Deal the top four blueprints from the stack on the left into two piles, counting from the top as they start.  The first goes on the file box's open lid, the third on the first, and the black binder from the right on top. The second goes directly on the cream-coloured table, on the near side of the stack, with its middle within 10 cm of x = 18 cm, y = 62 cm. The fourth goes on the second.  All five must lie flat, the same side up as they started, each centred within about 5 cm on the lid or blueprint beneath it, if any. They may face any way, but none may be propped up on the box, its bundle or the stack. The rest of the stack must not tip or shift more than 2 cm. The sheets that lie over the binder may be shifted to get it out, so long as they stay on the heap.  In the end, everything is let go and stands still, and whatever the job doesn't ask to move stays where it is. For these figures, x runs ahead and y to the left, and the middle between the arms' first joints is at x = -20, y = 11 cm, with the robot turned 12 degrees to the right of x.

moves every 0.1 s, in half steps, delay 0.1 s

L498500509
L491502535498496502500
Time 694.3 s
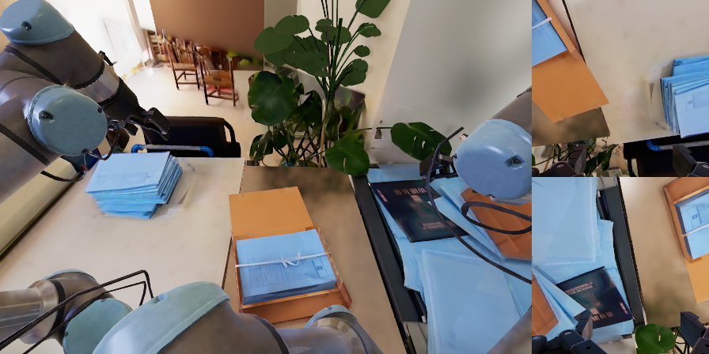C540 R595596347511589545403500524088 L429590389513586549403501525087

L475504575495492503500
L452512622493488506500
L417528671489482506500
L375550712487480505500
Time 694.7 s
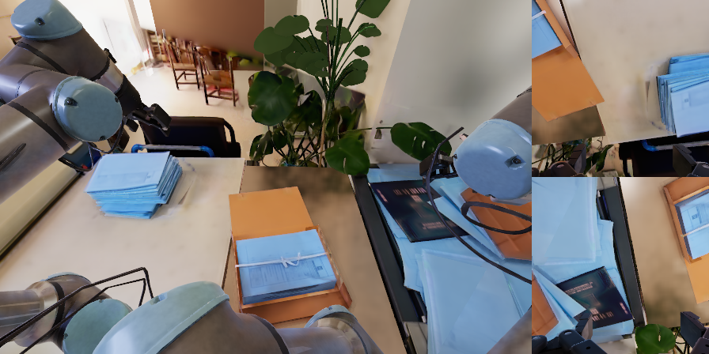C540 R595596347511589545403500524088 L426591397511587547403500522087

L389546674489482504500
L347570689488482502500
L306594694488480502500
L334582653492484502500
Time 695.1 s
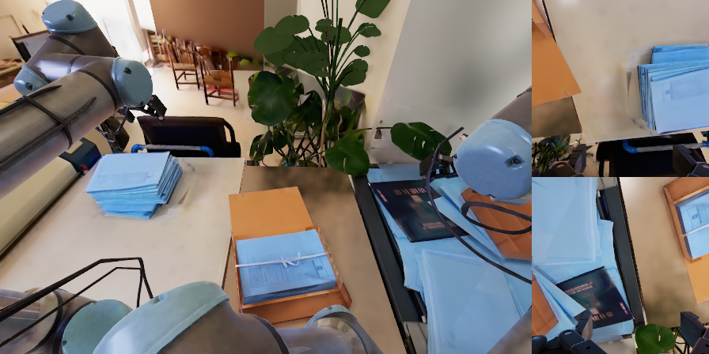C540 R595596347511589545403500524088 L413597420505590543401499515087

L294606658492482500500
L343582610494488499500
L310602609494486499500
L292614599493486497500
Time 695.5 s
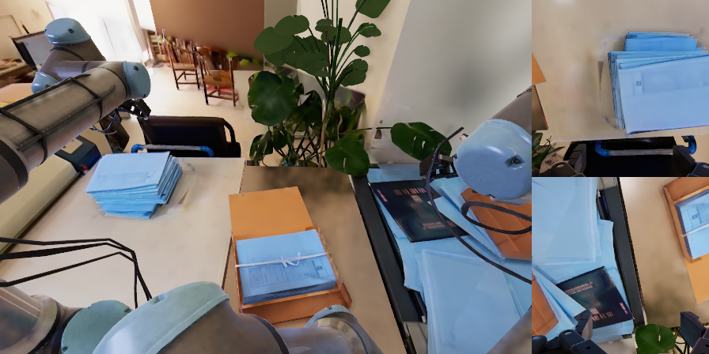C540 R595596347511589545403500524088 L391608438502592540400499508087

L330594574496488499500
L331594562495488497500
L366576542498492498500
L404554528498494498500
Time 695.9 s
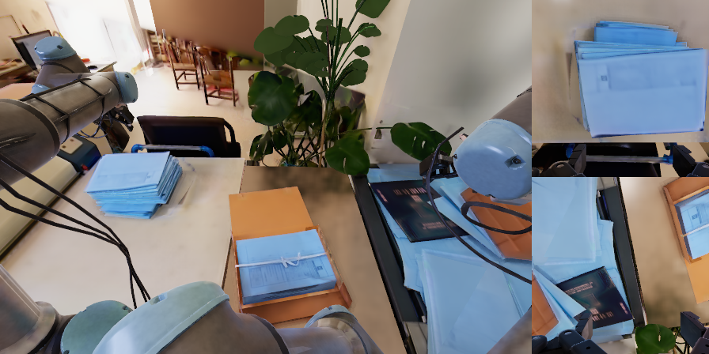C540 R595596347511589545403500524088 L370620448501593538400500502087

L438534517
L465518509
L483508506
L493504504
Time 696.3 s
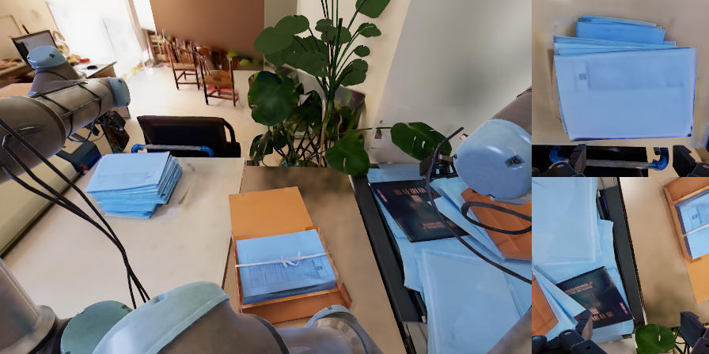C540 R595596347511589545403500524088 L360625451500593537400500501087

hold
hold
hold
hold
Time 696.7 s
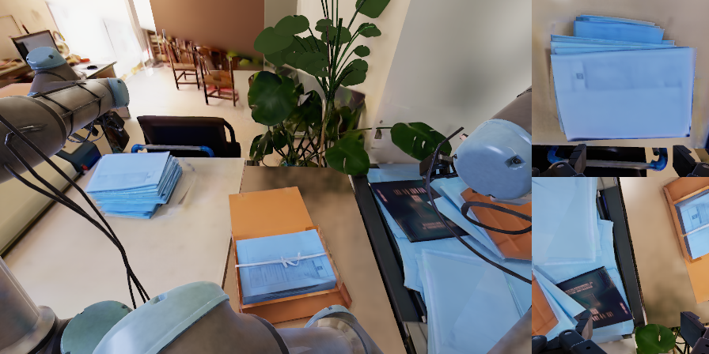C540 R595596347511589545403500524088 L360626451500593537400500500087

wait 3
L493508504498500498500
L464534516491502496500
L427574532481504490500
L383622545472504481500
L347666548464506473500
L322698539460504467500
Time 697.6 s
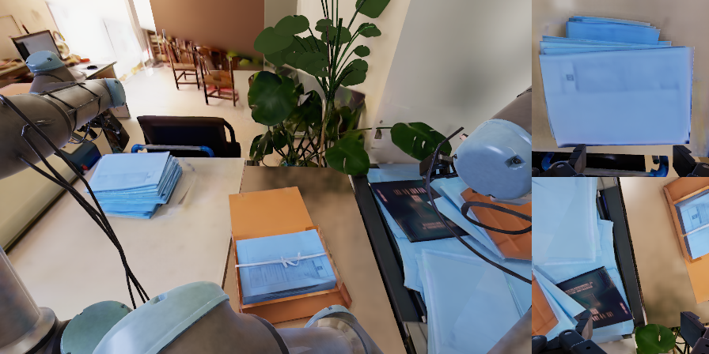C540 R595596347511589545403500524088 L353633455504595531400504502087

L356664526470504472500
L357668511472502471500
L371656500476502472500
L392632494481500475500
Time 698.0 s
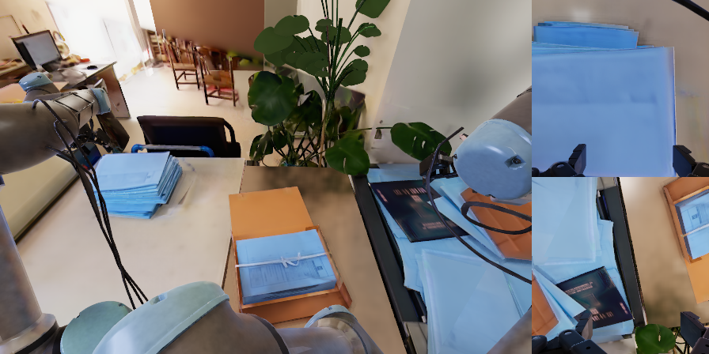C540 R595596347511589545403500524088 L334653459516597517401516502087

L423596494486500482500
L452562494491500488500
L474536495496500493500
L487520497
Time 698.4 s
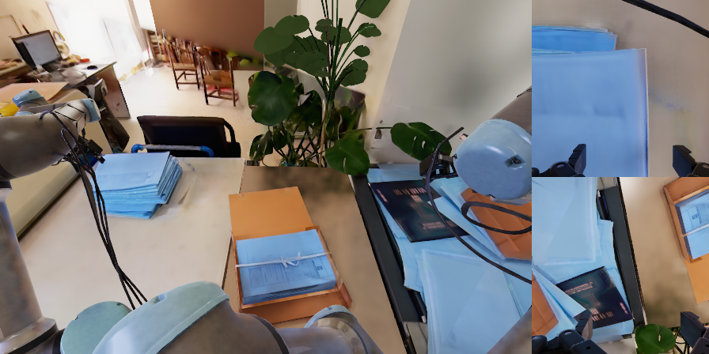C540 R595596347511589545403500524088 L324666458524596511403524501087

L491512498
L495506497
L496504499
hold
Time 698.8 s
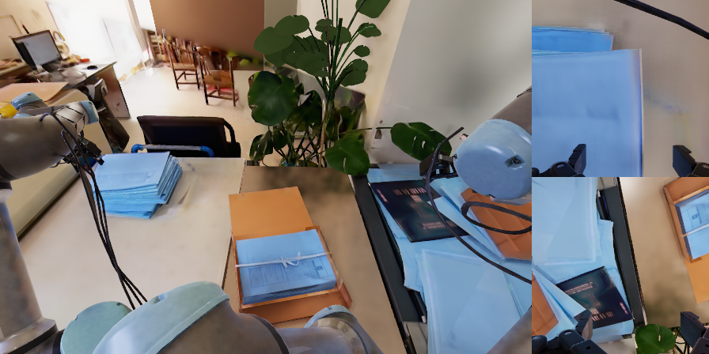C540 R595596347511589545403500524088 L323668458526596510403526501087

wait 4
L504498491500496502500
L505498483500492502500
L506504478500492502460
L506508478500492500460
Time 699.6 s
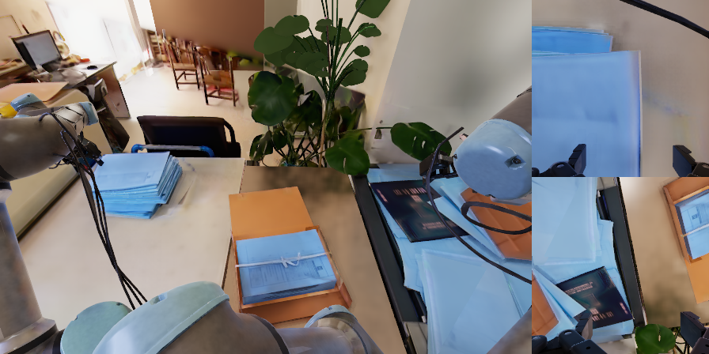C540 R595596347511589545403500524088 L323668457525596511403526499087

L505518483500494500460
L501524487
L503524493500496500471
L503522495500498500485
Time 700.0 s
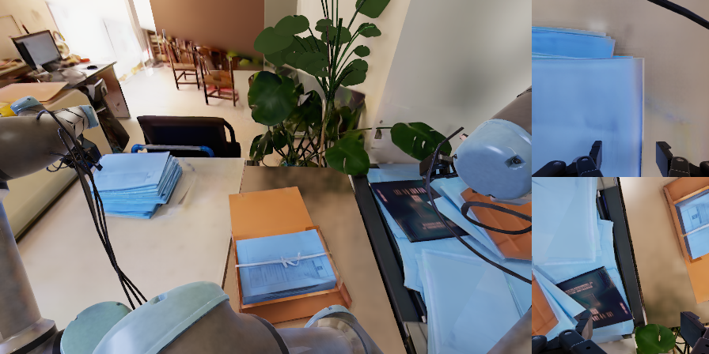C540 R595596347511589545403500524088 L323670455525596511403525497053

L514514497
L522508497
L533504499
L539496500
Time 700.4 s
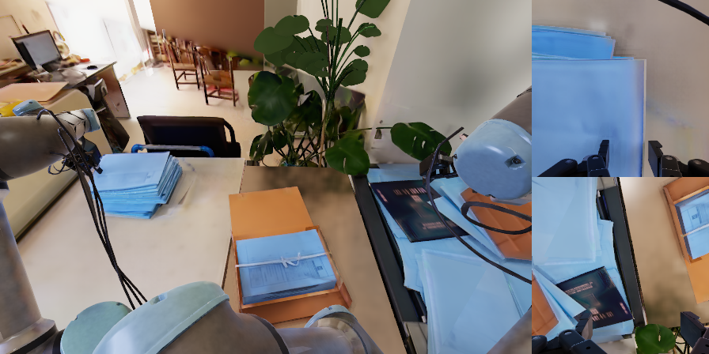C540 R595596347511589545403500524088 L324673455525596511403525496044

L541494500
L543494499
L543494499
L543494499
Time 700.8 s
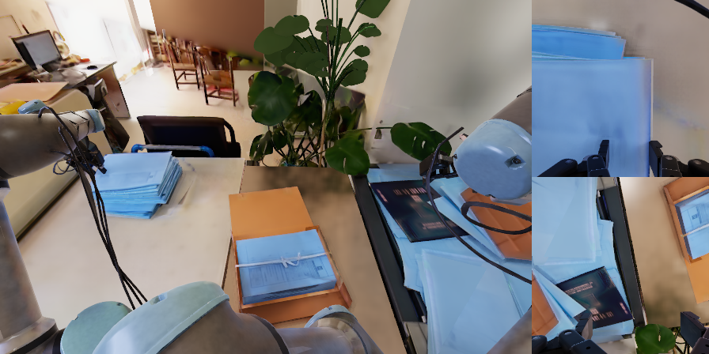C540 R595596347511589545403500524088 L329672455525596511403525496044

L543494499
L543492499
L543492499
L543492499
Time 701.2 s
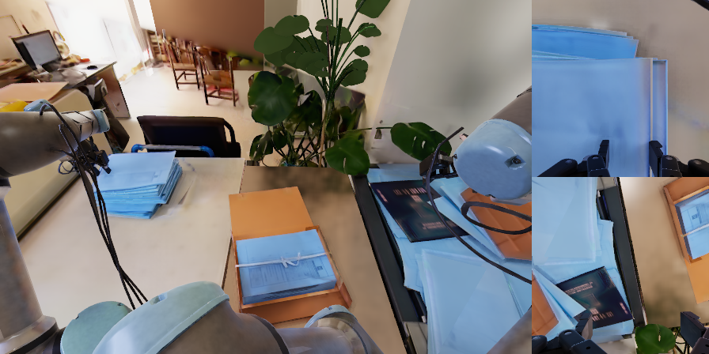C540 R595596347511589545403500524088 L333672455525596511403525496044

L535494501
L533494499
L531494500
L529494500
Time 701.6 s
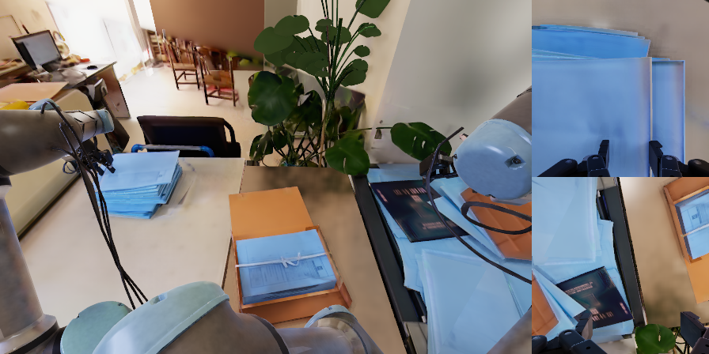C540 R595596347511589545403500524088 L338672455525596511403525496044

L518486500
L508476500
L502466500
L500460500
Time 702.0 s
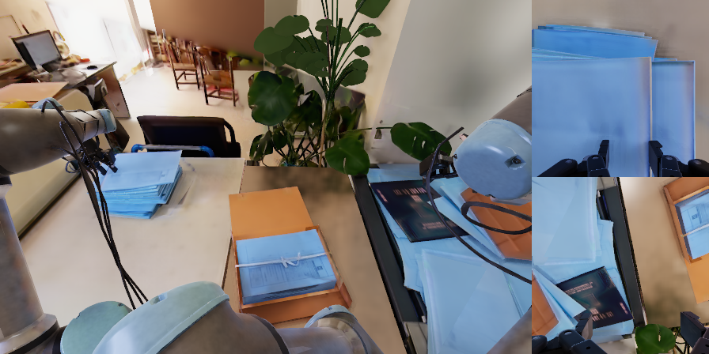C540 R595596347511589545403500524088 L340671455525596511403525496044

L498452500
L498452500
L500460500
L500472500
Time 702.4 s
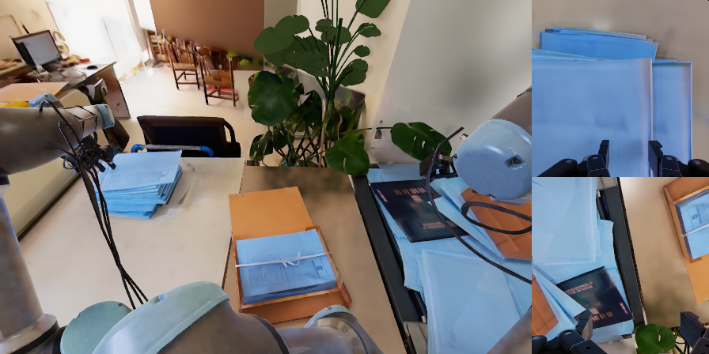C540 R595596347511589545403500524088 L340666455525596511403525496044

L500480500
L500488500
L500490500
L500492500
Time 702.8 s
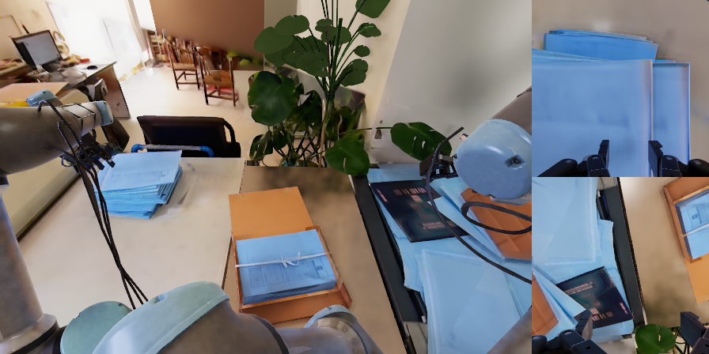C540 R595596347511589545403500524088 L340664455525596511403525496044

L500494500
hold
hold
hold
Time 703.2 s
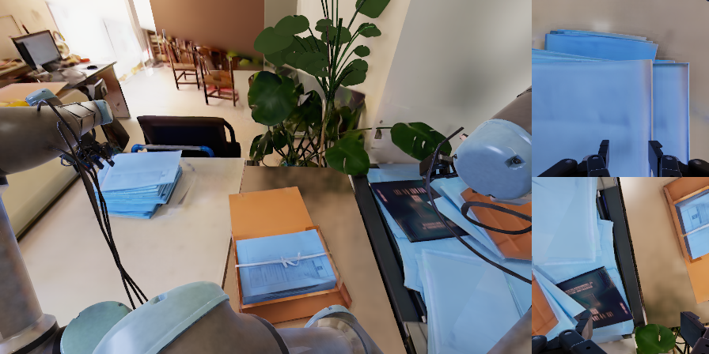C540 R595596347511589545403500524088 L340663455525596511403525496044

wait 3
L507504503498500502500
L524506505493500508500
L551510510485500517500
L583512515478500531500
L614508519471502545500
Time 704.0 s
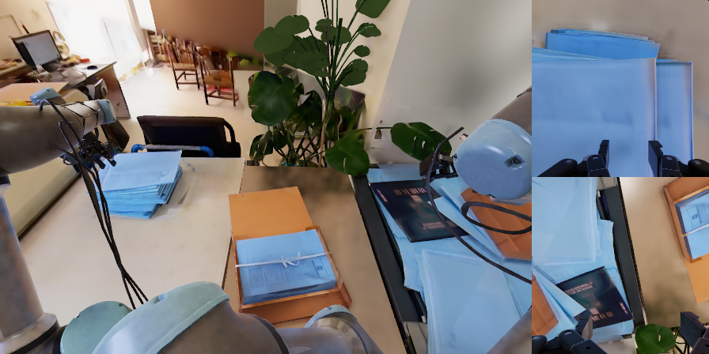C540 R595596347511589545403500524088 L342663455522597509403522496044

L638502524469502558500
L660488530472504571500
L672470533478504582500
L682450540488506590500
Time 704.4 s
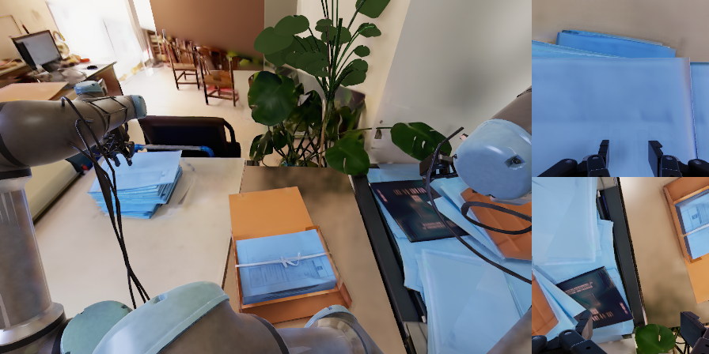C540 R595596347511589545403500524088 L358664458500600497400500495044

L687430543499510594500
L692414548511512594500
L690400548522516587500
L686394547531518579500
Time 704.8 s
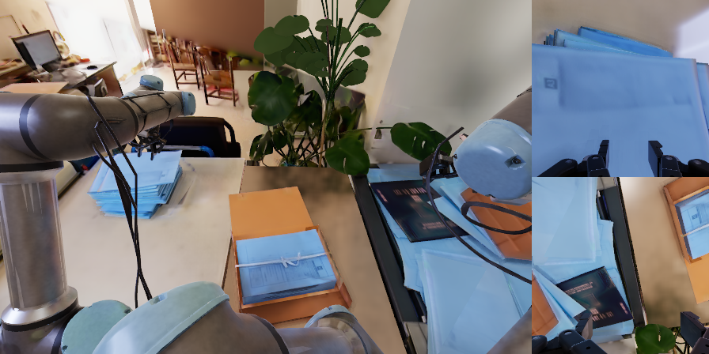C540 R595596347511589545403500524088 L380657463462593494407462499044

L670396542535518568500
L648408534532518555500
L614430525527514539500
L575454517517510525500
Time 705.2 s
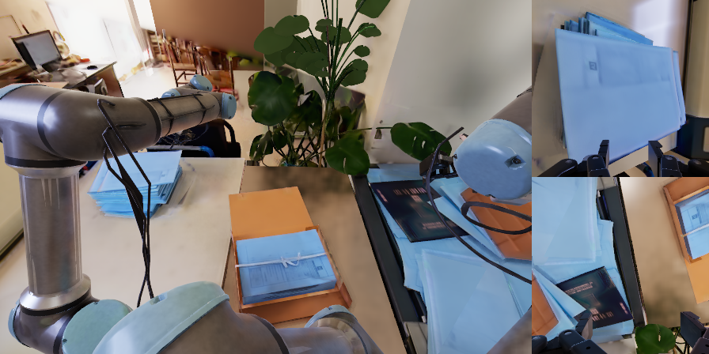C540 R595596347511589545403500524088 L400644469437577509422437499044

L545474509511506514500
L523486503506504507500
L511494502
L506498499
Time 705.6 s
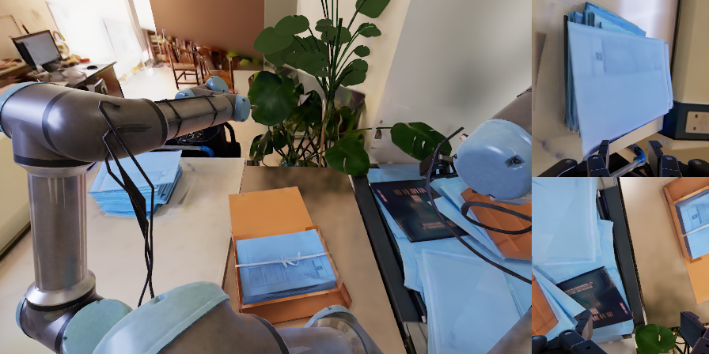C540 R595596347511589545403500524088 L407640470432571516428431497044

hold
hold
hold
hold
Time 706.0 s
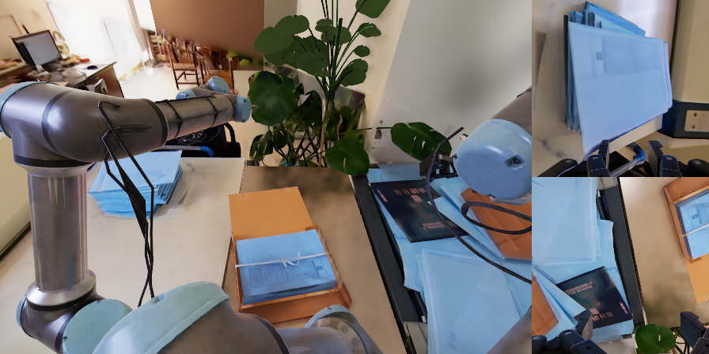C540 R595596347511589545403500524088 L408640470431571516428431497044

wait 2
L500504500498498502500
L501516496497494505500
L502534489494488511500
L505554483490482520500
L507570474488476529500
L510580467487474537500
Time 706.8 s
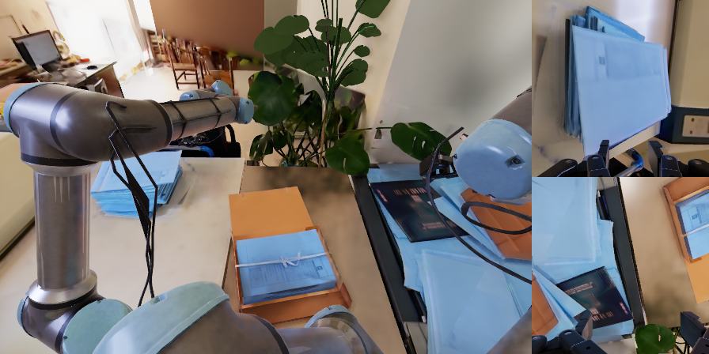C540 R595596347511589545403500524088 L408643469428568512431428496044

L511584465487472546500
L513584463491476553500
L515578464491480557500
L518570468494484560500
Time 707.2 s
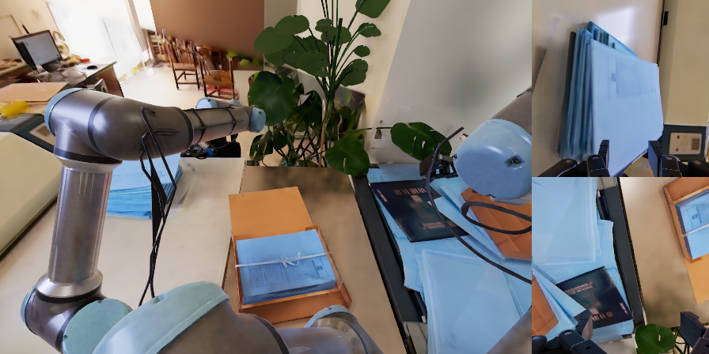C540 R595596347511589545403500524088 L409653464416555499446416493044

L519562474496490560500
L521552481497496556500
L520542488500500549500
L519532492500504541500
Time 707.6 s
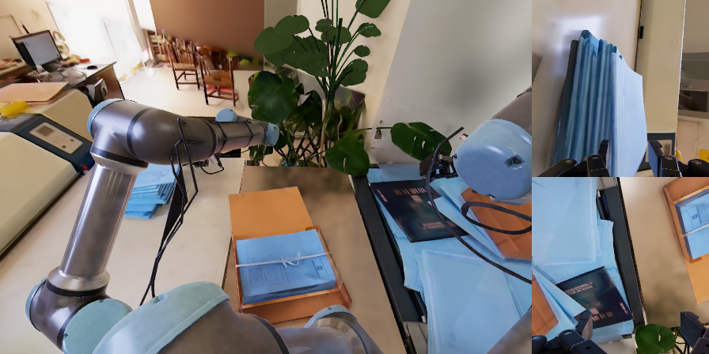C540 R595596347511589545403500524088 L411661461406533494468406492044

L516524497500504531500
L510516498500504518500
L506510501500502510500
L504506501
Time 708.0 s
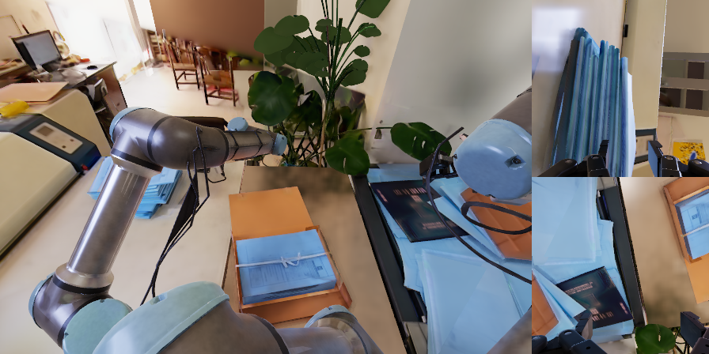C540 R595596347511589545403500524088 L413663460402519495481402492044

L502504502
L502504502
hold
L492504500
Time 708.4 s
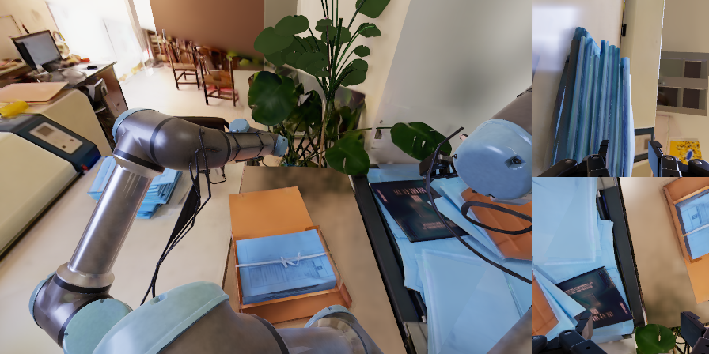C540 R595596347511589545403500524088 L413664460402518495483402492044

L482504500
L471504498
L463506498
L460504496
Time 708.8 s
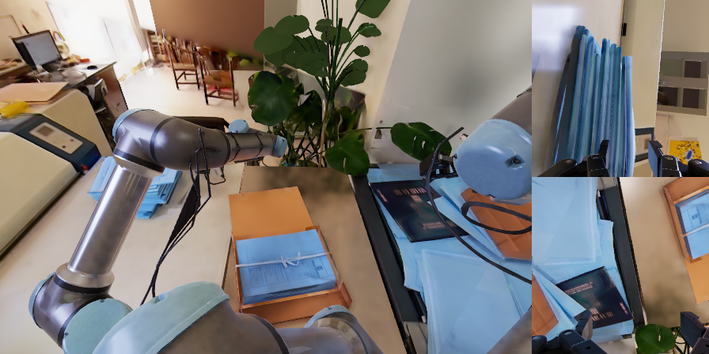C540 R595596347511589545403500524088 L412665460402517496483402492044

L458502496
L458502496500500500482
L458502496500500500482
L469500496500500500482
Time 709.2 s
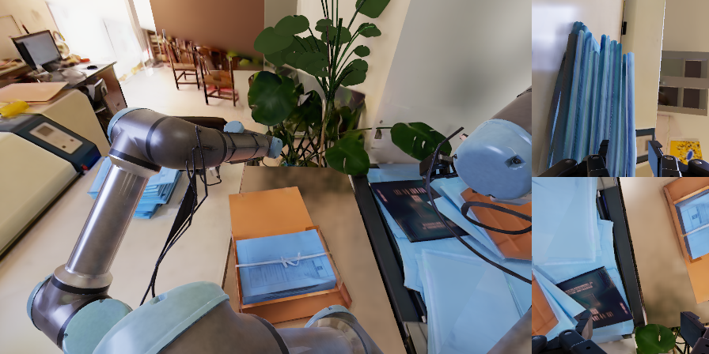C540 R595596347511589545403500524088 L407666460402517496483402492044

L477500499
L485498499500500500470
L491496498500500500474
L494496499500500500474
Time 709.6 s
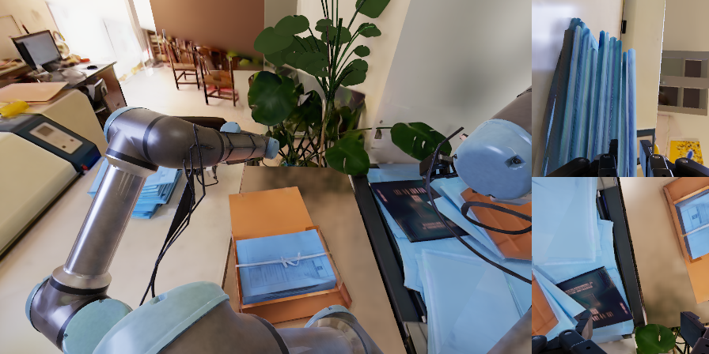C540 R595596347511589545403500524088 L405666460402517496483402492026

L498486498500500502474
L500476498499498504488
L502468498499498506493
L504462499500498508493
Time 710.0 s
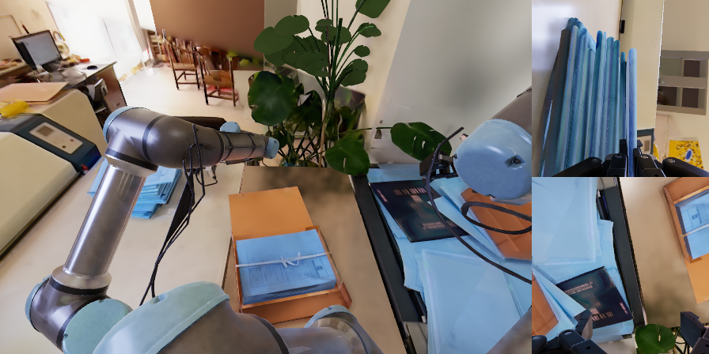C540 R595596347511589545403500524088 L404665460401516496484402493007

L506462501500500510493
L506462501500500510493
L508462500500500510493
L509462502500500510493
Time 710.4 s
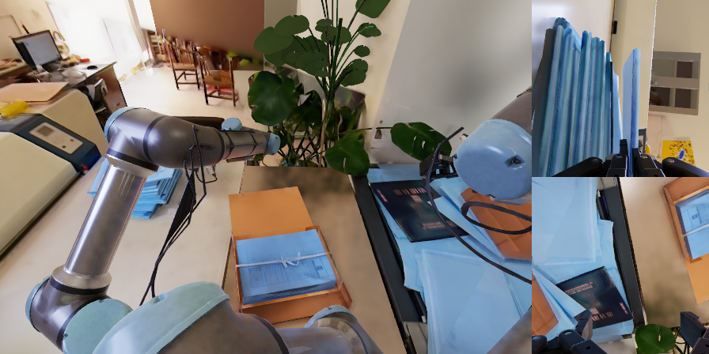C540 R595596347511589545403500524088 L404660459401512495488401492006

L508472500500500508493
L506480501
L504490501
L502496502
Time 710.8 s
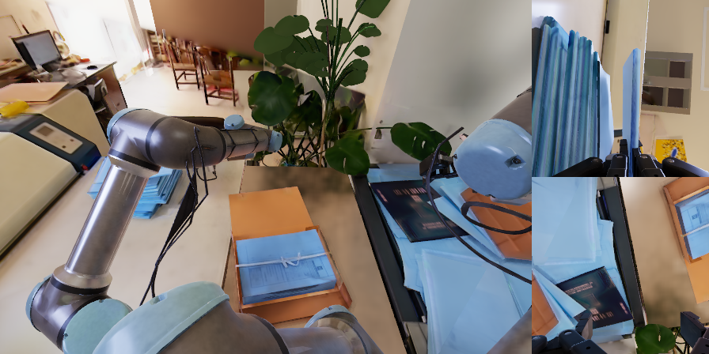C540 R595596347511589545403500524088 L405656459401509495491401492006

hold
hold
hold
hold
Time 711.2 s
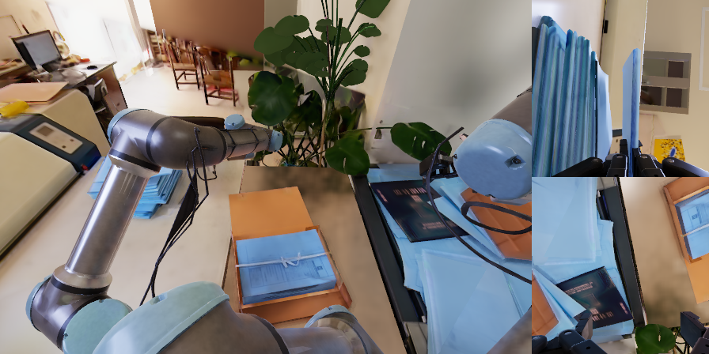C540 R595596347511589545403500524088 L405656460400508495492401493006

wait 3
L522492495500504498493
L574472481497516496493
L646444453496534493493
L717416416494552491493
L690426423494546491493
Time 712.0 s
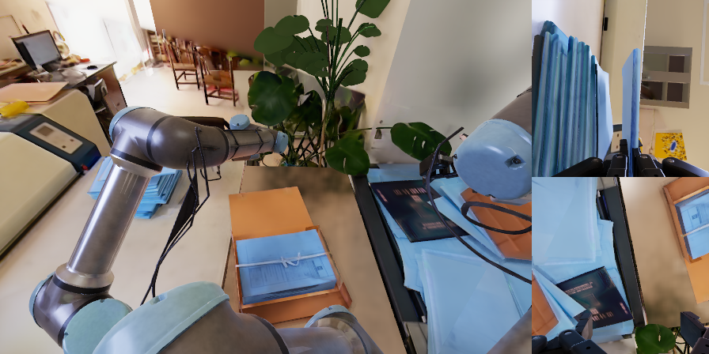C540 R595596347511589545403500524088 L413654458400510501490401494006

L720416389492558489493
L729414354490568490493
L682432376492556491493
L683434349490564492493
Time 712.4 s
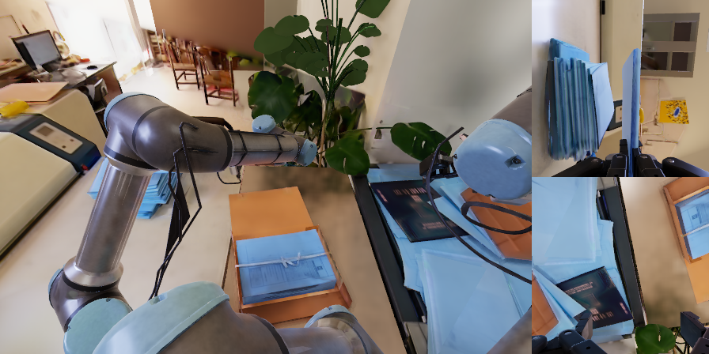C540 R595596347511589545403500524088 L440644446404514524485401500006

L663442341490564492493
L645452341490564492493
L611464365491554494493
L570476406493538497493
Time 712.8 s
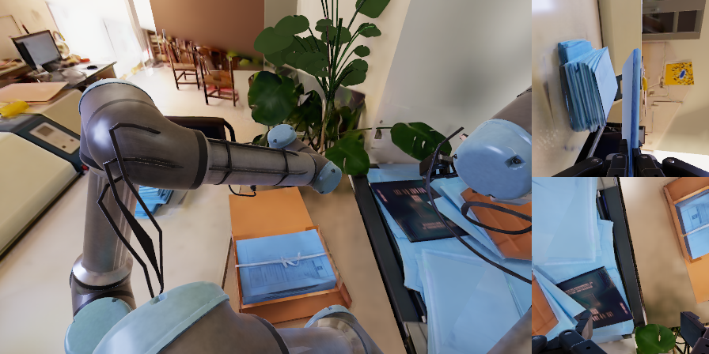C540 R595596347511589545403500524088 L461636428414519548483402508006

L539486443496522499493
L518492470498512498493
L507496486
L503498493
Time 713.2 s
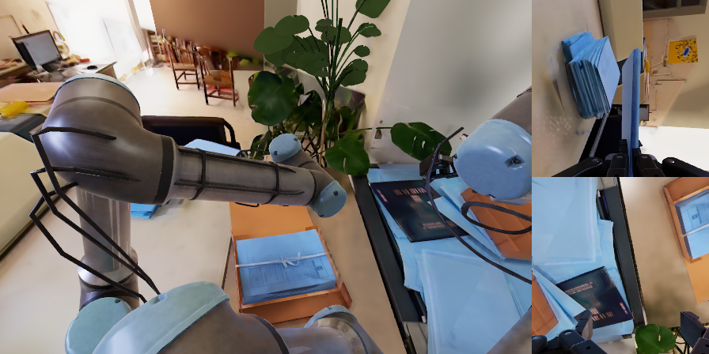C540 R595596347511589545403500524088 L468634419421521557483402512006

hold
hold
hold
L496508501497514496493
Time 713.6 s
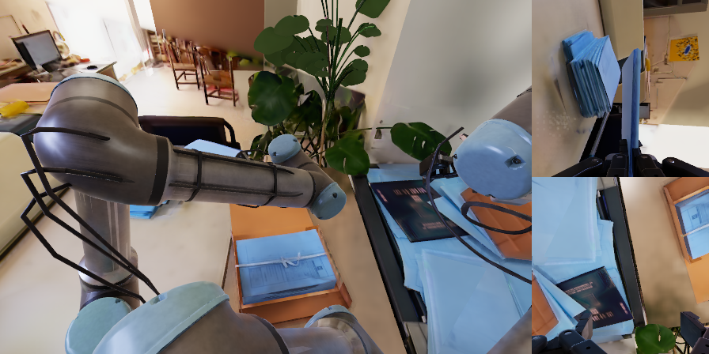C540 R595596347511589545403500524088 L468634418421521558483402513006

L493516504492530491493
L491522506489544486493
L491526506485552485493
L491528506482558483493
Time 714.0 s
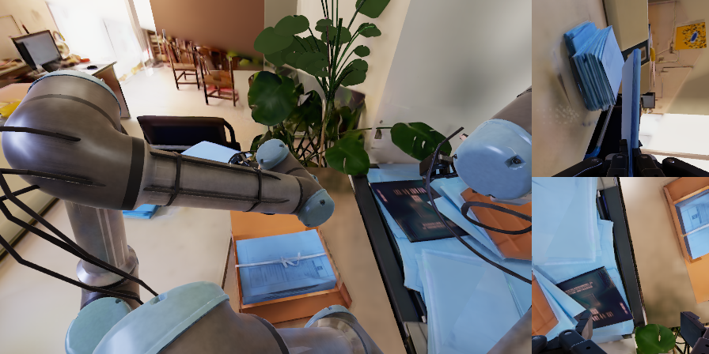C540 R595596347511589545403500524088 L468636418428526565481403517006

L491528506480560484493
L489528506481562486493
L489526506481562488493
L491526506481564490493
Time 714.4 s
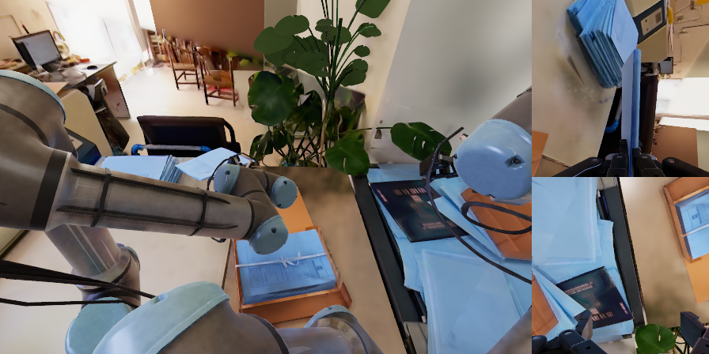C540 R595596347511589545403500524088 L467640419448536577480407530006

L491526506482566492493
L493528508482570493493
L495528507485572495493
L500528508489576496493
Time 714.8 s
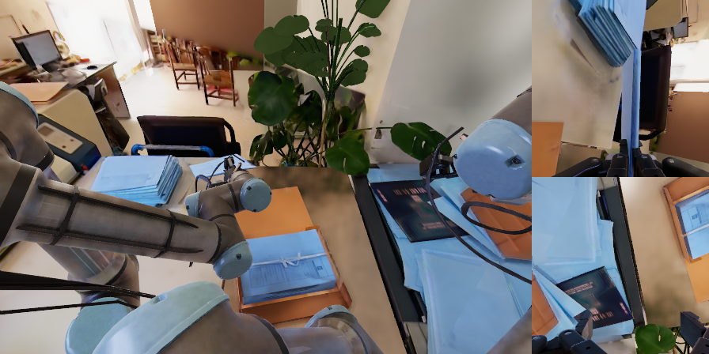C540 R595596347511589545403500524088 L467643420468544584485410541006

L502528510493578497493
L508530509498580498493
L510528510502582500493
L514526509506580501493
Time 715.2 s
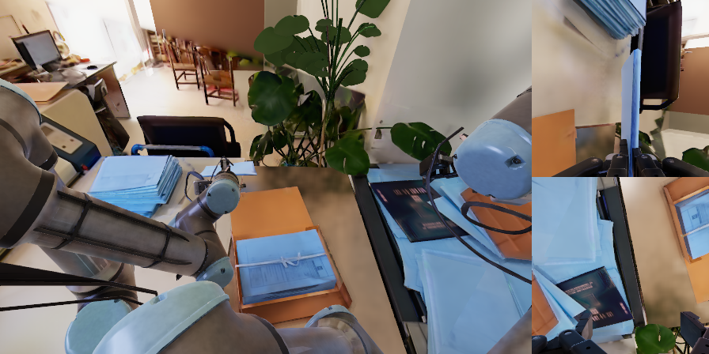C540 R595596347511589545403500524088 L467647421492549587496413549006

L516526509510578500493
L518524508510574500493
L518526508510570498493
L518526508510568498493
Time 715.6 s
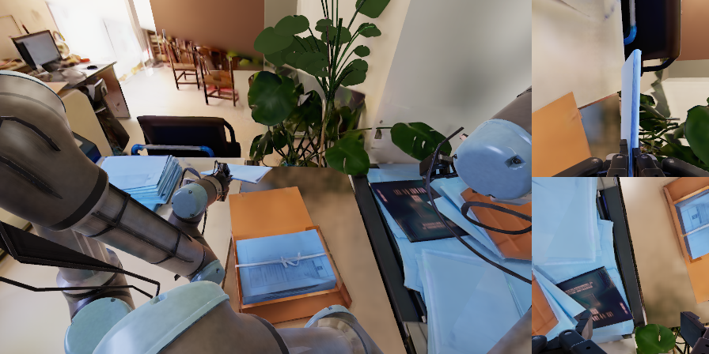C540 R595596347511589545403500524088 L469651422521547586511412546006

L516528509509568496493
L518526508509568496493
L516528509507568496493
L516528509507568494493
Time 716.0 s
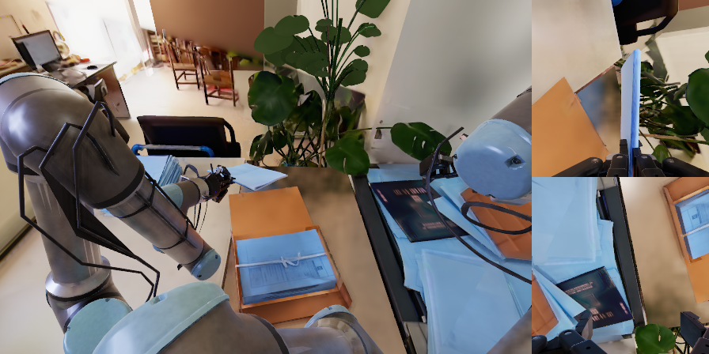C540 R595596347511589545403500524088 L471655423545544577522410538006

L516528507507566494493
L516528507505566495493
L514530507505566493493
L514530507505566493493
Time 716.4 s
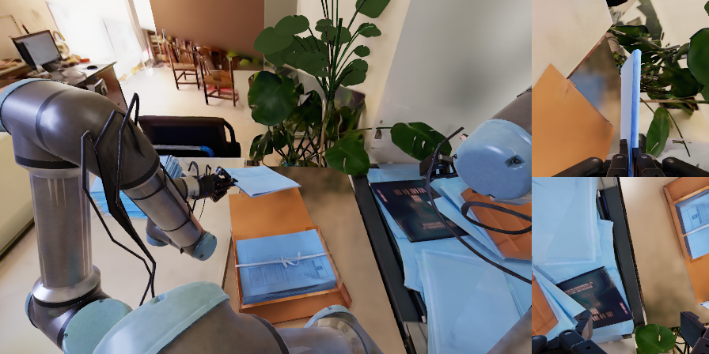C540 R595596347511589545403500524088 L473658423566541563530409528006

L512532508505568493493
L509534506503566493493
L507536505503566493493
L505538503501564496493
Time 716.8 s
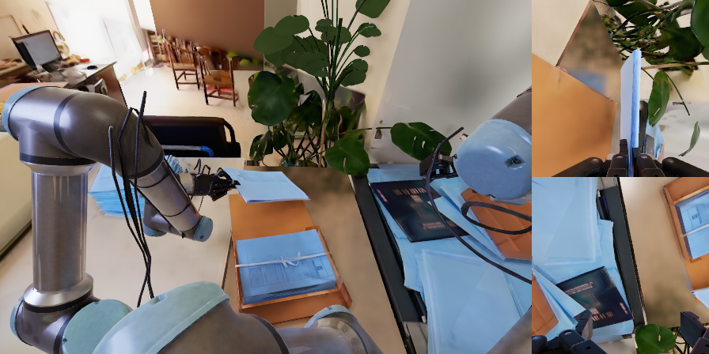C540 R595596347511589545403500524088 L475662424582539542535408518006

L502540502501564496493
L496542501498548502537
L492544502496532509537
L488546500495518515537
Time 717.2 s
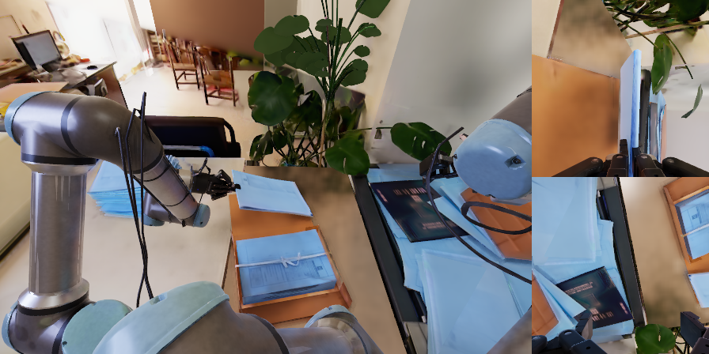C540 R595596347511589545403500524088 L476667424590539520538408508006

L488548500496508519537
L488546500496504521525
L488548500496500521510
L489550498496500521500
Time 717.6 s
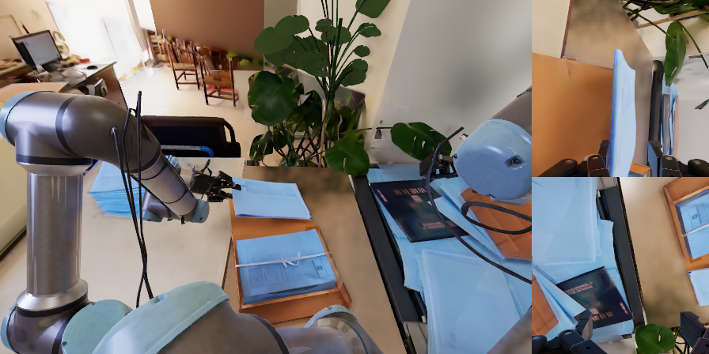C540 R595596347511589545403500524088 L475672424588545515545411507043

L489550498494500522500
L490550500496500521500
L492550500496500521500
L492550500496500521500
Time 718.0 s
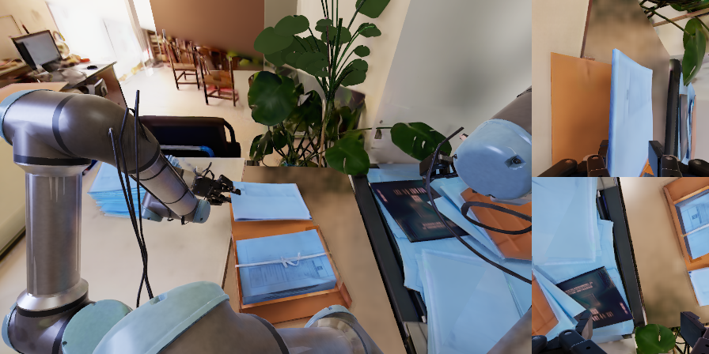C540 R595596347511589545403500524088 L473678423583553514553415508044

L492550500496500519500
L494550499496500519500
L494550499496500519500
L490546500495500517500
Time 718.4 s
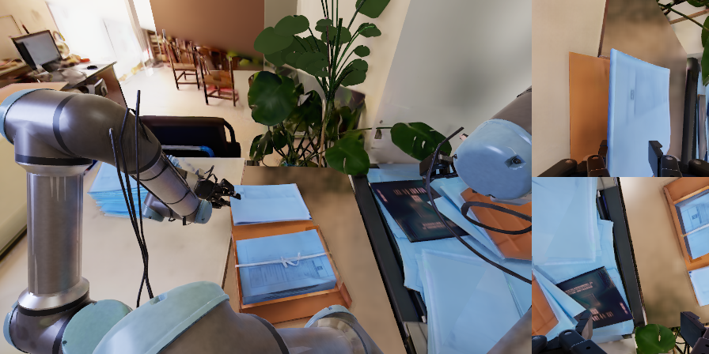C540 R595596347511589545403500524088 L472684423579560513560420509044

L485544499495500517500
L477532497497500513500
L469522496498500509500
L473512497
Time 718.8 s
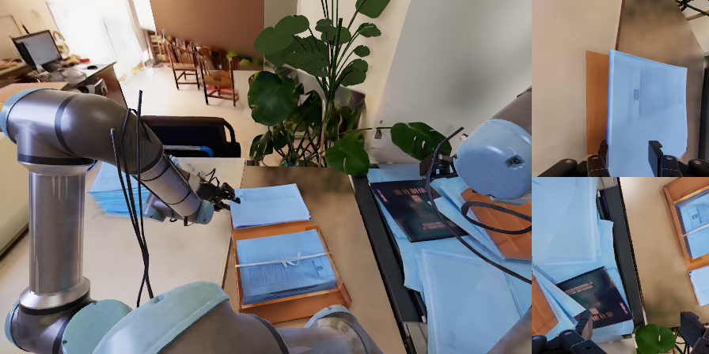C540 R595596347511589545403500524088 L471689423574566512565425510044

L469506496
L469504496
L471502496
L469494496
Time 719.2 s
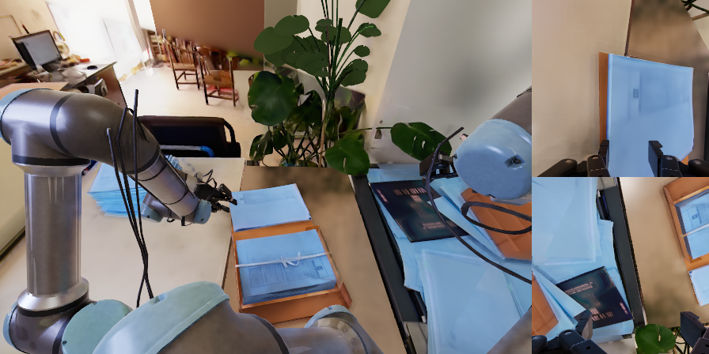C540 R595596347511589545403500524088 L468690422573567512566426510044

L469486496
L473476497
L477468499
L481462498
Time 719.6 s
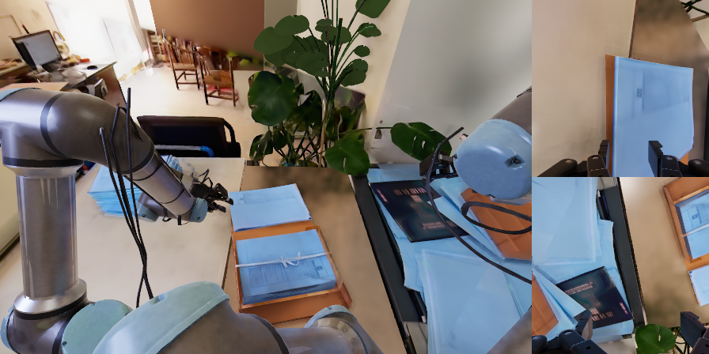C540 R595596347511589545403500524088 L464688422573567512566426510044

L484458499
L487468499
L492478500
L494488501
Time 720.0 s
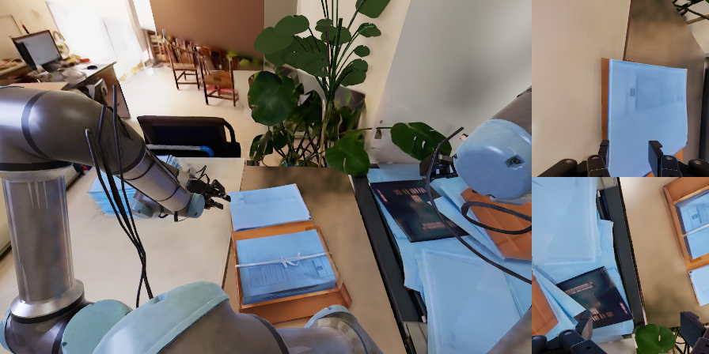C540 R595596347511589545403500524088 L462684422573567512566426510044

L496494501
hold
hold
hold
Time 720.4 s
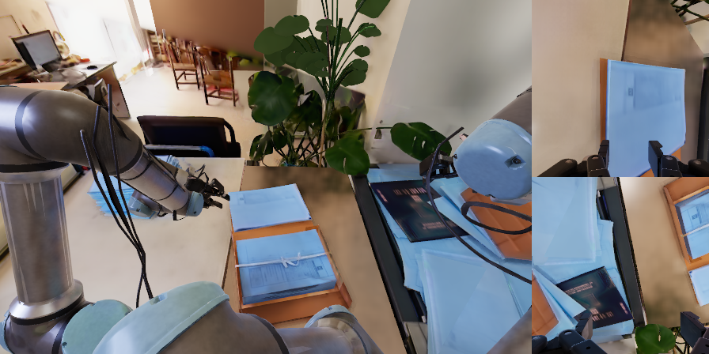C540 R595596347511589545403500524088 L462682421573567512566426511044

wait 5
L498502502498498500500
L492500510496494501500
L482496522490486502500
L469492537484476503500
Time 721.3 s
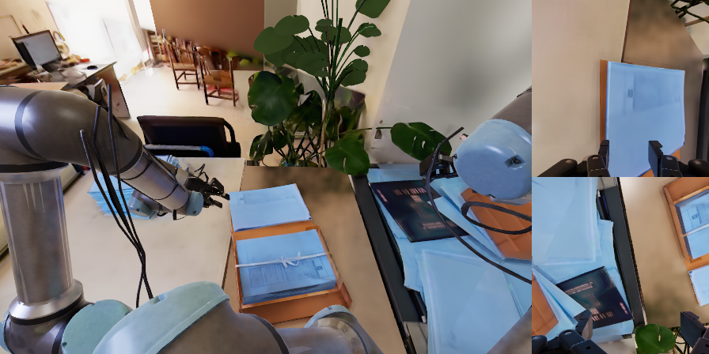C540 R595596347511589545403500524088 L461682422573567512566426512044

L454486553478466505500
L439478568473456506500
L423470581467446507500
L409462591463438508500
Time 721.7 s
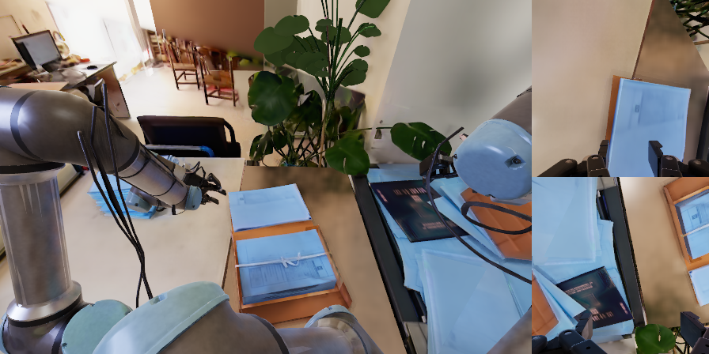C540 R595596347511589545403500524088 L457681428570569515565429526044

L394452598458430507500
L378444601457422507500
L364434600454414505500
L351426599454408504500
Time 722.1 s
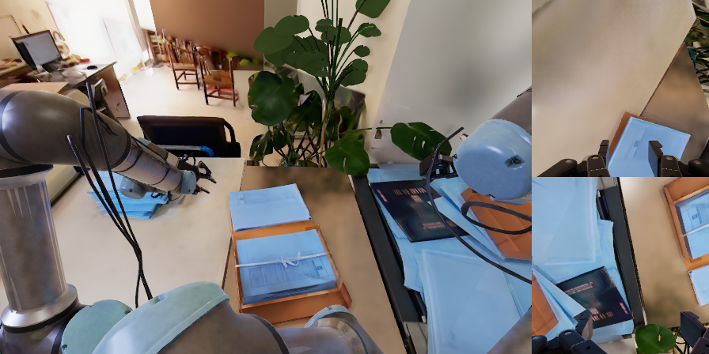C540 R595596347511589545403500524088 L445676439563575522555437555044

L340418593453402502500
L330408585453398502500
L321400574455394499500
L315394563457392499500
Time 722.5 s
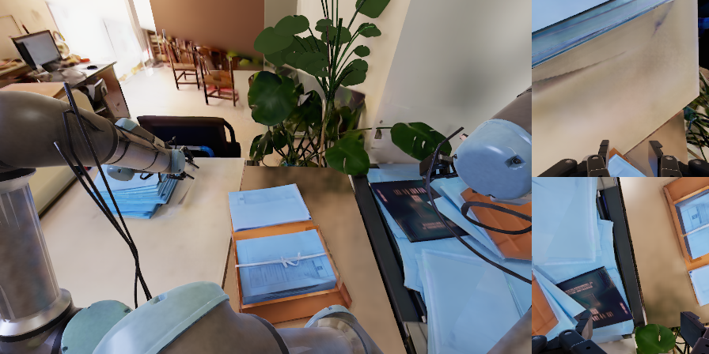C540 R595596347511589545403500524088 L426667451551581529528452583044

L313388551459392498500
L312384537463392498500
L315382524464394495500
L320380511469396496500
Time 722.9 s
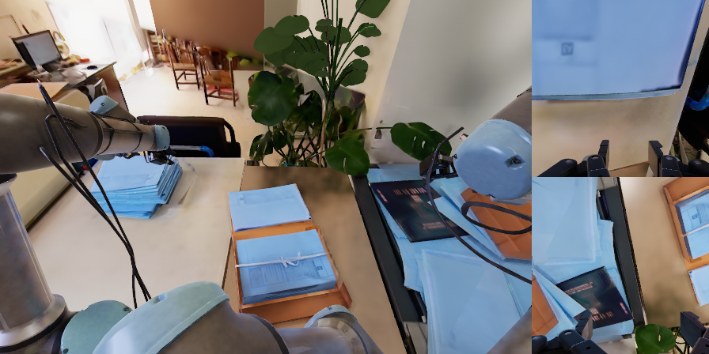C540 R595596347511589545403500524088 L404655458537586534487468594044

L329382501473400496500
L337386491476406495500
L350392484481414496500
L365400479483422495500
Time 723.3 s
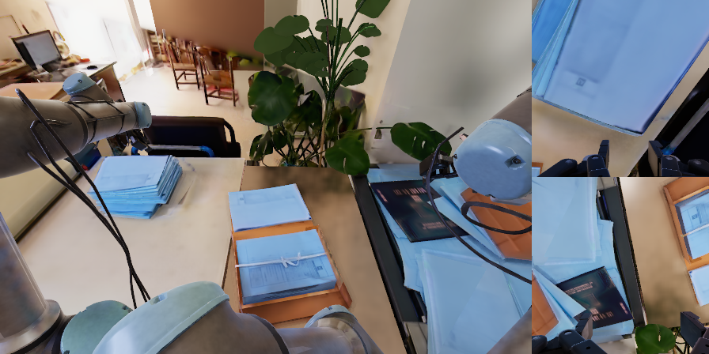C540 R595596347511589545403500524088 L383641459524590536449480583044

L383410476487430497500
L401422476489440496500
L422438478491452498500
L443454481496466499500
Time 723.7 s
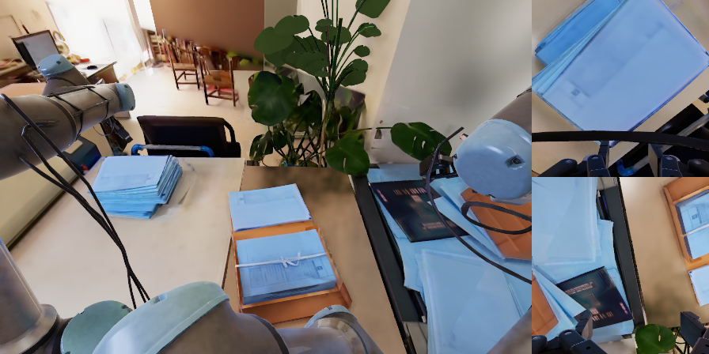C540 R595596347511589545403500524088 L368630457514592536426486565044

L465470487498478498500
L480480490498488500500
L489488494500494500500
L495492497
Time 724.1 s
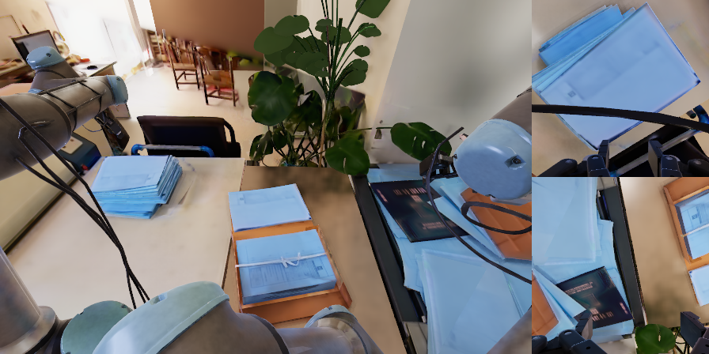C540 R595596347511589545403500524088 L363626455511593536419487557044

L497494496
L498496498
L500496498
hold
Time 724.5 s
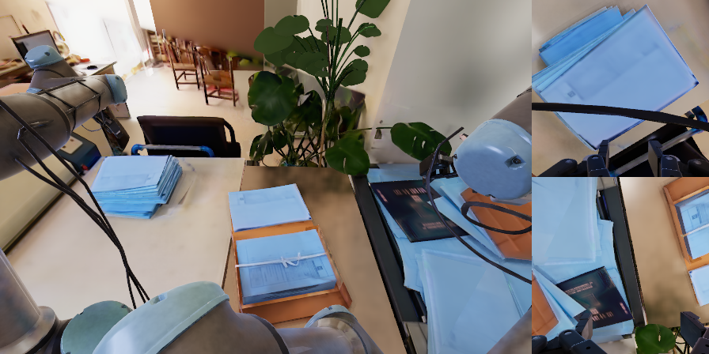C540 R595596347511589545403500524088 L363626455510593536418487556044

hold
hold
hold
hold
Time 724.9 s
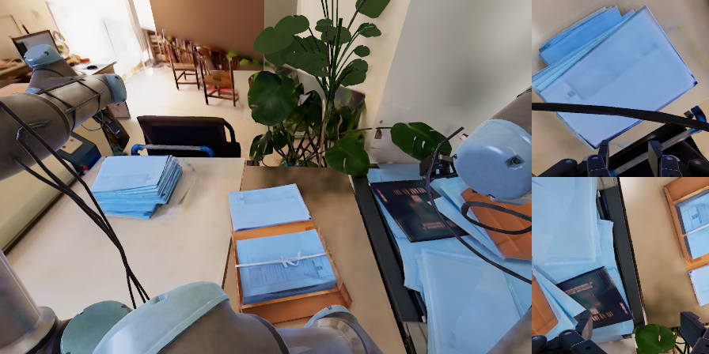C540 R595596347511589545403500524088 L362625455510593536418487556044

hold
L484520503495492495500
L442566514483474485500
L386634520468446472500
L328700520453420459500
L352676515458430466500
L331706501453420461500
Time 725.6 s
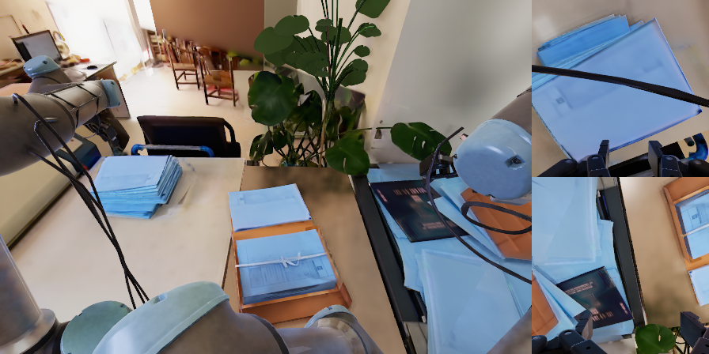C540 R595596347511589545403500524088 L351638457513595528409501541044

L336708485453420463500
L372664484463438471500
L394640481468448476500
L434590485480466484500
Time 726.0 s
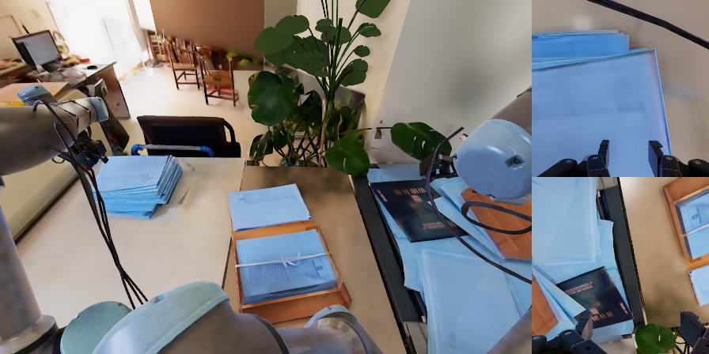C540 R595596347511589545403500524088 L333661456521597515402520509044

L459556490488480490500
L478530494495488495500
L487516499497494496500
L494508499
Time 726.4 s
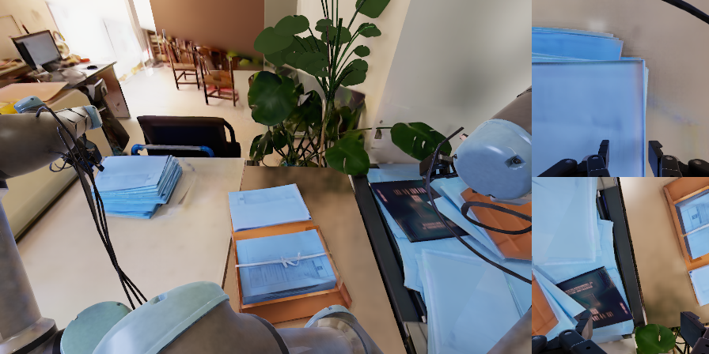C540 R595596347511589545403500524088 L327669455524596512403525497044

L496506501
L498504500
hold
hold
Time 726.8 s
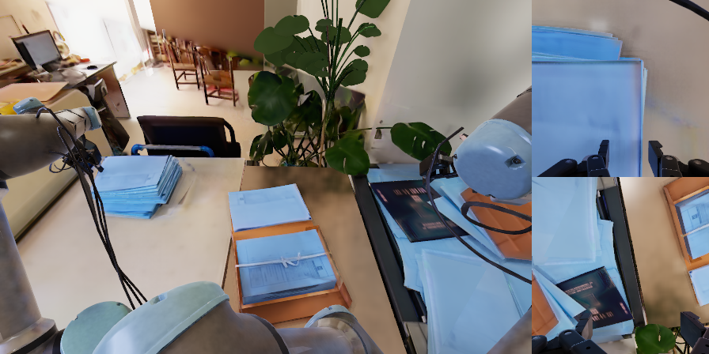C540 R595596347511589545403500524088 L326670455525596512403526496044

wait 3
L500504500
L500510500
L500516500
L500522500
L502524500
L504524499
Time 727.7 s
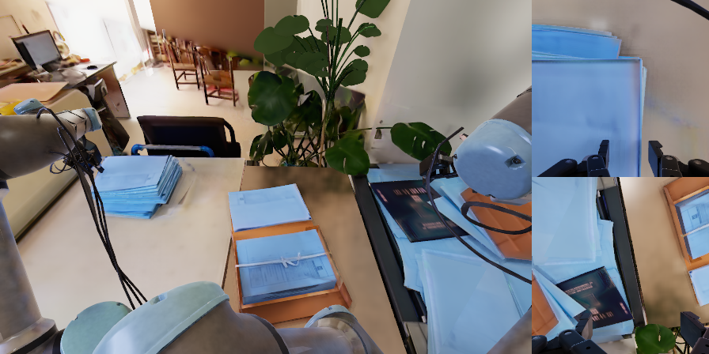C540 R595596347511589545403500524088 L326672455525596512403526496044

L514516499
L524510499
L535506499
L541500500
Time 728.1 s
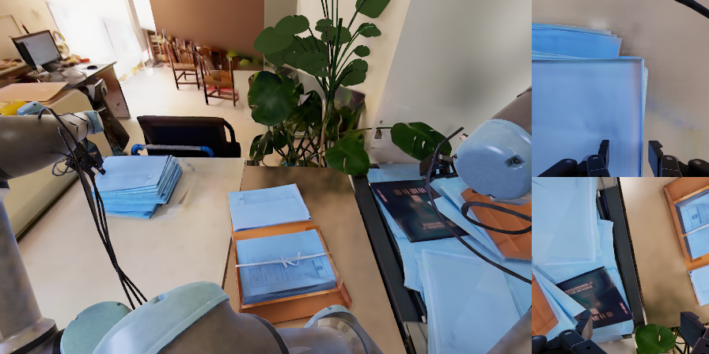C540 R595596347511589545403500524088 L327674455525596511403526496044

L545494499
L547494498
L547492498
L549492498
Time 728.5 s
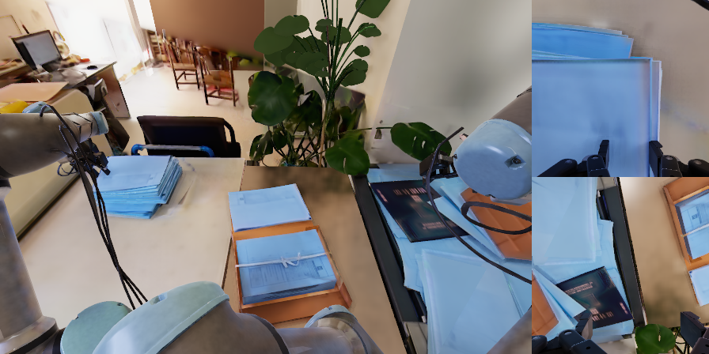C540 R595596347511589545403500524088 L332674455525596511403526496044

L547492498
L547492500
L537494500
L535494501
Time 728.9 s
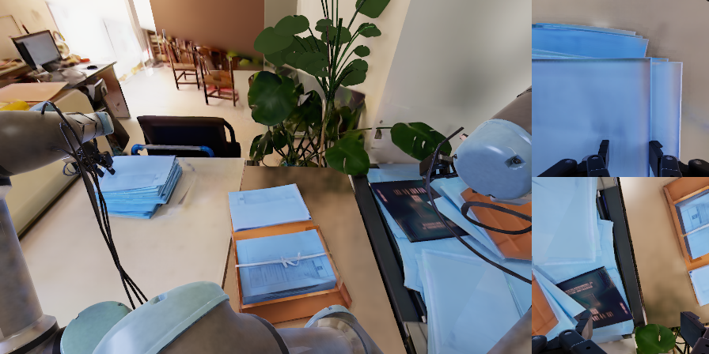C540 R595596347511589545403500524088 L337674454525596511403526496044

L533494499
L531494500
L520486500
L508476500
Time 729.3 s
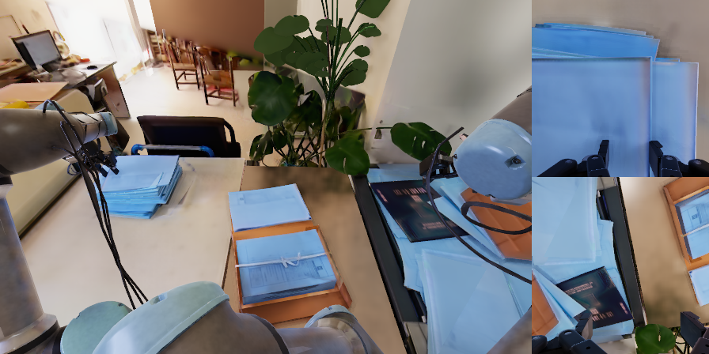C540 R595596347511589545403500524088 L341673455525596511403526496044

L502466500
L500460498
L498452500
L500450500
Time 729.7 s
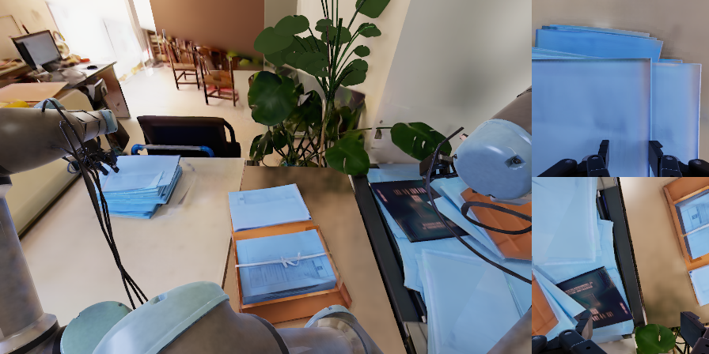C540 R595596347511589545403500524088 L342670454525596511403526496044

L500460500
L500472500
L500482500
L498488500
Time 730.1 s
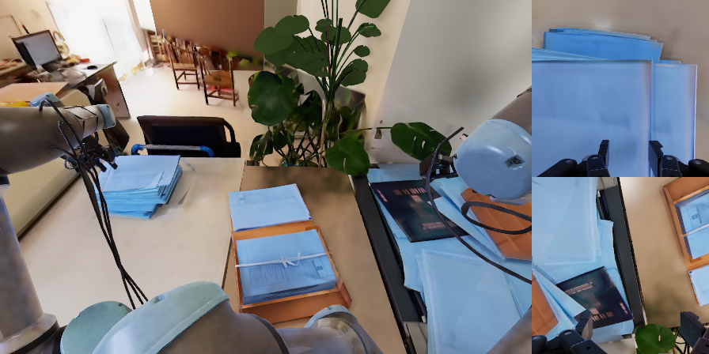C540 R595596347511589545403500524088 L342666454525596511403526496044

L498492500
L498492500
L500494500
L500496500
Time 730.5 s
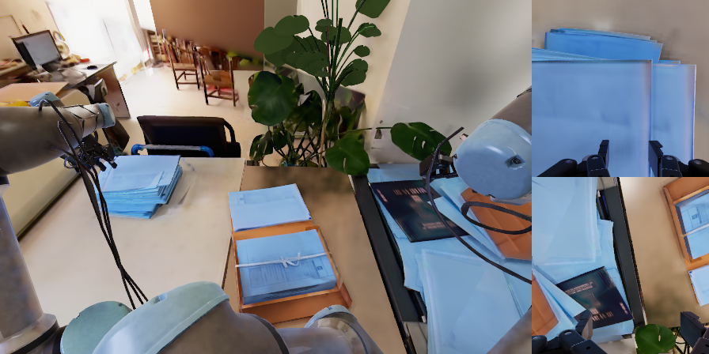C540 R595596347511589545403500524088 L341665454525596511403526496044

hold
hold
hold
hold
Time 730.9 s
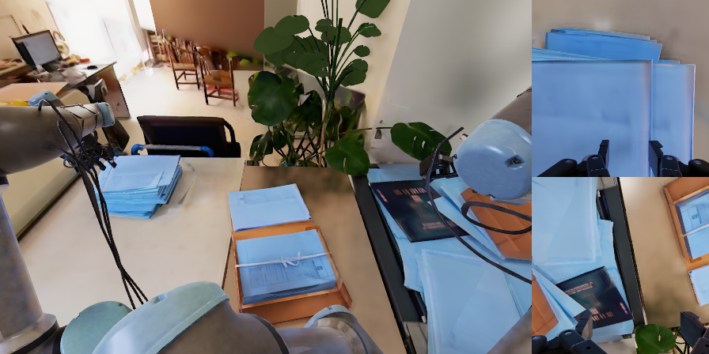C540 R595596347511589545403500524088 L341665454525596512403526496044

hold
L506504501498500502500
L526506505494502509500
L551510508486502519500
L582510513478504531500
L612508516473504547500
L637500518471506559500
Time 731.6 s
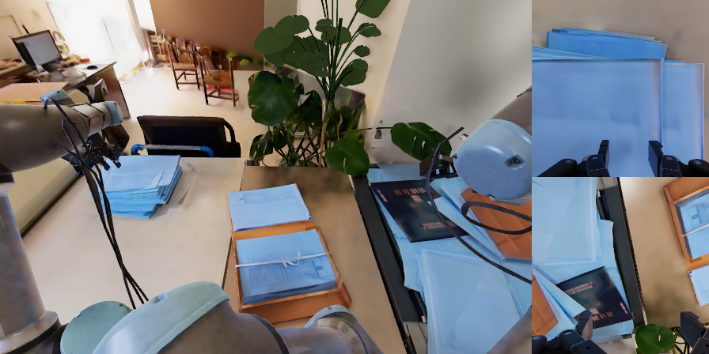C540 R595596347511589545403500524088 L347666456518598507402519496044

L654488523476508572500
L667472526482510581500
L676452533492512590500
L681432536503514591500
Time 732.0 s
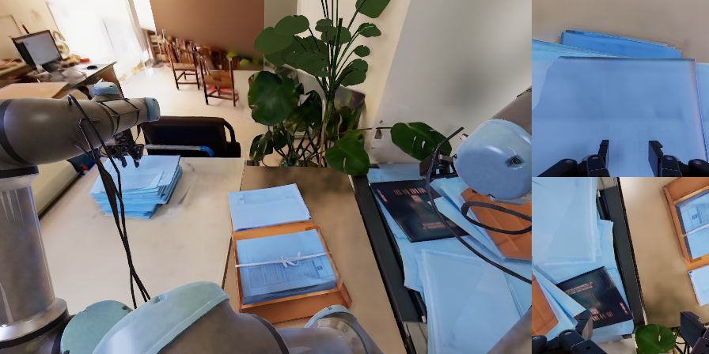C540 R595596347511589545403500524088 L364665458491599496400490498044

L684414539515516591500
L682400542524518587500
L676396539531520579500
L663398535534520566500
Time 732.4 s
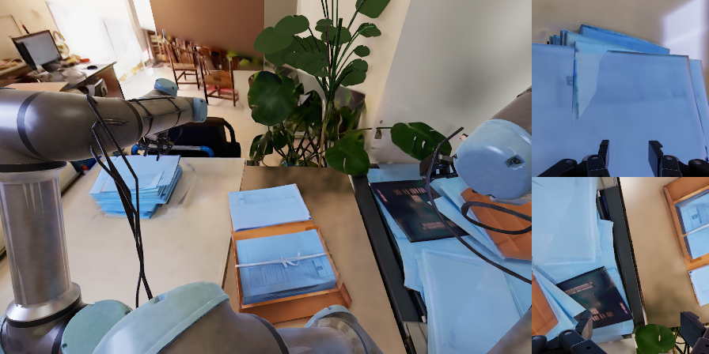C540 R595596347511589545403500524088 L386656463454589501411454503044

L639410530534518554500
L606430521526514537500
L570452514517510525500
L542472507511506514500
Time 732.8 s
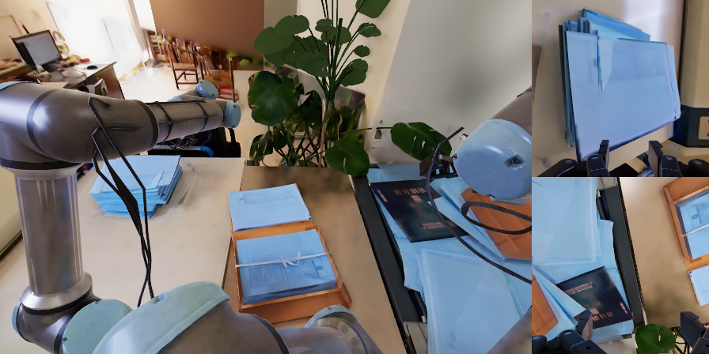C540 R595596347511589545403500524088 L403645467435574516425434502044

L523486503506504507500
L510494500
L506498499
hold
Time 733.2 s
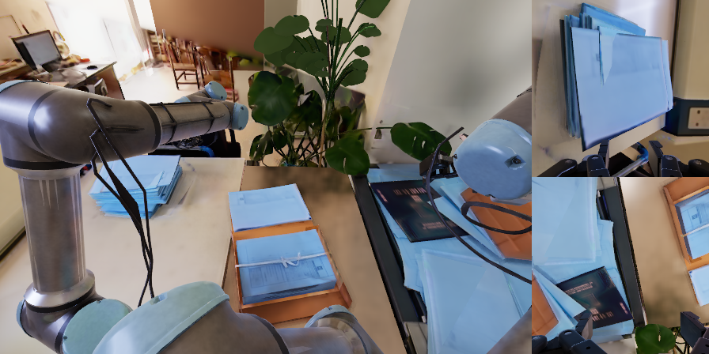C540 R595596347511589545403500524088 L407642467432571519428431501044

hold
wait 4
L500504498498498502500
L499516494497494505500
L500534488494486511500
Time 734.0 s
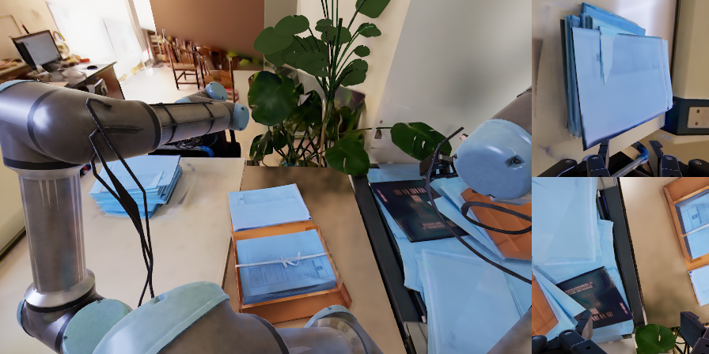C540 R595596347511589545403500524088 L407642467432571520428431501044

L502554479492480520500
L502572471490474529500
L505582464490472539500
L504586460491472547500
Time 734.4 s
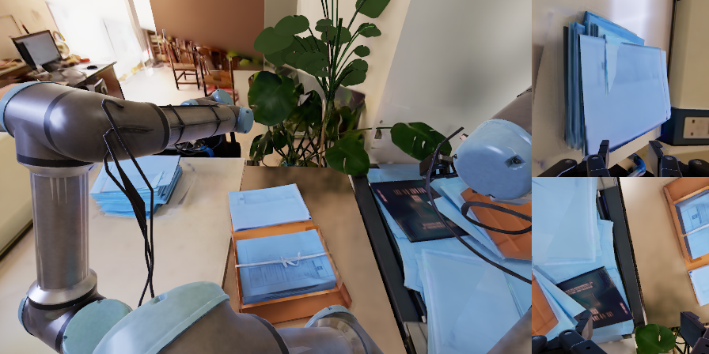C540 R595596347511589545403500524088 L407648465426566512433426498044

L506584458493474553500
L508578461496478558500
L511568465498484560500
L513560473500490559500
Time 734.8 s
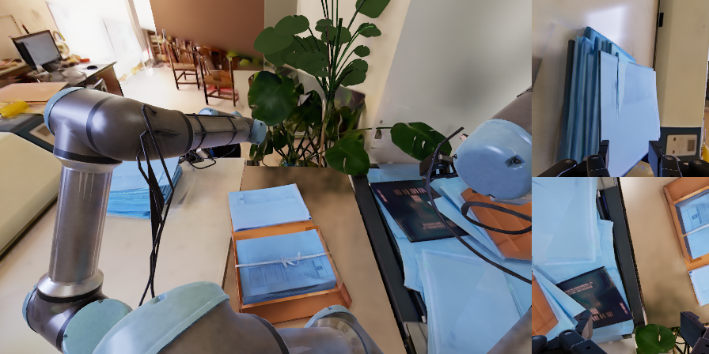C540 R595596347511589545403500524088 L407658459413549501451413494044

L514550479502496557500
L516540487504500550500
L514532491504504540500
L513522495502504530500
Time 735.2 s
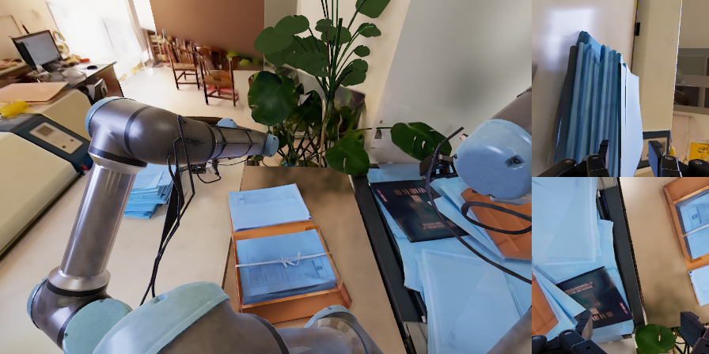C540 R595596347511589545403500524088 L409664456404528498473404492044

L510516498502504518500
L506510501500502510500
L504506501
L502504502
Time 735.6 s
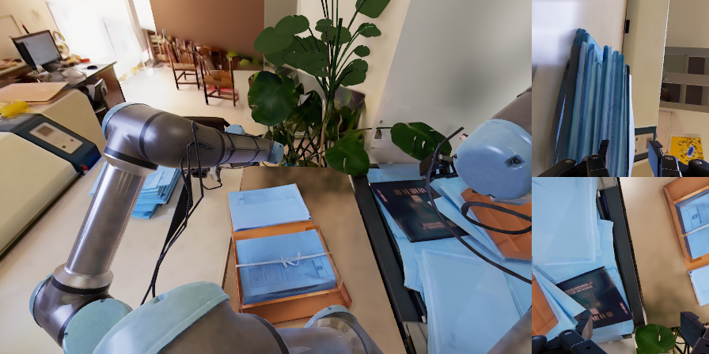C540 R595596347511589545403500524088 L410666456402518500482402491044

hold
hold
hold
L490502500
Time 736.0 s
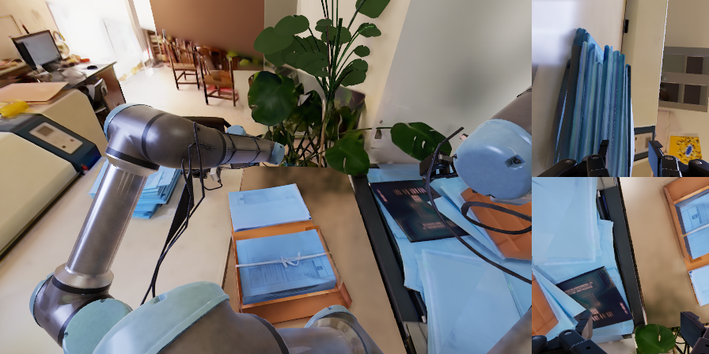C540 R595596347511589545403500524088 L410666456402518500483402491044

L482504500
L471504500
L463506498
L461504498
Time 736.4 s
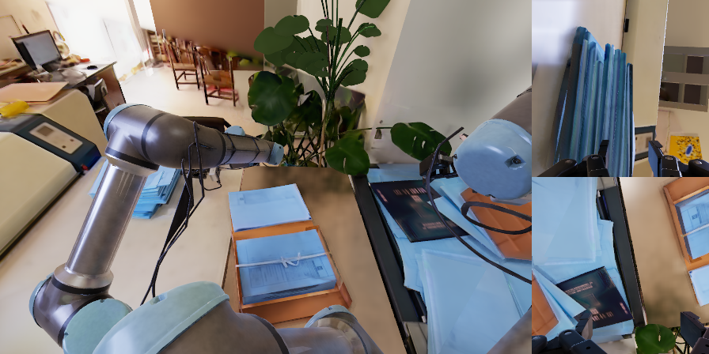C540 R595596347511589545403500524088 L409667456402517500483402491044

L459502498
L459502498500500500482
L459502498500500500482
L467502499500500500482
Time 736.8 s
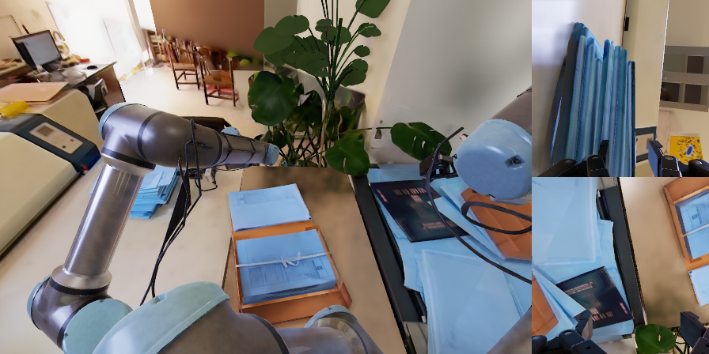C540 R595596347511589545403500524088 L404668456402517500483402492044

L477500499
L485498499500500500470
L491496498500500500474
L493496497500500500474
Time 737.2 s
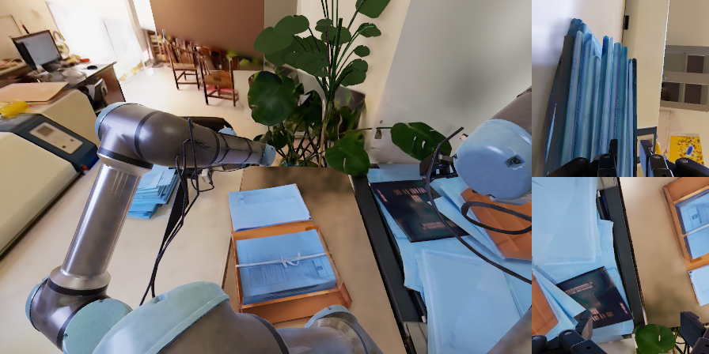C540 R595596347511589545403500524088 L402669456401517500483402492026

L498486498500500502474
L500478498501500504488
L502470498501500506495
L504462499502500508495
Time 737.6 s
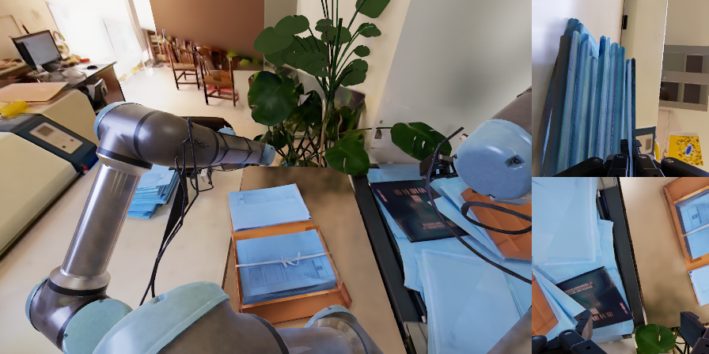C540 R595596347511589545403500524088 L401668456401516500484402492005

L506460501502500510495
L509458502500500510496
L509458502500500510496
L509460502500500510496
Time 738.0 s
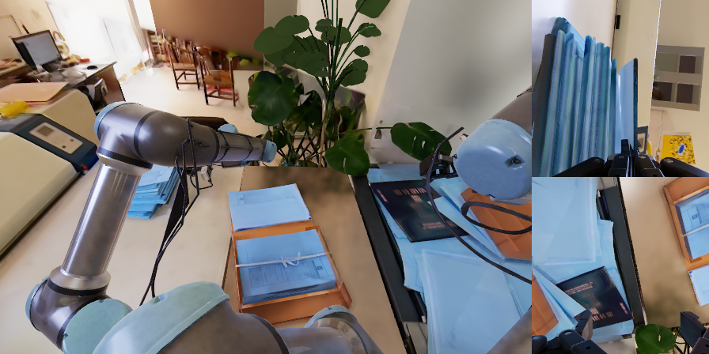C540 R595596347511589545403500524088 L401663456401513500487401491004

L509472502500500508496
L506480501
L504490501
L504496501
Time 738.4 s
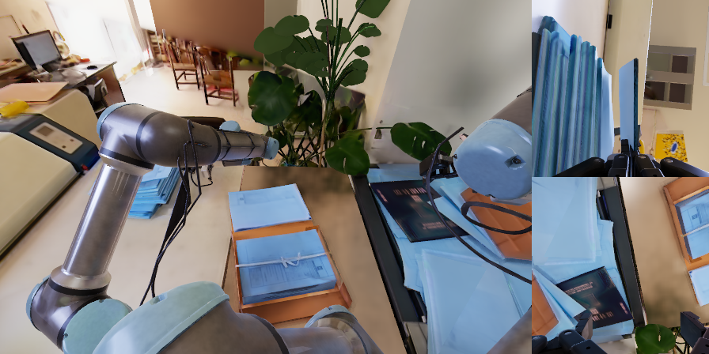C540 R595596347511589545403500524088 L402659456400509500491401491004

hold
hold
hold
hold
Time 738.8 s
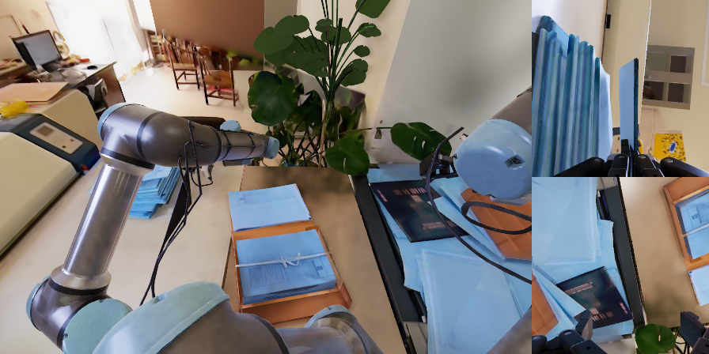C540 R595596347511589545403500524088 L402658456400509500491401491004

L503500493
L503498473500498498496
L506494442499496496496
L506490401499494494496
L506488362498492492496
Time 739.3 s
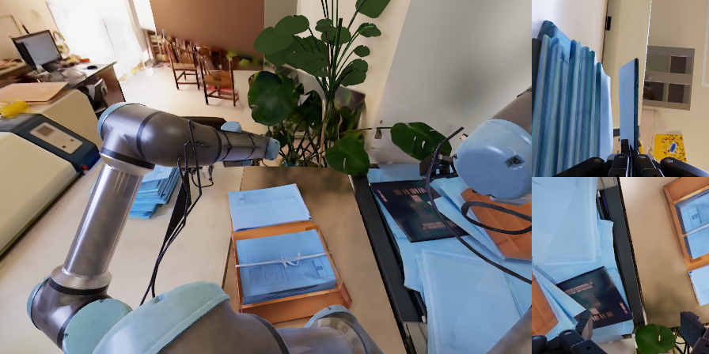C540 R595596347511589545403500524088 L403659453400509499491401492004

L502490326496492491496
L494496295496490489496
L485502272493490487496
L474510256493490485496
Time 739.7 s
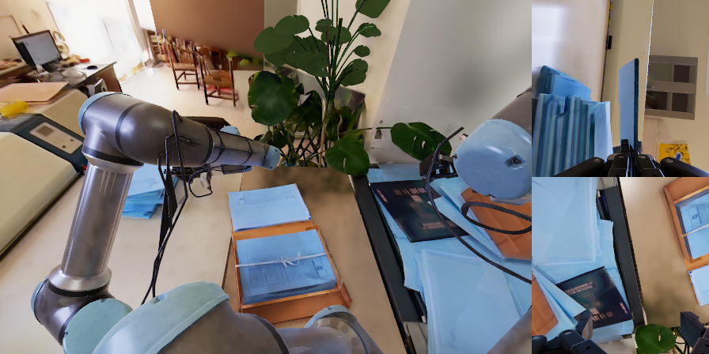C540 R595596347511589545403500524088 L404657434401512496488401492004

L462518250493490485496
L451524257492490483496
L444530271493490485496
L443532295493492485496
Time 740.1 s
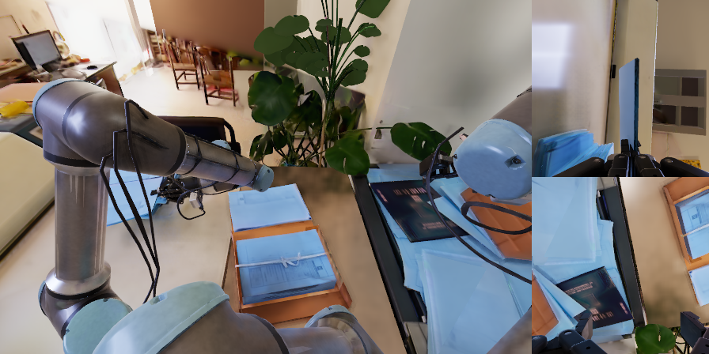C540 R595596347511589545403500524088 L400659405402518491482402495004

L448532329493494487496
L459526374496496491496
L471518418497496495496
L482510453
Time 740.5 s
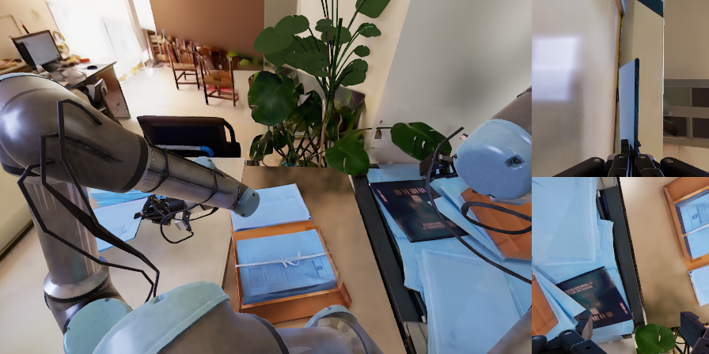C540 R595596347511589545403500524088 L394663384403523488477403496004

L488506474
L493502487
L496502493
L497500495
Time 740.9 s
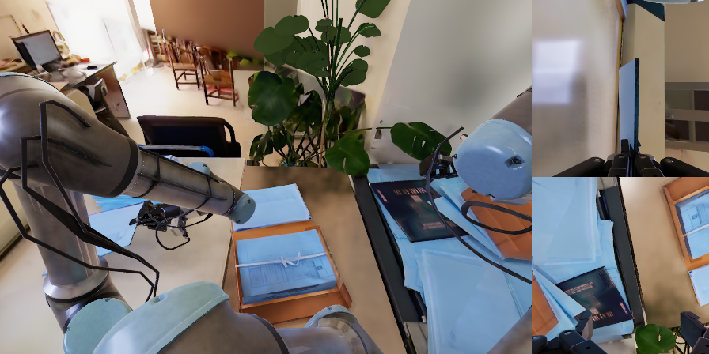C540 R595596347511589545403500524088 L393664380404524487477403497004

hold
hold
hold
hold
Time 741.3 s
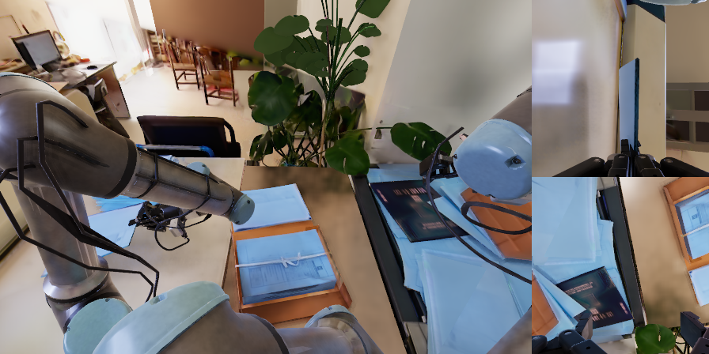C540 R595596347511589545403500524088 L392664379404524487476403497004

hold
L500510502
L500520502
L500530502
L500538502
L500540500
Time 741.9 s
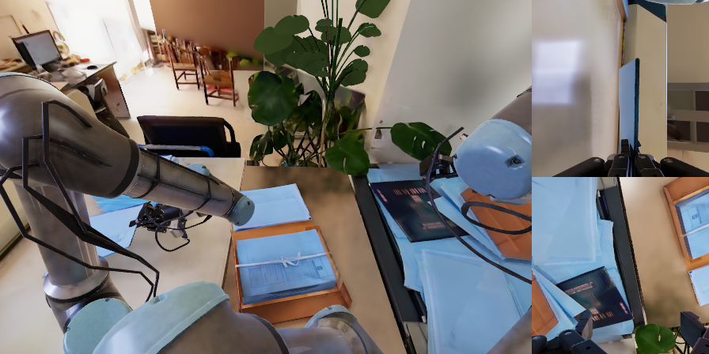C540 R595596347511589545403500524088 L393665379404524487476403497004

L500542500
L500542500
L500542500
L500542500
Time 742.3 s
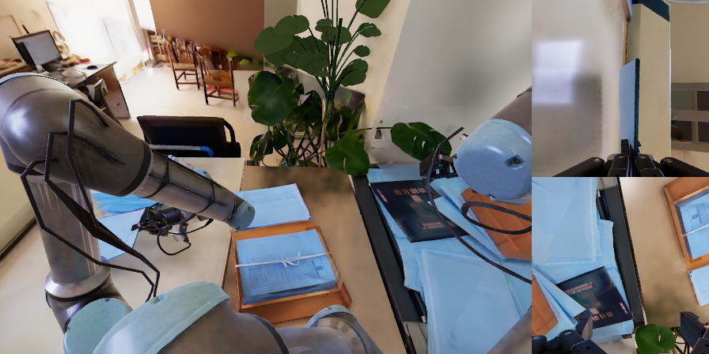C540 R595596347511589545403500524088 L393670379404524487476403497004

L500542500
L500542500
L500542500
L500544500503500483540
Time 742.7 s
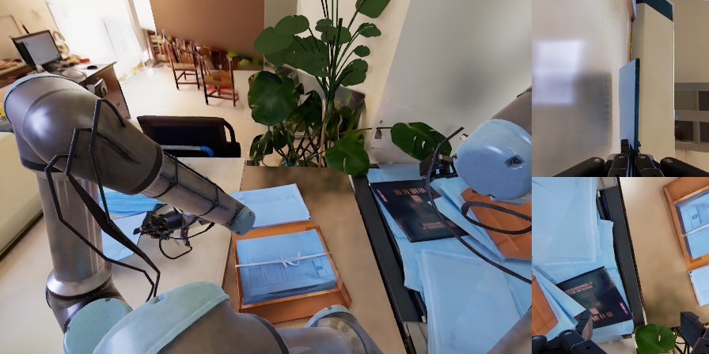C540 R595596347511589545403500524088 L393675379404524487476403497004

L500546500504500469540
L500548500507500456540
L500548500507500447540
L502548502507500447527
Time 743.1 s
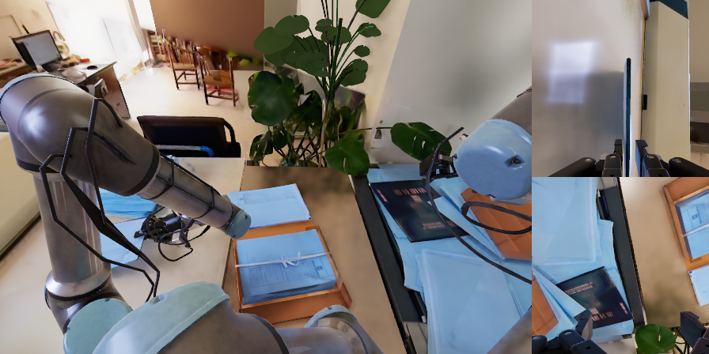C540 R595596347511589545403500524088 L393681379407534487466406495024

L502546502508502449512
L502546502506502452500
L502546502507500454500
L509540502506500460500
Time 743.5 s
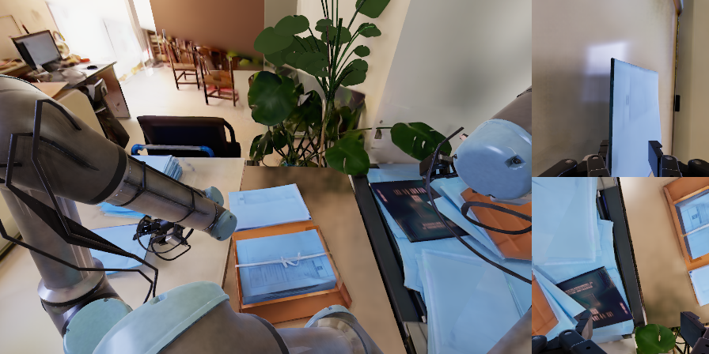C540 R595596347511589545403500524088 L393686379416554489447416493044

L517532503506500468500
L526522505504500479500
L532514506501500487500
L527508504501500494500
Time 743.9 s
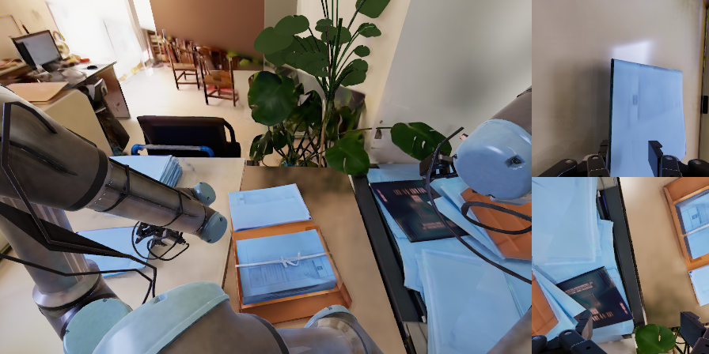C540 R595596347511589545403500524088 L395690380425565490435424491044

L529502504
L530500506
L528498506
L528490506
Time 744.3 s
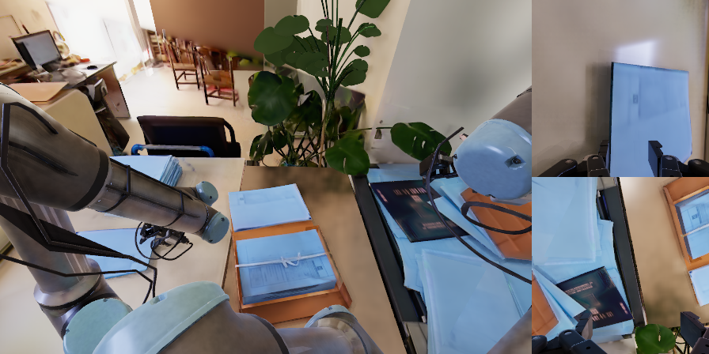C540 R595596347511589545403500524088 L398691380426567490434426491044

L528484506
L524474505
L521466504
L517462505
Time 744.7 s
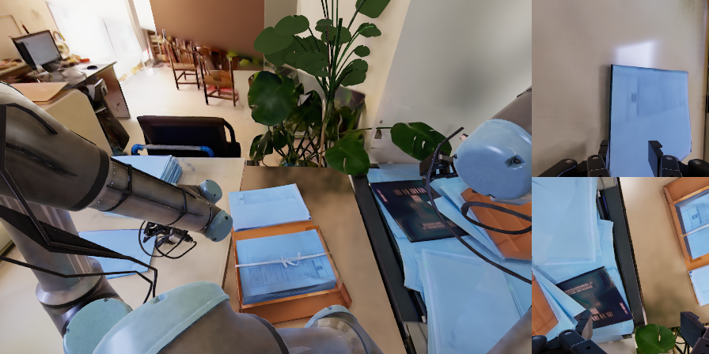C540 R595596347511589545403500524088 L401689380426567490434425492044

L515458503
L511468504
L509478502
L507486503
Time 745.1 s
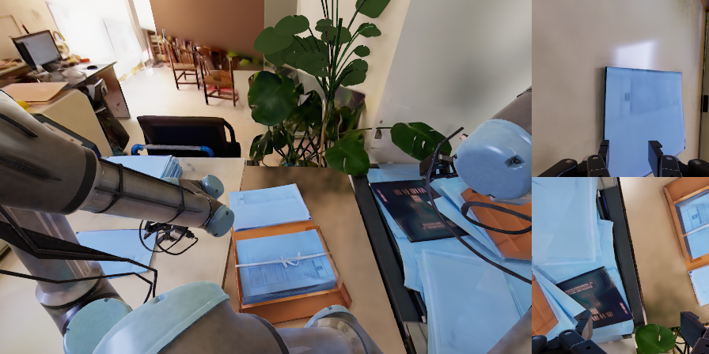C540 R595596347511589545403500524088 L402685381426567490434425492044

L505492503
L502496502
L502498502
hold
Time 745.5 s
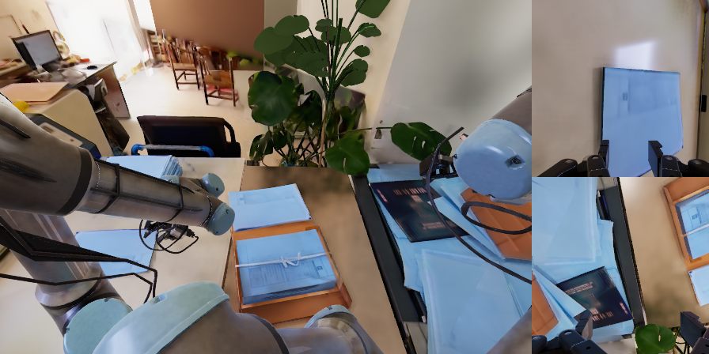C540 R595596347511589545403500524088 L403684381426567490434425491044

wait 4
L501500504500500498500
L505500513498496492500
L510496529494494483500
L515492550491490469500
L518484574491488457500
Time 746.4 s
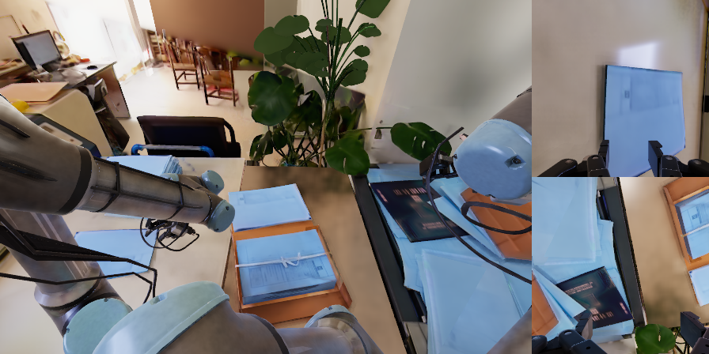C540 R595596347511589545403500524088 L404683382429569489432428491044

L515474603493488446500
L509458631499490435500
L493440661506494429500
L471416686513500426500
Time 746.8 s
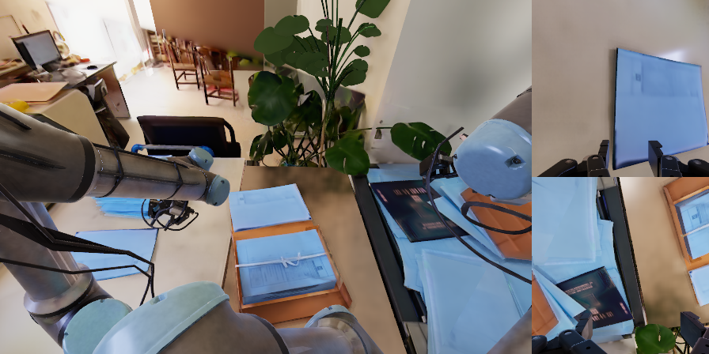C540 R595596347511589545403500524088 L406681393445582483418443489044

L443392704523506426500
L410368715534512428500
L418390666530512447500
L393374663537514453500
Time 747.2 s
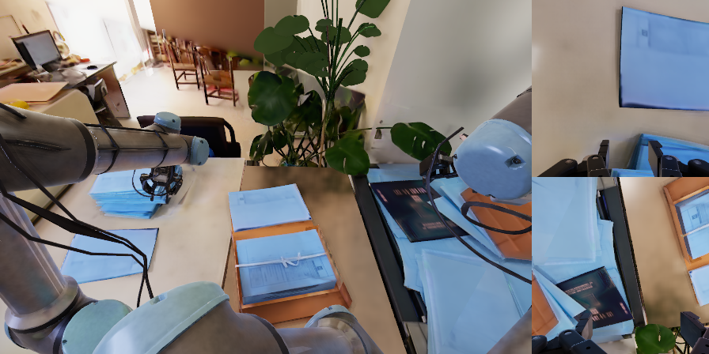C540 R595596347511589545403500524088 L402669417473596490405472487044

L372358658545518462500
L345336657552522467500
L370366619542518477500
L359358607545518482500
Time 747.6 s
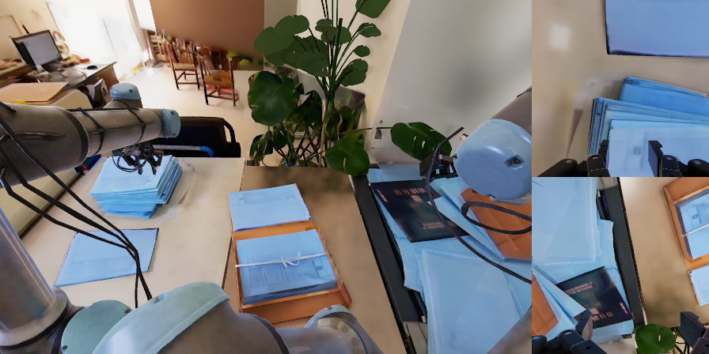C540 R595596347511589545403500524088 L388653436491599508401492490044

L355358590545518489500
L353360578543518491500
L364372563540516496500
L393400545530512498500
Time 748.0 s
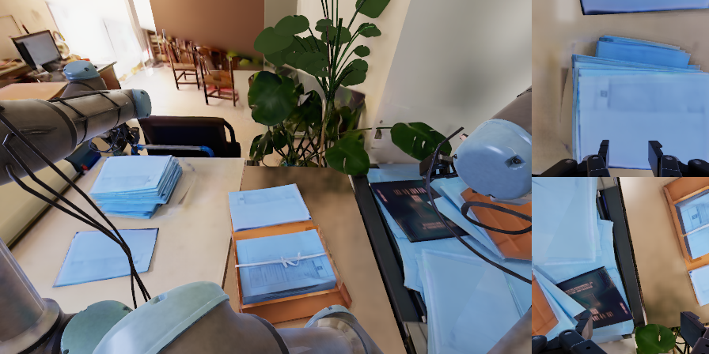C540 R595596347511589545403500524088 L371636448499596527400500497044

L426432528520508500500
L456462515513506501500
L475480507506502501500
L488492502
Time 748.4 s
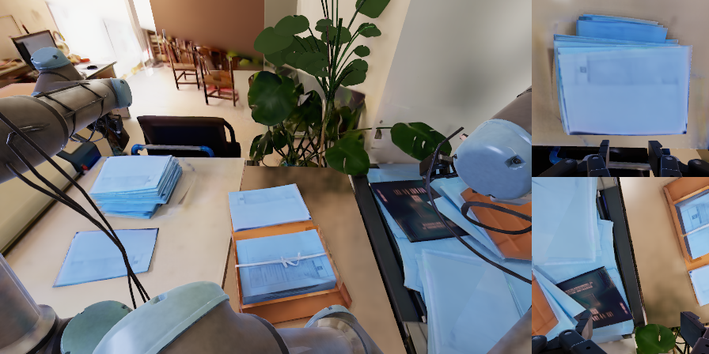C540 R595596347511589545403500524088 L361626452501593537400500501044

L494498501
L496500501
hold
hold
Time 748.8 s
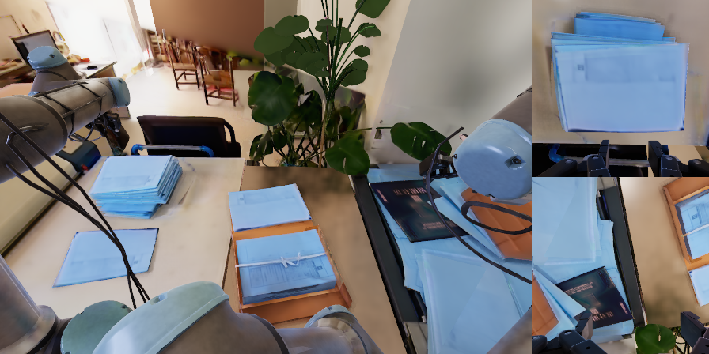C540 R595596347511589545403500524088 L360625452501593538400500501044

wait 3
L487518505495500497500
L450568517484500491500
L399636527472500481500
L349706530461500469500
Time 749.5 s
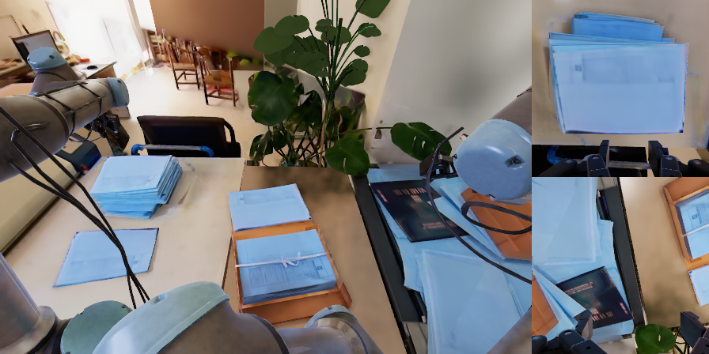C540 R595596347511589545403500524088 L358628453502593535400501501044

L368680524466500472500
L349712509464498467500
L352714494466496464500
L383670490475496470500
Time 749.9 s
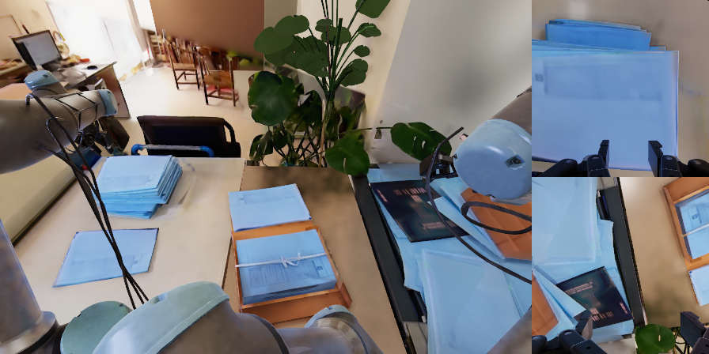C540 R595596347511589545403500524088 L341651457513597521401513500044

L405642485481496475500
L440592488488498484500
L463556491494498489500
L480530494497500495500
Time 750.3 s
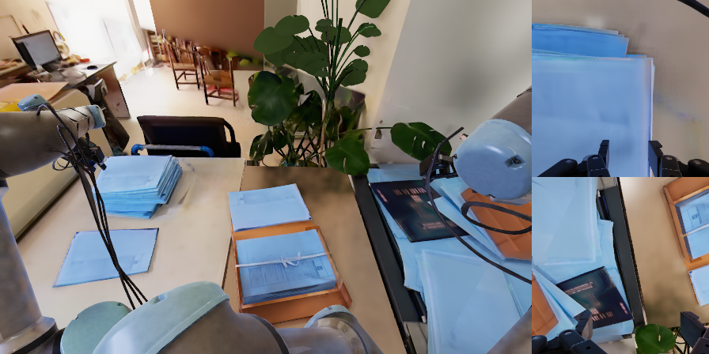C540 R595596347511589545403500524088 L328669455523596513403524497044

L491516498
L496508499
hold
hold
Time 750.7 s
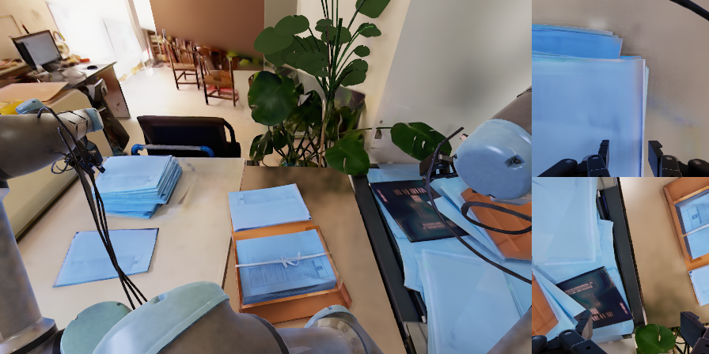C540 R595596347511589545403500524088 L327672455525596512403525496044

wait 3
L502504500
L502510500
L502516500
L502522500
L502524500
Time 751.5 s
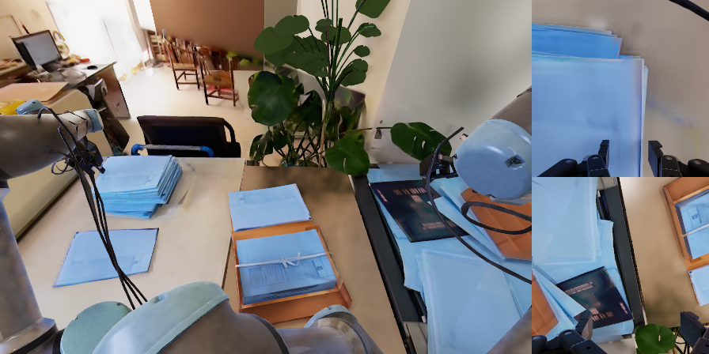C540 R595596347511589545403500524088 L326673455525596512403525497044

L504522499
L514516499
L524510499
L533506499
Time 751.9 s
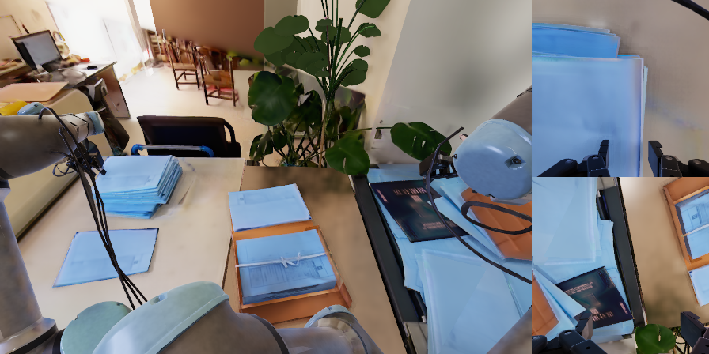C540 R595596347511589545403500524088 L327675455525596512403525497044

L538500498
L541494500
L543494499
L543492499
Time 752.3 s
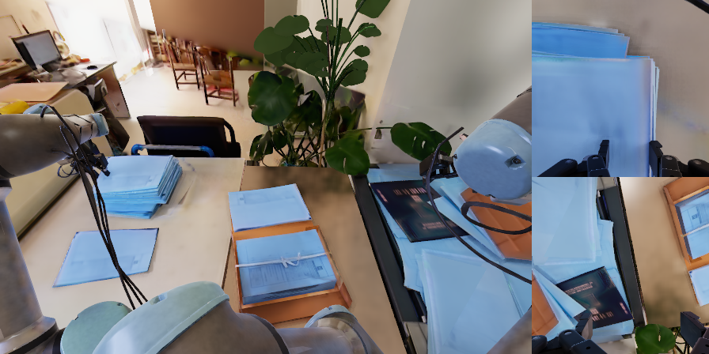C540 R595596347511589545403500524088 L331676455525596511403525496044

L545492499
L545492499
L545492499
L545494501
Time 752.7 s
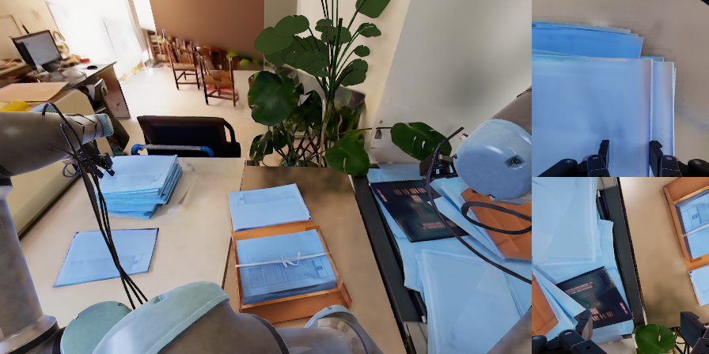C540 R595596347511589545403500524088 L336675455525596511403525496044

L543494501
L535494501
L533494499
L531494500
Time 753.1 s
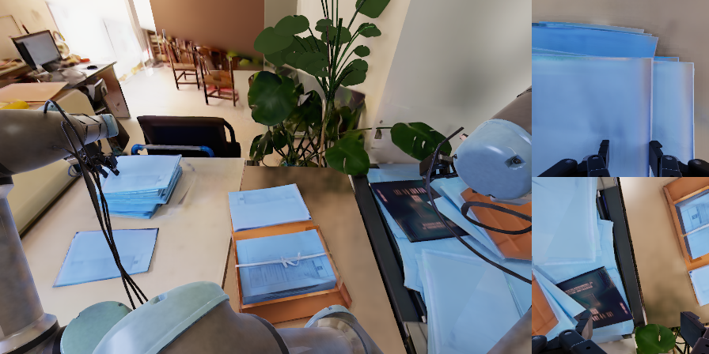C540 R595596347511589545403500524088 L341675455525596511403525496044

L528494498
L518484500
L508476500
L502466500
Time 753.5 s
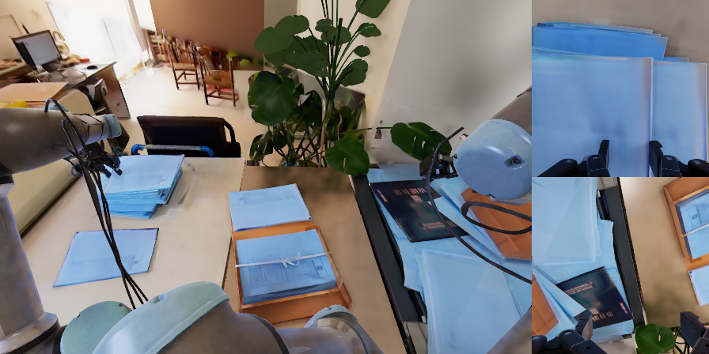C540 R595596347511589545403500524088 L344674455525596512403525497044

L500458500
L498452502
L498450500
L498460500
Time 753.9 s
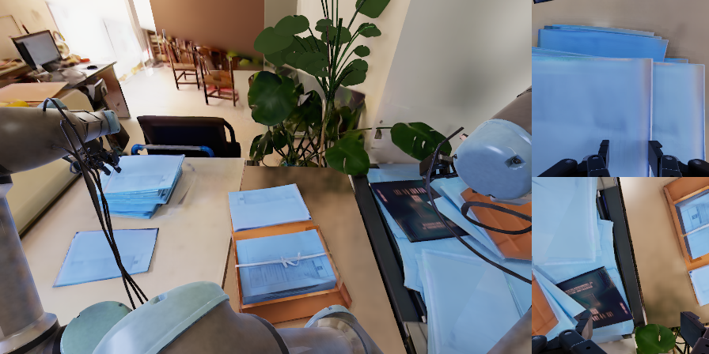C540 R595596347511589545403500524088 L344671455525596511403525496044

L500470500
L500480500
L500488500
L500492500
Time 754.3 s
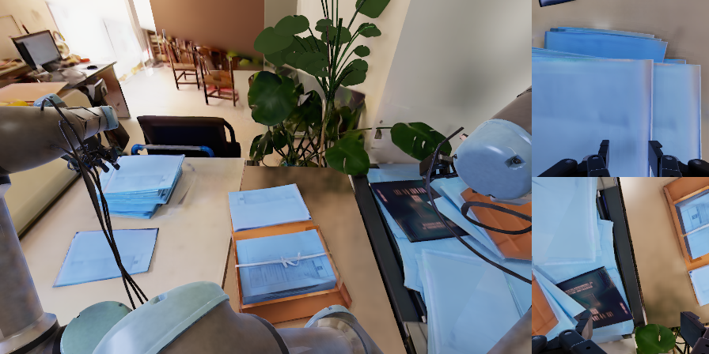C540 R595596347511589545403500524088 L344667455525596511403525496044

L500494500
L500494500
L500496500
hold
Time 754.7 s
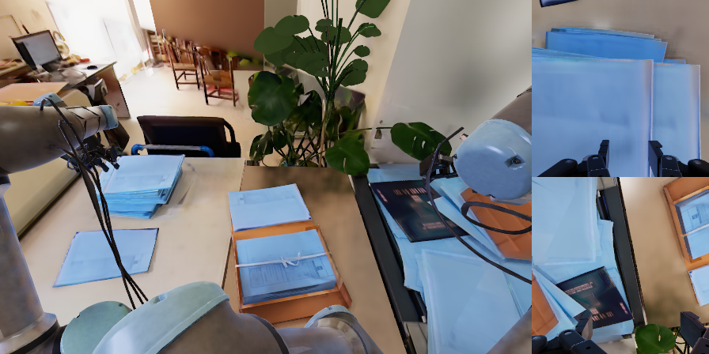C540 R595596347511589545403500524088 L344666455525596512403525497044

hold
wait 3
L506502501496500503500
L526506505491500508500
L553510507486502519500
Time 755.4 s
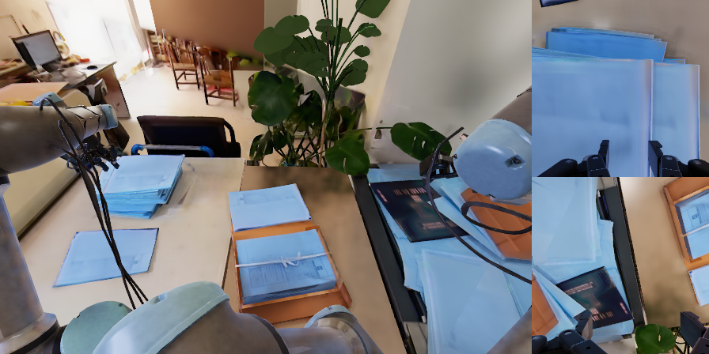C540 R595596347511589545403500524088 L344666455524596511403525496044

L584510513480504531500
L613506515474504544500
L638500516473506559500
L657488518476508570500
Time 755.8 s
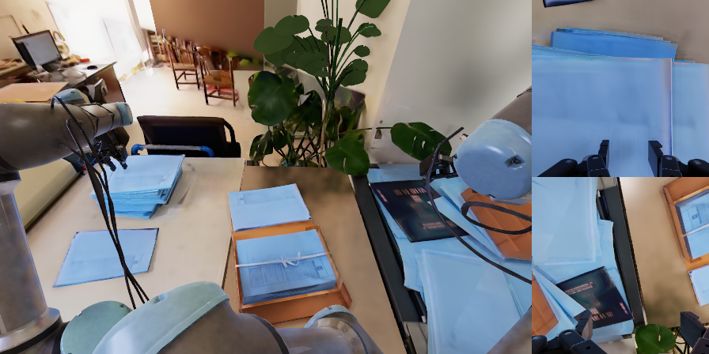C540 R595596347511589545403500524088 L352667456513599504401513496044

L670470522482510581500
L677450526492512590500
L682430531503514593500
L685414535515518591500
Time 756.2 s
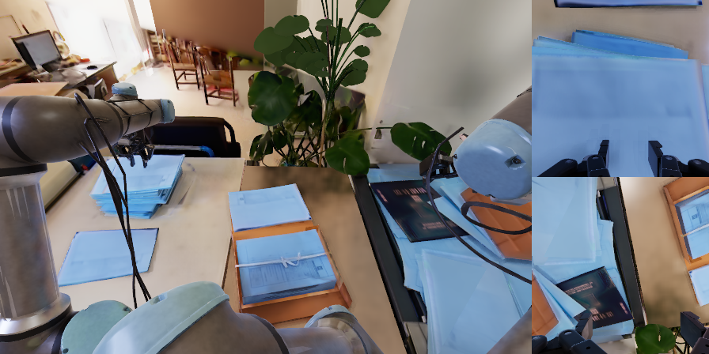C540 R595596347511589545403500524088 L372665459481598495402481500044

L685402537526520586500
L679396534532522577500
L664398531534522566500
L640408526533520552500
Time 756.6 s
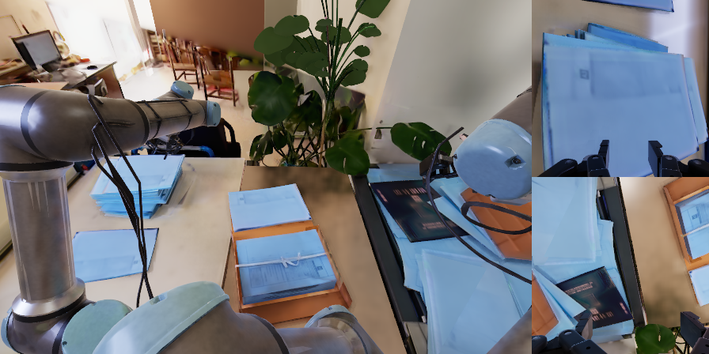C540 R595596347511589545403500524088 L394654463447585505415447504044

L608428518526516537500
L572452512517510525500
L542472506511506514500
L523486501506502507500
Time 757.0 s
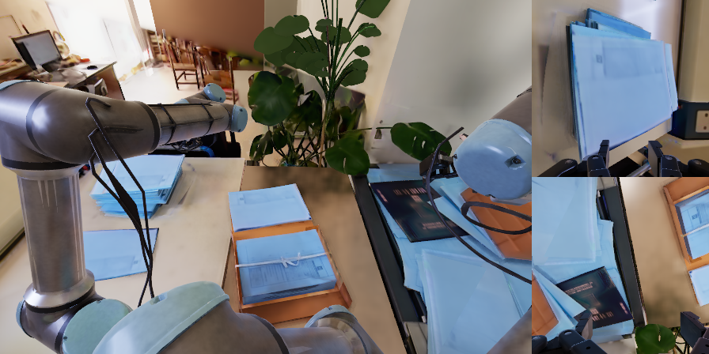C540 R595596347511589545403500524088 L408645466434573519426432503044

L510494500
L504498499
hold
hold
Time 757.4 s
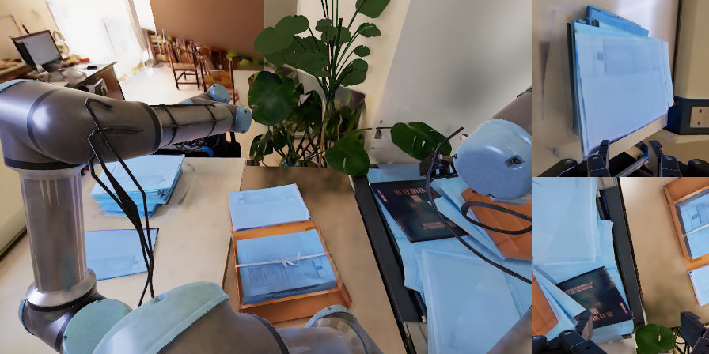C540 R595596347511589545403500524088 L410643466432571520428431502044

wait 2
L500506498
L501518494497494505500
L501534487494488511500
L502554481492482520500
L503568475490476531500
L504578469490472539500
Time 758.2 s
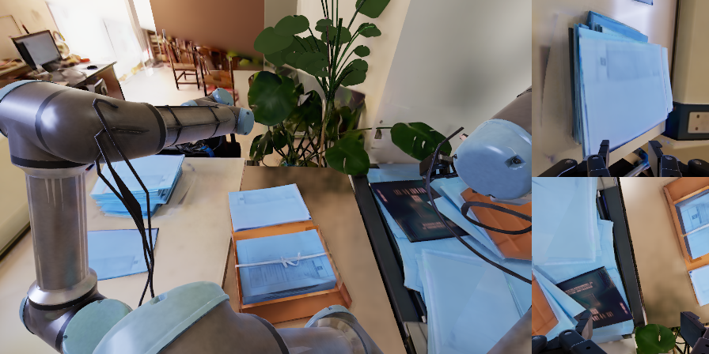C540 R595596347511589545403500524088 L410647464429568516431428500044

L505582464491472547500
L506582462493474553500
L509576463496478558500
L510568469498484560500
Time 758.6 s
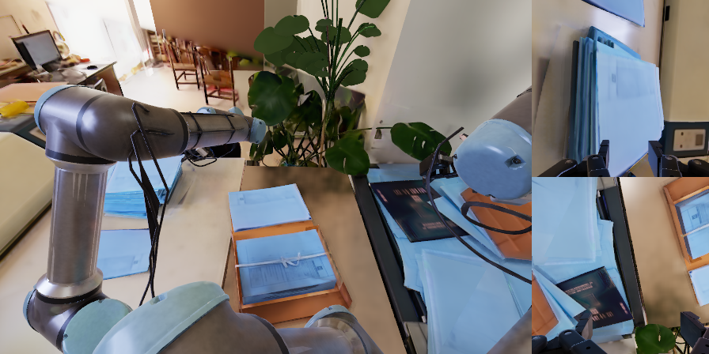C540 R595596347511589545403500524088 L410656460416555504445416496044

L513560475500490559500
L515550483501496555500
L516540488502502549500
L515532495502504540500
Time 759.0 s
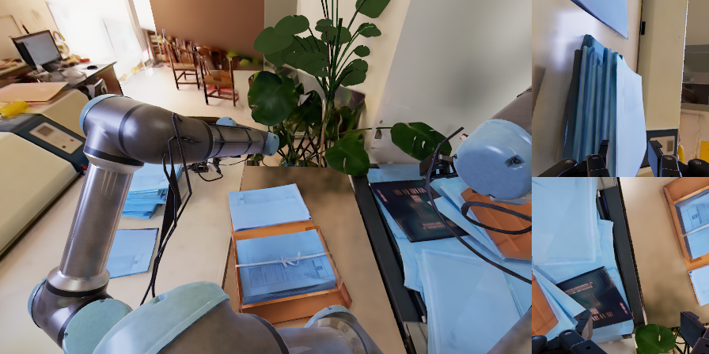C540 R595596347511589545403500524088 L411664456405533499468406494044

L514524497502504530500
L510516500502504520500
L506510501500502512500
L504506501
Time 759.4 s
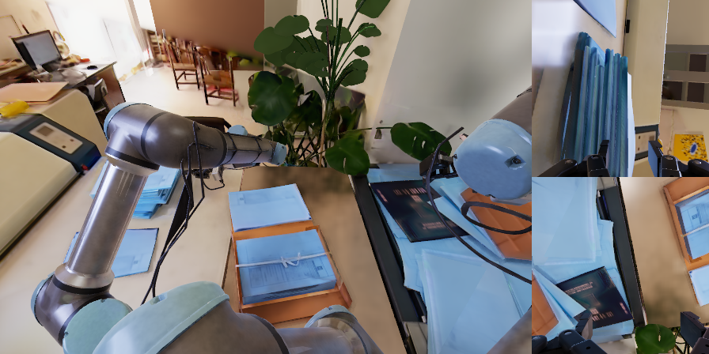C540 R595596347511589545403500524088 L413667455402519501481402493044

L502504502
L500504502
hold
hold
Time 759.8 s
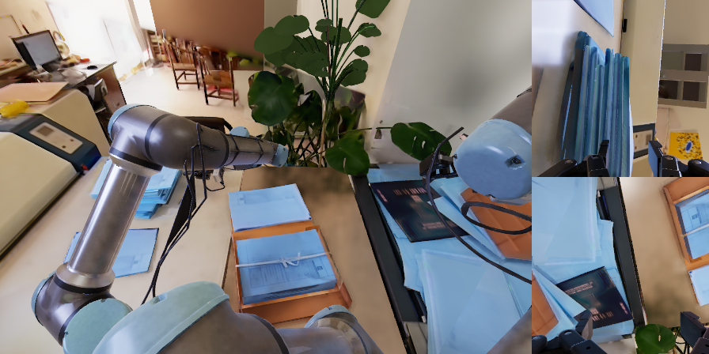C540 R595596347511589545403500524088 L413667455401517501483402493044

L490502500
L482504500
L471504500
L463506500
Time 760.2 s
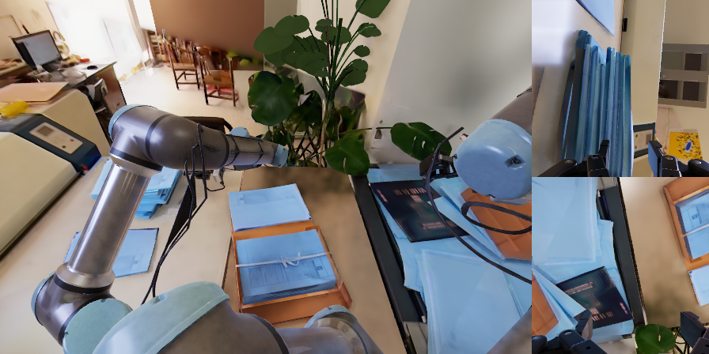C540 R595596347511589545403500524088 L413668456401517501483402493044

L461504498
L459502498
L459502498500500498483
L459502498500500498482
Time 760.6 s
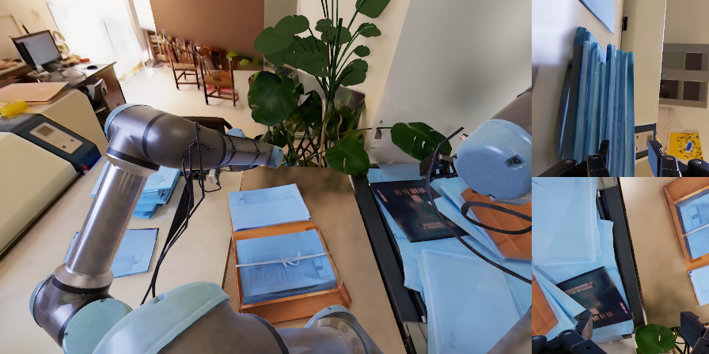C540 R595596347511589545403500524088 L408669456401517501483402494044

L467500499500500498483
L477500499
L485498499502500500470
L491496498502500500474
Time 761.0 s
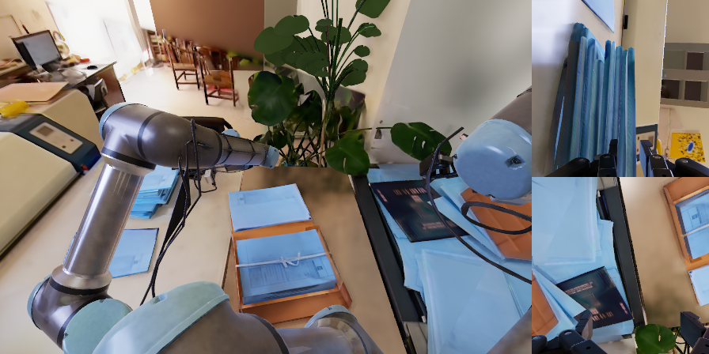C540 R595596347511589545403500524088 L405669456401517501483402494026

L496496499502500500474
L498486498500500502474
L500476498501500504488
L502468498499500506490
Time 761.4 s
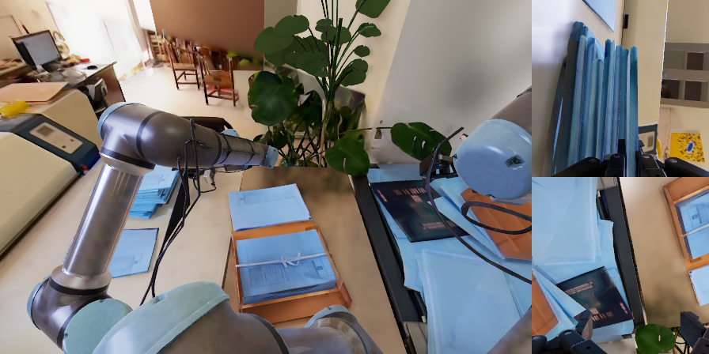C540 R595596347511589545403500524088 L404669456401517501483402493010

L506462499500500508490
L508460500500500510490
L508458500500500510491
L509460502500500510491
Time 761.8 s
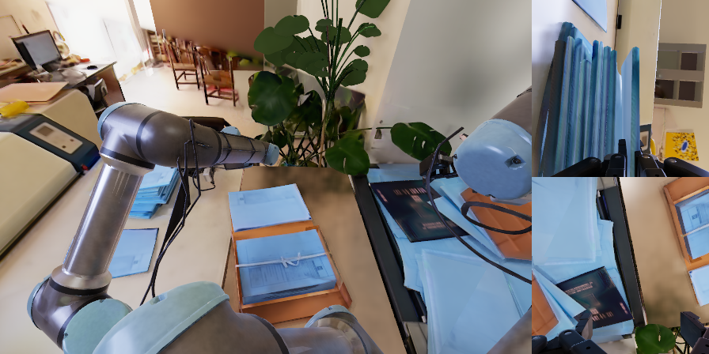C540 R595596347511589545403500524088 L404665455401514501486401493009

L508462500500500510491
L508472500500500508491
L506480501
L504490501
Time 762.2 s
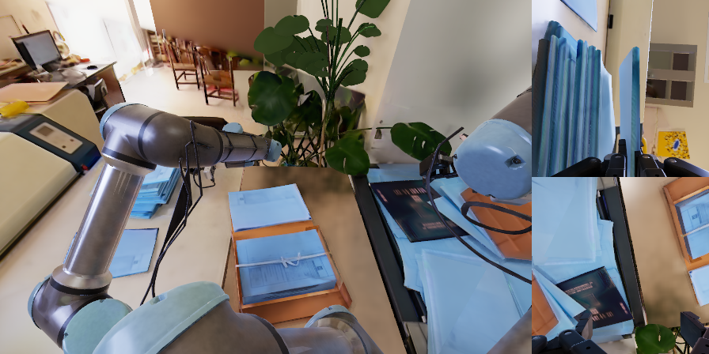C540 R595596347511589545403500524088 L405660455400510501490401493009

L504496501
hold
hold
hold
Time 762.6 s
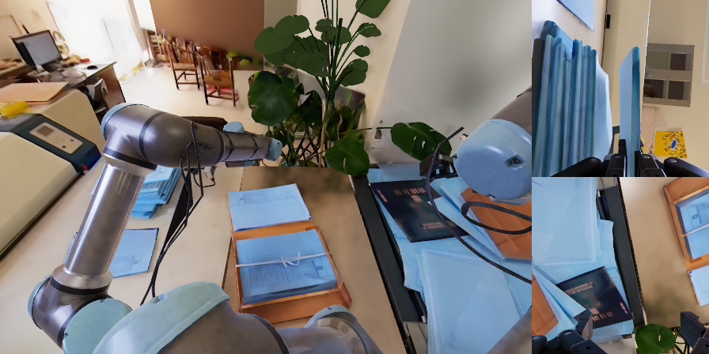C540 R595596347511589545403500524088 L405659455400509501491401493009

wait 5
L518492496500504498491
L568470484499514496491
L637440463497530495491
L708406430494548491491
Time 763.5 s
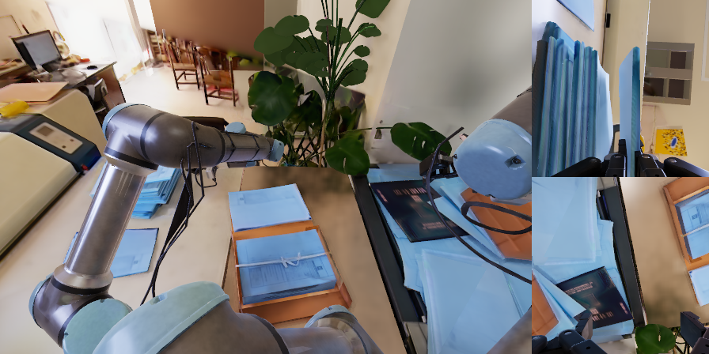C540 R595596347511589545403500524088 L408658455400509503491401494009

L681418438494542493491
L713404406492554491491
L728400377490562490491
L682420394492552491491
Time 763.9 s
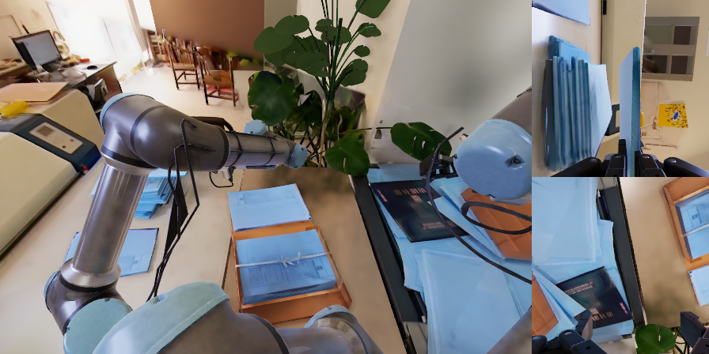C540 R595596347511589545403500524088 L432648447403513521487401498009

L688418371490558492491
L671426360490560492491
L655434359488558492491
L622448379491548494491
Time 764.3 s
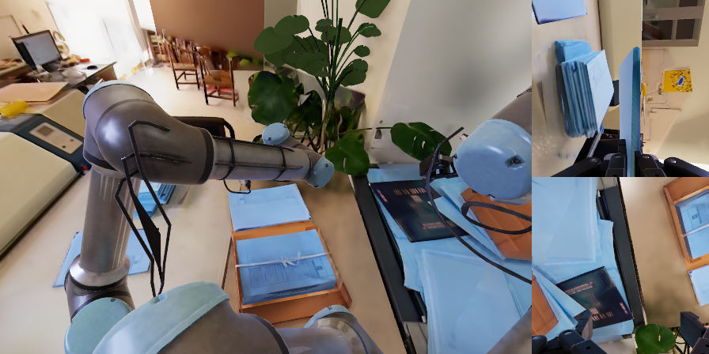C540 R595596347511589545403500524088 L456638432412517544484402506009

L578464414493534497491
L544480448496520499491
L521488473498510498491
L509494486
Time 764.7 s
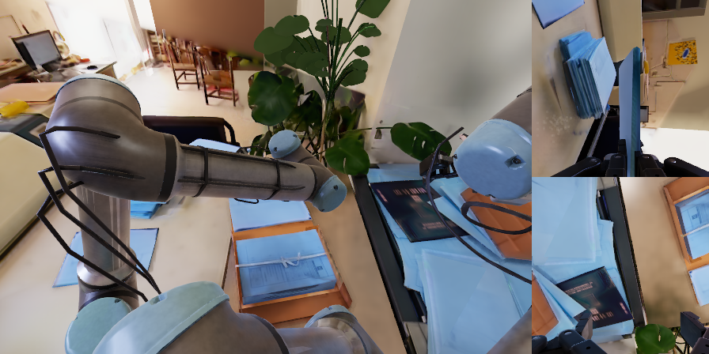C540 R595596347511589545403500524088 L468633421420520557483402512009

L503496493
L499498496
hold
hold
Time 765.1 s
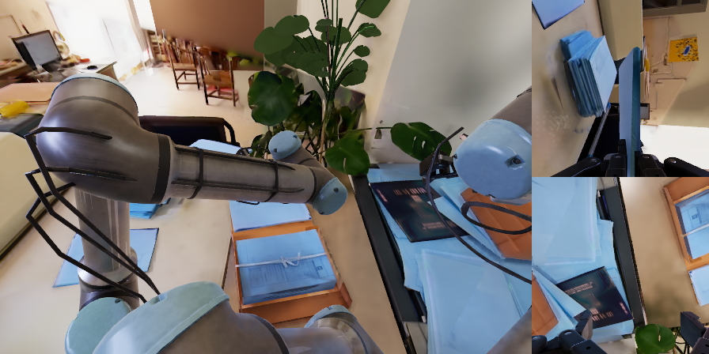C540 R595596347511589545403500524088 L469633419421521558483402513009

hold
hold
L498508502497516496491
L495516505492530491491
L495522507489544486491
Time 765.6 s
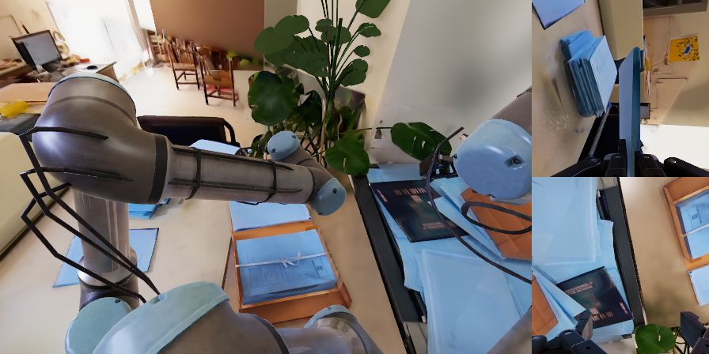C540 R595596347511589545403500524088 L468633419422522559483402513009

L493526508485554485491
L493528508482558483491
L491526506482562483491
L491526506481562486491
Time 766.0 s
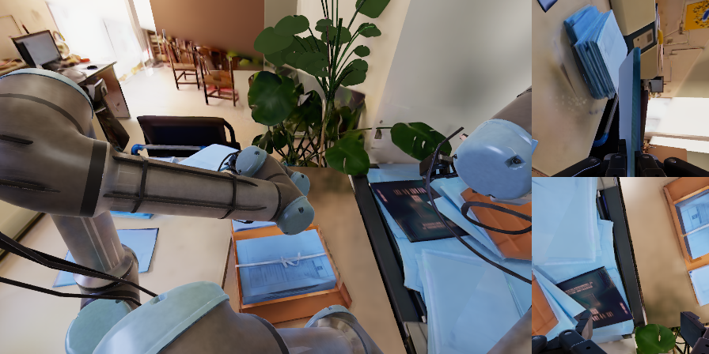C540 R595596347511589545403500524088 L467637420437531571480405524009

L491524504481564488491
L491526506481566490491
L491526506482568492491
L493528506482570493491
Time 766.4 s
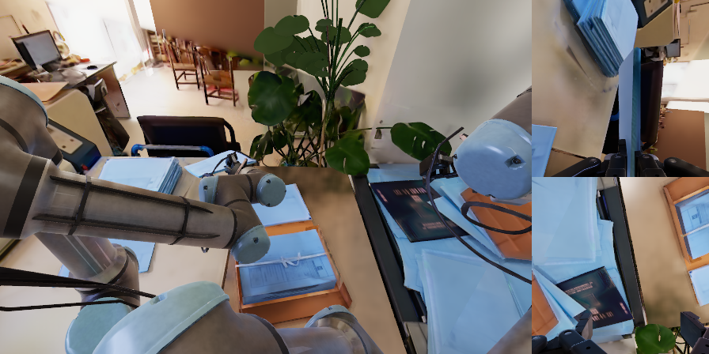C540 R595596347511589545403500524088 L467640421457540581481408536009

L495530507485574495491
L500530508489578496491
L504530509493580497491
L508530511498582498491
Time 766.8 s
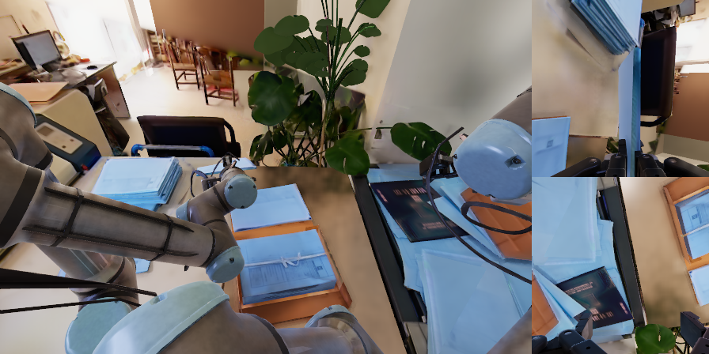C540 R595596347511589545403500524088 L467644422479547585489412546009

L513528512502582500491
L515526511506580501491
L517526511510578500491
L517526511512574500491
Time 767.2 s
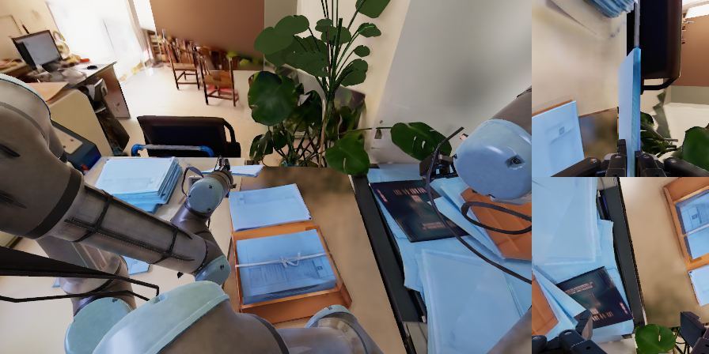C540 R595596347511589545403500524088 L468648423507549587503413549009

L517526511512570498491
L517528511510570498491
L516528509510568498491
L519528510507568496491
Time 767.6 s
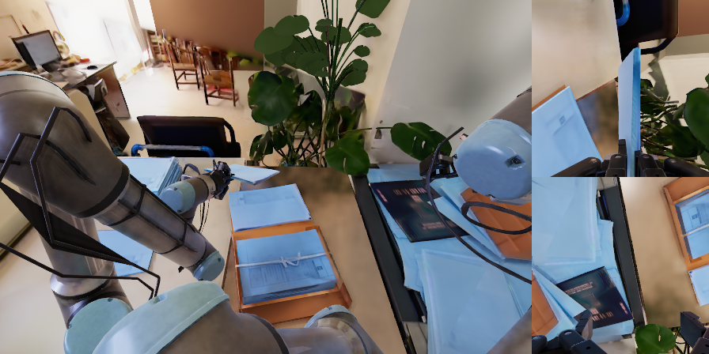C540 R595596347511589545403500524088 L470652424534546582517411542009

L519528510507568496491
L519528510507568494491
L516530509507568494491
L514530509507566494491
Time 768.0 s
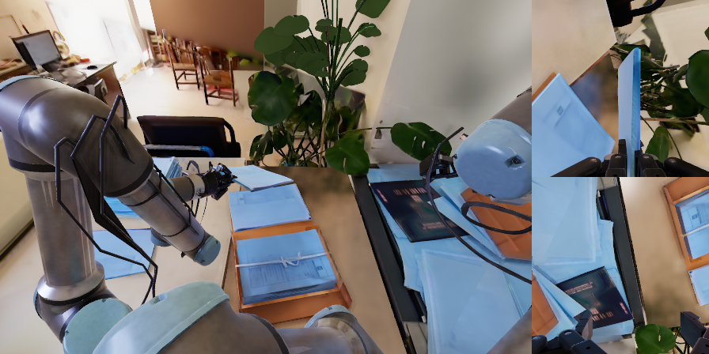C540 R595596347511589545403500524088 L472656425556543570527410534009

L514530509507566494491
L514532509505566493491
L514532509505566493491
L512534508503566493491
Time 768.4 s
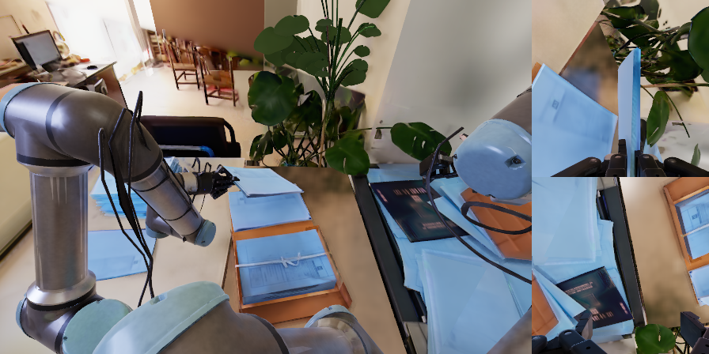C540 R595596347511589545403500524088 L475659426575540553533408523009

L508536507503566493491
L505538503501564496491
L502540500501564496491
L496542501498548502535
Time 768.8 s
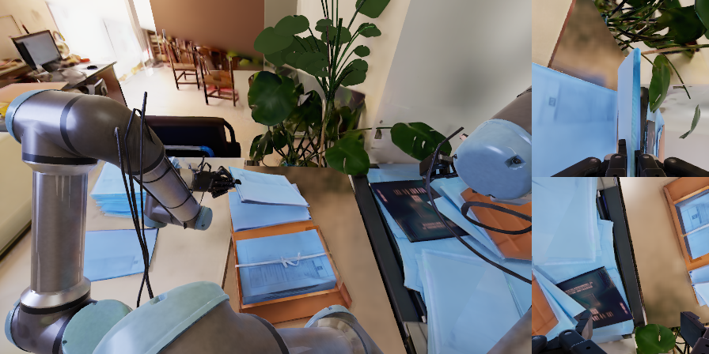C540 R595596347511589545403500524088 L476664427587539530536408513009

L492544500498532509535
L490544500497518515535
L488546500496508519535
L488546500496504521523
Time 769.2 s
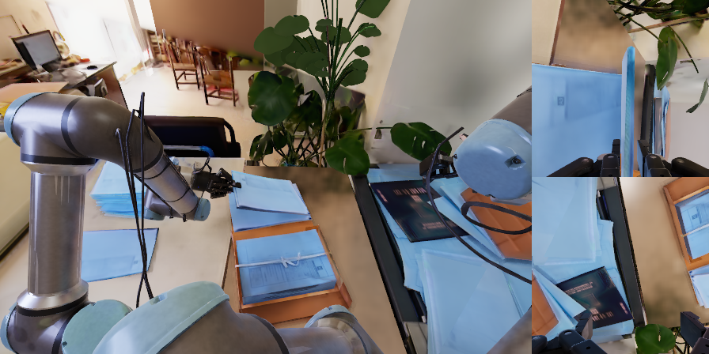C540 R595596347511589545403500524088 L476669427590541516541409507028

L488546500497502523509
L489548498495500524500
L491548498495500524500
L492548500497500523500
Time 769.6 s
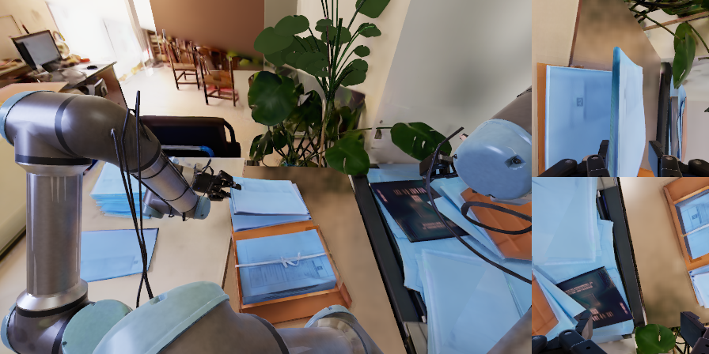C540 R595596347511589545403500524088 L474675427586550514549413508044

L494548499496500521500
L494548499496500521500
L494548499496500519500
L494548499496500519500
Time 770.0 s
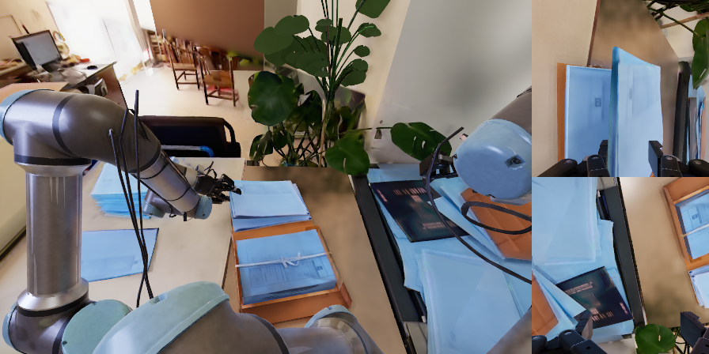C540 R595596347511589545403500524088 L473680427581557513557418509044

L496548499496500519500
L489542498497500517500
L485538497497500517500
L474526495498500511500
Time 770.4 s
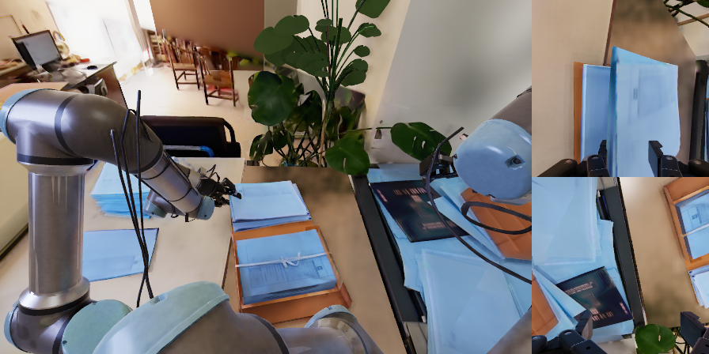C540 R595596347511589545403500524088 L472686426576564512563423511044

L468518494500500508500
L473510496
L469504496
L471502496
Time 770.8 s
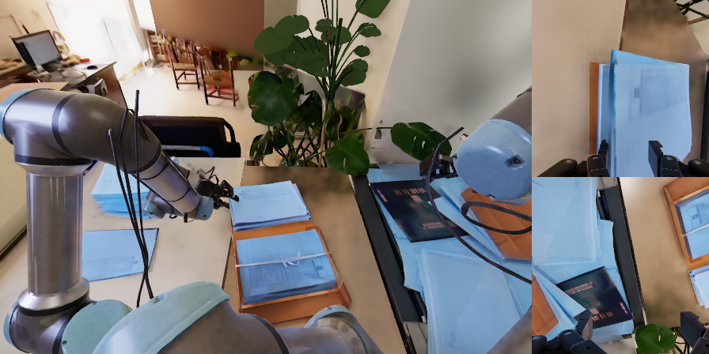C540 R595596347511589545403500524088 L469688426574567512566425511044

L471500498
L471492496
L471484496
L475474497
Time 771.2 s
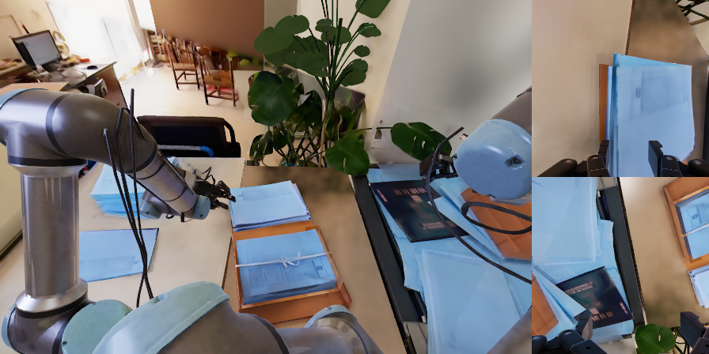C540 R595596347511589545403500524088 L466688425573567512566426511044

L479468498
L483462497
L485460499
L489468498
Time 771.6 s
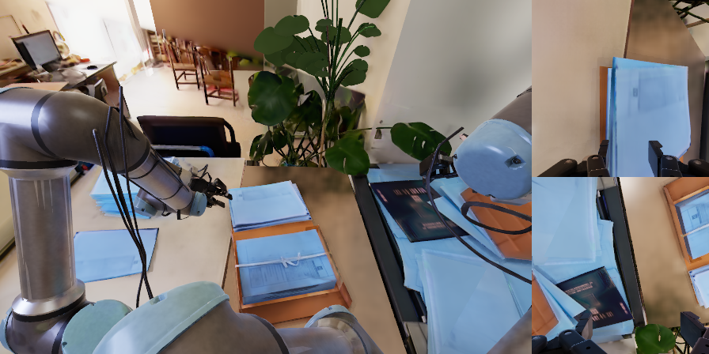C540 R595596347511589545403500524088 L463684425573567512566426511044

L492478500
L496488501
L498494500
hold
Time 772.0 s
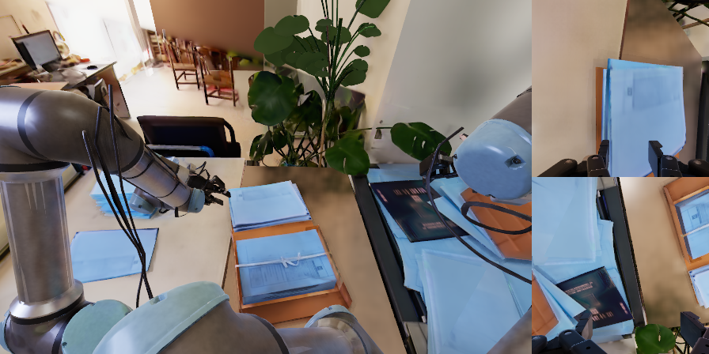C540 R595596347511589545403500524088 L462681425573567512566426511044

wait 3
L497498505498498500500
L490496512496494501500
L481494524490486502500
L469490537484478503500
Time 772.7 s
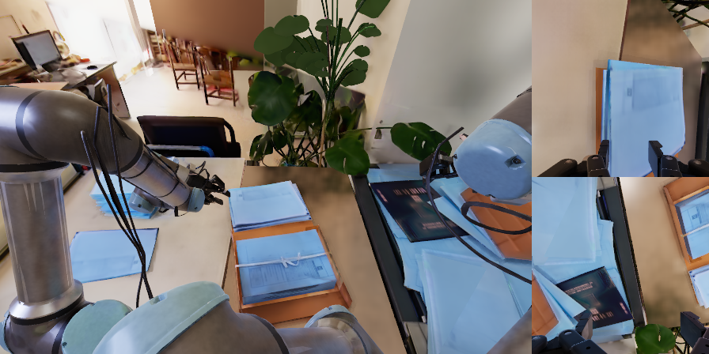C540 R595596347511589545403500524088 L462681425573567512566426512044

L454484553478468505500
L438478564473456506500
L422470576467446507500
L407464585462438506500
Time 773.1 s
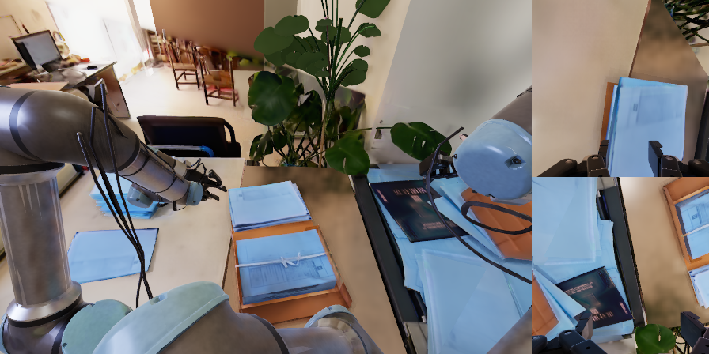C540 R595596347511589545403500524088 L457679431570570515565429526044

L393456592458428507500
L377448595456422505500
L363438596454414505500
L350430593452408504500
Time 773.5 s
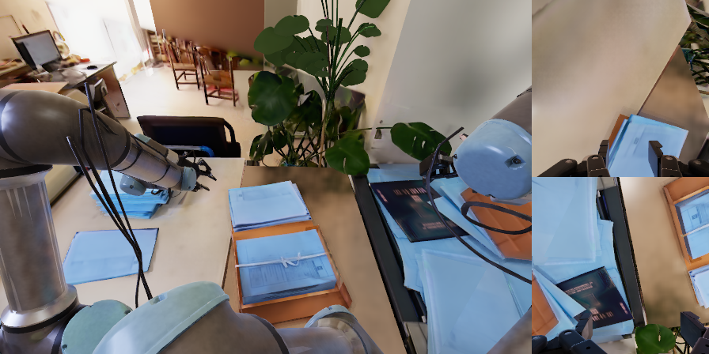C540 R595596347511589545403500524088 L445674441563575522555437555044

L338422587452402504500
L328414579453398502500
L323406570455396499500
L316400559457392499500
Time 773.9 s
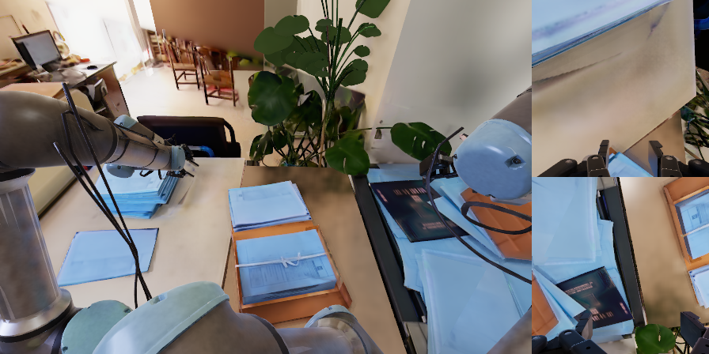C540 R595596347511589545403500524088 L426665452551581529528452583044

L314394547459392498500
L313390535463392498500
L315388522465394497500
L320388511469396496500
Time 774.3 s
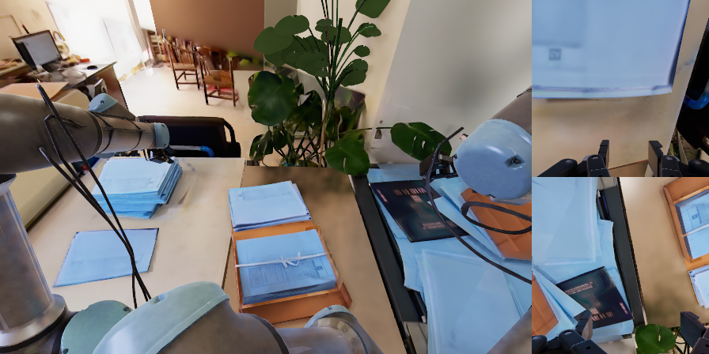C540 R595596347511589545403500524088 L404653459537586534487468594044

L328390499473400496500
L338394489476406495500
L351398482480412494500
L367406479483420495500
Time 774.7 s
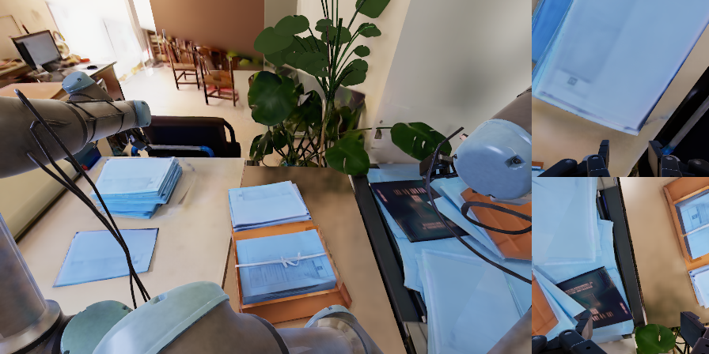C540 R595596347511589545403500524088 L383640459524590536449480584044

L383416476487430497500
L401428476489440498500
L422442479491452498500
L443458483496466499500
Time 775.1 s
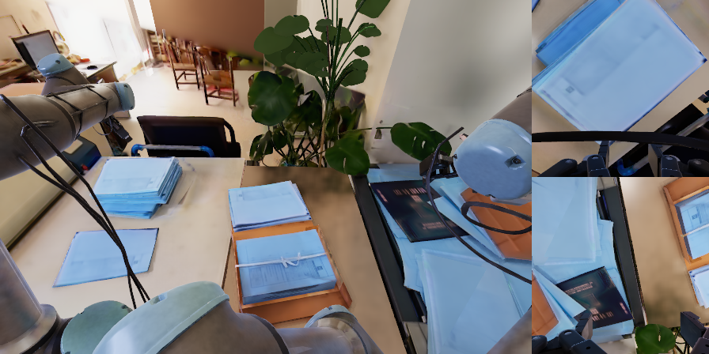C540 R595596347511589545403500524088 L368630457514592536426486565044

L465474489498478498500
L480484494498488500500
L489492498500494500500
L494496499
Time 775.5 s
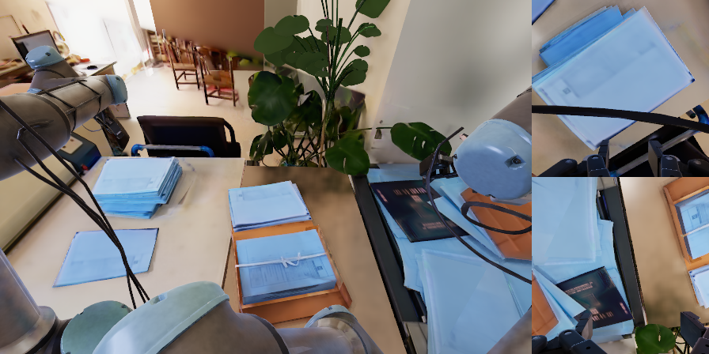C540 R595596347511589545403500524088 L363626455511593536419487557044

hold
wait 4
L485520505495492495500
L444570514483474485500
L388642521468446472500
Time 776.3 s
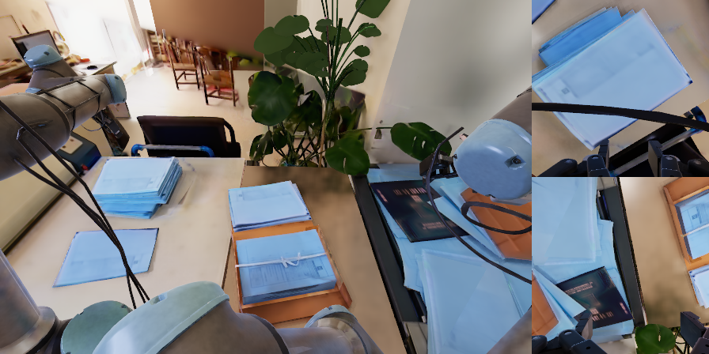C540 R595596347511589545403500524088 L362626455510593536418488555044

L335718520451420459500
L356692514458430464500
L336726499451420461500
L382670492465442470500
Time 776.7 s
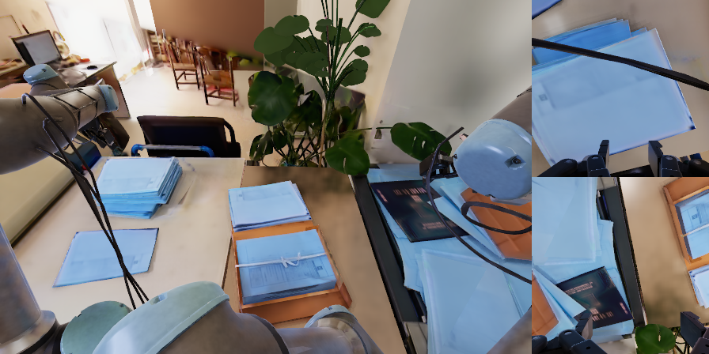C540 R595596347511589545403500524088 L346645458515596525406506533044

L377682481463438469500
L397658479468448474500
L425620481476460481500
L452580486483474487500
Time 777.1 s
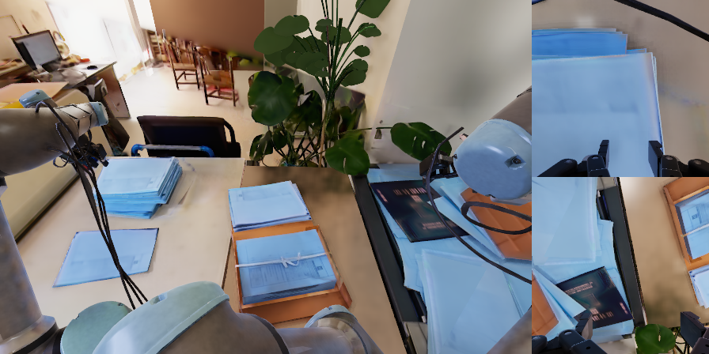C540 R595596347511589545403500524088 L331666456522596515402521506044

L474546491491486494500
L489526494495494497500
L495514497
L500510498
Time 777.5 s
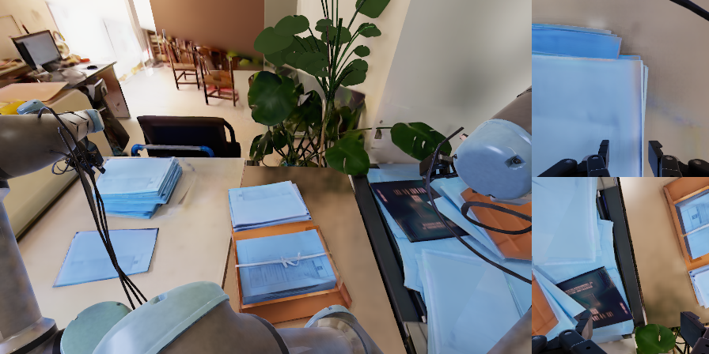C540 R595596347511589545403500524088 L327673455524596512403525497044

L500506500
L502504500
hold
hold
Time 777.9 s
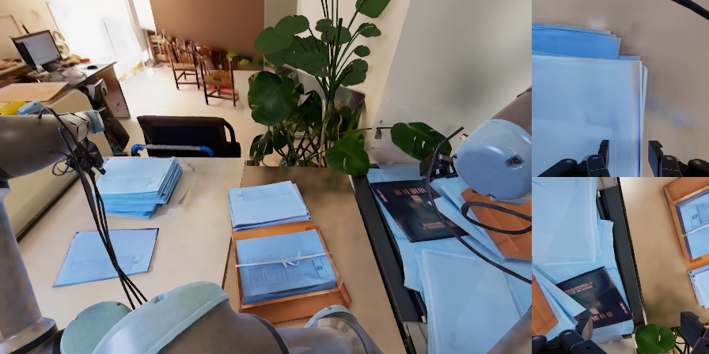C540 R595596347511589545403500524088 L326674455524596511403525496044

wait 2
L500504500
L500510500
L500516500
L500522500
L502524500
L502522500
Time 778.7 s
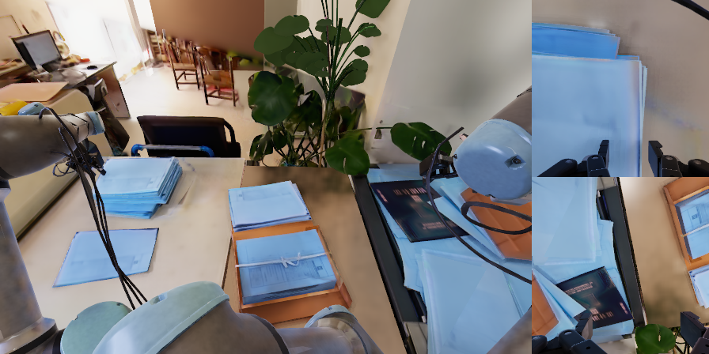C540 R595596347511589545403500524088 L326675455524596512403525496044

L514516499
L524510499
L533504499
L539498500
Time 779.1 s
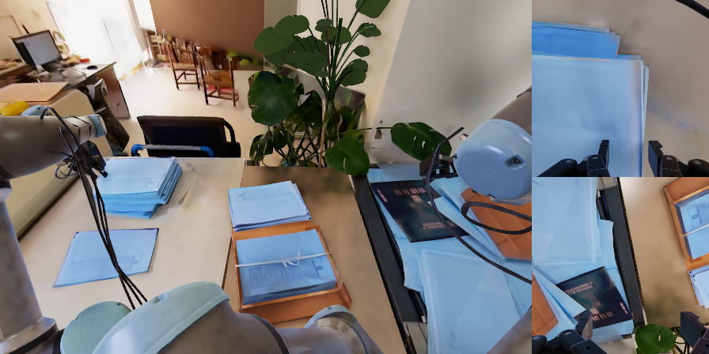C540 R595596347511589545403500524088 L328678455525596511403525496044

L541492500
L543492499
L545492501
L545492501
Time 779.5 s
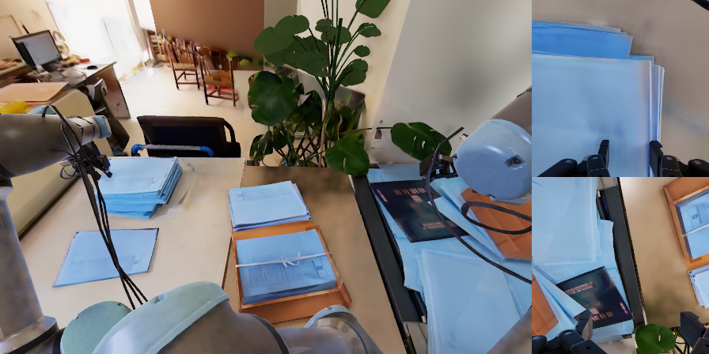C540 R595596347511589545403500524088 L332678455525596511403525496044

L545492501
L543492499
L533494499
L533494499
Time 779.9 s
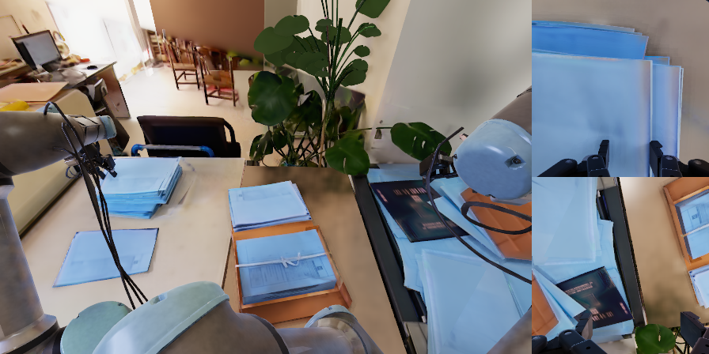C540 R595596347511589545403500524088 L338677455525596511403525496044

L531494500
L529494500
L518484500
L506474501
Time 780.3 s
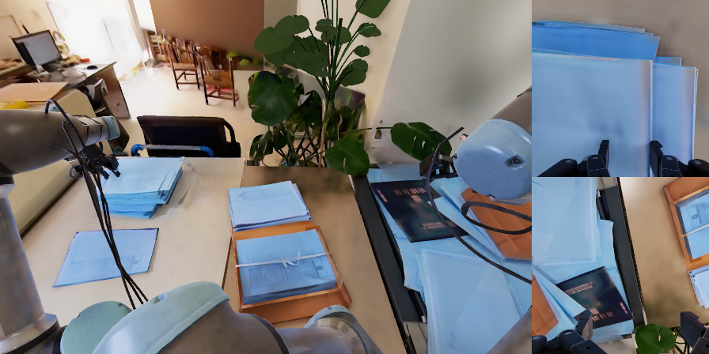C540 R595596347511589545403500524088 L341677455525596511403525496044

L500464502
L498458500
L496452503
L498450502
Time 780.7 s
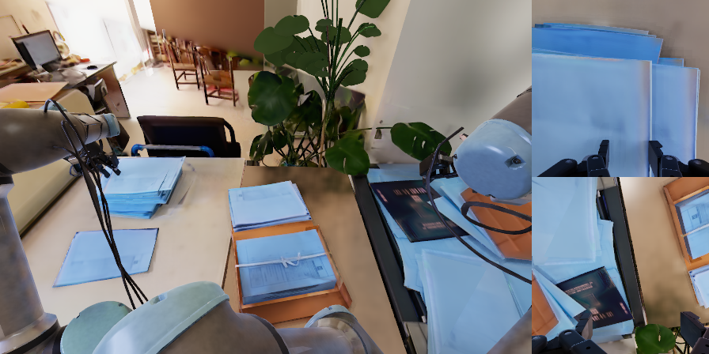C540 R595596347511589545403500524088 L342674454525596511403525496044

L498460502
L498470500
L498480500
L498486500
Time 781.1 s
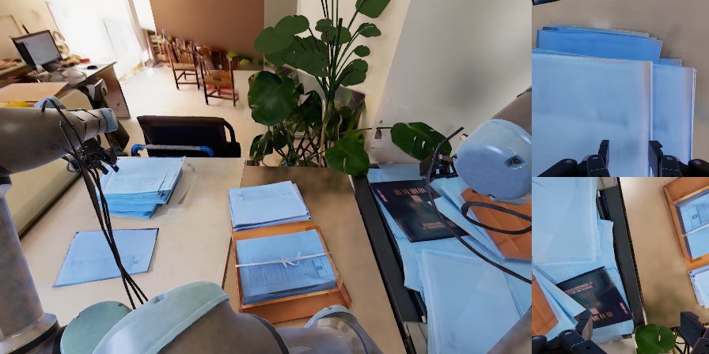C540 R595596347511589545403500524088 L342670455525596511403525496044

L498490500
L498492502
L498494502
L498496500
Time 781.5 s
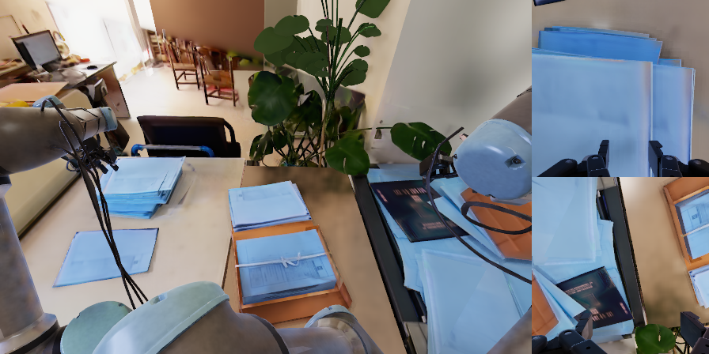C540 R595596347511589545403500524088 L342669455525596511403525496044

hold
hold
hold
hold
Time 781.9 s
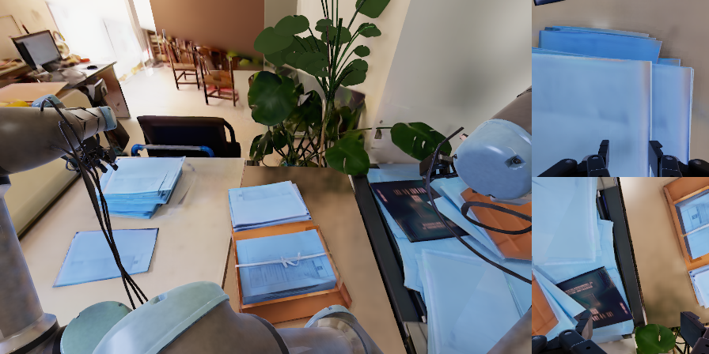C540 R595596347511589545403500524088 L342668455524596512403525496044

hold
L506502501498500500500
L527506504493500508500
L555508509485502517500
L590510512478504531500
L621508513473506545500
L646500516471506559500
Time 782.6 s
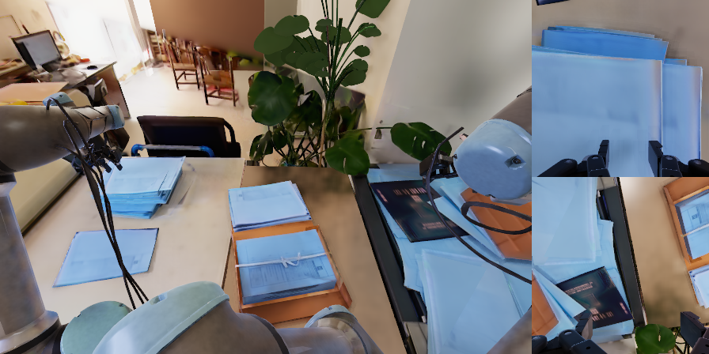C540 R595596347511589545403500524088 L347669456518598507402519496044

L667488518476508572500
L680470520482510581500
L687452524492512590500
L692432527505516593500
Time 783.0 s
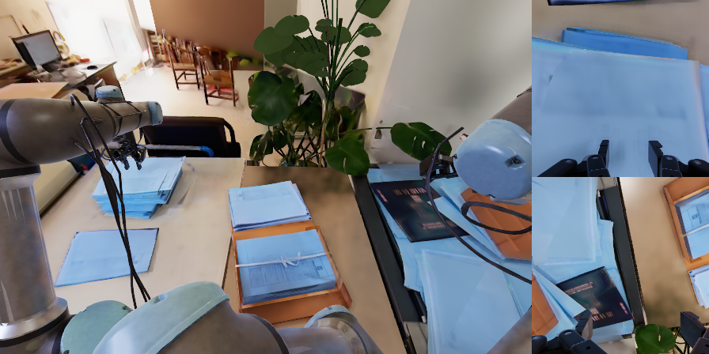C540 R595596347511589545403500524088 L366668458491599496400491499044

L692414529515518591500
L691402532526520586500
L684396529532522577500
L669398526536522566500
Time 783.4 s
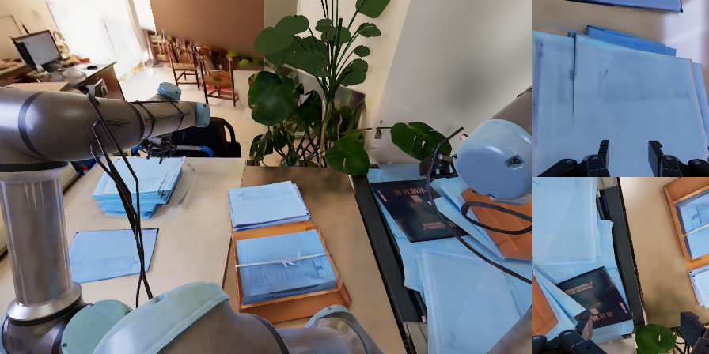C540 R595596347511589545403500524088 L389659462454589501411454504044

L645410521533520552500
L610430516526516537500
L573454509517512525500
L544474505511506514500
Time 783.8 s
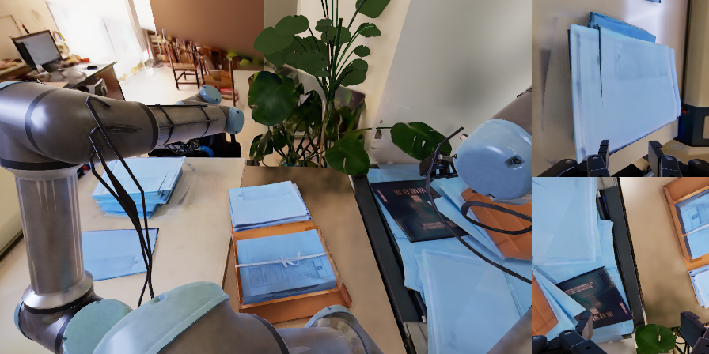C540 R595596347511589545403500524088 L406648464436575517425434503044

L523488501506504507500
L510496500
L506498499
hold
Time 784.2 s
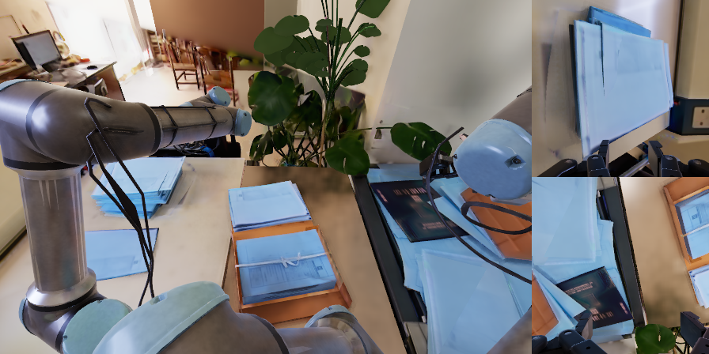C540 R595596347511589545403500524088 L410645465433571521428431502044

hold
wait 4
L500506498498498502500
L499518494497494507500
L500534488495488513500
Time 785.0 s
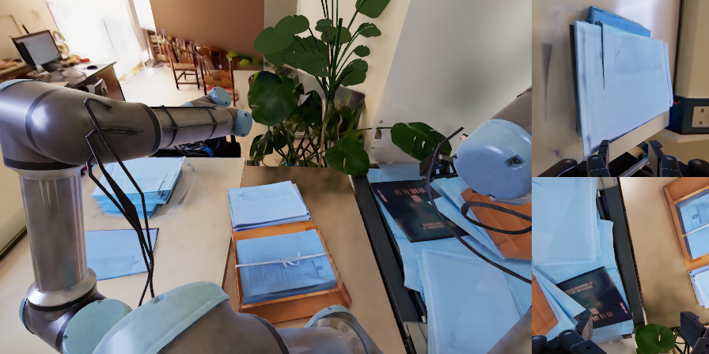C540 R595596347511589545403500524088 L410645465432571521428431502044

L502554479492482520500
L503568473490476529500
L503578467490474539500
L504582462491472547500
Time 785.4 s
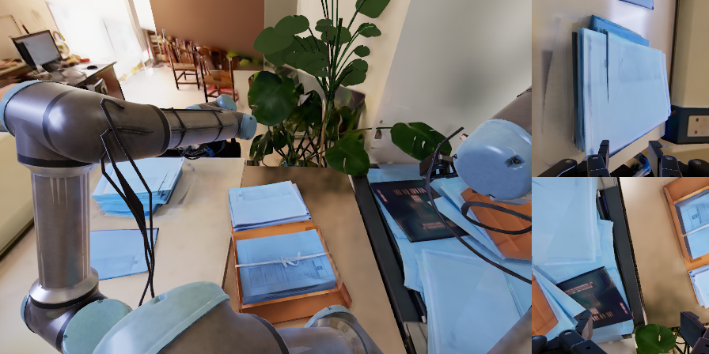C540 R595596347511589545403500524088 L410651462426566514433425500044

L506582460493476553500
L506576462496480558500
L510568467498486560500
L513558473500492559500
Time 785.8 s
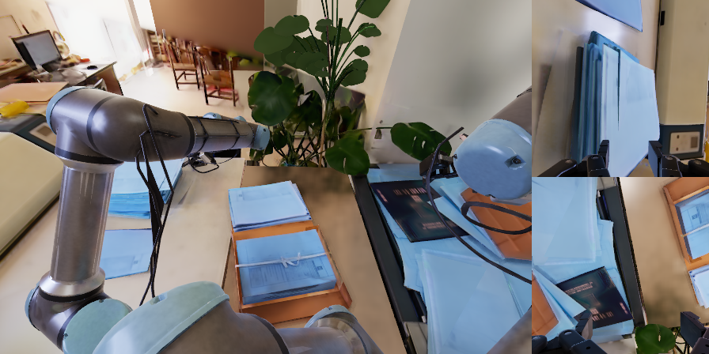C540 R595596347511589545403500524088 L411660457413549503451413496044

L514550481501496555500
L516540488502502549500
L515532493502504540500
L514522497502504530500
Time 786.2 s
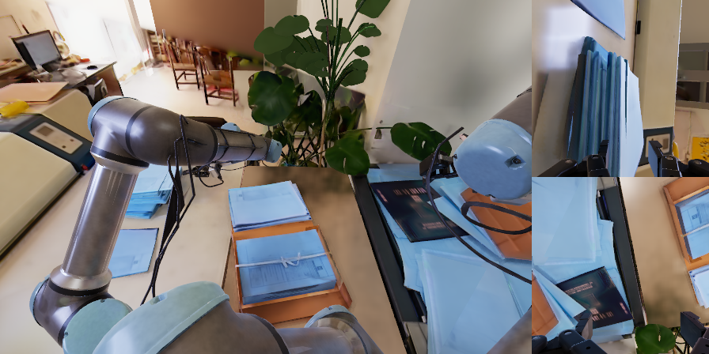C540 R595596347511589545403500524088 L412667454404528501472404495044

L510516500502504520500
L506510501500502512500
L504506501
L502504502
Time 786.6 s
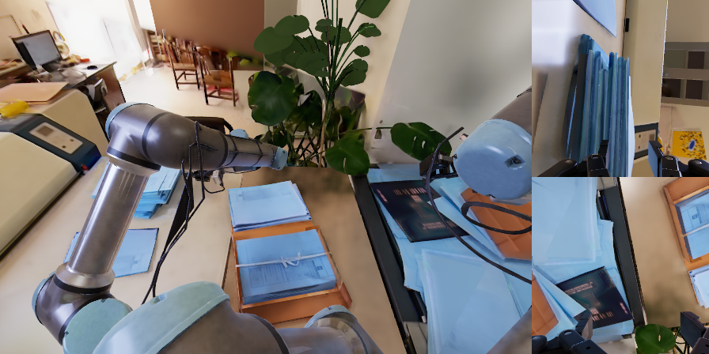C540 R595596347511589545403500524088 L413669454402518502482402494044

L500504502
hold
hold
L490502502
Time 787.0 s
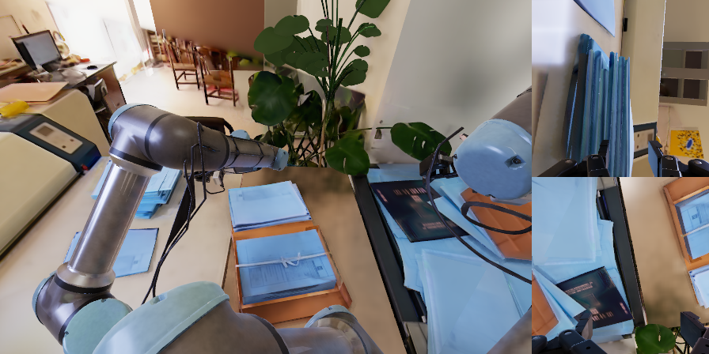C540 R595596347511589545403500524088 L414669454401517502483402495044

L482502502
L472504502
L465506499
L461506498
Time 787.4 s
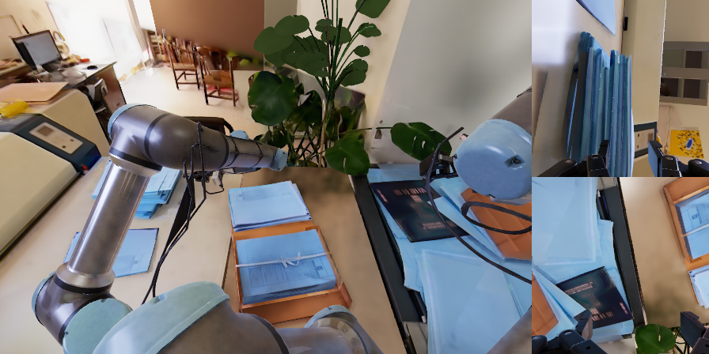C540 R595596347511589545403500524088 L412670454401517502483402495044

L459504498
L459502498500500498482
L459502500500500498482
L467500499500500498482
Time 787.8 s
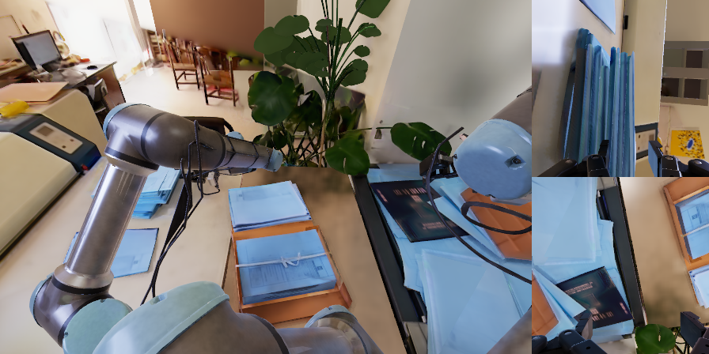C540 R595596347511589545403500524088 L408671454401517502483402495044

L477498499
L485498499500500500470
L491496498500500500474
L494496499500500500474
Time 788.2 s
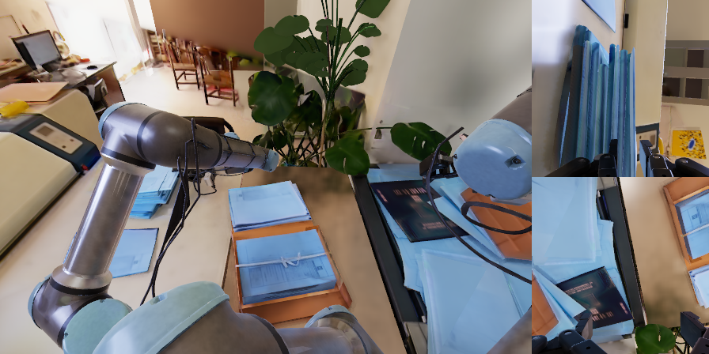C540 R595596347511589545403500524088 L405671455402517503483402495026

L498486498500500502474
L500476498501500504488
L502470498501500506500
L506464499502500508500
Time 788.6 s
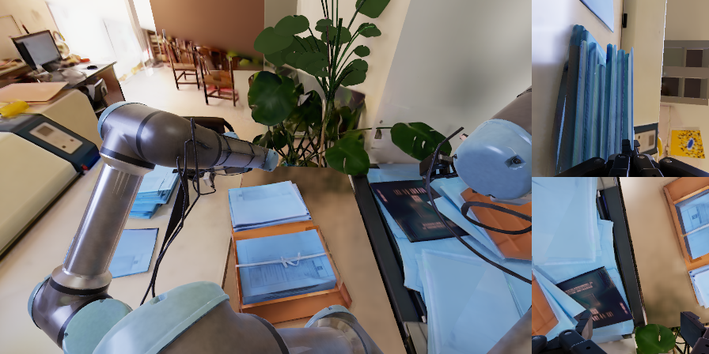C540 R595596347511589545403500524088 L404670454401516503484401495002

L508460500502500510500
L511458502502500510498
L509458502500500510499
L508460500500500510499
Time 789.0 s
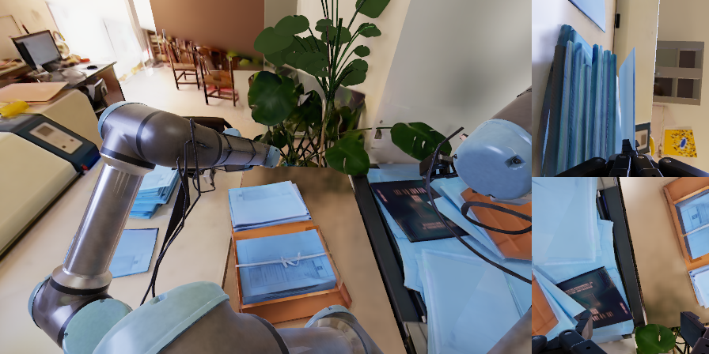C540 R595596347511589545403500524088 L405665454401513503487401494001

L506470501500500508499
L506480501
L504490501
L504496501
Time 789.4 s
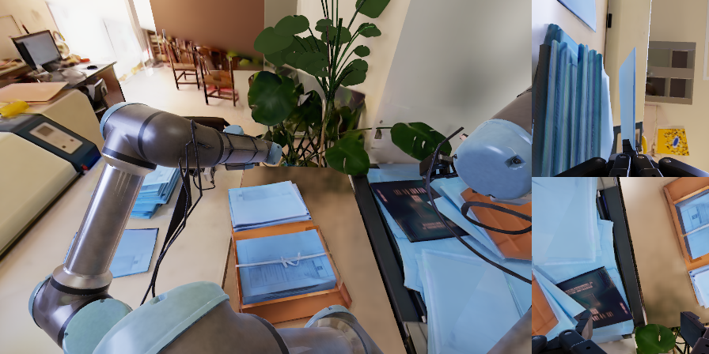C540 R595596347511589545403500524088 L405661454400509502491401494001

hold
hold
hold
L502500491
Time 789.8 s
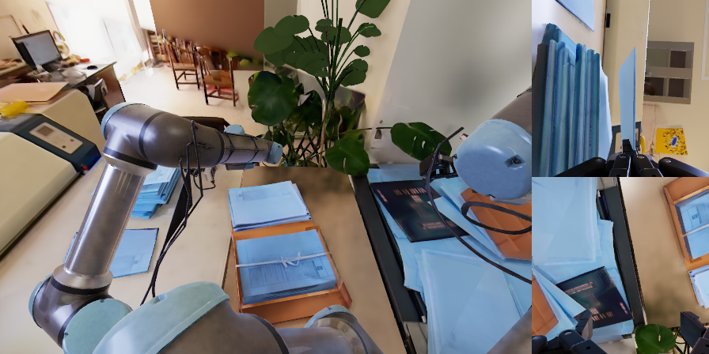C540 R595596347511589545403500524088 L406661454400508502491401494001

L503494465500498498499
L502488424499494496499
L498480374498492492499
L494476326498488490499
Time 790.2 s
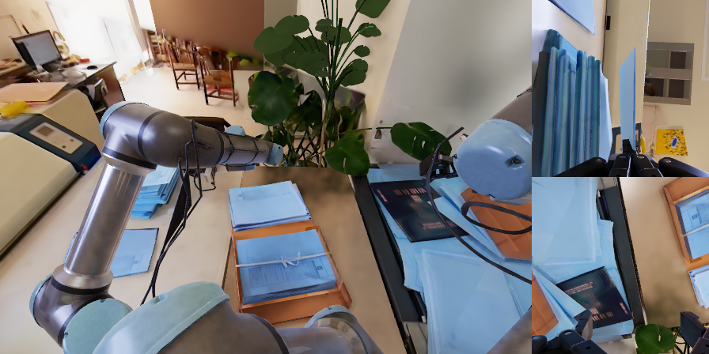C540 R595596347511589545403500524088 L406660451400509502491401495001

L485476282497486486499
L472484250497486484499
L474490299497488486499
L462498287497488486499
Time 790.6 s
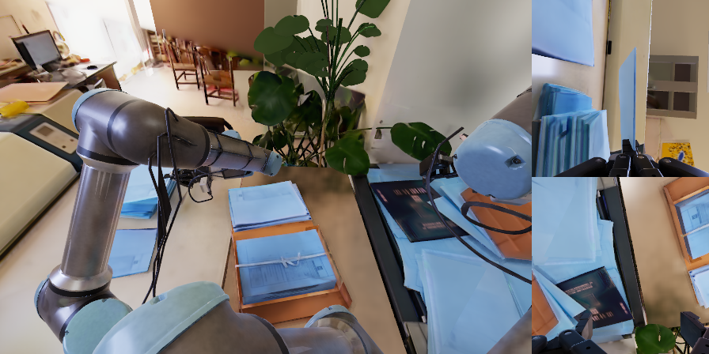C540 R595596347511589545403500524088 L405658427401514496487401495001

L453508283495488487499
L442516273495488485499
L437524276495488485499
L438526302495490487499
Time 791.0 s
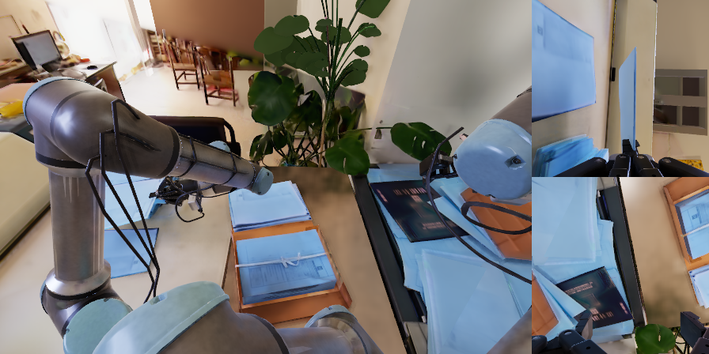C540 R595596347511589545403500524088 L400658401402519491481402496001

L450524349496492489499
L465518399496496493499
L478512441
L487508468
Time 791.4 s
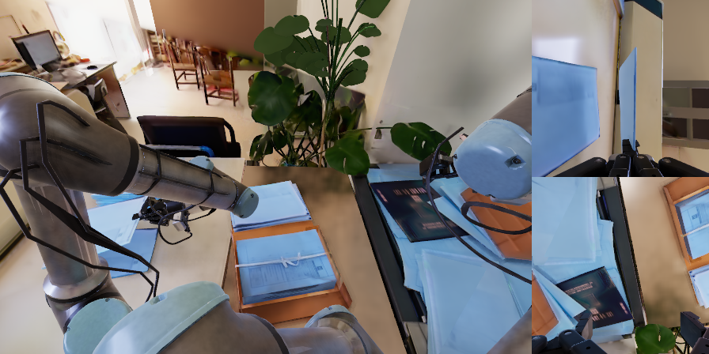C540 R595596347511589545403500524088 L394661382404523488477403497001

L492504483
L496502491
L497502495
hold
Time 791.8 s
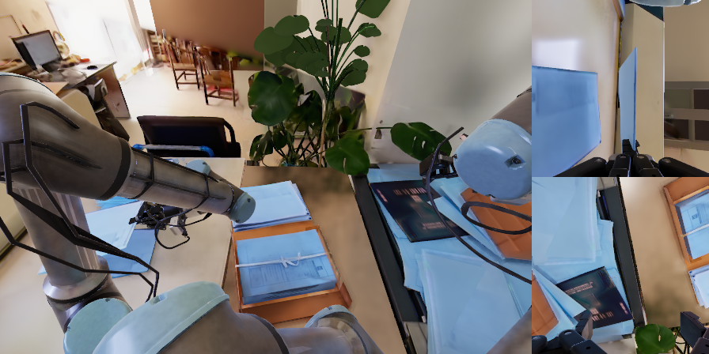C540 R595596347511589545403500524088 L393661379404524487476403497001

hold
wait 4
L500508502
L500518502
L500528502
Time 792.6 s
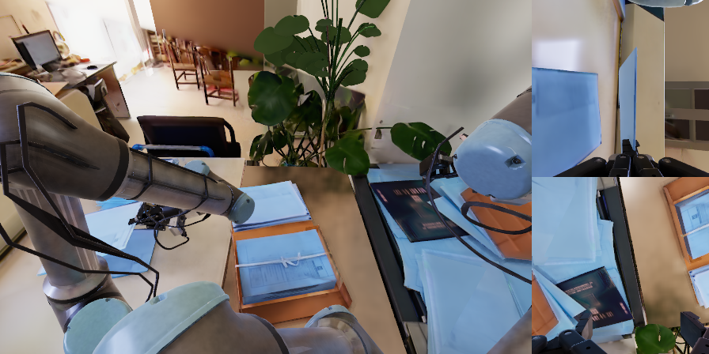C540 R595596347511589545403500524088 L393662379404524487476403497001

L500536500
L500540500
L500542500
L500542500
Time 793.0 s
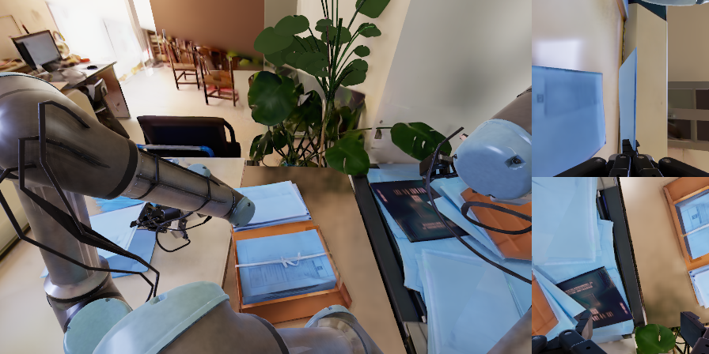C540 R595596347511589545403500524088 L393665379404524487476403497001

L500542500
L500542500
L498542498
L498542498
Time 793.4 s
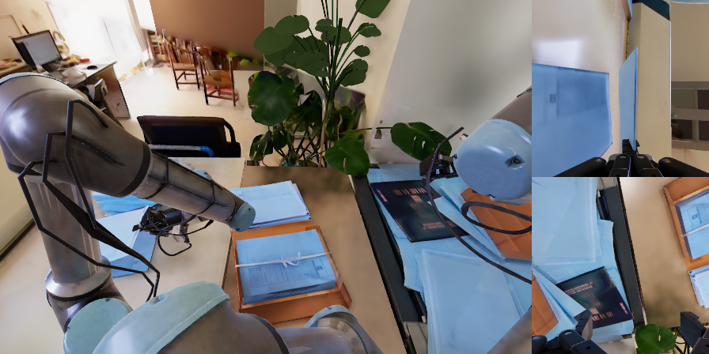C540 R595596347511589545403500524088 L393670379404524487476403497001

L498542498
L500544500503500485540
L500548500504500469540
L502550500505500456540
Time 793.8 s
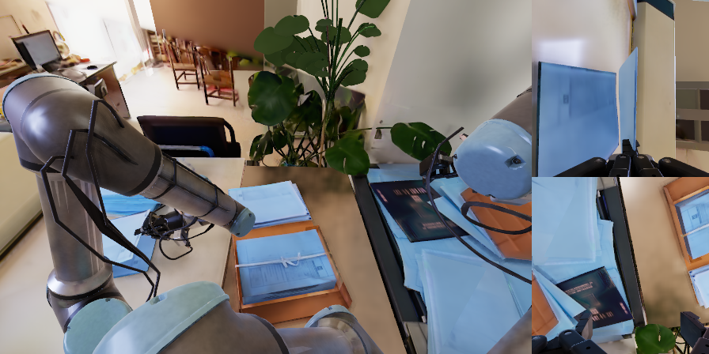C540 R595596347511589545403500524088 L393675379404526487474403497001

L502550500507498447540
L502550502507500447528
L502548502508500449513
L502548502507500454500
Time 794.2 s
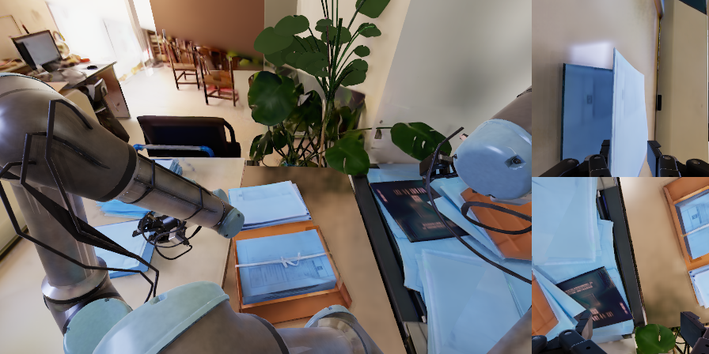C540 R595596347511589545403500524088 L393682379411545488456410494041

L502548502507500456500
L509542502506500462500
L515536503505500466500
L525524503503500477500
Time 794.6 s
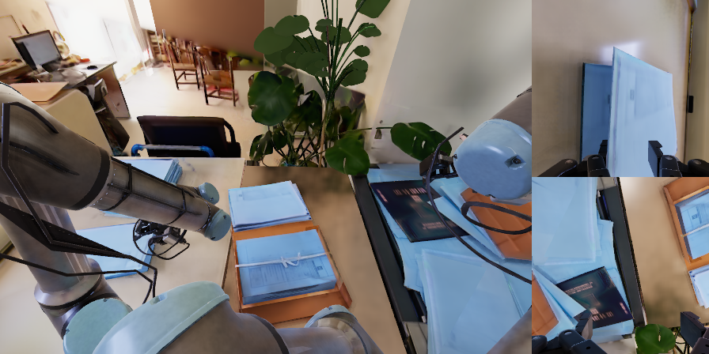C540 R595596347511589545403500524088 L394687379421561489440420492043

L531516504501500485500
L527508503500500492500
L529504504
L530500506
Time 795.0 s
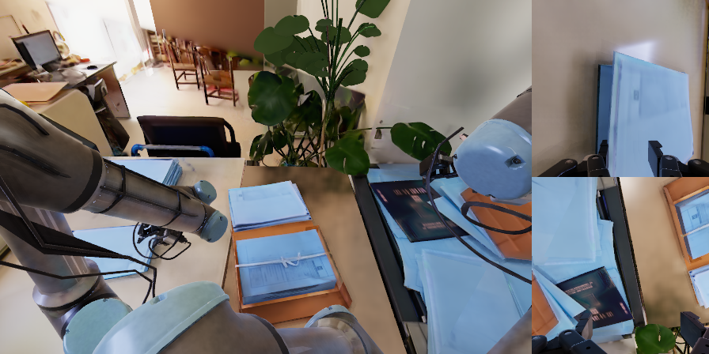C540 R595596347511589545403500524088 L397690379426566490434425491043

L530500506
L529492504
L529484504
L526474505
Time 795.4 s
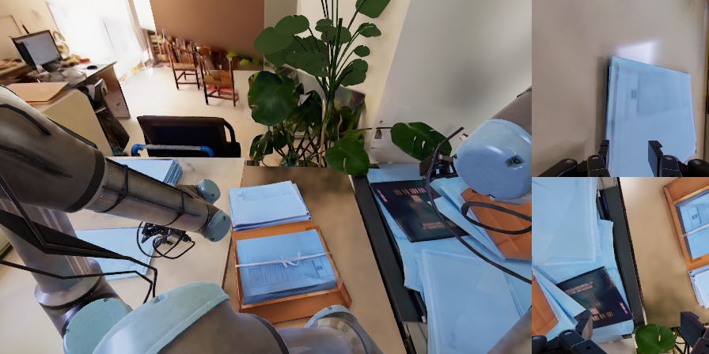C540 R595596347511589545403500524088 L400689380426567490434426491043

L523466503
L519460504
L517458505
L513466503
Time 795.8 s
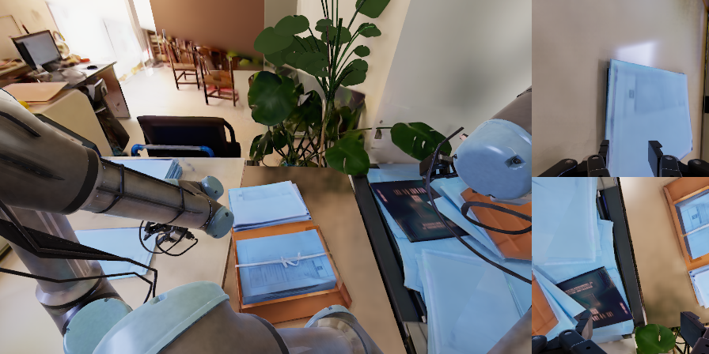C540 R595596347511589545403500524088 L402686380426567490434426492043

L509476502
L507486503
L504492501
L502496502
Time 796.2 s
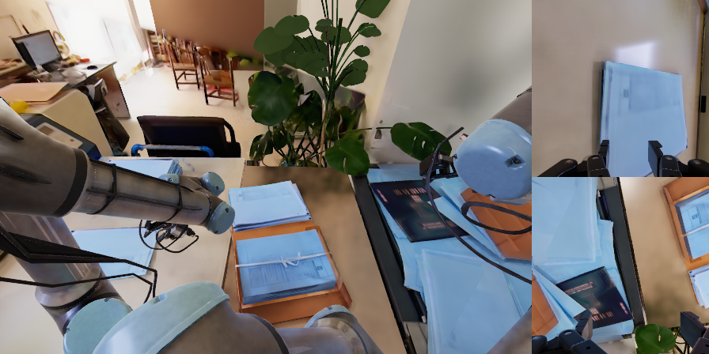C540 R595596347511589545403500524088 L403683380426567490434426492043

hold
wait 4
L495496503
L478480511499498494500
L449454521498496488500
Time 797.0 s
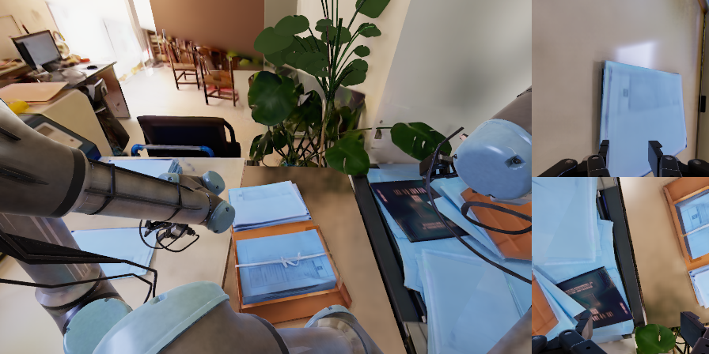C540 R595596347511589545403500524088 L404682381427567490433426491043

L412422529496494482500
L372386531497492476500
L331352523499490474500
L296324504501490473500
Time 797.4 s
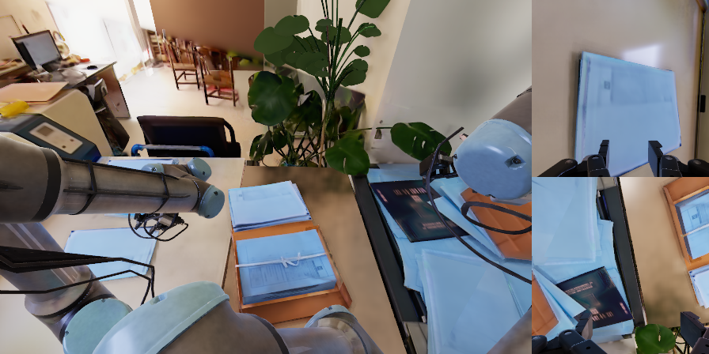C540 R595596347511589545403500524088 L395674384432572487429431490043

L334356496502492479500
L318342471504494481500
L310334444507494484500
L348366448506496489500
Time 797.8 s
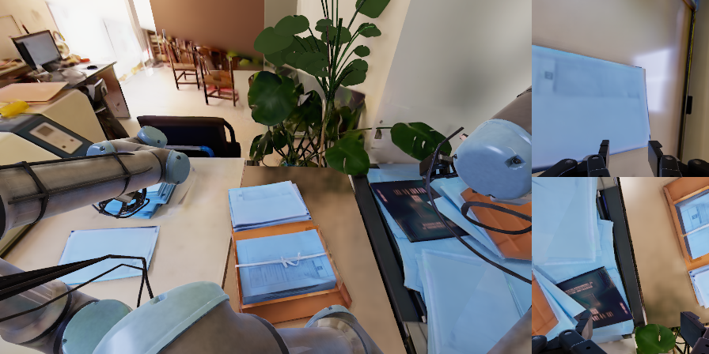C540 R595596347511589545403500524088 L373655384440579485422438487043

L341356425507496492500
L351360411507496494500
L361366404505496497500
L390390415
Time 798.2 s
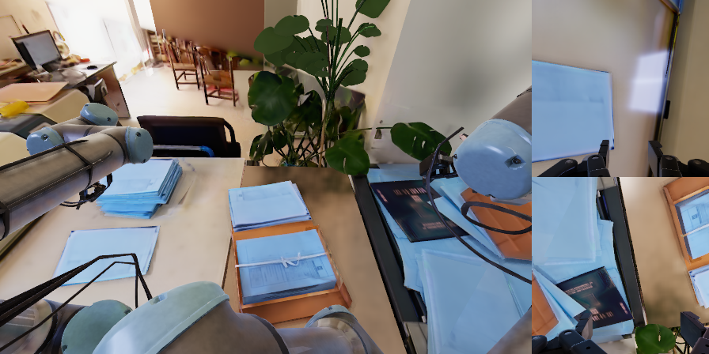C540 R595596347511589545403500524088 L354638376444581487420442484043

L425424436
L455454460
L477476476
L487488488
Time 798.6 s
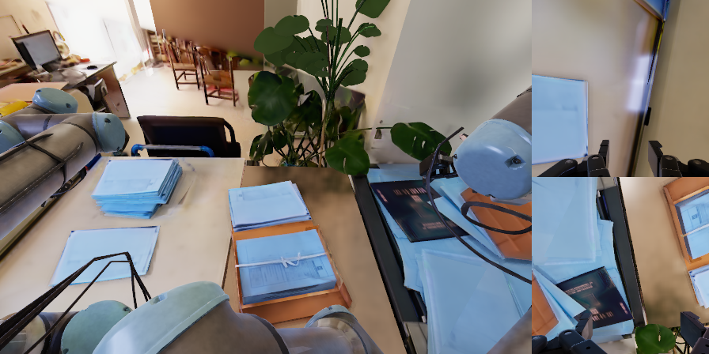C540 R595596347511589545403500524088 L344627368444582487420443482043

L494494493
L497498496
hold
hold
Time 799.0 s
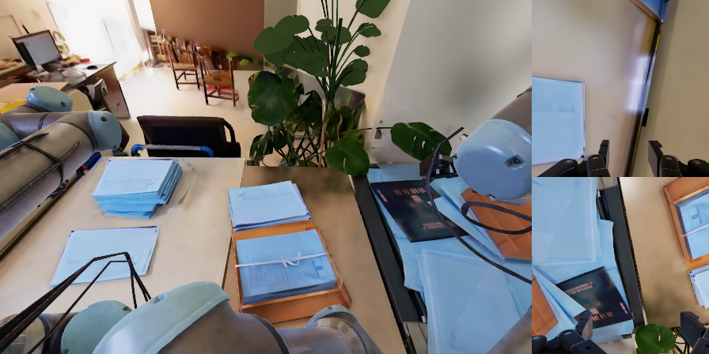C540 R595596347511589545403500524088 L343626367444582487420443482043

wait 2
R509500506
R536498523
R578496549502496500500
R627498582502494500500
R677508612504492499500
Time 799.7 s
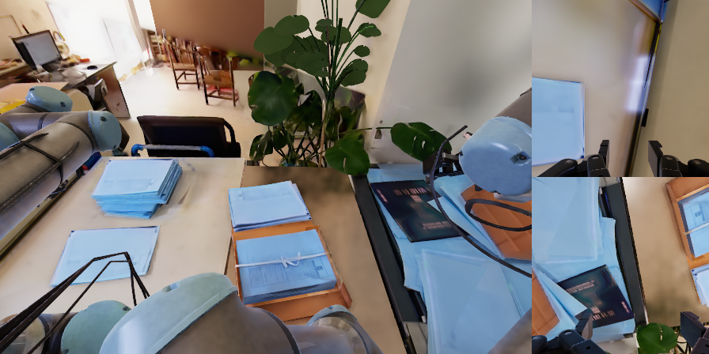C540 R599596350511589545403500524088 L342626367444582487420443482043

R718528636504490499500
R679528612504492499500
R700552624504490499500
R711576630504490499500
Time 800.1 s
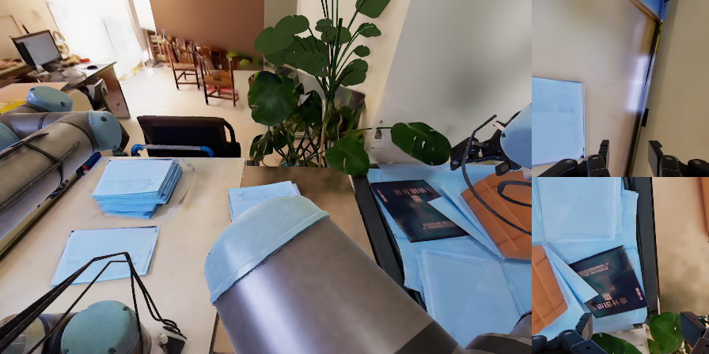C540 R621598364510588546402500520088 L343626367444582487420443482043

R671566603502492500500
R685590613504492499500
R685606611504492499500
R685622611504492499500
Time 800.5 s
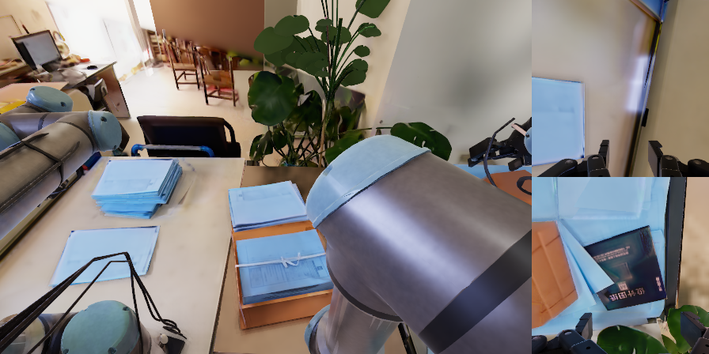C540 R643606377508588548401500517088 L343626367444582487420443482043

R668622600504492499500
R631602577502494500500
R586572551
R551544530
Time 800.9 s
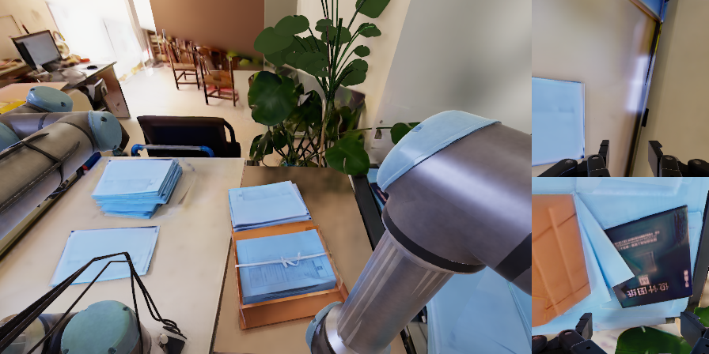C540 R663620389507587549401500514088 L343626367444582487420443482043

R528522515
R514510507
R507504505
R504502501
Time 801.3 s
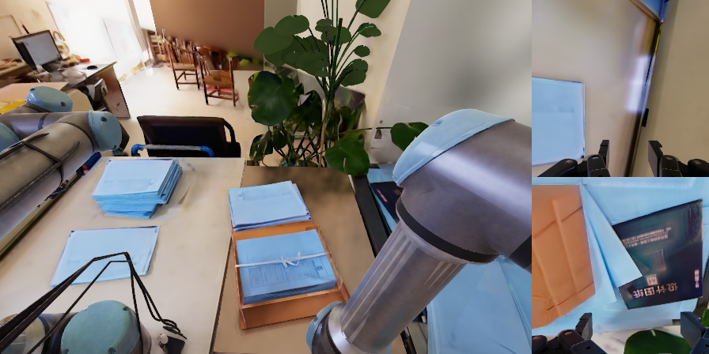C540 R668624392506587549401500513088 L343626367444582487420443482043

hold
hold
hold
hold
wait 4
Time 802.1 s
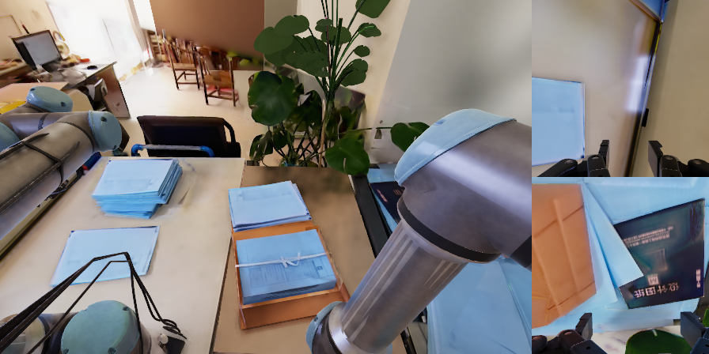C540 R668624392506587549401500513088 L343626367444582487420443482043

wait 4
R507508513502498500500
R524532544504496499500
R547568590508492498500
R569614643512486500500
R580660686514482499500
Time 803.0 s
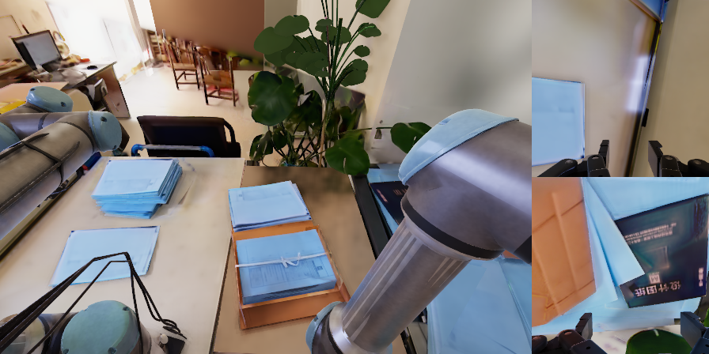C540 R670627396506586551401500512088 L343626367444582487420443482043

R563638656512484500500
R558670672514482499500
R545692677514482499500
R531658641512486500500
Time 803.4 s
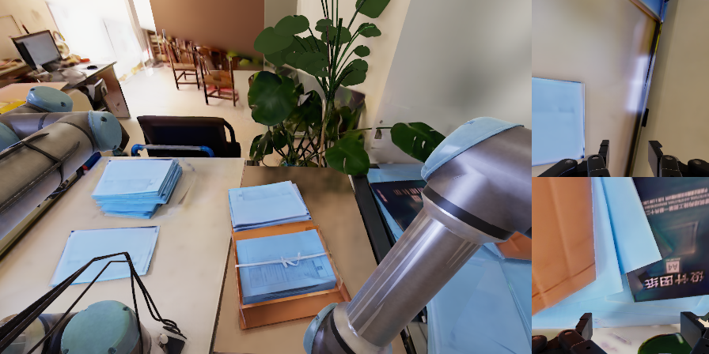C540 R679645416502583555400500505088 L343626367444582487420443482043

R521672641512486500500
R510664627510486500500
R503642604510488500500
R499604574506492501500
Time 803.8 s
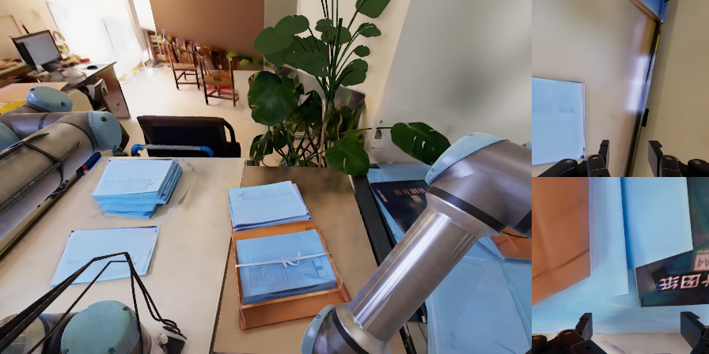C540 R682665433499580560400500498088 L343626367444582487420443482043

R497566546504494499500
R499536525
R499518515
R500510508
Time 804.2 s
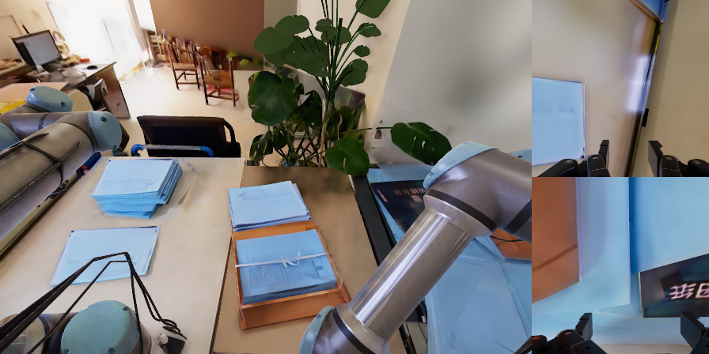C540 R682675440497579561400500496088 L343626367444582487420443482043

R501506506
R501502504
hold
hold
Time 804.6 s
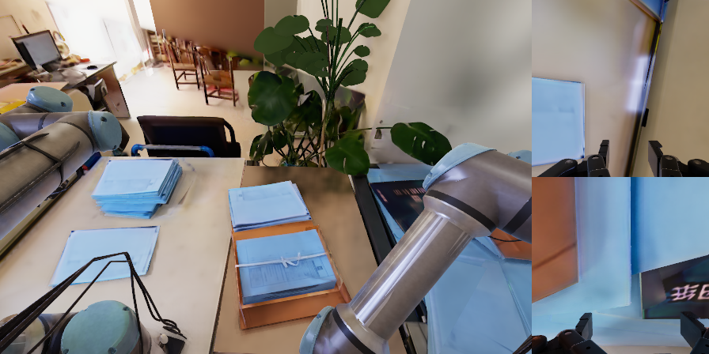C540 R682676441497579561400500495088 L343626367444582487420443482043

hold
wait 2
R500506508500500500460
R499510516500500500460
R499516527500500500460
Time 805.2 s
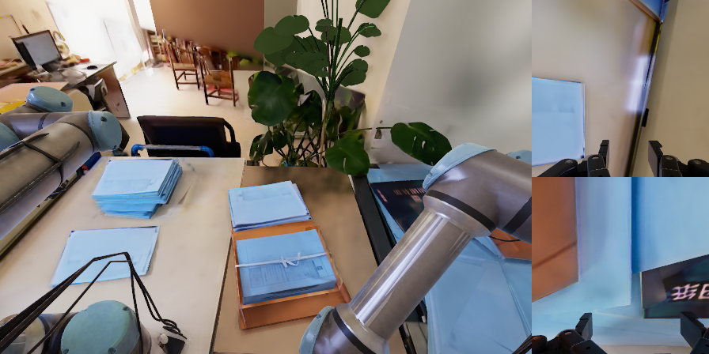C540 R682676441497579561400500495088 L343626367444582487420443482043

R499522533
R500524537500502500460
R500524537500502500460
R500524537500502500460
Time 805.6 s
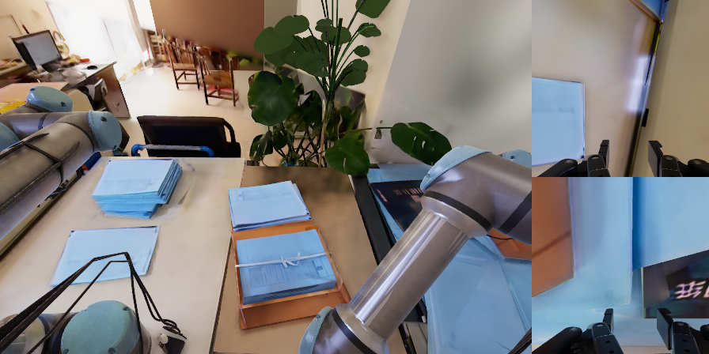C540 R682678445497579561400500495048 L343626367444582487420443482043

R500526537500500500460
R499530533500500500461
R499536527500500500475
R495538517500500500489
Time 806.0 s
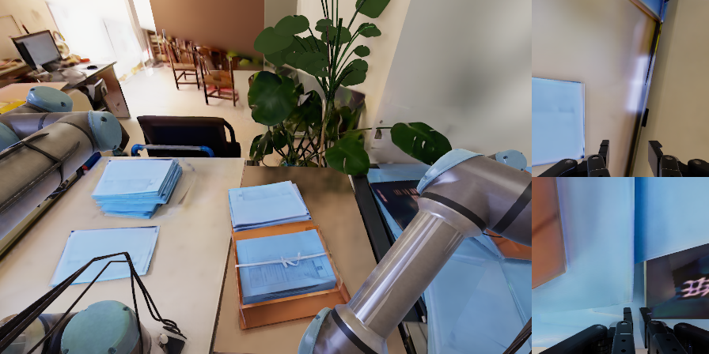C540 R682681449497579562400500495010 L343626367444582487420443482043

R492538510500500500493
R484530499
R474520493
R467514487
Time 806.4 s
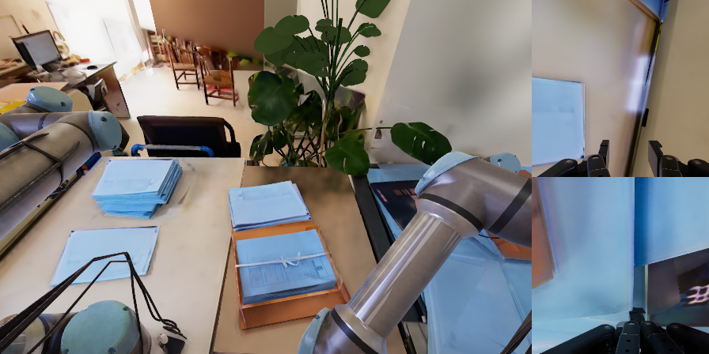C540 R681685451497579562400500495000 L343626367444582487420443482043

R462508483
R459502480
R457502478
R457502478
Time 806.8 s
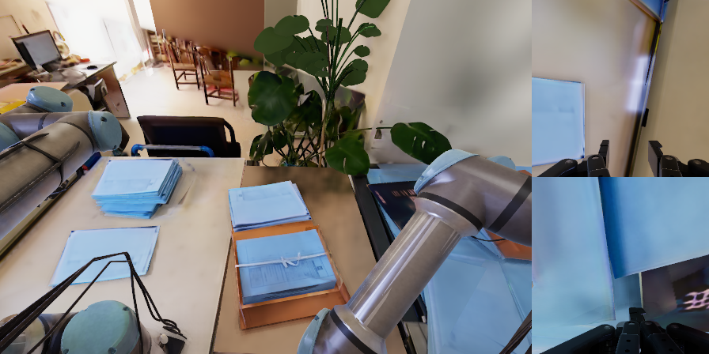C540 R677686449497579562400500495000 L343626367444582487420443482043

R457502478
R457502478
R457502478
R457500478
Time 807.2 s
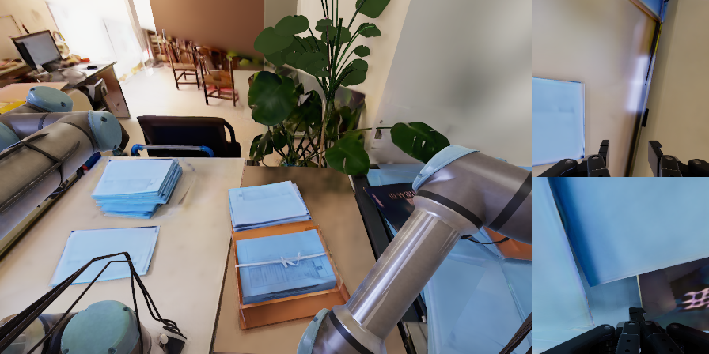C540 R672686447497579562400500495000 L343626367444582487420443482043

R457500478
R457500478
R457500480
R457500480
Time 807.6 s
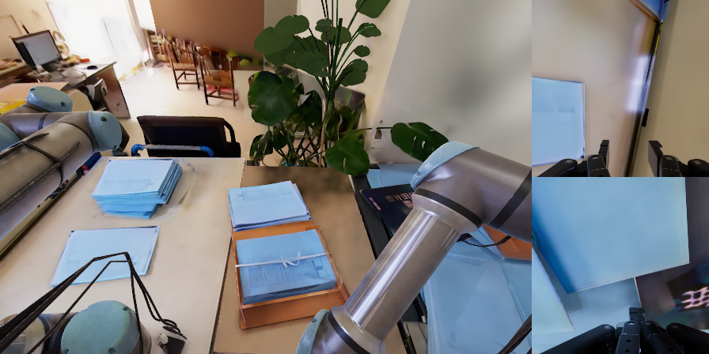C540 R667686445497579562400500495000 L343626367444582487420443482043

R457502480
R457502478
R457502478
R457502478
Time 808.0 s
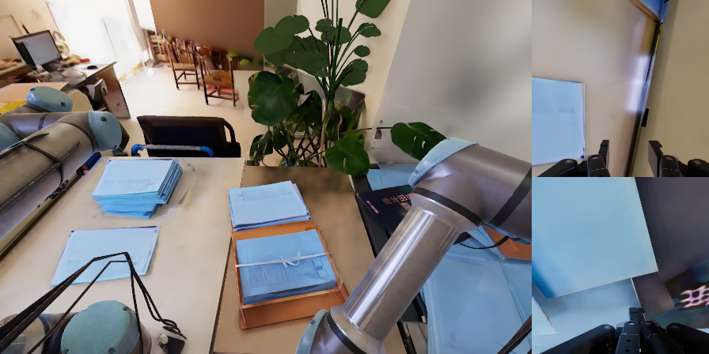C540 R662686443497578562400500495000 L343626367444582487420443482043

R455502479
R455502479
R455502479
R455502479
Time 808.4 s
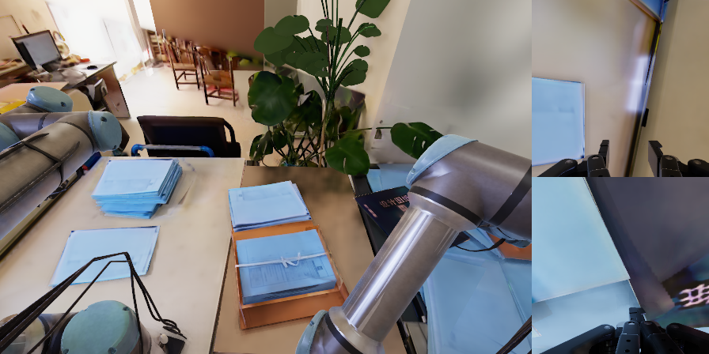C540 R657686440497578562400500495000 L343626367444582487420443482043

R457504478
R457504478
R457504478
R465504481
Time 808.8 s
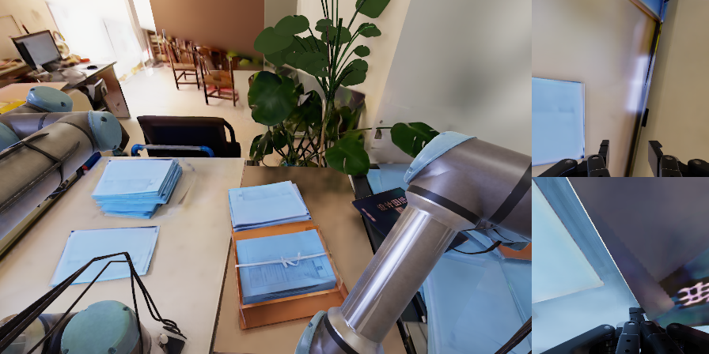C540 R652686438497578562400501495000 L343626367444582487420443482043

R478494484
R489486486
R495478485498500502540
R500470482498500500540
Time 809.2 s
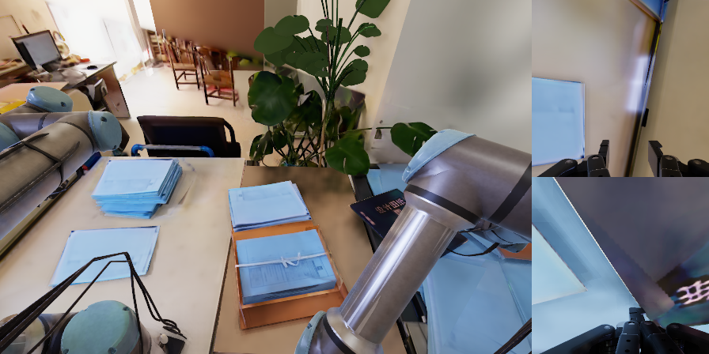C540 R649685436497579562400500495000 L343626367444582487420443482043

R502466479500500500540
R501466477500500500540
R499466476500500500532
R499466474500502500517
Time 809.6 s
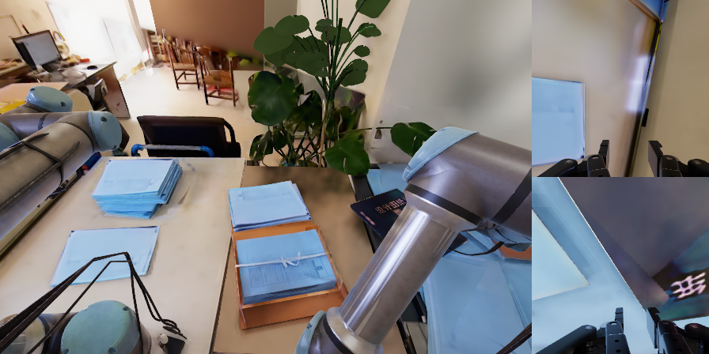C540 R649682434497579561400500495034 L343626367444582487420443482043

R499466474
R499466474
R498474480
R499482486
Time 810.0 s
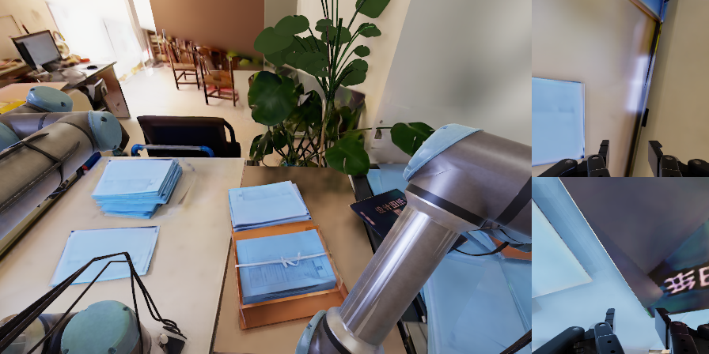C540 R649678431497579562400500495044 L343626367444582487420443482043

R500490490
R499494494
R499496496
hold
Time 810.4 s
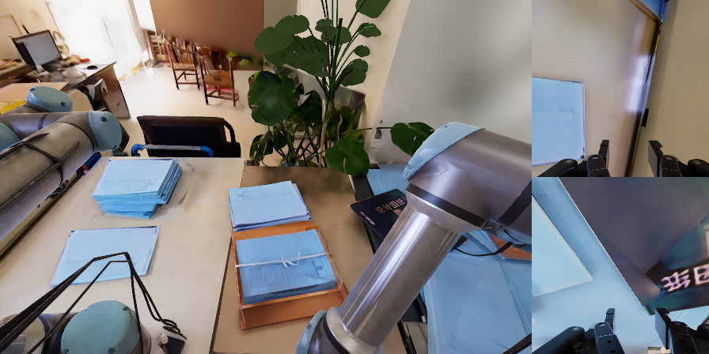C540 R649676430497579561400500496044 L343626367444582487420443482043

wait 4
R500504492497498496500
R500504463492498489500
R502506420483498475500
R499506367473500461500
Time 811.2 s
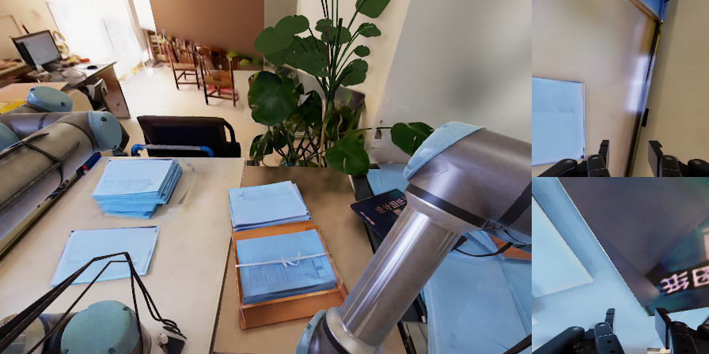C540 R648676428498580560400501495044 L343626367444582487420443482043

R496504317463500449500
R491502271452498438500
R483498234443498434500
R486498286454498448500
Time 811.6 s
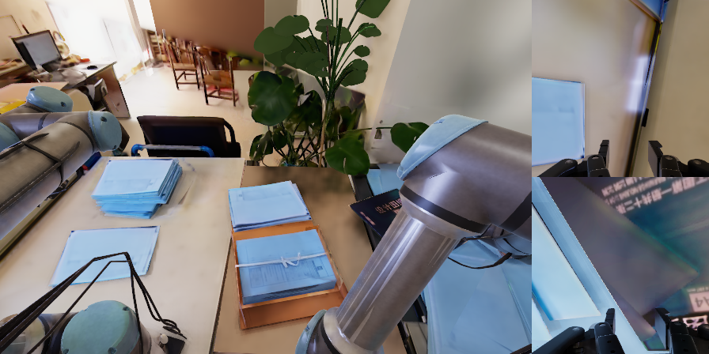C540 R648677409514586549402520493044 L343626367444582487420443482043

R477494274451498449500
R471490271449498453500
R465488266449498453500
R465486283453498459500
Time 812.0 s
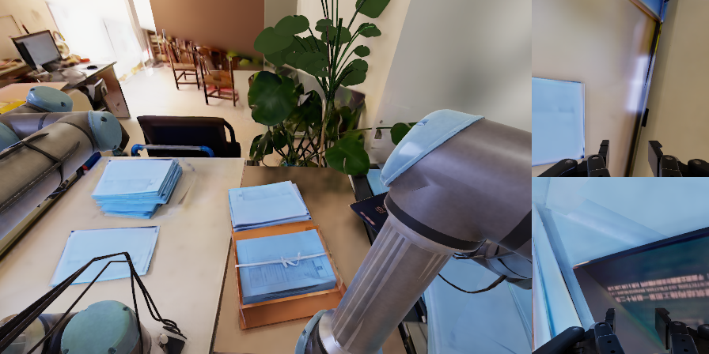C540 R645677381534589531409539486044 L343626367444582487420443482043

R470488326460498467500
R478490384473498479500
R488494431483500487500
R492496463492500493500
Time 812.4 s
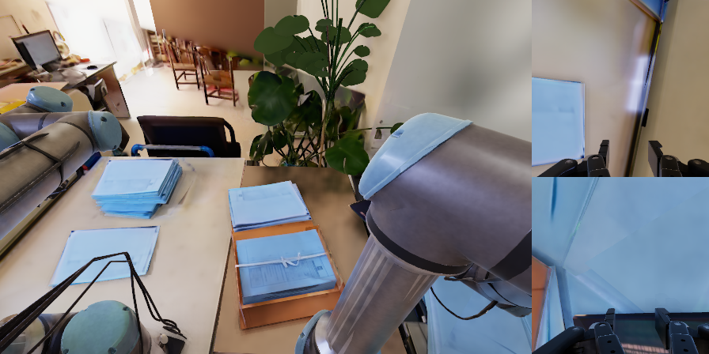C540 R642675359546587516416549478044 L343626367444582487420443482043

R498498482
R498500492
R501500496
hold
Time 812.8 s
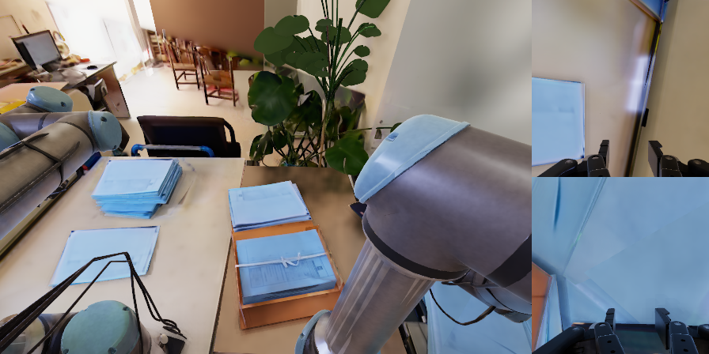C540 R641675356548587514417550477044 L343626367444582487420443482043

R498510500500500500460
R495520503500500500460
R493532504500500500460
R491540504
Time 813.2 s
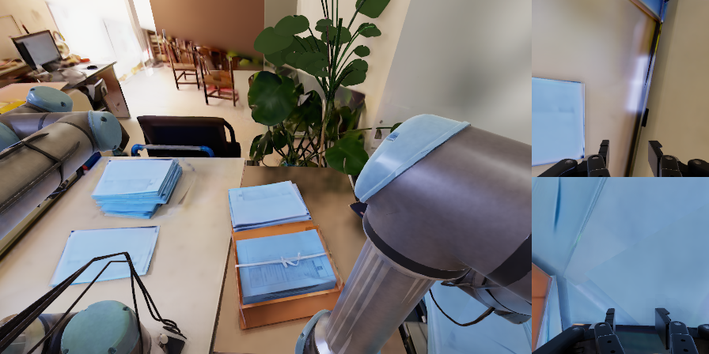C540 R641676356548586514417550477038 L343626367444582487420443482043

R489544506498500500468
R489546506498500500483
R489546506
R489548506
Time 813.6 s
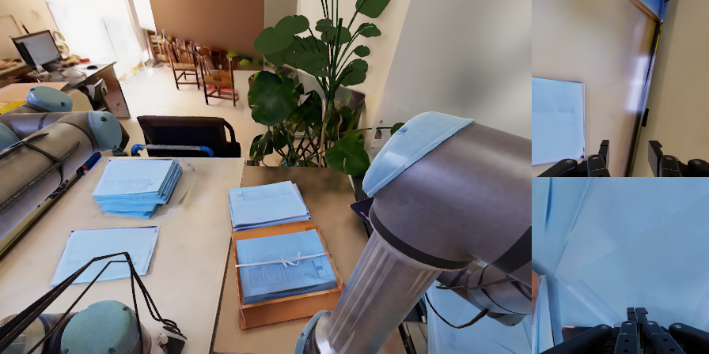C540 R640680356549586513417550477003 L343626367444582487420443482043

R481538508
R476530511
R468520515
R463512518
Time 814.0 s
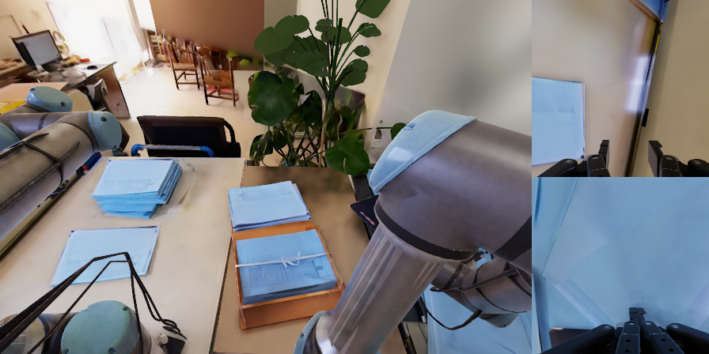C540 R638685357549586513417550476000 L343626367444582487420443482043

R459508519
R457506519
R457504519
R455504520
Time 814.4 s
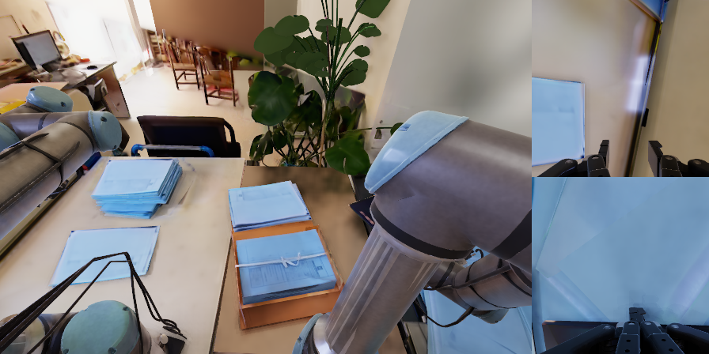C540 R634686359549586513417550476000 L343626367444582487420443482043

R455502520
R457502519
R466502515
R480490510
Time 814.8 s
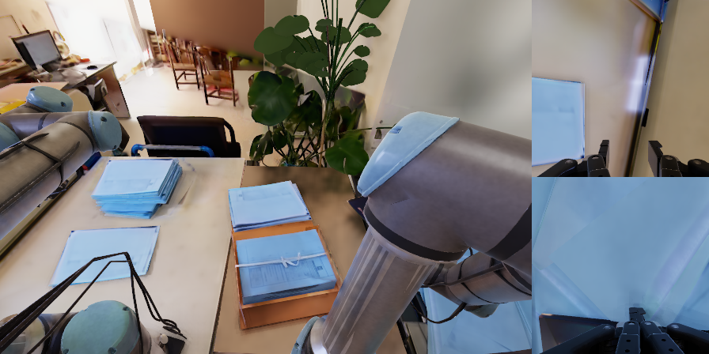C540 R629686361549586513417550476000 L343626367444582487420443482043

R493480506
R498468502500500502540
R502460502502500502540
R504456501502500502540
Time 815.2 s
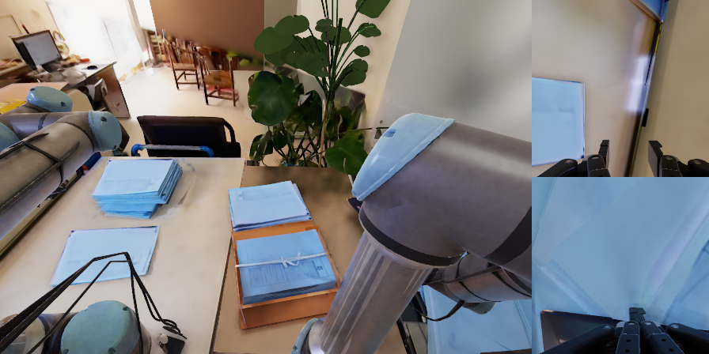C540 R627684361548587513417550476000 L343626367444582487420443482043

R504454501502500500540
R505452503500500500532
R503452504500500500517
R503464504
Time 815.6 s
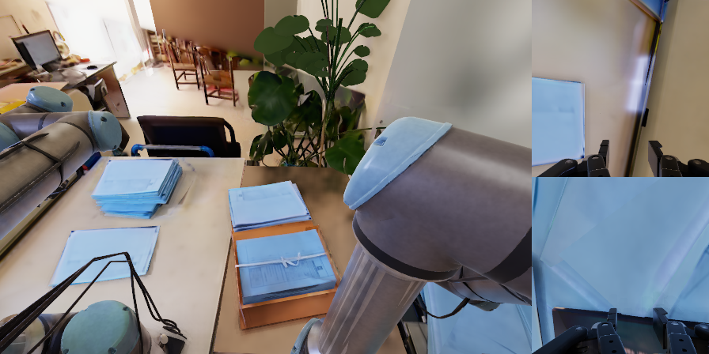C540 R627679361548587513417550477040 L343626367444582487420443482043

R502474502
R500486502
R500492502
R500496502
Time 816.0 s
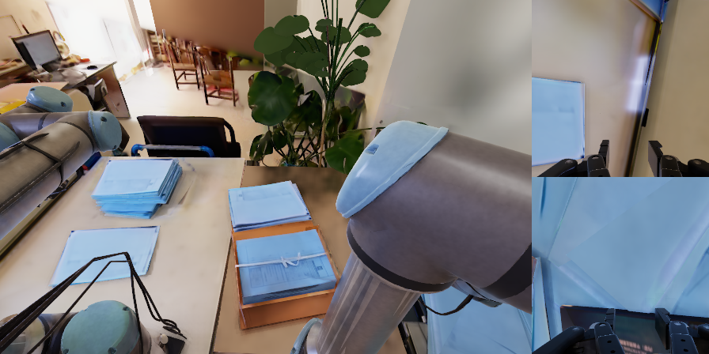C540 R628675361548587513417550477044 L343626367444582487420443482043

R501498504
hold
hold
hold
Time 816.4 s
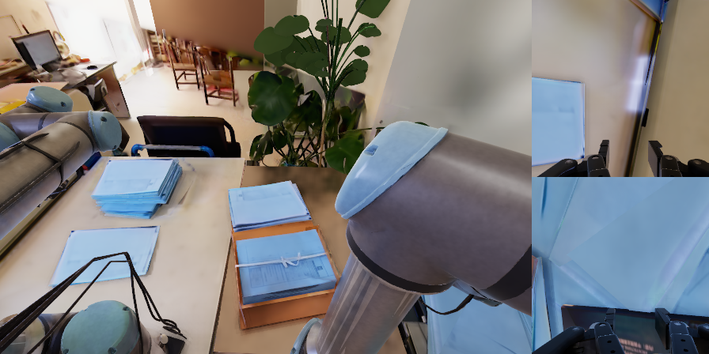C540 R628675361548587513417550477044 L343626367444582487420443482043

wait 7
R496496511498494498500
R483486544493476495500
R460472592485452489500
R429456641476426483500
R397444683471404478500
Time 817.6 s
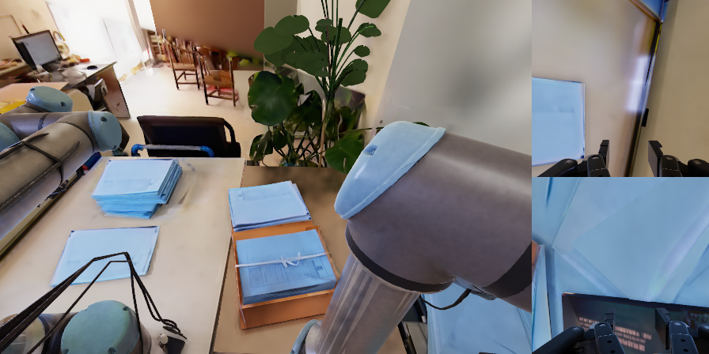C540 R626674367548586515420551468044 L343626367444582487420443482043

R367436706466392472500
R389448662473414477500
R377450656475416477500
R381454635477426478500
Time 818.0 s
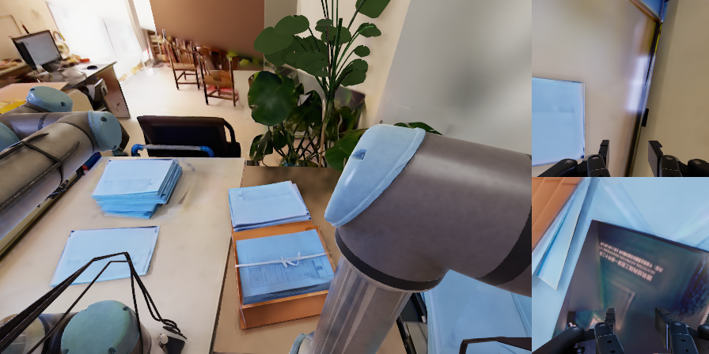C540 R613667388549584524445551434044 L343626367444582487420443482043

R397462612482438481500
R425472579487456486500
R453482547492472491500
R475490526495486495500
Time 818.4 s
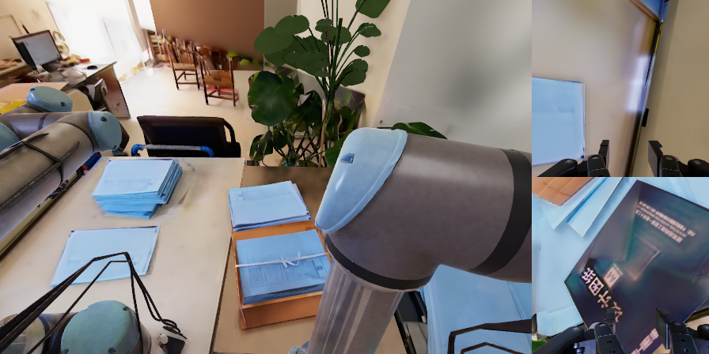C540 R600662402548582531468549419044 L343626367444582487420443482043

R488496511497494496500
R495498505
hold
hold
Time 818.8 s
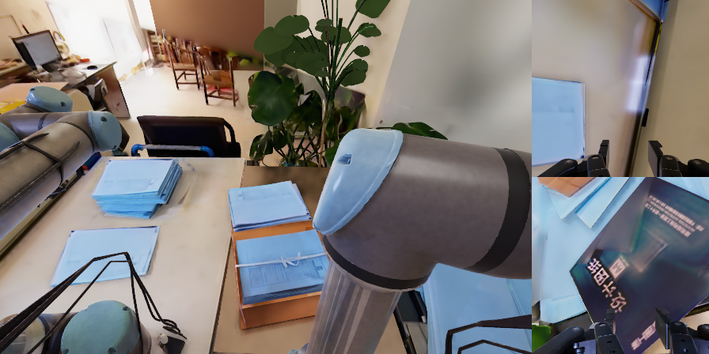C540 R598662405548582532473548417044 L343626367444582487420443482043

hold
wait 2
R502502500498498500500
R502504498493494497500
R500510498486488493500
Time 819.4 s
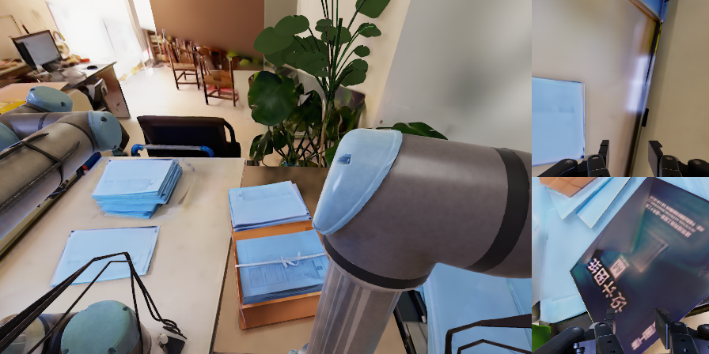C540 R598662405548582531473548416044 L343626367444582487420443482043

R499516496477480488500
R497522496466472483500
R495528495454462477500
R493532495445454473500
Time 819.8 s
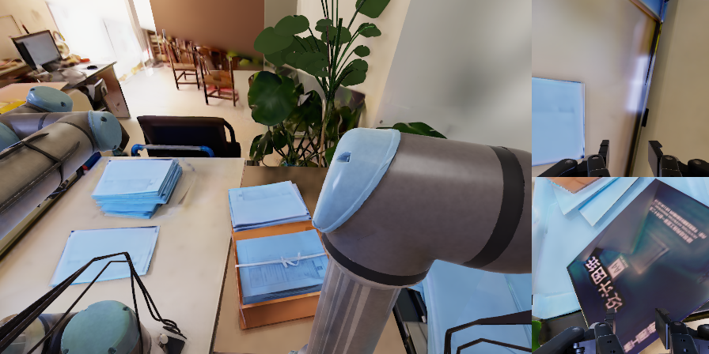C540 R598663404549582528481541411044 L343626367444582487420443482043

R492536493436446468500
R491538494428440466500
R489536494419434466500
R487536495413428465500
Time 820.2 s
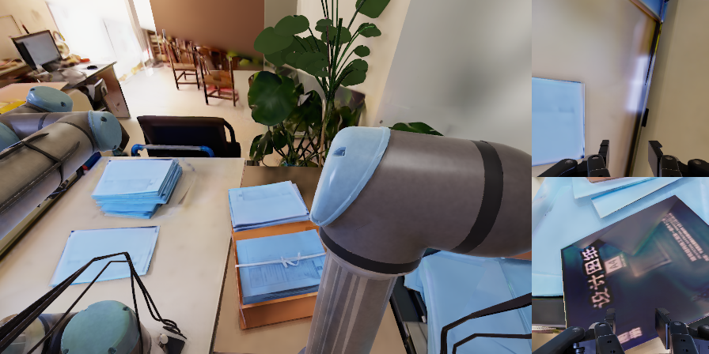C540 R597667403555582518506518402044 L343626367444582487420443482043

R485532495407426464500
R483528497403422465500
R482524500401422466500
R480520502399422466500
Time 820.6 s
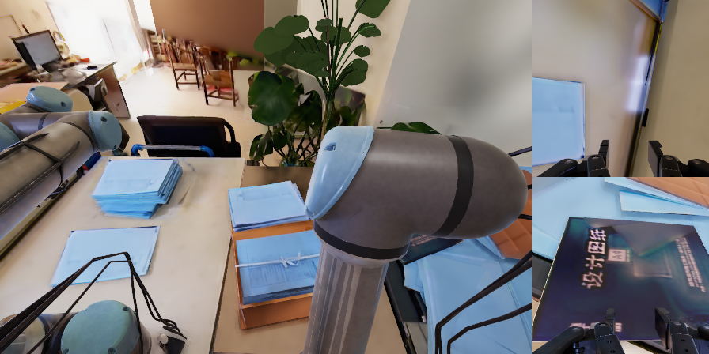C540 R596672403563577506535478409044 L343626367444582487420443482043

R477516505397424468500
R475512509398426470500
R474508512400430472500
R474506514402434473500
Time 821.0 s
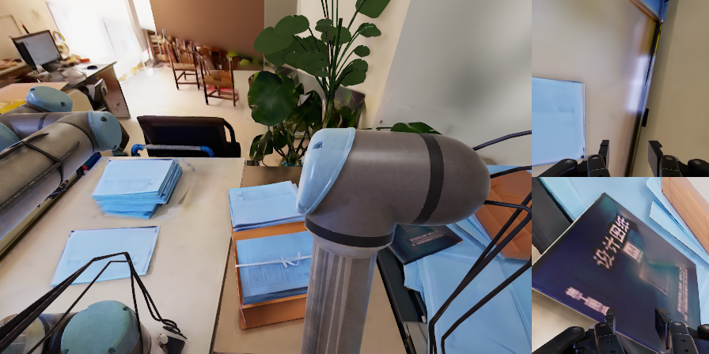C540 R593674403573568496554439442044 L343626367444582487420443482043

R475504516409440476500
R475502517416446479500
R475500517426452481500
R479498517437460483500
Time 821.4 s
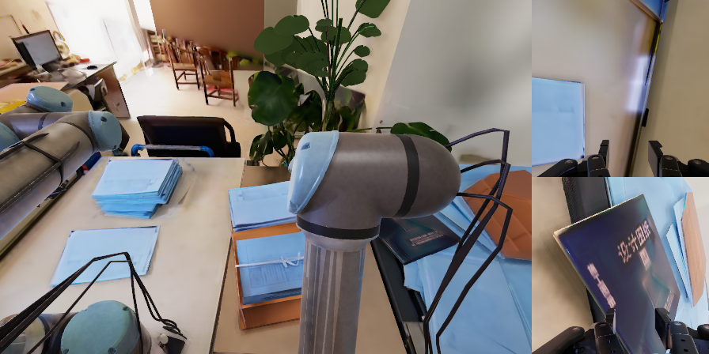C540 R590674405581558492556419485044 L343626367444582487420443482043

R481498514448468486500
R486498511463478489500
R491500506476486493500
R495500503487492497500
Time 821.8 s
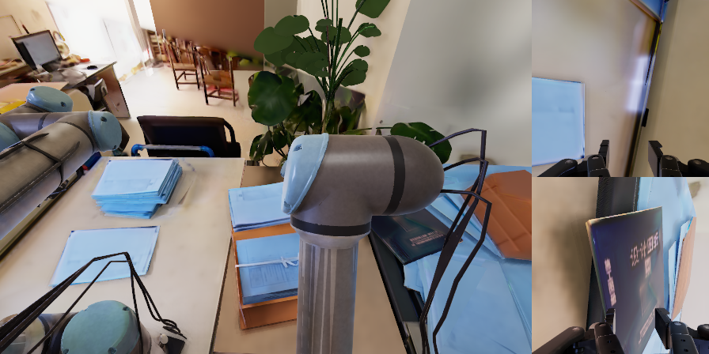C540 R588674407586551492551415512044 L343626367444582487420443482043

R496500501494496499500
hold
hold
hold
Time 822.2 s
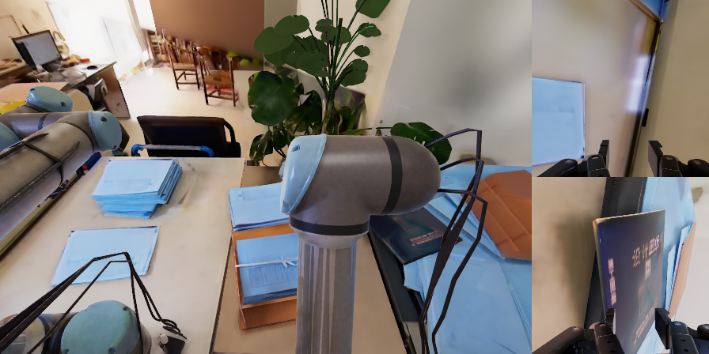C540 R588674407587549492550415517044 L343626367444582487420443482043

hold
R506510501
R512520500500500498500
R518528500
R524536497499500496500
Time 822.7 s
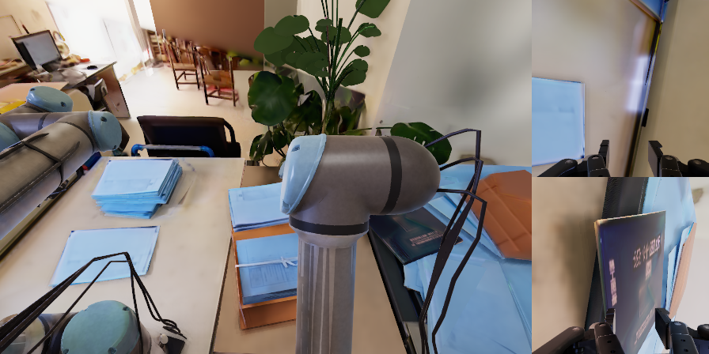C540 R588675407586550492550415517044 L343626367444582487420443482043

R526540497
R528540496499500494500
R530540496
R530540496
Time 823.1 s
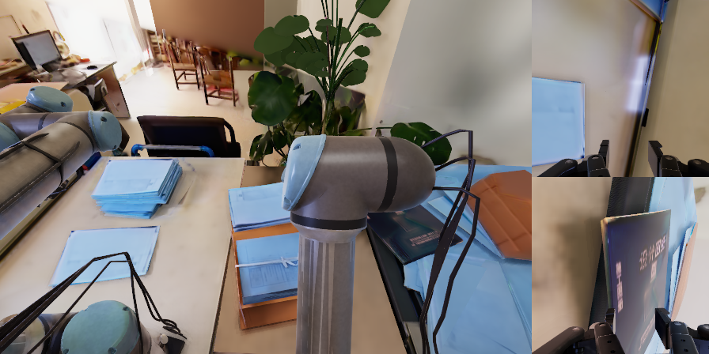C540 R590679407587548492549414517044 L343626367444582487420443482043

R534536495
R536534495
R540530494
R542528493
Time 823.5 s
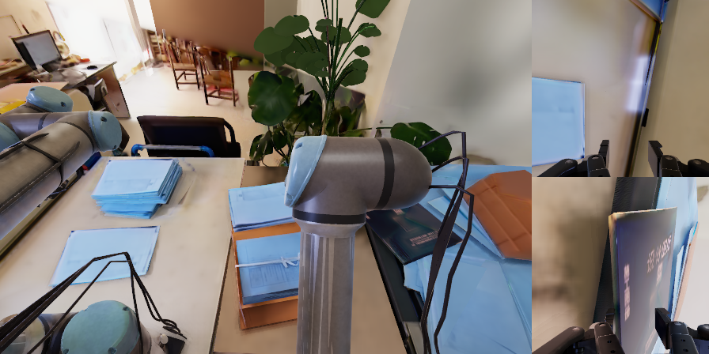C540 R594683407588547492548414517044 L343626367444582487420443482043

R536514495500500498460
R527500494500500498460
R518484496500500498460
R509470496
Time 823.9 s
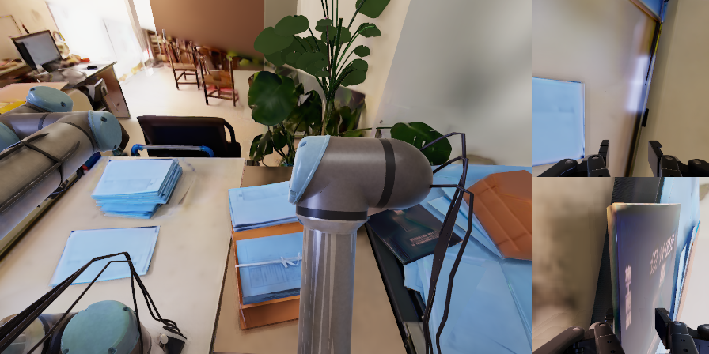C540 R598685406588547492548414518038 L343626367444582487420443482043

R505460497501502496468
R504452497503502495483
R504452497503502495483
R504450499503500493484
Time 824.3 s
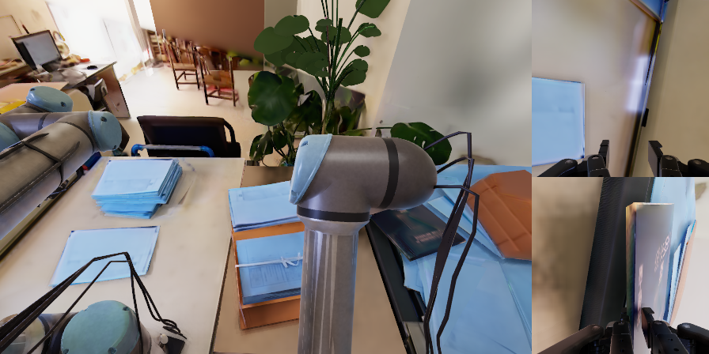C540 R599682406588546492547413518016 L343626367444582487420443482043

R504450501503500493490
R507450503503500493490
R509450502503500495490
R511450504
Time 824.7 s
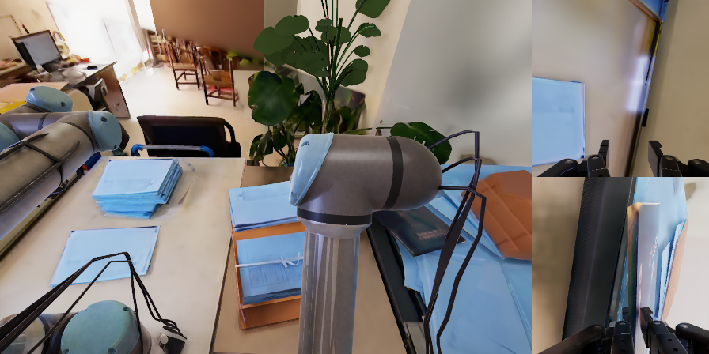C540 R599676406590544492545412517014 L343626367444582487420443482043

R513450505503500495490
R515450505
R515450505503500493490
R515450505503500493490
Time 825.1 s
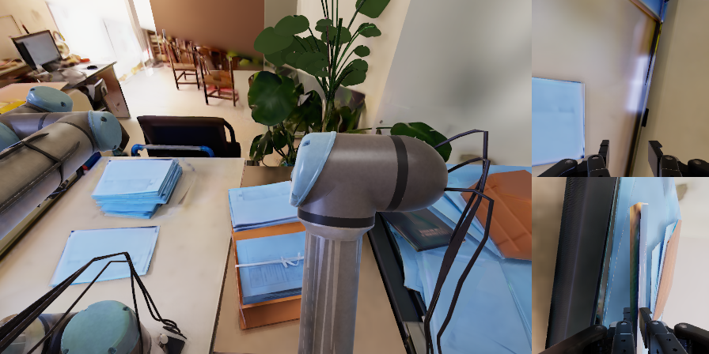C540 R600671407590543493543411516012 L343626367444582487420443482043

R515450505503500493490
R515450505
R513450501
R510450500
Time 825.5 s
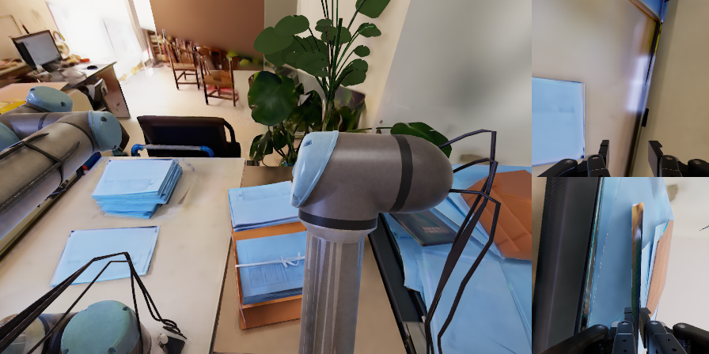C540 R602665407591540493541410515010 L343626367444582487420443482043

R503450493
R498450490
R493452487
R488454484
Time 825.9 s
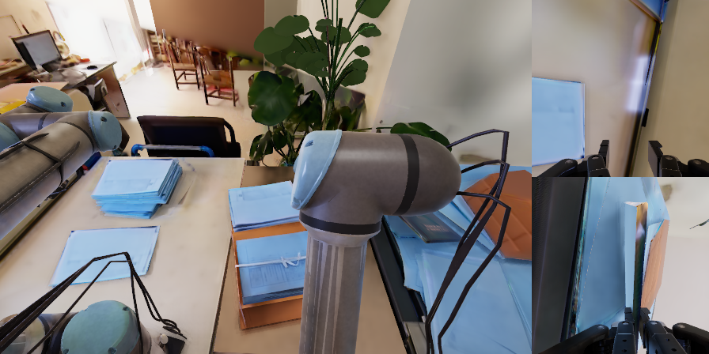C540 R602660407591540493541410515009 L343626367444582487420443482043

R484456481
R483456479
R487466484
R492476489
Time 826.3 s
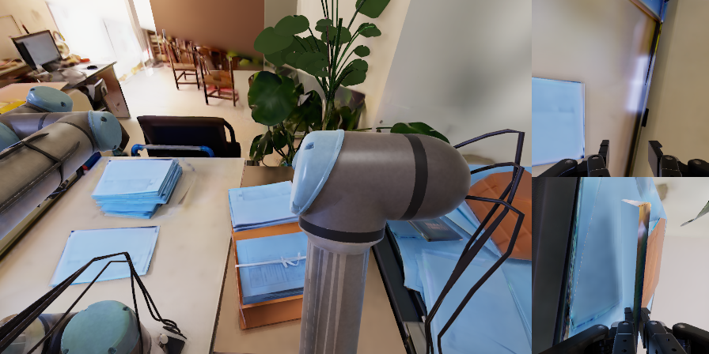C540 R601655405591540493541410515009 L343626367444582487420443482043

R496486493
R499490496
R499494496
R500494498
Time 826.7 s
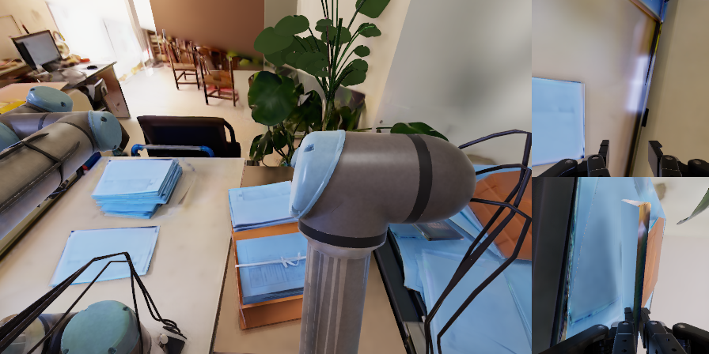C540 R600653404591540493541410515009 L343626367444582487420443482043

R502496498
hold
hold
hold
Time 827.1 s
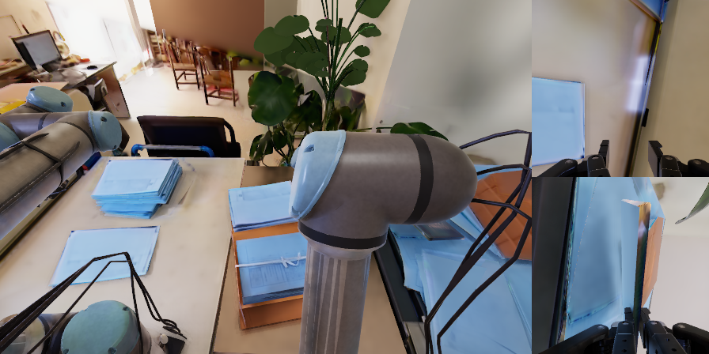C540 R600652404592540493540410515009 L343626367444582487420443482043

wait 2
R476494503500496498491
R414478508500484498491
R324456508500466498491
R230432497500446500491
R262440495500452500491
R214428470500440500491
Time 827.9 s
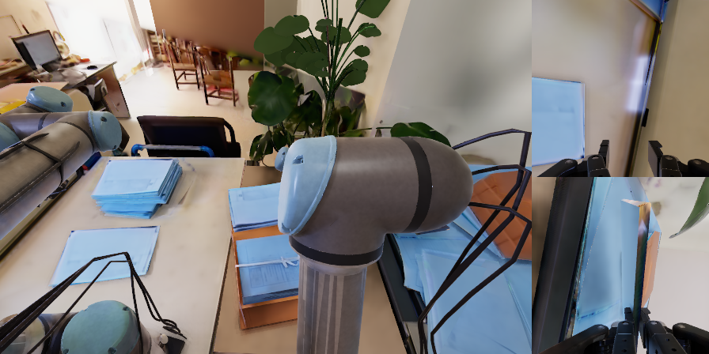C540 R583648405592539504538409519009 L343626367444582487420443482043

R288448471500454500491
R249438444500446500491
R234434421500440500491
R285448430500452500491
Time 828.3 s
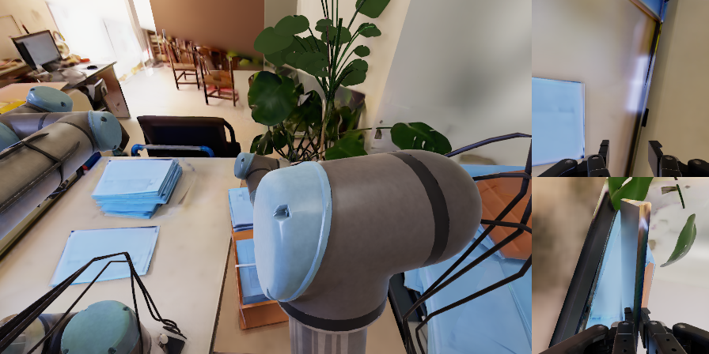C540 R553640402589539524532409527009 L343626367444582487420443482043

R295450420500452500491
R343462431500462500491
R389472448500474500491
R431482465498482500491
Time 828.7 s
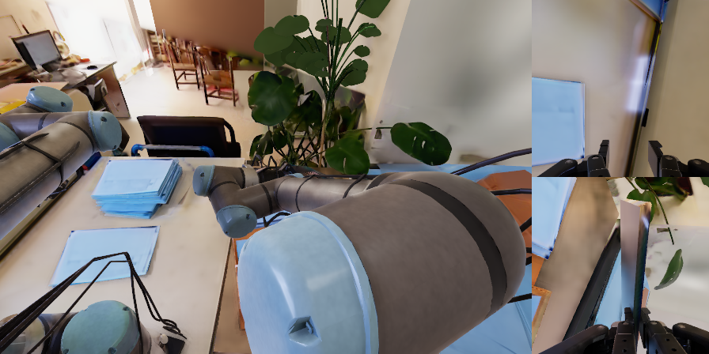C540 R527634393582539541527409532009 L343626367444582487420443482043

R463492481498490500491
R481496490
R491500496
R495500497
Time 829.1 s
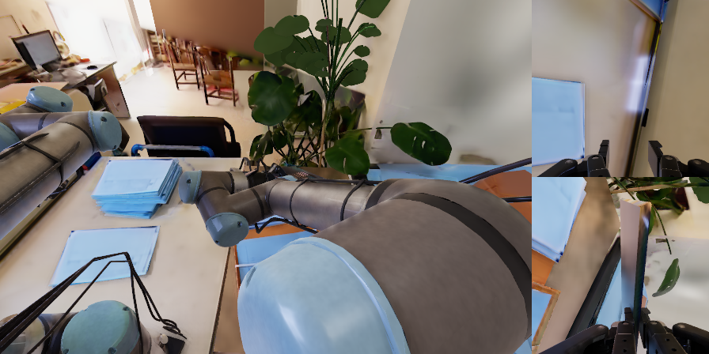C540 R521632390580539546525409534009 L343626367444582487420443482043

hold
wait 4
R484508520500498500491
R439526568500490500491
R378558628500478500491
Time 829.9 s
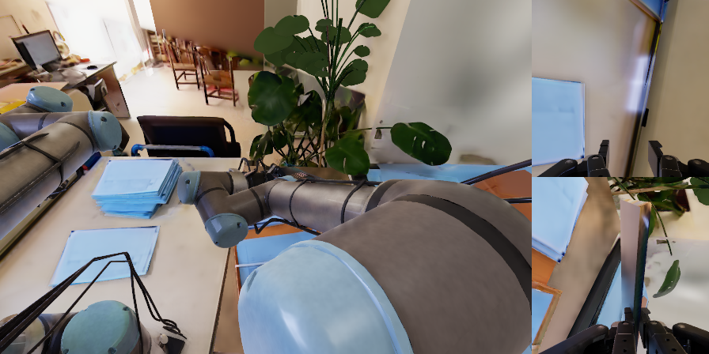C540 R520632390579540546525410535009 L343626367444582487420443482043

R316596677500466500491
R340586652500470500491
R321612658500466500491
R326620643500466500491
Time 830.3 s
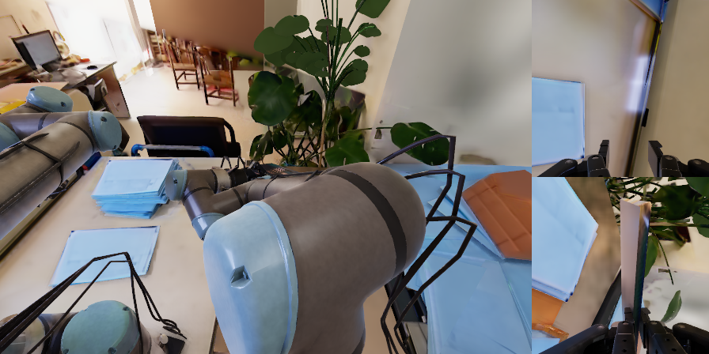C540 R503640407574540555521410537009 L343626367444582487420443482043

R347612618502470500491
R387586583502478500491
R429556550502486500491
R463532526500492500491
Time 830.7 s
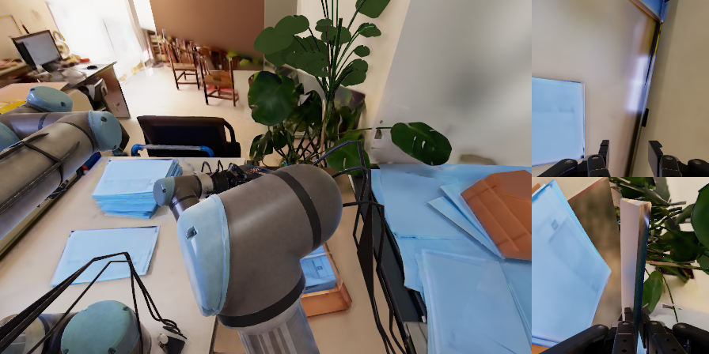C540 R485653421567539563516410539009 L343626367444582487420443482043

R481516514
R491510508
R495506505
R498504502
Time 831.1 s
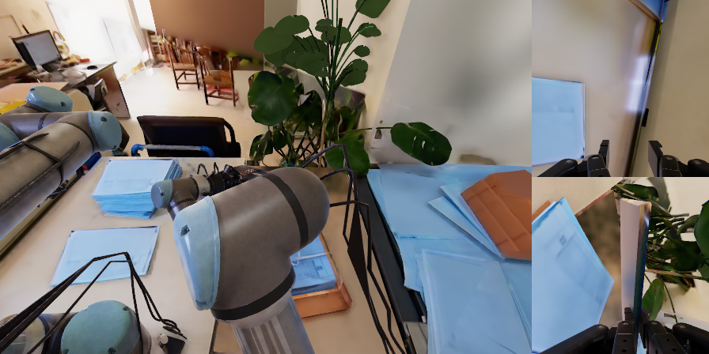C540 R482656424565539565515410540009 L343626367444582487420443482043

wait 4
R502508498
R502518498
R502528498
R502536500
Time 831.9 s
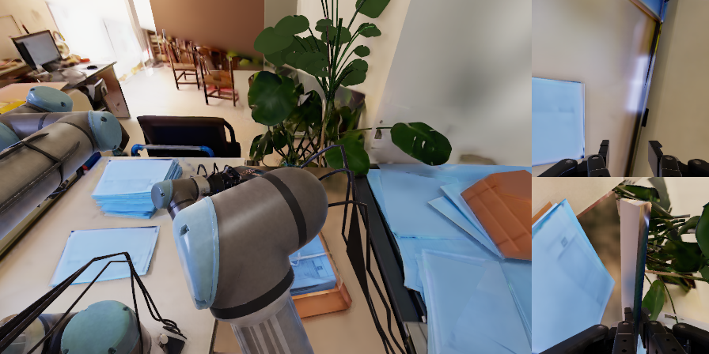C540 R482657424565540565515410540009 L343626367444582487420443482043

R500540500
R500542500
R499544496494502501535
R498546492486502503535
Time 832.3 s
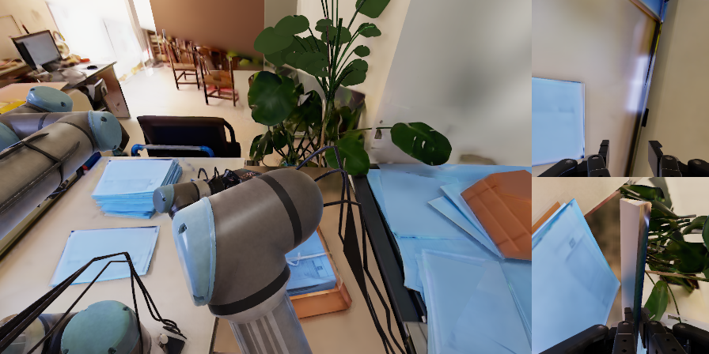C540 R482661424565540565515410540009 L343626367444582487420443482043

R498548490481502506535
R498548488475500507535
R498546488473500510526
R498542488474500512511
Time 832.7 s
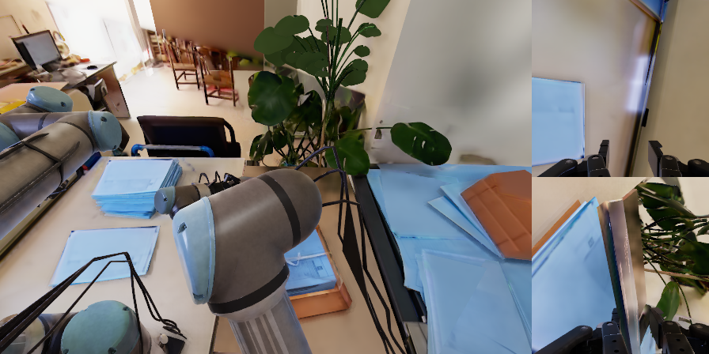C540 R481667423564545562517413546039 L343626367444582487420443482043

R498542488474500512500
R498542488474500512500
R498542490475500509500
R498542492475500509500
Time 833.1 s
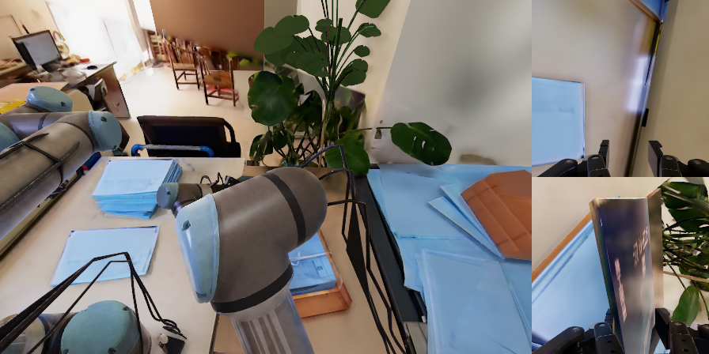C540 R481673422562555556521420556044 L343626367444582487420443482043

R498542492477500509500
R499542494477502509500
R499542494477502509500
R499544494477502509500
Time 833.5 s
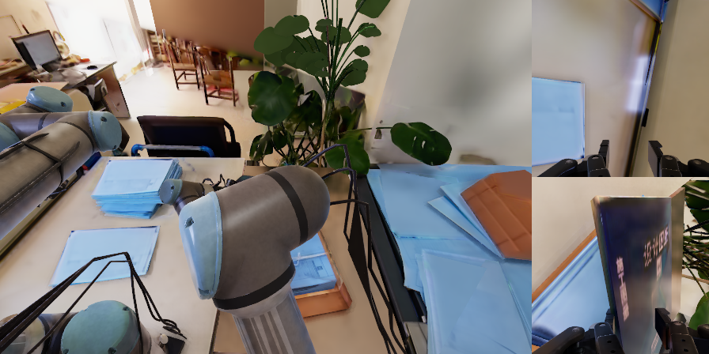C540 R481678421560562550523426563044 L343626367444582487420443482043

R499546494477500509500
R499548494477500509500
R495538487483500508500
R494530479487500505500
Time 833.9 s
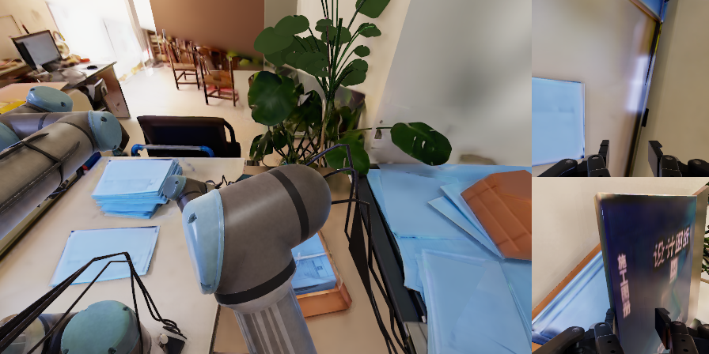C540 R480683420558569544526433570044 L343626367444582487420443482043

R494520479493500504500
R493512475
R490506471
R490500473
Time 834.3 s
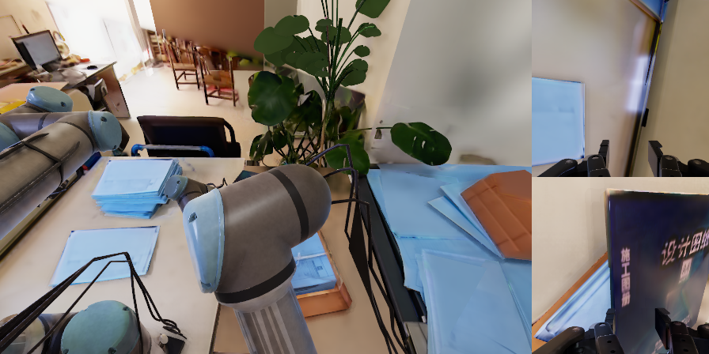C540 R480686418556572541527437572044 L343626367444582487420443482043

R490490471
R490482471
R491472475
R494464479
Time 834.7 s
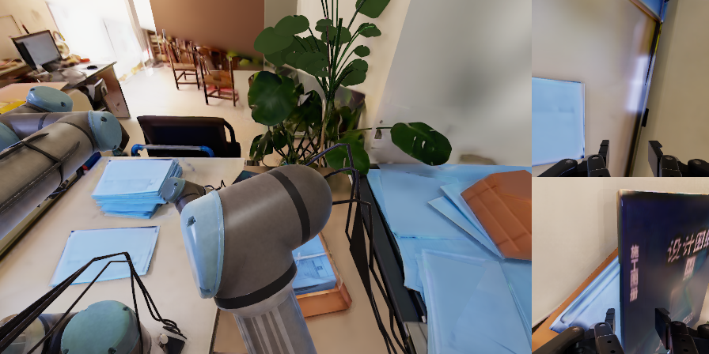C540 R478686415556572541528437572044 L343626367444582487420443482043

R494460483
R495456485
R498466488
R498476492
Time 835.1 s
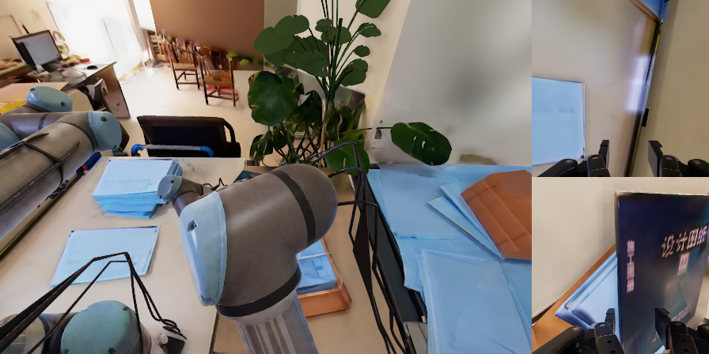C540 R478681413556572541528437572044 L343626367444582487420443482043

R499486494
R499492496
R500494498
R500496498
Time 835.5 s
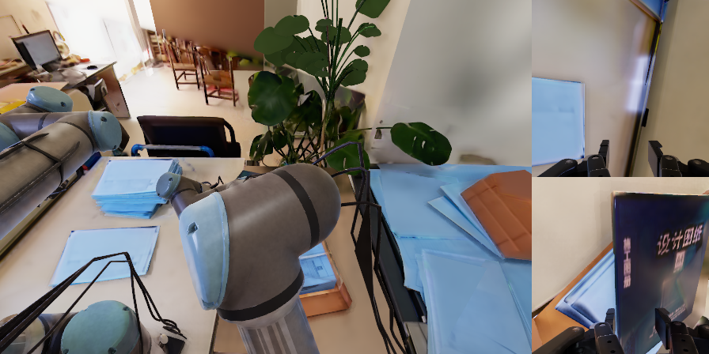C540 R477679412556572541528437572044 L343626367444582487420443482043

hold
hold
hold
hold
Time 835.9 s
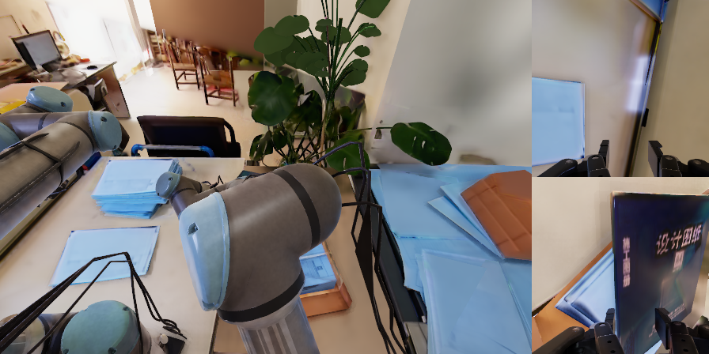C540 R477679412556572541528437572044 L343626367444582487420443482043

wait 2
R506484501
R525434501505504505500
R551366500513510512500
R582294493522516518500
R610238479529522522500
R594284478524518519500
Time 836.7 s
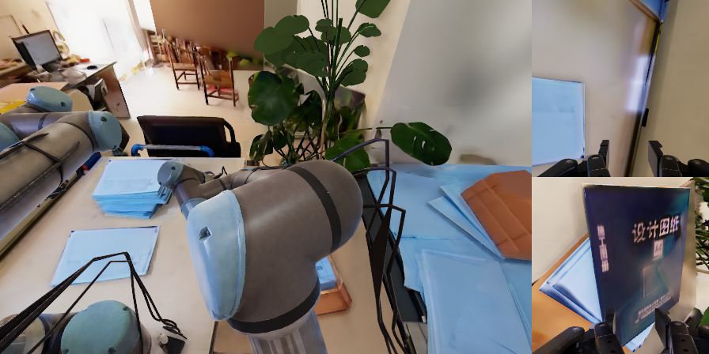C540 R482665412555572543532435569044 L343626367444582487420443482043

R607272463527520521500
R610280450526520519500
R611290442526518519500
R593328446522516516500
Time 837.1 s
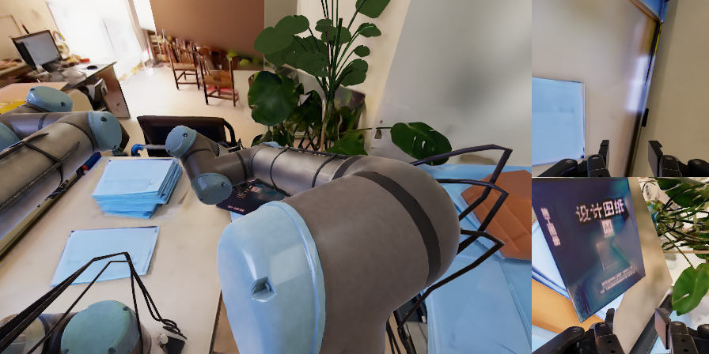C540 R495637408552572546544431558044 L343626367444582487420443482043

R567382459515510511500
R541430473509506506500
R521464485505504503500
R511484494
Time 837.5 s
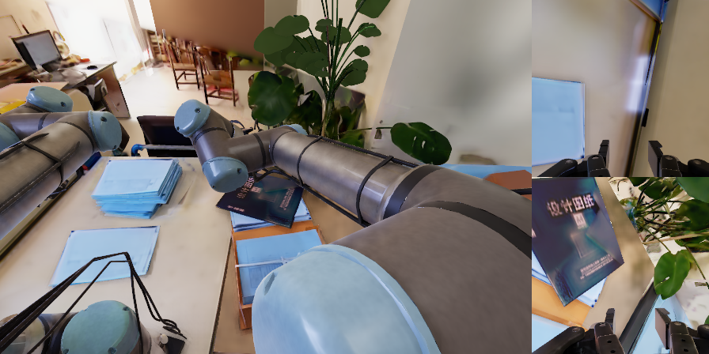C540 R504620403551571549550429550044 L343626367444582487420443482043

R505494497
R504498499
hold
hold
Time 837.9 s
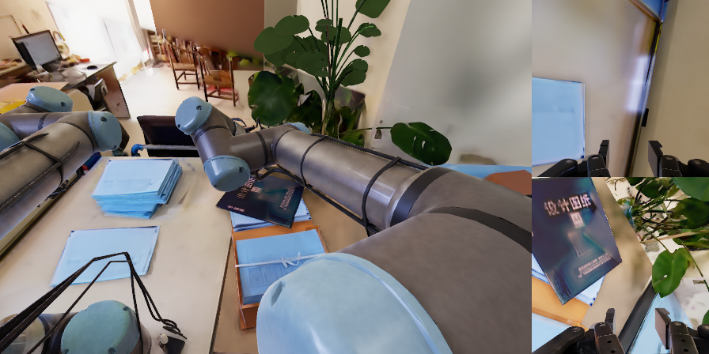C540 R505618402551571549551429549044 L343626367444582487420443482043

hold
hold
hold
hold
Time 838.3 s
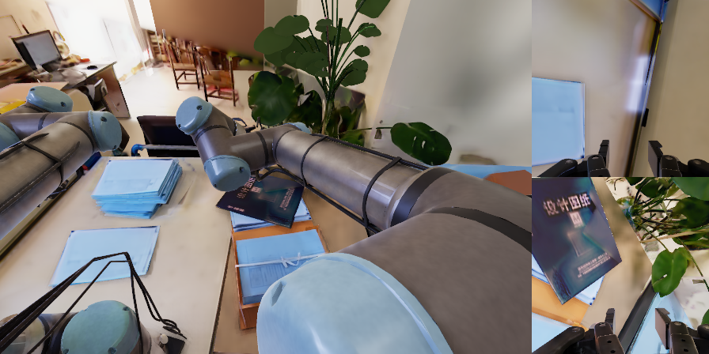C540 R505618402551571549551429549044 L343626367444582487420443482043

hold
hold
hold
hold
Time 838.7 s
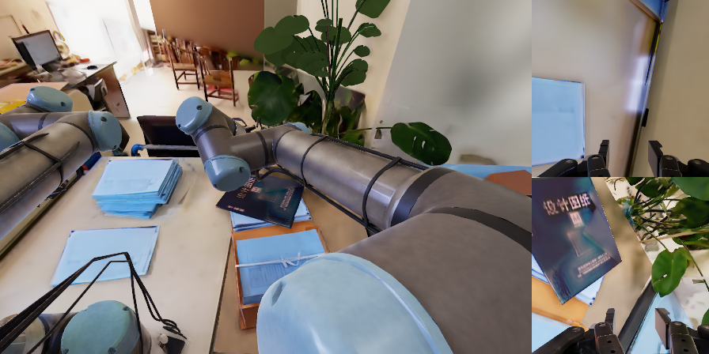C540 R505618402551571549551429549044 L343626367444582487420443482043

hold
hold
hold
hold
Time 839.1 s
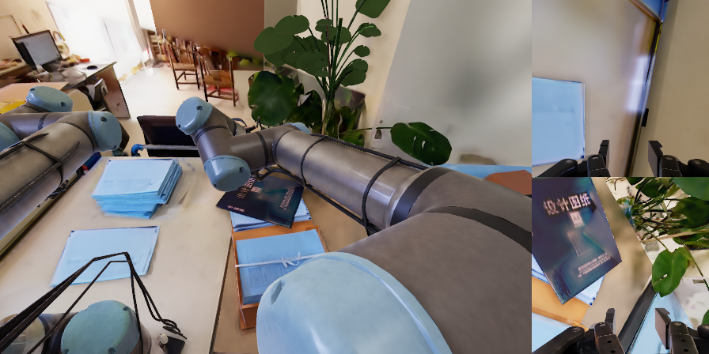C540 R505619402551571549551429549044 L343626367444582487420443482043

done
